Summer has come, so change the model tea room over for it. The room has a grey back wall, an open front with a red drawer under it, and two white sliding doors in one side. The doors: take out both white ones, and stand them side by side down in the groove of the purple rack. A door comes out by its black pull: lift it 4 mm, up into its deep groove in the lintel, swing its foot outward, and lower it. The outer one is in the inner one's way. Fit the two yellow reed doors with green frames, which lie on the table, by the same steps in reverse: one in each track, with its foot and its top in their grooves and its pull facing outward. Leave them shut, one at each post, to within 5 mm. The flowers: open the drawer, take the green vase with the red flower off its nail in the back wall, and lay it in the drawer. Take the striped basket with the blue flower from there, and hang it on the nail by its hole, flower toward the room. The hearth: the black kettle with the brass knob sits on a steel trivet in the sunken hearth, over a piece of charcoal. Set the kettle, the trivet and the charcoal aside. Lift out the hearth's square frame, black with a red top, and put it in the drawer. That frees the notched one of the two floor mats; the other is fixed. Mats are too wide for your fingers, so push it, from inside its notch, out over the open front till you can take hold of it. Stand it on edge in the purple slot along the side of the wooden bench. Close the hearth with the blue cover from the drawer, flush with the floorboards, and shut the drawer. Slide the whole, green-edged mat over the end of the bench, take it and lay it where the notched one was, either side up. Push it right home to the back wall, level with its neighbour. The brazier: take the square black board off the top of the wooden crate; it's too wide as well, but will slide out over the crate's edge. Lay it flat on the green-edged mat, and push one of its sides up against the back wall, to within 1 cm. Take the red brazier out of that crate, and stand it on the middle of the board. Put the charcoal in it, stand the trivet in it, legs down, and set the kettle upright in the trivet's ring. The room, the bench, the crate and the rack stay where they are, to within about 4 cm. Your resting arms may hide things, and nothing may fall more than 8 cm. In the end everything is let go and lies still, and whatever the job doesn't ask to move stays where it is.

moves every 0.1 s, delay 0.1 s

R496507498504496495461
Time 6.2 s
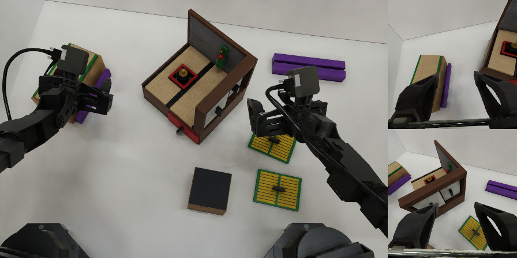C569 R544665335472560575596511527067 L447678354515562577595511472067

R491515497508493490461
R486518496511490487474
R484517496511489486493
R485516497512488486500
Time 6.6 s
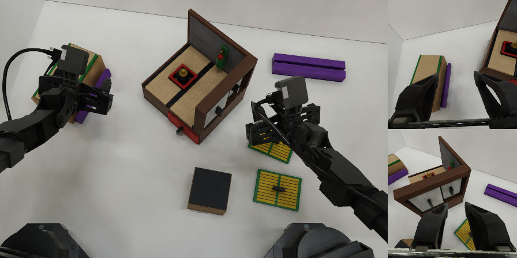C569 R541670334473556578594498534029 L447678354515562577595511472067

R485517497513488488500
R484520496512486493500
R483521496512483497500
R482521495508481502500
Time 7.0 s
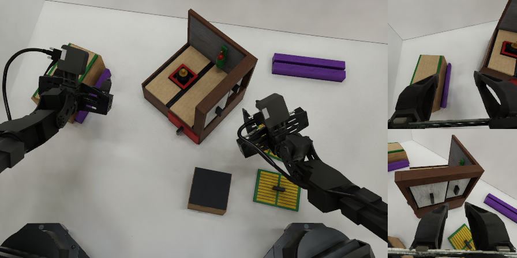C569 R537676333468548582588482545029 L447678354515562577595511472067

R485518496504483505500
R489513495502487505500
R488509496500488506500
R488507498499488508500
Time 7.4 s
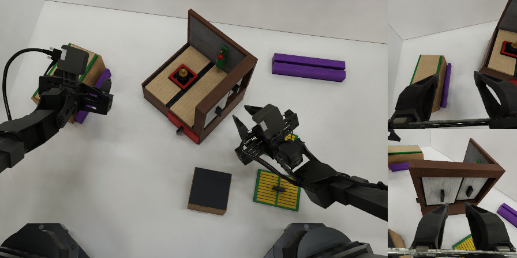C569 R533682332451542577580485559029 L447678354515562577595511472067

R490506499499489508500
R494501503501493505500
R494500502501494505500
R493501500499493506500
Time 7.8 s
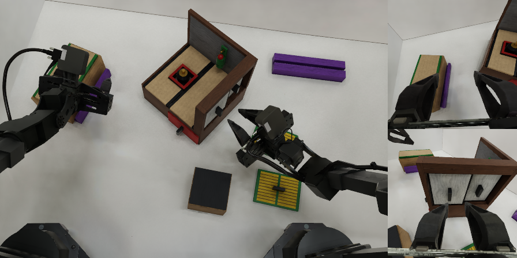C569 R530685331440539570574493567029 L447678354515562577595511472067

R493502501498493507500
R494502501499493507500
R496500501500495504500
R498498501501497502500
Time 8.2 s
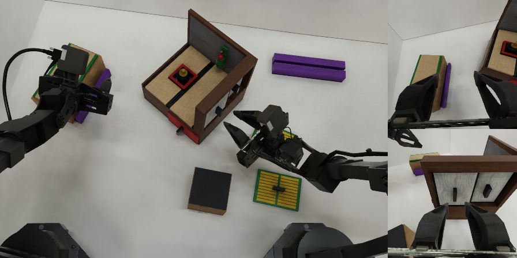C569 R528687331433537564569501572029 L447678354515562577595511472067

R497497501
R497497502
R498497502
R498497501
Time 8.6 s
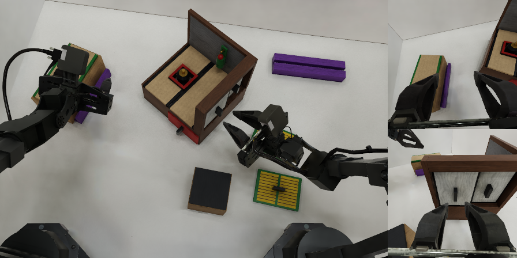C569 R528687331432536563568502573029 L447678354515562577595511472067

R498496501
R498496501
R498496501
R498497501
R498496501
R498496501
R498496501
R498497501
R498496501
R497496501
R498497501
R491497505503498501500
R485496509504498501500
R482496510504497501500
R483498509503497501500
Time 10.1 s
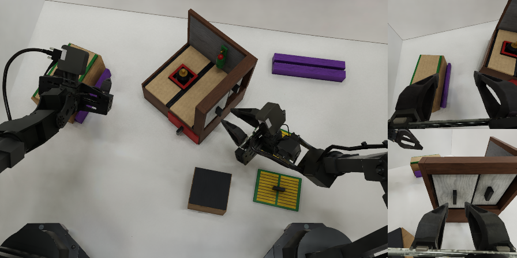C569 R526687333431535564568501573029 L447678354515562577595511472067

R487498509
R489499507
R490499506
R490498506
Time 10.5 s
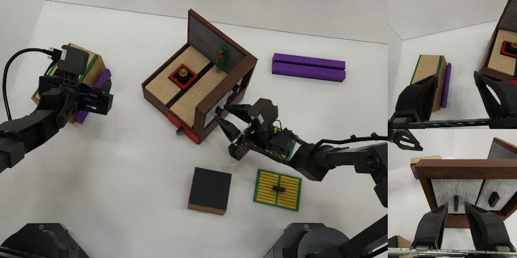C569 R523688336430534563568502574029 L447678354515562577595511472067

R491498505
R492497503
R495497501
R497497500501500499500
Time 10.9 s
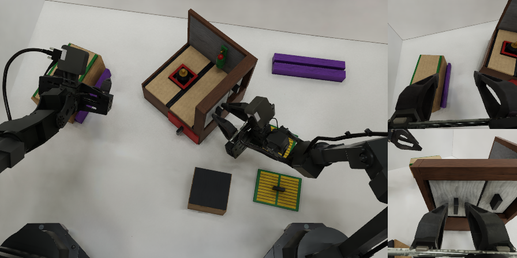C569 R521689337430534563568502574029 L447678354515562577595511472067

R498497501
R498497500501500500471
R497495500502499500471
R497495500502499500485
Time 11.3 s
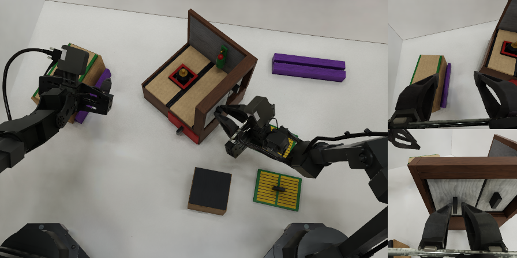C569 R522690337431535564568502573016 L447678354515562577595511472067

R497495500502499500493
R497496499502499500493
R497495499502499500493
R497495500
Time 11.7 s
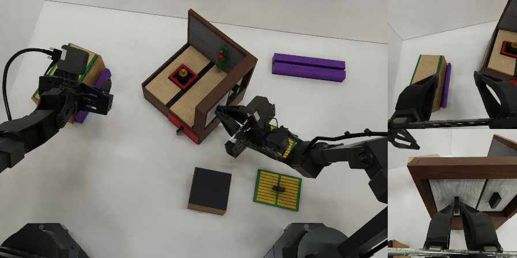C569 R522690337431535564569502573008 L447678354515562577595511472067

R496495499
R496495499
R496496499
R496495499502498500493
R496495499
R496495499
R496495499
R497496499
R496495499
R497496499
R496495500
R496496499
R496495499
R496495500
R497490501503498500493
R497486502504498500493
R498485503503499501493
R500486505
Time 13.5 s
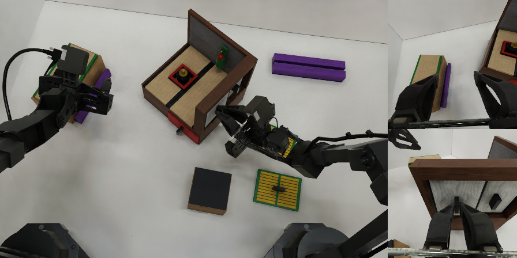C569 R521689337431535563568501573008 L447678354515562577595511472067

R501490504
R500490504502500501493
R500490503501500499493
R501490502500500497493
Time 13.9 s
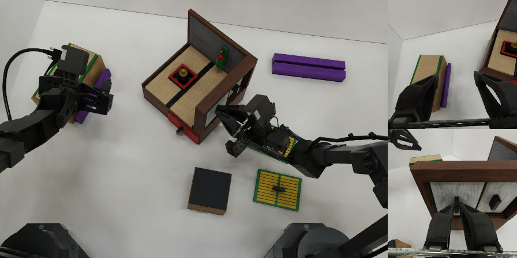C569 R522688337431536563568502574008 L447678354515562577595511472067

R501490501499500496493
R500491500498500496493
R501491501498500496493
R501491501498500496493
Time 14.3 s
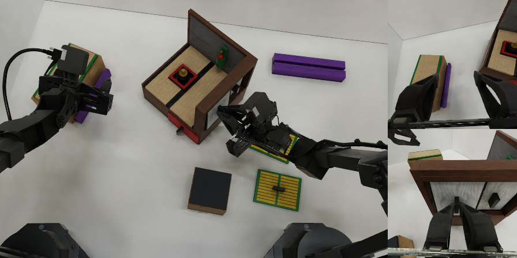C569 R522688336433543561568502573008 L447678354515562577595511472067

R501498501499500497493
R500505501500499497493
R500510499499499497493
R502511499
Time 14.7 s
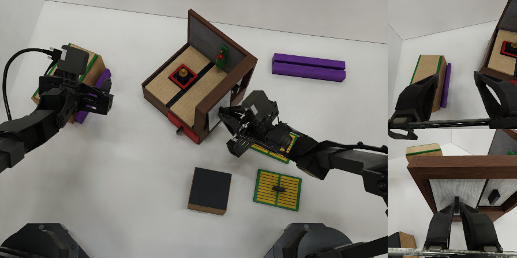C569 R523690336435548559568502573008 L447678354515562577595511472067

R508505494
R514500490502501501493
R516498488
R509496492
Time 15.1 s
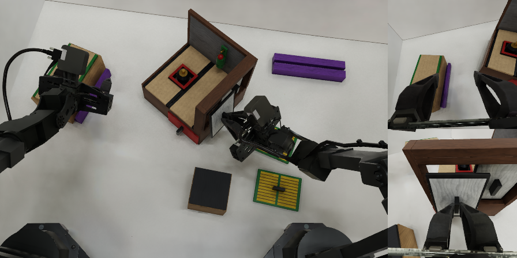C569 R526693334436549559569503573008 L447678354515562577595511472067

R506496492
R506496491503499501493
R506497491503499501493
R507497493
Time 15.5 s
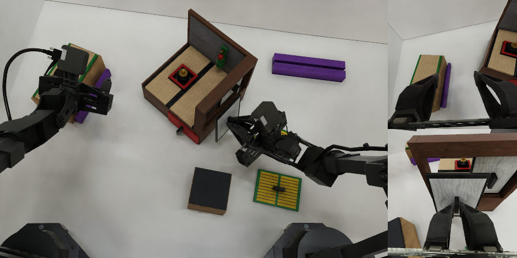C569 R529693331436548560569503572008 L447678354515562577595511472067

R506498492
R506497492
R505497494
R501496496
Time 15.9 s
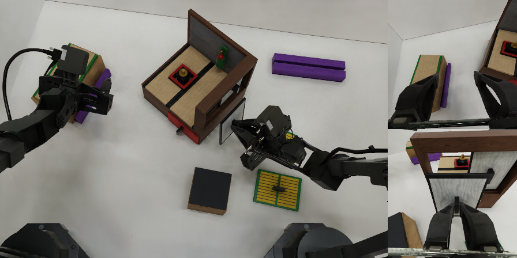C569 R531693329435547560569503572008 L447678354515562577595511472067

R500497497
R499497499
R499497501
R499498500
R499497500
R499498500
R499498500
R499497500
R500497501
R500497501
R499497501
R499497500
R499497501
R499497501
R499497501
R499497501
R512497511503504501493
R524498520504509501493
R534497527505512500493
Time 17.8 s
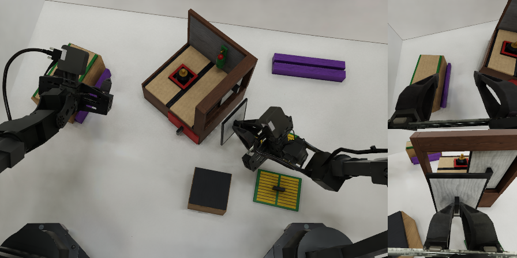C569 R534693330437547562571502571007 L447678354515562577595511472067

R522496520504508500493
R521496519503508500493
R524497521503509500493
R532497526504511500493
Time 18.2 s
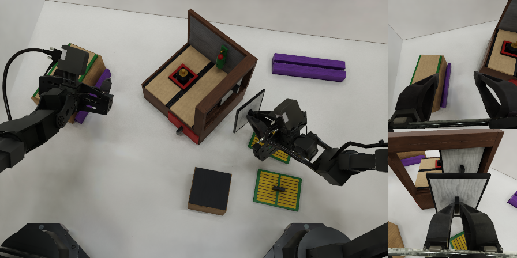C569 R543694337444545570579501562007 L447678354515562577595511472067

R535497528504512500493
R535496529504512500493
R533496527504512500493
R534496528504513500493
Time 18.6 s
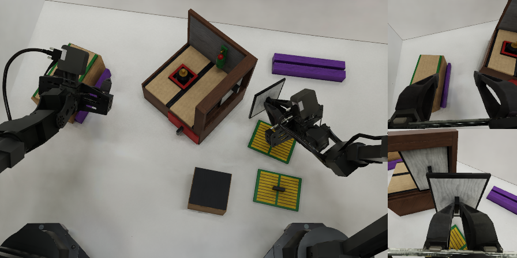C569 R553694345454544577586500551007 L447678354515562577595511472067

R534497527504512500493
R534496528504512500493
R535496528504513499493
R535495528504512499493
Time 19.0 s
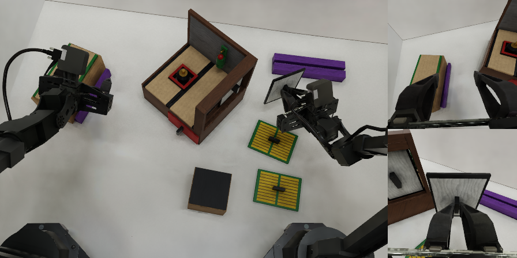C569 R566695355468541585594500535007 L447678354515562577595511472067

R534495528504512499493
R536495528504513500493
R536495528504513500493
R536493528504512499493
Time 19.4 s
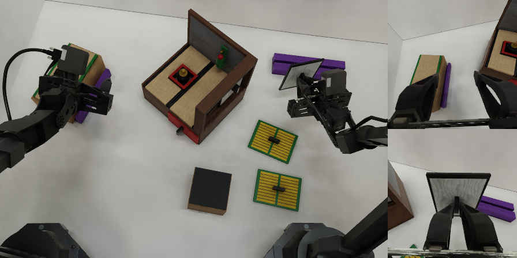C569 R578695364482539590598500520007 L447678354515562577595511472067

R535492528504512499493
R536493528504513499493
R536492528504513499493
R535493527504512499493
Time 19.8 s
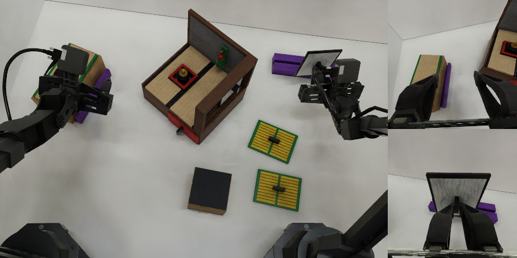C569 R590696373496537593600500505007 L447678354515562577595511472067

R533492526504511499493
R528492522504510499493
R524490519504508499493
R515490514503505499493
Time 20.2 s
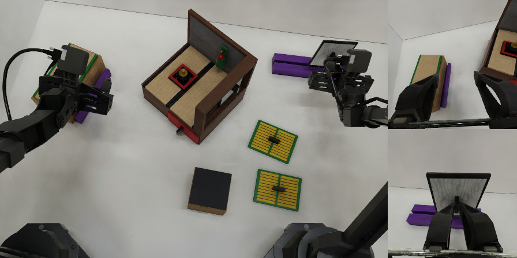C569 R600697380508536593600500491008 L447678354515562577595511472067

R511494510503503499493
R507499508503502498493
R505501507503501498493
R505498507503501498493
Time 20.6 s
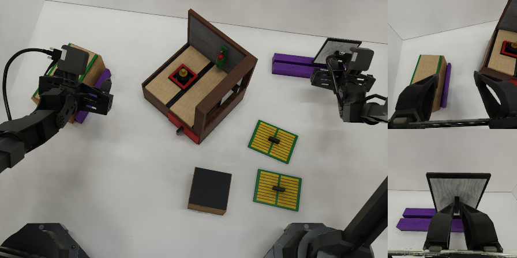C569 R603699382512536593599501487008 L447678354515562577595511472067

R505497507503501498493
R505495507503501498493
R504493506503500499493
R503489505503500499493
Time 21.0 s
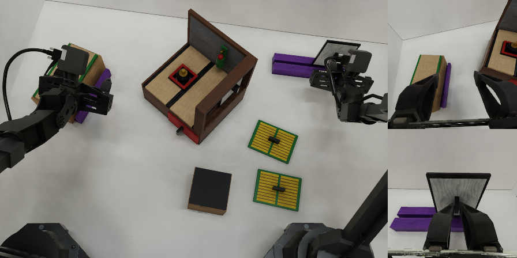C569 R604702383513536592599500486008 L447678354515562577595511472067

R500489504503499499493
R498492504502499500493
R498492503
R499491504
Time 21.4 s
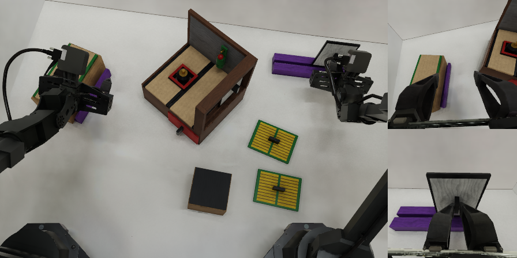C569 R604703383513536592599501486008 L447678354515562577595511472067

R500490504
R500490503
R500490504
R500490504
R501490504
R501490504
R500490504
R500490504
R501490503
R501491503
R500493502
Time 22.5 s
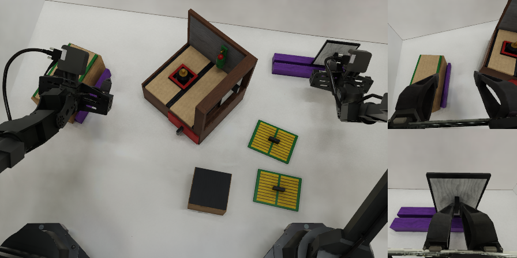C569 R604702383513535593599501486008 L447678354515562577595511472067

R501495501
R501494501
R501495501
R500494502
R500495501
R501496501
R500496501
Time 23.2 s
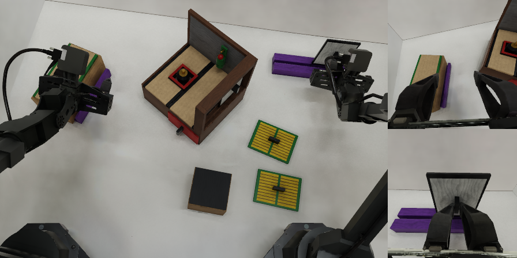C569 R604702383512535593599500486008 L447678354515562577595511472067

R500496501
R500497501
R500497501
R500496501
R500497501
R500496501
R500496501
R500497501
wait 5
R499504499
R499509497499501499493
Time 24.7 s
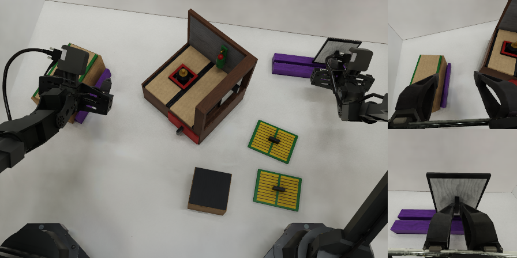C569 R604700384513534593599500487008 L447678354515562577595511472067

R499512498
R499517498499500500493
R497519499
R497519498
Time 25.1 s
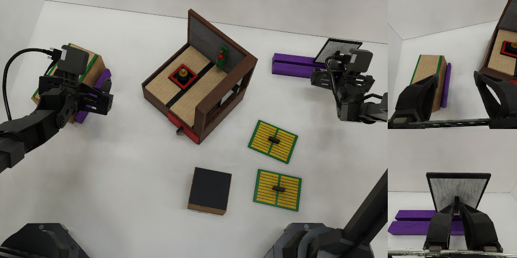C569 R605701384514533593599500485008 L447678354515562577595511472067

R498517498
R497516498
R498517498
R498519497
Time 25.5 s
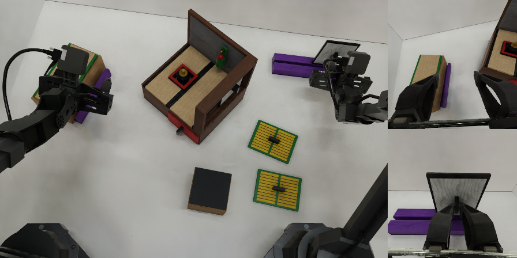C569 R605703384514531594599500486008 L447678354515562577595511472067

R497519495496500500493
R498518495496500500493
R498518494495500501493
R498519493495500501493
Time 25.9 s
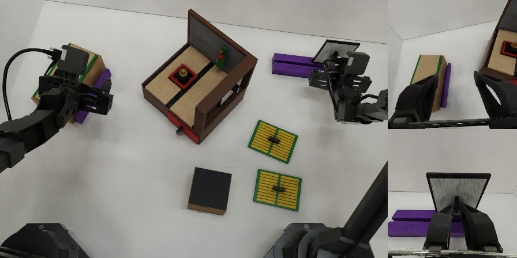C569 R605703385514530594599499486008 L447678354515562577595511472067

R498519493495500501493
R498520492495500501493
R498520492495500501493
R498519493495500501493
R498519492495500501493
R498519492495500501493
R498519493495500501493
R498520493495500501493
R498519492495500501493
R498520492494500501493
R498519493495500501493
R498520492494500501493
R498520492494500501493
R500500500500500500493
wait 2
R500502499
R500499497
R499493497498500500493
R498495493496500501493
R497501490495500501493
R497505489495500501493
R497506491496500501493
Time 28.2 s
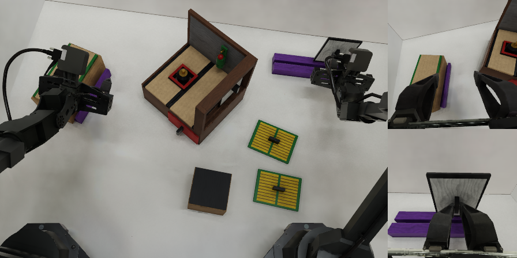C569 R605701384514532594599499485008 L447678354515562577595511472067

R498505493497500501493
R499505495
R500505496
R499506495
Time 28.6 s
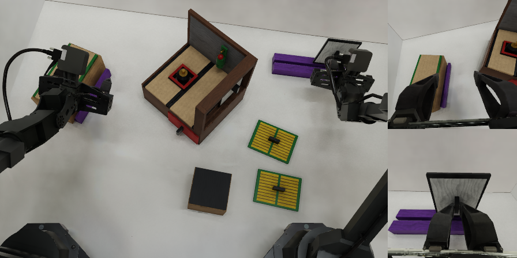C569 R605701384514533593599499486008 L447678354515562577595511472067

R499505496
R499505496
R499506496
R499506496
R499506496
R499505496
R499506496
R499505496
R499505497
R500504498
R500503498
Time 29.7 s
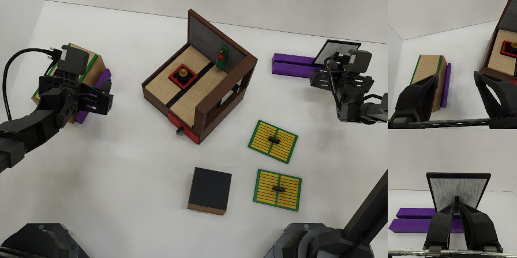C569 R604702383514534593599500486008 L447678354515562577595511472067

R500503498
R500502498
R500503498
R500503499
R500502499
R500502499
hold
R500502499
hold
R500503499
R500502499
R500506498
R499509497
R500512496498500500493
R499513497
R502512499
R501513500500500500493
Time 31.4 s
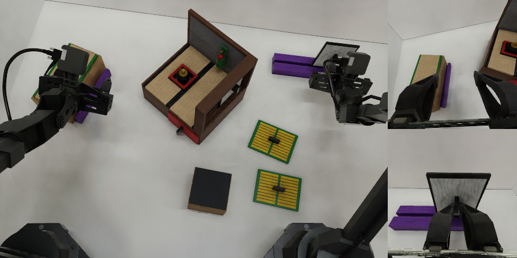C569 R604703382513535593599500486008 L447678354515562577595511472067

R502513501
R502512500
R501508500
R501505500
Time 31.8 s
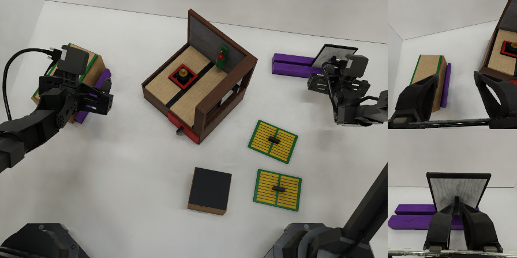C569 R604706383513534593599501486007 L447678354515562577595511472067

R500504499
R500505499
R501505499
R501505499
R501505499
R501504499
R501505499
R501505499
R501505499
R500505499
R501505499
R500504499
R500504499
R500504499
R500505499
R501507499
R501510500498500499493
R502510500
R502510500
R502510501
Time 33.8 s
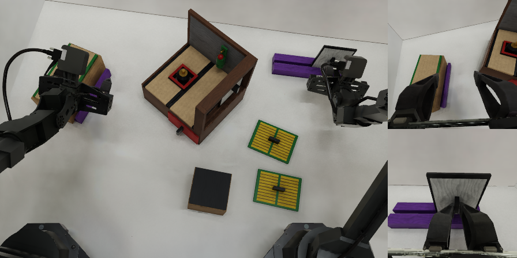C569 R604707383513535593599500486007 L447678354515562577595511472067

R502508500
R502505500
R502505500
R502505499
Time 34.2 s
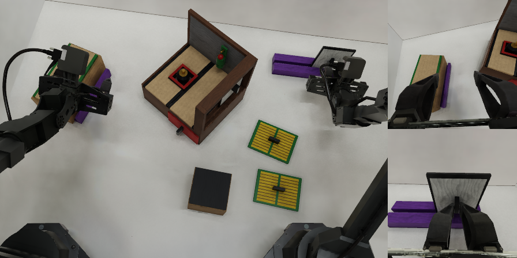C569 R604708383513534593599500486008 L447678354515562577595511472067

R502505499
R502504499
R502504499
R502505499
R502504499
R501503499
R502503499
R501503499
R501503499
R501503499
R501504499
R501503499
R501503499
R501503499
R502504498
R501504499
R501504499499500500521
R501504499499500500521
R500501499499500500515
R500497501
R498494503
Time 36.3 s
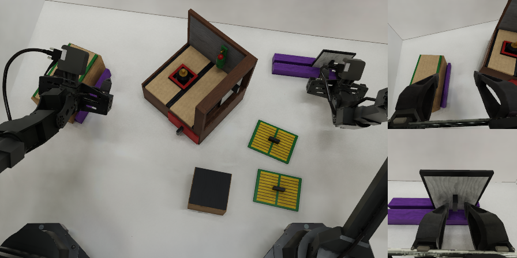C569 R605711382514537592599500485027 L447678354515562577595511472067

R498495502
R498494502
R499494503
R498494502
R498494502
R498494502
R498494503
R498494503
R499494502
R500494503
R499494503
R499494502
R499494502
R499494503
R499494503
R499495502
R499494502
R499487492
R498479481
R487474476502497500500
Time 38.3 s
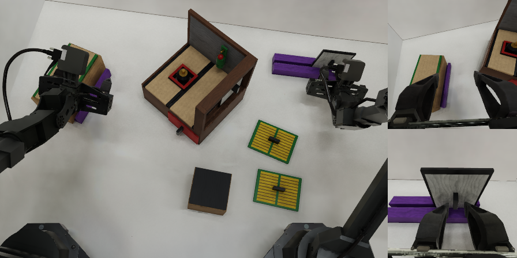C569 R604710380513538592599500486027 L447678354515562577595511472067

R477475475502493500500
R479482484501494501500
R472486487501491501500
R464486487500488501500
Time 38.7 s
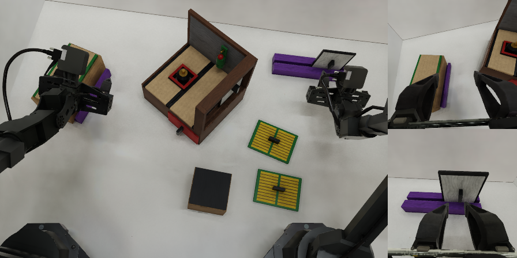C569 R600705372509537592600500491027 L447678354515562577595511472067

R455486486500485501500
R453485486500484502500
R453486484500483502500
R458486485501484502500
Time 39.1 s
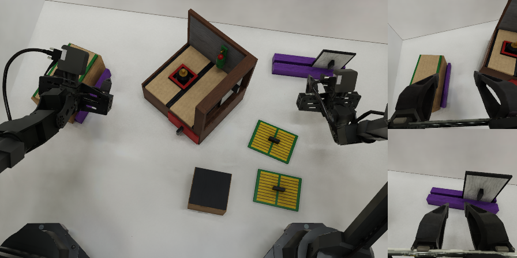C569 R587701368493538592600502507027 L447678354515562577595511472067

R458486484501484501500
R457487483501484501500
R459487484501485501500
R458488484500484502500
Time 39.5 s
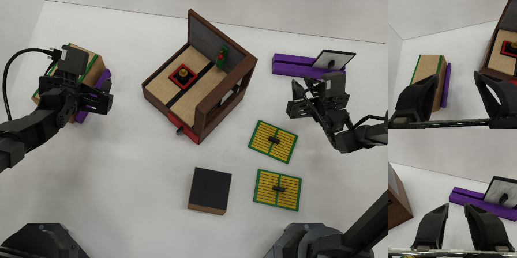C569 R575697363477538590597503524027 L447678354515562577595511472067

R457488483500483501500
R462490484501485501500
R461490482501484501500
R459489482501484501500
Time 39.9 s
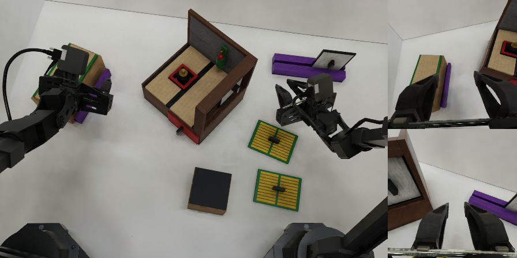C569 R563694358461537584591503541027 L447678354515562577595511472067

R464491483500486501500
R463491484501485501500
R466492484501485500500
R467491484501485500500
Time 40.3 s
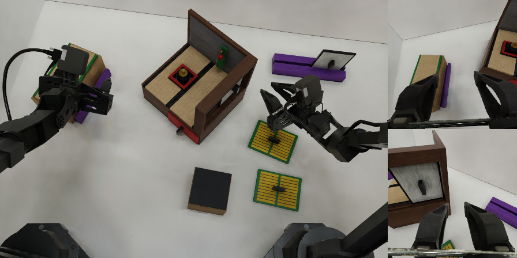C569 R552691353447536577583503556027 L447678354515562577595511472067

R477494488500490501500
R480494490501492501500
R481494492501492500500
R479494492501492500500
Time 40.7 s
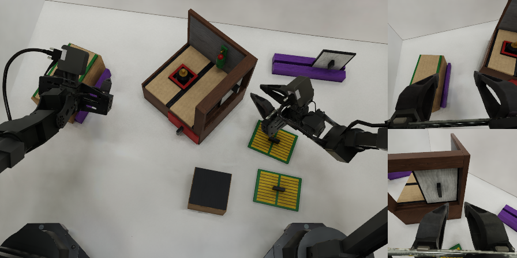C569 R545689350439536571576502565027 L447678354515562577595511472067

R482494493501493500500
R485495494501494501500
R486495495501494501500
R487494496501494501500
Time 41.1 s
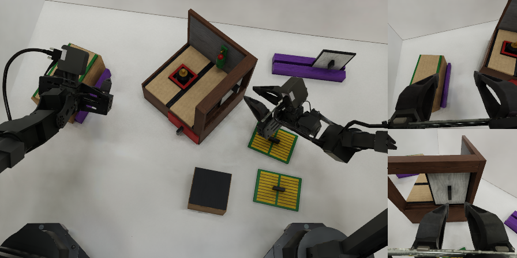C569 R541688348434535567572501570027 L447678354515562577595511472067

R487493498502495500500
R490494499502497500500
R493495499
R496497500
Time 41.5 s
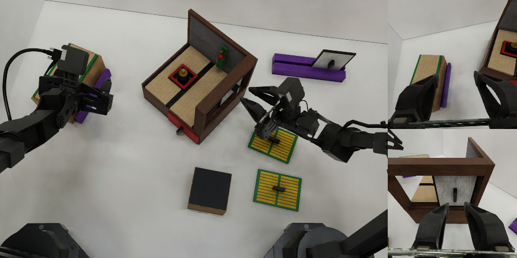C569 R538687347432535564569501573027 L447678354515562577595511472067

R498498500
R498498500
R498498500
R497498499
R498498500
R498498500
R498498500
R498498500
R498498500
R499497500
R498498500
R498498501
R498498501
R498498500
R499498500
R498498500
R499498500
R492499506
R487501509501499501500
R484502510
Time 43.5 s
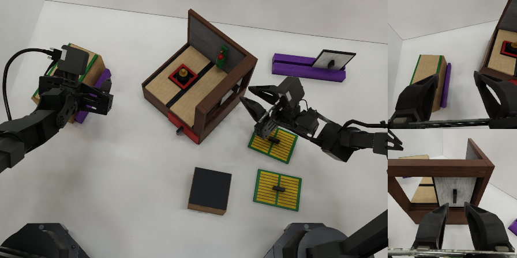C569 R538687348432535564569500573027 L447678354515562577595511472067

R484503508
R487504507
R488504506
R491502504
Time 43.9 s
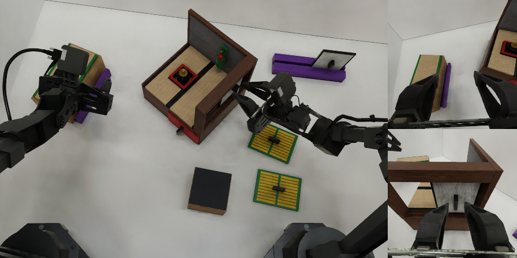C569 R534688351431534564568500573027 L447678354515562577595511472067

R492502503
R491502505
R490502504
R492501502
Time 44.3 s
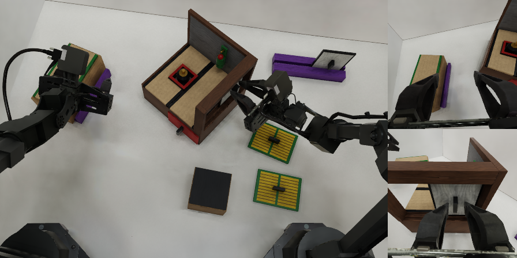C569 R533689353431534564569500573027 L447678354515562577595511472067

R494500500
R496499501
R498500499
R498499500500499501473
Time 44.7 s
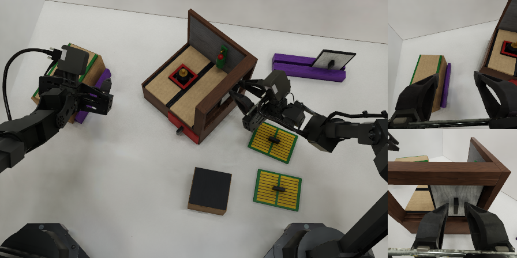C569 R532689353431534564568500573027 L447678354515562577595511472067

R498499500500499501473
R498500500500500500486
R498500500500500501493
R498500500500500501493
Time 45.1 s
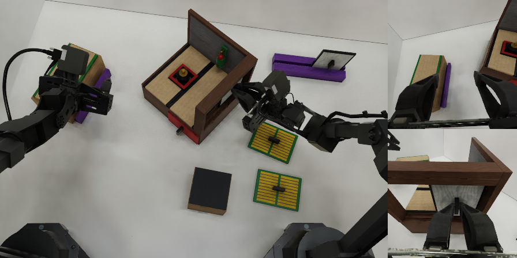C569 R532689353431534564568500573008 L447678354515562577595511472067

R498499501500500501493
R498499501
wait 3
R497497499
R496494498
R495492497
R494490496
R495492496
R496495496
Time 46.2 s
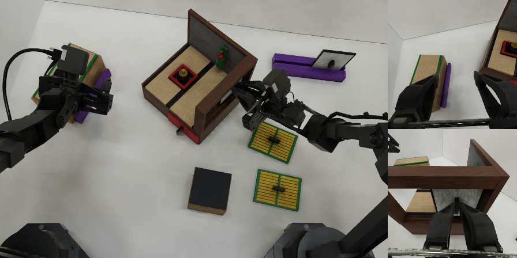C569 R532688353432535564569501573008 L447678354515562577595511472067

R497495496498498498493
R498493496497498496493
R499492497497499494493
R500492498497499493493
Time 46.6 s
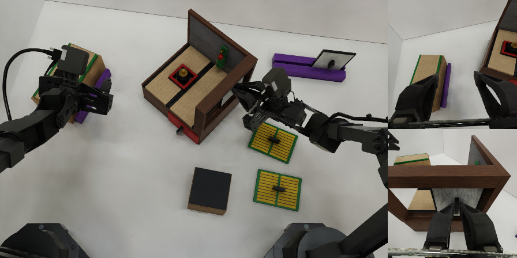C569 R532688352432540562568502573008 L447678354515562577595511472067

R499492498497499493493
R500493498496499493493
R500492498496499494493
R500493498496498494493
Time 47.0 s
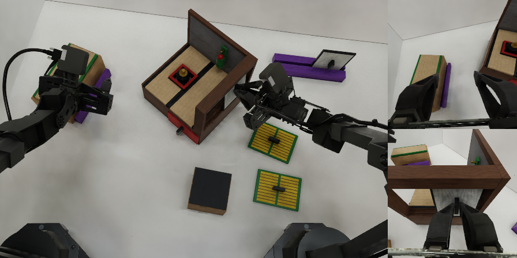C569 R533687351436549559569502573008 L447678354515562577595511472067

R500500498497498495493
R499506498499498496493
R500512497499499497493
R501515495498499497493
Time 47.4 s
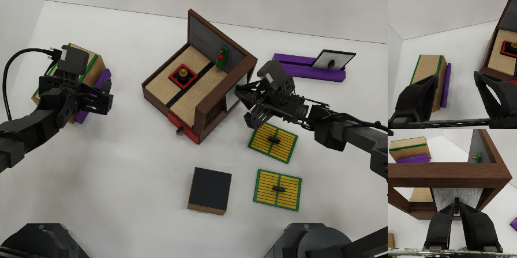C569 R534688350438555556568501573008 L447678354515562577595511472067

R507511489499500499493
R511506486
R515502485500501501493
R511500491
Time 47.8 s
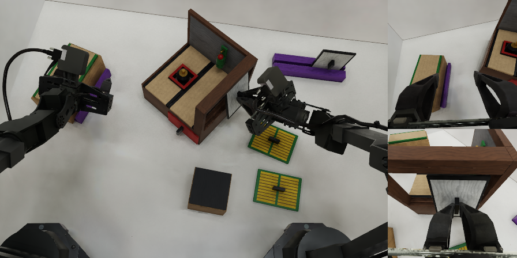C569 R536692347439556555568501574008 L447678354515562577595511472067

R507499491
R506499490501499501493
R507499490
R507500491
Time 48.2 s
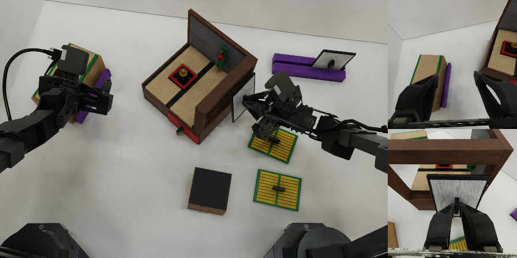C569 R539692345438556556568501573008 L447678354515562577595511472067

R506500491501500500493
R506501491
R504500493
R502499495
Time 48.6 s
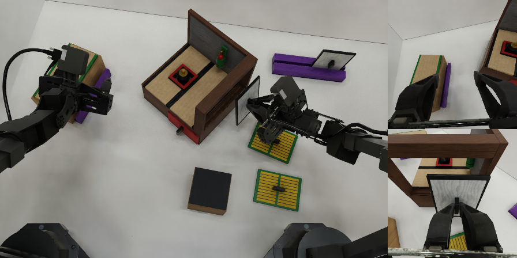C569 R542692343438555557568501573008 L447678354515562577595511472067

R500499496
R499499497501499501493
R498498498
R498500497
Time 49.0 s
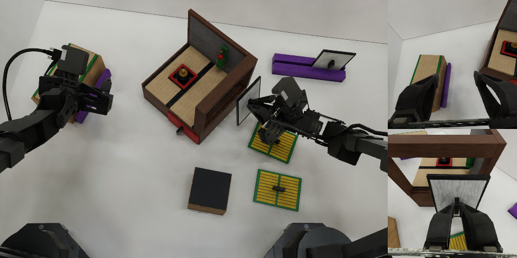C569 R542692343438554557568501573008 L447678354515562577595511472067

R499500497
hold
R499501498
R499501497
R499501498
R500501497
R500501497
hold
R499501498
R499501497
R499501498
hold
R500501497
R511499499501508501493
R522496501502515502493
R528494506503521503493
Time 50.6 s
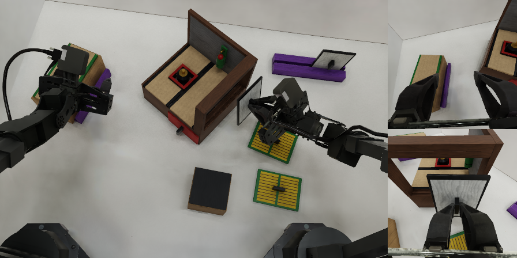C569 R543691343440553560571501570008 L447678354515562577595511472067

R530493511504522504493
R529496515504522504493
R530498518503522503493
R530499524504522502493
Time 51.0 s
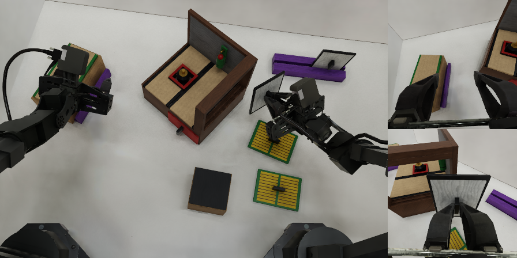C569 R553689348456547576587500550008 L447678354515562577595511472067

R528500528504521502493
R520500522503514501493
R517500526503513501493
R518501530504513501493
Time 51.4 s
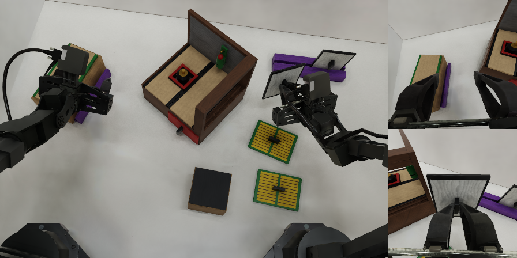C569 R563689356474544586596500528008 L447678354515562577595511472067

R516501529504512500493
R516503530503512500493
R516503534504513500493
R517504536504514500493
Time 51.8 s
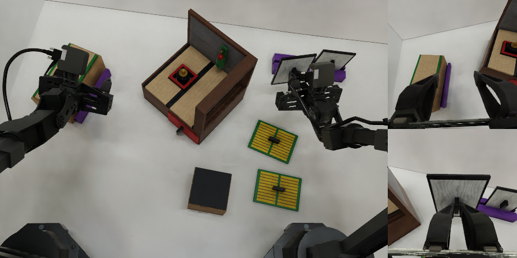C569 R571691366489541591599499512008 L447678354515562577595511472067

R516505537504513500493
R512505536504511501493
R510503532504510500493
R507501527504508500493
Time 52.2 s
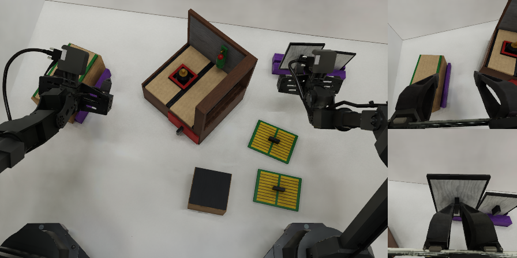C569 R577694376503538592600499497008 L447678354515562577595511472067

R503499520503505500493
R500501514503502500493
R498505510
R497506508
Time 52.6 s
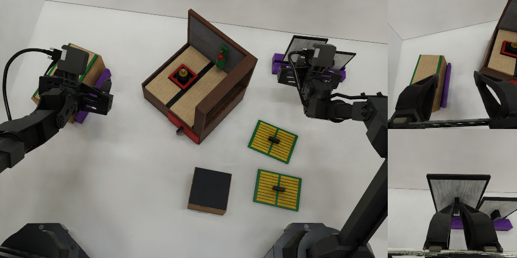C569 R580696383511537592599500488008 L447678354515562577595511472067

R497503508502500499493
R498503507
R497501508
R497503507502500500493
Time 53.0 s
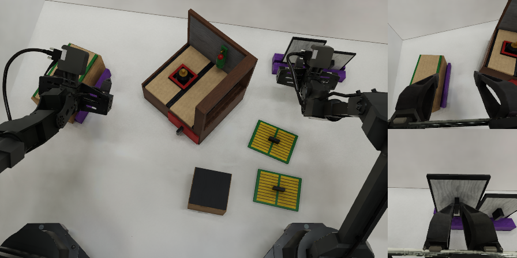C569 R581700384512536592599499487008 L447678354515562577595511472067

R496499506
R496496505
R495496503
R496496503
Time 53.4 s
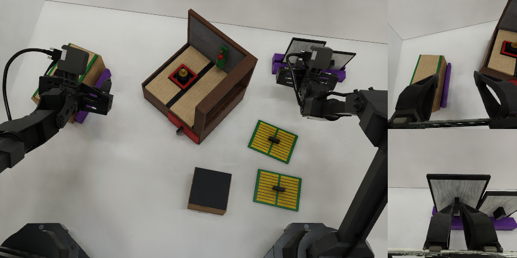C569 R582701384513536592599500486008 L447678354515562577595511472067

R496495503
R496496503
R496496503
R495496502
R496495503
R495495503
R496496502
R496496502
R496495503
R496495503
R496495503
R496496502
R496496502
R494495505
R492494507502498500493
R491494507502498500493
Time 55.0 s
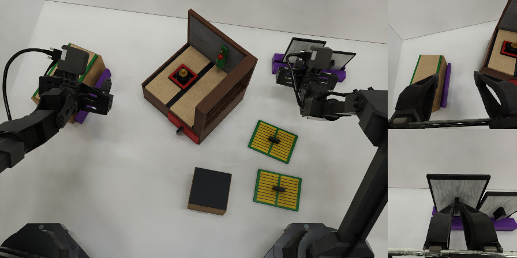C569 R581701385513535593599500486008 L447678354515562577595511472067

R494496505
R495497503
R497498502
R499500500500500500493
hold
hold
hold
R498499501
hold
hold
R498499501
R498499501
R498499501
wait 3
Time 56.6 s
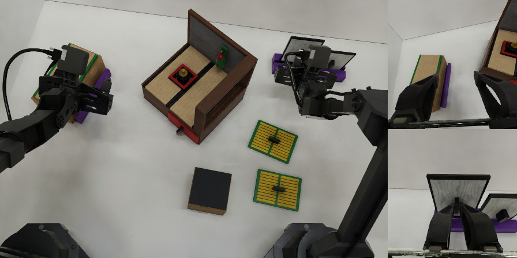C569 R581701386512535593599500487008 L447678354515562577595511472067

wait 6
R500502500
R501505499
R501509500
R501512501501500500493
R501508502
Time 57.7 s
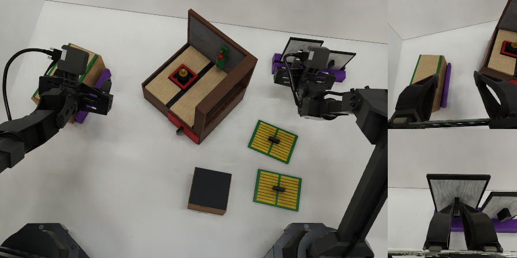C569 R580703386512535593599500487008 L447678354515562577595511472067

R501507501
R501508500
R501509500
R501507500
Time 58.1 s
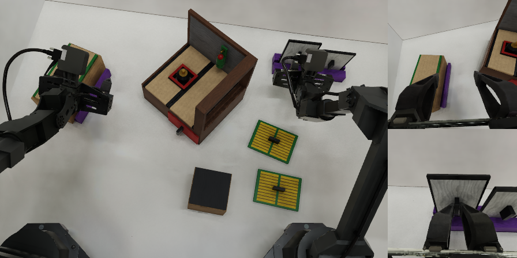C569 R580705386512534593599499487008 L447678354515562577595511472067

R501503500
R501502500
R501502499
R500503498499500500493
hold
R501502499
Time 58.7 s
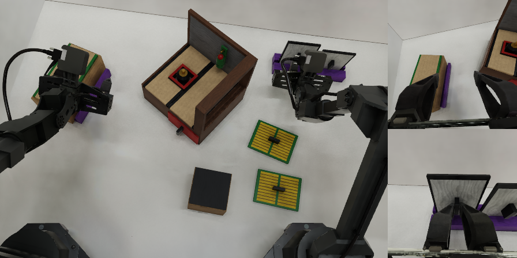C569 R580707386512534593599499487008 L447678354515562577595511472067

hold
hold
hold
R500501499500500500521
R500501499500500500521
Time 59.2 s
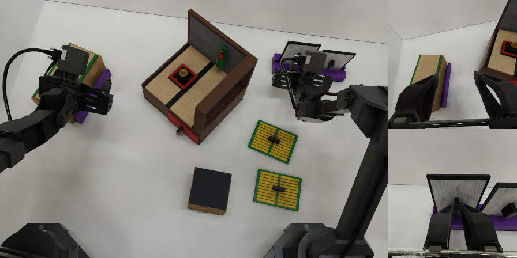C569 R580707386512534593599499487010 L447678354515562577595511472067

R500500499500500500516
hold
hold
hold
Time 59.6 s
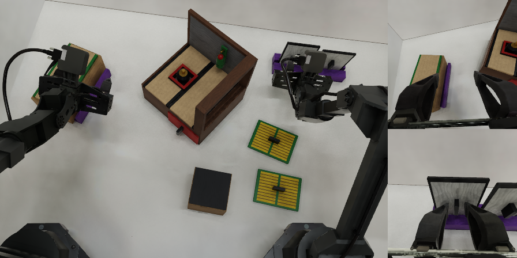C569 R580707386512534593599499487027 L447678354515562577595511472067

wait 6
R498493489
R495485478
R493482471497498499500
R492484469494496498500
R494494466488494496500
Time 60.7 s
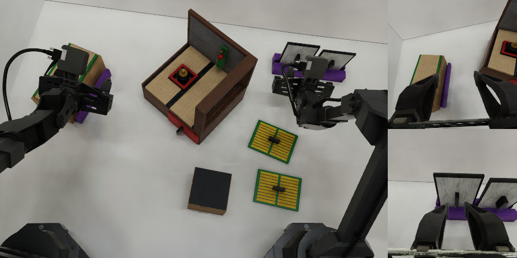C569 R579704378511537592599499488028 L447678354515562577595511472067

R495500463484492495500
R495503461482491494500
R495504460481491493500
R495505460481490493500
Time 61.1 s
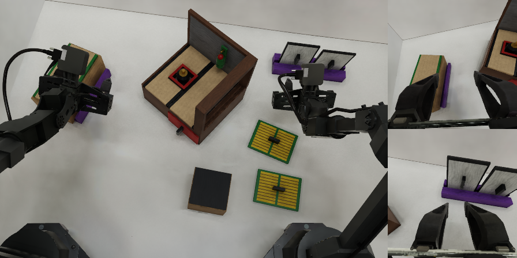C569 R575704367505551586600492499028 L447678354515562577595511472067

R494506460482489493500
R492506459483489492500
R492506460483488492500
R490506460483487492500
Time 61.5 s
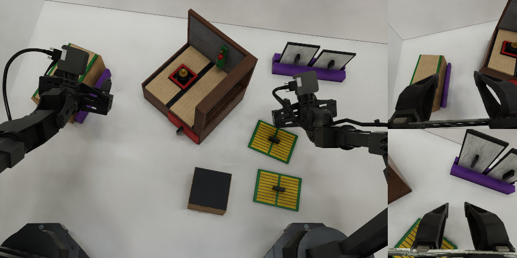C569 R572706351499570571597484517028 L447678354515562577595511472067

R490505461483487492500
R491505462484487491500
R492506462484487491500
R492506462484486491500
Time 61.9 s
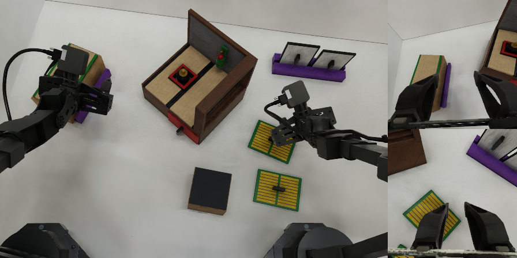C569 R569707338497583556591479536028 L447678354515562577595511472067

R492506463484486492500
R492506463485485492500
R493506463485486492500
R493506464484486493500
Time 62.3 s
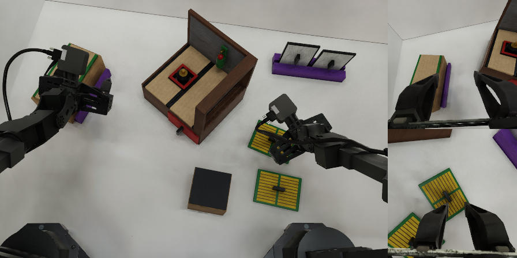C569 R566708326497591540580478556028 L447678354515562577595511472067

R493506466484484493500
R494505467485485493500
R495505467485485492500
R495505469485484491500
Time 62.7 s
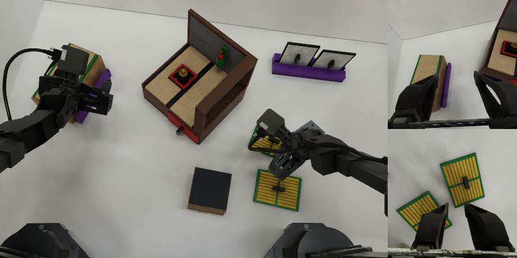C569 R563709315499597524566482573028 L447678354515562577595511472067

R495504472486484491500
R496504473486484491500
R496504476487484491500
R498503485491489494500
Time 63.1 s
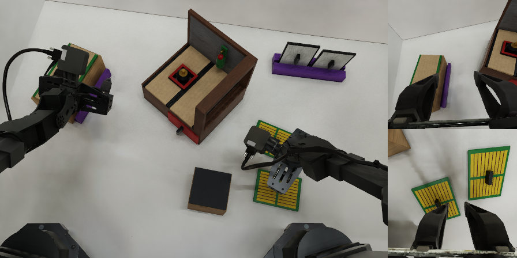C569 R561710305506599509549489587028 L447678354515562577595511472067

R498502488492490495500
R499502488492490494500
R498502488492490494500
R498502490493491495500
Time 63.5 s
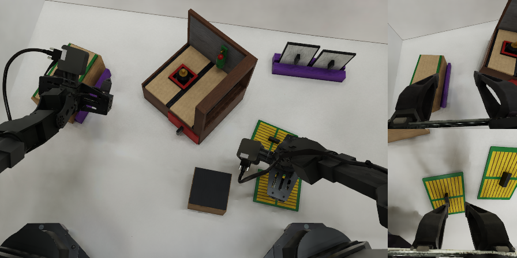C569 R561710300512599501536494593028 L447678354515562577595511472067

R498502492493492495500
R499502492494492495500
R499502492494492495500
R499502493495493496500
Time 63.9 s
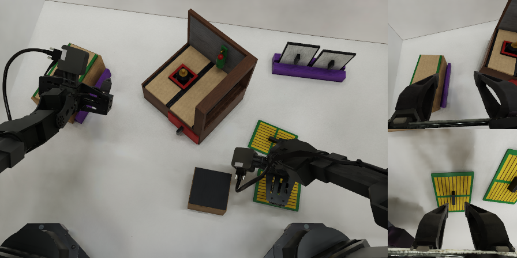C569 R560710297517599497526499596028 L447678354515562577595511472067

R500502496496496497500
R501501499497498498500
hold
R501500501499501499500
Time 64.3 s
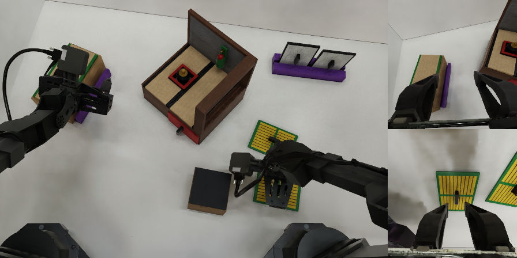C569 R560710296519598495522501598028 L447678354515562577595511472067

hold
hold
hold
hold
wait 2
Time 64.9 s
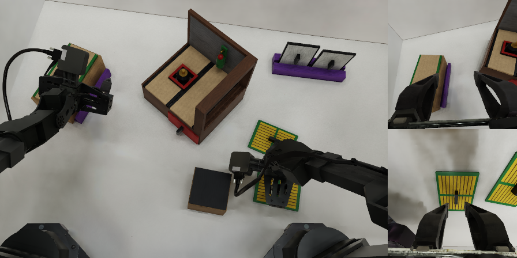C569 R560710296519598494522501598028 L447678354515562577595511472067

hold
hold
R505510497
R507517495499501499500
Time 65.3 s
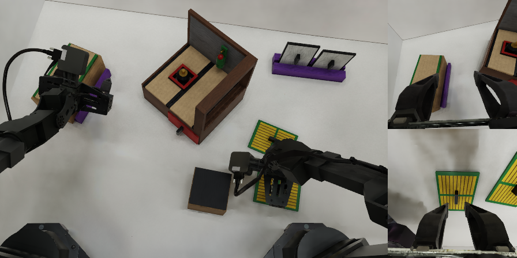C569 R560711296520598494522501598028 L447678354515562577595511472067

R508517493
R508517492
R507516492
R506514492
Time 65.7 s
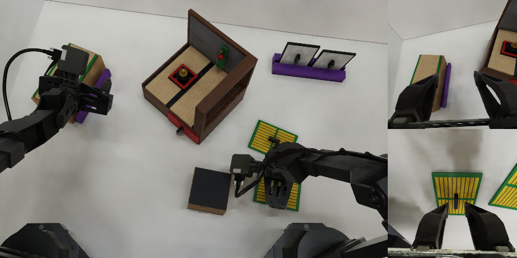C569 R561716296520598494523501597028 L447678354515562577595511472067

R506512493
R505510493
R505509493
R504506494
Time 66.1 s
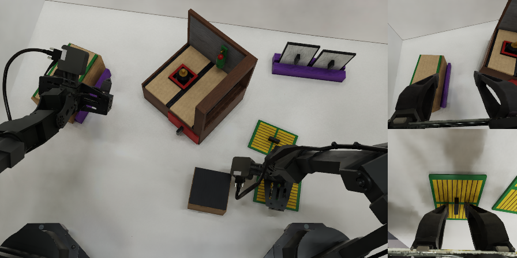C569 R562720296520598494523501597028 L447678354515562577595511472067

R504504494
R503502494
R502500496
R499499499500500500500
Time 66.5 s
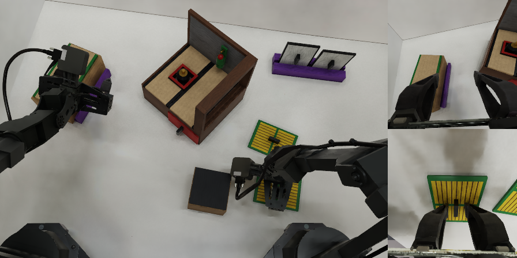C569 R562721296520598494523501597028 L447678354515562577595511472067

R499499498
R499499498500500500472
R500499498500499500472
R499499499500499500485
R500499499500499500493
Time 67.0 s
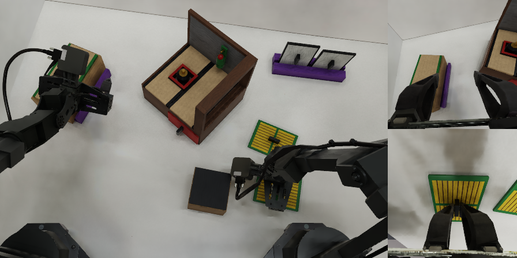C569 R562721296521598494523501597008 L447678354515562577595511472067

R499499499500499500493
R499499499501500500493
hold
hold
R499499498
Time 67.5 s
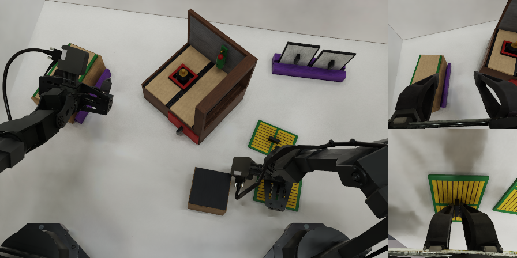C569 R563721296521598494524501597007 L447678354515562577595511472067

R499499498
R500499498
R500499498
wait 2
R500499498
R500500498
R500500498
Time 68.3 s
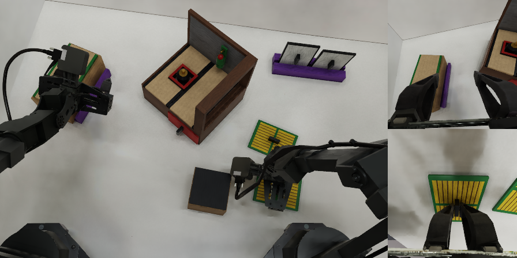C569 R562721296521598494524500597007 L447678354515562577595511472067

R500500498
R501500497
R501487497
R501475498499499500493
R499469499500499501493
R497469501502499501493
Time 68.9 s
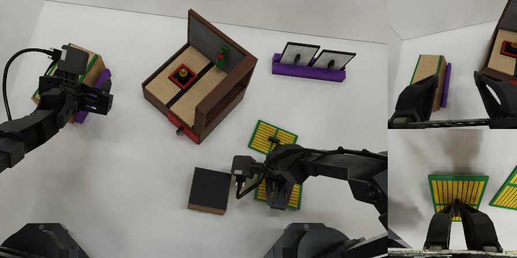C569 R562715296521598495522500597007 L447678354515562577595511472067

R495477504509499504493
R493484506515499507493
R492489507518499509493
R491491509518500510493
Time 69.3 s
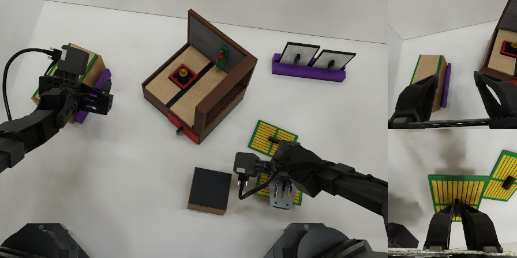C569 R561707298515599507522489597007 L447678354515562577595511472067

R489491512518500511493
R489490513518500511493
R489490513517502512493
R488490514516502513493
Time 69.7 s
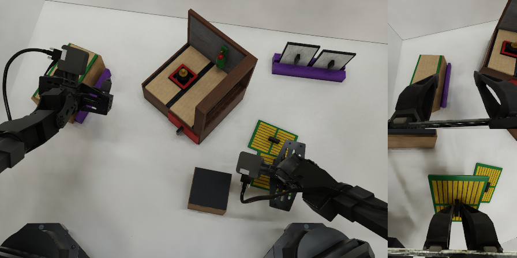C569 R557704302502595530527471592007 L447678354515562577595511472067

R486490514515502515493
R486490515514503516493
R487491516512505517493
R485491517511504517493
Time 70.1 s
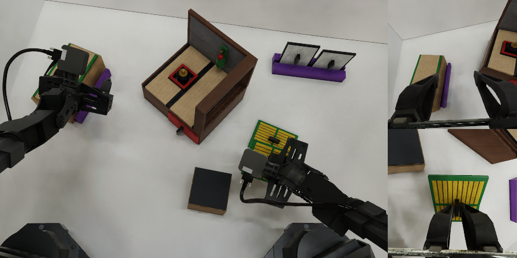C569 R551699308486587548536459584007 L447678354515562577595511472067

R485491518510504518493
R484491520510505519493
R483491522508505520493
R483490525507505522493
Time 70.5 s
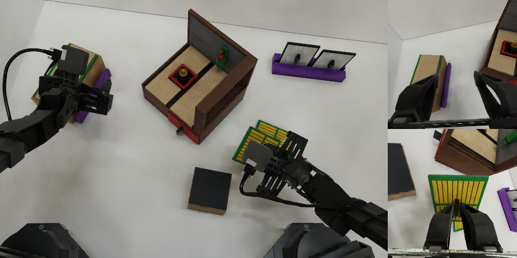C569 R545695315470574560548458577007 L447678354515562577595511472067

R483492523504504522493
R483492524504503522493
R483493523502502522493
R484494522500502522493
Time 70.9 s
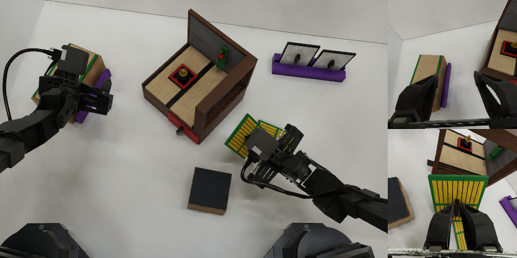C569 R538693321455562564561469573007 L447678354515562577595511472067

R490496516500502515493
R491497514500501513493
R491497514499500514493
R492497514499500514493
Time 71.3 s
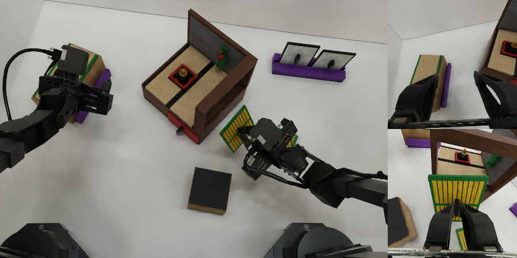C569 R534692325444553564566483573007 L447678354515562577595511472067

R495497513499501513493
R494497511500500511493
R495498511500500510493
R496498511499500510493
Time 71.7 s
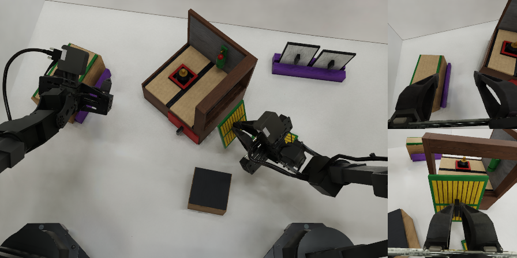C569 R531692328437546562568494573007 L447678354515562577595511472067

R496499510499500509493
R499498508500501506493
R501498505500501503493
R501499503
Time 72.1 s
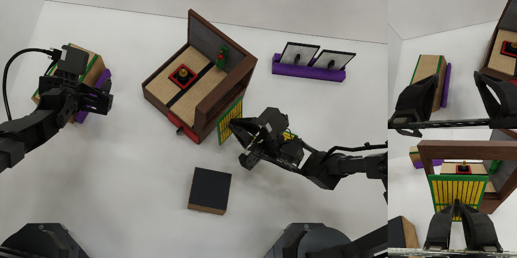C569 R529692330433542561567500574007 L447678354515562577595511472067

R501499503
R501499504
R501499503
R501499504
R501498504
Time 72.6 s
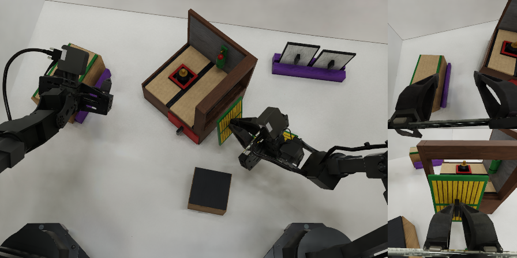C569 R529692330433542561568501574007 L447678354515562577595511472067

R501498503
R501499503
R501499503
R501499503
R501499503
R501499503
R501499503
R501499503
R501498504
R496498510
R491496516
R491497513501500500493
R489498511
R490498512500500500493
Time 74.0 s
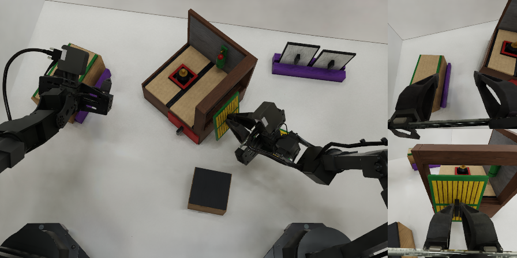C569 R527691333433542562568500573008 L447678354515562577595511472067

R490498511
R492498510
R493498510
R492497509500500500493
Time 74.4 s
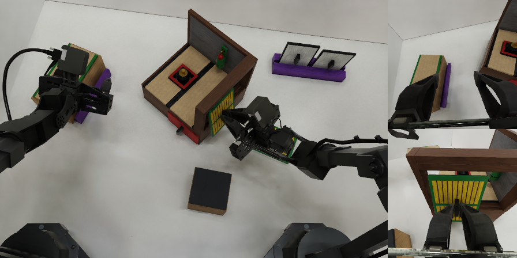C569 R524691336433543561568500574008 L447678354515562577595511472067

R492498509
R493497508
R496498506
R498497505
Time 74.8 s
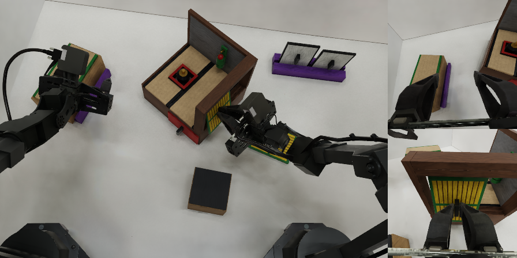C569 R522691338434544561567500574008 L447678354515562577595511472067

R499498502
R499498501
hold
hold
R498499500
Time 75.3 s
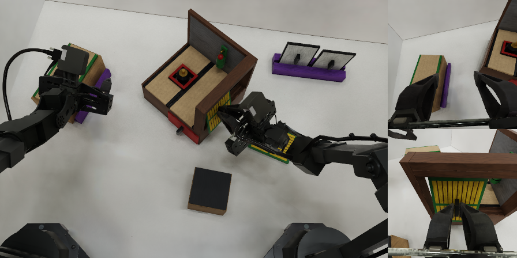C569 R522691338434543561568500574008 L447678354515562577595511472067

R499499499
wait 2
R499495500
R498490499
R498488500502500501493
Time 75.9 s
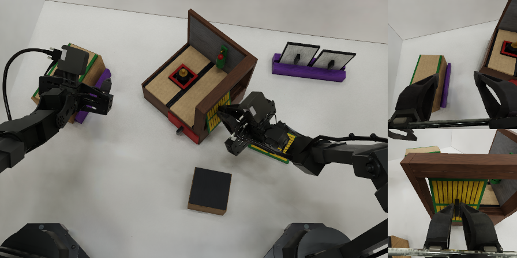C569 R522690338434543561568500574008 L447678354515562577595511472067

R498488500
R500488501502501502493
R500488501
R500492500
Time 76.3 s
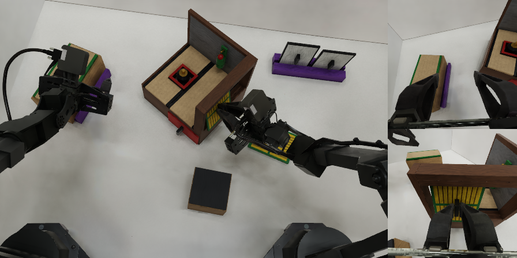C569 R522687338433541562568499574008 L447678354515562577595511472067

R500494500
R501496501
R501496500
R500496500
R501496500
R501496500
R501497500
R501496500
R501496500
R501496501
R501496501
R501496501
R501496500
R501497500
R501496500
R501496500
R501496501
R501497502503500504493
R501499503505501506493
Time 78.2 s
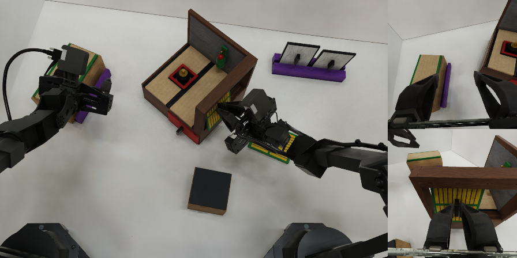C569 R522687338433541562568500573008 L447678354515562577595511472067

R500498505506501508493
R499498505507501508493
R499498505507501508493
R499497505507501508493
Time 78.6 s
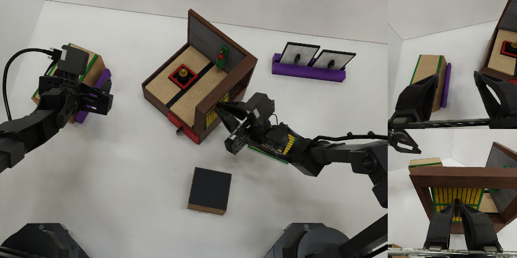C569 R521687339430532564568500574008 L447678354515562577595511472067

R499496506508501508493
R499496506508501508493
R500496506506501505493
R501495505503501503493
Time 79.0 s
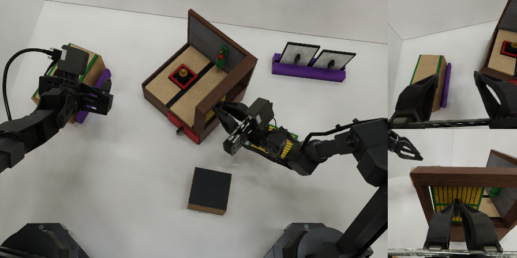C569 R519687340428521566568500574008 L447678354515562577595511472067

R502499504
R502502504
R500504502
R498505500
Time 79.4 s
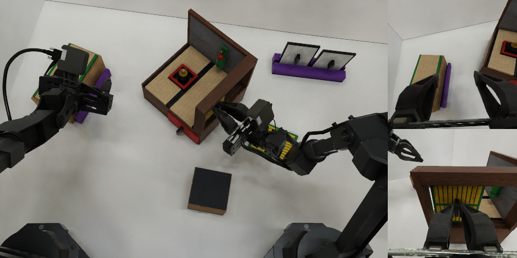C569 R519688340428519567568500573008 L447678354515562577595511472067

R497505499501500500493
R496502496
R496500494
R494500492
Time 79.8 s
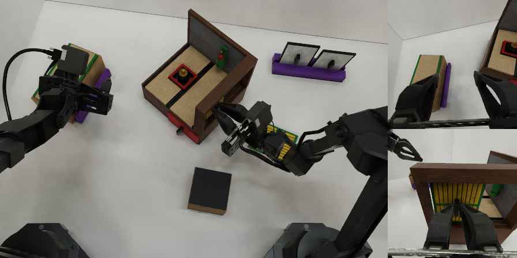C569 R519688340428518567568500573008 L447678354515562577595511472067

R496499494
R496500494
R499500497
R500500499
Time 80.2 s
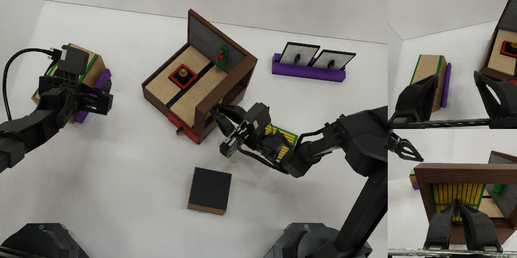C569 R518689339429518568569500573008 L447678354515562577595511472067

hold
R500501498
R500501498
hold
R500501498
R500501498
hold
R500501498
hold
R500501498
hold
R500501498
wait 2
R500501498
R500501498499499500521
R500500499500500500521
R500500499500500500516
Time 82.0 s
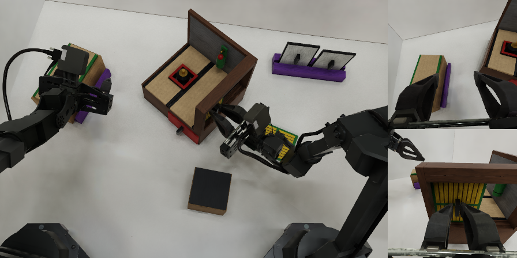C569 R518689338428518567568499574018 L447678354515562577595511472067

hold
hold
hold
R501500502
R501500501
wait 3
R511496492
R520492484
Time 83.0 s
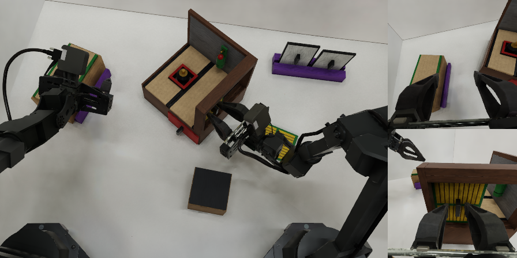C569 R518689338427518566567500574027 L447678354515562577595511472067

R525491484497504499500
R526493488495507498500
R519500491490510498500
R515505495486513498500
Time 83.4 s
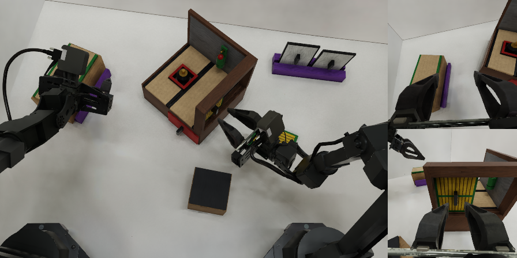C569 R525687333431523569571502570027 L447678354515562577595511472067

R514508499484515499500
R513509499484515499500
R515509500485516500500
R515508500485517501500
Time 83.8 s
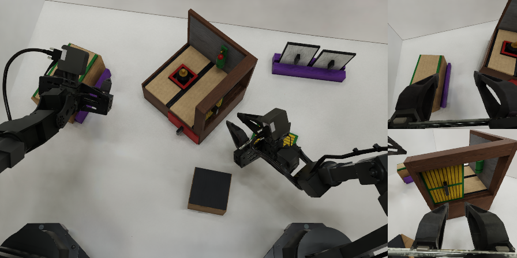C569 R531690332445537574583513555027 L447678354515562577595511472067

R514508500485517502500
R514507502486517503500
R513507502486517505500
R512506503486517506500
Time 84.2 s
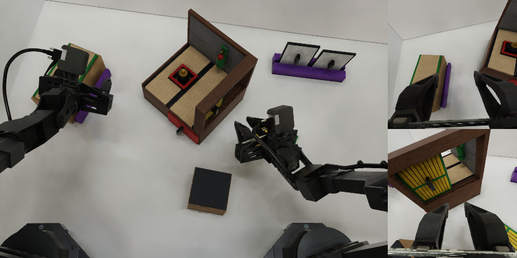C569 R536693331460550576592522533027 L447678354515562577595511472067

R512505504487517506500
R511503505488517506500
R509503504488517507500
R509503505488517508500
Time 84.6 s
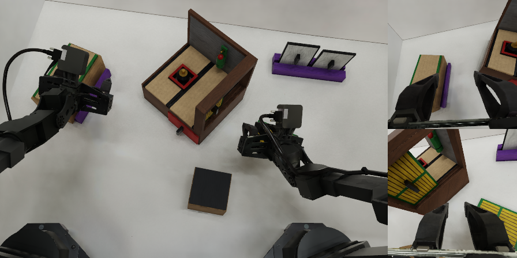C569 R542696331472562574594532509027 L447678354515562577595511472067

R510503506488517509500
R511503506489518509500
R512502506489518509500
R511502506489518510500
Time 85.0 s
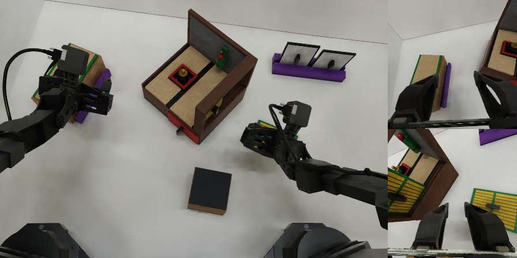C569 R545699330481571568590540484027 L447678354515562577595511472067

R510501506490518511500
R509501506490517511500
R509502505490517511500
R510502506490517510500
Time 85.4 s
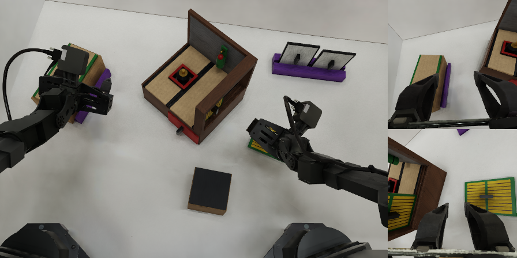C569 R549701330486578560578546458027 L447678354515562577595511472067

R510502506490517510500
R509504505489517510500
R509504505490517510500
R509503505490517510500
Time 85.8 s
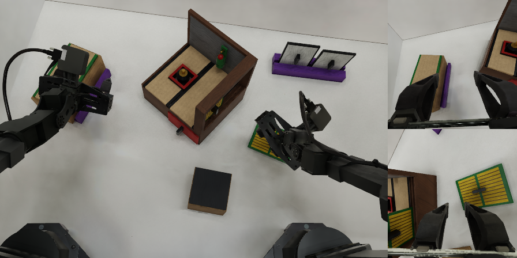C569 R552703330488584553564548439027 L447678354515562577595511472067

R509503506490517509500
R510502506490518510500
R509502506490518509500
R509502505490518509500
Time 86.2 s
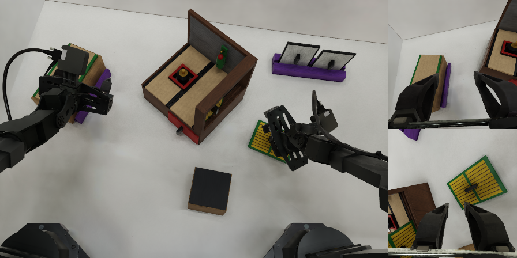C569 R555705329488590542541543420027 L447678354515562577595511472067

R508503505490517508500
R509503505490517509500
R509503505490517509500
R509503504490518509500
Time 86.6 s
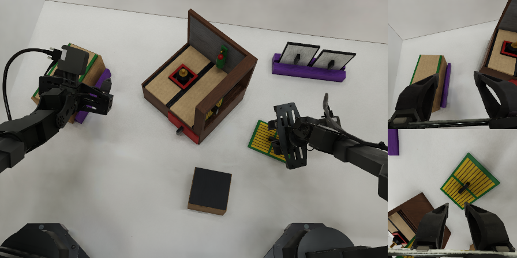C569 R558707329487594533518535408027 L447678354515562577595511472067

R508502505490518510500
R508502504490518510500
R509501505490518510500
R509501506491518511500
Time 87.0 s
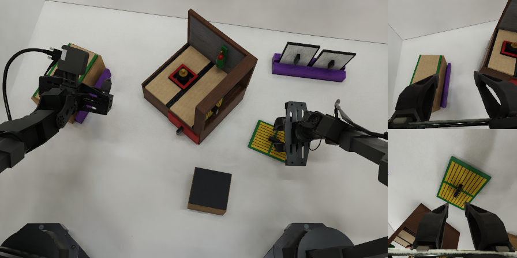C569 R560709328482596523494523403027 L447678354515562577595511472067

R506501505494512507500
R506500506495512507500
R505501505493514509500
R507501505491517511500
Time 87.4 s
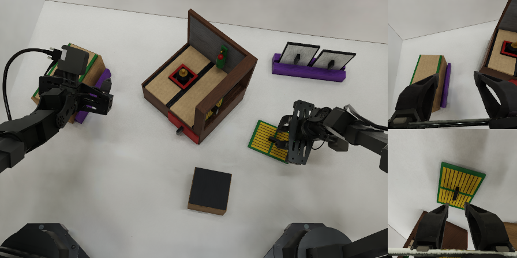C569 R562710328477596518476512404027 L447678354515562577595511472067

R509501504491518512500
R506499506495512508500
R503499506498506504500
R501498506
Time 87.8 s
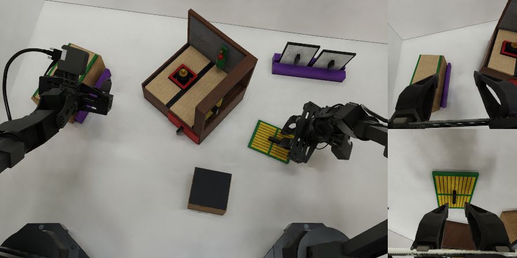C569 R564711328469594513460500409027 L447678354515562577595511472067

R501498505
R501498505
R501497505
R501497506
R501498504
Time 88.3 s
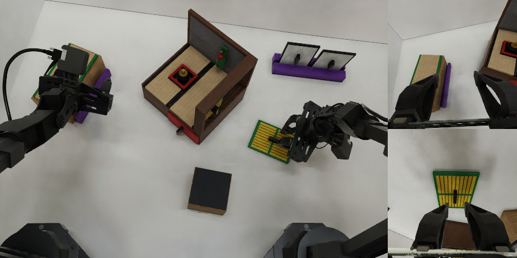C569 R564711328469594514459500409027 L447678354515562577595511472067

R501498504
R501498504
R501499503
R501498503
R501498503
R502498504
R502498503
R501498503
R501499503
R498507505
R495514506
R494512506502500501500
R493510505
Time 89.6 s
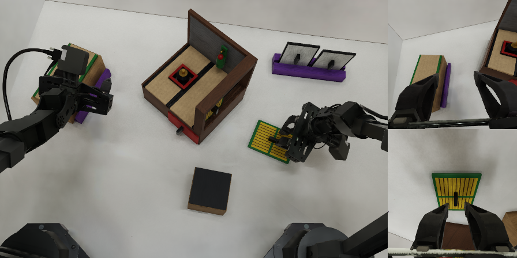C569 R564714329468594514458499409027 L447678354515562577595511472067

R494510502
R494511499
R495509499
R495508498
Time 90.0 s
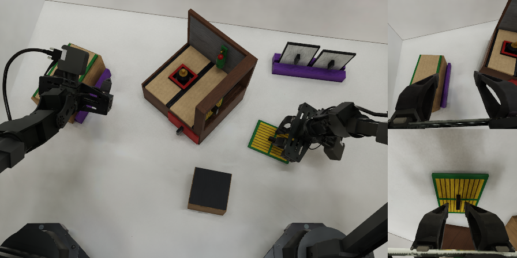C569 R563717331468593516458501409027 L447678354515562577595511472067

R494508499
R494508500
R495505500
R496502501
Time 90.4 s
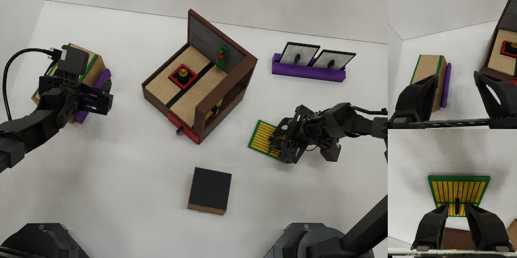C569 R562720330468594515457500410027 L447678354515562577595511472067

R498499501
R499500500
R499499499
R499499499500500500472
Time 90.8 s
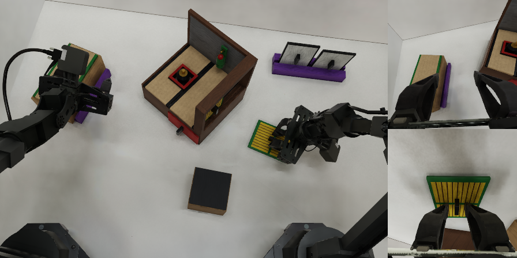C569 R561720330468594515458500409027 L447678354515562577595511472067

R499499499499500500472
R498500499499499501485
R498499499500499501493
R499499500500499500493
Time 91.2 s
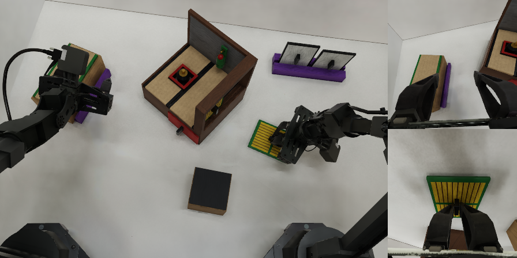C569 R562720330468594515457500410008 L447678354515562577595511472067

R499499501500500500493
hold
hold
hold
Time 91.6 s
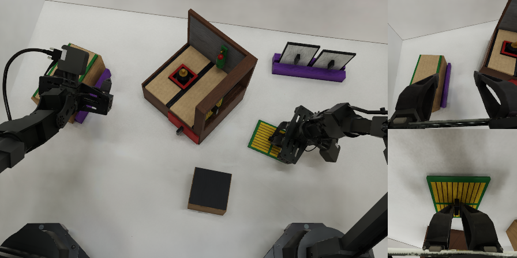C569 R561720330468594515457500410008 L447678354515562577595511472067

hold
R499485502501499500493
R499470504
R498463506503497499493
R497465507504494498493
R496478503506489494493
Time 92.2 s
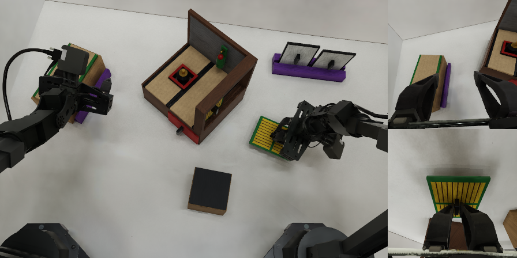C569 R561712330468594515458500409008 L447678354515562577595511472067

R497488501507485490493
R498494501508483488493
R498496500508482488493
R498496501509482489493
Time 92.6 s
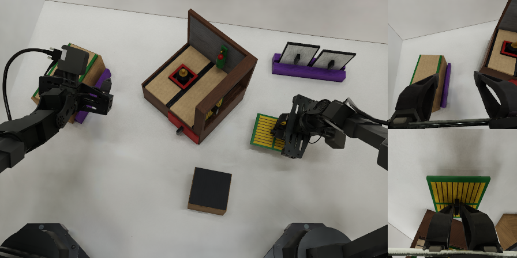C569 R560708331476596517474511404008 L447678354515562577595511472067

R498496501509482489493
R497496502509481489493
R497496502509481488493
R497495503510481489493
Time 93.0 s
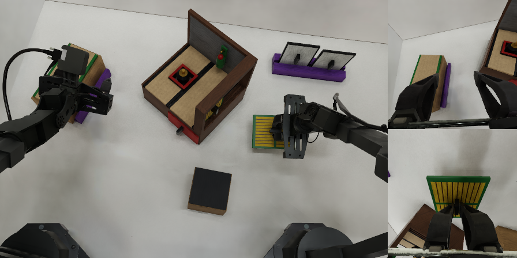C569 R559707332484596523497523403008 L447678354515562577595511472067

R497495502510481489493
R497495503510481490493
R496495503510481490493
R496495503510481491493
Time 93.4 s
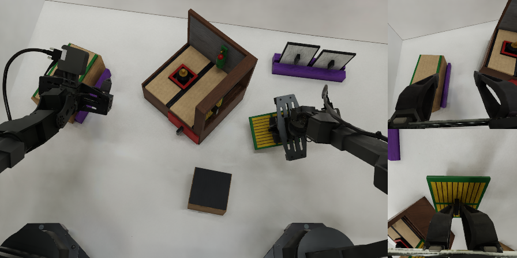C569 R558706333490595531522532408008 L447678354515562577595511472067

R495496502510480492493
R496495503510480492493
R496495503510481492493
R495495503511481492493
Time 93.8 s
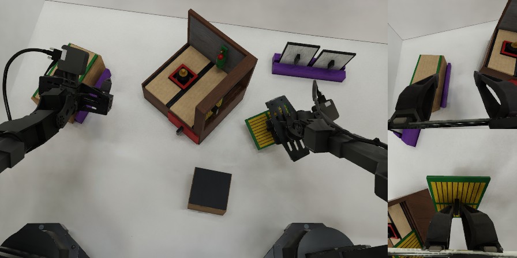C569 R557705334491591539545539420008 L447678354515562577595511472067

R495495503511481492493
R495494503511481492493
R495495503510481491493
R495494504510481491493
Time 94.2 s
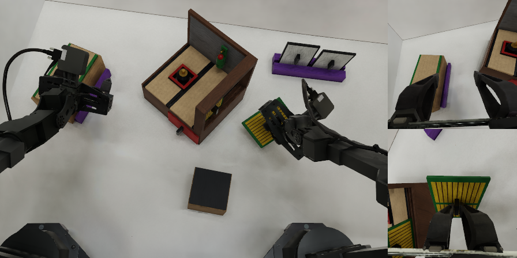C569 R555703335490587548566542438008 L447678354515562577595511472067

R495495503510481491493
R497496502507487494493
R497497501504493497493
R499498500502497499493
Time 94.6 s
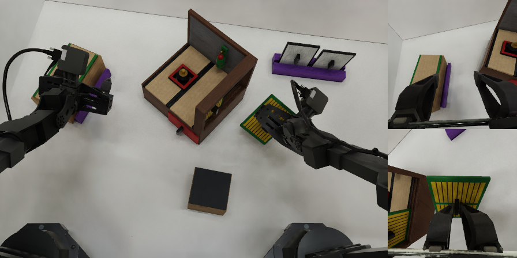C569 R554702336488583554579541454008 L447678354515562577595511472067

hold
hold
hold
hold
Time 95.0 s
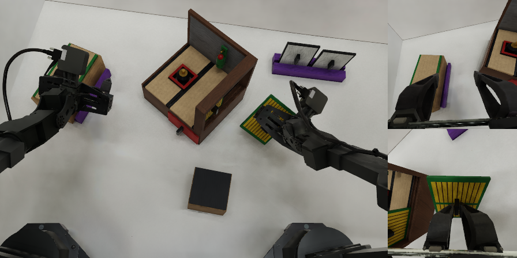C569 R554702336488583554580541456008 L447678354515562577595511472067

hold
R498497502505493496493
R496496502508487492493
R495495503510484491493
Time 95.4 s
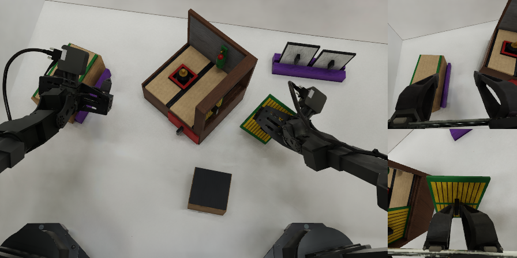C569 R553702336487582556583539462008 L447678354515562577595511472067

R495495503510484491493
R495496503510484490493
R495497503510483490493
R495496504511483491493
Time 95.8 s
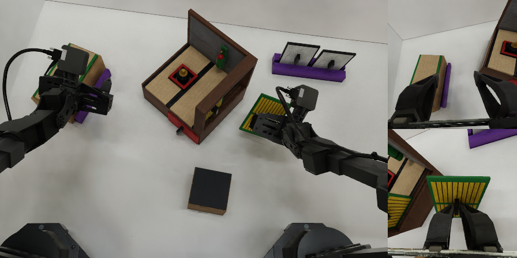C569 R552700337484576563593532484008 L447678354515562577595511472067

R496496504511483492493
R497497504511483493493
R498497503511483493493
R497496503511482494493
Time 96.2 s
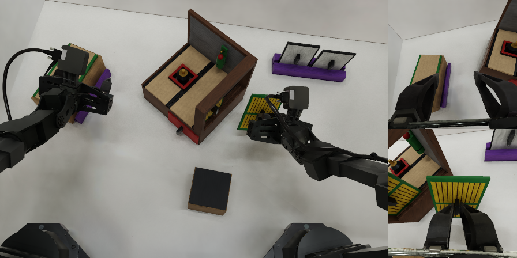C569 R549698338476569569597524509008 L447678354515562577595511472067

R495496503511481495493
R495495505511481496493
R495493507511481497493
R495494506511481497493
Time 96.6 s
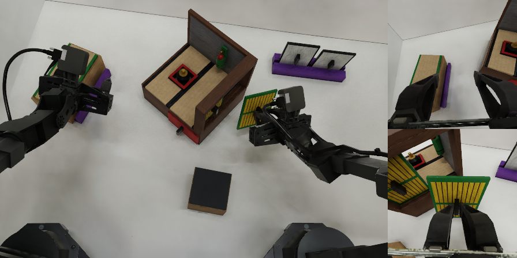C569 R546696339463561570592516535007 L447678354515562577595511472067

R495493507511481498493
R495493507511480499493
R496493507511480499493
R496493507511480499493
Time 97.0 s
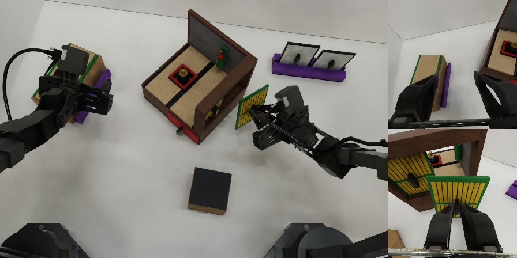C569 R543694340447553566581509558007 L447678354515562577595511472067

R497493506511481499493
R499495506507488499493
R502497505504495500493
R502498504
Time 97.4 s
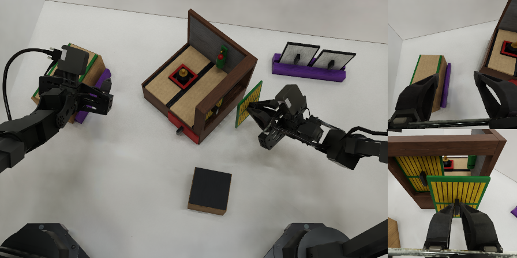C569 R541692341435547559568502573008 L447678354515562577595511472067

R501499502
R502500502
R503500503
R502500502
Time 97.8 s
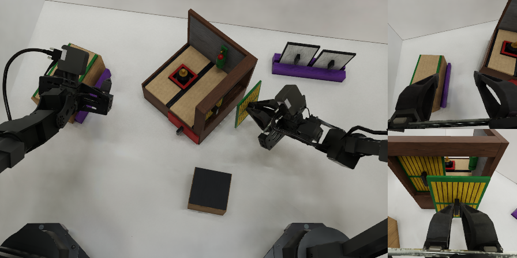C569 R541692341434547559567501574008 L447678354515562577595511472067

R503500502
R502500502
R502500502
R502500502
R503500502
R502500502
R502500502
R502500502
R502500502
R502500502
R498498507499501500493
R493498513
R488498515499500498493
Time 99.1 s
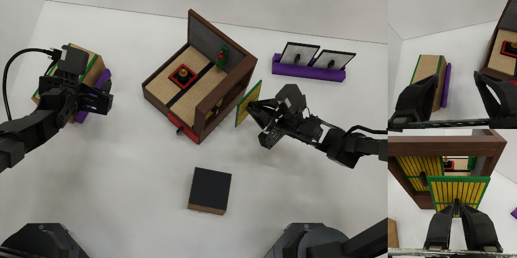C569 R541692342435547559568502573008 L447678354515562577595511472067

R486497514
R489497511
R492498510
R493497509
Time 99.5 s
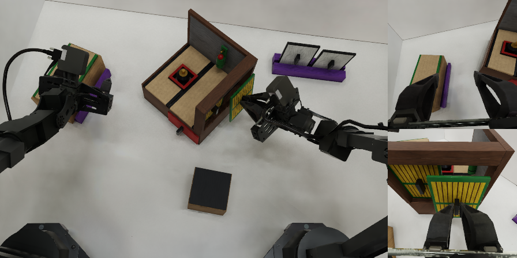C569 R538692345435549559567501574008 L447678354515562577595511472067

R493497509500500499493
R492497509
R493497507
R496498505
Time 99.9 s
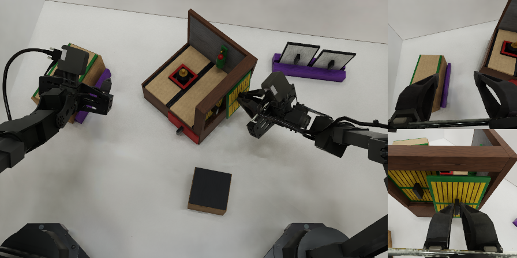C569 R535692348436550558567500574008 L447678354515562577595511472067

R498498504
R499499502
R498500500
R498500500
hold
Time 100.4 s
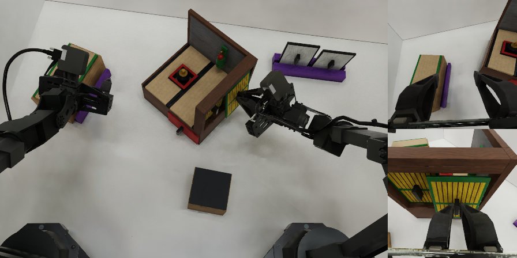C569 R535692348436550559568500574008 L447678354515562577595511472067

R498500499
R497499499
R498500499
R498499499
R498500499
R498500499
R498500499
R498500499
R498500499
R498500499
R498500499
R496494499
R495489499501500501493
R495485499
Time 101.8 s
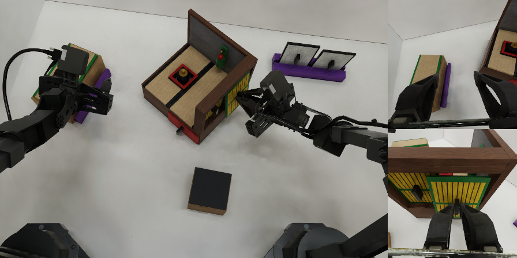C569 R535692348436550559568501573008 L447678354515562577595511472067

R496485499503500501493
R499488499
R499488500502500502493
R499491500
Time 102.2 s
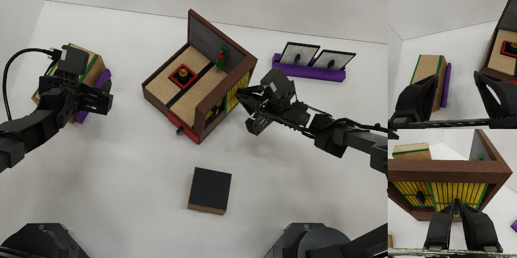C569 R534688348436548560568500573008 L447678354515562577595511472067

R499493500
R500497500
R501497501500501500493
R501497501
R501497501
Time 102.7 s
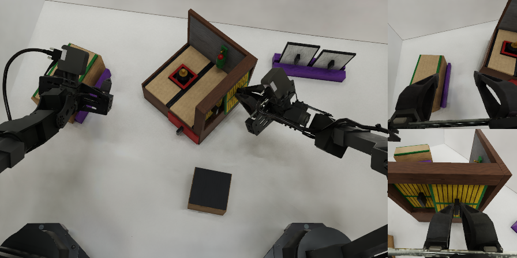C569 R534687348435547560568500574008 L447678354515562577595511472067

R501497501
R500497500
R500497501
R501497500
R500497501
R500497500
R501497501
R501497501
R501497501
R501497501
R501497501
R501497501
R501497501
R500497502503500503493
R499498502505501505493
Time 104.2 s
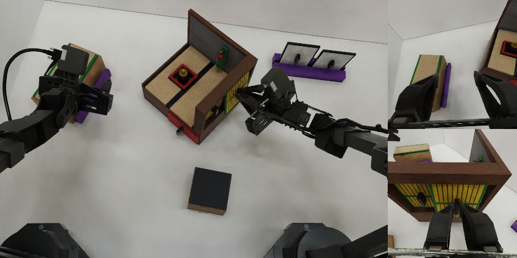C569 R534687348435548560568500573008 L447678354515562577595511472067

R499499502505501506493
R498498503506501507493
R498498503506500507493
R498498504506500507493
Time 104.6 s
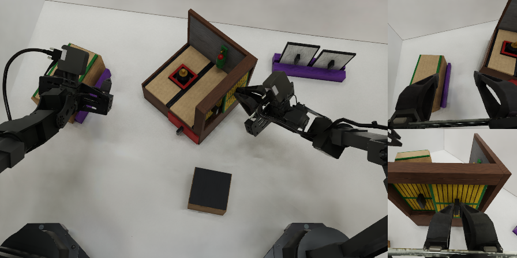C569 R533687349433540562568500573008 L447678354515562577595511472067

R499498502504500505493
R501497502502501503493
R501501501
R501505501
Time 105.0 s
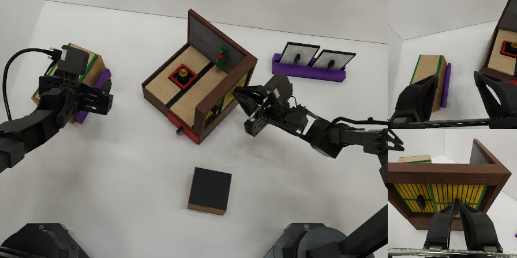C569 R532687349431535564568500574008 L447678354515562577595511472067

R503505504
R505505506501501500493
R505502507
R506501508
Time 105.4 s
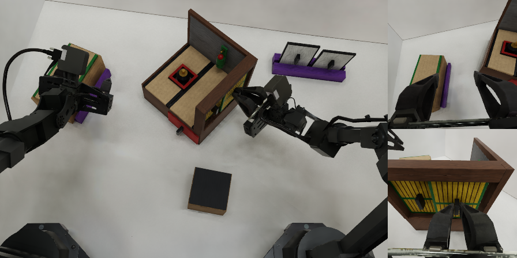C569 R532689350431534564568500574008 L447678354515562577595511472067

R508501509
R509500511
R509500510
R506500506
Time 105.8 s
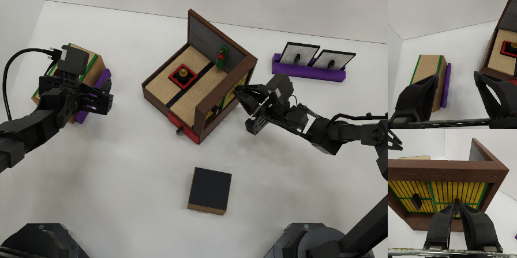C569 R533689351431534564567500574008 L447678354515562577595511472067

R504501503
R503502502
R503501502
R503502501
R503502502
R503501502
R503501502
R503501501
R503501502
R503502501
R503501502
R503501502
R503502501
R503501502
R503502501
R503502501499500500521
R503501502500500500521
R503501502500501500516
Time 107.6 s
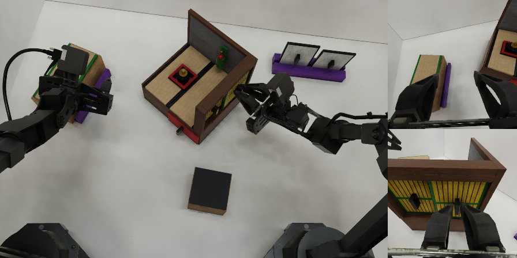C569 R534689351431534564567500574018 L447678354515562577595511472067

R502500502
R502500503
R503500502
R503500502
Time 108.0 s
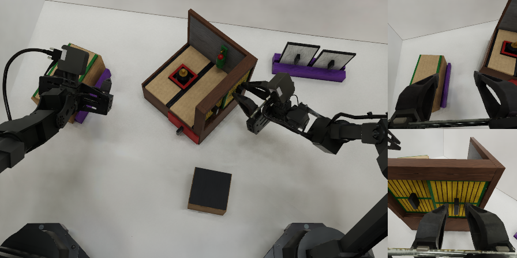C569 R534689352431534564568500573028 L447678354515562577595511472067

R502500502
R502500502
R502500501
R503501502
R503500502
R503500502
R502500501
R502500501
R502501502
R502500502
R502500501
R503500502
R503500502
R510493495
R519487487
R528483482500503500500
R531483478499504499500
R534485477498506498500
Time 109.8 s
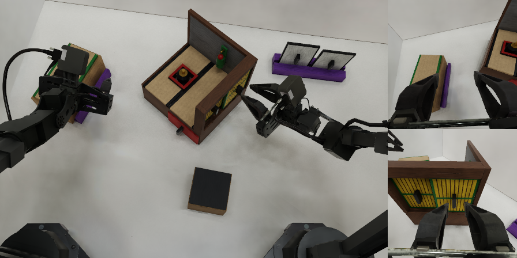C569 R540685347432534565569500573028 L447678354515562577595511472067

R535487478497507497500
R535490479496508497500
R535490479496508497500
R536491478495509497500
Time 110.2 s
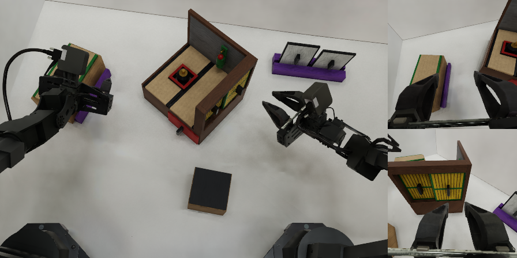C569 R552680340438538569574500567028 L447678354515562577595511472067

R535492479495509497500
R535491479496508497500
R535491479496508497500
R535491480496509498500
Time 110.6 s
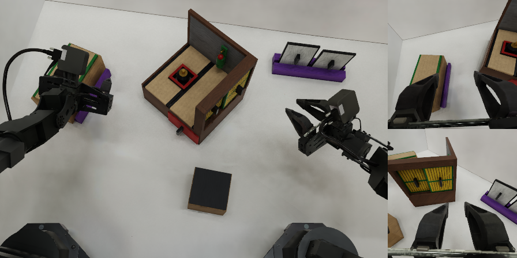C569 R563677334446543572580501560028 L447678354515562577595511472067

R521496486497506499500
R518496489497504499500
R516496490497503499500
R520495491498505499500
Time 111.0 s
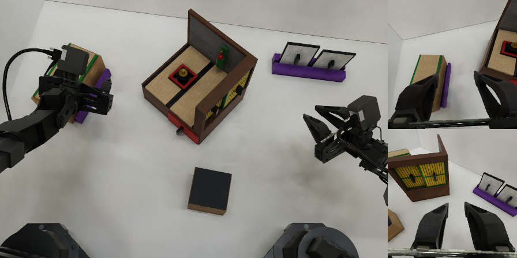C569 R571674329452546574584501554028 L447678354515562577595511472067

R520494494499505499500
R516494496499504499500
R515494498499503499500
R513495499
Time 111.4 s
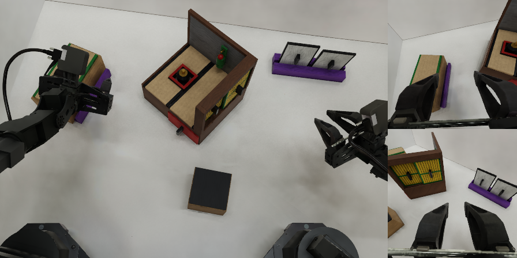C569 R577672326456549576587501550028 L447678354515562577595511472067

R511496499500502499500
R512495499
R509496500
R507497502
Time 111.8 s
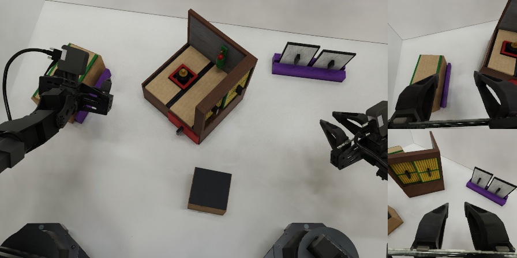C569 R580671324458550576587500549028 L447678354515562577595511472067

R503500501499502501500
R501501501
R502502501
R501502501
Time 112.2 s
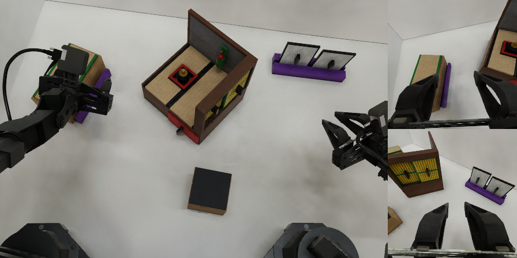C569 R580671324459550576588500548028 L447678354515562577595511472067

hold
hold
hold
hold
hold
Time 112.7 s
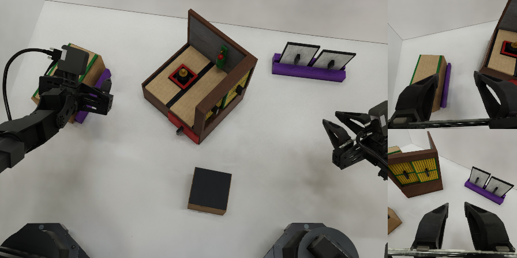C569 R581671324459550576588500547028 L447678354515562577595511472067

hold
hold
hold
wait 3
L511509494499503500460
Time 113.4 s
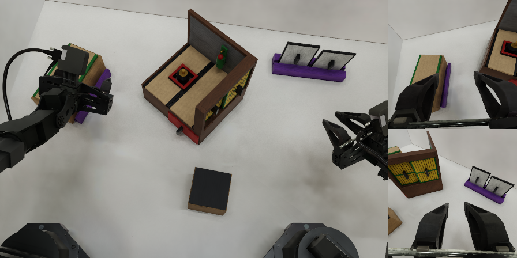C569 R581671325459550576588500547028 L447678354515562577595511472067

L522517487498507500460
L530524481496510501473
L532525480497510500492
L532525480497509499500
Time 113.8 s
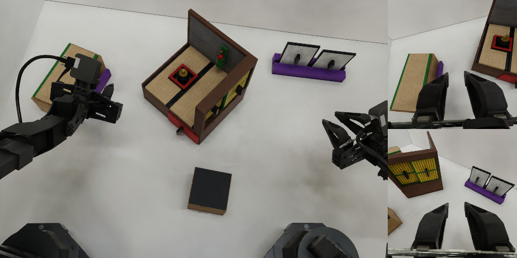C569 R581671325459550576588500547028 L455683351521564574593510465028

L529522483498508498500
L529522483498508498500
L529523482497508498500
L527522482497507499500
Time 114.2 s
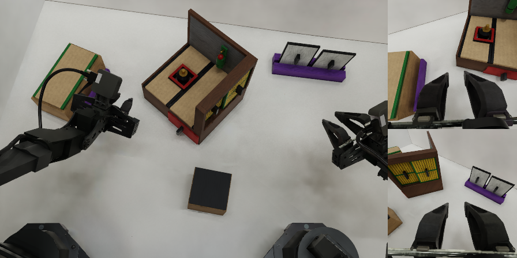C569 R581671325459550576588500547028 L465691345530565570590507456027

L529521482498508499500
L530521482498508498500
L527520483498508499500
L528520483498508499500
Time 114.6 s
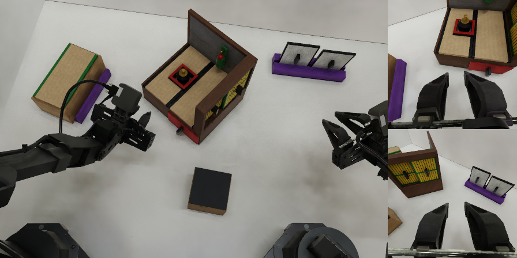C569 R581671325459550576588500547028 L476698340537566565585504447027

L529520484498508498500
L529518486498508498500
L520509493500505498500
L516507494500504499500
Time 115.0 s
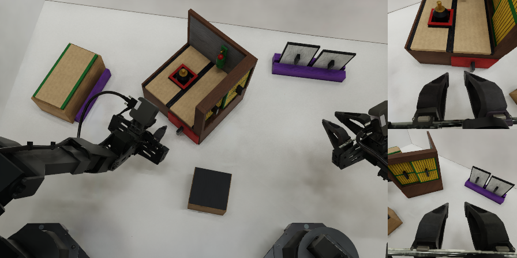C569 R581671325459550576588500547028 L485705334544567559580501439027

L515508494500503499500
L515507494500503499500
L514506494500503499500
L511505496499502499500
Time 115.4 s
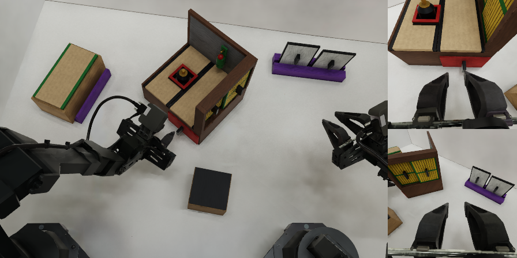C569 R581671325459550576588500547028 L490708332547567557577501436027

L510503498500502498500
L509502498
L508503496500502499500
L509502497
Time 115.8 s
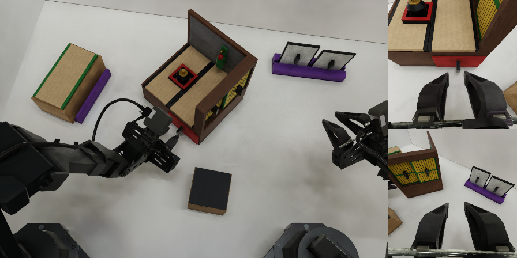C569 R581671325459550576588500547028 L493710330549567556575499434027

L506501499
L504500499
L501498501
L500497503
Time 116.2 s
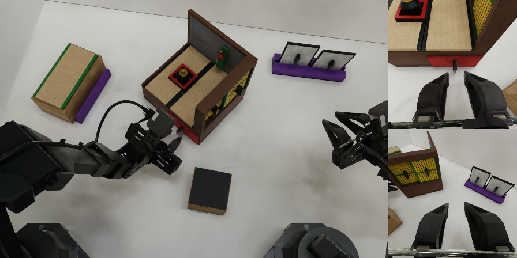C569 R581671325459550576588500547028 L494711330549567555575499434027

L501497503
L500497502
L500497502
L500497502
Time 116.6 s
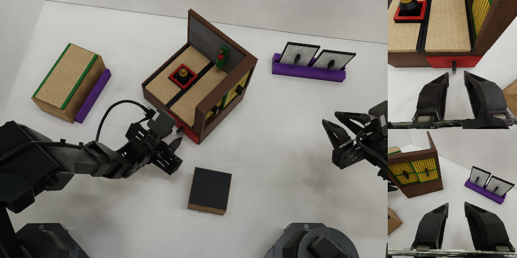C569 R581671325459550576588500547028 L495711330550567555574499433027

L499498502
L500497502
L500497502
L500497502
L500497502
L500497502
L500497502
L500497502
L499497502
L501501508
L504504513
L502504513500498499500
L502505511
L502505510
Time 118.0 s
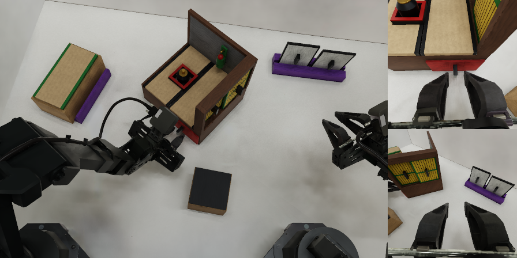C569 R581671325459550576588500547028 L496713332550567554574499433027

L503505509
L502502507
L501502507
L502502508
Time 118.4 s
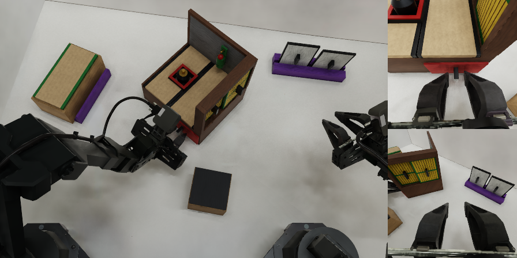C569 R581671325459550576588500547028 L497715334550568554574499433027

L502502508
L501500506
L500499505
L500498503
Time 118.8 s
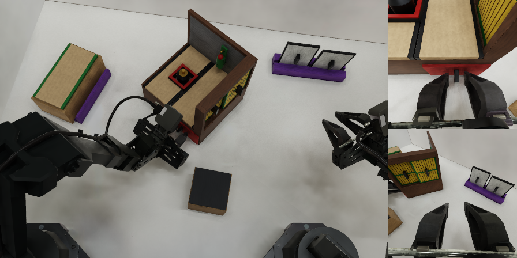C569 R581671325459550576588500547028 L498716335550568554574499433027

L500498502501500499500
L501498501501500499473
L500498501501500500473
L500498501500500500487
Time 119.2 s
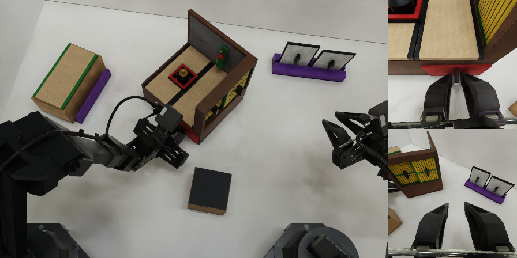C569 R581671325459550576588500547028 L498716335550567555574499433011

L499498501500500500493
L500498500500500500493
L500498500500500500493
hold
L500498501
L500498500
L500498501
L500498501
L500498501
L500498501
L500498501
L500498501
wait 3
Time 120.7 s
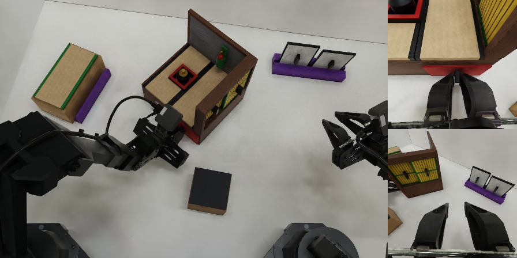C569 R581671325459550576588500547028 L498716335550567555574499433008

hold
L490498490
L480497480
L474497474
L472498472
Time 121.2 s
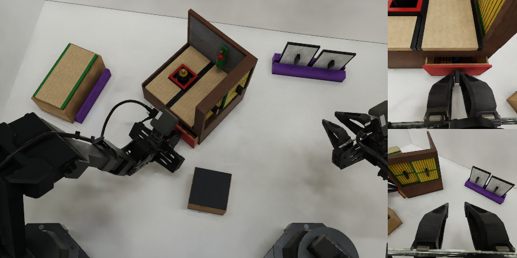C569 R581671325459550576588500547028 L495716331550568554574499433008

L471497472
L471498473
L471499473
L473498475
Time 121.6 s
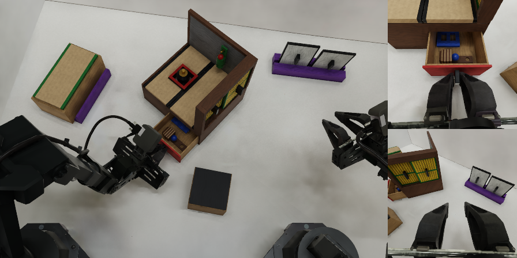C569 R581671325459550576588500547028 L486716321550568554574498433008

L480498482
L483499486501499501493
L483499486
L484499486
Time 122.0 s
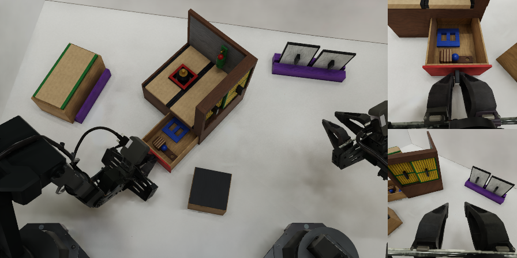C569 R581671325459550576588500547028 L480716315550568554574499433008

L485500488
L487500490
L489500492
L490501492500499501493
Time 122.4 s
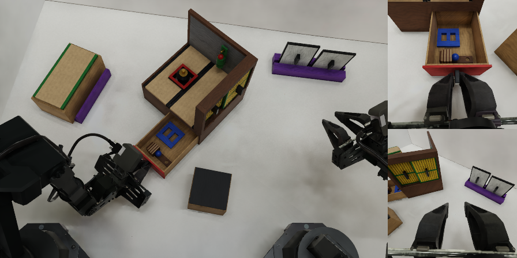C569 R581671325459550576588500547028 L476716311550568554574499433008

L490501493
L492502495
L493502496
L496501497
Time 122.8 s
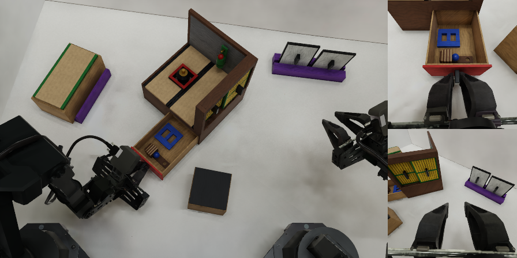C569 R581671325459550576588500547028 L475716310550567555575499433008

L498500498500500500493
L498500498
L497500498
L497500497
L497500497
L497500497
L497500498
L497500498
L498500498
L497500497
L497500497
L497500498
L497501497
L497500498
L498500497
L497500497500500500519
L497500498500500500519
L497500498500500500514
L496502497
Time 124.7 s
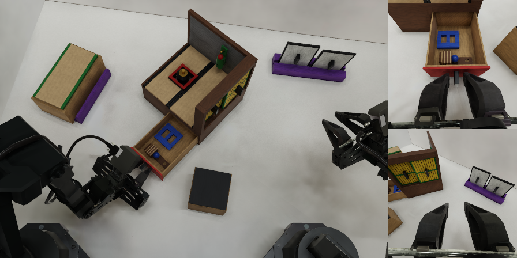C569 R581671325459550576588501547028 L476715310551567555574499433025

L495502497
L495502498
L495502497
L495503496
L495503497
L492493495
L490484492
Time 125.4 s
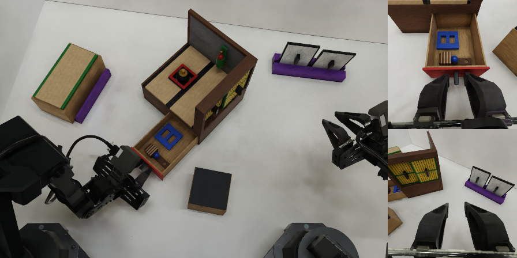C569 R581671325459550576588501547028 L476715310551566555574499433026

L491476495497499503500
L494474499496498503500
L498470504492499507500
L501468508489499510500
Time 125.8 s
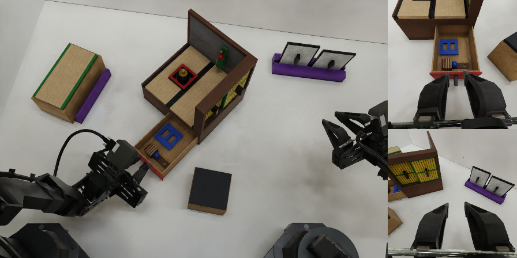C569 R581671325459550576588501547028 L475705310550568554574499433026

L503466512487500512500
L497473514492497513500
L497481511494501511500
L502488504494503505500
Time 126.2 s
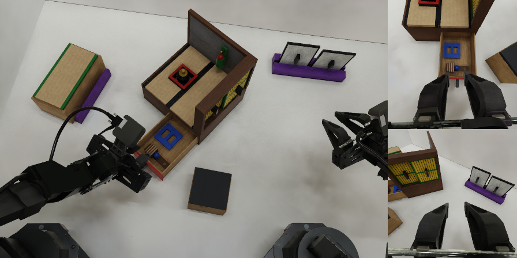C569 R581671325459550576588501547028 L475694314539580546576501435026

L506493500493501500500
L505496500494498497500
L502500500496498498500
L500503499
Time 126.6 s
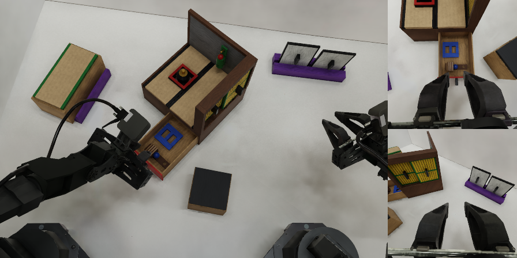C569 R581671325459550576588500547028 L476691313538583541574499432026

L499504499
L499504501
L499503500
L499504500
L499504500
L499504500
L499504500
L499504500
L499504500
L499504500
L499504500
L499504500
L499504500
L499504500
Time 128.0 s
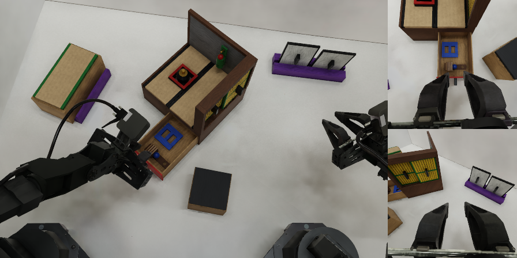C569 R581671325459550576588500547028 L477691313539583540574498433026

L504503514
L509502528
L512501539500499501500
L508501533
L510501532
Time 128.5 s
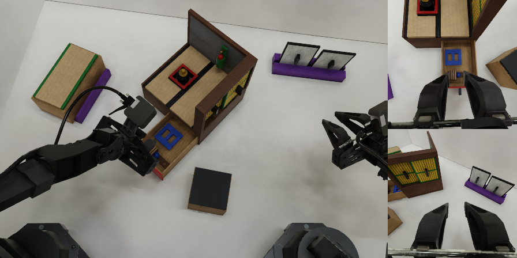C569 R581671325459550576588500547028 L480691321538583540574499432026

L512499537
L514499541499498500500
L509500530
L509500529
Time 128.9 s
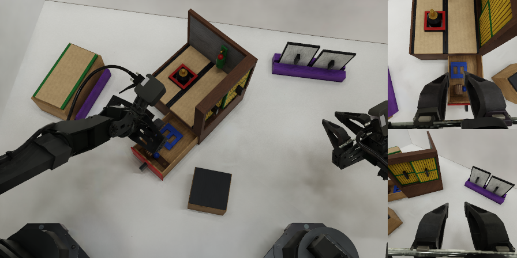C569 R581671325459550576588500547028 L484690333538583540574499433026

L512499534
L514498541
L509499530
L508499529
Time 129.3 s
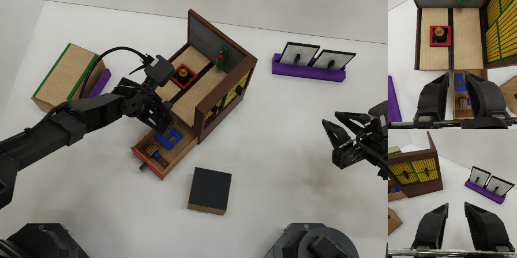C569 R581671325459550576588500547028 L489689343538583540574499433026

L512498535
L513497540
L508499530501498499500
L507498526
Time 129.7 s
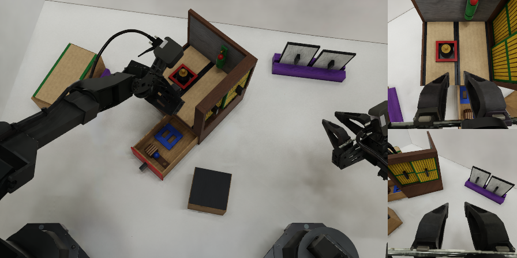C569 R581671325459550576588500547028 L493688353538584540574499433026

L507498526
L507497525
L506498522
L504498519
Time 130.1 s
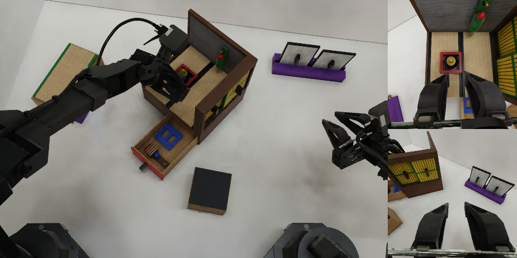C569 R581671325459550576588500547028 L496688360538583541575499433026

L503498516
L502497515
L502497514
L501498512
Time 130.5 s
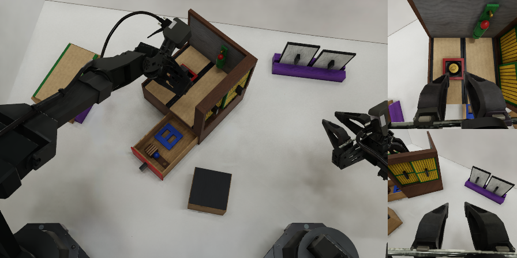C569 R581671325459550576588500547028 L497687364538583540575499433026

L500498509
L499498507
L500498504501500500500
L501500500
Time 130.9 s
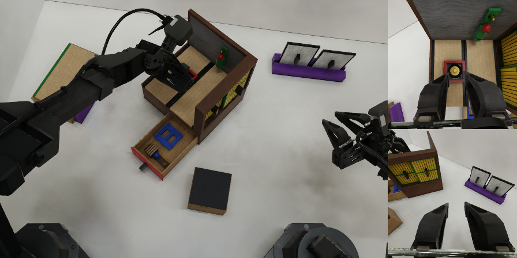C569 R581671325459550576588500547028 L498687365538583540574499433026

hold
hold
hold
hold
hold
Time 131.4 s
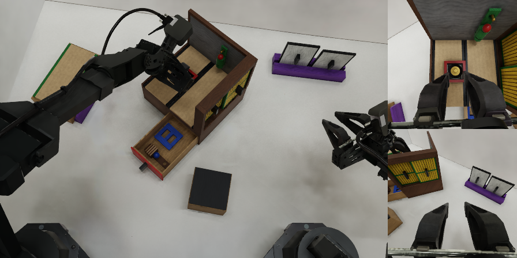C569 R581671325459550576588500547028 L498687366538583541574499433026

hold
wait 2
L504505504
L507510507499500499500
L508508508
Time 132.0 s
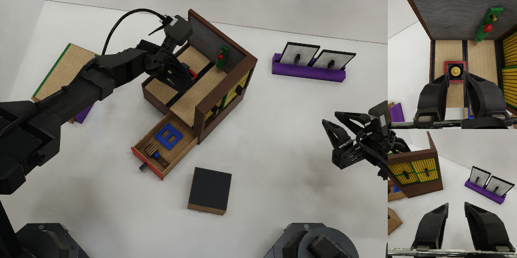C569 R581671325459550576588500547028 L498689366537583541575499434026

L508505508
L507504508
L507505506
L507505505
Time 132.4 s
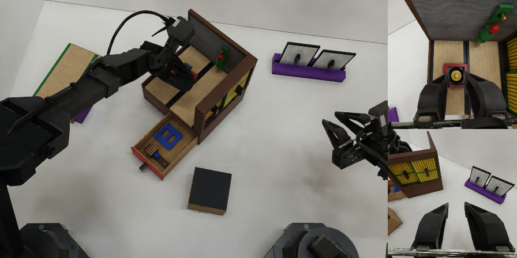C569 R581671325459550576588500547028 L499692368538584540575497434026

L507504506
L507502505
L506501503
L504498503
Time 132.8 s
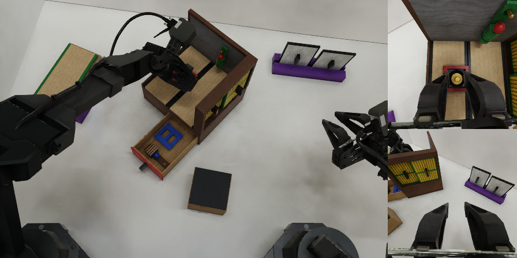C569 R581671325459550576588500547028 L500695369538584540575497434026

L503497502
L501498500
L501498500
L501498500
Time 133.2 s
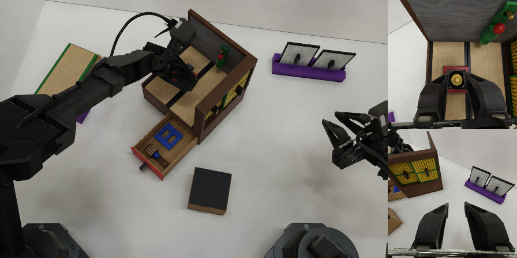C569 R581671325459550576588500547028 L501694369538583540575498434026

L501498500
L501498499
hold
L501498499
L500498500
L500498500
hold
L500497500
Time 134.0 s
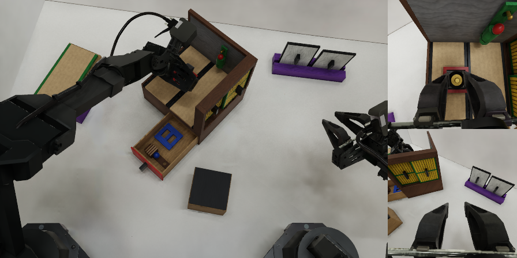C569 R581671325459550576588500547028 L501695369538583540575498434026

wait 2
L501498499
hold
L500498500
L500498500
L501497500
hold
L500498500
L503493502
L505488503502500499500
L505488504
L505487505503500499500
L503491504
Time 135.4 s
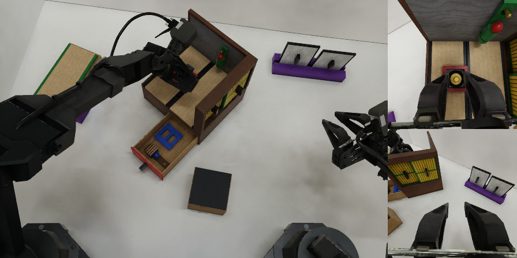C569 R581671325459550576588500547028 L501694369538584540575498433026

L501496502501500499500
L501498501
L500498501500500500500
hold
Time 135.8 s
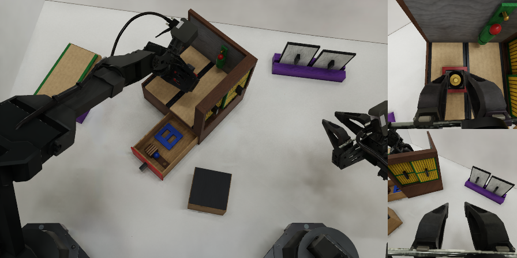C569 R581671325459550576588500547028 L501694369538583540575498433026

hold
L501498501
L501498501
L500498502
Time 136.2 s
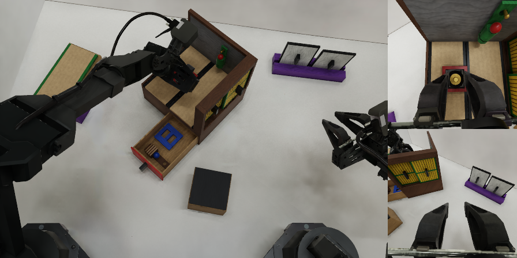C569 R581671325459550576588500547028 L501694369538584540574498433026

L501498502
L500498502
L501498501
L501498502
L501498502
L501498502
L501498501
L500498502
L501498502
L501498501
L501498502
L501498502501500500475
L501498502501500500475
L501498502500500499487
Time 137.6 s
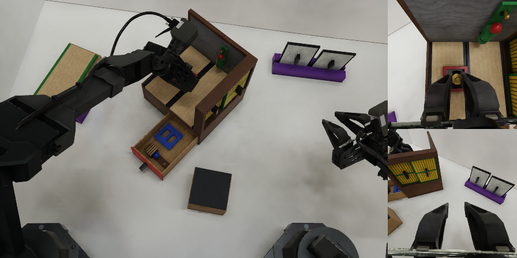C569 R581671325459550576588500547028 L501694369537583540574499433011

L501499501500500499492
L501499502500500499492
L501499501500500500492
hold
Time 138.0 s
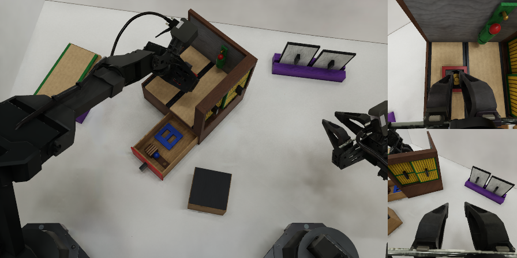C569 R581671325459550576588500547028 L501694369538583540574498433009

hold
L501499502
L501498502
hold
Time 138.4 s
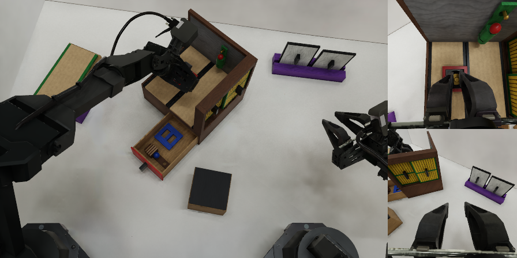C569 R581671325459550576588500547028 L501694369538584540574498433009

L501483504502500499492
L502466506503499498492
L489465507502500498492
L474471508502502499492
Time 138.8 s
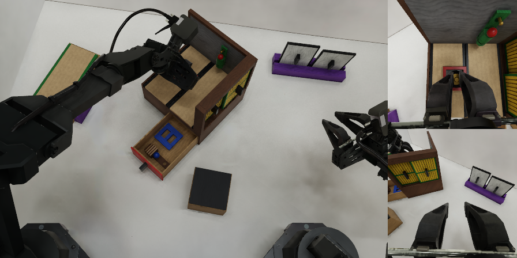C569 R581671325459550576588500547028 L501690369538583540574498433009

L460481509
L453489510500501500492
L453494509499502500492
L455495508499502499492
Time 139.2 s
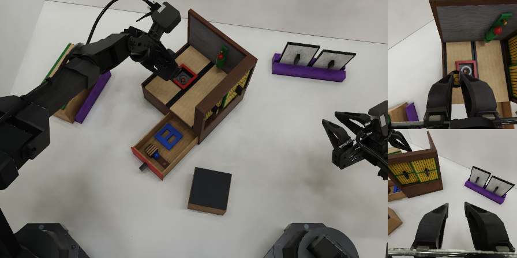C569 R581671325459550576588500547028 L489684371539583540571500430009

L470497504
L471500508500501499492
L470505510500504499492
L462510513499505499492
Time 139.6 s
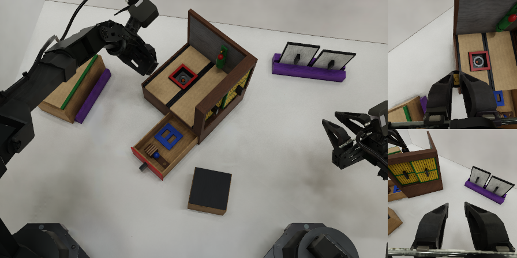C569 R581671325459550576588500547028 L479683374541583538568500427009

L468509512
L476519513499502499492
L485528515500505499492
L486535515499506499492
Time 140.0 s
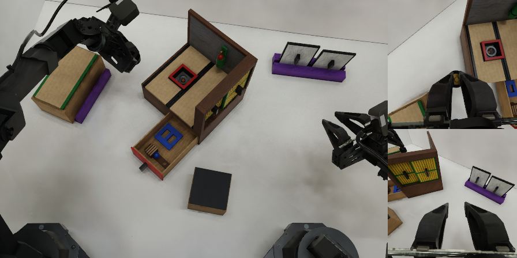C569 R581671325459550576588500547028 L469687377543583535564500423009

L492538515499505499492
L502537514499504499492
L510533511500503499492
L511527509500503499492
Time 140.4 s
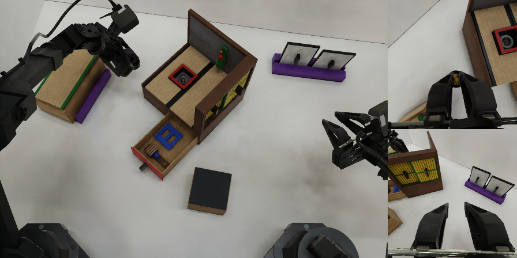C569 R581671325459550576588500547028 L467700382546583532558499418009

L510523506
L509519505
L508517504500501499492
L507514503
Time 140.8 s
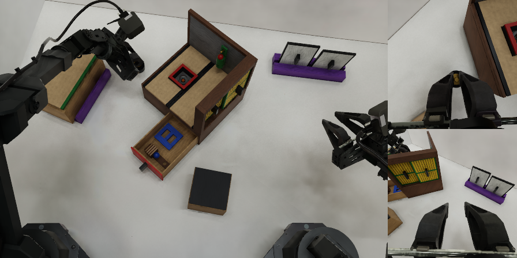C569 R581671325459550576588500547028 L469707383547583530556499417009

L506510502
L504508502
L503509501
L502509501
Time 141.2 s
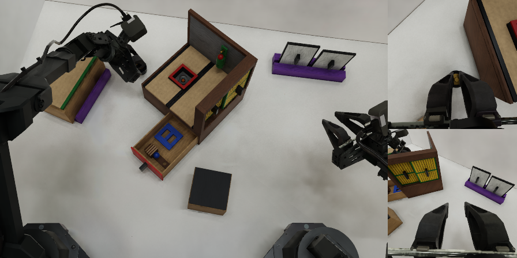C569 R581671325459550576588500547028 L470710384547583530555499417009

L502508501
L502506500
L501504500
L500503499
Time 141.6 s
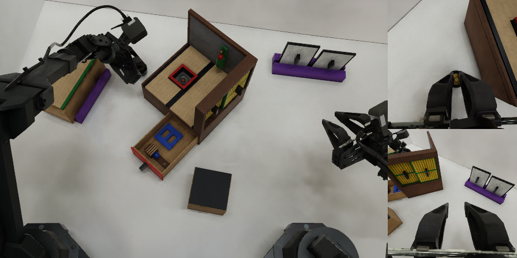C569 R581671325459550576588500547028 L470712384547583531555499417009

L499503498499501500492
L499503498
L500503498
L501504499
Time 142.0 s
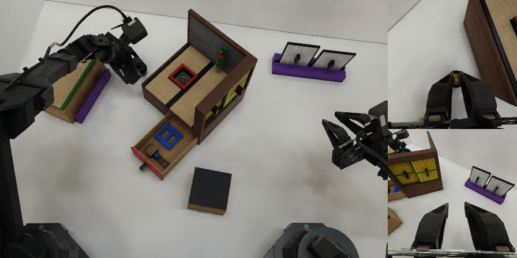C569 R581671325459550576588500547028 L470712384547583530555500416009

L501504498
L500503499
L500503499
L501503499
L501503499
L501503499
L501503499
L500503499
L501502499
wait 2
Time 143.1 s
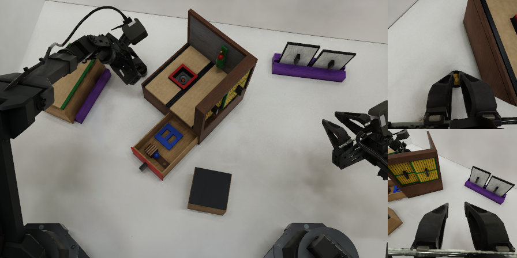C569 R581671325459550576588500547028 L471713384547583530555499416009

hold
L501501500500500500518
L501500500500500500518
L500500500500500500514
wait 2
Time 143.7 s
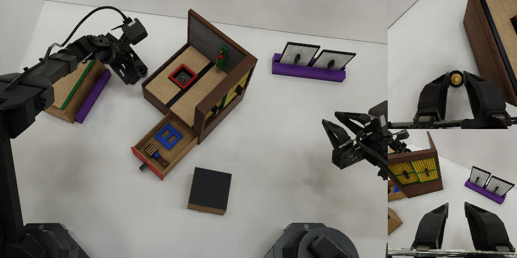C569 R581671325459550576588500547028 L471713384547583530555499416026

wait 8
L496487500
L492473500500499500500
L496466500503497504500
L499464502506495508500
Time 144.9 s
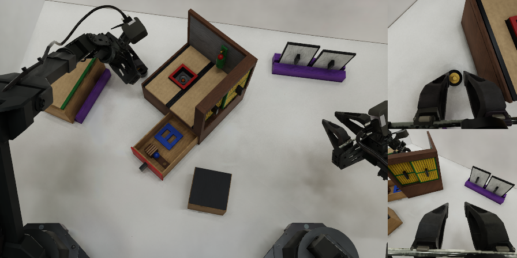C569 R581671325459550576588500547028 L470710383547584529555498416026

L503471502510493512500
L509476500512492513500
L514476500516492511500
L514475500519492508500
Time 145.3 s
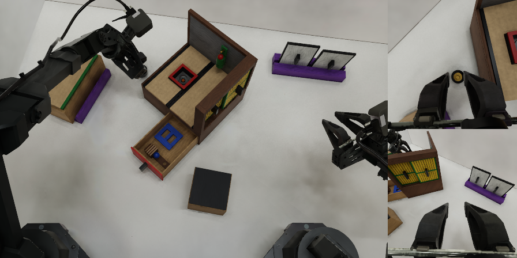C569 R581671325459550576588500547028 L471701384532585541564513424026

L519475498520495502513
L523475497521498497513
L528477494520500492507
L532479491519500489500
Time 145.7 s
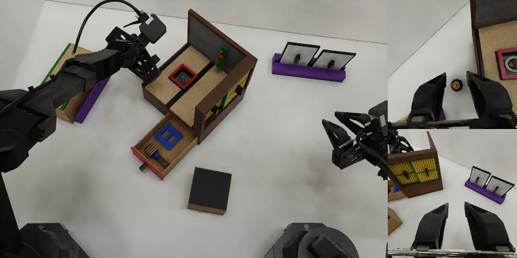C569 R581671325459550576588500547028 L478695383527574561569529433038

L536485487516501486500
L539491485514503485500
L528494488510505491500
L528497487507506489500
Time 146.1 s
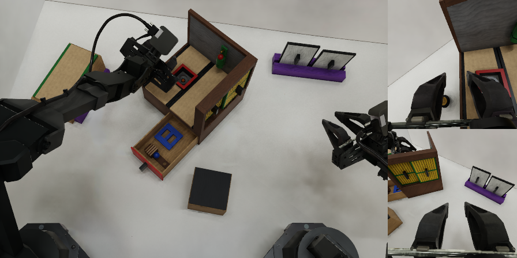C569 R581671325459550576588500547028 L490690379538557573574529439038

L530499486505507485500
L534500484503510484500
L536501481501513484500
L534501483500514485500
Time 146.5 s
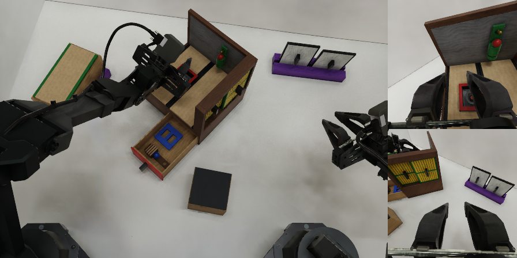C569 R581671325459550576588500547028 L501688376553544573574519435038

L529501486499513488500
L525499489499511490500
L515499494500507494500
L514499494500506495500
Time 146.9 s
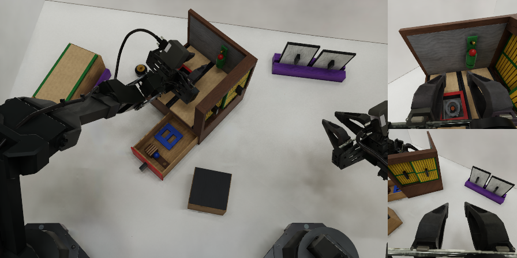C569 R581671325459550576588500547028 L510688372567537564567507426038

L514500494499506495500
L514499494499506495500
L513498495499506495500
L512500495499506496500
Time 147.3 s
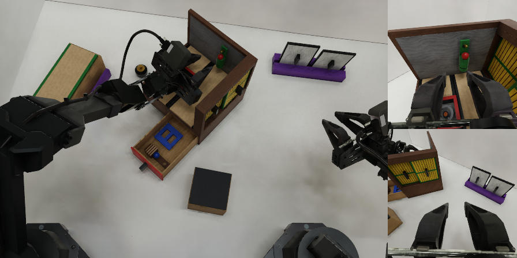C569 R581671325459550576588500547028 L513688370573534560563502423038

L511500495499505496500
L509500496500504496500
L507500497500503498500
L504499499
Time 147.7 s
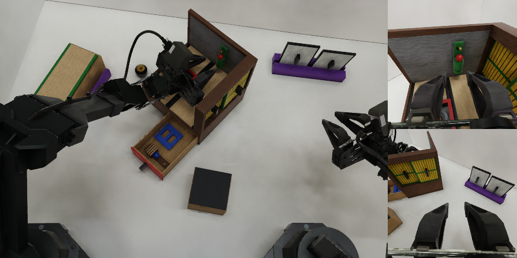C569 R581671325459550576588500547028 L516688369576532557560499420038

L502499497
L500500497
L500500497
L501499498
L500500497
L500500498
L500500497
L501499497
L500499498
L501499497
L500499498
L501500497
L500500498
L500499498
L500499498
L501500497
L500500497
L500499498
L500500498
L501499497
L500500497
L500500498
L501500497
L500500498
L501499497
L500499498
L508501502
L514503505
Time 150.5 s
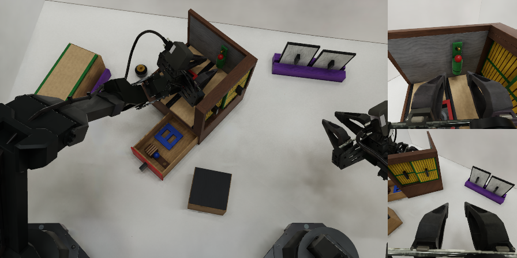C569 R581671325459550576588500547028 L517688369577531556559499419038

L515504506500501498500
L515504505
L512502506
L511501506
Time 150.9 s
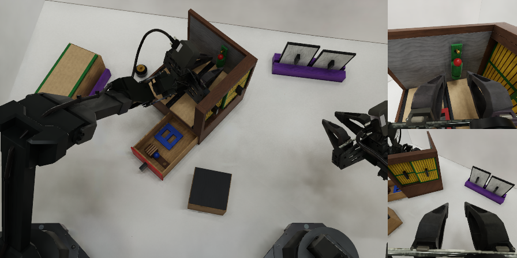C569 R581671325459550576588500547028 L521690371577531555559498419038

L509501504
L508502503
L508502504
L509502503
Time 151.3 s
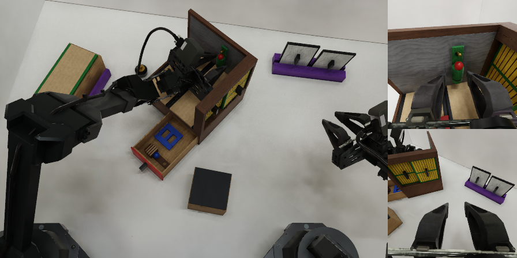C569 R581671325459550576588500547028 L523690373578530555559498419038

L507500502
L504499501
L502499499
L500500499500501501500
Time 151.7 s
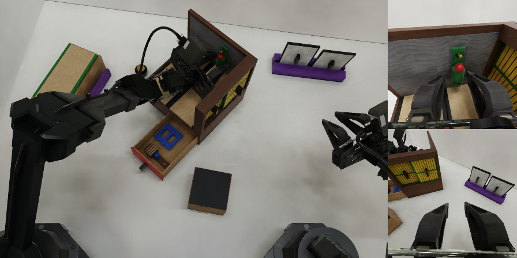C569 R581671325459550576588500547028 L524691374578530555559498419038

L501499499500501500471
L500500499500500500471
L501499499500500500483
L501499499500500500489
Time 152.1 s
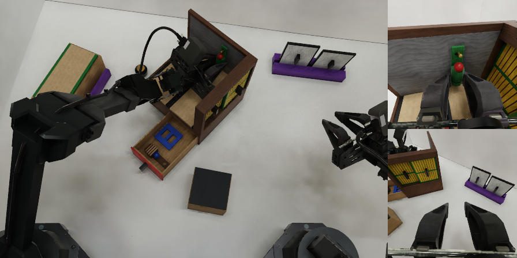C569 R581671325459550576588500547028 L524691374577531555559498419020

L501498499500501500489
L501499499501501500489
L501497499
L501497500
L501497500
L501498499
hold
L501497500
L501497499
L501497499
L502498499
hold
L501497500
L501497499
L501497500
L501498499
hold
L501498499
L500493497
L498489496
L495489494
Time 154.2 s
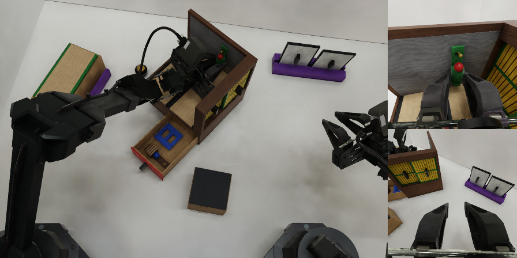C569 R581671325459550576588500547028 L524691374577531555559498419020

L492489493
L490492492
L489492493501499498490
L484492491
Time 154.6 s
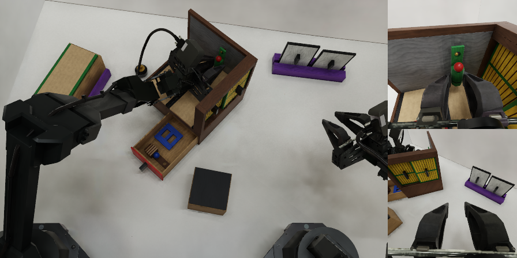C569 R581671325459550576588500547028 L523690371578531555558498419020

L481491491
L482490495
L483491497
L485492496
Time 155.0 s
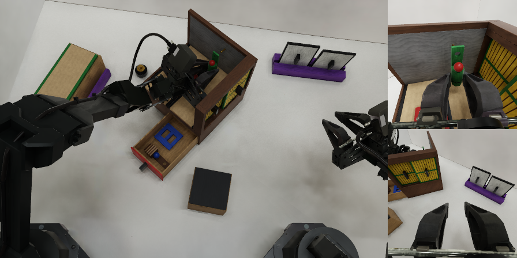C569 R581671325459550576588500547028 L518690368578531555558497419020

L486492496
L488492497
L488494497
L488494497
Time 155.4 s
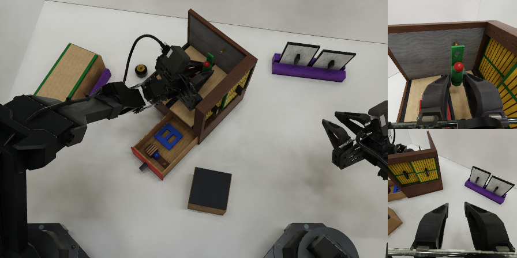C569 R581671325459550576588500547028 L515689366578531555559497419020

L491494499
L493494501
L495495500
L496496500500500500490
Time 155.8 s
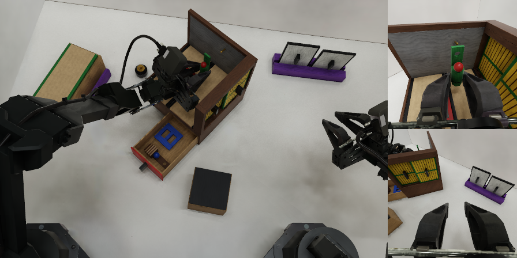C569 R581671325459550576588500547028 L513689366578531555559497419020

L498497500
L498496500
L498496501
L497496501
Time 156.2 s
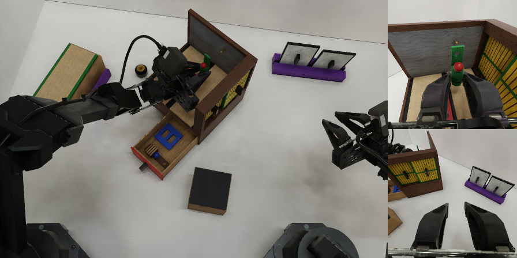C569 R581671325459550576588500547028 L513689366578531555558498419020

L498496501
L498495501
L498495501
L498496501
L498495501
L498496501
L498495501
L498495501
L498494501
L498495501
L499495500
L498497500
L498496501
L498496501
L498497501
L498496500
L498496500
L498498500
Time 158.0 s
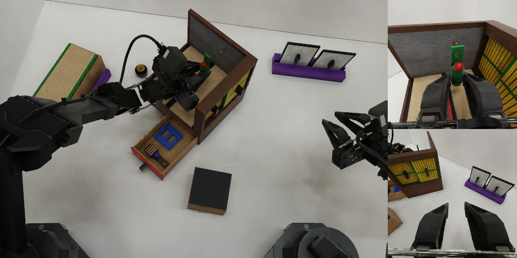C569 R581671325459550576588500547028 L514688366578531555558498419020

L498499501
L498498501
L498499501
L498499500
L498499500
L498498500
hold
L498498501
L498499500
L484495496500498501490
L470491492499496501490
L461487490498494501490
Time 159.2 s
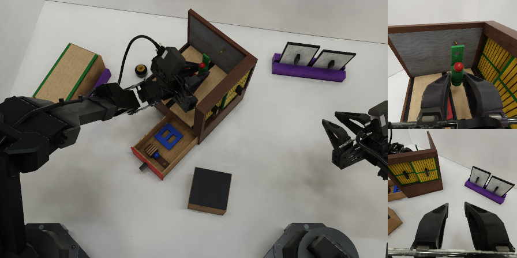C569 R581671325459550576588500547028 L511687364577532555559497419020

L467491492498495501490
L469495487498495502490
L469499479497496502490
L465499476496495502490
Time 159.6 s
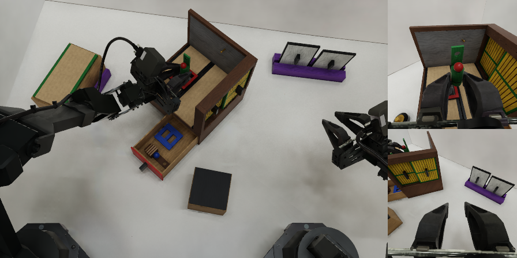C569 R581671325459550576588500547028 L500683361573533559564496423020

L471500482497496502490
L479503483497494508490
L484507479497492515490
L487510476495491519490
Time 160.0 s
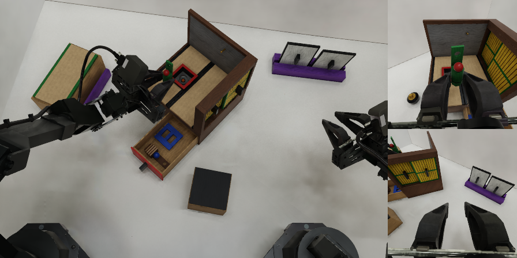C569 R581671325459550576588500547028 L490682355566539564570499428020

L491513475492492520490
L493513477489494520490
L495512478486496519490
L497514478484498517490
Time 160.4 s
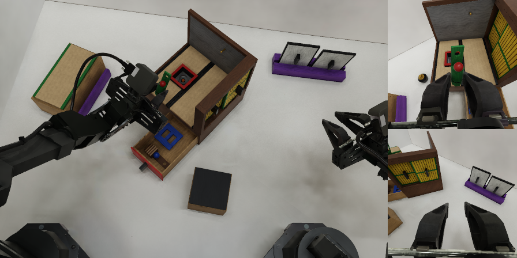C569 R581671325459550576588500547028 L486684348548559565575511435020

L499513479483498515490
L502517478482499515490
L503519478481499515490
L506519478480501513490
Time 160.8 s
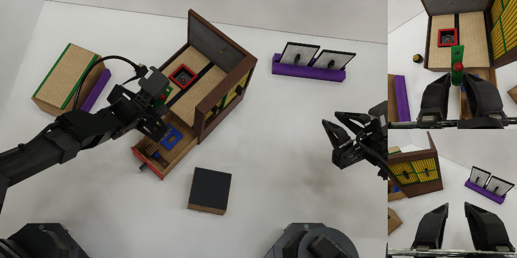C569 R581671325459550576588500547028 L485689340534578552575511435020

L508521477478502512490
L508521478477502509490
L508520479476503507490
L510519480476503504490
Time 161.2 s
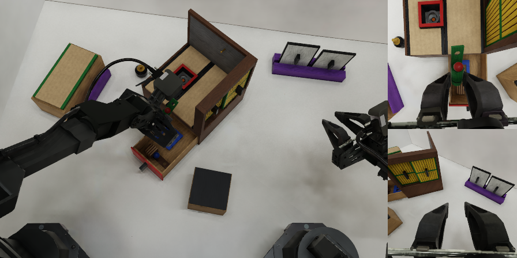C569 R581671325459550576588500547028 L487694333524593530573504431020

L510519481476503503490
L509518483477502501490
L507516486479501500490
L506513490483501499490
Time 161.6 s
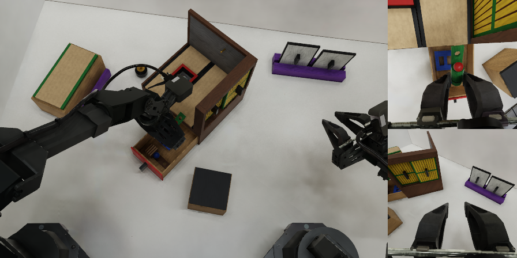C569 R581671325459550576588500547028 L490699326522598503570486430020

L505511492487501499490
L505509494489501499490
L504509494489501499490
L503509494490500499490
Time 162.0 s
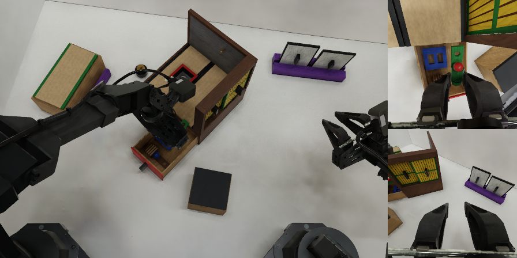C569 R581671325459550576588500547028 L493702323524596488568474432020

L503509495490500499490
L502508496493501500490
L501506498496501500490
L500504500
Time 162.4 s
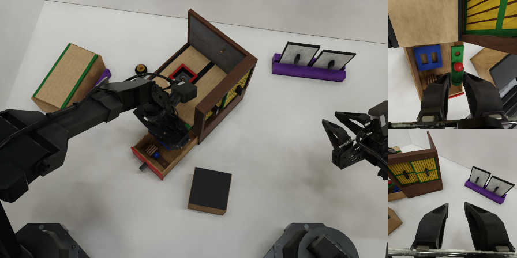C569 R581671325459550576588500547028 L494703321525595479568468434020

L500504499
L501503498
L501503499
L501503499
L501503498
L501503499
L500503498
L500504498
L501503499
L501503499
L500503499
L501503499
L501503499
L501503499
L501503499
L501515499
L500525499498501501490
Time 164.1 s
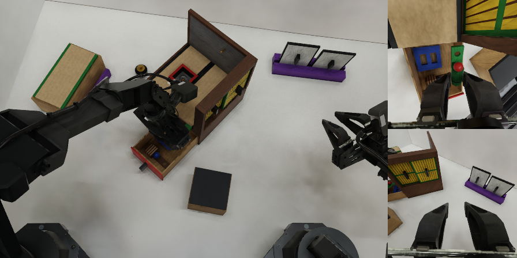C569 R581671325459550576588500547028 L494704321525594479568467434020

L500524497497502501490
L499523496497502501490
L499521497
L500521497
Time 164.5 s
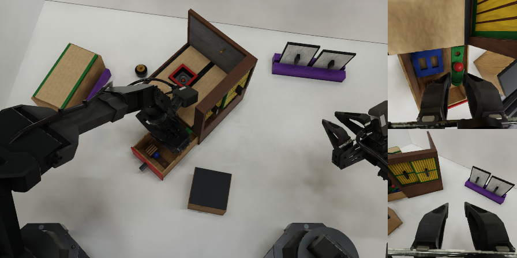C569 R581671325459550576588500547028 L494710321525594478567467433020

L499517497
L498515497
L497514495
L497514495
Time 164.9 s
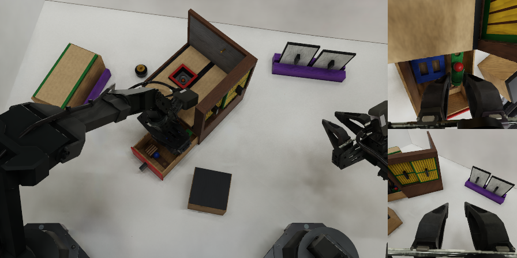C569 R581671325459550576588500547028 L495714321525594478567467433020

L497514494497500502490
L497511494497500502490
L497509494
L498505496499500501490
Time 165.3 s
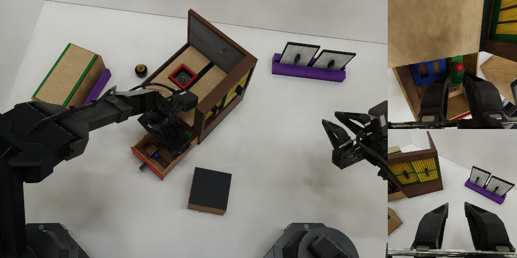C569 R581671325459550576588500547028 L495716321525594478567467433020

L499502498
L499501498
L499502496
L499502497
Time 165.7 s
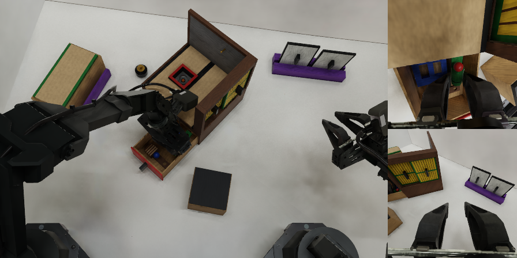C569 R581671325459550576588500547028 L495716321525594478567467434020

L499502498
L499502497
L499502497
L499502498
L500502498
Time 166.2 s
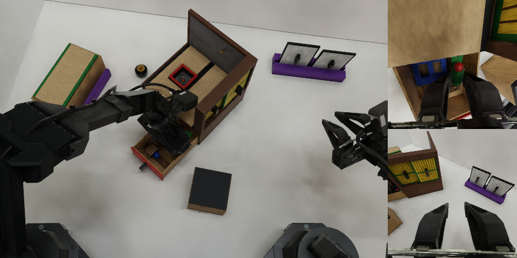C569 R581671325459550576588500547028 L494716321524594478567467434020

L500502499
L500501498
L500501499
L500501498
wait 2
L500502498
hold
L500502498
L500502498
L500501498
hold
L500501498
L500501498500500500514
L500501499500500500509
L500502498500500500506
L500502498
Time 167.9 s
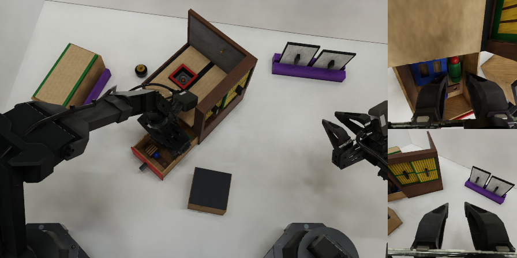C569 R581671325459550576588500547028 L494716321524594478567467434029

L500502498
L499502497
L500501497
L500502497
L500501498
L499502497
L500501498
L499502497
L500501497
L500502497
L499502498
L500501498
L500501498
L500502497
L499502498
L500501497
L498488501
L495476505
L494466508
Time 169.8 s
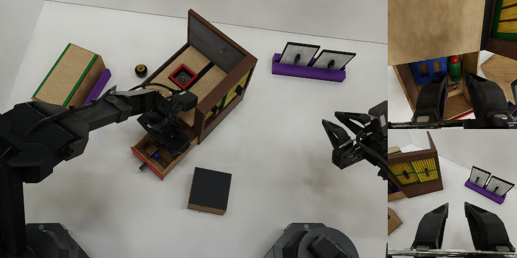C569 R581671325459550576588500547028 L494715321524594477567467434029

L493463511
L487462502
L481461493500499499500
L473460482
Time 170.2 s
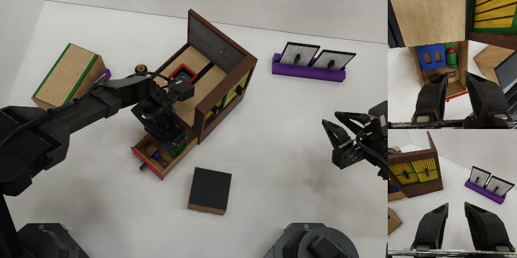C569 R581671325459550576588500547028 L491703322524594477567467433029

L468458474499500501500
L472467475500508501500
L478476480501516502500
L485484486502521502510
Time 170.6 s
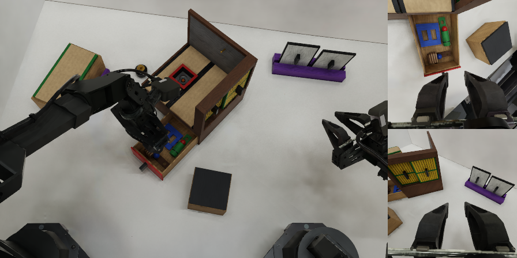C569 R581671325459550576588500547028 L482689314523595476563467430029

L489487490502522502510
L491490491502522502505
L493491493503522502500
L494494497503522502500
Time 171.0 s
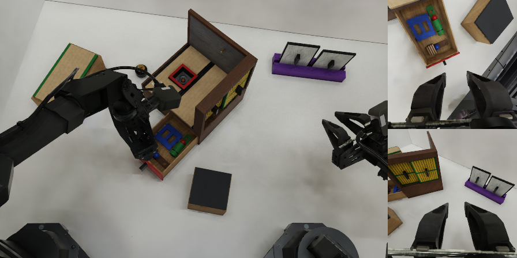C569 R581671325459550576588500547028 L477685311514596474544471415038

L496496499502522501500
L498500500502522501500
L499503501502522502500
L500506502502522503500
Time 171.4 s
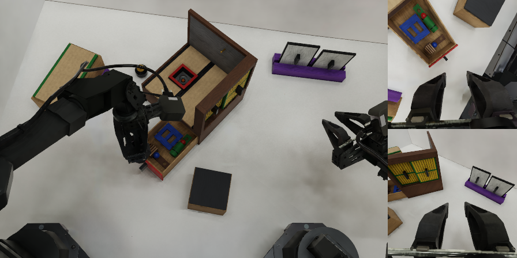C569 R581671325459550576588500547028 L475684310505597475520474406038

L501509504502522503500
L503512506502522502500
L504514508502522502500
L506516509502522502500
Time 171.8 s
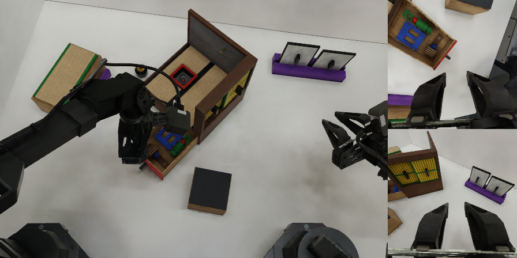C569 R581671325459550576588500547028 L474687311496597477495477403038

L507519510502522502500
L509521513502522502500
L511523514502522502500
L512524515502521502500
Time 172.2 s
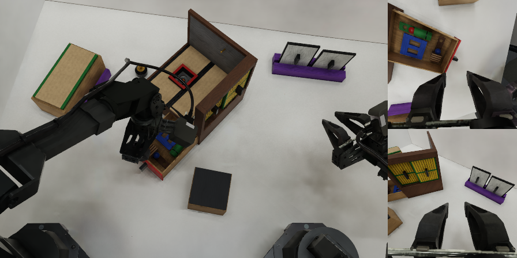C569 R581671325459550576588500547028 L476693314488598482470479407038

L511524514502519502500
L509520511501515502500
L509516509501512501500
L508514509501510501500
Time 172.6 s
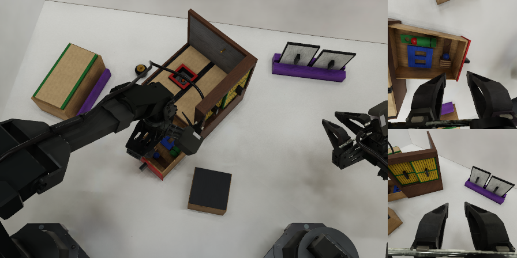C569 R581671325459550576588500547028 L479699318483598487453480414038

L507513507501508501500
L506511506501507501500
L506509505500507501500
L506508505500506500500
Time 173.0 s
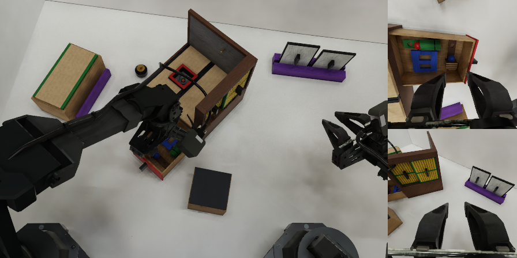C569 R581671325459550576588500547028 L480703321481598490444481419038

L506508505500506500500
L505508503500505501500
L505505502500503500500
L504503500
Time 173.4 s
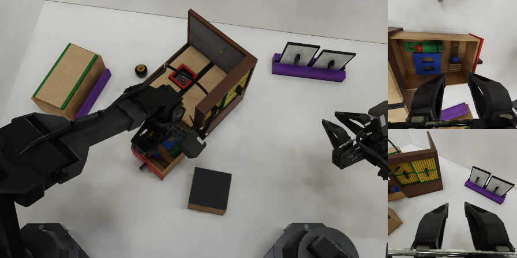C569 R581671325459550576588500547028 L481706322480598491441481422038

L503501500
L502500500
L502500500
L502500500
L503500500
L502501500
L503500500
L502501500
L502500500
L503500500
L503501500
L502501500
L502501500
L502501500
L502500500
L500512497500503500500
L497521495499505501500
L496523492498505501500
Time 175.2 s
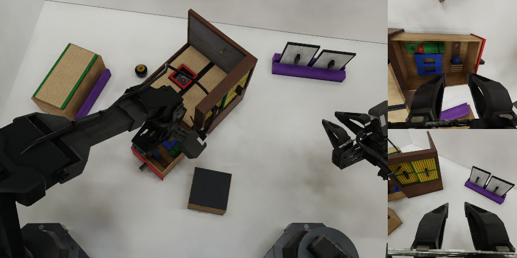C569 R581671325459550576588500547028 L481707323480598492439482423038

L494521493498504501500
L494520494499503501500
L494519496
L495514496
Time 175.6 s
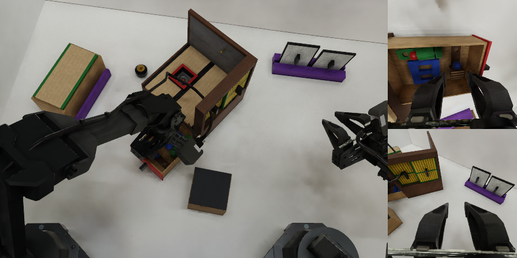C569 R581671325459550576588500547028 L480713322480598493436482425038

L495512496
L495512496
L494513496
L494511496
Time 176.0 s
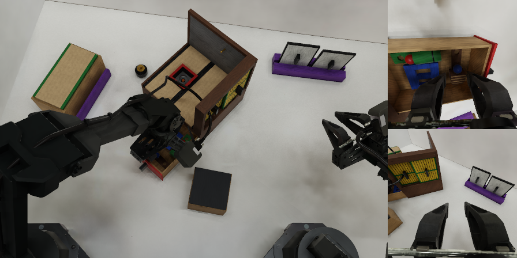C569 R581671325459550576588500547028 L480716322480598493436482426038

L494508497
L495505497
L497502498
L499500499
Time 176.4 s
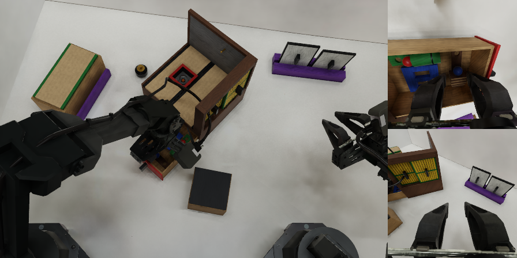C569 R581671325459550576588500547028 L480717321480598493435482426038

L499500499499500500476
L499501500499500500476
L499501501500500500486
L498501501500500500486
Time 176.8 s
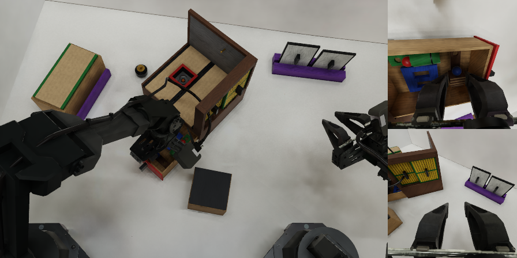C569 R581671325459550576588500547028 L480717321480598493435481426029

L499501500500500500486
hold
L498501500
L498501500
L498501499
L498501499
L498501499
hold
L498501499
L498501499
L498501500
L498501500
L498501499
L498501500
L499487500
L500474502
L502464503
L504460504
L499467506505496497490
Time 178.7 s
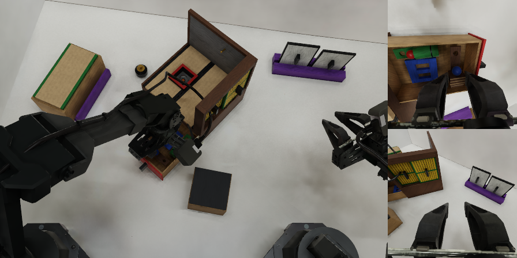C569 R581671325459550576588500547028 L479710321479597492436480426029

L495475509509492494490
L492481513513489491490
L491485515514487490490
L492487516514486489490
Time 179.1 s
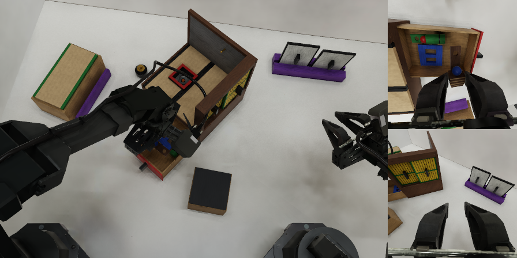C569 R581671325459550576588500547028 L479701325487599502442494419029

L494488516514487489490
L495488517514487488490
L496488517514486488490
L496488517514486487490
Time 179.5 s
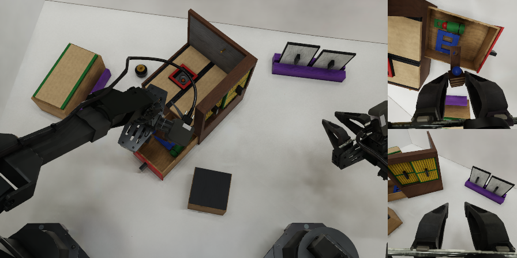C569 R581671325459550576588500547028 L478696330499598518457516411029

L498489516513487486490
L498490517512487486490
L499490518512487485490
L502491518511487484490
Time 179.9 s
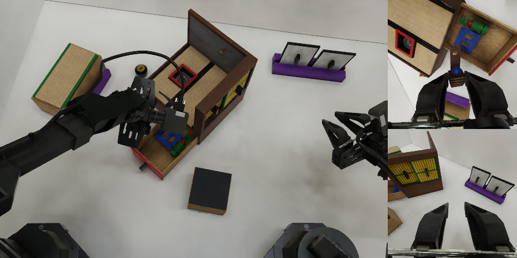C569 R581671325459550576588500547028 L478692336510594533474534410029

L503491518511488483490
L504492517510489483490
L505492517509490483490
L507494517508490482490
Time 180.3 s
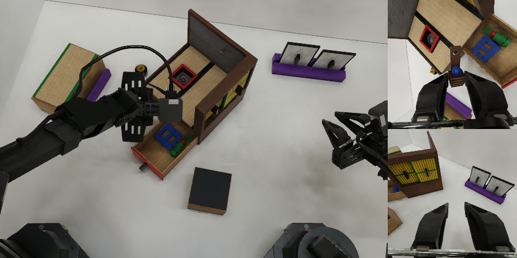C569 R581671325459550576588500547028 L479688342524584549499550414029

L508497517507490481490
L510498517506490480490
L512499517505491479490
L513501516503491479490
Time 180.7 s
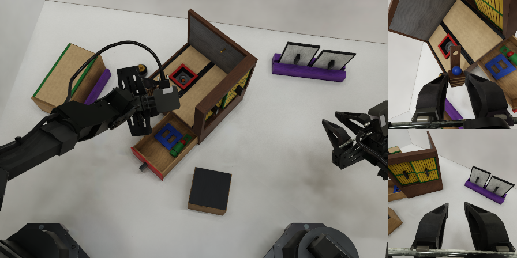C569 R581671325459550576588500547028 L483685348536572560521556420029

L516501516503493479490
L517501517502495479490
L520500518502495477490
L523499519501496476490
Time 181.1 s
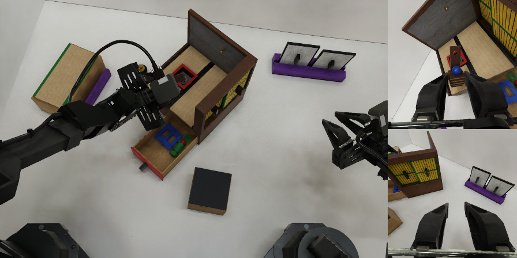C569 R581671325459550576588500547028 L489684354548558565543549424029

L525499520501497476490
L527501518500498476490
L528502517500499476490
L529503515499501476490
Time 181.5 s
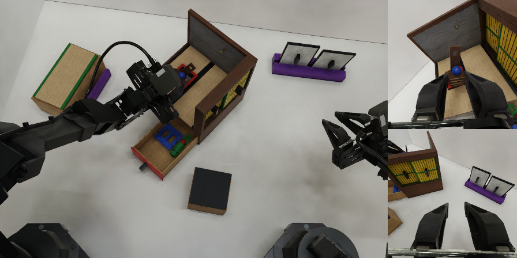C569 R581671325459550576588500547028 L498685359560543567558534426029

L532503513499503477490
L531504511498504478490
L529503509499504480490
L524503506499504484490
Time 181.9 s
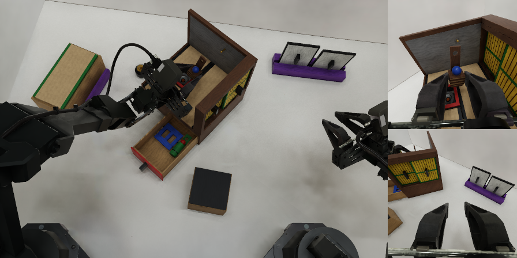C569 R581671325459550576588500547028 L508686363571527565564515424029

L522502503500504487490
L519501503500504489490
L517500502500504491490
L514501501500503493490
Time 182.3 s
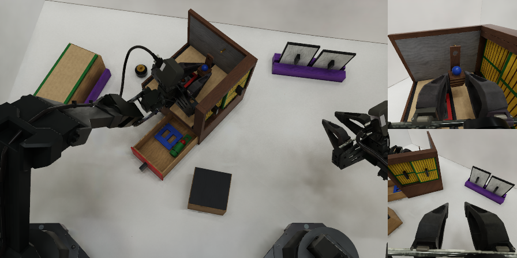C569 R581671325459550576588500547028 L514688365577517562562504422029

L513501501500503493490
L513501501500503493490
L510500501500502495490
L506499500501501497490
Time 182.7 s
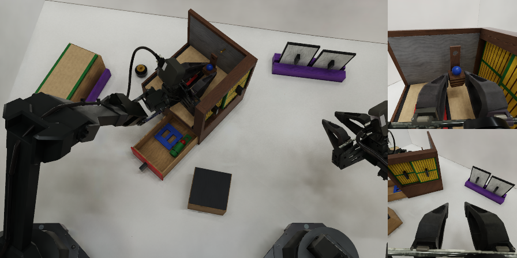C569 R581671325459550576588501547028 L517689366579512560561498420029

L505498499
L503499499
L499500500500500499490
hold
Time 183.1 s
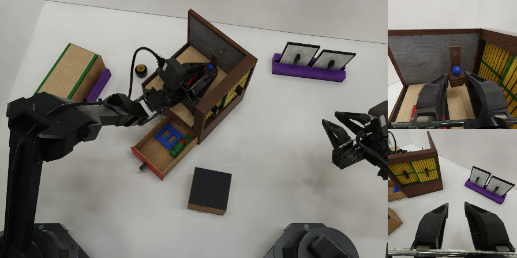C569 R581671325459550576588501547028 L517689366579511560560498420029

hold
hold
hold
hold
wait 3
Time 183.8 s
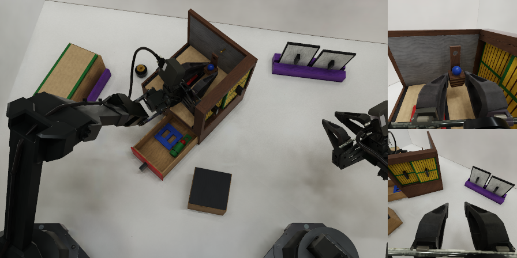C569 R581671325459550576588501547028 L517688366580510560560498420029

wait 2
L504500502
L507498504501501500490
L508497506
L509497506502501500490
L509498505
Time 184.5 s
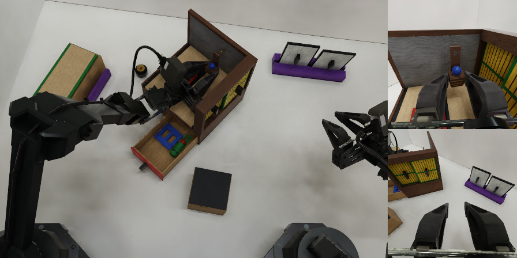C569 R581671325459550576588500547028 L518689367580510559560498420029

L508499503
L505498502
L504497501
L501497502
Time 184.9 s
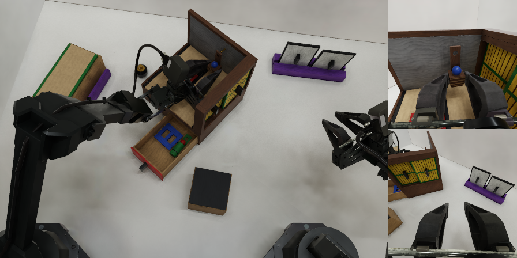C569 R581671325459550576588500547028 L520689368580510559560498420029

L500498502
L499498502
L500498502
L500498502
L500497502
L500497502
L500498502
L499497503
L499497503
L500497502
L499498503
L499499502
L500499502
L500498502
L499498503
L500497504501499500490
L502495506502498500490
L502495505
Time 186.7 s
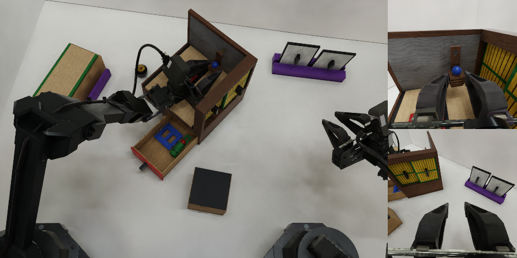C569 R581671325459550576588500547028 L520688368580509559559499420029

L502496503
L501500499
L500502498500500501490
L501502498
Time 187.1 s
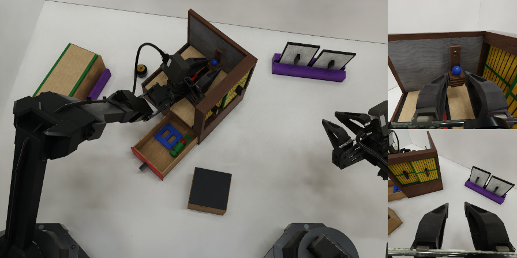C569 R581671325459550576588500547028 L520688369579509560561499420029

L501502498
L501502498
L501502497
L501502498
L501502498
L501502498
L501501498
L501501498
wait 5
L504500500500501500490
L507499502501502500490
L509499504
L510498505
L510498506
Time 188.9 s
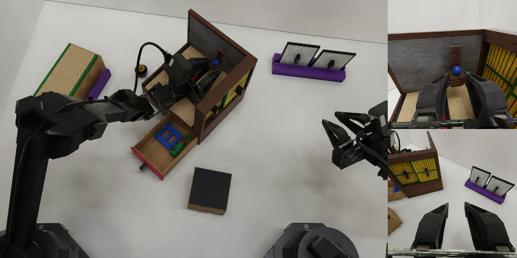C569 R581671325459550576588500547028 L521689370580509559560500420029

L509499506
L508500506
L508499506
L506500505
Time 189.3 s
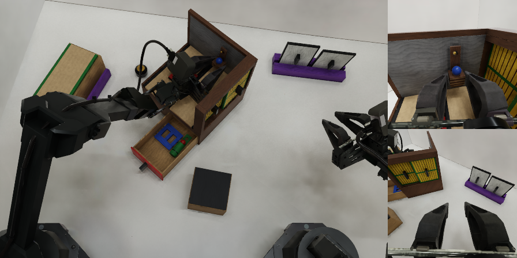C569 R581671325459550576588500547028 L523689371580509559560501420029

L505499503
L503499501
L501499502499500499490
hold
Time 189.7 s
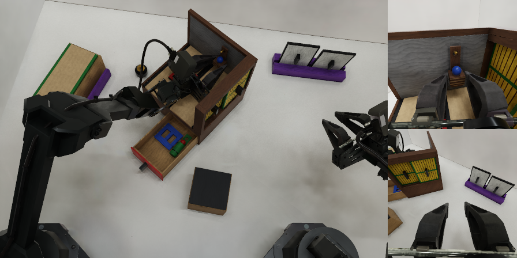C569 R581671325459550576588500547028 L523690372580509559560501420029

hold
L501499502
L501498502
L501498501
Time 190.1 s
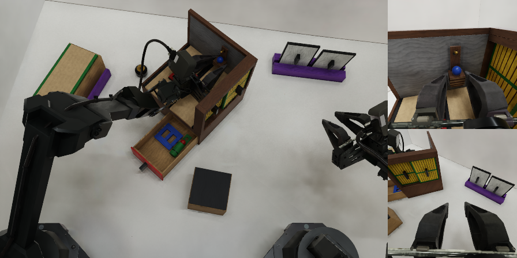C569 R581671325459550576588500547028 L523690372580509559560499420029

hold
hold
L500499501501500499514
L500499501500500499514
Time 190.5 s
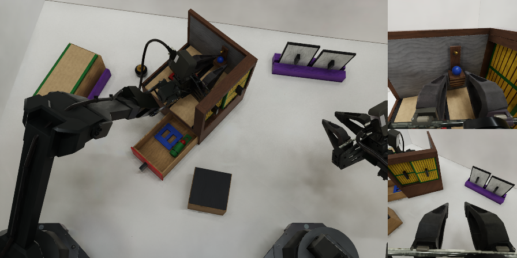C569 R581671325459550576588500547028 L524690372580509559559499420030

L500499501500500499511
L501498501
L501497501
L500499500
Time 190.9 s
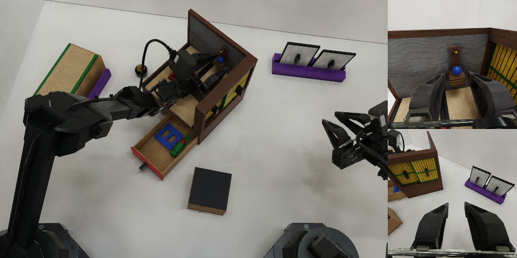C569 R581671325459550576588500547028 L524690372580509559559499419042

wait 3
L491494495
L485491491
L481488490501499499500
L480486493
L481490495
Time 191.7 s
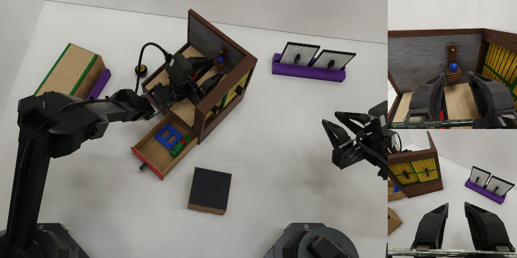C569 R581671325459550576588500547028 L521689369581509558559498419042

L485491495
L486493496
L487493497
L488493497
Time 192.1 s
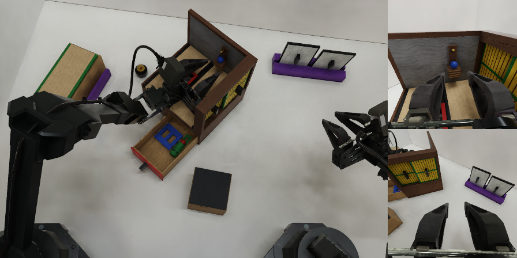C569 R581671325459550576588500547028 L517688367581509559559498419042

L490495498
L492494500
L493495501
L495497501
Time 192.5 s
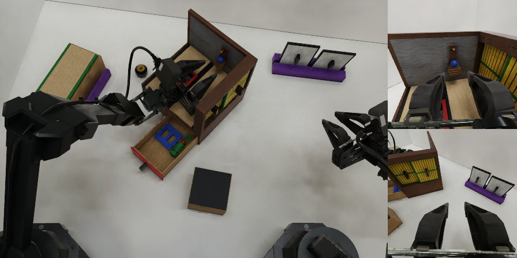C569 R581671325459550576588500547028 L516687366580508559559498419042

L497499501500500501500
L497499501
L496500501
L496498502
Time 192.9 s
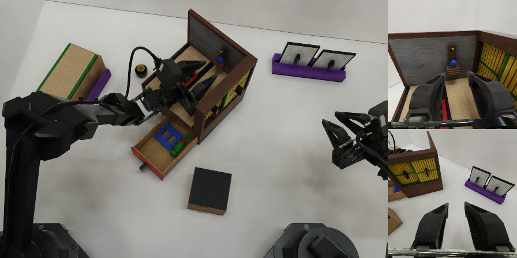C569 R581671325459550576588500547028 L516688365581509558558499419042

L496498502
L496497502
L496497502
L496498502
L495497503
L496497502
L496497502
L496497502
L496497502
L496497502
L496497502
L484493508499493506478
L473487513497487512478
L471488513495485516487
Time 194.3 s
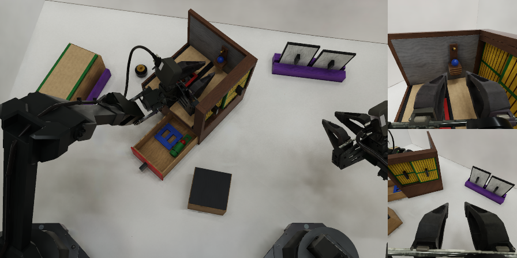C569 R581671325459550576588500547028 L514687366578513561561501421028

L474491510493486517500
L478493509492488517500
L482493507491489517500
L485495505489491517500
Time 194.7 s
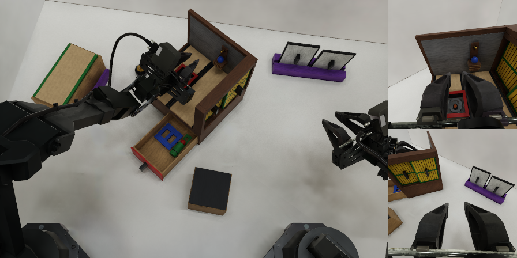C569 R581671325459550576588500547028 L504684371562533571573509432020

L488495504488492517500
L491496502486494516500
L494497499484495515500
L496502496483496514500
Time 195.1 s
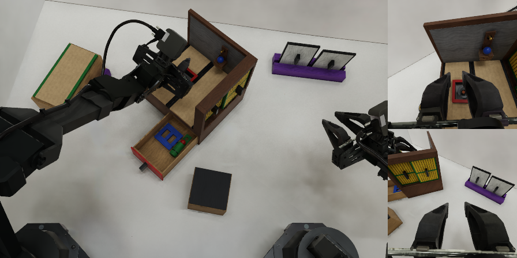C569 R581671325459550576588500547028 L500684372548554570577514437020

L499506493482496512500
L503506491480496510500
L506508489479498510500
L508512487479500510500
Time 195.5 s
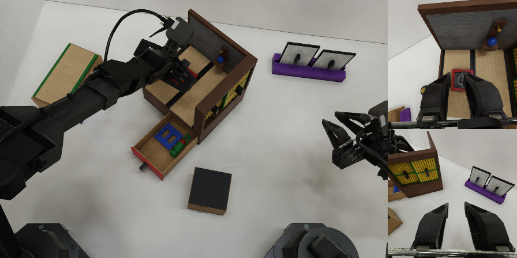C569 R581671325459550576588500547028 L498686370532577555578511439020

L509511487481501509500
L509509489485502506500
L508507491488502504500
L508506493490502503500
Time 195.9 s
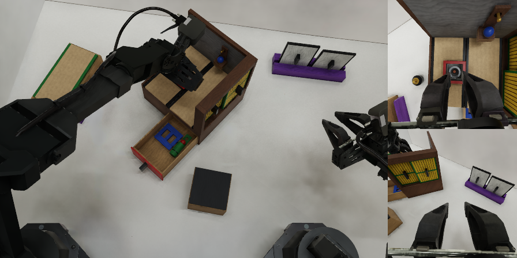C569 R581671325459550576588500547028 L500690366525590537577505436020

L508505493491502503500
L508505493492503502500
L508505493492503502500
L506503495494502502500
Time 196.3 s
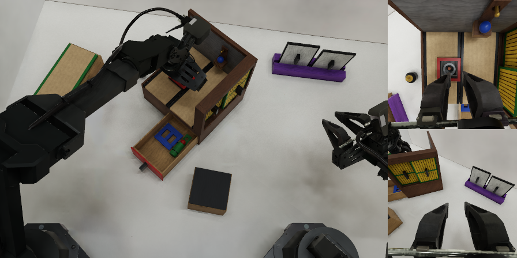C569 R581671325459550576588500547028 L502691363522594527576501435020

L505502497497501501500
L504501499
L503501500
L502502499
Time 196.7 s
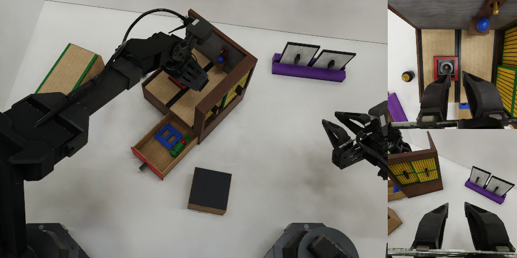C569 R581671325459550576588500547028 L502692363521595523575499434020

L502502500
L503502499
L503501499
L502502499
L502502499
L503502499
L502502500
L502501499
L502502499
L503502499
L502501500
L503501499
L502502499
L503501499
L505509501
L507515502499501500500
L508516502
L507513503
L506511504
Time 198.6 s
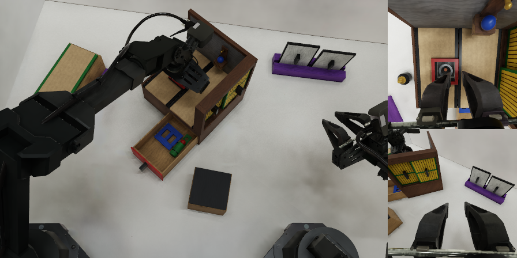C569 R581671325459550576588500547028 L503696363521595522575498434020

L506510503
L505506502
L505504502
L505506502
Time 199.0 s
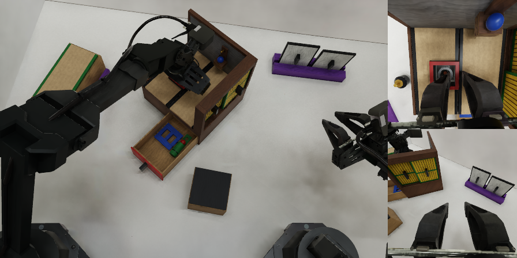C569 R581671325459550576588500547028 L504700364521595522575498434020

L505507501
L505504501
L505501501
L502502499
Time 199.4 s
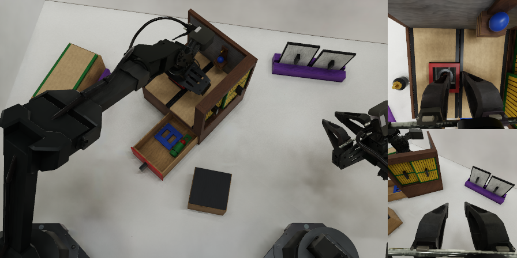C569 R581671325459550576588500547028 L504701365521595522575498434020

L500501499
L501501499500501501480
L500502498499501501480
L500501499499500501492
L500502499499500500495
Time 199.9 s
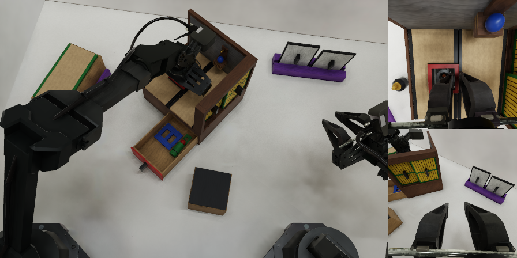C569 R581671325459550576588500547028 L505701364521595522575499434007

L500502500500500500495
L500501500500500500495
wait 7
L501491501
L502481503501500500495
L503471503
L502465503
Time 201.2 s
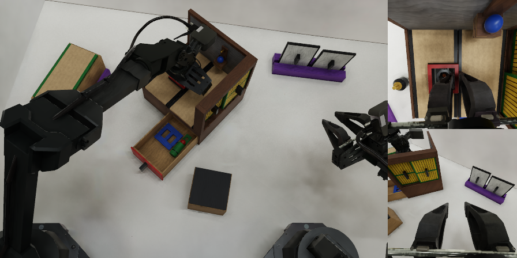C569 R581671325459550576588500547028 L505700364521595522575499433007

L489465497
L476469493501500499495
L467474490
L461480488
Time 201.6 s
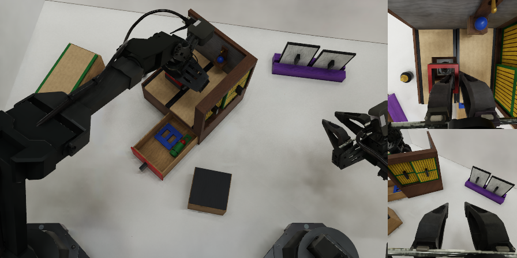C569 R581671325459550576588500547028 L501692362521595521574498433007

L460482485
L462483482
L466487477
L468492473
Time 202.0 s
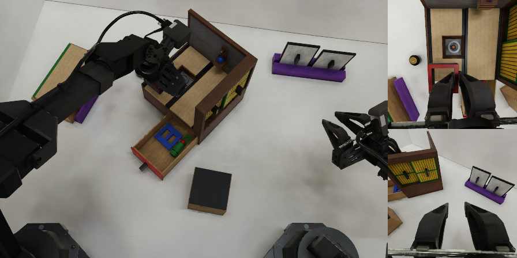C569 R581671325459550576588500547028 L488687355521596521574498433007

L470494470
L479501466
L487507464
L493512462
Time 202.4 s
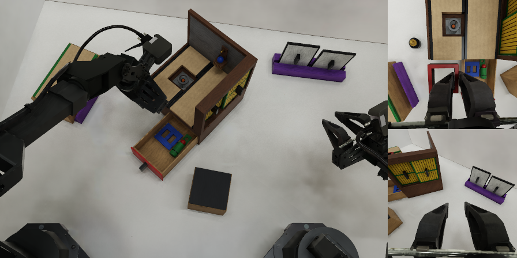C569 R581671325459550576588500547028 L479686345521595522575498434007

L498509472
L504512473
L507517470500501501495
L510521466
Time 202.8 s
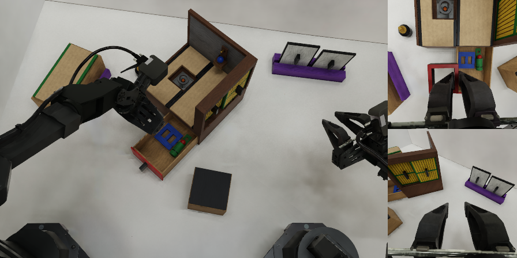C569 R581671325459550576588500547028 L479690334521595522575498434007

L508514475
L508514480
L507515483
L508516483
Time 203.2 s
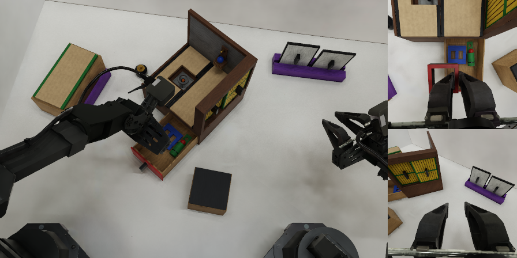C569 R581671325459550576588500547028 L482695326521595522575498434007

L507516484498501502495
L505515487498501502495
L503513489
L502512490
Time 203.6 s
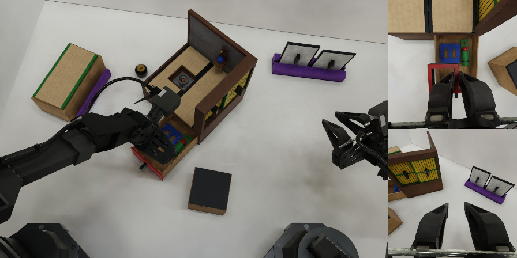C569 R581671325459550576588500547028 L485699322522595522575498434007

L501512490
L501511491
L500509493
L499507495
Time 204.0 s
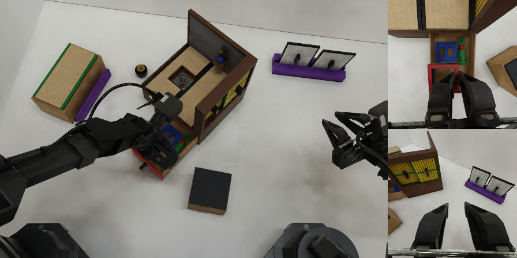C569 R581671325459550576588500547028 L486701320522595522575498434007

L499503498
L499501499500501501495
hold
hold
L499501499
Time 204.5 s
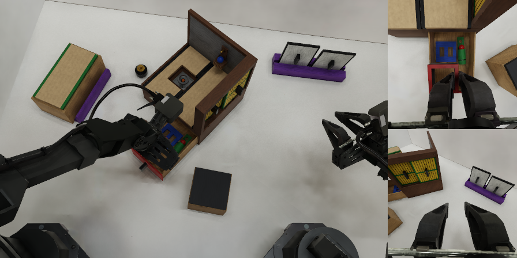C569 R581671325459550576588500547028 L486701320521595522575499434007

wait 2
L500512498
L499523496499501502495
L497530494498501503495
L495530494497501503495
L496521495497501502495
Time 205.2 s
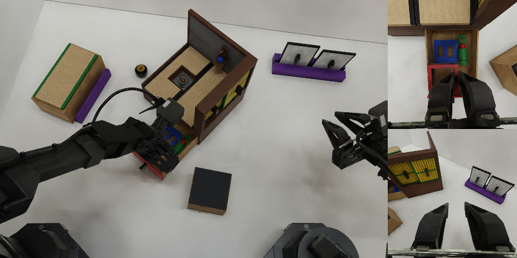C569 R581671325459550576588500547028 L486707319520596522574499433007

L495515494
L493512492
L493514493
L495515495
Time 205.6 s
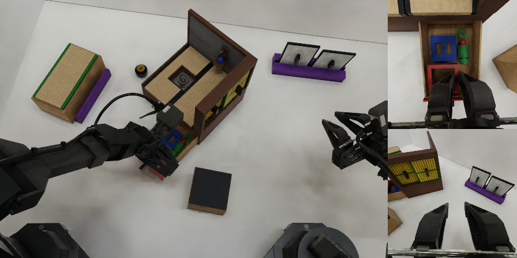C569 R581671325459550576588500547028 L485711318520596520574499433007

L496513496
L497512497
L496513497
L496513497
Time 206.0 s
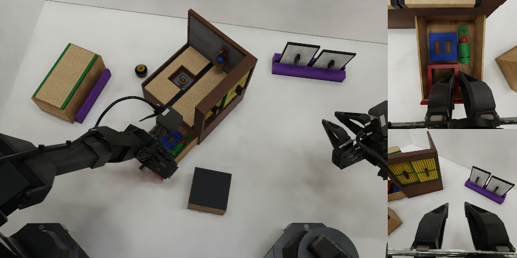C569 R581671325459550576588500547028 L485714318520596520574499433007

L496510497
L495508497
L496506497
L497503499500500501495
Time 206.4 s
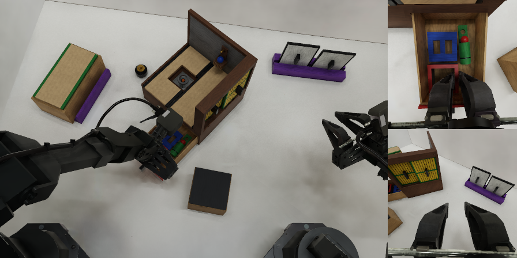C569 R581671325459550576588500547028 L485715318520596520574499432007

L497501500
L498502499
L498502500
L498502499
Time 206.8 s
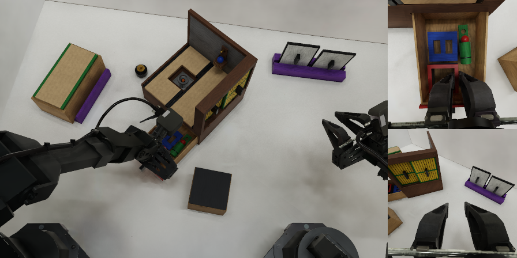C569 R581671325459550576588500547028 L485716318520596520573499432007

L498501500
L498502500
hold
L498502500
L499501500
L498502500
L499501500
L498502500
L498501500
hold
L498502499
hold
L498502499
L498502499500499500514
L499501500500499499512
L499501500500500500509
L498502499
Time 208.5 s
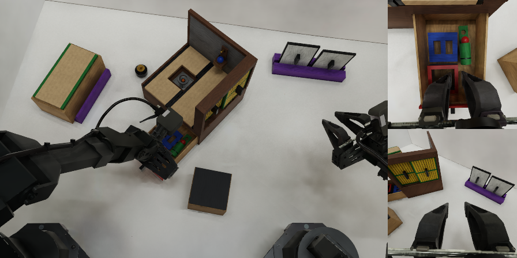C569 R581671325459550576588500547028 L485715318520596521574499433017

L498501499
L498501499
L497502498
L498502499
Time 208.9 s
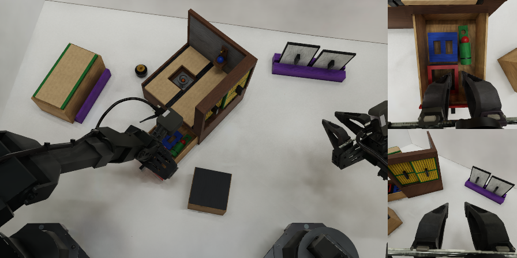C569 R581671325459550576588500547028 L485715318520596521574499432017

L498501499
L497502498
L498502499
L498502499
L497502498
L497502498
L498502499
L498501499
L498502499
L497502499
L497502499
L498489500
L498476501500499500500
L499466504
L501463506
L497470520502499498500
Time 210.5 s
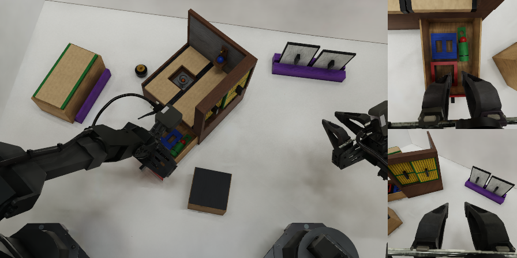C569 R581671325459550576588500547028 L485708317519596520574499432017

L493476533502499497500
L489482540502498498500
L491484543503497497500
L496486543503498497500
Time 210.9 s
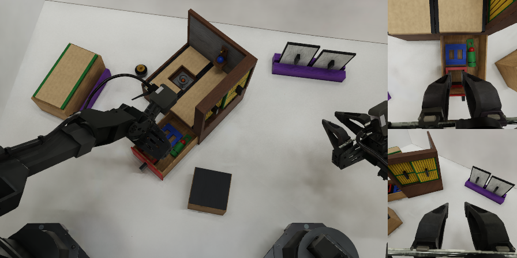C569 R581671325459550576588501547028 L482700327521595522574499433017

L497488543502499497500
L498492529
L501493530502499498523
L506493535503500497523
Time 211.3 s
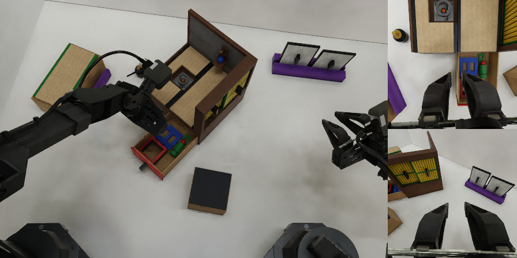C569 R581671325459550576588501547028 L481697339524594525574499433022

L507490543504500496513
L504492531503499497500
L509495529503499497500
L518496533504500497500
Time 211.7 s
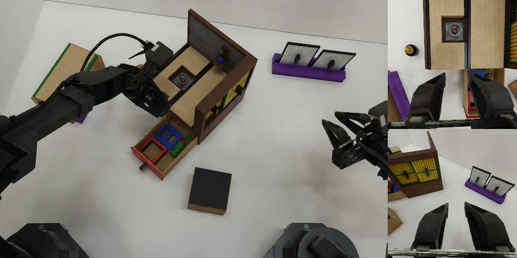C569 R581671325459550576588501547028 L483695350527592528574499433040

L521496537504500496500
L515496527503500497500
L517498520503500498500
L519499517503500498500
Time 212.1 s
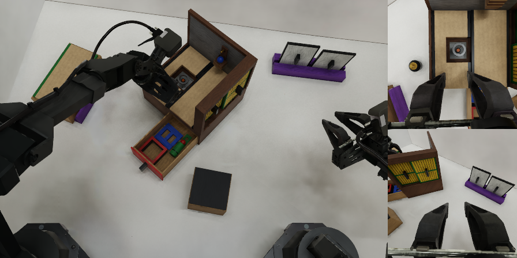C569 R581671325459550576588501547028 L489695359530590531574498433040

L522499515503500498500
L522498512503501497500
L519498510503501498500
L515497509503500498500
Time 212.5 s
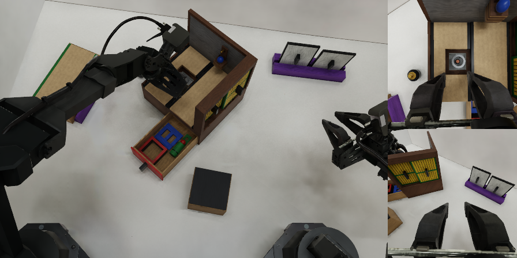C569 R581671325459550576588501547028 L494696364531589532575498433040

L514496508503501498500
L513496508502501498500
L511496507
L509495504
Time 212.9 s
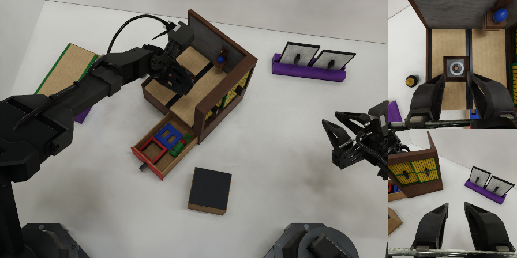C569 R581671325459550576588501547028 L497696366532589534575498433040

L507495503
L504497501
L500499500501500500500
hold
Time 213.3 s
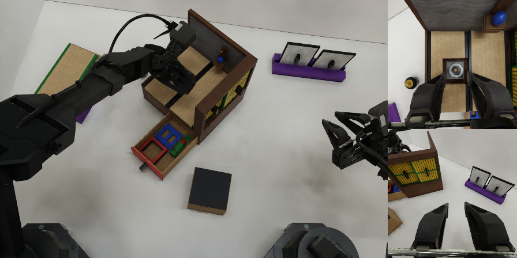C569 R581671325459550576588501547028 L498696366532588534574498433040

hold
L502498499
L502498500
hold
hold
L501498500
L501498500
L501498500
L501498499
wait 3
L502499500
L507503502
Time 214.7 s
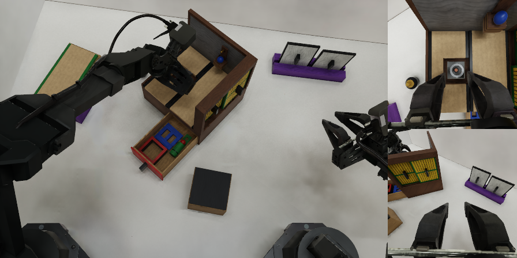C569 R581671325459550576588500547028 L498696366532588534575499433040

L511507505501500499500
L511507505
L509508507
L507508507
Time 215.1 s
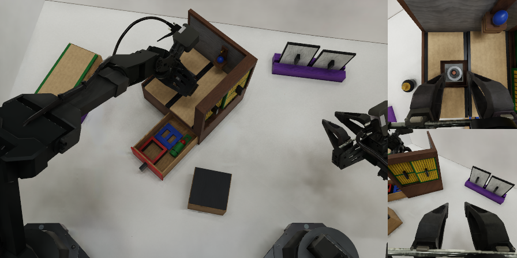C569 R581671325459550576588500547028 L500698366532588534574499433040

L506507507
L506505506
L505505506
L505505506
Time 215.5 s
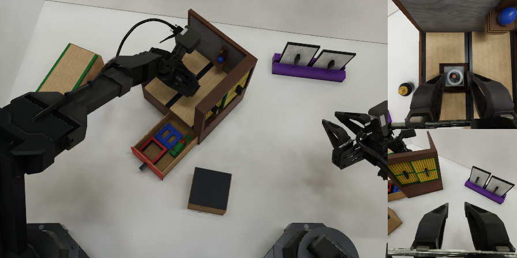C569 R581671325459550576588500547028 L501702368532588534575499433040

L504501506
L503500503
L500502502
L498503501499500500500
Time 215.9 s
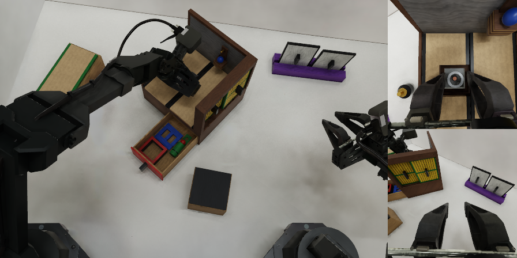C569 R581671325459550576588500547028 L501703368533588535575499434040

L497503501
L497504501
L498504500
L498504500
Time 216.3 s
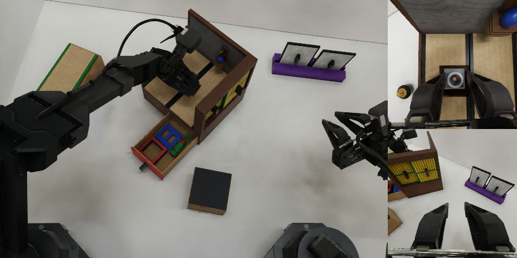C569 R581671325459550576588500547028 L501703369533588535575498434040

L499503501
L499503500
L499503500
L499503500
L499503500
L498503500
L499503500
L499503500
L498504500
L499503501
L498503503
L497503505
L499503504
L499502504
L500501501
L500501500
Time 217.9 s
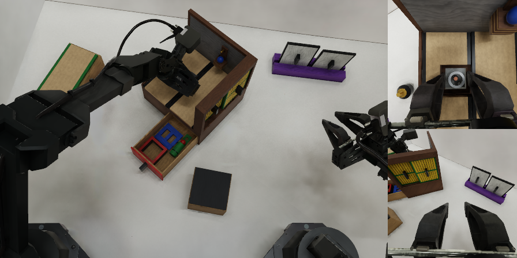C569 R581671325459550576588500547028 L501703369533588534575498433040

hold
L500502499
hold
hold
hold
L498502500
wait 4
L500501499499500500478
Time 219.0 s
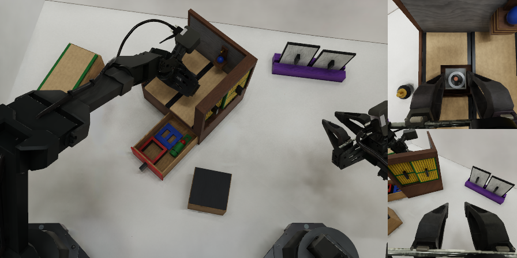C569 R581671325459550576588500547028 L501704369533588534575498433040

L500500500500500500478
L499500499500500501487
L500500499500500501487
L500500500500500500487
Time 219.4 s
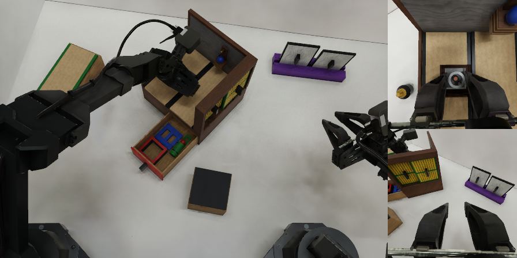C569 R581671325459550576588500547028 L501704369533588534575498433031

hold
hold
hold
hold
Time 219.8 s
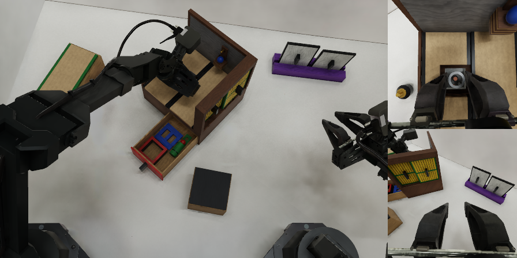C569 R581671325459550576588500547028 L501704369533588534575498434031

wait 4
L500484503
L501466505501499499490
L501458504502502499490
L502451504504505498490
L501461496503512498490
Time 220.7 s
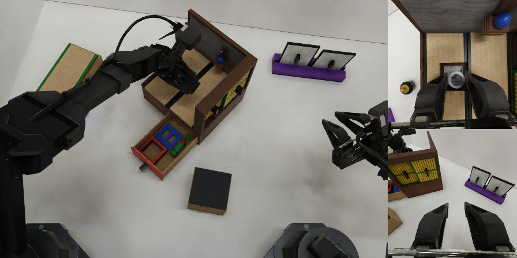C569 R581671325459550576588500547028 L501698367532589531573498432031

L501470490502517498490
L501478486501519498490
L501482484501520499490
L503486484500520498490
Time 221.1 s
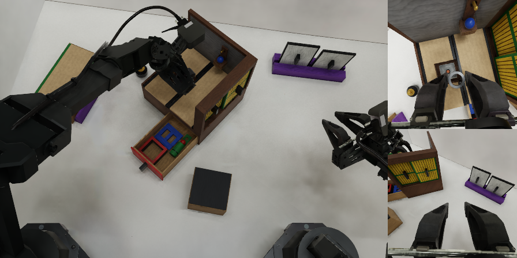C569 R581671325459550576588500547028 L501691363538589526558498419031

L502488484500520498490
L502495483500520498490
L502498483500520498490
L503504483499519498490
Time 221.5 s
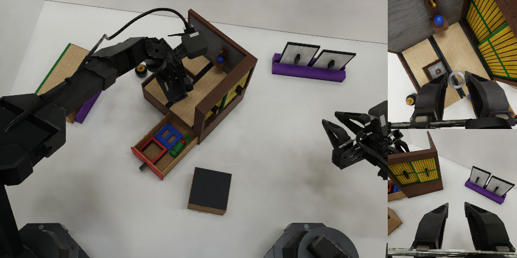C569 R581671325459550576588500547028 L502689356545589513530498405031

L502508484499518499490
L500508489499512499490
L500511492498507499490
L500513495498505499490
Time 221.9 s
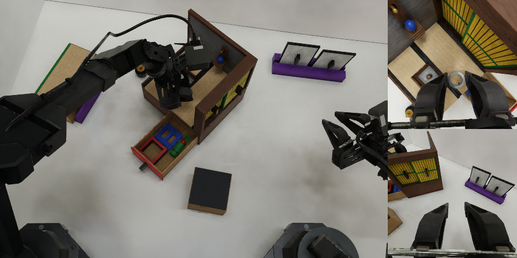C569 R581671325459550576588500547028 L503691351547588503510499400031

L500512496499504500490
L499511498
L499510499
L500510501
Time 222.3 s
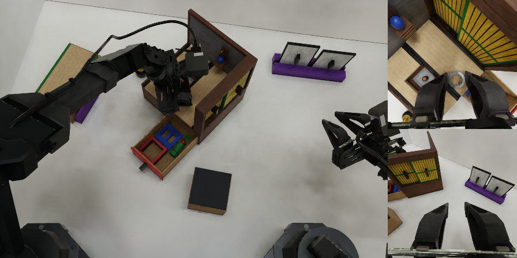C569 R581671325459550576588500547028 L503694349547588501505498400031

L500509501
L500506501
L500504500
L500502500
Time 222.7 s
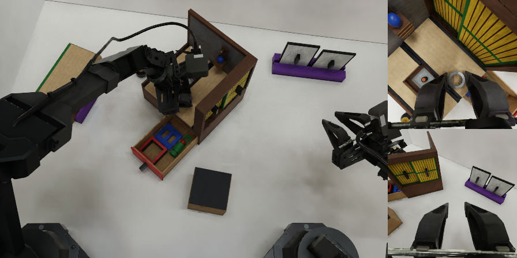C569 R581671325459550576588500547028 L503696349547588501505498400031

L500500500500499499490
hold
hold
hold
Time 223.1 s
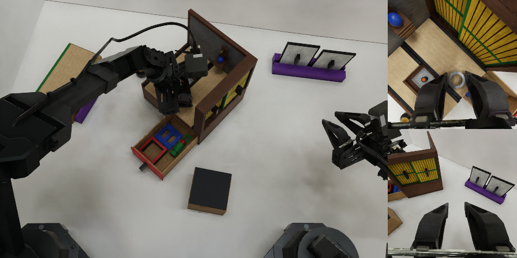C569 R581671325459550576588500547028 L503696349548588501506498400031

hold
hold
L501500500500500500514
L501500500500500500508
L500500501500500500505
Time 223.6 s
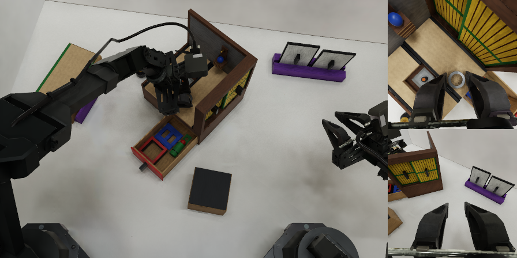C569 R581671325459550576588500547028 L503696350548588501506498400037

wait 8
L501498501
hold
hold
L501498501
hold
hold
L499484502
L497469505
L496465510502493499500
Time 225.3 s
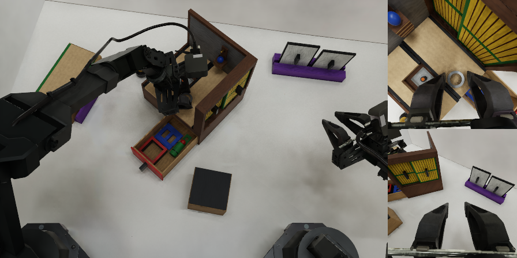C569 R581671325459550576588500547028 L503695349548588500505497400039

L495468514503487499500
L494481516502482500500
L494491515501480500500
L495500515501479501500
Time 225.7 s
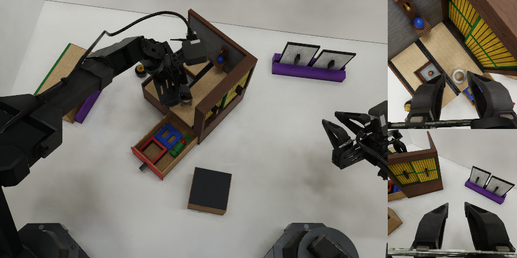C569 R581671325459550576588500547028 L502688353547588507521496402039

L496505514501479501500
L496509513501479501482
L496513513501479501482
L497518512501480501490
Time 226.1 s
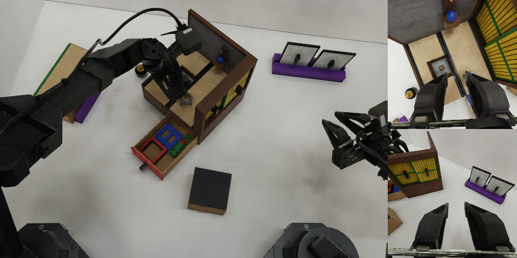C569 R581671325459550576588500547028 L500690359542588520548497412027

L497521510501482501500
L498517507501488501500
L499514506501491501500
L500513504500492501500
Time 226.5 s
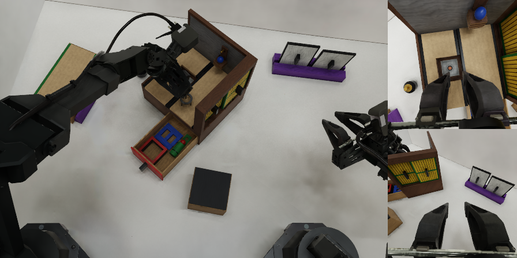C569 R581671325459550576588500547028 L498695363537588529565497424022

L501510504501493501500
L501509504501494501500
L502508504501495500500
L502506505501495500500
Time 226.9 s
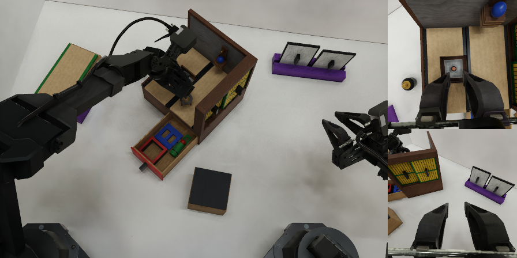C569 R581671325459550576588500547028 L498699365533589532572498431022

L502503504501497500500
L503500503
L502498502
L500496501
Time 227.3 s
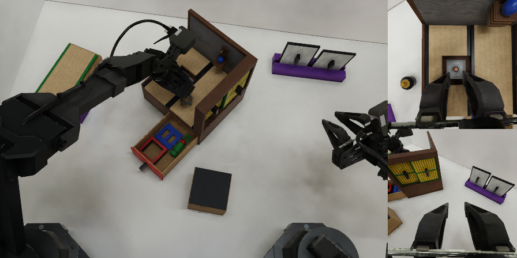C569 R581671325459550576588500547028 L497701366532589533575498434022

L500495502
L500496502
L501496501
L501496501
L502496501
L502496501
L502495501
L501496501
L501496502
L501496501
L501496501
L501496501
L501496501
L501495502
L501496501
L506501505503500500500
L511506507503501499500
L511506508503501499500
L510507506
L508507505
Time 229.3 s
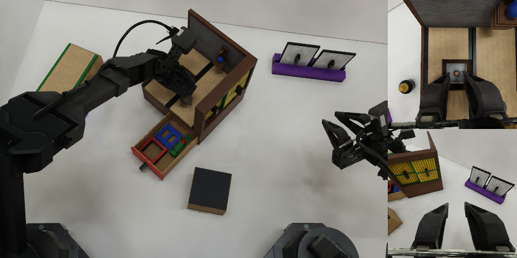C569 R581671325459550576588500547028 L499703368532588534575498434022

L507505504
L506505505
L506504504
L505505503
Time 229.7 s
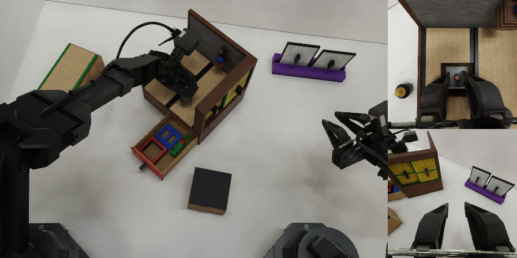C569 R581671325459550576588500547028 L500706369532588534575498434022

L505501503
L505498502
L502499501
L499500501501500500500
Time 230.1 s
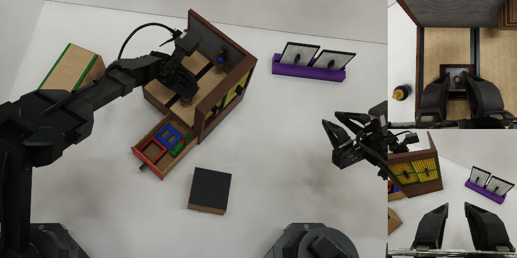C569 R581671325459550576588500547028 L500707369532588534575498434022

hold
hold
hold
hold
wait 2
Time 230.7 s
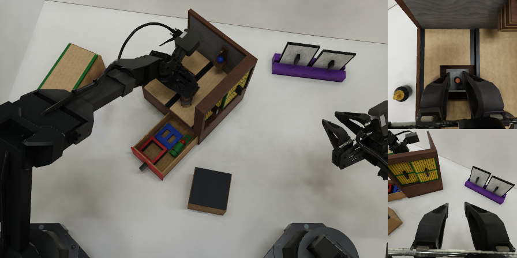C569 R581671325459550576588500547028 L501707369532588535575499434022

hold
L500500499499500500479
L500501499499500500479
L500500500500500500490
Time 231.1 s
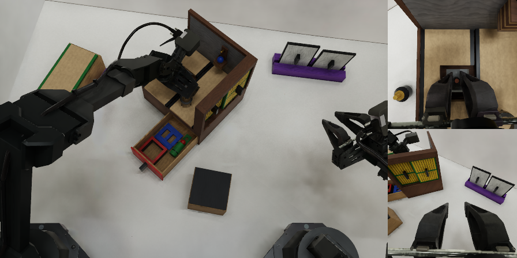C569 R581671325459550576588500547028 L501707370532588535575499434011

L500500499500500500490
L501500499500500500490
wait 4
L500484501
L501466503500499498490
L504456502501503498490
L508449503503507498490
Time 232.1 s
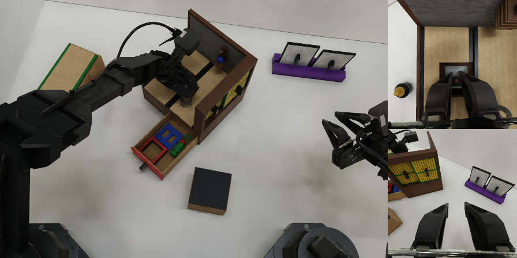C569 R581671325459550576588500547028 L500706368531589533575498434011

L511456500504514498490
L514463497504519498490
L515474494502522498490
L515480494501522498490
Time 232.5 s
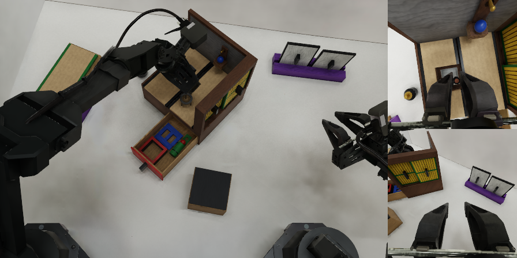C569 R581671325459550576588500547028 L504694366537589527561499421011

L515487494501521497490
L514492494501521497490
L514500494501521498490
L514505493500521499490
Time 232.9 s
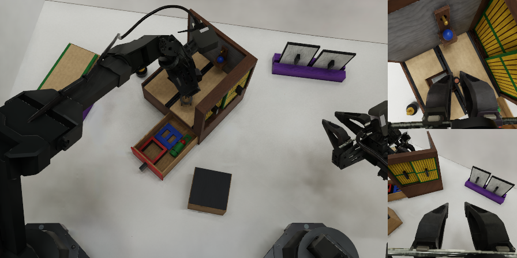C569 R581671325459550576588500547028 L509692362545588516536499407011

L512509496500516499490
L511509497500511498490
L508507499501507498490
L505504501501504498490
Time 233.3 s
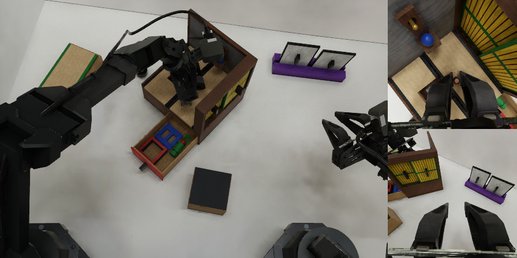C569 R581671325459550576588500547028 L511697359547588508518499402011

L504503501
L503504501
L502505500499500499490
L501506499
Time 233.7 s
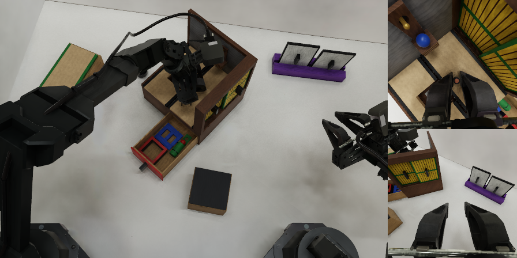C569 R581671325459550576588500547028 L512699359548588507515500401011

L500504498
hold
L501501500
L501499501500500500490
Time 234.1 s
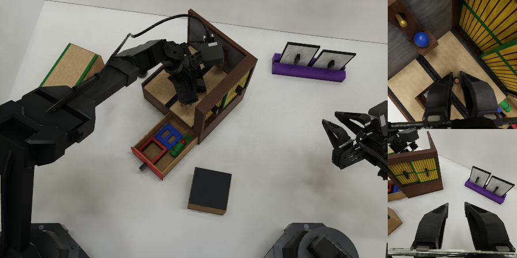C569 R581671325459550576588500547028 L512700359548588507516499401011

hold
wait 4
L501499501500500499514
L500500501500500499512
L501499501500500499509
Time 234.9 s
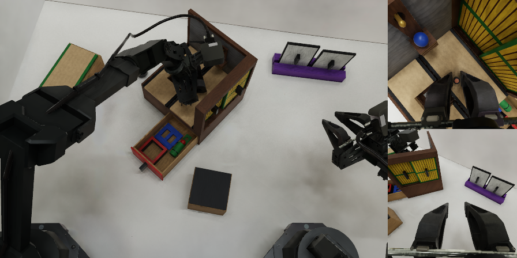C569 R581671325459550576588500547028 L512700359547588507515499401017

L501498501
L502498501
L501498501
L501497501
L501497501
L501497501
L501497502
L501497501
L501497501
L501497501
L501497501
L501497502
L501497502
L500497502
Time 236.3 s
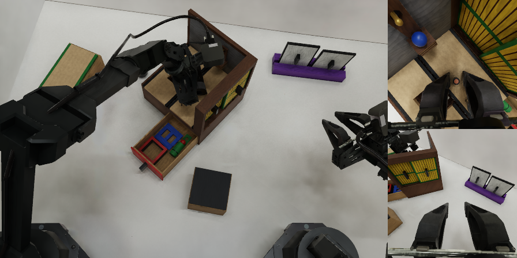C569 R581671325459550576588500547028 L512700359548588506515499401022

L500497502
L500498501
L500497502
L498479504501499499500
L497461505502499498500
L493461509501493501500
L489470513500487504500
L485490514498483507500
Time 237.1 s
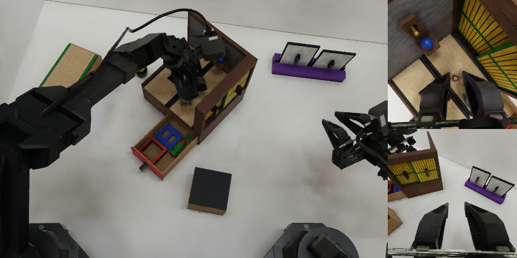C569 R581671325459550576588500547028 L511694359546589507520497402022

L483501514497481508500
L484504514497481509500
L484506513496481509500
L484508512496481510479
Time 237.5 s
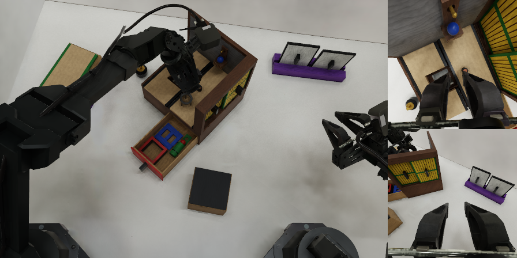C569 R581671325459550576588500547028 L506694363535593512543495410022

L485506513497482510479
L484506514496482510491
L484505514496482509500
L489503510498488506500
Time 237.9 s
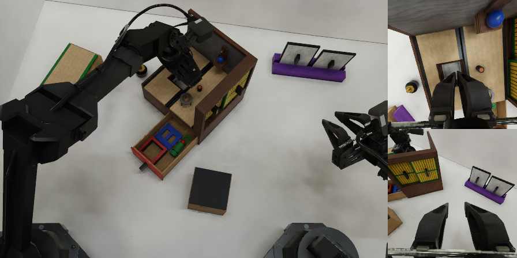C569 R581671325459550576588500547028 L500698367520597512564496424000

L490504505499493504500
L492506503500495503500
L491507502500495502500
L491507502499496502500
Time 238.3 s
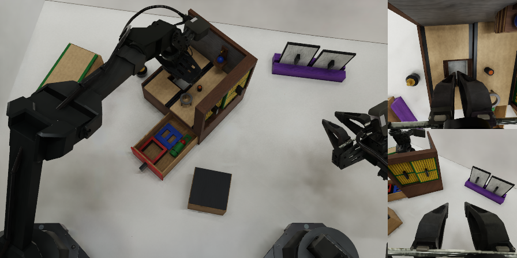C569 R581671325459550576588500547028 L498700368514598512571498430000

L491508500499496502500
L489508500499496502500
L490506500499497502500
L492504501
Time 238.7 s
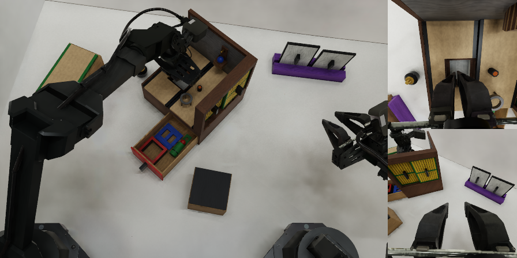C569 R581671325459550576588500547028 L497702368513599511574498432000

L492503501
L496501501
L498499503501499500500
L498498502
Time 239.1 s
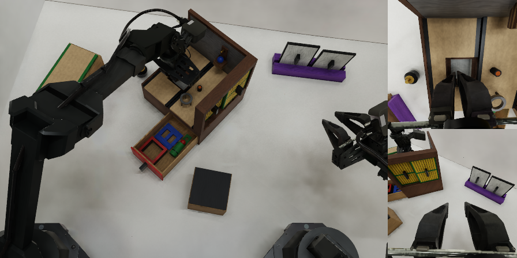C569 R581671325459550576588500547028 L496703368512599511574498433000

L498498503
L497499502
L497498502
L497499501
L497498502
L497498502
L497498502
L497498502
L498498501
L497499501
L497498502
L498498502
L492496501
L486494499501498500500
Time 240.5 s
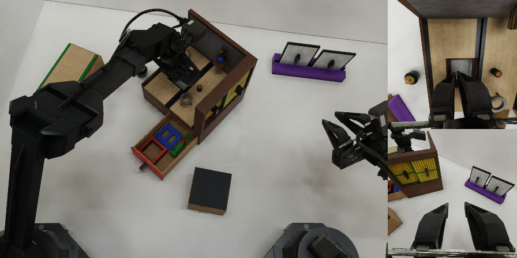C569 R581671325459550576588500547028 L496703368512599511574498433000

L484494496
L485491495
L487492493
L488495490
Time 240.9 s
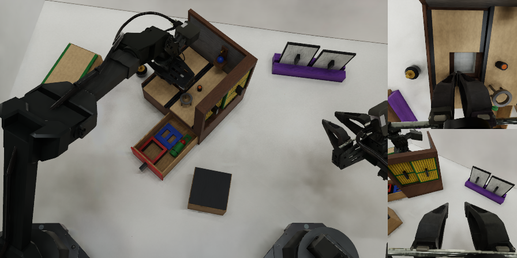C569 R581671325459550576588500547028 L492703366512599511575498434000

L488494491
L488495490
L487496490
L486495490
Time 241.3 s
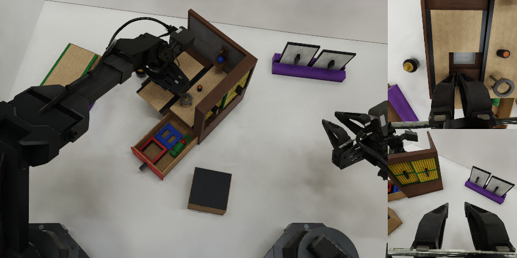C569 R581671325459550576588500547028 L490703363512599511575499434000

L492487497
L499478504501500500500
L503473506
L505469508
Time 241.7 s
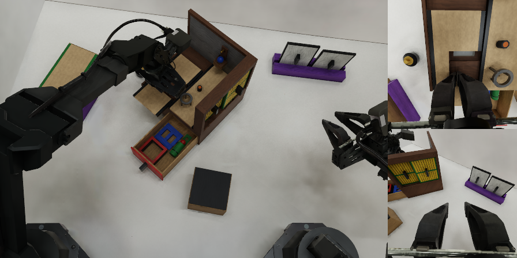C569 R581671325459550576588500547028 L487701360511599511575498434000

L504477506
L503484505503500499500
L501492502
L500495501501500500500
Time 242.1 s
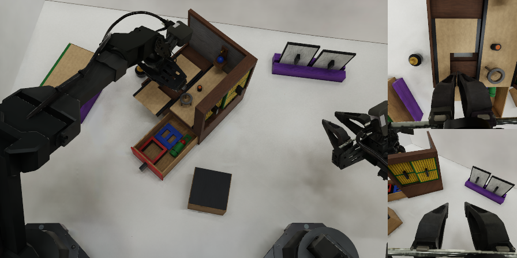C569 R581671325459550576588500547028 L488697362511599511575499434000

L501497500
L501497500
L501496500
L501496500
L501496500
L501497500
L501498499
L501497500
L501497500
L500496501
L501497500
L501497500
L500497500
L501497500
L490490498508505498536
L478484498515509497536
L471481497520510497526
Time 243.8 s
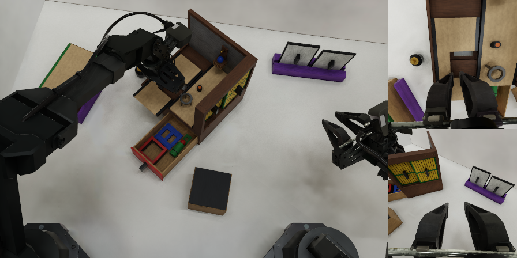C569 R581671325459550576588500547028 L487697361512598513574500432010

L467484497521509498507
L470489495520510500500
L473491494520511500500
L475494494520511501500
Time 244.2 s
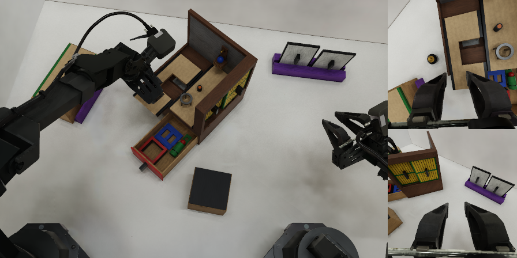C569 R581671325459550576588500547028 L478691360518592534564516425036

L475494495520511502500
L479496493520511503500
L479498493519511504500
L482500492519511504500
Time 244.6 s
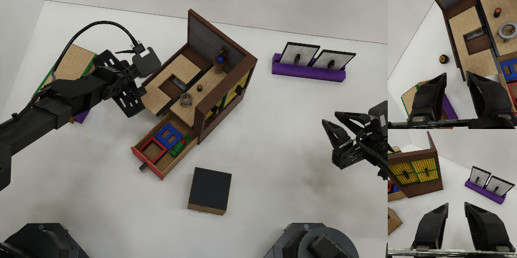C569 R581671325459550576588500547028 L470688357523580555550539422036

L482501493519511504500
L484502492518510504500
L487503491518510505500
L488507490517510506500
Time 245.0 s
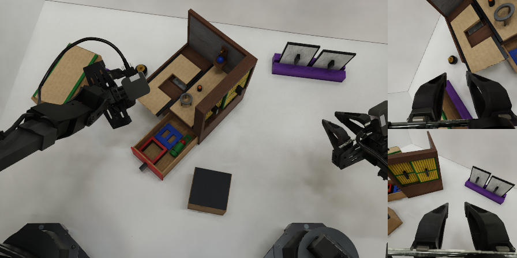C569 R581671325459550576588500547028 L465687355528566569536559428036

L490511490516509505500
L491513489516509506500
L493516488515510507500
L497518486515511507500
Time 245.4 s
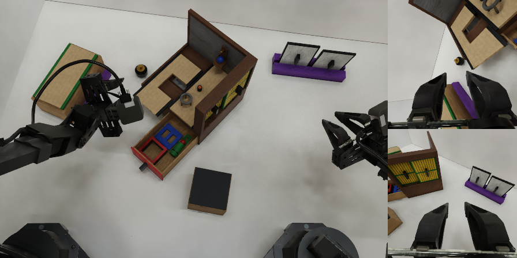C569 R581671325459550576588500547028 L463688352534552579521577440036

L499519486515511507500
L502520485515511507500
L505522484514511507500
L509524483514512506500
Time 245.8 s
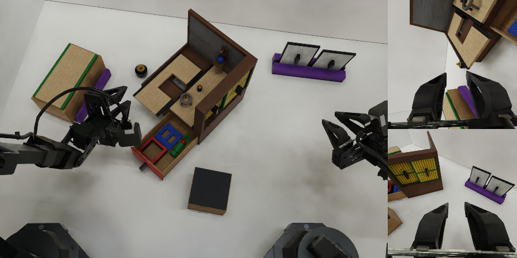C569 R581671325459550576588500547028 L464692349542537583506590457036

L512522484513511505500
L510519485509508503500
L510517487507507502500
L510516487505507502500
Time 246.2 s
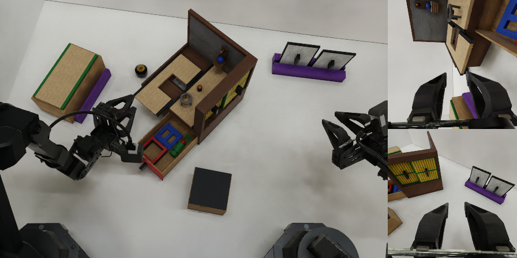C569 R581671325459550576588500547028 L468697346549525583496596473036

L509516488504506501500
L508513491504504501500
L508511492504504501500
L508511493503504501500
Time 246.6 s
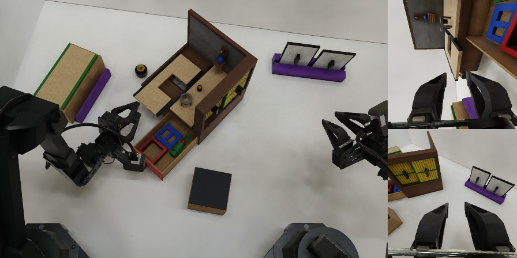C569 R581671325459550576588500547028 L471700343554520582492598481036

L504509494
L502507494
L502506494
L500504496499501499500
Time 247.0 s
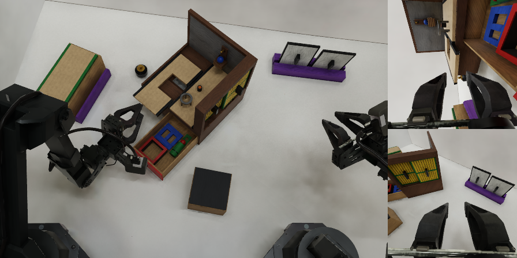C569 R581671325459550576588500547028 L472701343555518582491598485036

L499503498500500499500
L498503498
L498504498
L498506496
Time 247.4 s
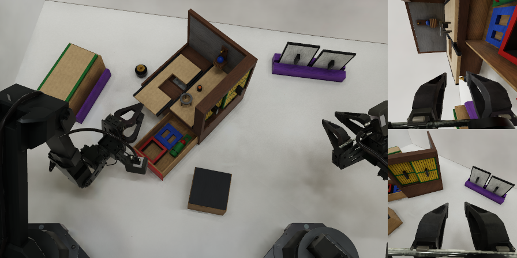C569 R581671325459550576588500547028 L472701343556516581492599486036

L499505497
L498505497
L498505496
L499506496
L498506496
L499506495
L498506495
L498506496
L499506496
L499506495
L505511501497501501500
L511514506496501501500
L510514504496501501500
L509511504497501500500
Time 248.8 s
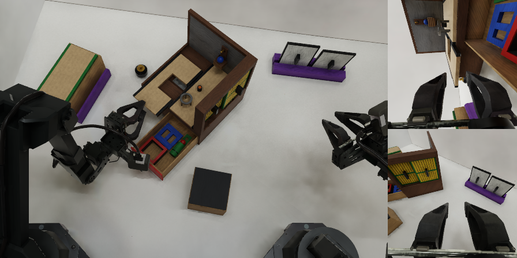C569 R581671325459550576588500547028 L474702346556517581491599486036

L507510505
L506509506497500500500
L506508504
L506508503
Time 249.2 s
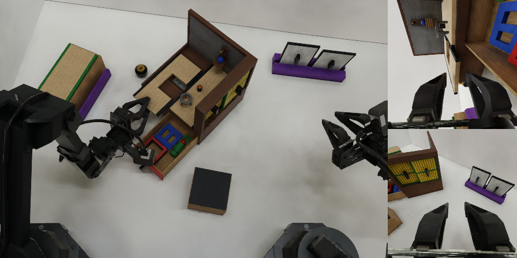C569 R581671325459550576588500547028 L477703349556517581491599485036

L505507503
L503507501
L502507498
L501507496
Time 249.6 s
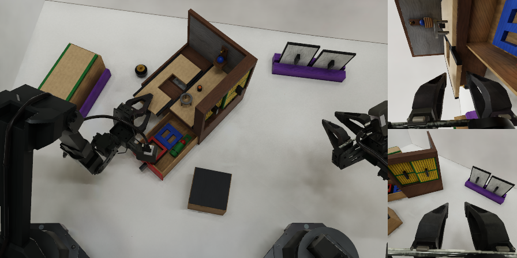C569 R581671325459550576588500547028 L478703351556517581491598485036

L499504497498500499500
L499501499499499499500
L499501499499499499465
L500502498499500499465
L500502497499500499478
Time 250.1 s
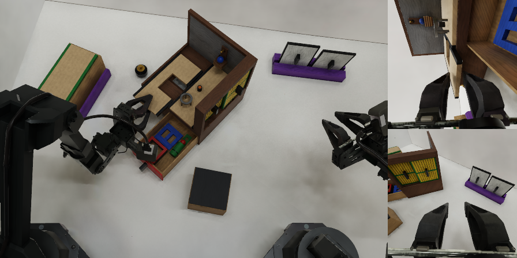C569 R581671325459550576588500547028 L478703352555517582491599486016

L500504497498500499492
L500504497498500500493
L500504496498500500493
L499504496
L500504496
L499505496
L499504497
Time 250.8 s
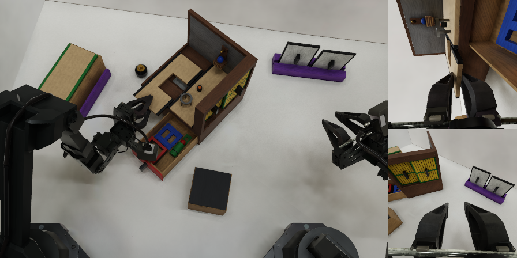C569 R581671325459550576588500547028 L478703352555516582492599486009

L499504497
L499504497
L500504496
L499504497
L500505496
L499505496
L500504496
L499504496
L499505497
L499504497
L498497495499500498493
L497491493500500497493
L497483494501500496493
L498479495502500496493
L498486495
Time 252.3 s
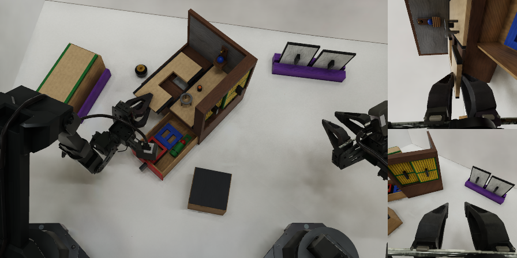C569 R581671325459550576588500547028 L478698352556512582494599489008

L497495495
L498499496
L500499498499501499493
L500499498
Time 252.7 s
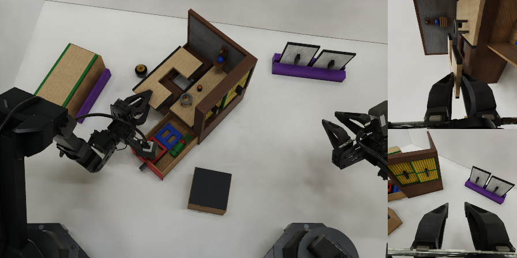C569 R581671325459550576588500547028 L478695352556510582496600491008

L499502496
L497501497
L497502497
L497502497
L497502497
L497502498
L497502498
L497501498
L496502498
L497502498
L497502498
L497501498
L485500494493498493493
L473499490488497487493
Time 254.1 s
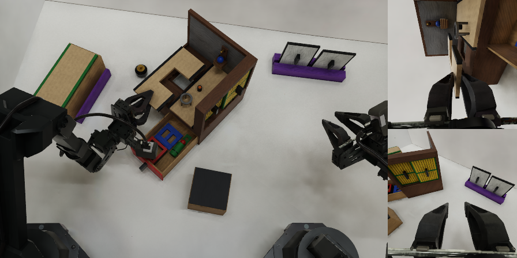C569 R581671325459550576588500547028 L479694351557510581497599490008

L465498489485496483493
L465497489484496482493
L468499488484496482493
L470500487484497482493
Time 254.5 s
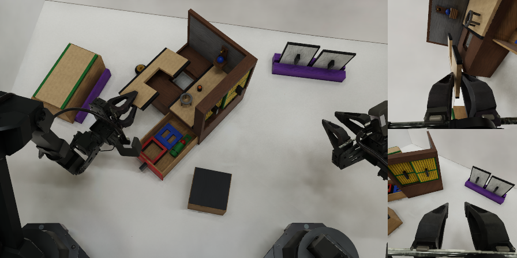C569 R581671325459550576588500547028 L468693349556511582518595475008

L471503487484497482493
L470502488485496482493
L471503488485495482493
L473504487485496481493
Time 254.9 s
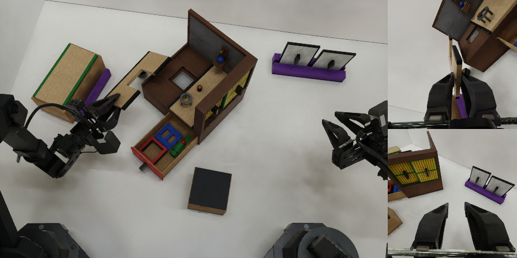C569 R581671325459550576588500547028 L458692347555513582539583460008

L474506487484495481493
L474509487484495482493
L475510486484495481493
L475511486484495481493
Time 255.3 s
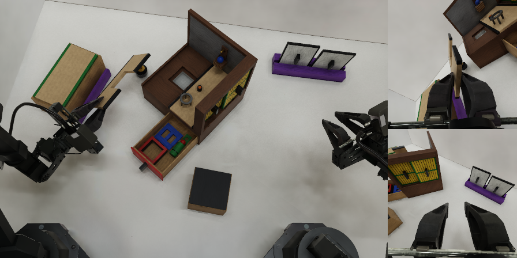C569 R581671325459550576588500547028 L450693346554514583557567452008

L476511487484495480493
L476511488485494480493
L476511489486494480493
L477512489486495480493
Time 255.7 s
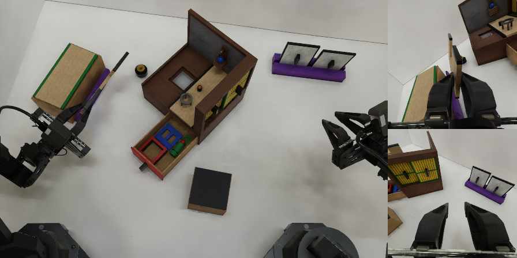C569 R581671325459550576588500547028 L440695343552516584574540447008

L478512489487495481493
L480511491489495483493
L486510492491497486493
L489509493493497488493
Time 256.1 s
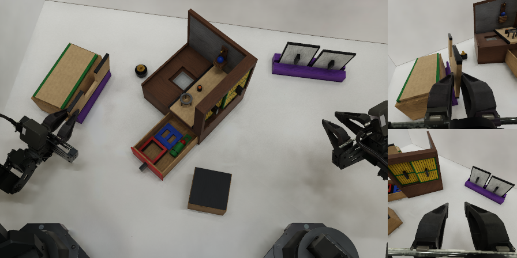C569 R581671325459550576588500547028 L432698341550516585584516448008

L490508494494498490493
L492508494494498491493
L493508494495498492493
L493508494495498492493
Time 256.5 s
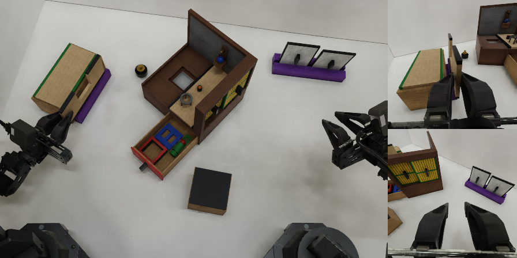C569 R581671325459550576588500547028 L428699340550516585586504449008

L494507494495498493493
L496505495497499495493
L499504495498499497493
L501502496
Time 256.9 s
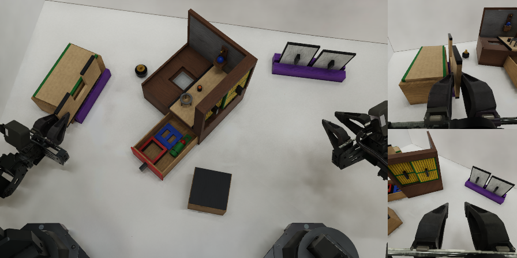C569 R581671325459550576588500547028 L426700340549515586587498450008

L502500497500500499493
L502501497
L501501498
L501501497
L502501497
L502502497
L502502497
L502501497
L502501497
L502501496
L502501496
L502501496
L502501496
L502501497
L498506498
L496511498
L496516497
L497518497
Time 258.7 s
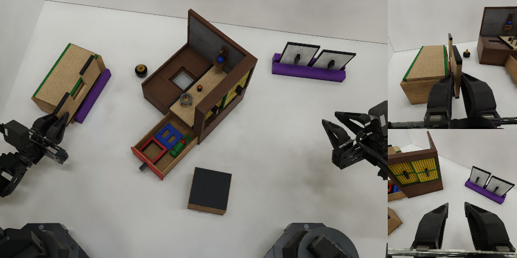C569 R581671325459550576588500547028 L425702341550515586587498450008

L499518496
L501516496
L501513496
L500512496
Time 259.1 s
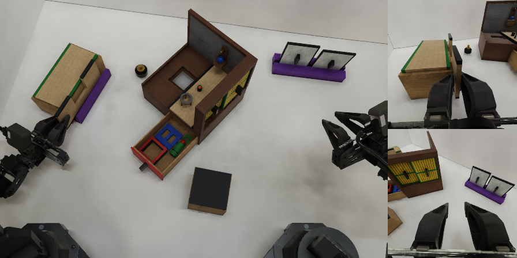C569 R581671325459550576588500547028 L424707341550515586587499450008

L501511496
L502511495
L501511495
L502507495
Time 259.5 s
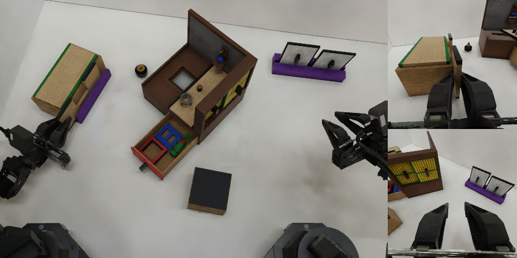C569 R581671325459550576588500547028 L424710341550515585587499450008

L501505496
L501503497
L501502497500500499493
L501502497
L501501497
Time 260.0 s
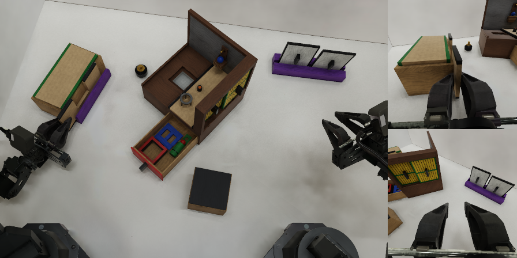C569 R581671325459550576588500547028 L424710341550514585586499450008

L501502496
L501502496
L501502496
L501502496
L501502496
L501502496
L501502496
L500502496
L500502496
L501502496
L501502496
L500502497
L501502496
L501502496
L501502496499499499519
L501502496499499499519
L501502496499499499515
L501502496
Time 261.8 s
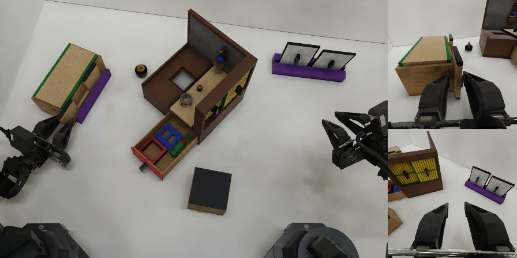C569 R581671325459550576588500547028 L424710341550514586587499450025

L502502495
L502502496
L503502495
L503502495
L503502495
L501503487498500498500
L499504481498500497500
L496504479497499497500
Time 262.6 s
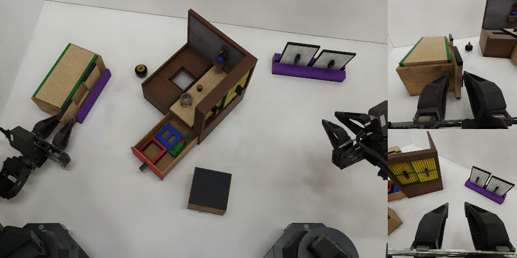C569 R581671325459550576588500547028 L424710341550514586587500450026

L498503479497499497500
L500503481497500497500
L502503482497500497500
L503503483497500497500
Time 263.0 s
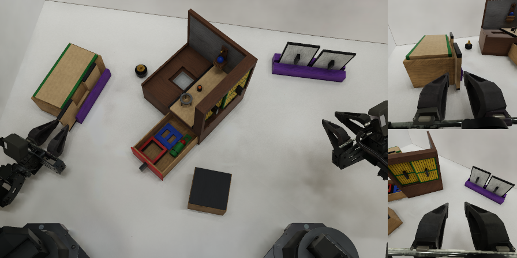C569 R581671325459550576588500547028 L421711337549514586587499451026

L503503484497500497500
L504502487497500497500
L505502489497500497500
L505501493499500498500
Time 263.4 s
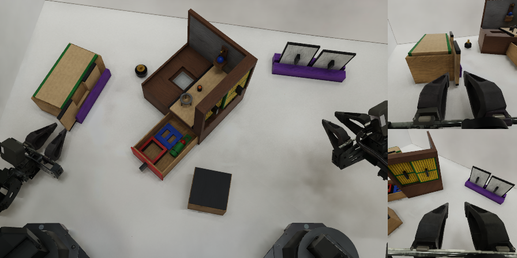C569 R581671325459550576588500547028 L420711334549514586587499451026

L504500495499500499500
L503500495
L503500495
L503501495
L503501495
L503500495
L504500495
L503500495
L504500495
L504500495
L504500495
L504500494
L504500494
L503500495
L503500495499500499474
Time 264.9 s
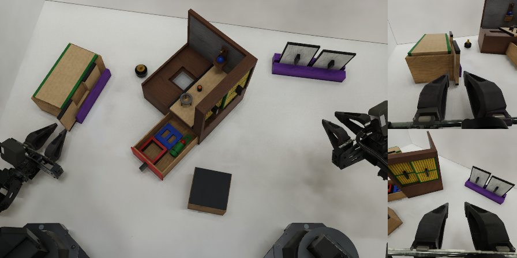C569 R581671325459550576588500547028 L420711334549514586587499451026

L504500495499500498474
L503500495499500499487
L503500495
L503500495
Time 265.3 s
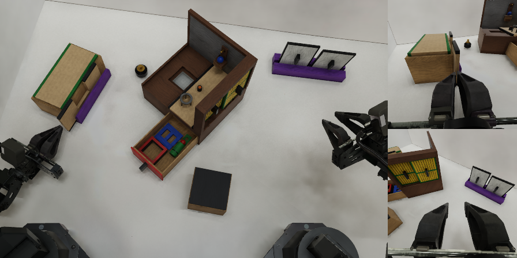C569 R581671325459550576588501547028 L420711334549514586587500450000

L503501495
L503500496
L503501496
L508499499498500498500
L514498502497500497500
L515498507498501497500
L514498511
L510499512
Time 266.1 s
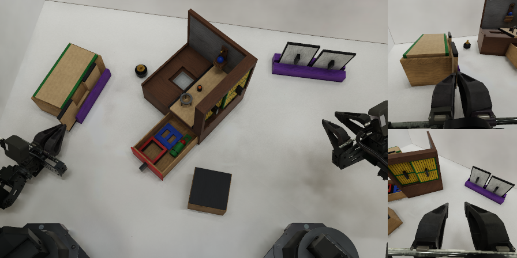C569 R581671325459550576588501547028 L423711336550515586587498450000

L507499514500500500500
L507498515
L508499515
L503498503
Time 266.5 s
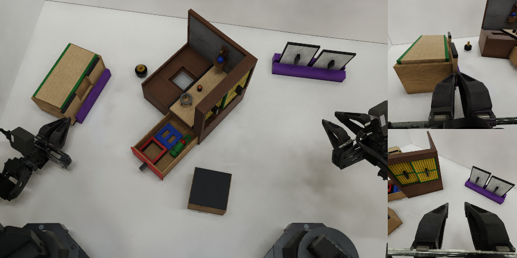C569 R581671325459550576588501547028 L425710341549515586587497450000

L500496493500500499500
L495495488
L496496489
L498496490
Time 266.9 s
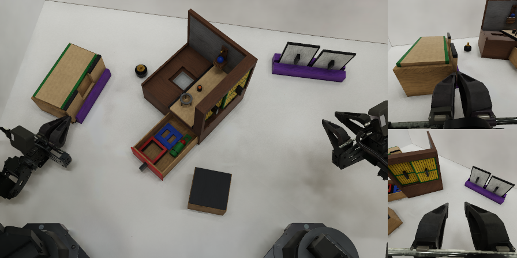C569 R581671325459550576588501547028 L425710341550514586587498450000

L501496489
L500496488
L498495488
L499496489
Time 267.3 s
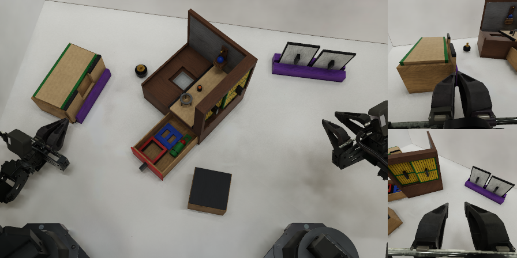C569 R581671325459550576588501547028 L424709338550514586587498450000

L501498492
L502499495
L503499497
L503500498
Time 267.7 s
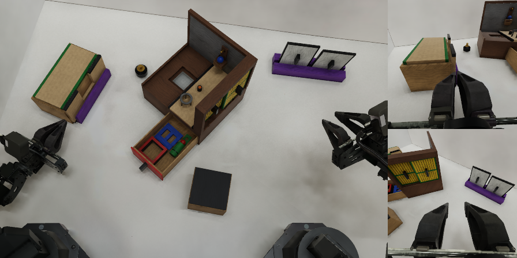C569 R581671325459550576588500547028 L423708337549514586587498450000

L502500498
L502499498
L503500498
L503500498
L503500498
L504500497
L503500497
L503500498
L503500498
L503500498
L503500498
L503500497
L503500497
L515497491493501505518
L526494485487502511518
L534492481486505515513
L534494480487506517500
L529495480489505518500
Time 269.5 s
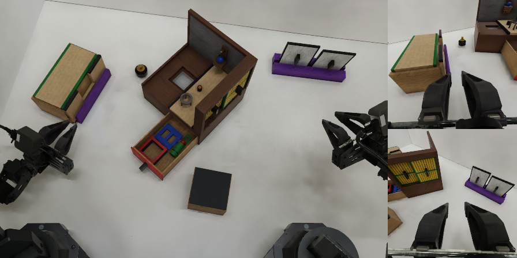C569 R581671325459550576588500547028 L430705334548531582585505448018

L528495481491506519500
L529496481492507520500
L530496481494508520500
L532496480494509520500
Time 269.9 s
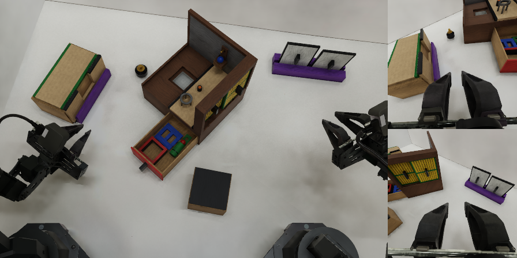C569 R581671325459550576588500547028 L440702330544549575578520441018

L533496481494509520500
L536496483492508517500
L538495486490506514500
L532496490491504510500
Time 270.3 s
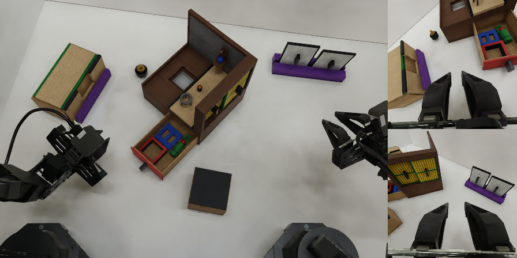C569 R581671325459550576588500547028 L452699324539563567565533431018

L532496494488501507500
L531498495483497505500
L531500495480495503500
L528502495479493502500
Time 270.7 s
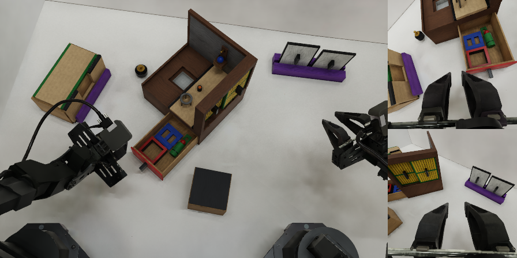C569 R581671325459550576588500547028 L464698321533576555561527426018

L524503498479489502500
L522504499479488502500
L521504500479490503500
L520504501479492503500
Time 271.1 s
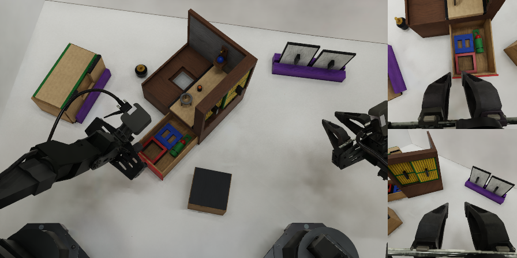C569 R581671325459550576588500547028 L471698320526589538570510430018

L527509506483495503500
L533512509488498503500
L528511507493500502500
L522512509497501501500
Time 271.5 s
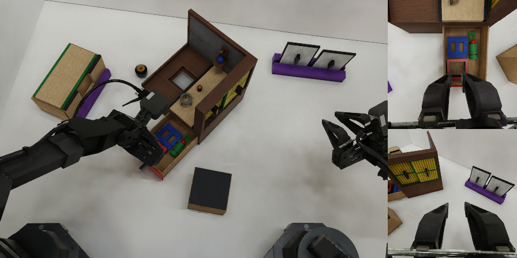C569 R581671325459550576588500547028 L479700322521595523574500433018

L517514513
L515514515
L514512512
L512510511
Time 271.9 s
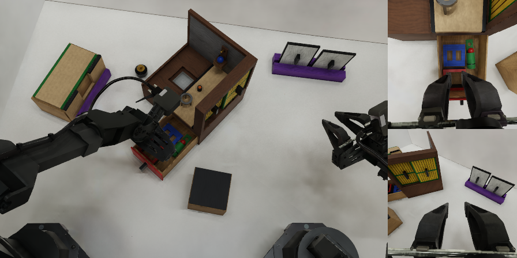C569 R581671325459550576588500547028 L484705326520596521574499433018

L511508509
L509507508
L509507506
L509506507
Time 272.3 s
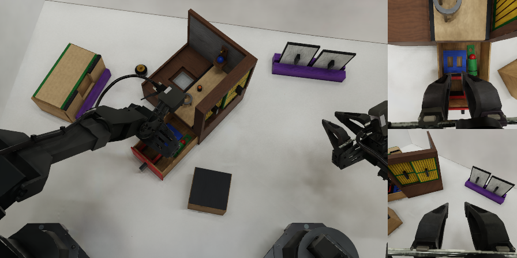C569 R581671325459550576588501547028 L487707328520596521574499433018

L507504504
L506502503
L503501502
L501501502500499499500
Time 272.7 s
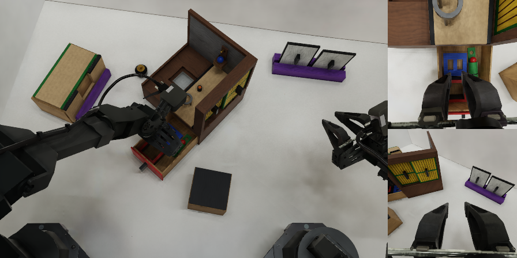C569 R581671325459550576588500547028 L487708329520596521574499433018

L501501502
L501501501
L501501501
hold
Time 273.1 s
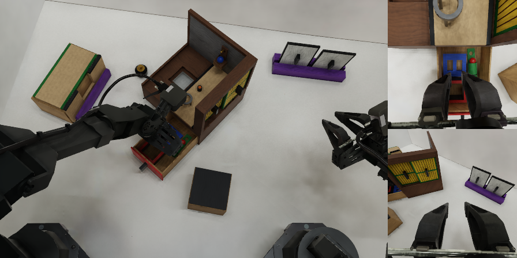C569 R581671325459550576588500547028 L488708329521596521575499434018

hold
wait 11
L504509505
L506516510
L506514509
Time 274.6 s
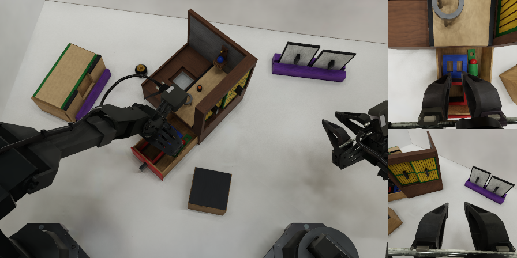C569 R581671325459550576588500547028 L488710330520596521575499433018

L505513507
L505512505
L504512504
L504509504
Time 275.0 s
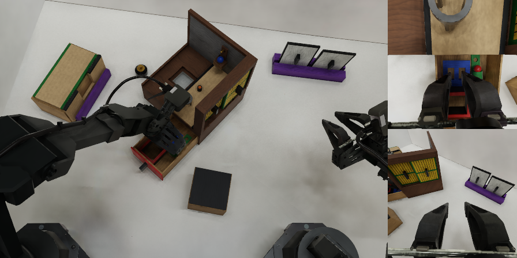C569 R581671325459550576588500547028 L490716332520596521575499434018

L503508503
L503507502
L503507502
L503505502
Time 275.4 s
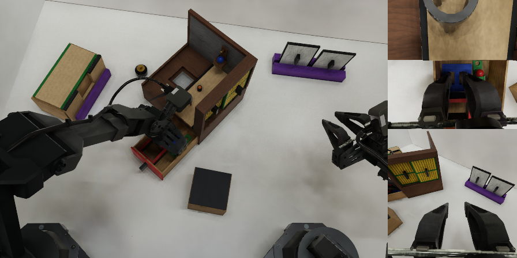C569 R581671325459550576588500547028 L491718333521596521575498434018

L500504501
hold
L498500500
L497500499
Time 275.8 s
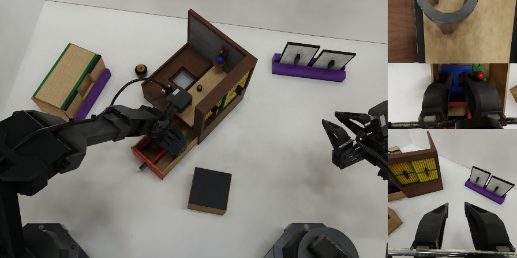C569 R581671325459550576588500547028 L491720333521596521575498434018

L498500499501500500483
L497500499501500501483
L497500498500500501493
L497501496499500501493
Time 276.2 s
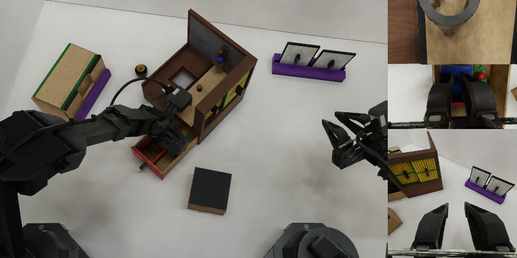C569 R581671325459550576588500547028 L491719334521595522575499434008

L498501497499500500493
L498501497
L498501496
L498501497
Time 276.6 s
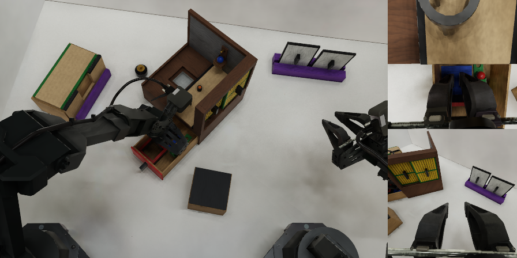C569 R581671325459550576588500547028 L491719334521595522575499434008

L498501497
L498501497
L497500497
L498501497
L498501496
L497501496
L498501497
L498501497
L498500497
L498501497
L497486496
L498472494
L499459498
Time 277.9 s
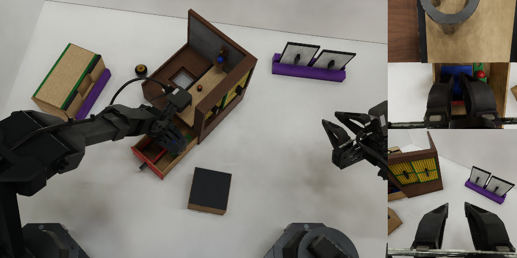C569 R581671325459550576588500547028 L491718334520596521575499434008

L502455500502500499493
L495455507
L489454514502500500493
L476455527501499502493
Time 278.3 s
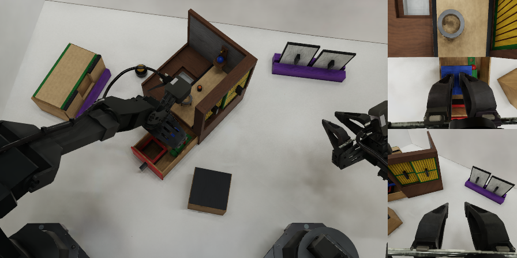C569 R581671325459550576588500547028 L490704334520596521574499433008

L469457535
L473464540501499503493
L481470539500499503493
L489477535500500503493
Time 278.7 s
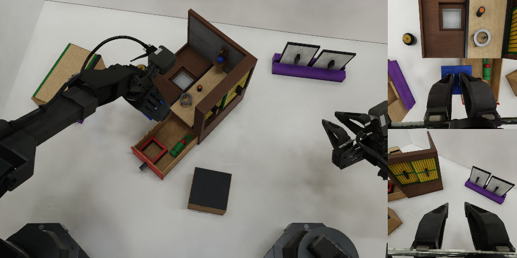C569 R581671325459550576588500547028 L480692346517596521575502434008

L504487532500501503493
L517493533500501503493
L526497533501501503493
L520497520
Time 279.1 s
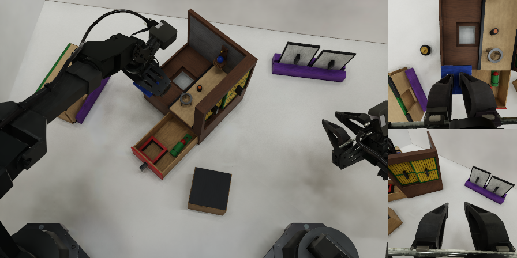C569 R581671325459550576588500547028 L481688358513597521575504434008

L526501514501501502493
L532504514
L535506514500501502493
L530503511
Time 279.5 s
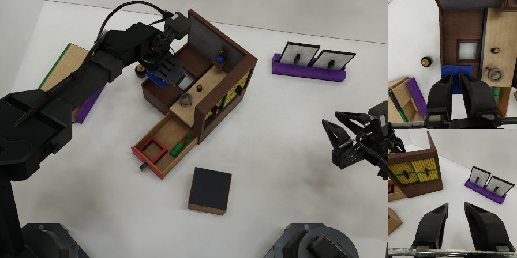C569 R581671325459550576588500547028 L488691365510597521575506434008

L524503508
L520505506
L517505504
L516503503502501500493
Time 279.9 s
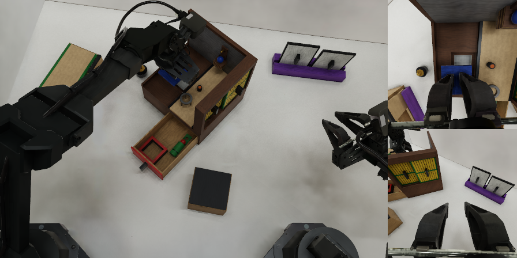C569 R581671325459550576588500547028 L495695368509598520575507434008

L516501501
L514499502
L513498503
L510497501
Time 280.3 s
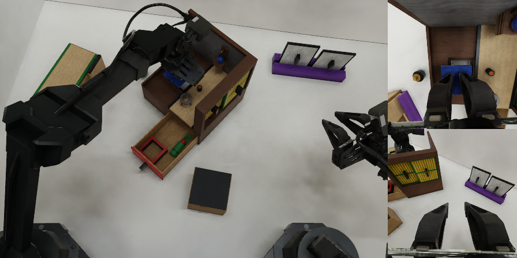C569 R581671325459550576588500547028 L498697369509598520574507433008

L508495499
L508493500
L506495500
L502497500501500500493
L502496499
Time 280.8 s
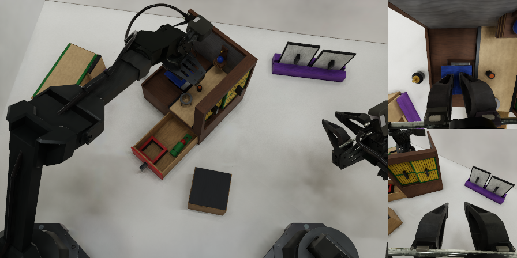C569 R581671325459550576588500547028 L498698369509597521574507433008

L503496498
L504496498
L504496498
L504495498
L505495498
L504495498
L504495498
L504495498
L504495498
L504495499
L504495498
L504495498
L504494498
L504495498
L504495498
L504495498
L505494498
L504495498
L507497496
L512499494501502498493
L511504494501502498493
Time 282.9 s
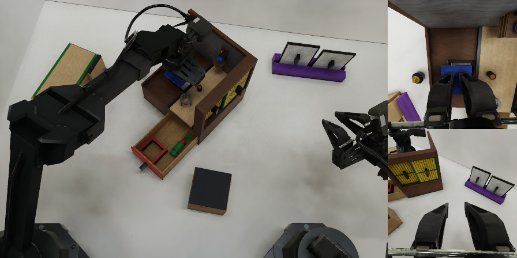C569 R581671325459550576588500547028 L498699370509597521574508434008

L508507494501502498493
L506509493
L505509494501502499493
L504505495
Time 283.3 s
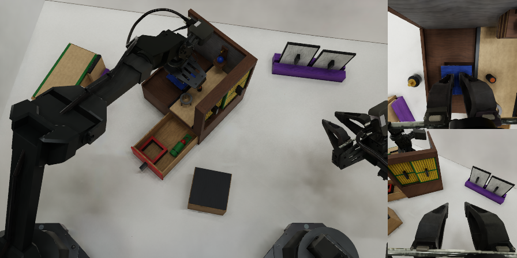C569 R581671325459550576588500547028 L499702369511597522574507433008

L504502495
L508497497501501499493
L512496498
L514495498
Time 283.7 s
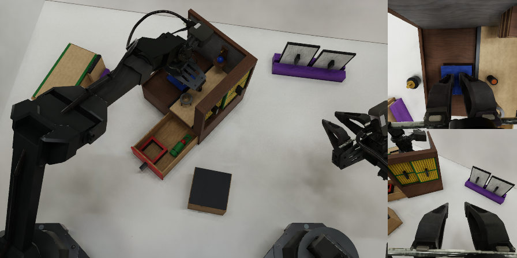C569 R581671325459550576588500547028 L500703369511597522574507433008

L516496497
L511495498501501497493
L507493498502500495493
L506495498502500494493
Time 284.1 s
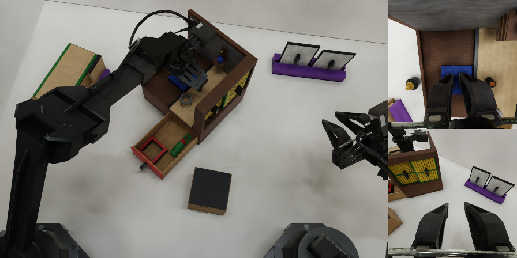C569 R581671325459550576588500547028 L501703369511597522573507432008

L506495498502500494493
L506493499502500493493
L506494498501500493493
L505495498501500494493
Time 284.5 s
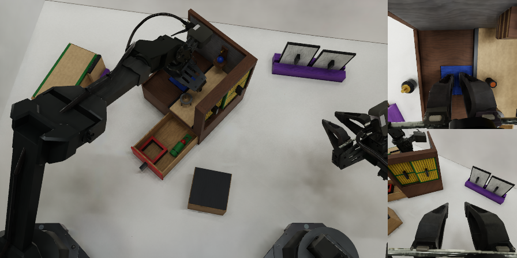C569 R581671325459550576588500547028 L501705369517596522574502433008

L504495499502500495493
L503497499502500496493
L503498499501500496493
L503497499501500497493
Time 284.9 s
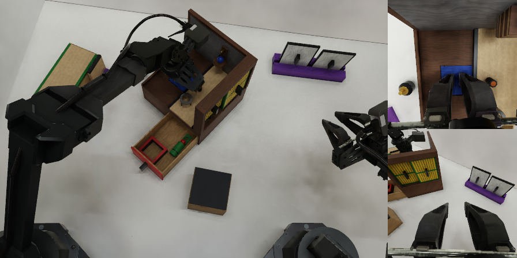C569 R581671325459550576588500547028 L501705369521595523574500432008

L502498498
L502499499
L501503498500500499493
L501503498
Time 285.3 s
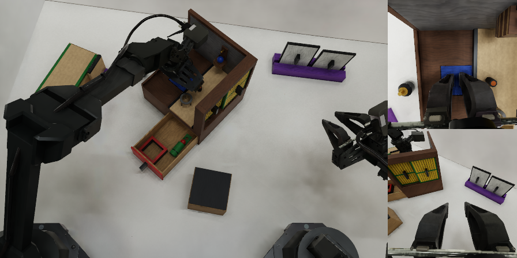C569 R581671325459550576588500547028 L501705369522595523574499432008

L502502498
L502503498
L502503498
L502502498
L502503498
L502503498
L501503498
L501502497
L502503497
L502502498
L502502498
L502502498
L501503498
L502503497
L501504497
L502502498
L503502497
L502502498
L502502498
L502502498500500499514
L502502498500500500510
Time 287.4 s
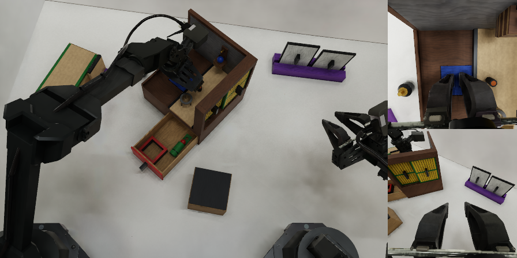C569 R581671325459550576588500547028 L501705369523595523573498432009

L501502498500500500507
L501499498
L501498498
L501497498
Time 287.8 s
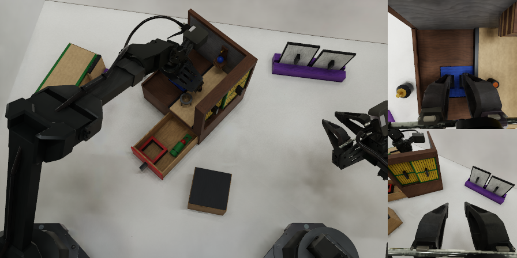C569 R581671325459550576588500547028 L501706369523595523574498432018

L501497497
L501499497
L501498498
L501498497
L502497498
L502497498
L501497497
L501498498
L501497497
L501498497
L501498498
L501497498
L502497498
L501498497
L502496498
L502497498
L502497498
L502497498
L504479499501500499500
L505462501502500498500
L498458489501500499500
L491459479501500499500
L484468469499500501500
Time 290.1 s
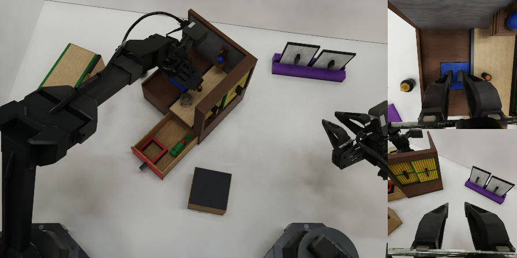C569 R581671325459550576588500547028 L500700367523595521574498432018

L489478476
L488480475
L485480469499501500500
L483477465
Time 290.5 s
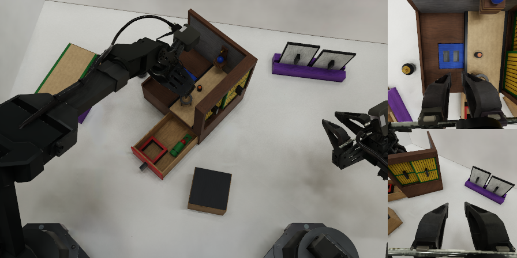C569 R581671325459550576588500547028 L494694358521596519574497432018

L488482475500500500500
L487485474499500500500
L484486469
L481484464499500500500
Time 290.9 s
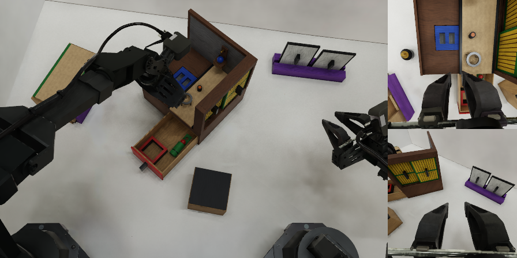C569 R581671325459550576588500547028 L489690349520596518574497432018

L486487473
L487490472503500500483
L484493467505501499483
L484493465507502498494
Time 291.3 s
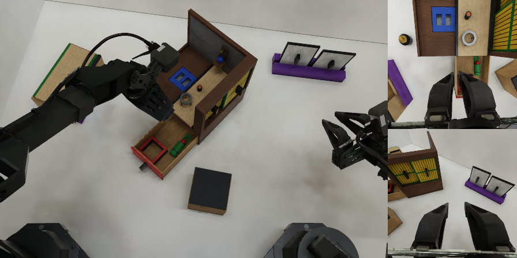C569 R581671325459550576588500547028 L482687340520596519574498433004

L485497466512502496500
L486500467517502494500
L486504468519502492500
L486508468520503491500
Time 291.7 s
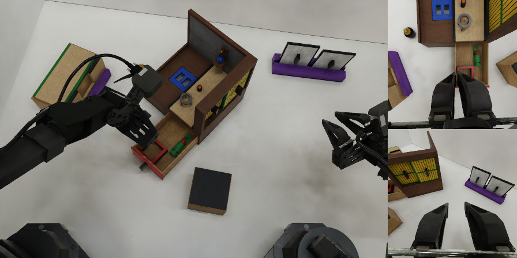C569 R581671325459550576588500547028 L476686329525591534573505432000

L486515469519504490500
L486521469519505490500
L488529472513503490500
L490535475507502490500
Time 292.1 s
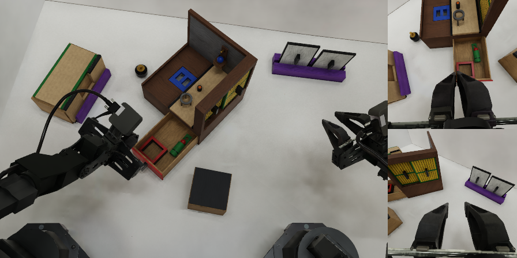C569 R581671325459550576588500547028 L471690320537576553573512432000

L491538477503502491500
L492530482501501494500
L494528486498499495500
L496528489495499495500
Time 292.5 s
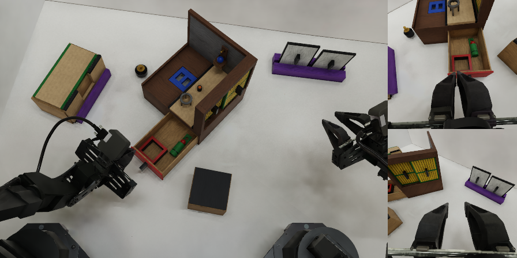C569 R581671325459550576588500547028 L469700315545568557573509432000

L496528490494499496500
L497523491495499496500
L498520490496499497500
L497516490496499498500
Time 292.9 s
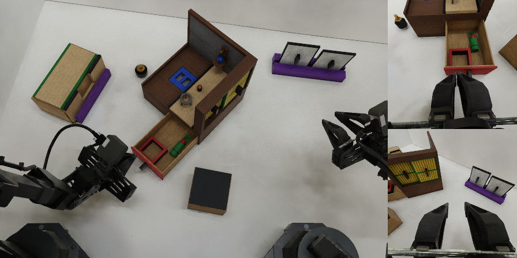C569 R581671325459550576588500547028 L469708314548568555574502433000

L496514491496499499500
L496513492496499499500
L496510492497500499500
L497506493
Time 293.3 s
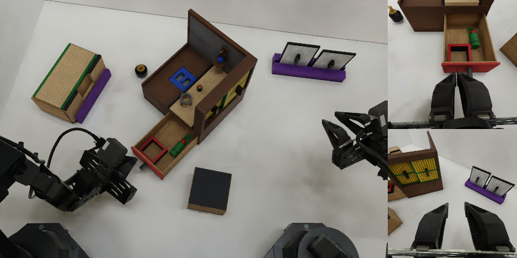C569 R581671325459550576588500547028 L469712313550568554574499433000

L497503494
L498501495499500500500
L500498498
L499499497
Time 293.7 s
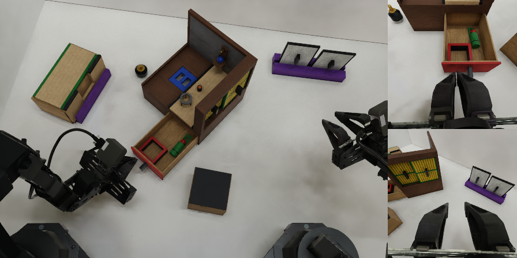C569 R581671325459550576588500547028 L468712313550567554574498433000

L499499498
L499500497
L499501497
L499501497
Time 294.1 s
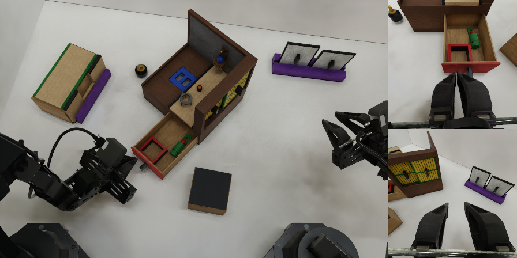C569 R581671325459550576588500547028 L469712313550568554574498433000

L499501497
L499501497
L499501497
L499501497
L499501497
L499501497
L499501497
L499501498
L510502506
L521503514500501500500
L528502520
L529503522
L529502526
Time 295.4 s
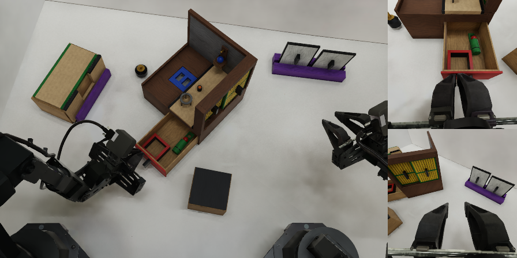C569 R581671325459550576588500547028 L475712319550567555575498434000

L529502527
L529501527
L530501527
L530500527
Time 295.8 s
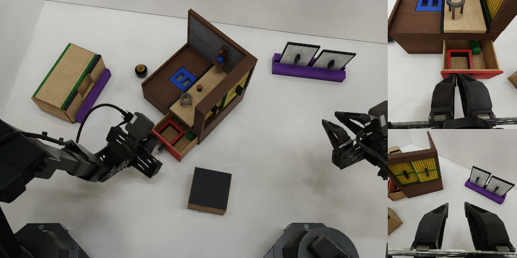C569 R581671325459550576588500547028 L484713329550567554575498433000

L529500526501501499500
L524499520
L517499513
L514499510
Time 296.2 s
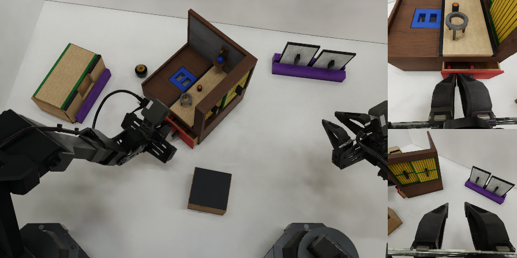C569 R581671325459550576588500547028 L492713338551567555575498433000

L513498510
L510498505
L507498502
L506498500
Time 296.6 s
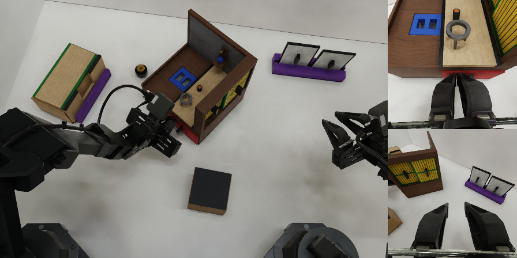C569 R581671325459550576588500547028 L494713341550567555575498433000

L505497501
L499495496
L494492494501500500500
L490490493
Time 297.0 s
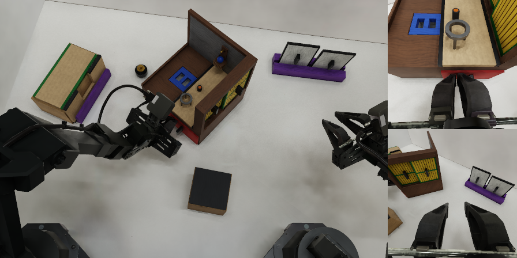C569 R581671325459550576588500547028 L494713340550567554574498433000

L491491495
L492493495
L493492494
L494492494
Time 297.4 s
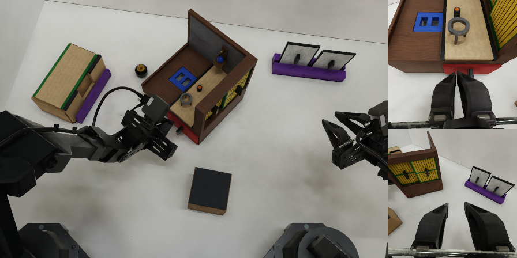C569 R581671325459550576588500547028 L491711338550567555575498434000

L494492494
L493494494
L495494496
L497495497
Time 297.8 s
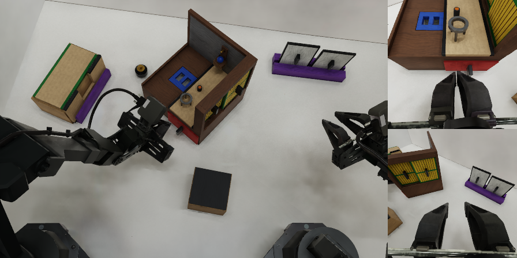C569 R581671325459550576588500547028 L489710337550567555575498433000

L498497498
L499497500
L501497501
L500497501
L500497501
L500497501
L500497501
L500497501
L500497501
L500497502
L500497501
L501496501
L500497501
L500498501
L500497501
L501496501
L490479515502497502536
L480460529504493504536
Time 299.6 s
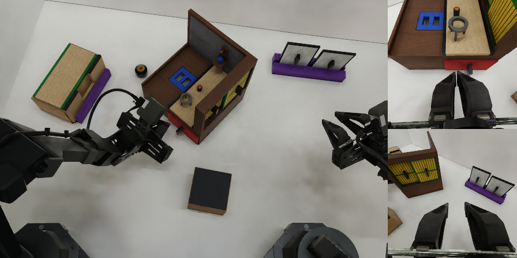C569 R581671325459550576588500547028 L489709336550567554575499433005

L471450540505491507526
L468450542504491510507
L466455542501491511500
L465458543498489510500
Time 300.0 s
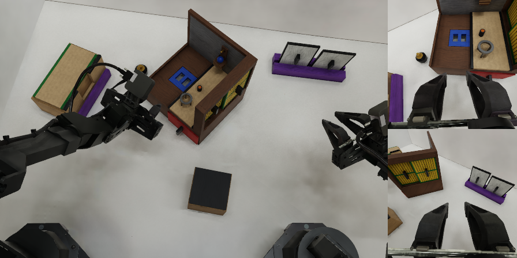C569 R581671325459550576588500547028 L479695349537570561581508441036

L466469540496490509500
L470476536494491507500
L473482532493491505500
L473488532491491505500
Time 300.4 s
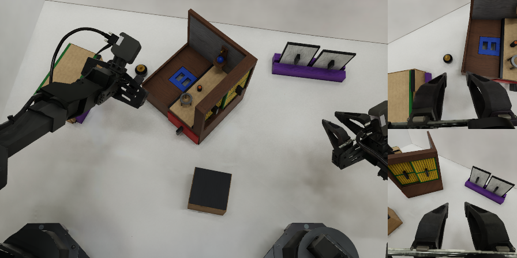C569 R581671325459550576588500547028 L467686362522577560586515450036

L473491533490493506500
L473491533490493506500
L473495533489494505500
L472499533488495504500
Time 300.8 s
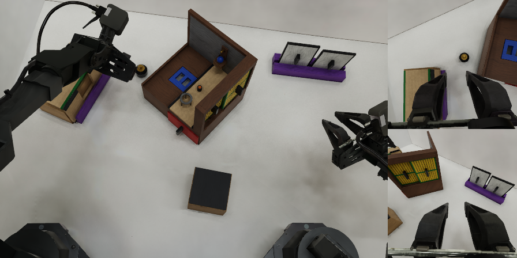C569 R581671325459550576588500547028 L457684372511585551589515456036

L473501532488495503500
L474503532488496502500
L475506531488497501500
L475507530488497500500
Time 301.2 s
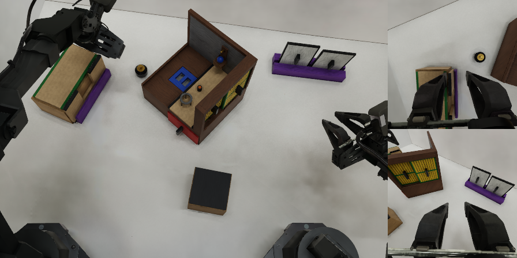C569 R581671325459550576588500547028 L448687383505593536590511459036

L475509530488497499500
L477511528489498499500
L481510524491499499500
L486505520494499499500
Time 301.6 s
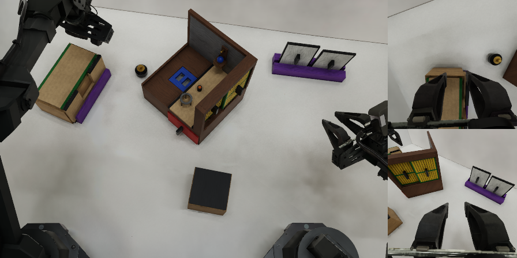C569 R581671325459550576588500547028 L440694392504598521592504460036

L489503512497500499500
L491503506499500499500
L493502503
L494501502500500499500
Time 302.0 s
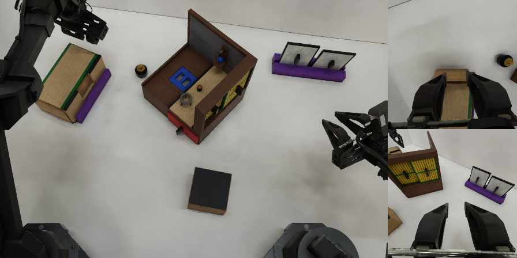C569 R581671325459550576588500547028 L436699395505599515592501461036

L494500502
L494499502500500499500
L494499502
L497495502
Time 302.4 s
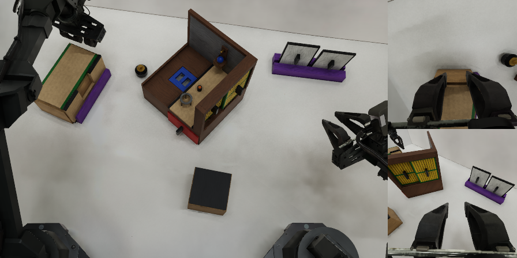C569 R581671325459550576588500547028 L434702395506599513592500461036

L498491503
L500493502
L501495501501501500500
L501496500
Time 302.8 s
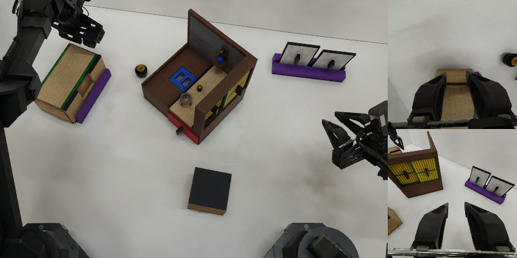C569 R581671325459550576588500547028 L433703395506599513592499461036

L500495500
L501494500
L501494500
L501495500
L501494500
L501494501
L501494501
L501494501
L500494501
L500494501
L501494501
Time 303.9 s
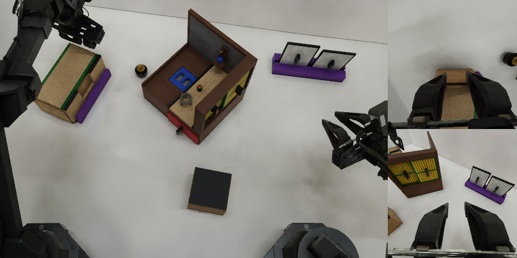C569 R581671325459550576588500547028 L433703394506599512592499460036

L501495501
L501495501
L499491499
L498488496503500500500
L495488492
L494488490
L492491489
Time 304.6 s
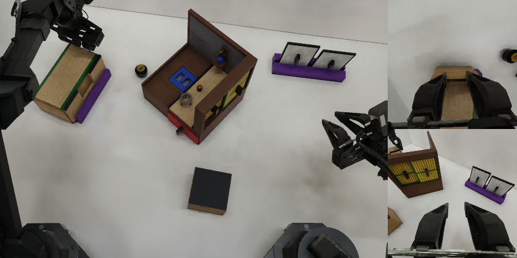C569 R581671325459550576588500547028 L433703392506599513592500460036

L491493487
L492494487
L491494486501499500500
L492495485
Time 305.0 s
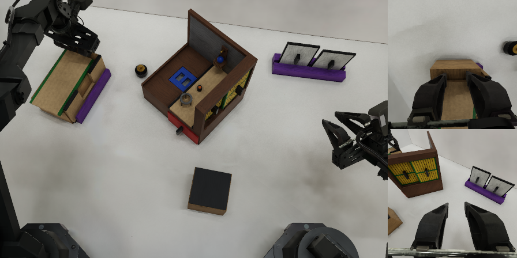C569 R581671325459550576588500547028 L431702387506599513592500460036

L492496486
L495487495
L498477504
L503472507
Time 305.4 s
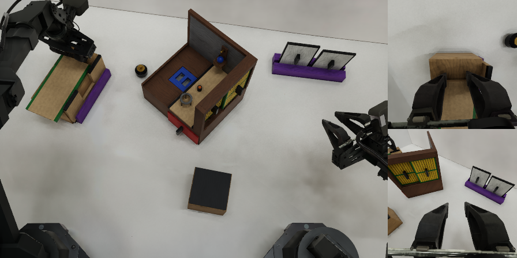C569 R581671325459550576588500547028 L429702383506599512592499460036

L503469510503500500500
L503476508503500500500
L503483506503500500500
L503491503
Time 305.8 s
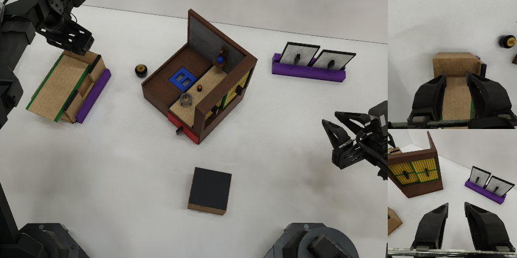C569 R581671325459550576588500547028 L429696385506599512592499460036

L501495502501500500500
L500497500
L500500498
hold
hold
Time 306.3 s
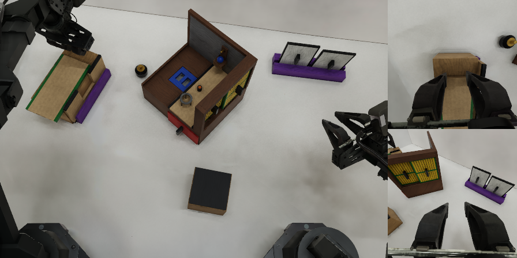C569 R581671325459550576588500547028 L429696384506599512592499460036

L500497501
L500496501
L500496501
L499496500
L500497500
L500496501
L499496500
L499496500
L500496500
L499496500
L499496500
L500497500
L500498501
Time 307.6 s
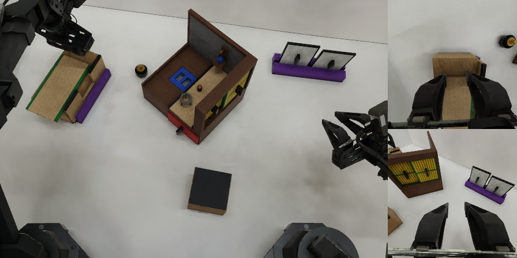C569 R581671325459550576588500547028 L429696384506599513592499460036

hold
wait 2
L491494493504504505500
L483488486508510511500
L478487481511513514500
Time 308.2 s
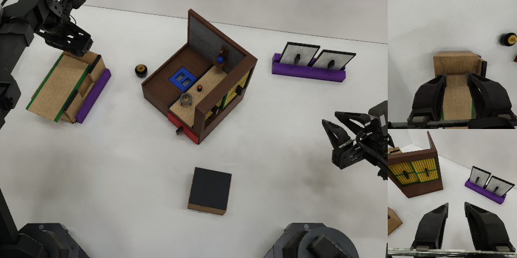C569 R581671325459550576588500547028 L428695383503599515590504457036

L477490479511514514500
L479494478511515513500
L479497477510515513500
L479498478510515513500
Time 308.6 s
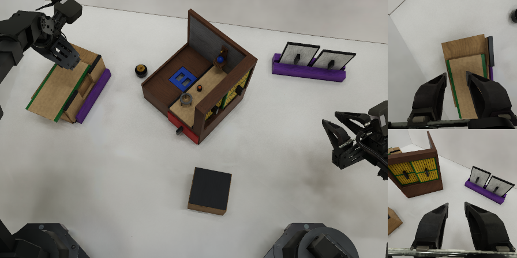C569 R581671325459550576588500547028 L420691376492595530579525444036

L480499478510515513500
L481500478510516512500
L483501478509516512500
L483502479509517511500
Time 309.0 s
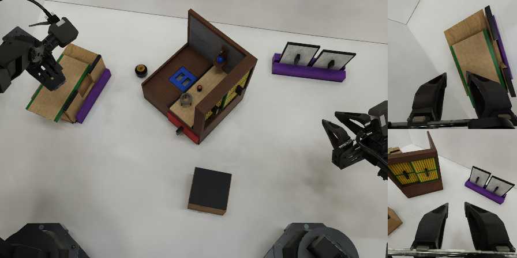C569 R581671325459550576588500547028 L414688368485588545562544435036

L484504478509517511500
L485505478509518510500
L487506478508518510500
L488508478508518510500
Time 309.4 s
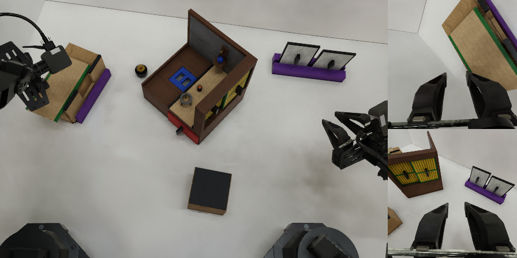C569 R581671325459550576588500547028 L408687361485579560538560430036

L489508478508517510500
L491510478508516510500
L492510478508515510500
L493514477507515509500
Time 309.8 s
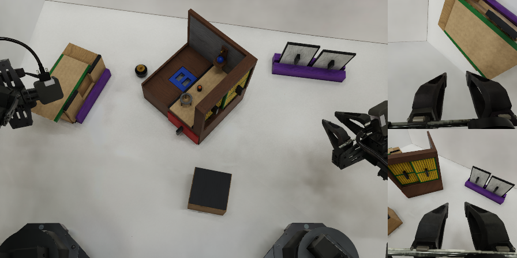C569 R581671325459550576588500547028 L404686354488568572513573433036

L495517477507514507500
L497519476508516506500
L500521476508517504500
L504525475508517500500
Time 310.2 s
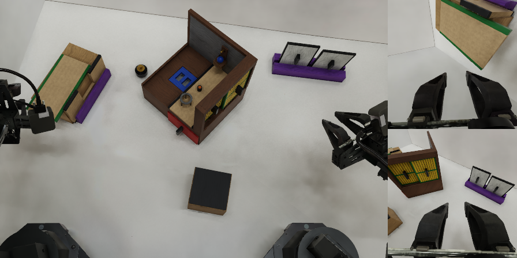C569 R581671325459550576588500547028 L401688347495557582491582443036

L507526475509518497500
L511527478510517493500
L513527480511516489500
L516525483511514486500
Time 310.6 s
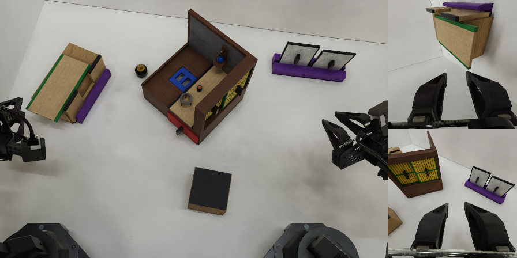C569 R581671325459550576588500547028 L401693341513544589479589459036

L516522486509512485500
L514518489507509487500
L513516492506507488500
L512515493505506489500
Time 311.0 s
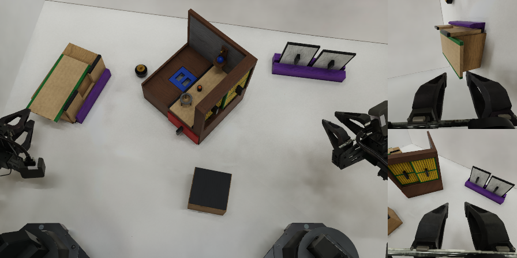C569 R581671325459550576588500547028 L405698337530529591485595474036

L510514493504505490500
L510513493503504491500
L509513493503504491500
L508511494501503492500
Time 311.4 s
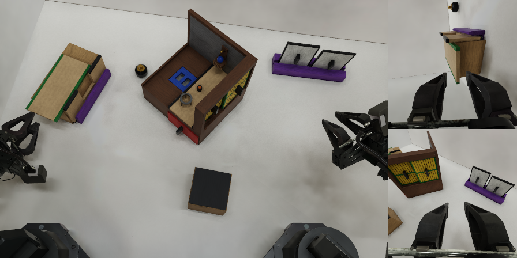C569 R581671325459550576588500547028 L407701336537520591491598482036

L506508495499501494500
L506506495498500496500
L505504497498500497500
L505504496498501496500
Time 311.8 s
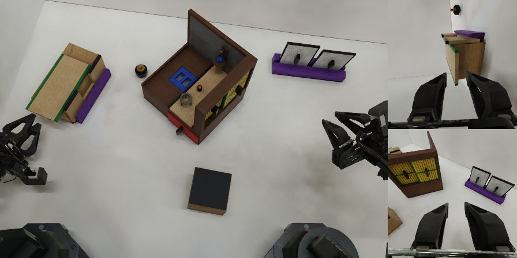C569 R581671325459550576588500547028 L407701336539517591492598484036

L506504496498501496500
L505505496498500496500
L505505496498500496500
L505504496498500496500
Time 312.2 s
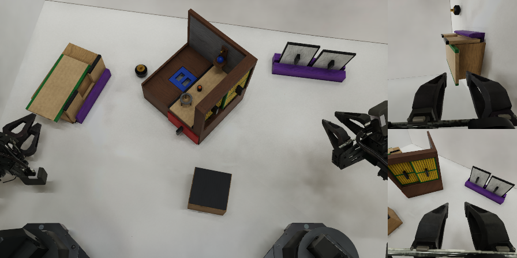C569 R581671325459550576588500547028 L407701336539517591492599485036

L505505496498500496500
L505505496498500496500
L505505496498500496500
L505505496498500496500
L505505496498500496500
L505505496498500496500
L505506496498500496500
L505506496497500496500
L505505496498500496500
L506506496497501496500
L505506496497500496500
L506506496498500496500
L505506496498500496500
L512509503497501495500
L517513508496502494500
L519513508496503494500
L518512508496502494500
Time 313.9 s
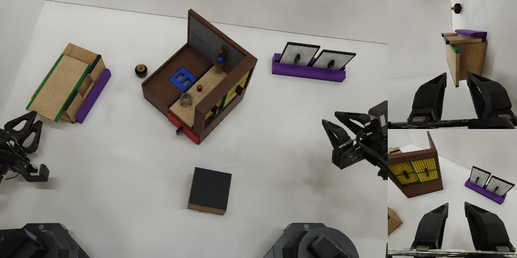C569 R581671325459550576588500547028 L409702338539517591493599485036

L513511508496500495500
L512510507497501495500
L512511505497501495500
L510511504496501496500
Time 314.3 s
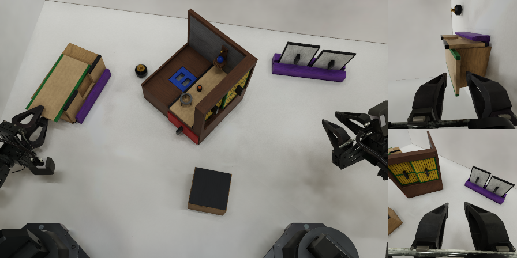C569 R581671325459550576588500547028 L411703342539517590494599484036

L510510503496501496500
L509510501496501496500
L508509498497501496500
L505506497498500497500
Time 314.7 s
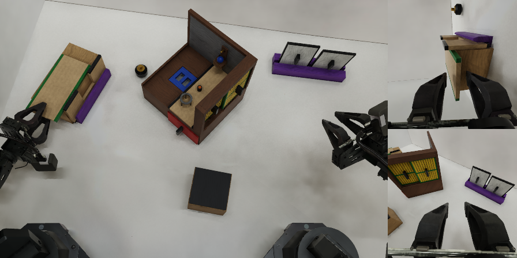C569 R581671325459550576588500547028 L412703345539517590494599484036

L503504498498500498500
L502504498499500498465
L504504497499501498465
L504505497498500498479
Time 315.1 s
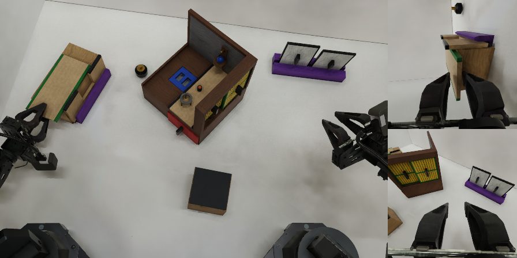C569 R581671325459550576588500547028 L412703345539517591494599484022

L504506496498500497492
L505506496498501497492
L505507496497501497492
L505507496497500497493
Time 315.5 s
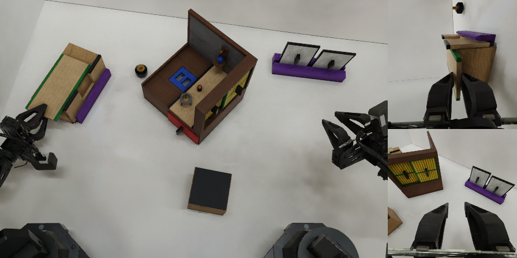C569 R581671325459550576588500547028 L411702345539516591494599486009

L504507496497500497493
L505507496497501497493
L505508496497500497493
L504508496497500497493
L505507496497501497493
L505508495497501497493
L504507495497500497493
L504507496497500497493
L505507496497500497493
L504507496497500497493
L504507496497500497493
L504508495497500497493
L505498494497500496493
L507488492498500494493
L506480493500500493493
L506477493502500493493
L506486494501500495493
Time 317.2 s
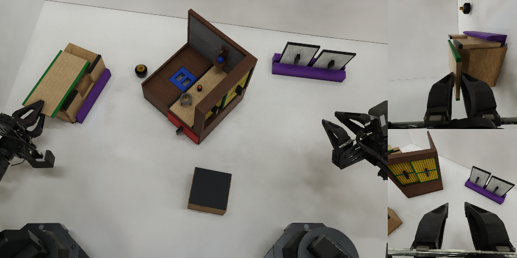C569 R581671325459550576588500547028 L412696345539512591496599488008

L504496494499500496493
L503503495498500496493
L502503497498500497493
L502504497498500497493
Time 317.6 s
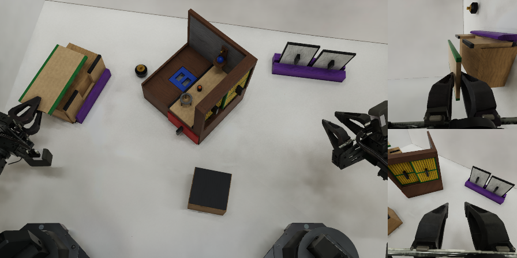C569 R581671325459550576588500547028 L412692345539510591496600491008

L503505497497500497493
L503506496497500496493
L503506496497500496493
L504507496497500496493
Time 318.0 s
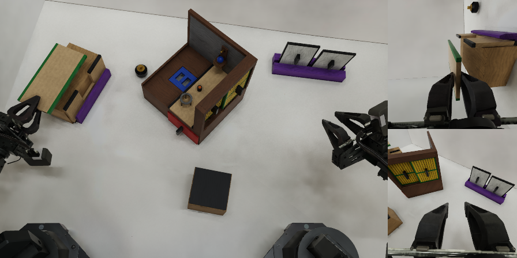C569 R581671325459550576588500547028 L411691345539509592496600492008

L504506496497500496493
L504507496497500496493
L504506496497500496493
L504506496497501496493
L504507496497501496493
L504507496497500497493
L503506496498500497493
L502506496497500497493
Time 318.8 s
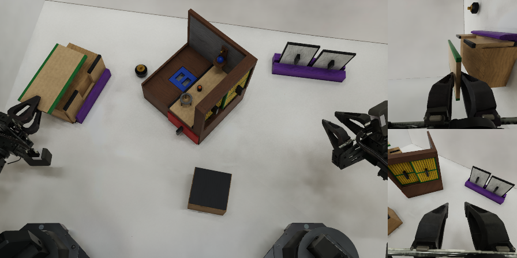C569 R581671325459550576588500547028 L412691345540510591496600491008

L503507496497500497493
L503507496497500496493
L503507496497500496493
L518504496497502497493
L533503495496505497493
L547502494495507497493
L539504494495507497493
L536503495496506499493
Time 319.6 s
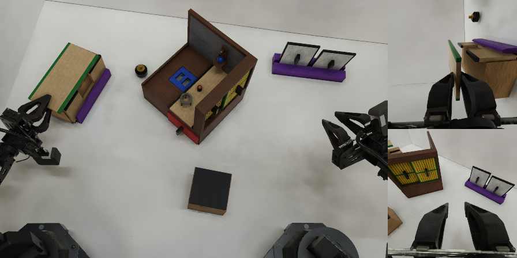C569 R581671325459550576588500547028 L420690345544510589495599491008

L537503496496505500493
L542503496496506500493
L546505495496508500493
L545507496496507500493
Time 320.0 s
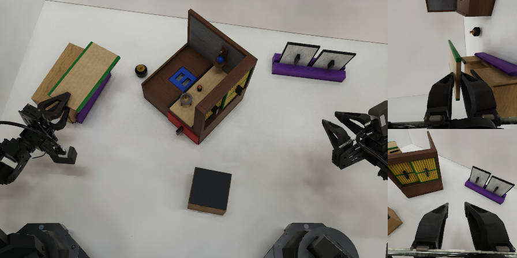C569 R581671325459550576588500547028 L432688346549512586492599491008

L542508495496507500493
L543510496496507501493
L543511497496507501493
L540512498496506501493
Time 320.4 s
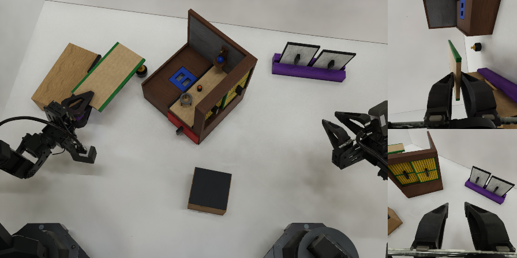C569 R581671325459550576588500547028 L446688347555513583489599492008

L541514498497507502493
L542516499497507502493
L540519498496507502493
L535519497496506502493
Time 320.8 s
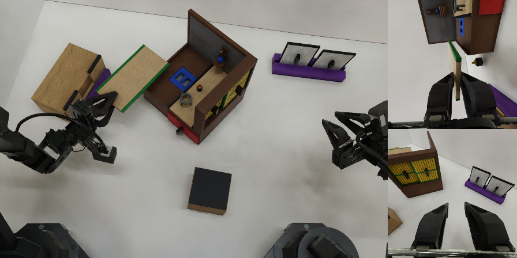C569 R581671325459550576588500547028 L460689347561515578485599493008

L529519497496505502493
L524518497496504501493
L520516497496504501493
L517516496496503501493
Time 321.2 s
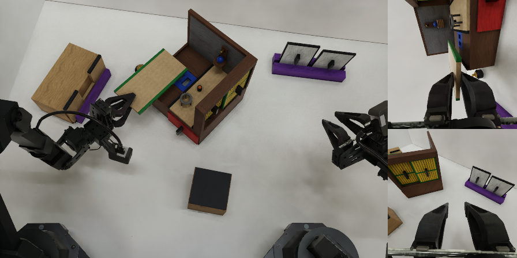C569 R581671325459550576588500547028 L468692348564516575483598493008

L514515496496503501493
L512514496497502500493
L510514496497502500493
L508513496497502500493
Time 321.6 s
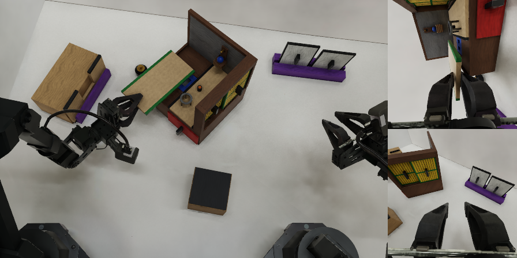C569 R581671325459550576588500547028 L473693348566517574482598494008

L505511495497502500493
L502507497498501500493
L501504499
L502504499
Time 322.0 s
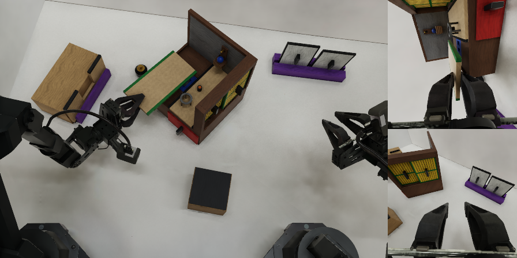C569 R581671325459550576588500547028 L473693348566517573481598494008

L501505498
L501506497
L501507497
L501506498
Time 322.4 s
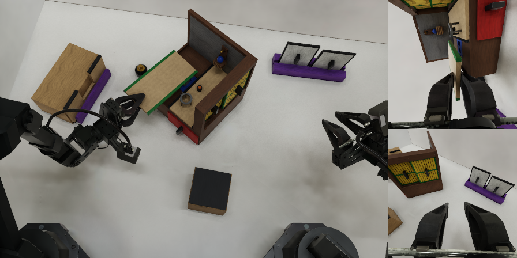C569 R581671325459550576588500547028 L474693348566517573481598495008

L501506498
L501507497
L501507498
L500506498
L501506498
L501507497
L501507497
L501507497
L501506498
L504515498
L508524498497500498493
L510528497497501498493
L510528497497501499493
L508521497497501500493
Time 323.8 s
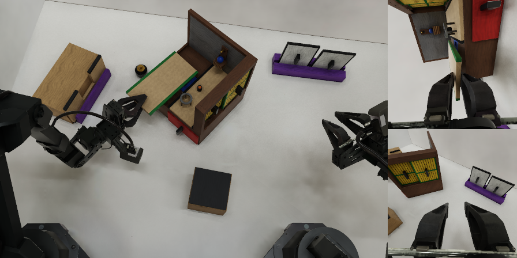C569 R581671325459550576588500547028 L475697350566516574482598495008

L508516496496502500493
L508512495496502499493
L508511496497502499493
L507513495495502498493
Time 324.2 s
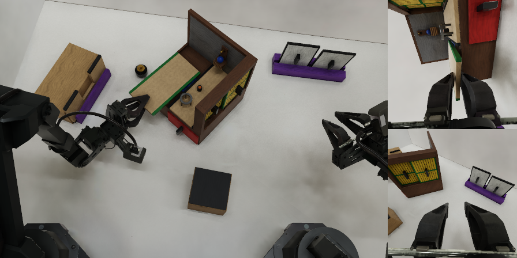C569 R581671325459550576588500547028 L476699350566516573482598495008

L506514495494501496493
L505515496493501495493
L505515496493501495493
L504514496493501495493
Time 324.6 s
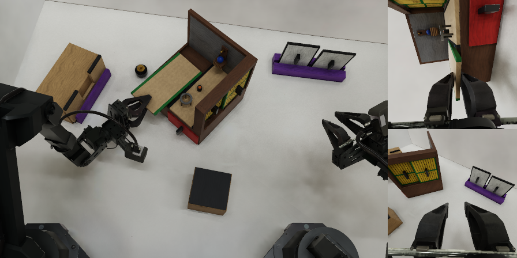C569 R581671325459550576588500547028 L477700351567515573486599492008

L504514495493501495493
L505516496496501495493
L506516496498501496493
L507517496499501496493
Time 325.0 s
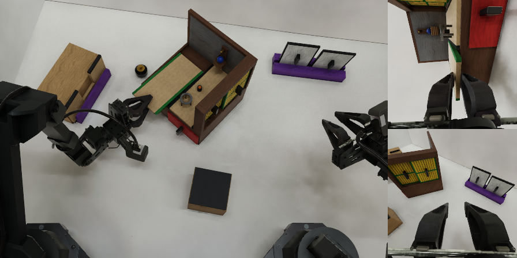C569 R581671325459550576588500547028 L478701352567513573491599490008

L506518497499500497493
L505515496
L504514494
L501510496498500500493
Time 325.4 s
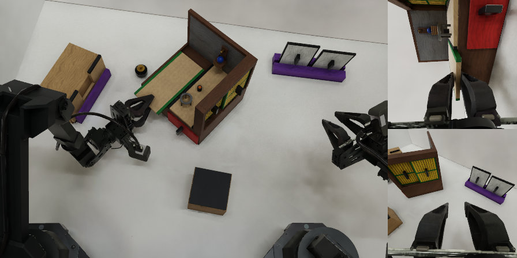C569 R581671325459550576588500547028 L479703353567509573495600493008

L500507497
L500507497
L501507497
L501508496
L501508497
L501507496
L501508496
L501507496
L501507496
L501507497
L501508496
L500507496
L500507496
L501507497
L501507497498501500517
L500507496498501500517
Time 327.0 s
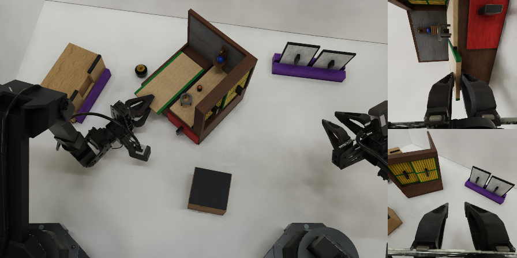C569 R581671325459550576588500547028 L479703353567509574494600493009

L501507496498501500514
L500507497
L500507497
L500507496
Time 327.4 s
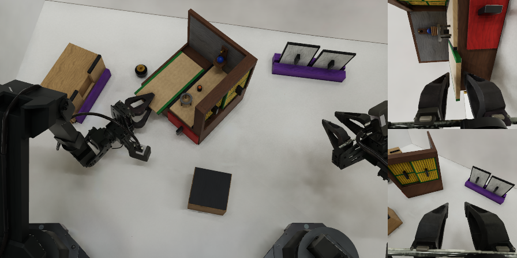C569 R581671325459550576588500547028 L479703353568509573494600494024

L500507496
L500507496
L499507497
L494509489496500500500
L490512483495500500500
L488512481495500500500
L489511481496500500500
L491511482496500500500
L491511484495500499500
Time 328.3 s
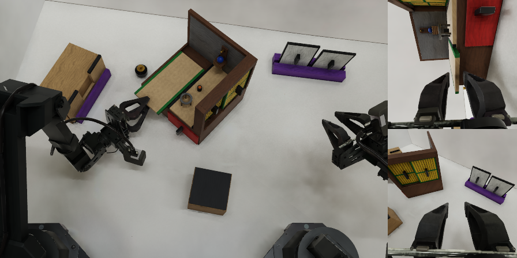C569 R581671325459550576588500547028 L476703349567508574494600494025

L492511484495501500500
L493512485495501500500
L496511487495501500500
L498511489495500500500
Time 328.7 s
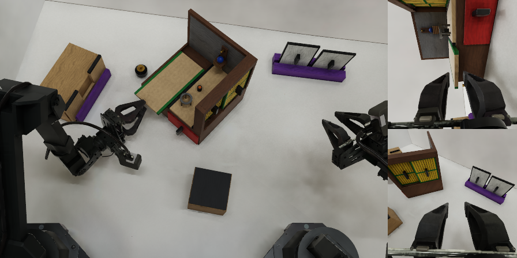C569 R581671325459550576588500547028 L473702347567508574494600494025

L499508492496500500500
L500505495498501499500
L501506495
L500506495
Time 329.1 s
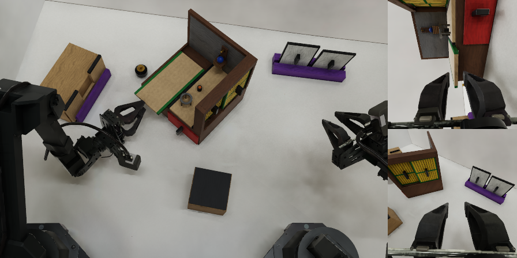C569 R581671325459550576588500547028 L473702347567508574494600494025

L499507495497500500500
L499507495497500500500
L499507495497500500500
L500507495497500500500
L500507495497500500500
L500507494497501500500
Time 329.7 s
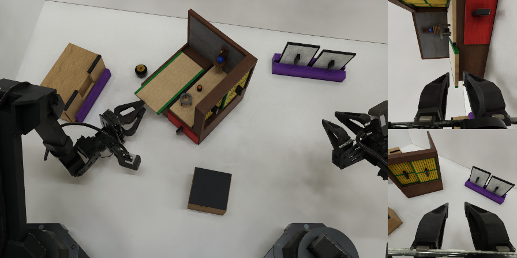C569 R581671325459550576588500547028 L473702347567508574494600494025

L501507494497501500500
L501507494497501500500
L500507495497500499500
L500507494497501499500
L500507494497501500500
L500508494496501500500
L500508495496500500500
L500507495497500500500
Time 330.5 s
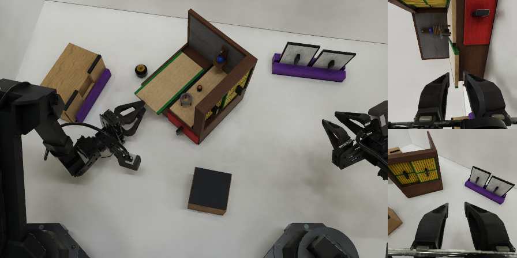C569 R581671325459550576588500547028 L473702347567508573494600494025

L505508495494501500476
L510509495491502501476
L510508495492502501489
L508507494495502500500
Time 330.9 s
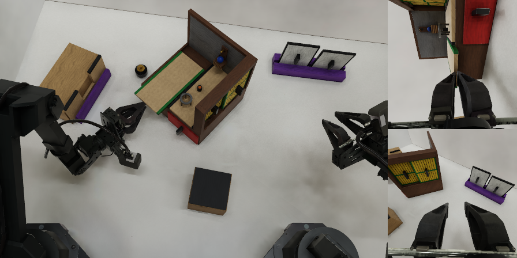C569 R581671325459550576588500547028 L474703347567512573493599491000

L508506499497501500500
L510506504497501499500
L513505506497501499500
L515505506
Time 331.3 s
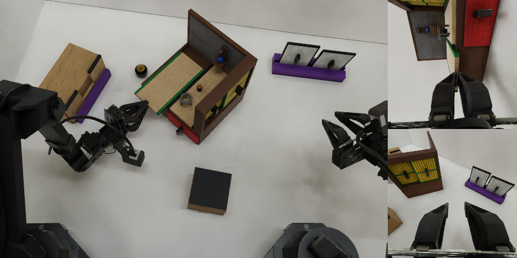C569 R581671325459550576588500547028 L476703349567513573492599490000

L515505507
L514506507
L513506508
L514506507
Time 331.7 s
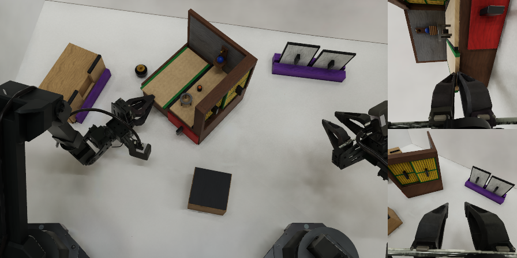C569 R581671325459550576588500547028 L479702353567513573492599489000

L504505498
L496505489497500500500
L492504486
L494505488
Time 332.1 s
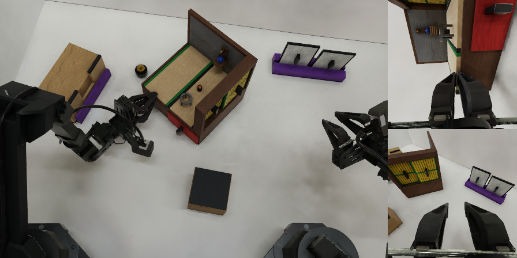C569 R581671325459550576588500547028 L481702354567513573492599490000

L493505489
L492505488
L493505488
L493506488497500500500
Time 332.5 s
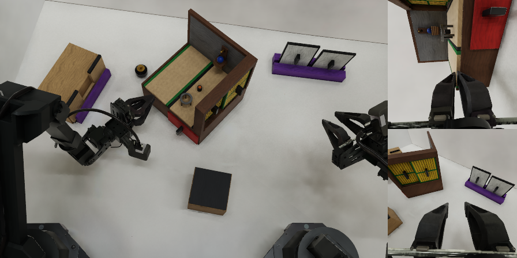C569 R581671325459550576588500547028 L479701352567513573492599490000

L493506487497500500500
L495507489497500500500
L497506492497501500500
L500505495
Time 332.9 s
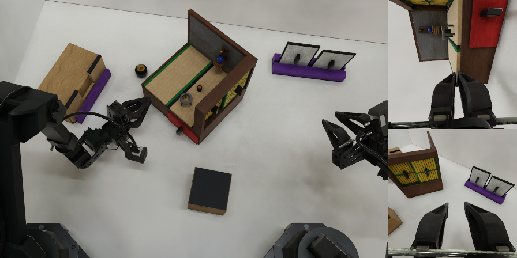C569 R581671325459550576588500547028 L477701350567512573492599490000

L501505496498501500500
L501505496
L500506495
L501506495
L500507495497500499500
L500507495
L500506495
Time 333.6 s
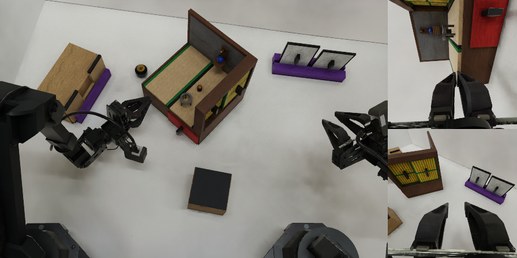C569 R581671325459550576588500547028 L477700351567512573492599491000

L501507494
L501508494497501500500
L501507494497501500500
L501508494497501500500
L501508495497501500500
L501508495497501500500
L500508495497500500500
L500507495
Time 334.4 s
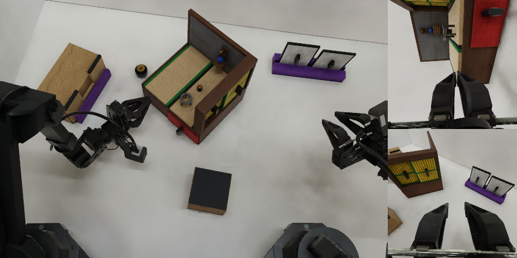C569 R581671325459550576588500547028 L477700351567512573492599491000

L508505482492502502536
L516503468487504503536
L523503457484506505526
L517506466488505504507
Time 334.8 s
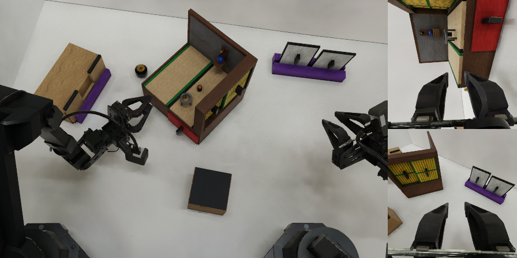C569 R581671325459550576588500547028 L479698347567518572490598485032

L516505467488505504500
L514503466487504505500
L520500458485506506500
L517503465488505505500
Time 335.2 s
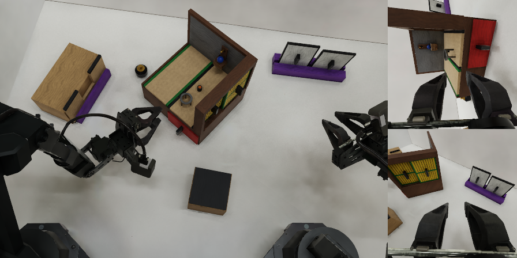C569 R581671325459550576588500547028 L485696337570529565484595474036

L516504466489505505500
L517503465488504505500
L521502460487505506500
L525501458486506506500
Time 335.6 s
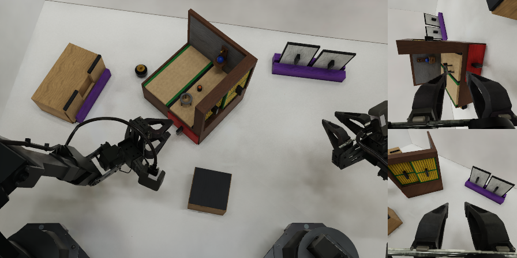C569 R581671325459550576588500547028 L492693327571539558478591466036

L525501461486505506500
L525501463486504506500
L527502464485503507500
L529502465484502507500
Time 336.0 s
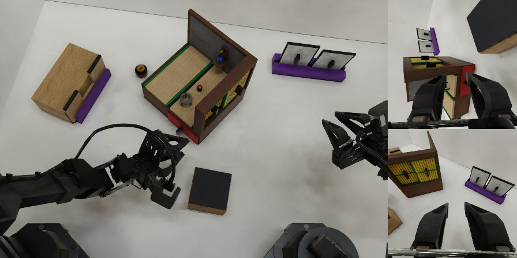C569 R581671325459550576588500547028 L501690314572551547470584454036

L526503469485501507500
L527504470485501509500
L529505470484500511500
L529509472482497513500
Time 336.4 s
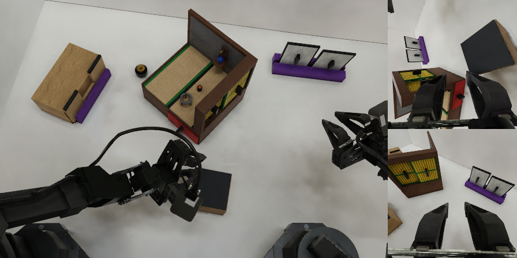C569 R581671325459550576588500547028 L510689304567564537463572441036

L528512473481495513500
L525515477480492514500
L524516479481491514500
L524515482483490514500
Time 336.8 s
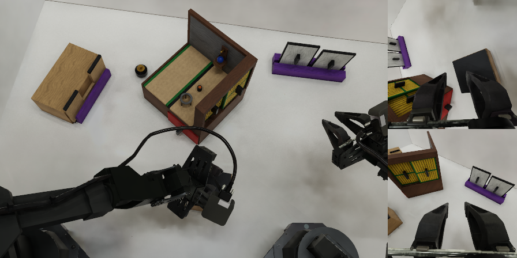C569 R581671325459550576588500547028 L518689296557577527460555427036

L522516483484489515500
L521516486485489515500
L520518488485490515500
L519518490485490515500
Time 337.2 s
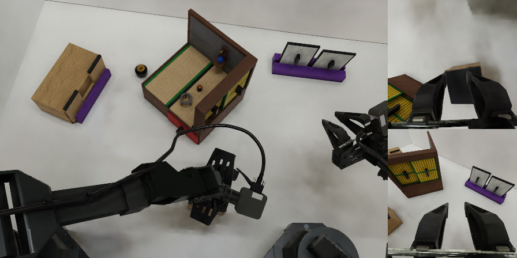C569 R581671325459550576588500547028 L526693292539591516465531411036

L518518491486489515500
L515518495486488515500
L514520498486488515500
L506521499489491511500
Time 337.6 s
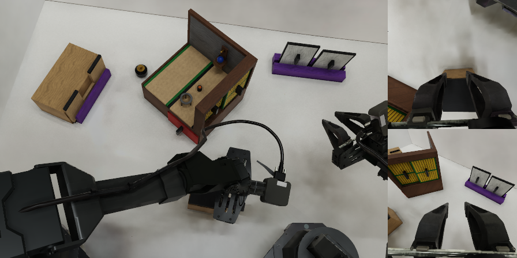C569 R581671325459550576588500547028 L532696290523597504475510404036

L497520500493494508500
L494518501496496505500
L495516501498497504500
L495515499498498504500
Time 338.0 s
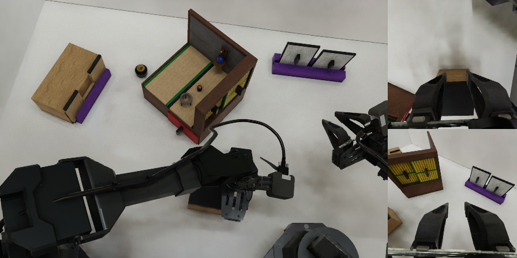C569 R581671325459550576588500547028 L532700290515599498481501402036

L495515498498499504500
L495513499498499503500
L496511500498499503500
L498507501499499502500
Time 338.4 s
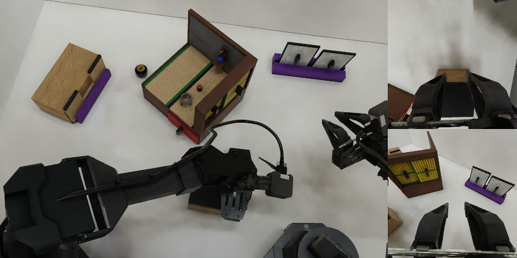C569 R581671325459550576588500547028 L531702290514599497483500402036

L500503500500500501500
L500504501
L500504500
L500504500
L500504500
L500504499
L500504500
L500504500
L500504500
L500504500
L500504500
L500504500
L500504500
L500503501
L500504500
L500504499
L500504500
L500504500
L501503500
L500504500
L502506500
L504508500
L504508500
L504508499
L502507499
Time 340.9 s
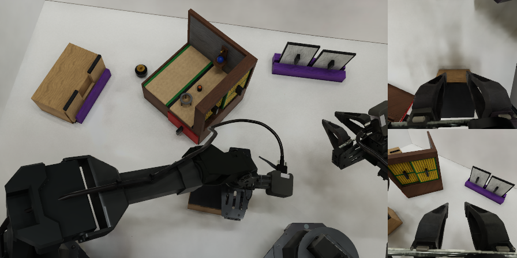C569 R581671325459550576588500547028 L531702290514599497483500401036

L500505499
L499503499500501500500
L500503499
L499503499
L499503499
L498503499
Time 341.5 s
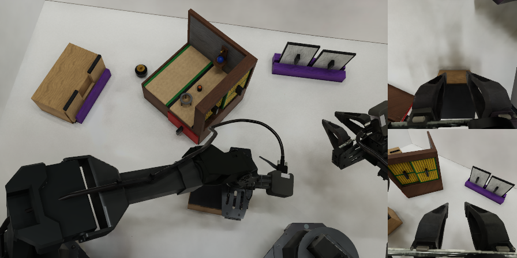C569 R581671325459550576588500547028 L532702291515599497482500402036

L498503498
L498503499
L499503499
L498504498
L498504498
L499503499
L499504499
L498504499
L498503498
L499504499
L494505499
L489506500499500502500
L485506501
L483504503
L482504503
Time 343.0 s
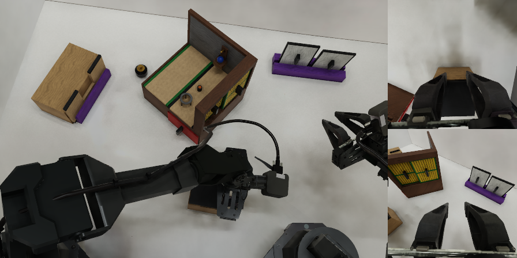C569 R581671325459550576588500547028 L529703291514599497482500402036

L482504503
L483504503
L483504502
L492496500
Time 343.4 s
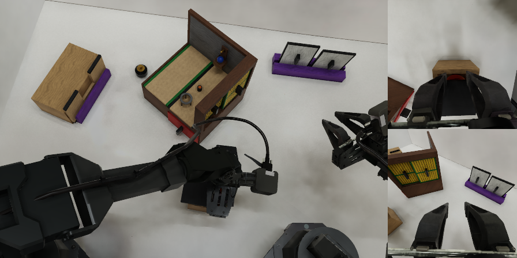C569 R581671325459550576588500547028 L524702292515599497482500402036

L501488498500500500500
L506483497
L509481497
L507487497
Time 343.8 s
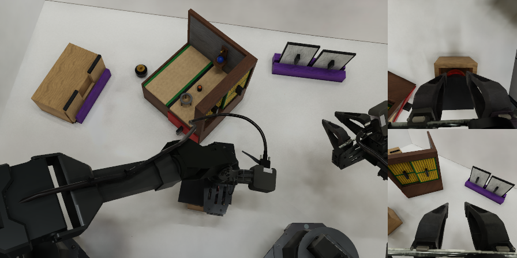C569 R581671325459550576588500547028 L523698293515599497483500402036

L506495496
L502501498
L499503499500500501500
L499503499
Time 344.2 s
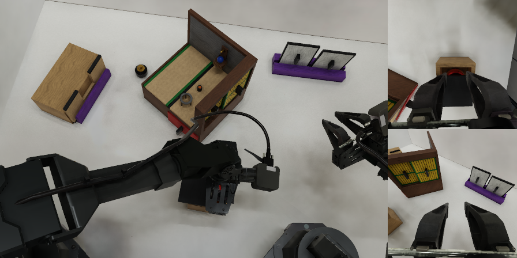C569 R581671325459550576588500547028 L523695292515599497483500402036

L500503498
L500503497
L500503497
L499505497
L500504497
L500503497
L499504498
L500504497
L500503498
L500504497
L500504497
L500505497
L500504497
L494503495505506500500
L489502492510513499500
L485499491514517497500
L485498492515518496500
L484498493515518495500
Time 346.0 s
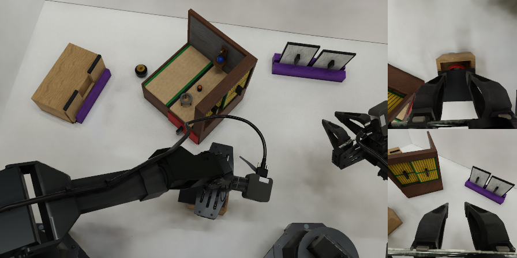C569 R581671325459550576588500547028 L519693292519598508471514405036

L483499495514517495500
L484500495514518495500
L484500495514518495500
L484502495513518495500
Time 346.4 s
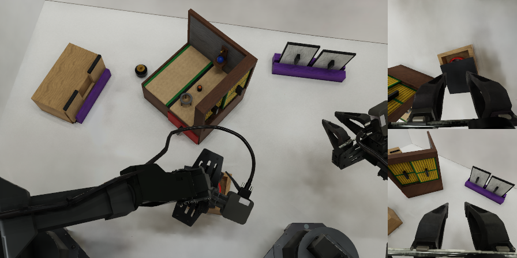C569 R581671325459550576588500547028 L514690292531593521455533417036

L484502496513518494500
L484503497512518494500
L483504497512519495500
L482505498512519495500
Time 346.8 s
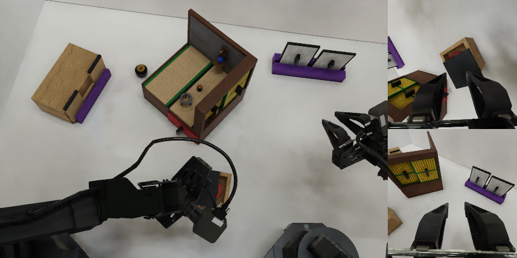C569 R581671325459550576588500547028 L509688291545585528442551436036

L483506498511518495500
L483507498511517495500
L483508499511517495500
L484509499512516495500
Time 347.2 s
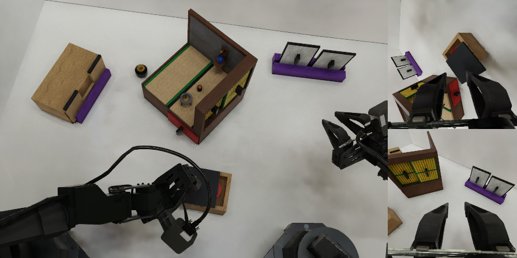C569 R581671325459550576588500547028 L504686291559575529436566461036

L484510499512516495500
L484513499511514495500
L483516499510514495500
L482520500506515494500
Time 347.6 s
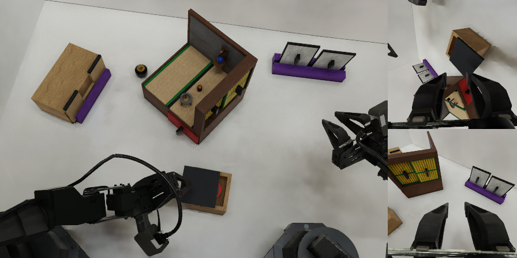C569 R581671325459550576588500547028 L499686291572563529437577487036

L482523500504516493500
L485525502498517490500
L490526502493517488500
L492526501489516486500
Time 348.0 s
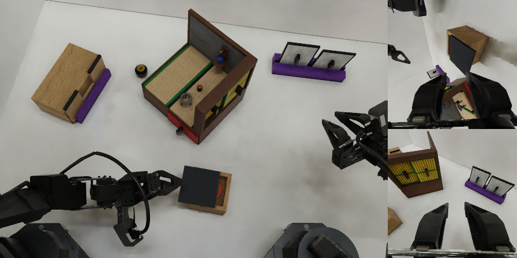C569 R581671325459550576588500547028 L495689294582553521445583505036

L496523501487515485500
L499521500487513484500
L499520498488512486500
L500517497490509489500
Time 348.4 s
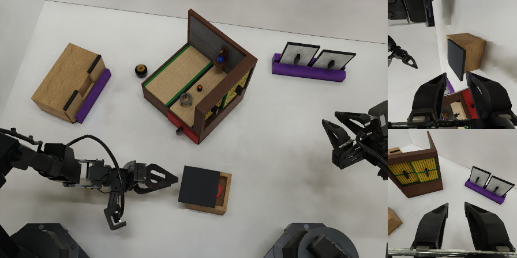C569 R581671325459550576588500547028 L493696297593536499464593505036

L500514497492508490500
L500513496493507491500
L500513496493507491500
L500513497493507491500
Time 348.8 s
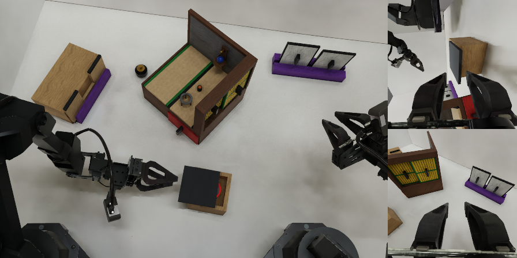C569 R581671325459550576588500547028 L493699298597523489477597504036

L499511496494504495500
L498509494494502498500
L499505494496501500500
L499504494497501500500
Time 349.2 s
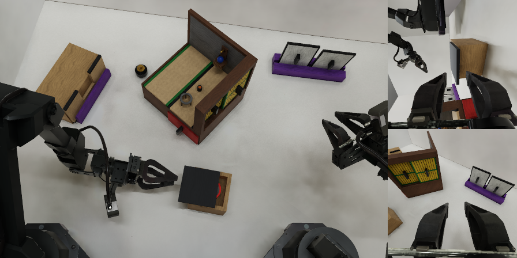C569 R581671325459550576588500547028 L494701299597517484484599504036

L499504495497500501500
L499504495496501501500
L499504495496501501500
L499505494496500501500
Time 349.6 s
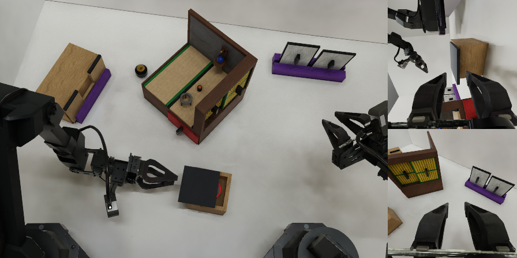C569 R581671325459550576588500547028 L494701299597517484484599504036

L499505494496500501500
L499505494496500501500
L499505493496500501500
L499505493496500501500
L499505493496501501500
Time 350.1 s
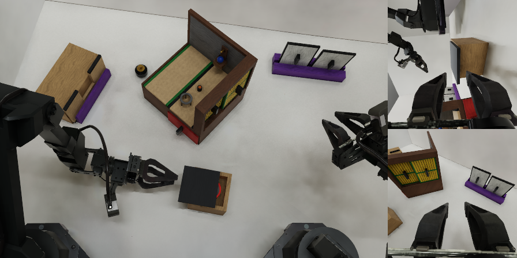C569 R581671325459550576588500547028 L494701299597517484484599504036

L499505493496501501500
L498505493495501501500
L499505494496501501500
L499505494496500501500
L499505494496500501500
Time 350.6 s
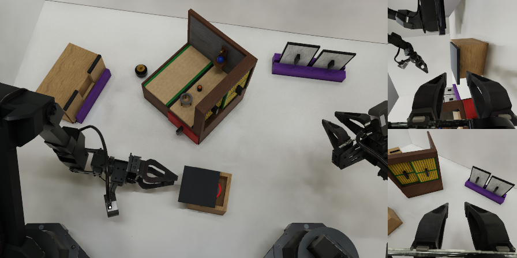C569 R581671325459550576588500547028 L494701299597517484484599505036

L499505493495500501500
L498505493495501501500
L506509489494501501500
L513513485492501502500
L514514484492502502500
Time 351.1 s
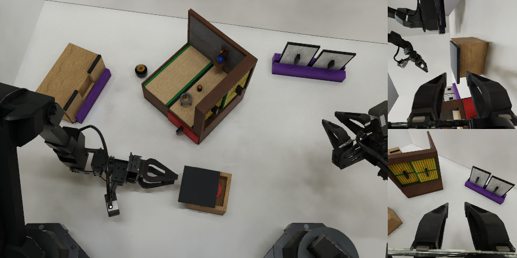C569 R581671325459550576588500547028 L494701299597517485484599504036

L515512484493502502500
L513510488494501501500
L511511490494501502500
L509510489494501502500
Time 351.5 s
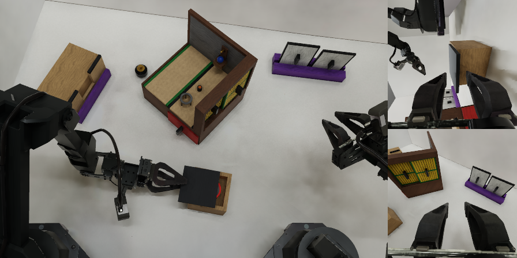C569 R581671325459550576588500547028 L500703297597517484483599502036

L508510490495501502500
L507510490495501502500
L504509491495501502500
L501509491495501502500
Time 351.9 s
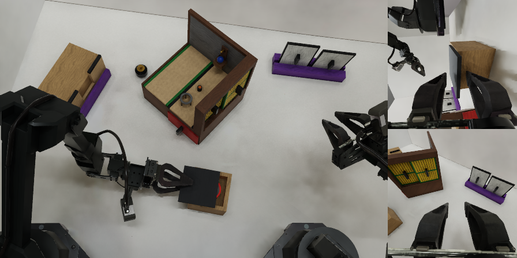C569 R581671325459550576588500547028 L503703297597517484483599502036

L500507493496501501500
L499505496497500501500
L499505495497501501464
L499505494497501501464
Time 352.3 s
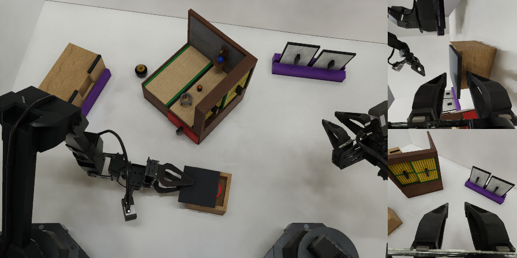C569 R581671325459550576588500547028 L503703297597517484483599502029

L499505494497501501478
L499506494496501501494
L499507494496501502494
L499506494496501502494
L499507493496501502494
L499506494496500501494
L499507494496500501494
L499507494496500502494
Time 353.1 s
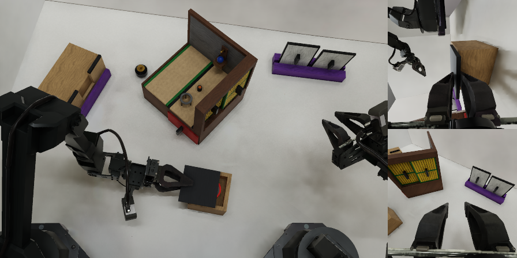C569 R581671325459550576588500547028 L503702297597516483484599503007

L498507493496501502494
L499508493496501502494
L498508493496501502494
L498508493496501502494
L498508493496501502494
L499508494496500502494
L498508493496500502494
L499507493497501502494
L499507493497501502494
L498508493496501502494
L499507493496501502494
L498493491495501498494
L497479489493501495494
L498482491494500495494
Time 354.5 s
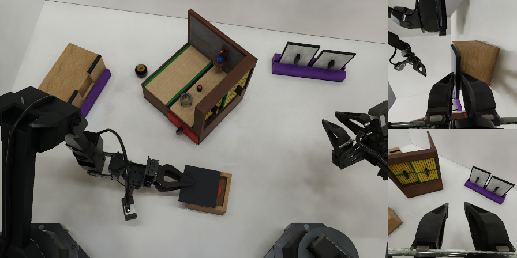C569 R581671325459550576588500547028 L503701297597514483486599502007

L498491493495500498494
L498498496497500500494
L499498498498500500494
L499500497
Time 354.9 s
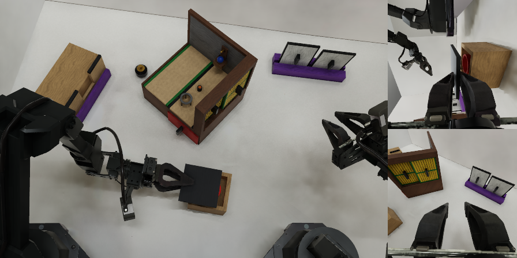C569 R581671325459550576588500547028 L503696296598510483490599501007

L499501496
L498502497
L498502497
L498502497
L498502497
L498502497
L499502496
L499501497
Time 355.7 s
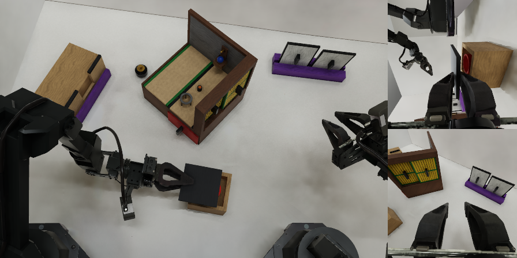C569 R581671325459550576588500547028 L503696296598510483490599500007

L499502497
L498502497
L499501497
L499502497
L488496505498497500494
L476490514498494500494
L468486521498491500494
L477490515498494500494
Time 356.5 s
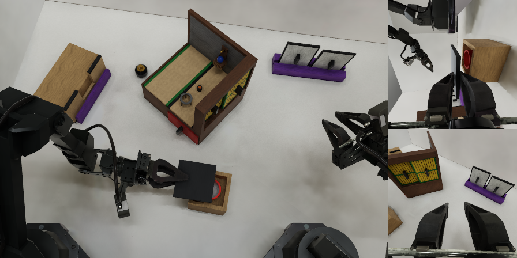C569 R581671325459550576588500547028 L499694300599510487490599499007

L479491514498494500494
L477490517499493500494
L472488523499491501494
L478492517498492501494
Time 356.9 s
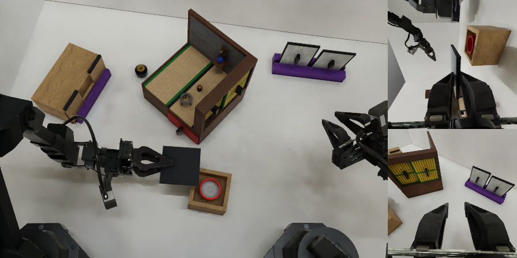C569 R581671325459550576588500547028 L490690307599510496490599498007

L481493518500492500494
L479493521500492500494
L475490528500489500494
L479493523500491500494
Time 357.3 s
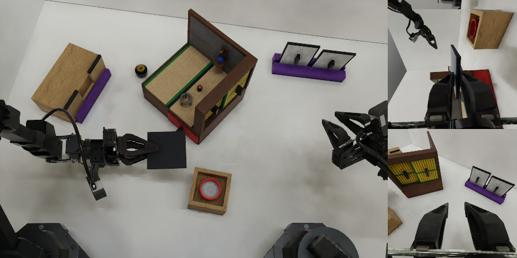C569 R581671325459550576588500547028 L482687314599510506490599496007

L481494526500490501494
L480494530500488501494
L476493536500485501494
L484496526501490500494
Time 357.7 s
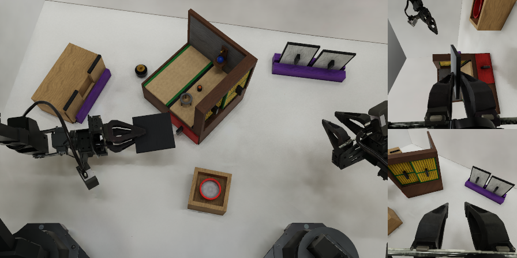C569 R581671325459550576588500547028 L475684323597511519490599495007

L486499528500488500494
L487501535500484501494
L488502531500485501494
L494507531500484501494
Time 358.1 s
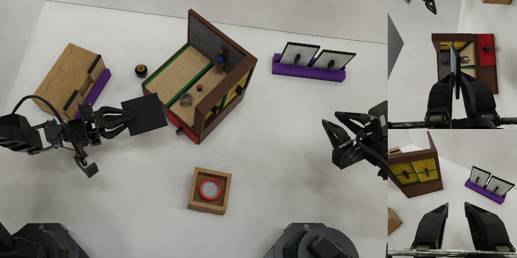C569 R581671325459550576588500547028 L470683333593512534490599493007

L500513533500482501494
L510521533499480501494
L518525529499481501494
L516520520499486501494
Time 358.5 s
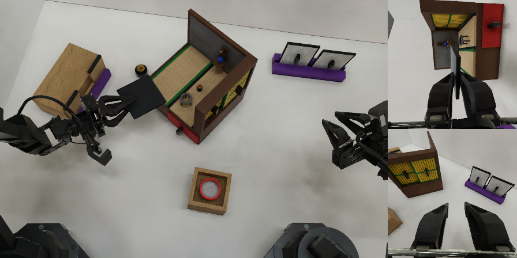C569 R581671325459550576588500547028 L469686343584512553490599492007

L516518515499489501494
L514517513500490501494
L515517510500491501494
L515513507500494501494
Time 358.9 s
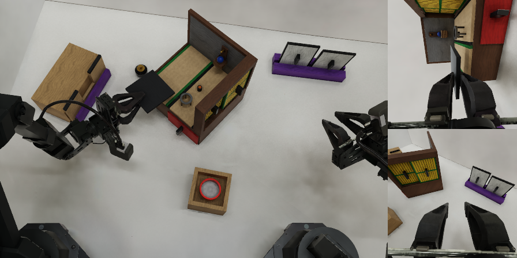C569 R581671325459550576588500547028 L474693349573514567491599489007

L512511506500495500494
L510509505500496500494
L509508504501497500494
L509508503501497500494
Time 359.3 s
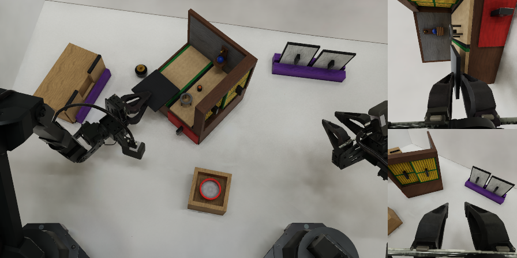C569 R581671325459550576588500547028 L477696351568515571491599488007

L508505503
L506503501
L505502501
L503500502
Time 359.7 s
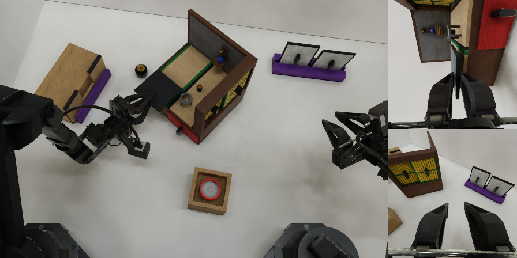C569 R581671325459550576588500547028 L479697352567514573492599488007

L501498503501500500494
L501498503
L501498503
L501498503
L502498502
L501498502
L501498502
L502498502
L502498503
L501498503
L502498502
L501498502
L501498502
L501498502
L502502504502500500494
L503505505503500499494
L503507504503500499494
L503509502
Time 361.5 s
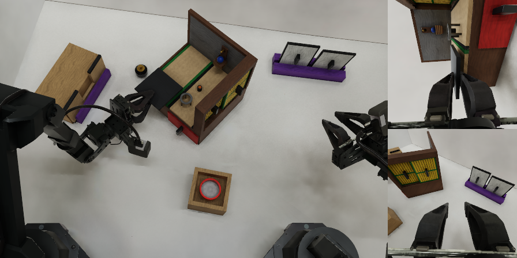C569 R581671325459550576588500547028 L479698353567512574492599490007

L503510501501500499494
L503511500
L504510500501501499494
L503506500
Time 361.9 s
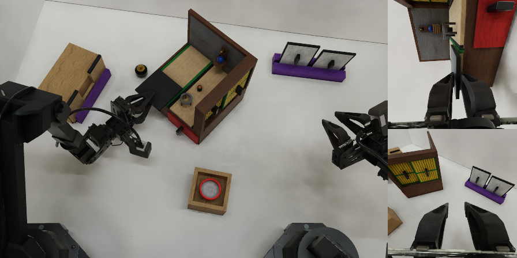C569 R581671325459550576588500547028 L479701354566510574494599492007

L503504499
L502503499
L501502498
L501502498
L501502499
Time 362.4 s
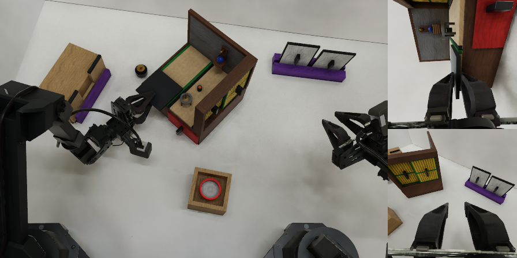C569 R581671325459550576588500547028 L479701354567509574494600492007

L501502499
L501502498
L501502499
L501502499
L501502499
L500502499
hold
L501502499
L500502499
L501502499
L501502500
L501502499
L500502499500500500518
L500503499500500500518
L501502500500500500514
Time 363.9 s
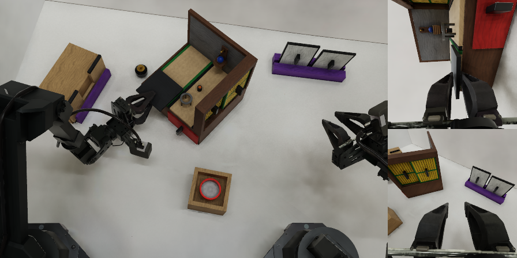C569 R581671325459550576588500547028 L479701354567509574494600493016

L500503499
L501503499
L501503498
L501503499
L501503499
L501504499
L501503499
L501504498
L501503499
L501503499
L502503498
L501503499
L501503499
L501503499
L501503499
L501503499
L501503498
L501503499
L501502499
L501503499
L501504499
L492502489
L485501481
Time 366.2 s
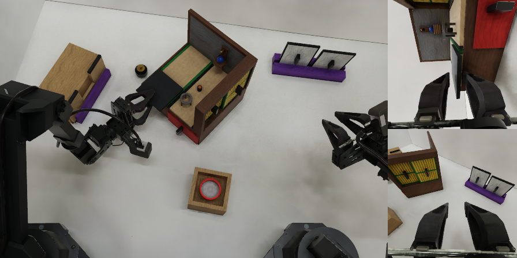C569 R581671325459550576588500547028 L479701354567509574495600493024

L485501483
L491499487495498502500
L496497488489497503500
L499497491484495503500
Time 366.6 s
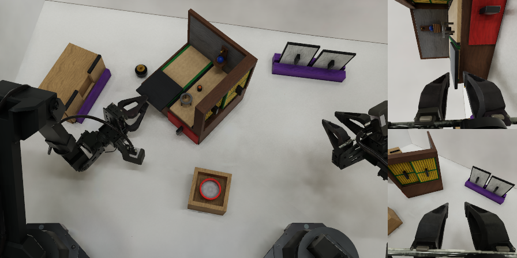C569 R581671325459550576588500547028 L475700350565512575494599490024

L501501493481494504500
L501502493481492504500
L500503494480491503500
L501502496481490501512
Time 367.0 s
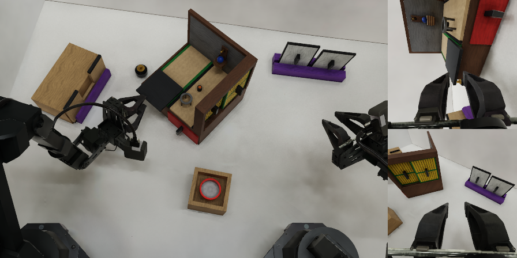C569 R581671325459550576588500547028 L474699349557530576492594468024

L502500498482490500512
L501501498482489500507
L501499499482488499500
L502498500483488498500
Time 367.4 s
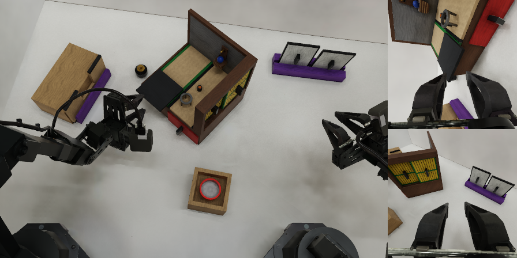C569 R581671325459550576588500547028 L473700348547548574499584446036

L503497500484488497500
L504497500484488496500
L504498500484488496500
L504497501484488496500
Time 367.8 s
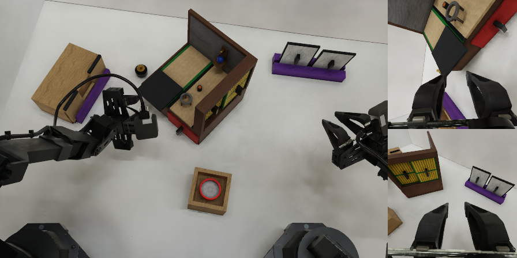C569 R581671325459550576588500547028 L472699347537562569512571430036

L504497501484488496500
L504497501485489495500
L504497500485489495500
L503497501486488496500
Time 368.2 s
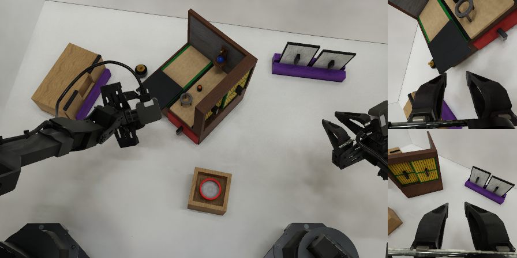C569 R581671325459550576588500547028 L472699346531573560528554420036

L503497502486488496500
L503498502485487496500
L503499502485486495500
L503499502484486495500
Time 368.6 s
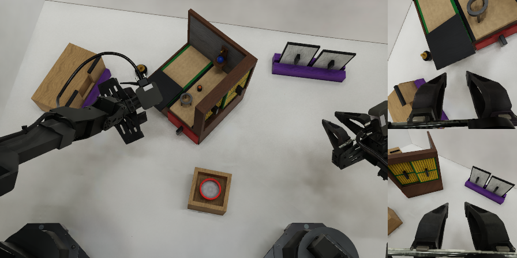C569 R581671325459550576588500547028 L471699346525583550544537418036

L503499502484485495500
L502501502483485496500
L501500503484485496500
L501501502484486497500
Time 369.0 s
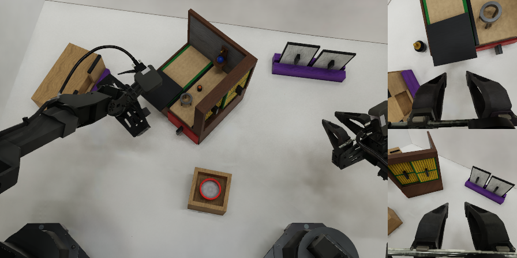C569 R581671325459550576588500547028 L472699345522590537561517423036

L501501502484486497500
L504503504489491497500
L506503507494495498500
L507504508496497499500
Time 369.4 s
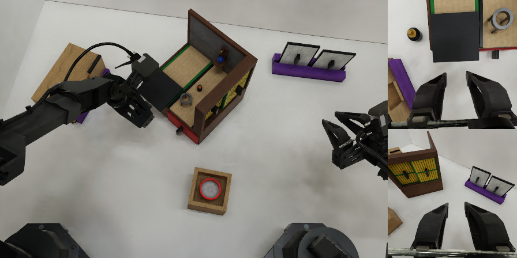C569 R581671325459550576588500547028 L472700345521594526572502431036

L508504508497498499500
L507504507
L506502506
L504501504
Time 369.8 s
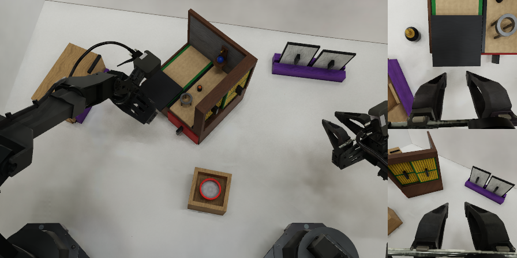C569 R581671325459550576588501547028 L474701347521595523574499433036

L503500503
L503501502
L503501502
L503500502
L503501502
L503501502
L503500502
L503501502
L503500503
L503501502
L503501502
L503501502
L503500502
L503500502
L503500502
L503501502
L508501507
L514501512
L519500516
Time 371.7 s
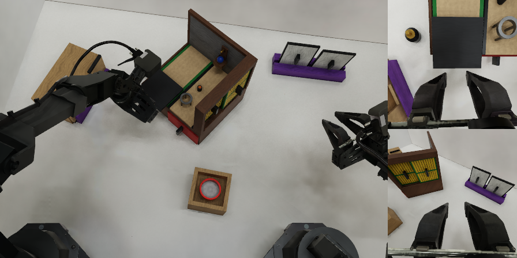C569 R581671325459550576588500547028 L474701348521595523575499434036

L522499518
L524498520501503500500
L525498521501503500500
L525498522
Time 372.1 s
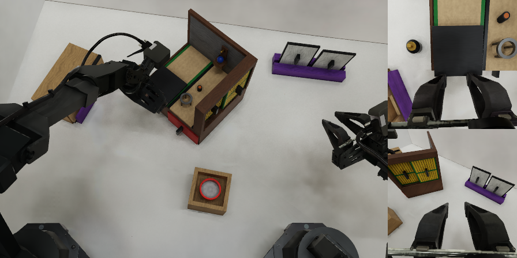C569 R581671325459550576588500547028 L480701354521595523575499434036

L526498522
L525498522
L527499521
L526499520
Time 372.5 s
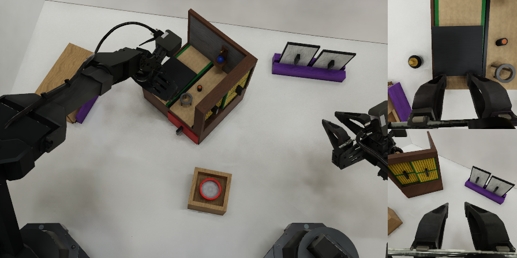C569 R581671325459550576588500547028 L486701361521595523575499434036

L527498520
L525498519
L524498519
L521498516
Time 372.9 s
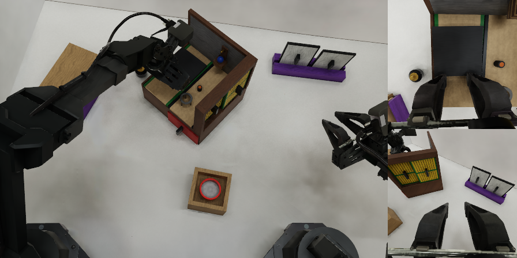C569 R581671325459550576588500547028 L493701368521595523575499434036

L519497513
L512488506
L505480499
L503473498
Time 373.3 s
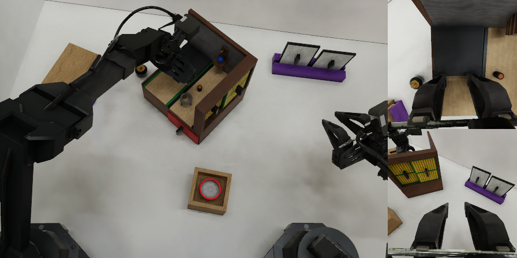C569 R581671325459550576588500547028 L496701371521595522575499434036

L502467499503501499500
L503473500503501499500
L504484499
L503492499
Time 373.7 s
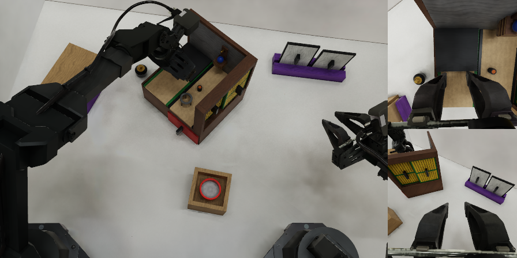C569 R581671325459550576588500547028 L495695371521595522575499434036

L502495500
L502494500
L504492501
L505491500
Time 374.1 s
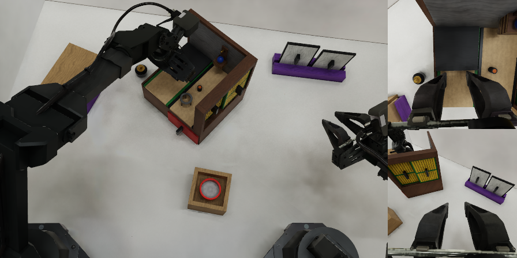C569 R581671325459550576588500547028 L495696370521595522575499434036

L504490501
L504491501
L504491501
L504491501
L504492501
L503493501
L502496500
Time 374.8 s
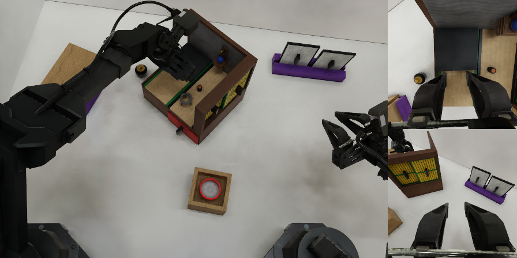C569 R581671325459550576588500547028 L495695371521595523575499434036

L502498501
L502498501
L502498500
L502498500
L502498500
L502498500
L502498501
L502499500
L501498501
L502498500
hold
hold
hold
L502499500
L502498501
L501500500
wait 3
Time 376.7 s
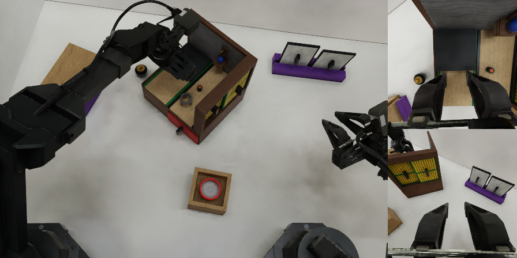C569 R581671325459550576588500547028 L495694370521595523575499433036

L493493489500502500523
L487485479500503500523
L481481471500503500513
L483487465499503500500
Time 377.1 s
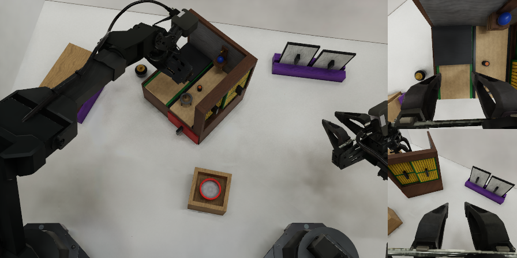C569 R581671325459550576588500547028 L494690366523595523572500431058

L487492460498503501500
L490495458498504501500
L494500470498503501500
L497503469498503501500
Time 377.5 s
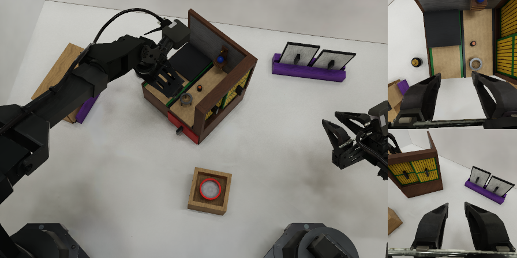C569 R581671325459550576588500547028 L490684354524594522570500428059

L497506463498503501500
L499506457498503501500
L500506469498502501500
L502509470498502502500
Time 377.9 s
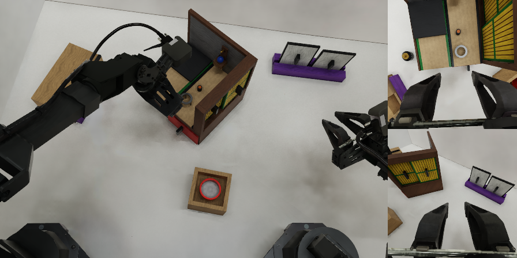C569 R581671325459550576588501547028 L490683343525594521566499425059

L503512466498502502500
L506514459498502502500
L506512470498502502500
L506514471498502502500
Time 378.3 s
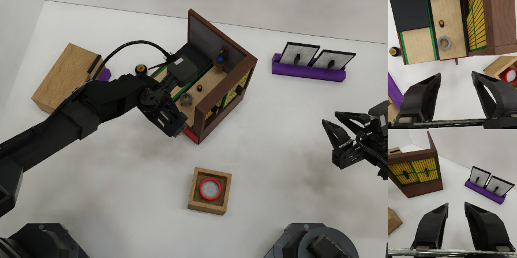C569 R581671325459550576588501547028 L493683332526594521564499423059

L507517468498501502500
L511518461498502502500
L508515471498503502500
L508517473498502503500
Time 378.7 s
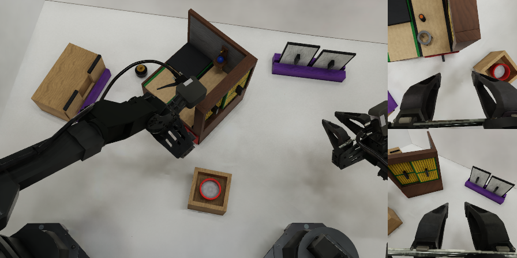C569 R581671325459550576588501547028 L497685321527594520562499421059

L509520472498501503500
L513523464498502503500
L508519473498503503500
L508521475498502504500
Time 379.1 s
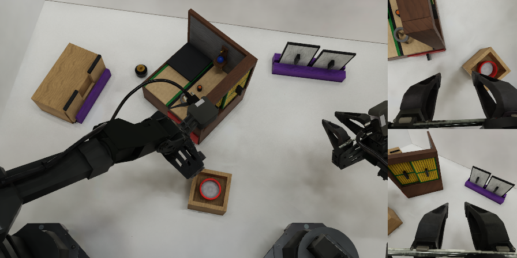C569 R581671325459550576588501547028 L503688311527594519560499420059

L510524474498501504500
L513527467498502504500
L509524474498503504500
L507522479499502504500
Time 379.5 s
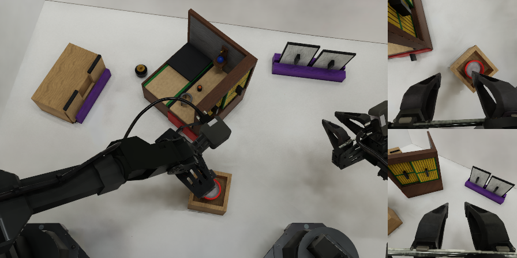C569 R581671325459550576588501547028 L509691303528594518558498419059

L506521484499500504500
L507520483499501504500
L506519485499502504500
L505516488499501503500
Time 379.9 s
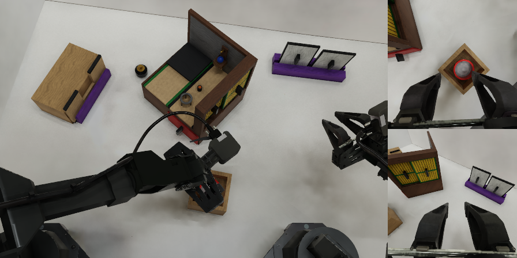C569 R581671325459550576588501547028 L512694297527595518557499418059

L505514492
L505513493
L504513494
L503513494
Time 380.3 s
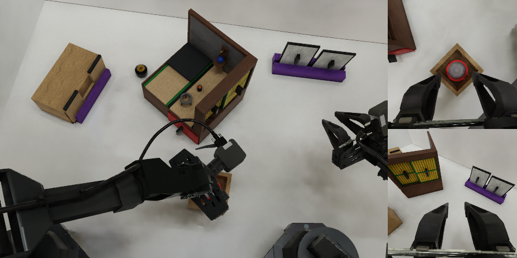C569 R581671325459550576588501547028 L515695294527595518557499418059

L501512497
L498511499499501503500
L495510500
L493510502499499502500
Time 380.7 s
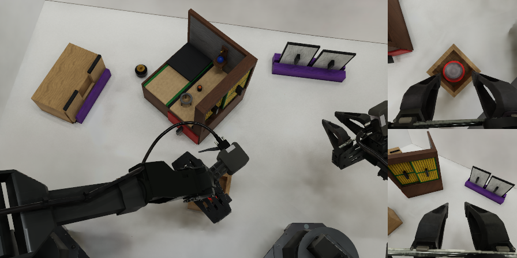C569 R581671325459550576588501547028 L516695292528595517556499417059

L493509501
L493510501500499503500
L492510501499499503500
L492510501499499503500
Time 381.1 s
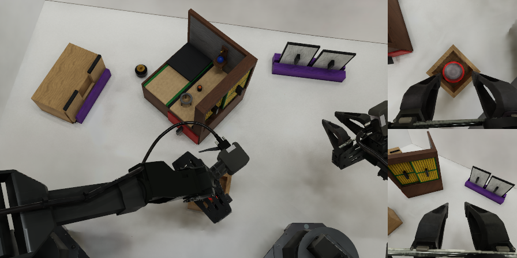C569 R581671325459550576588501547028 L516695293528594518556499417059

L493510501499499503500
L492510501499499503500
L492510501499499503500
L492510501499499503500
L492510501499499503500
L492510501499499503500
L492510501499499503500
L492510501499499503500
L493510501499499503500
L491520502499499504500
L489529503499498506500
L487534503498498507500
L487529503498498506500
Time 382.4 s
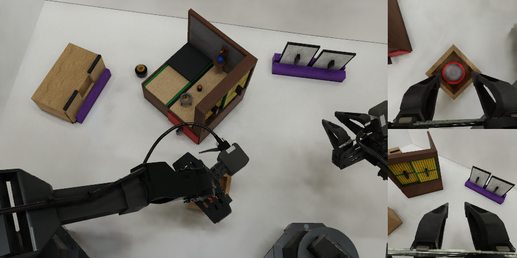C569 R581671325459550576588501547028 L516698293528595518557499418059

L490526504499498505500
L493524504499499504500
L494523503499499504500
L495520504499499503500
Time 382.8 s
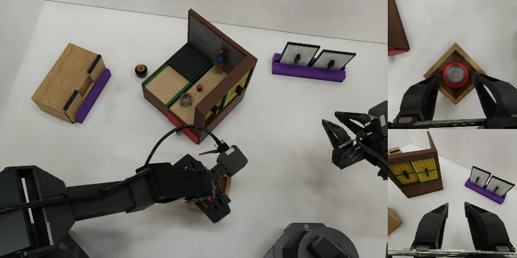C569 R581671325459550576588501547028 L516703293526595517557500418059

L495520505499499503500
L496517505499498503500
L495515505499498503500
L495512504499499503500
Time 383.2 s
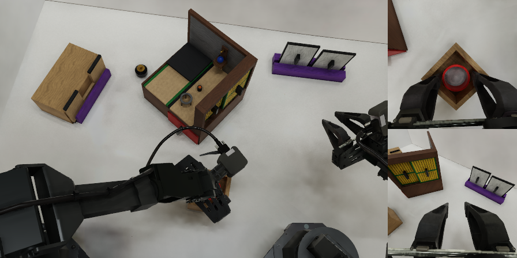C569 R581671325459550576588501547028 L517705294526595517557500418059

L496508502499499502500
L497505501500499501500
L496507501
L496507501
L496506501
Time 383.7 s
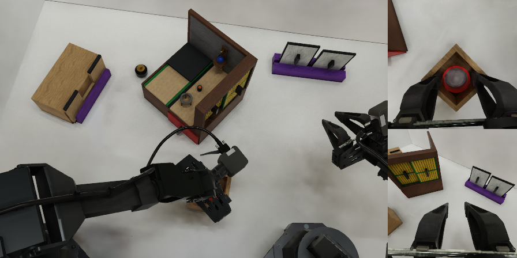C569 R581671325459550576588501547028 L517705294526595518557500418059

L495506500
L495506500
L495507500
L495508500
L495508500
L496507500
L495508500
L495507500
L495507500
L495507500
L495508499
L492511501498499503500
L491513501498499504500
L490514502498499504500
L490513503499499504500
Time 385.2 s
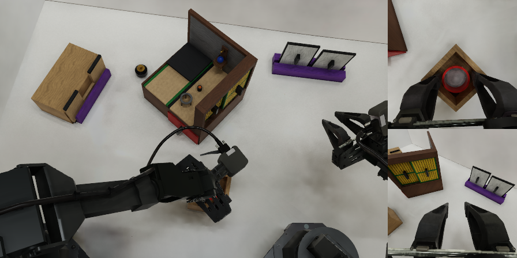C569 R581671325459550576588501547028 L517706294526595517557499418059

L491511503499499503500
L495506501499499502500
L498502499500500500500
L498502500
L497503500
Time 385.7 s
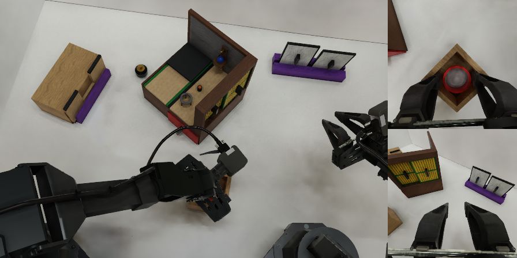C569 R581671325459550576588501547028 L517706294527595517557499418059

L496505500
L496505499
L495505499
L496506499
L495506499
L495505499
L495505499
L495505499
L496506499
L495506499
L496505499
L495506499
L496505499
L496505500
L495505499
L495506499
L492509499499499503500
L491511499498499504500
L490513498498499505500
L490513498498499505500
L491512499499499504500
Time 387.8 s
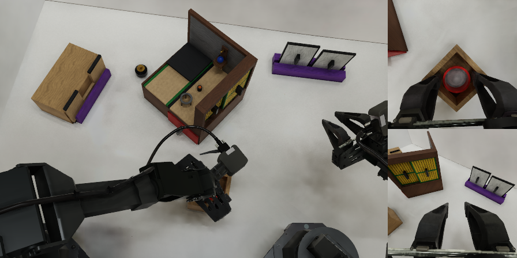C569 R581671325459550576588501547028 L517705294526595517557499418059

L495507500499500502500
L498502500500500500500
L498503500
L497504500
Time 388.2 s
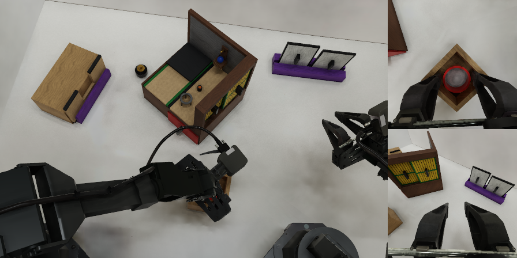C569 R581671325459550576588501547028 L517706294526595517557499418059

L496505499
L496505499
L496505499
L495506500
L496504500
L495506499
L496505499
L495506499
L495506499
L495505500
L495505499
L495506499499500502479
L496505499500500502479
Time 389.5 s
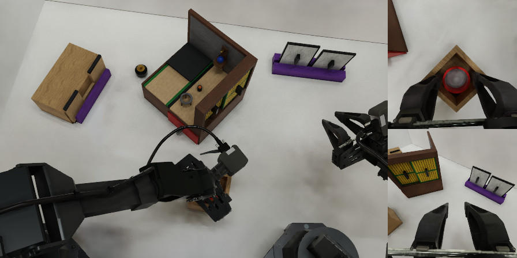C569 R581671325459550576588501547028 L517705294527595517557499418055

L496505500500500502486
L496504500500499502487
L495506500499499502487
L496506499
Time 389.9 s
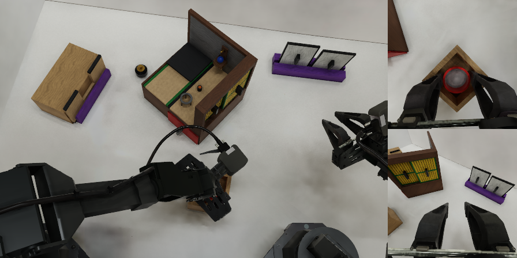C569 R581671325459550576588501547028 L517705295527595518557499418052

L496506499
L496506499
L496505499
L496505500
L496505499
L496505499
L496505500
L496505500
L496505499
L496505499
L497505500
L496505500
L496505500
L495494500
L495483499500501503490
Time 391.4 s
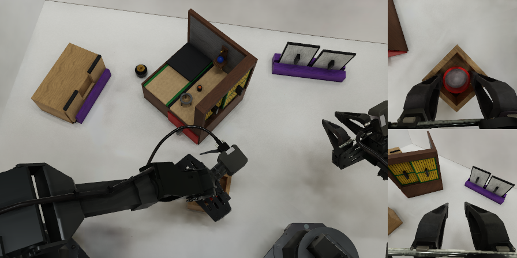C569 R581671325459550576588501547028 L517705294526595517558499418052

L492476506
L490474514500499501490
L482478523499498501490
L474484530499497501490
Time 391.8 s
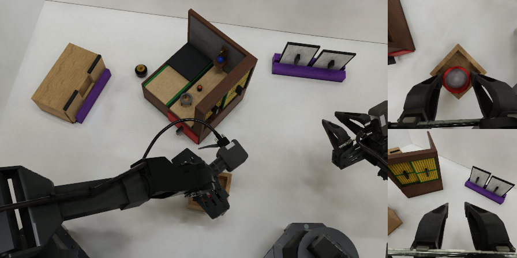C569 R581671325459550576588501547028 L514696296525595517556500417052

L478492523499497502490
L481493523
L481491526499500501490
L485492524
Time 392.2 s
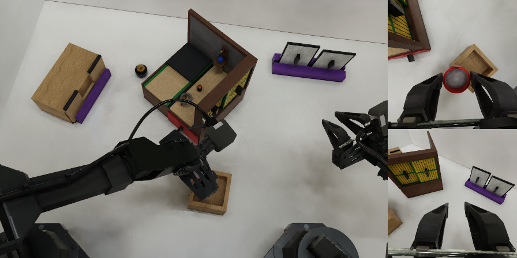C569 R581671325459550576588501547028 L508691304525595517556500417052

L483490529499497499490
L482490530
L485492525
L483492527
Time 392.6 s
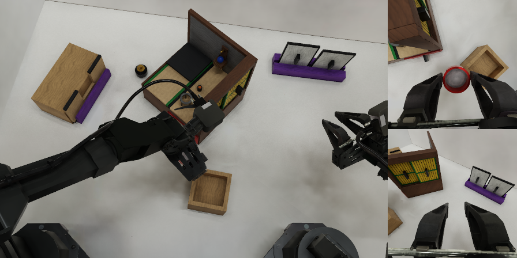C569 R581671325459550576588501547028 L503687313526595517557499418052

L483490530
L487492526
L484494529499497500490
L484496532
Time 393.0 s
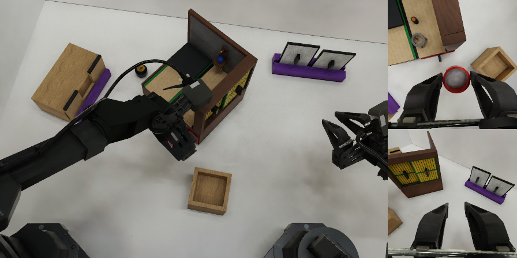C569 R581671325459550576588501547028 L498683321526595517557499418052

L487499525
L486500529498498501490
L486498532
L488499527498498501490
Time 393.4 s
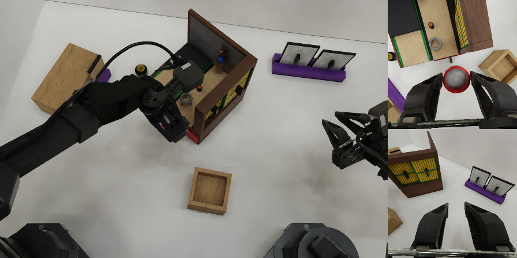C569 R581671325459550576588501547028 L494680331526595517557499418052

L487500530498497501490
L490499534
L491501529
L491502532
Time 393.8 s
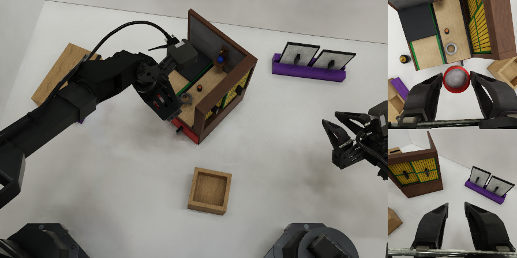C569 R581671325459550576588501547028 L490677341526595517557499418052

L493502537
L495503530
L496505532
L499506537
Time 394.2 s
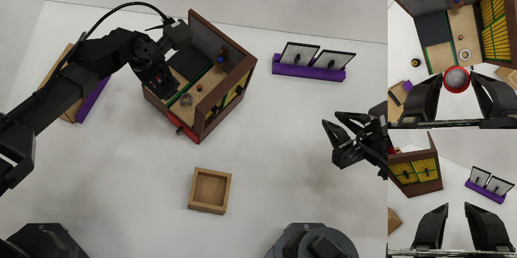C569 R581671325459550576588501547028 L489676351526595517558499418052

L499505530
L502507532
L507509536499498499490
L505510528
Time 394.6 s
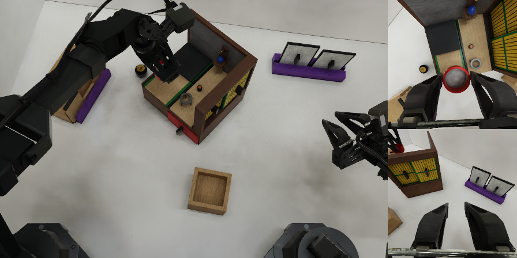C569 R581671325459550576588501547028 L491677362526595517558499419052

L509510527
L516513529
L514512523
L517513519
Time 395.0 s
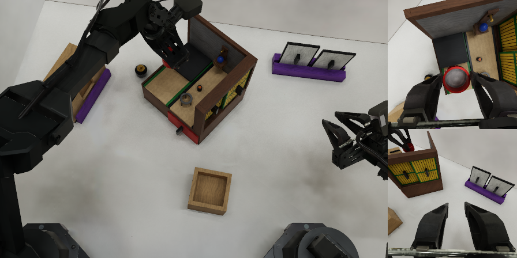C569 R581671325459550576588501547028 L495679371526595517559498419052

L518512519
L518513517
L515510511
L510511508
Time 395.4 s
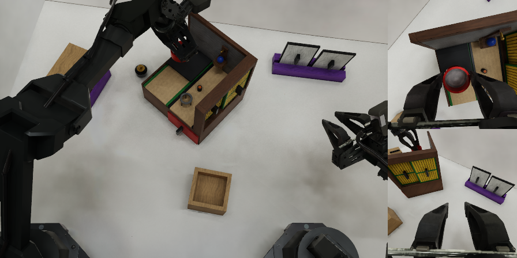C569 R581671325459550576588501547028 L500683377526595517559498419052

L508513506
L506513506
L506511505
L506510505
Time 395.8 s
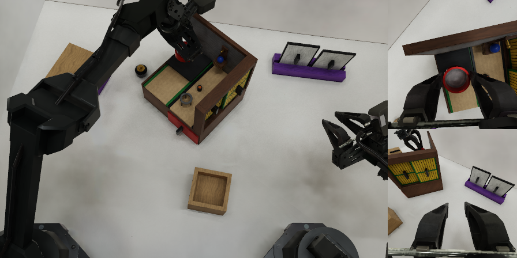C569 R581671325459550576588501547028 L502686379526595517559498419052

L506509504501500500490
L506508503
L505506502
L503504502
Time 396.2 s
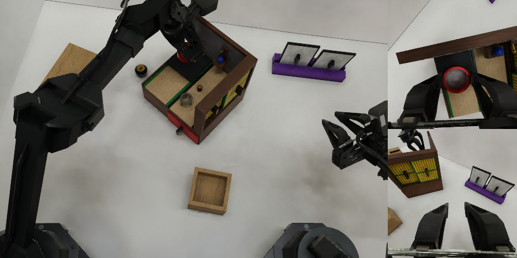C569 R581671325459550576588501547028 L504688380526595517559499419052

L502501502
L502499502
hold
L501502500
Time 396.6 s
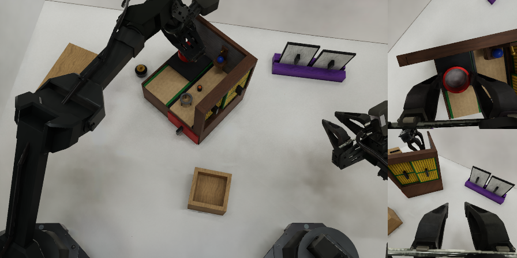C569 R581671325459550576588501547028 L504688381526595518559499419052

L502503500
L501503500
L501503500
L501503500
L502503499
L501503500
L501503500
hold
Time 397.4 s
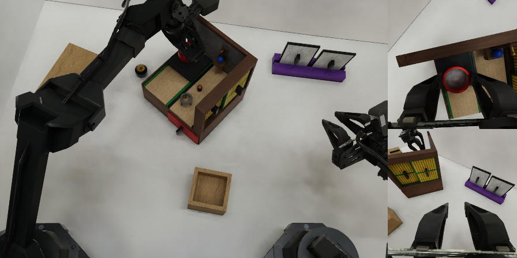C569 R581671325459550576588501547028 L504688380526595518559499419052

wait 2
L501508499
L501516497499500499490
L500516497
L499517496
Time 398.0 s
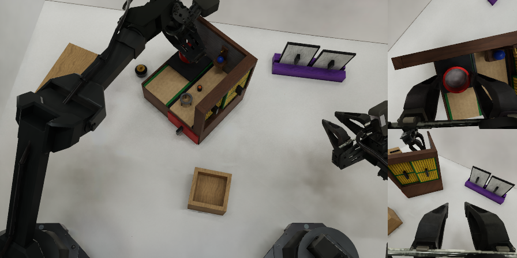C569 R581671325459550576588501547028 L505690381527595518559499420052

L498516497
L498517497
L499515497498501501490
L498513497
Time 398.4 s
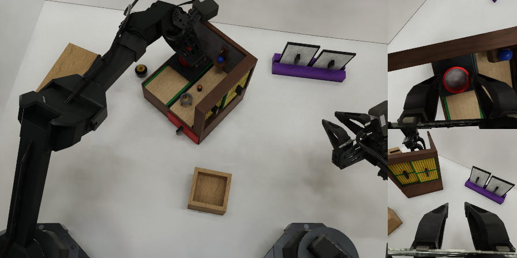C569 R581671325459550576588501547028 L505694380527595518559498420052

L498510497
L498510497
L499506498499500501490
L500502500500500500490
L500503500
L500502500
L499503499
L500504499
L500502499
L499503499
L499502500
L499503499
L499503499
L498503499
L499502499
L499503499
L499503499
L500502499
L500503499
L499503499499500501514
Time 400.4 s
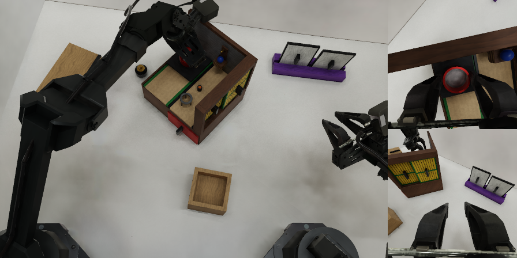C569 R581671325459550576588501547028 L505694381527595518559498419052

L498503499499500501511
L499502499500501501508
hold
L499502500
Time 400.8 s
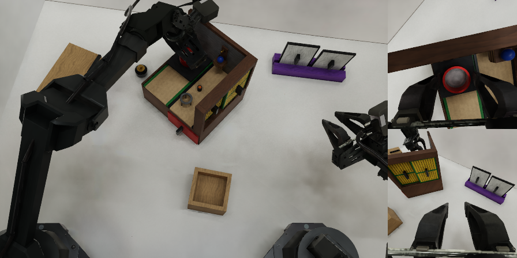C569 R581671325459550576588500547028 L505694381527595518559499419062

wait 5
L499485500500500499500
L498470500
L498465491501505497500
L500464482503510495500
L501475474503515494500
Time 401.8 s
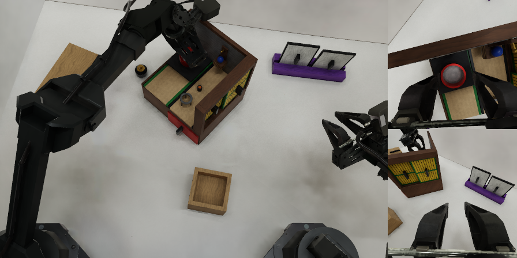C569 R581671325459550576588500547028 L505689378528595516555498416062

L503487470503518493500
L504498468503518492460
L504503470502516493460
L502503478501511495474
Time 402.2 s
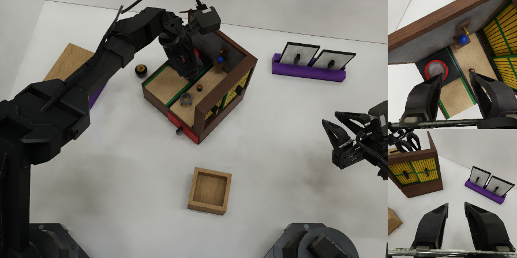C569 R581671325459550576588500547028 L506687368538592512534498406040

L501504483501508495493
L502504486501507496500
L502505487501506496500
L501504489500505497500
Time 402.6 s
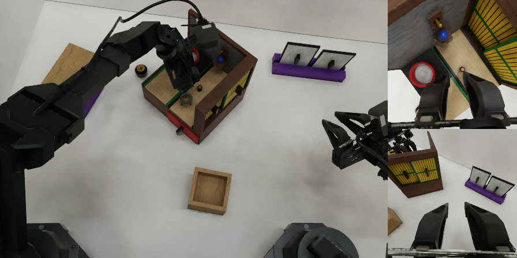C569 R581671325459550576588500547028 L507690362543590508522498402023

L500502491500504497500
L501500492500503498500
L500501492500503498500
L501500493500503498500
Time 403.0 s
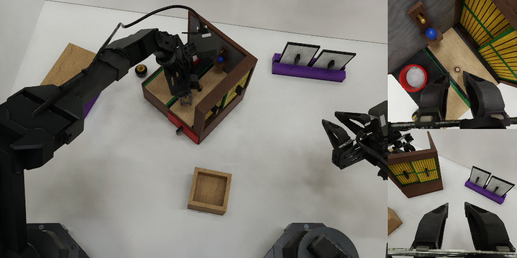C569 R581671325459550576588500547028 L507693359546589506516498401023

L501498495
L500497497
L500494499
L502494500501499499500
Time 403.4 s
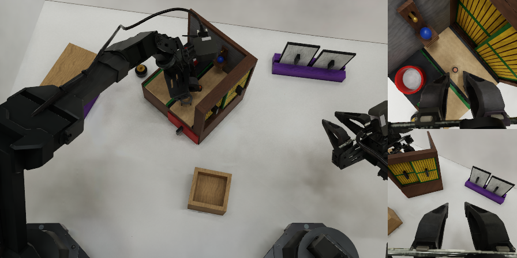C569 R581671325459550576588500547028 L507694358546588505513498401023

L501494500
L501493500
L500494499
L500494499
L501493499
L500495499
L500495498
L500495499
L500495498
L500495498
L500495498
L501494499
L500494499
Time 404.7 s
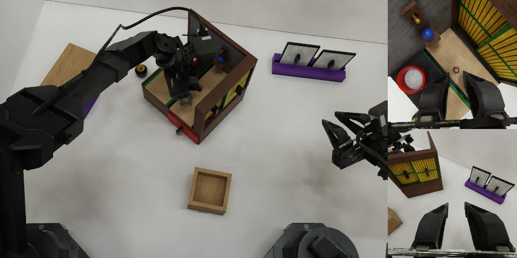C569 R581671325459550576588500547028 L508694359547588506514499401023

L500496499
L500498498
L500498498
L500498498
L500497498
L500497498
L500498498
L500497499
L500498498
L500498499
L500498499
L501497499
L500499498
L500498499
L500498499
L501499498
L500498499
L500497499
L500498499
L500499498
L500498499
hold
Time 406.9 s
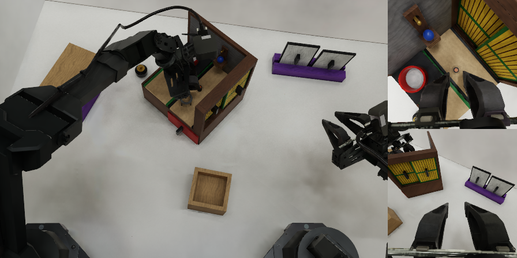C569 R581671325459550576588500547028 L507693359547588506514500401023

hold
L504507499
L506513500498500499500
L507517500
L507520500
L507516502
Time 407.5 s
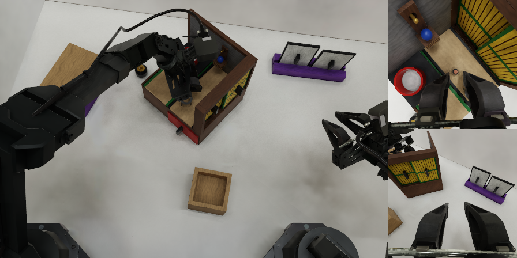C569 R581671325459550576588500547028 L508694359548588505515498401023

L507513502
L507512502
L506512502
L506511502
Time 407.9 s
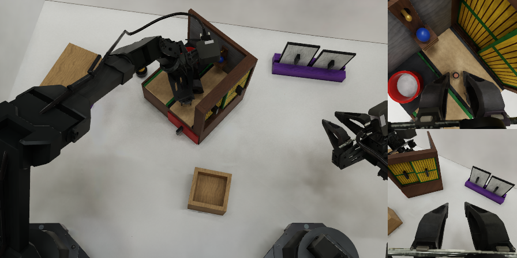C569 R581671325459550576588500547028 L510698359548588505515498401023

L505509502
L503508501
L502503502
L502500502
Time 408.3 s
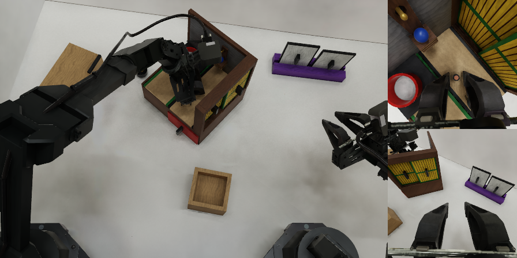C569 R581671325459550576588500547028 L511699359548588505515498401023

L503501501
L502502502
L501503502
L501502501
L501503502
L502503501
L501503502
L502503501
L502502502
L502502502
L502502502
L502502502
L502502501
L501503501501500500477
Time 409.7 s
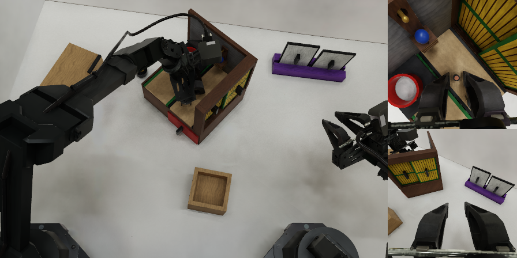C569 R581671325459550576588500547028 L511699359548588505515498401023

L501503500501500500477
L501503500500500500490
L500503499500500500490
L500504498499500501490
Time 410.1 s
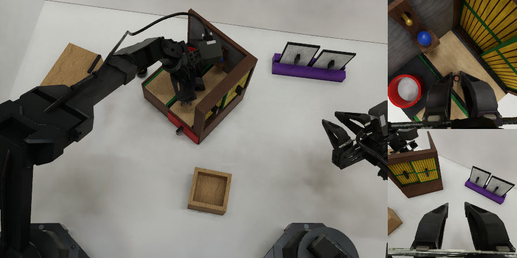C569 R581671325459550576588500547028 L511699360548587506515499401011

L500503499
L500503499
L501503499
L500503499
L500503499
L500503499
L500503499
L500502499
L501502499
L500503499
L501502499
L500503499
L500503499
L500502499
L501502499
hold
L500503499
L501490500
L501476500500501500490
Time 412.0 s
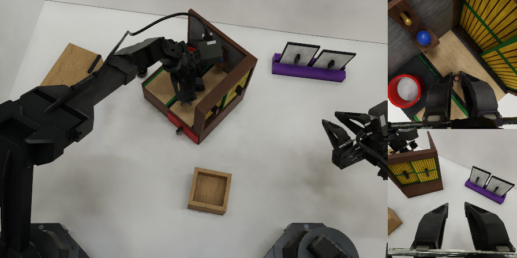C569 R581671325459550576588500547028 L511699359547588506515498401011

L496463513500494499490
L490452528502485499490
L488456537503480499490
L483467542503477500490
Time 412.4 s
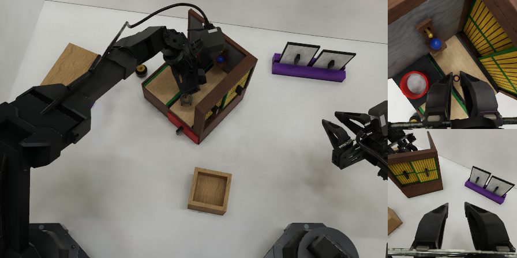C569 R581671325459550576588500547028 L511691362546589508525496403011

L482479541503478500490
L483487537503481500490
L486493531503485500490
L490501524502489500490
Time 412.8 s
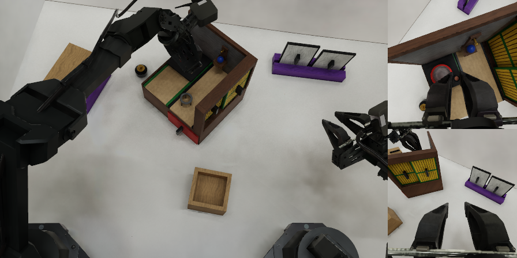C569 R581671325459550576588500547028 L507684373542589519546497411011

L491506519502492500490
L492507515502493500490
L493505514502494499490
L493504513502495499490
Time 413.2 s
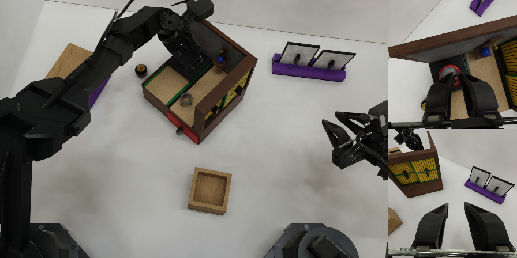C569 R581671325459550576588500547028 L506687378540589524556498417011

L492503512501496500490
L492501511501496500490
L493498509
L496494506502499499490
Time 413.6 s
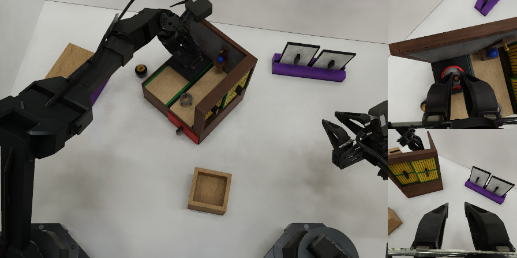C569 R581671325459550576588500547028 L505689379539589525558498419011

L498491503
L497492504
L498492503
L498492503
L498492503
L497493503
L497492503
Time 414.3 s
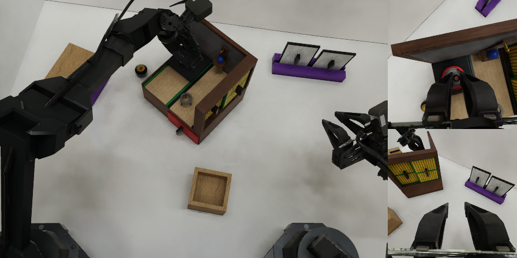C569 R581671325459550576588500547028 L506689380539588526559498419011

L497494502
L497493503
L497497501
L497499501
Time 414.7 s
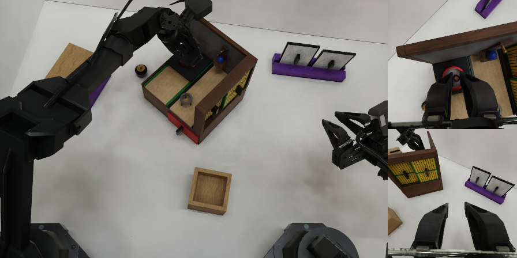C569 R581671325459550576588500547028 L506687380539588526559498419011

L497500501
L497499502
L498498502
L498498502
L498498502
L497499502
L498499502
L497499502
L494508503500499501490
L490517504
L491518503499499501490
L491521502
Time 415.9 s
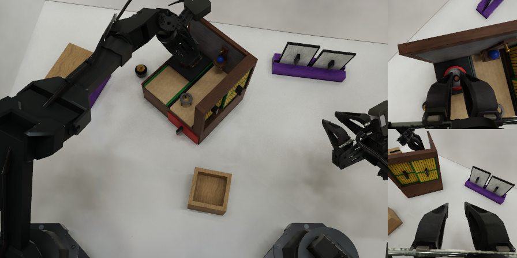C569 R581671325459550576588500547028 L505688381539588528559499419011

L494524500
L497522499
L497521499
L497521499
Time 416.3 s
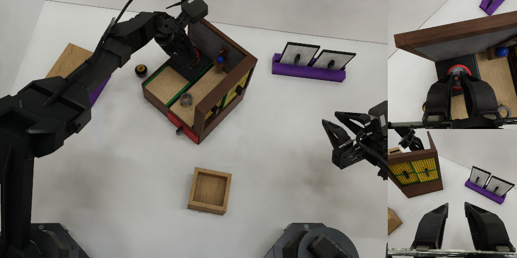C569 R581671325459550576588500547028 L504692381539588528560499420011

L496521499
L497518499
L497515499
L496512499
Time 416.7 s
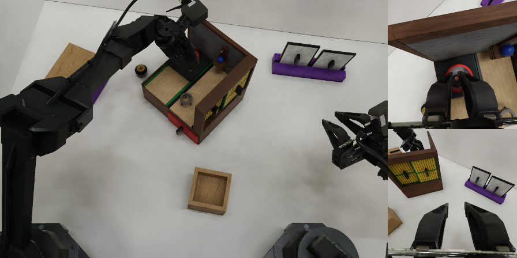C569 R581671325459550576588500547028 L504694381539588528560499420011

L500508499
L502503498499501500490
L502503498
L502504499
L501504499
L501504499
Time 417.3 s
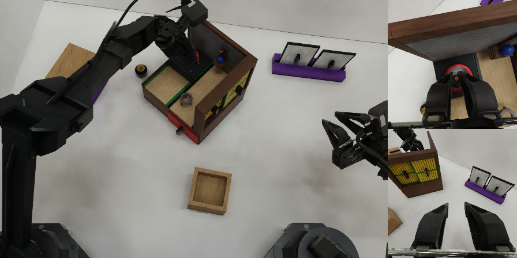C569 R581671325459550576588500547028 L504694381539588528560499420011

L502504500
L501504499
L501504499
L501504499
L501504499
L501504499
L501504499
L501504499
L501504499
L501504499
L502504498
L501504499
L502505499
L501504499
L501504499500500501514
L502504498499501501506
L501504499
L501504499
L502504500
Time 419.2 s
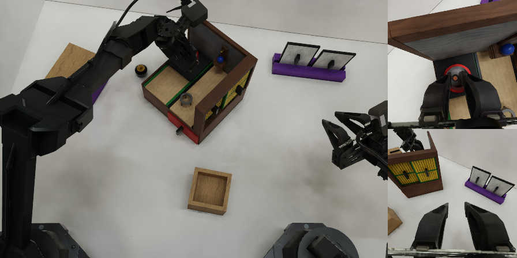C569 R581671325459550576588500547028 L504694381539588527559499420017

L502504499
L502504500
L502504500
L502504499
L502504500
L502503500
L502503500
L502504500
L502504500
L502503500
L502504499
L501504500
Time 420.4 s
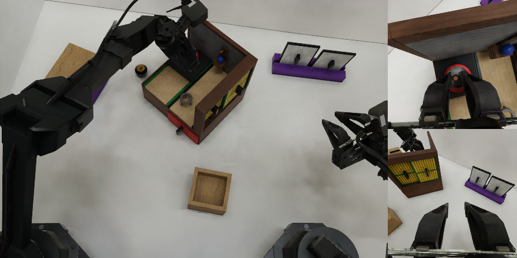C569 R581671325459550576588500547028 L504694381539588527559499419017

L501503500
L501504500
L501504500
L501490500501500500500
L502477499
L497470491501505500500
L494468483501509500500
L492476472500514500500
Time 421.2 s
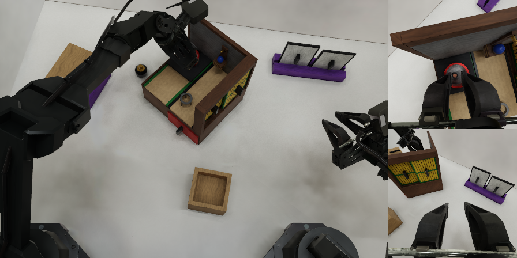C569 R581671325459550576588500547028 L503689379539588526556499417017

L490484466499516499500
L489492464498518499500
L489496464498518499500
L491503464498517499526
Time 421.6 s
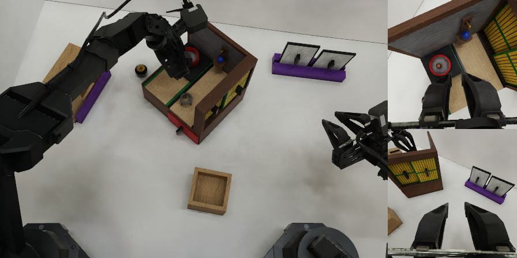C569 R581671325459550576588500547028 L501684368544588516536499407017

L491507466498515500526
L493507474498511500515
L494508479498509499500
L495508482499508499500
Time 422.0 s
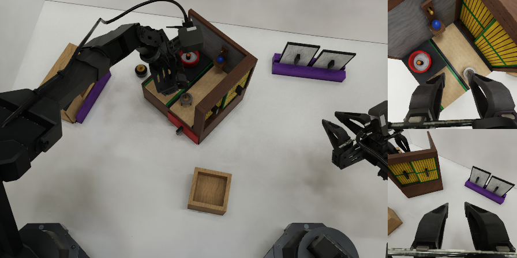C569 R581671325459550576588500547028 L500685357546588507518499402042

L495508485499506499500
L496507488499504500500
L496506489499504500500
L497506490499504500500
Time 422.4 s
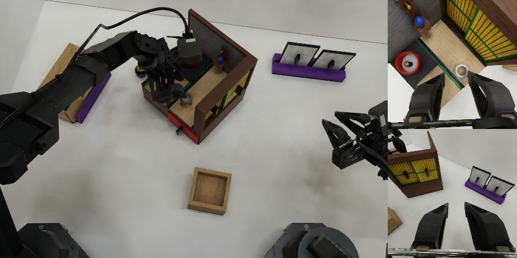C569 R581671325459550576588500547028 L499688353547588503510499400042

L497506490498503500500
L498504491499502500500
L498503493
L499502496
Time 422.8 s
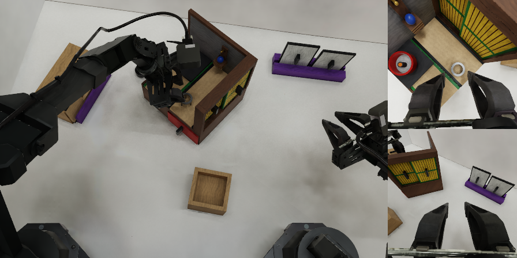C569 R581671325459550576588500547028 L498689351547588502506499400042

L501500497
L503500496499501499500
L503500496
L502499496
L501500497
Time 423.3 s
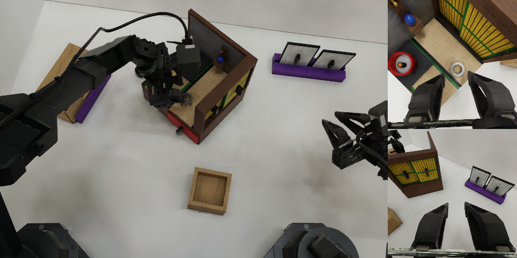C569 R581671325459550576588500547028 L498689350547588502506499400042

L501500498
L501500498
L500501497
L501501497
L501501497
L501501496
L501501497
L500501497
L501500497
L501501497
L504510494
L507517493498501501500
L508520493
L507523492497501501500
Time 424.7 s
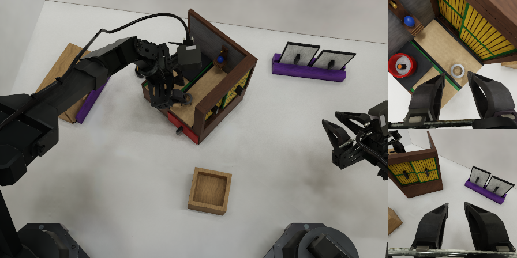C569 R581671325459550576588500547028 L499690350548588502505500400042

L506520495
L504518496
L505515496
L506515496
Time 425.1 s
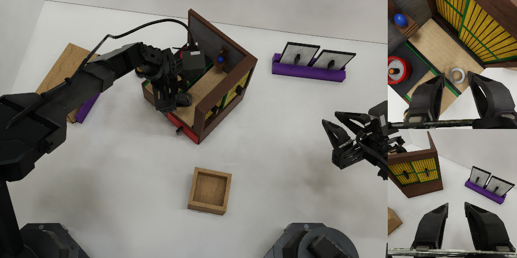C569 R581671325459550576588500547028 L501694350548588502505499400042

L505513497
L504511497
L503507499
L501502501500500500500
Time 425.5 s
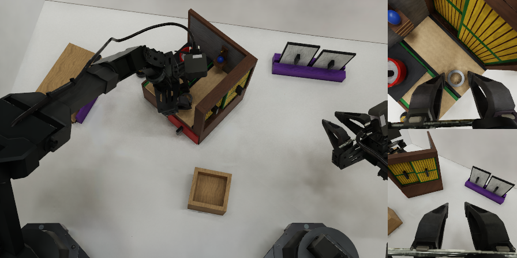C569 R581671325459550576588500547028 L502696349547588501505498400042

L501500501501500500500
hold
hold
hold
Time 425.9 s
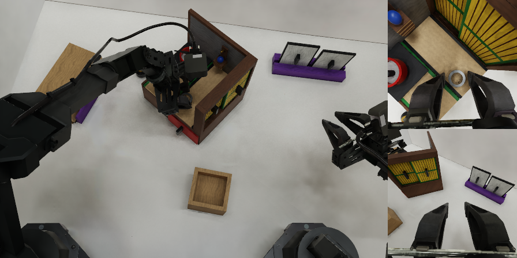C569 R581671325459550576588500547028 L502696350547588502506499400042

hold
hold
L501501500500500500476
L500501500500500500476
L501500500500500500486
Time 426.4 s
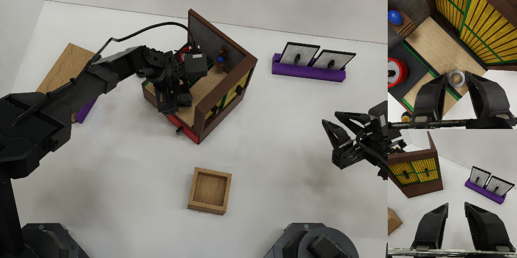C569 R581671325459550576588500547028 L502696350547588502506499400032

L501499500500501500487
L501500499499501500487
L501500499500500500487
hold
hold
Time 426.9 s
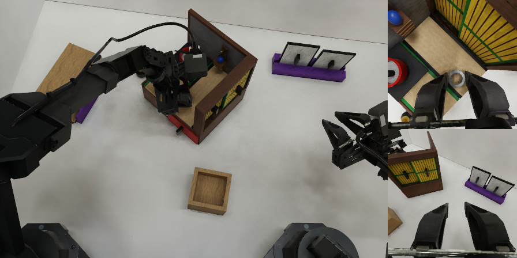C569 R581671325459550576588500547028 L502696350547588502505499400031

hold
hold
L501486500499501499490
L501472502
L501461516501493499490
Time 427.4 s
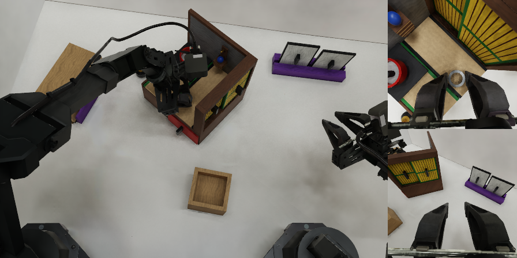C569 R581671325459550576588500547028 L503695349547588501505498400031

L501458528502486499490
L501467537501482500490
L499475542501480500490
L497483545501479501490
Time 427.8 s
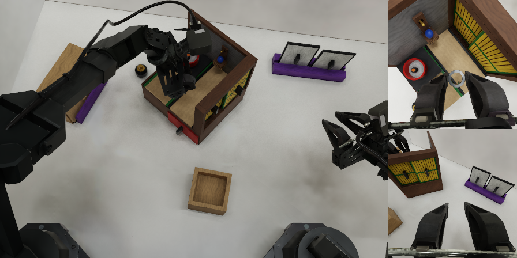C569 R581671325459550576588500547028 L504683357547588508521498402031

L496492545500479501490
L496496532500486501490
L496500529501487501490
L497503529501487501490
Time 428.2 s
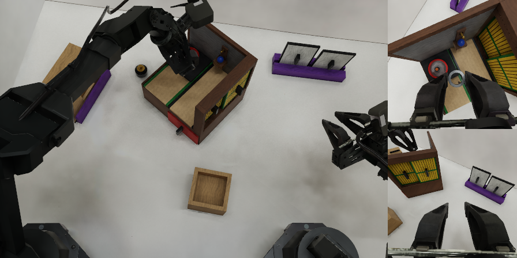C569 R581671325459550576588500547028 L504679369543588518541498409031

L497502531501486500490
L497502522501491500490
L496505518501493500490
L496509515501494500490
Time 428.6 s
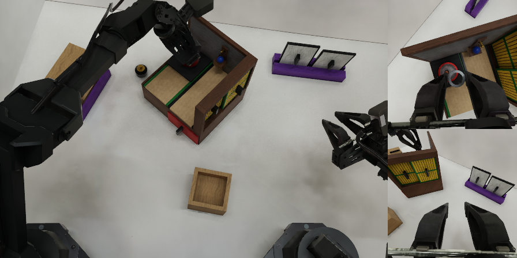C569 R581671325459550576588500547028 L505680376540589523552498415031

L496510514501495500490
L496509514501495500490
L496507513501496500490
L496507512501496500490
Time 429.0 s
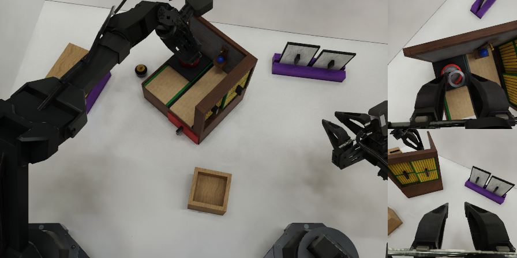C569 R581671325459550576588500547028 L505682378539589525556499417031

L496504511501496500490
L495502510501497500490
L496501508
L497499505
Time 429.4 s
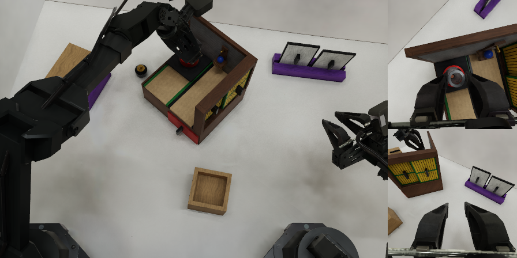C569 R581671325459550576588500547028 L505684380538589526558499418031

L498498503
L497499503
L498498503
L497498503
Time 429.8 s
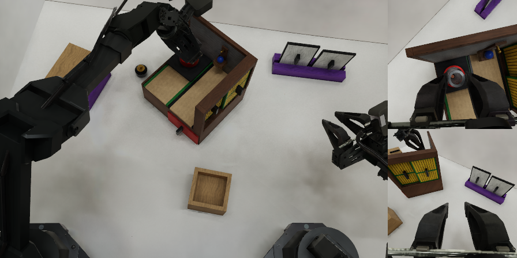C569 R581671325459550576588500547028 L505684380538589526558499419031

L497498503
L497498503
L498498503
L497498503
L497499502
L497498503
L497498503
L498498502
L497498503
L497498503
L494506504
L491513506499498500490
L491512505
L492514504
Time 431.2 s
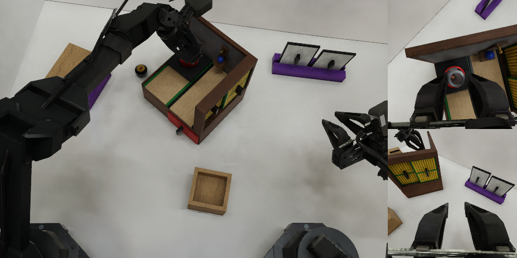C569 R581671325459550576588500547028 L505685380538588527559499419031

L493515504
L494517503
L494518503
L494513503
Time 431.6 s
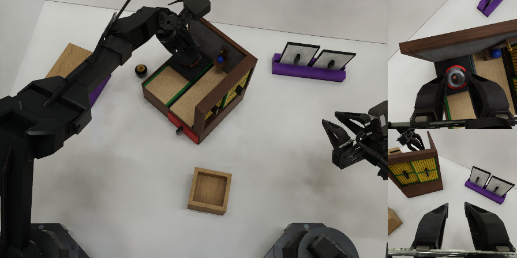C569 R581671325459550576588500547028 L504689381538589527559499419031

L494512503500499500490
L494512502
L493514502
L494510502
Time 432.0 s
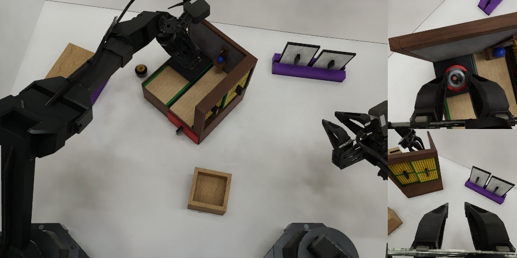C569 R581671325459550576588500547028 L504691380539588527559499419031

L494508503
L497504501500499500490
L498501500
L498502500
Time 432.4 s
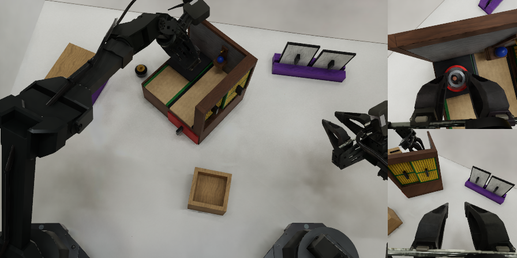C569 R581671325459550576588500547028 L504692381539588527559499419031

L498502500
L497502500
hold
L498502500
L497501500
L497502500
L498501500
hold
L497501501
L497502501
L497501501
L498502500
L498502500500500500514
L498502500500500500507
L498501500
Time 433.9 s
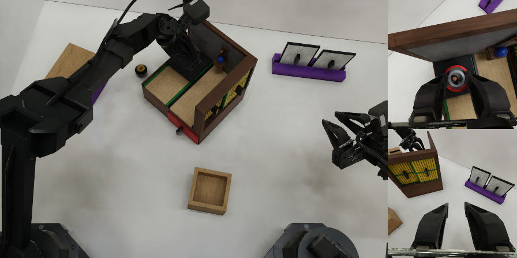C569 R581671325459550576588500547028 L505692381539588527559499419036

L498501500
L498501500
L497500501
L497501501
L498502500
L496490501
L495479503501499500500
L494470504
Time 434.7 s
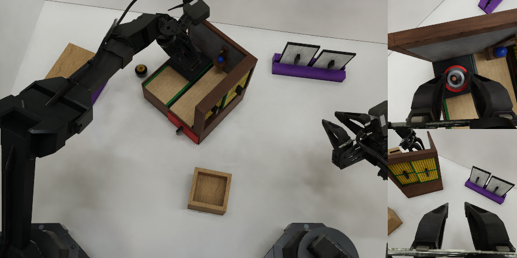C569 R581671325459550576588500547028 L504692380539588526559498419038

L494464507503499499500
L496471507503499498500
L495480507503499499500
L496489506
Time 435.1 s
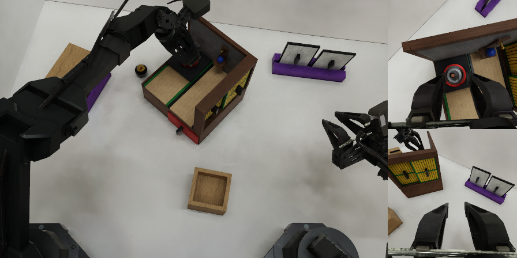C569 R581671325459550576588500547028 L504686379539588526559498419038

L496492504502499499500
L497495502501499499500
L497495502
L497495503
L497495503
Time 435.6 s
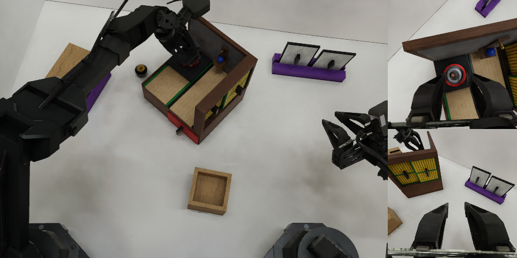C569 R581671325459550576588500547028 L504686379539588526559499419038

L497494503
L497494503
L497494503
L497495503
L497494503
L497495503
L497494503
L497494503
L497494503
L497494503
L498495502
L498495502
L498496502
L497497502
L497497502
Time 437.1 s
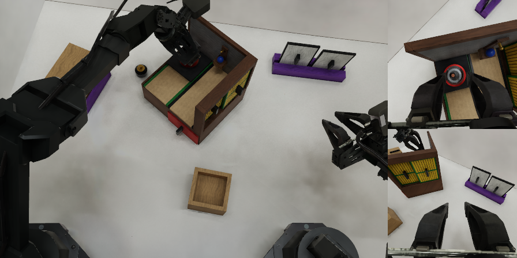C569 R581671325459550576588500547028 L504685379539588527559499419038

L497497502
L498498501
L498498501
L498498502
L498499501
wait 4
L499498501
hold
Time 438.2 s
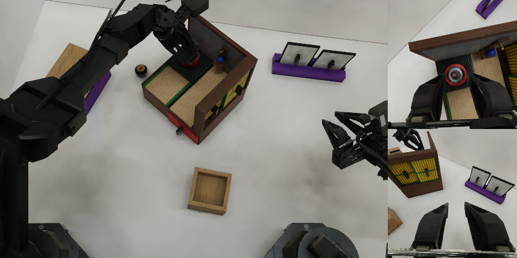C569 R581671325459550576588500547028 L503684380539588527559499419038

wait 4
L487500494500500500489
L472503489501500499489
L467503489501500499493
L463507490501500498500
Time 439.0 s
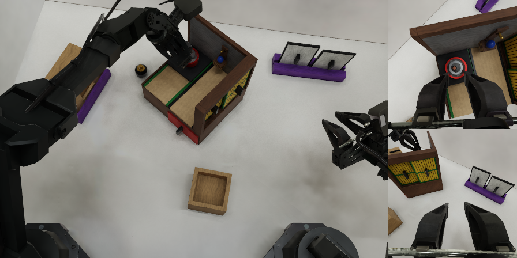C569 R581671325459550576588500547028 L498684377540588528559499419028

L464512488
L469512489500501498500
L469518492500501498500
L468522496500501497500
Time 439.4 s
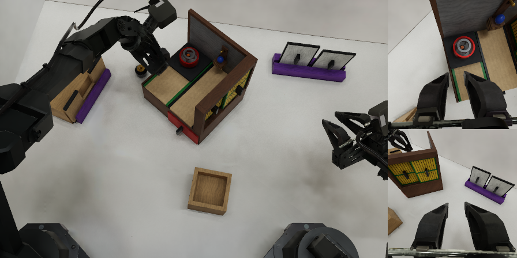C569 R581671325459550576588500547028 L486687374542586529557500418027

L471522498
L473526502499499497500
L476531505498500497500
L478536506497501498500
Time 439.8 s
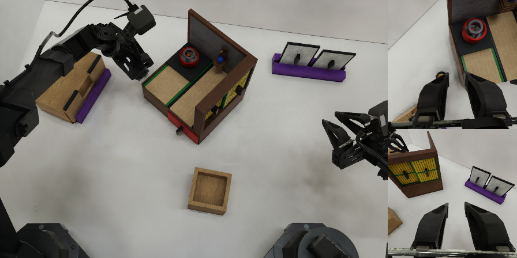C569 R581671325459550576588500547028 L475692375545584531556500417027

L485531502497500499500
L489527504
L494525507498501499500
L493524508
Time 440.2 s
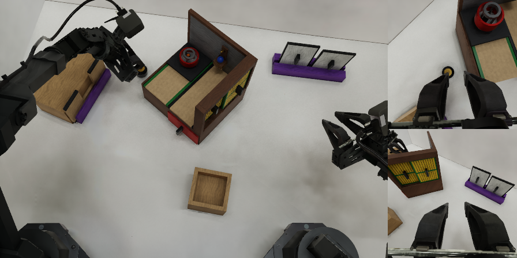C569 R581671325459550576588500547028 L470698377546583530556499417027

L493520509499500499500
L495517508
L496516507499500499500
L497515506
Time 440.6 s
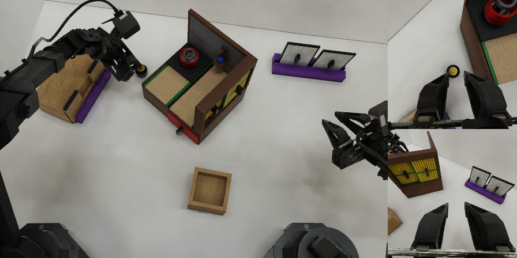C569 R581671325459550576588500547028 L467702380547583530556499417027

L497515505499501499500
L498512503
L500510501
L502508498
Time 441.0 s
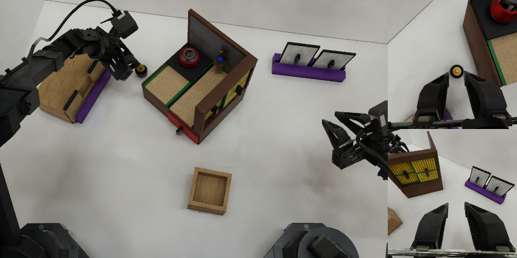C569 R581671325459550576588500547028 L466704382548582531555500417027

L503507496
L503508496
L503506497
L503507496
L503507496
L503507496
L503507496
L503507497
L504507496
L503507496
L504507496
L503507496
L503507496
L503507496
L507516498
L511523499497502500500
L513528499497502500500
L512523498497502500500
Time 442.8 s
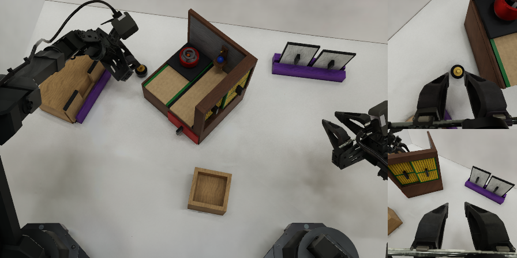C569 R581671325459550576588500547028 L466706383548582531556499417027

L512519499
L511519501
L511516500
L511515499
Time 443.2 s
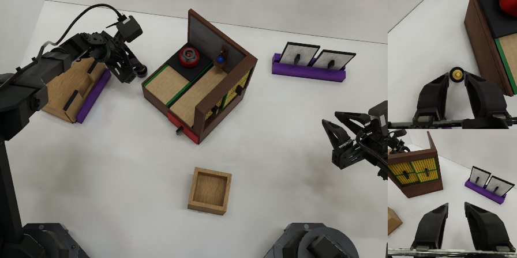C569 R581671325459550576588500547028 L468710383548583530555498417027

L511515500
L510515500
L509513498
L507511498
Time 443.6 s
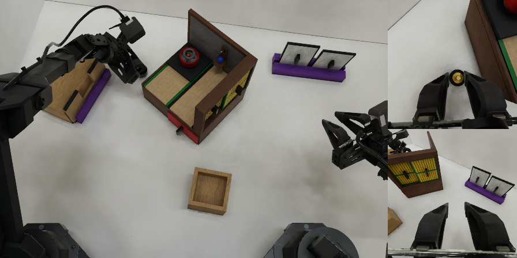C569 R581671325459550576588500547028 L470712384548583530556498417027

L505508497
L502504498500501500500
L503504498
L503505497
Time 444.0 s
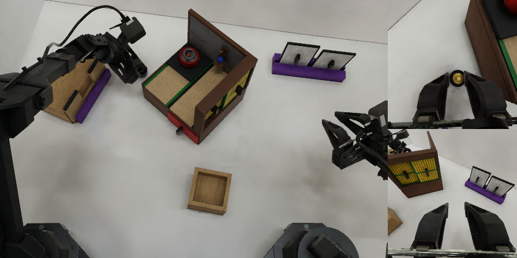C569 R581671325459550576588500547028 L470712384548583530555499417027

L504505496
L504505496
L504505496
L504505495
L503505496
L504505496
L503505496
L504505496
L503505496
L503505496
L503505496
L504505496
L506504495
L508503495
L508503495
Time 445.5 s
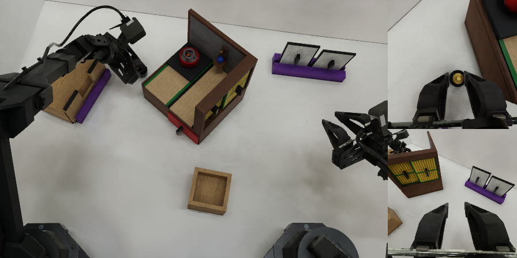C569 R581671325459550576588500547028 L470713384548582530555499417027

L507502496
L505502497
L500501499
L497500501
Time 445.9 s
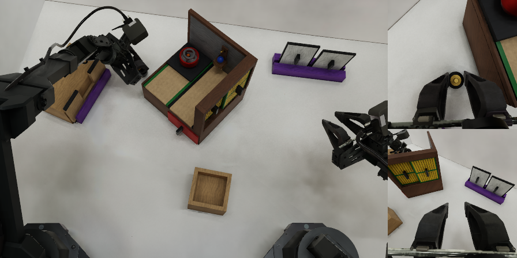C569 R581671325459550576588500547028 L471713384548582530555499416027

L498500500
hold
hold
L498500502
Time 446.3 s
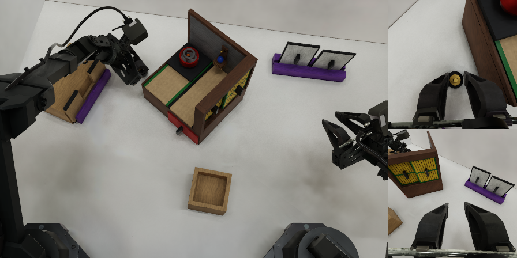C569 R581671325459550576588500547028 L471713383548583529554498416027

L498500501
hold
L498500502
L499499502
hold
hold
L499499502
L498500502
L498500502
L499500502
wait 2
L500500502501499500474
L500500502501499500474
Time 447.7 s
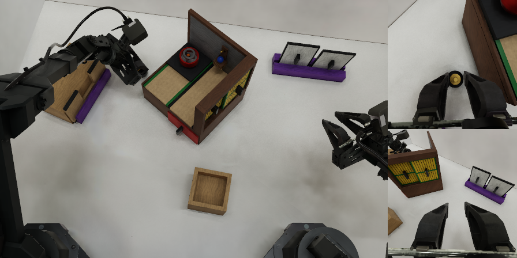C569 R581671325459550576588500547028 L471713383548583529554498416020

L500500501500500500487
L501500500500500500492
L501500500500500500492
L501500500500500500492
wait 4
L501486503
L502473505501500499492
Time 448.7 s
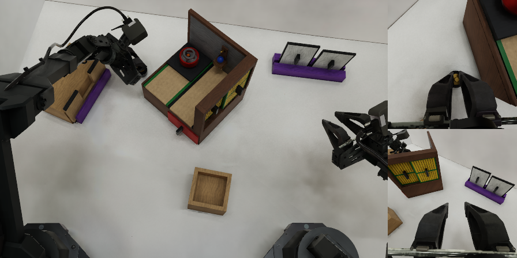C569 R581671325459550576588500547028 L471713383547583529555498416009

L501457509
L500448513503499500492
L508442513503498500492
L517440511
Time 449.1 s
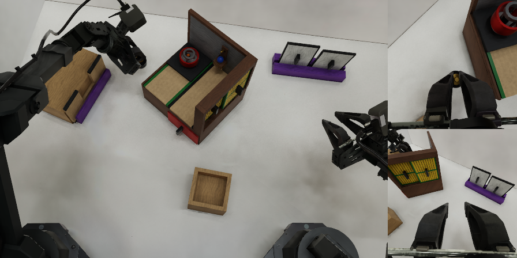C569 R581671325459550576588500547028 L471701386547583530556497417009

L531442506503500500492
L543446500503500500492
L549457494
L547467492503501500492
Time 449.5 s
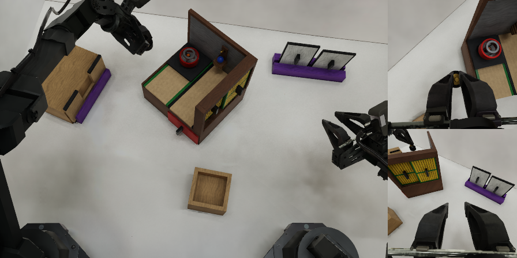C569 R581671325459550576588500547028 L479684387546583532560498420009

L540473494
L539478493502500500492
L538481492
L535484493
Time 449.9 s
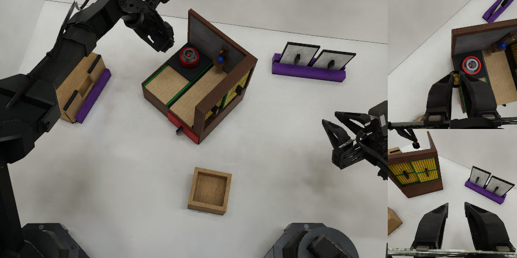C569 R581671325459550576588500547028 L492677385545583532561498421009

L530486494
L524493495502501499492
L519500496
L516503498
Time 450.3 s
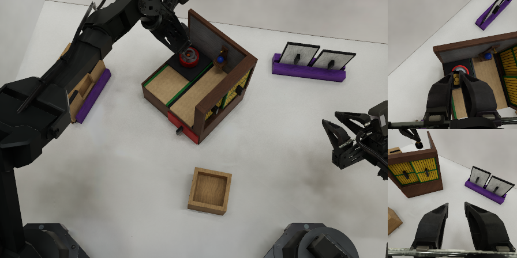C569 R581671325459550576588500547028 L500675382545583533561498420009

L514506498
L514508496500501500492
L513510496
L512509497
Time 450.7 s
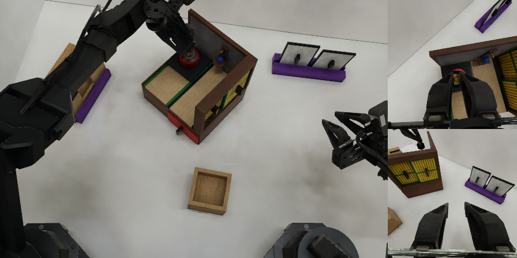C569 R581671325459550576588500547028 L503675382546582534561499421009

L509507498
L507505499
L503503499500500501492
L501502499
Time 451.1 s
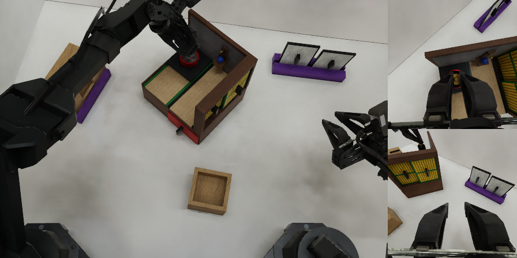C569 R581671325459550576588500547028 L504676381546582534561498421009

L501503499
L503501498
L503501498
L503501498
L504501499
L504501498
L504501498
L504501498
L504500499
L503501499
L503501499
L504501498
L503501499
L503501499
L503502499
L504501498
L503501499
L502501499
L502501499
L504508497
L505512496499501500492
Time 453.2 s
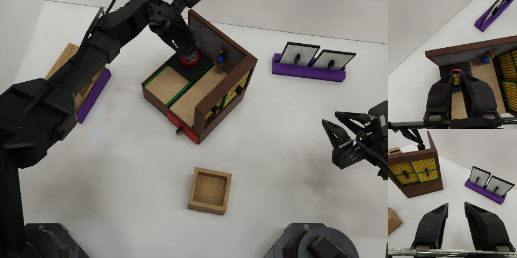C569 R581671325459550576588500547028 L504676381545583534562499421009

L505516495
L506515494
L505516495
L505515496
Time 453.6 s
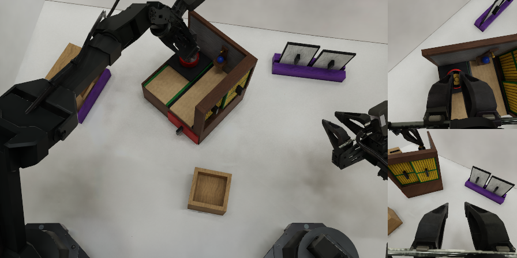C569 R581671325459550576588500547028 L505679381545583534562498421009

L503513497
L502511497
L502509497
L501503498
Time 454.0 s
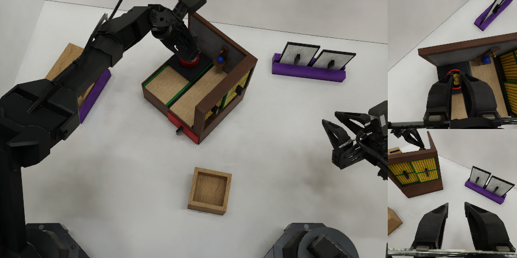C569 R581671325459550576588500547028 L505680381545583533562498421009

L499499500
hold
hold
L502499502
L502500502
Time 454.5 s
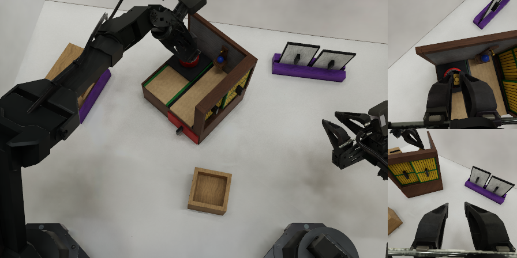C569 R581671325459550576588500547028 L505680380545583532561497421009

L501500501
L500501501
hold
L500503502
L498507503500499501492
L499506502
L499506501
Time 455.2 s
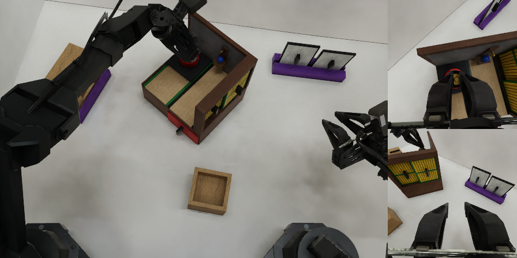C569 R581671325459550576588500547028 L505680380545583532561498421009

L500503501
L500500502501500499492
hold
hold
hold
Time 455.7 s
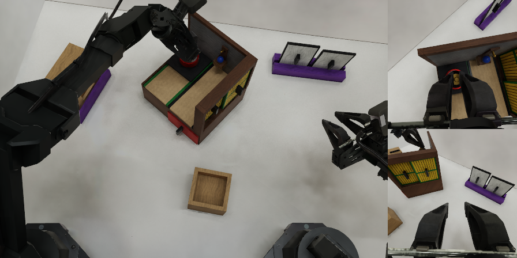C569 R581671325459550576588500547028 L505680381545583533561498421009

L499502500
L499502499
L498501500
L498501500
L498502500
L498501501
L498502500
L498501499
hold
L498502500
L498501501
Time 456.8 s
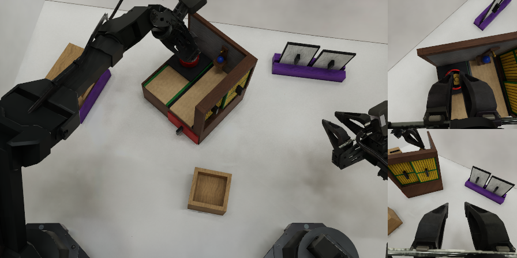C569 R581671325459550576588500547028 L505680381545583533561498421009

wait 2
L498504500
L496508501499499501492
L497508500
L497509500
L497511500
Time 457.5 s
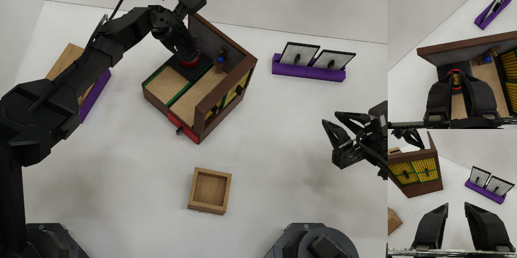C569 R581671325459550576588500547028 L505681381545583533561499421009

L497511499
L497509499
L497509499
L497506498
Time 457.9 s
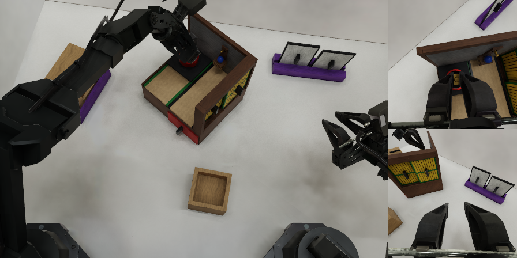C569 R581671325459550576588500547028 L505682381545582534561499421009

L497502499
L498502498
L498502499
L498502500
L498502500
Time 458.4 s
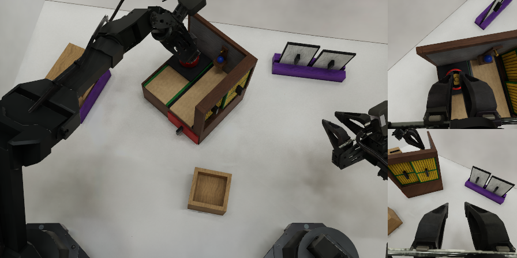C569 R581671325459550576588500547028 L505682381545583533561499421009

L498502500
L498502500
L498502500
L498502500
hold
L498502500
hold
L499502499
L498502500
L498501500500500500523
L499500499500500500523
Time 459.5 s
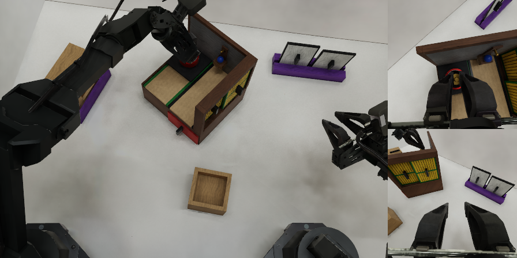C569 R581671325459550576588501547028 L505682381545583533561498421011

L499498500500500500517
L500496500
L501496500
L502496501
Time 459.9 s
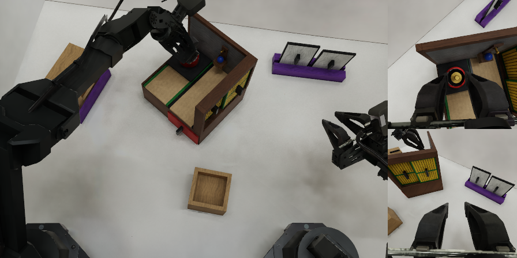C569 R581671325459550576588501547028 L504682380544584532561498421030

L501488502502499499500
L500477503502499498500
L500472502
L500466502503500498500
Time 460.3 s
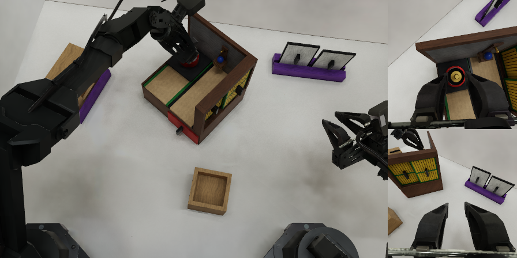C569 R581671325459550576588501547028 L504681380544584531561498421030

L500471502504500498500
L501480502503500498500
L501488501
L501492500501500499500
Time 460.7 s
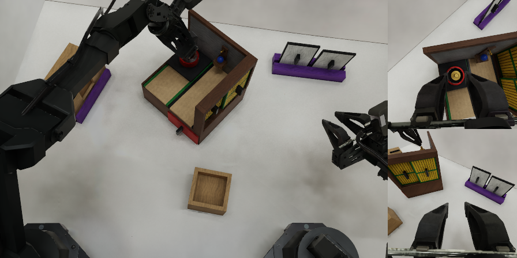C569 R581671325459550576588501547028 L503677380544584532561498421030

L501492500
L501492500
L501493500
L501492501
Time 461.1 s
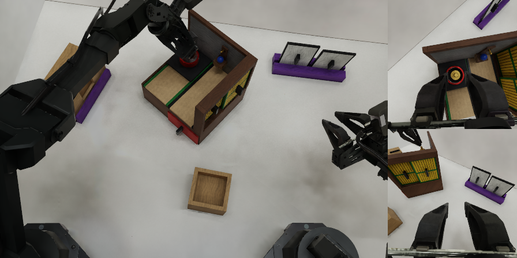C569 R581671325459550576588501547028 L503677380544584532561498421030

L501491501
L501492501
L501491501
L501491501
L502491501
L501491501
L502492500
L501491501
L501492501
L502491501
L492488490503498498500
L482485479503497497500
L479482479503496496500
L478486477503495496500
L476492472503495496500
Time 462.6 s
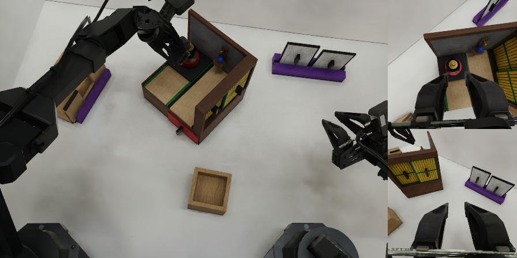C569 R581671325459550576588501547028 L497674374545582534564497423030

L479494475503496497500
L478495475502495497500
L477497475502495498500
L479497476503495498500
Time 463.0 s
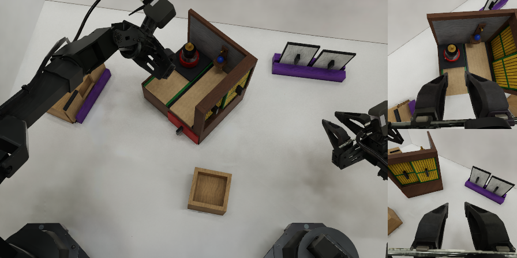C569 R581671325459550576588501547028 L489672365545580539568497427030

L487498485502497498500
L490500487502497498500
L489501487502497499500
L489500488502497499500
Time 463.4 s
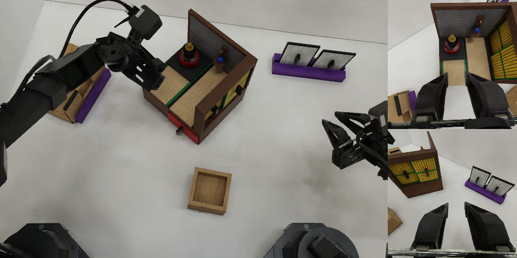C569 R581671325459550576588501547028 L484671359545578543571497430030

L491500489
L492501492501498500500
L492502493
L493502493501498500500
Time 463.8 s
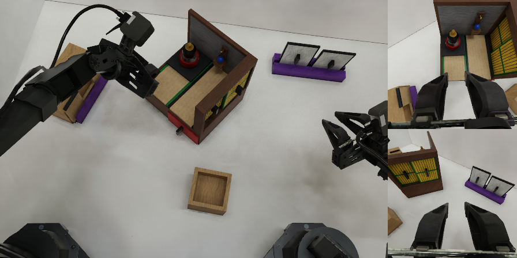C569 R581671325459550576588501547028 L481671356545577545573498431030

L493503492
L494501493501498499500
L495502495
L497502497
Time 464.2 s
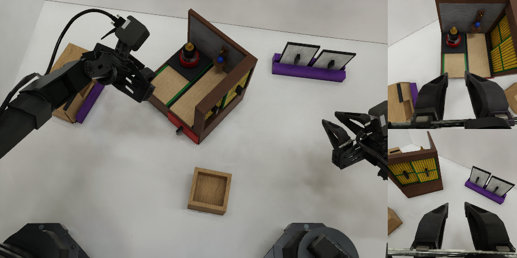C569 R581671325459550576588501547028 L479670354544577547574498433030

L499503498
L500503499
L500503499
L500503499
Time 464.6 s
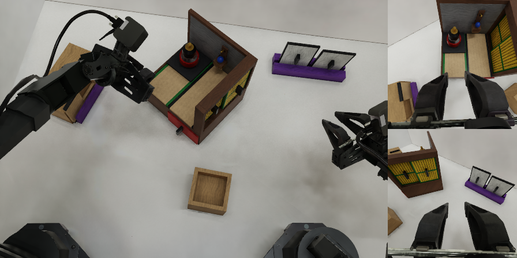C569 R581671325459550576588501547028 L479670353544576547574498433030

L500504499
L500503499
L499503499
L499503499
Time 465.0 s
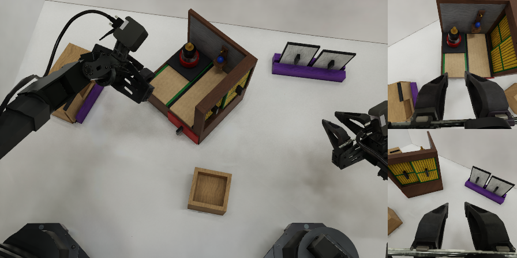C569 R581671325459550576588501547028 L479670353544576547574498433030

L499503499
L500502499
L500504499
L500503499
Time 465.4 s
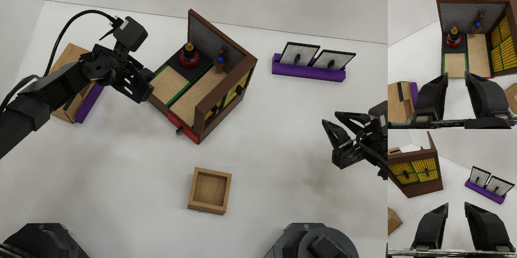C569 R581671325459550576588501547028 L479670353544576547574498433030

L499503499
L499503499
L500503499
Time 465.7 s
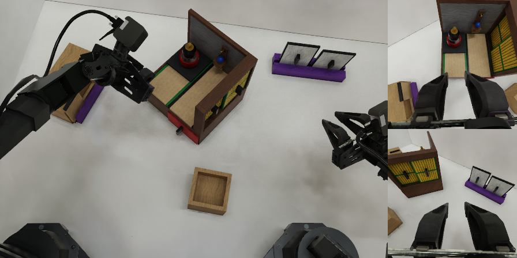C569 R581671325459550576588501547028 L479670353544576547574498433030

L500503499
L500503499
L500503498
L500503498
L500503499
L499502500
L500502499
done
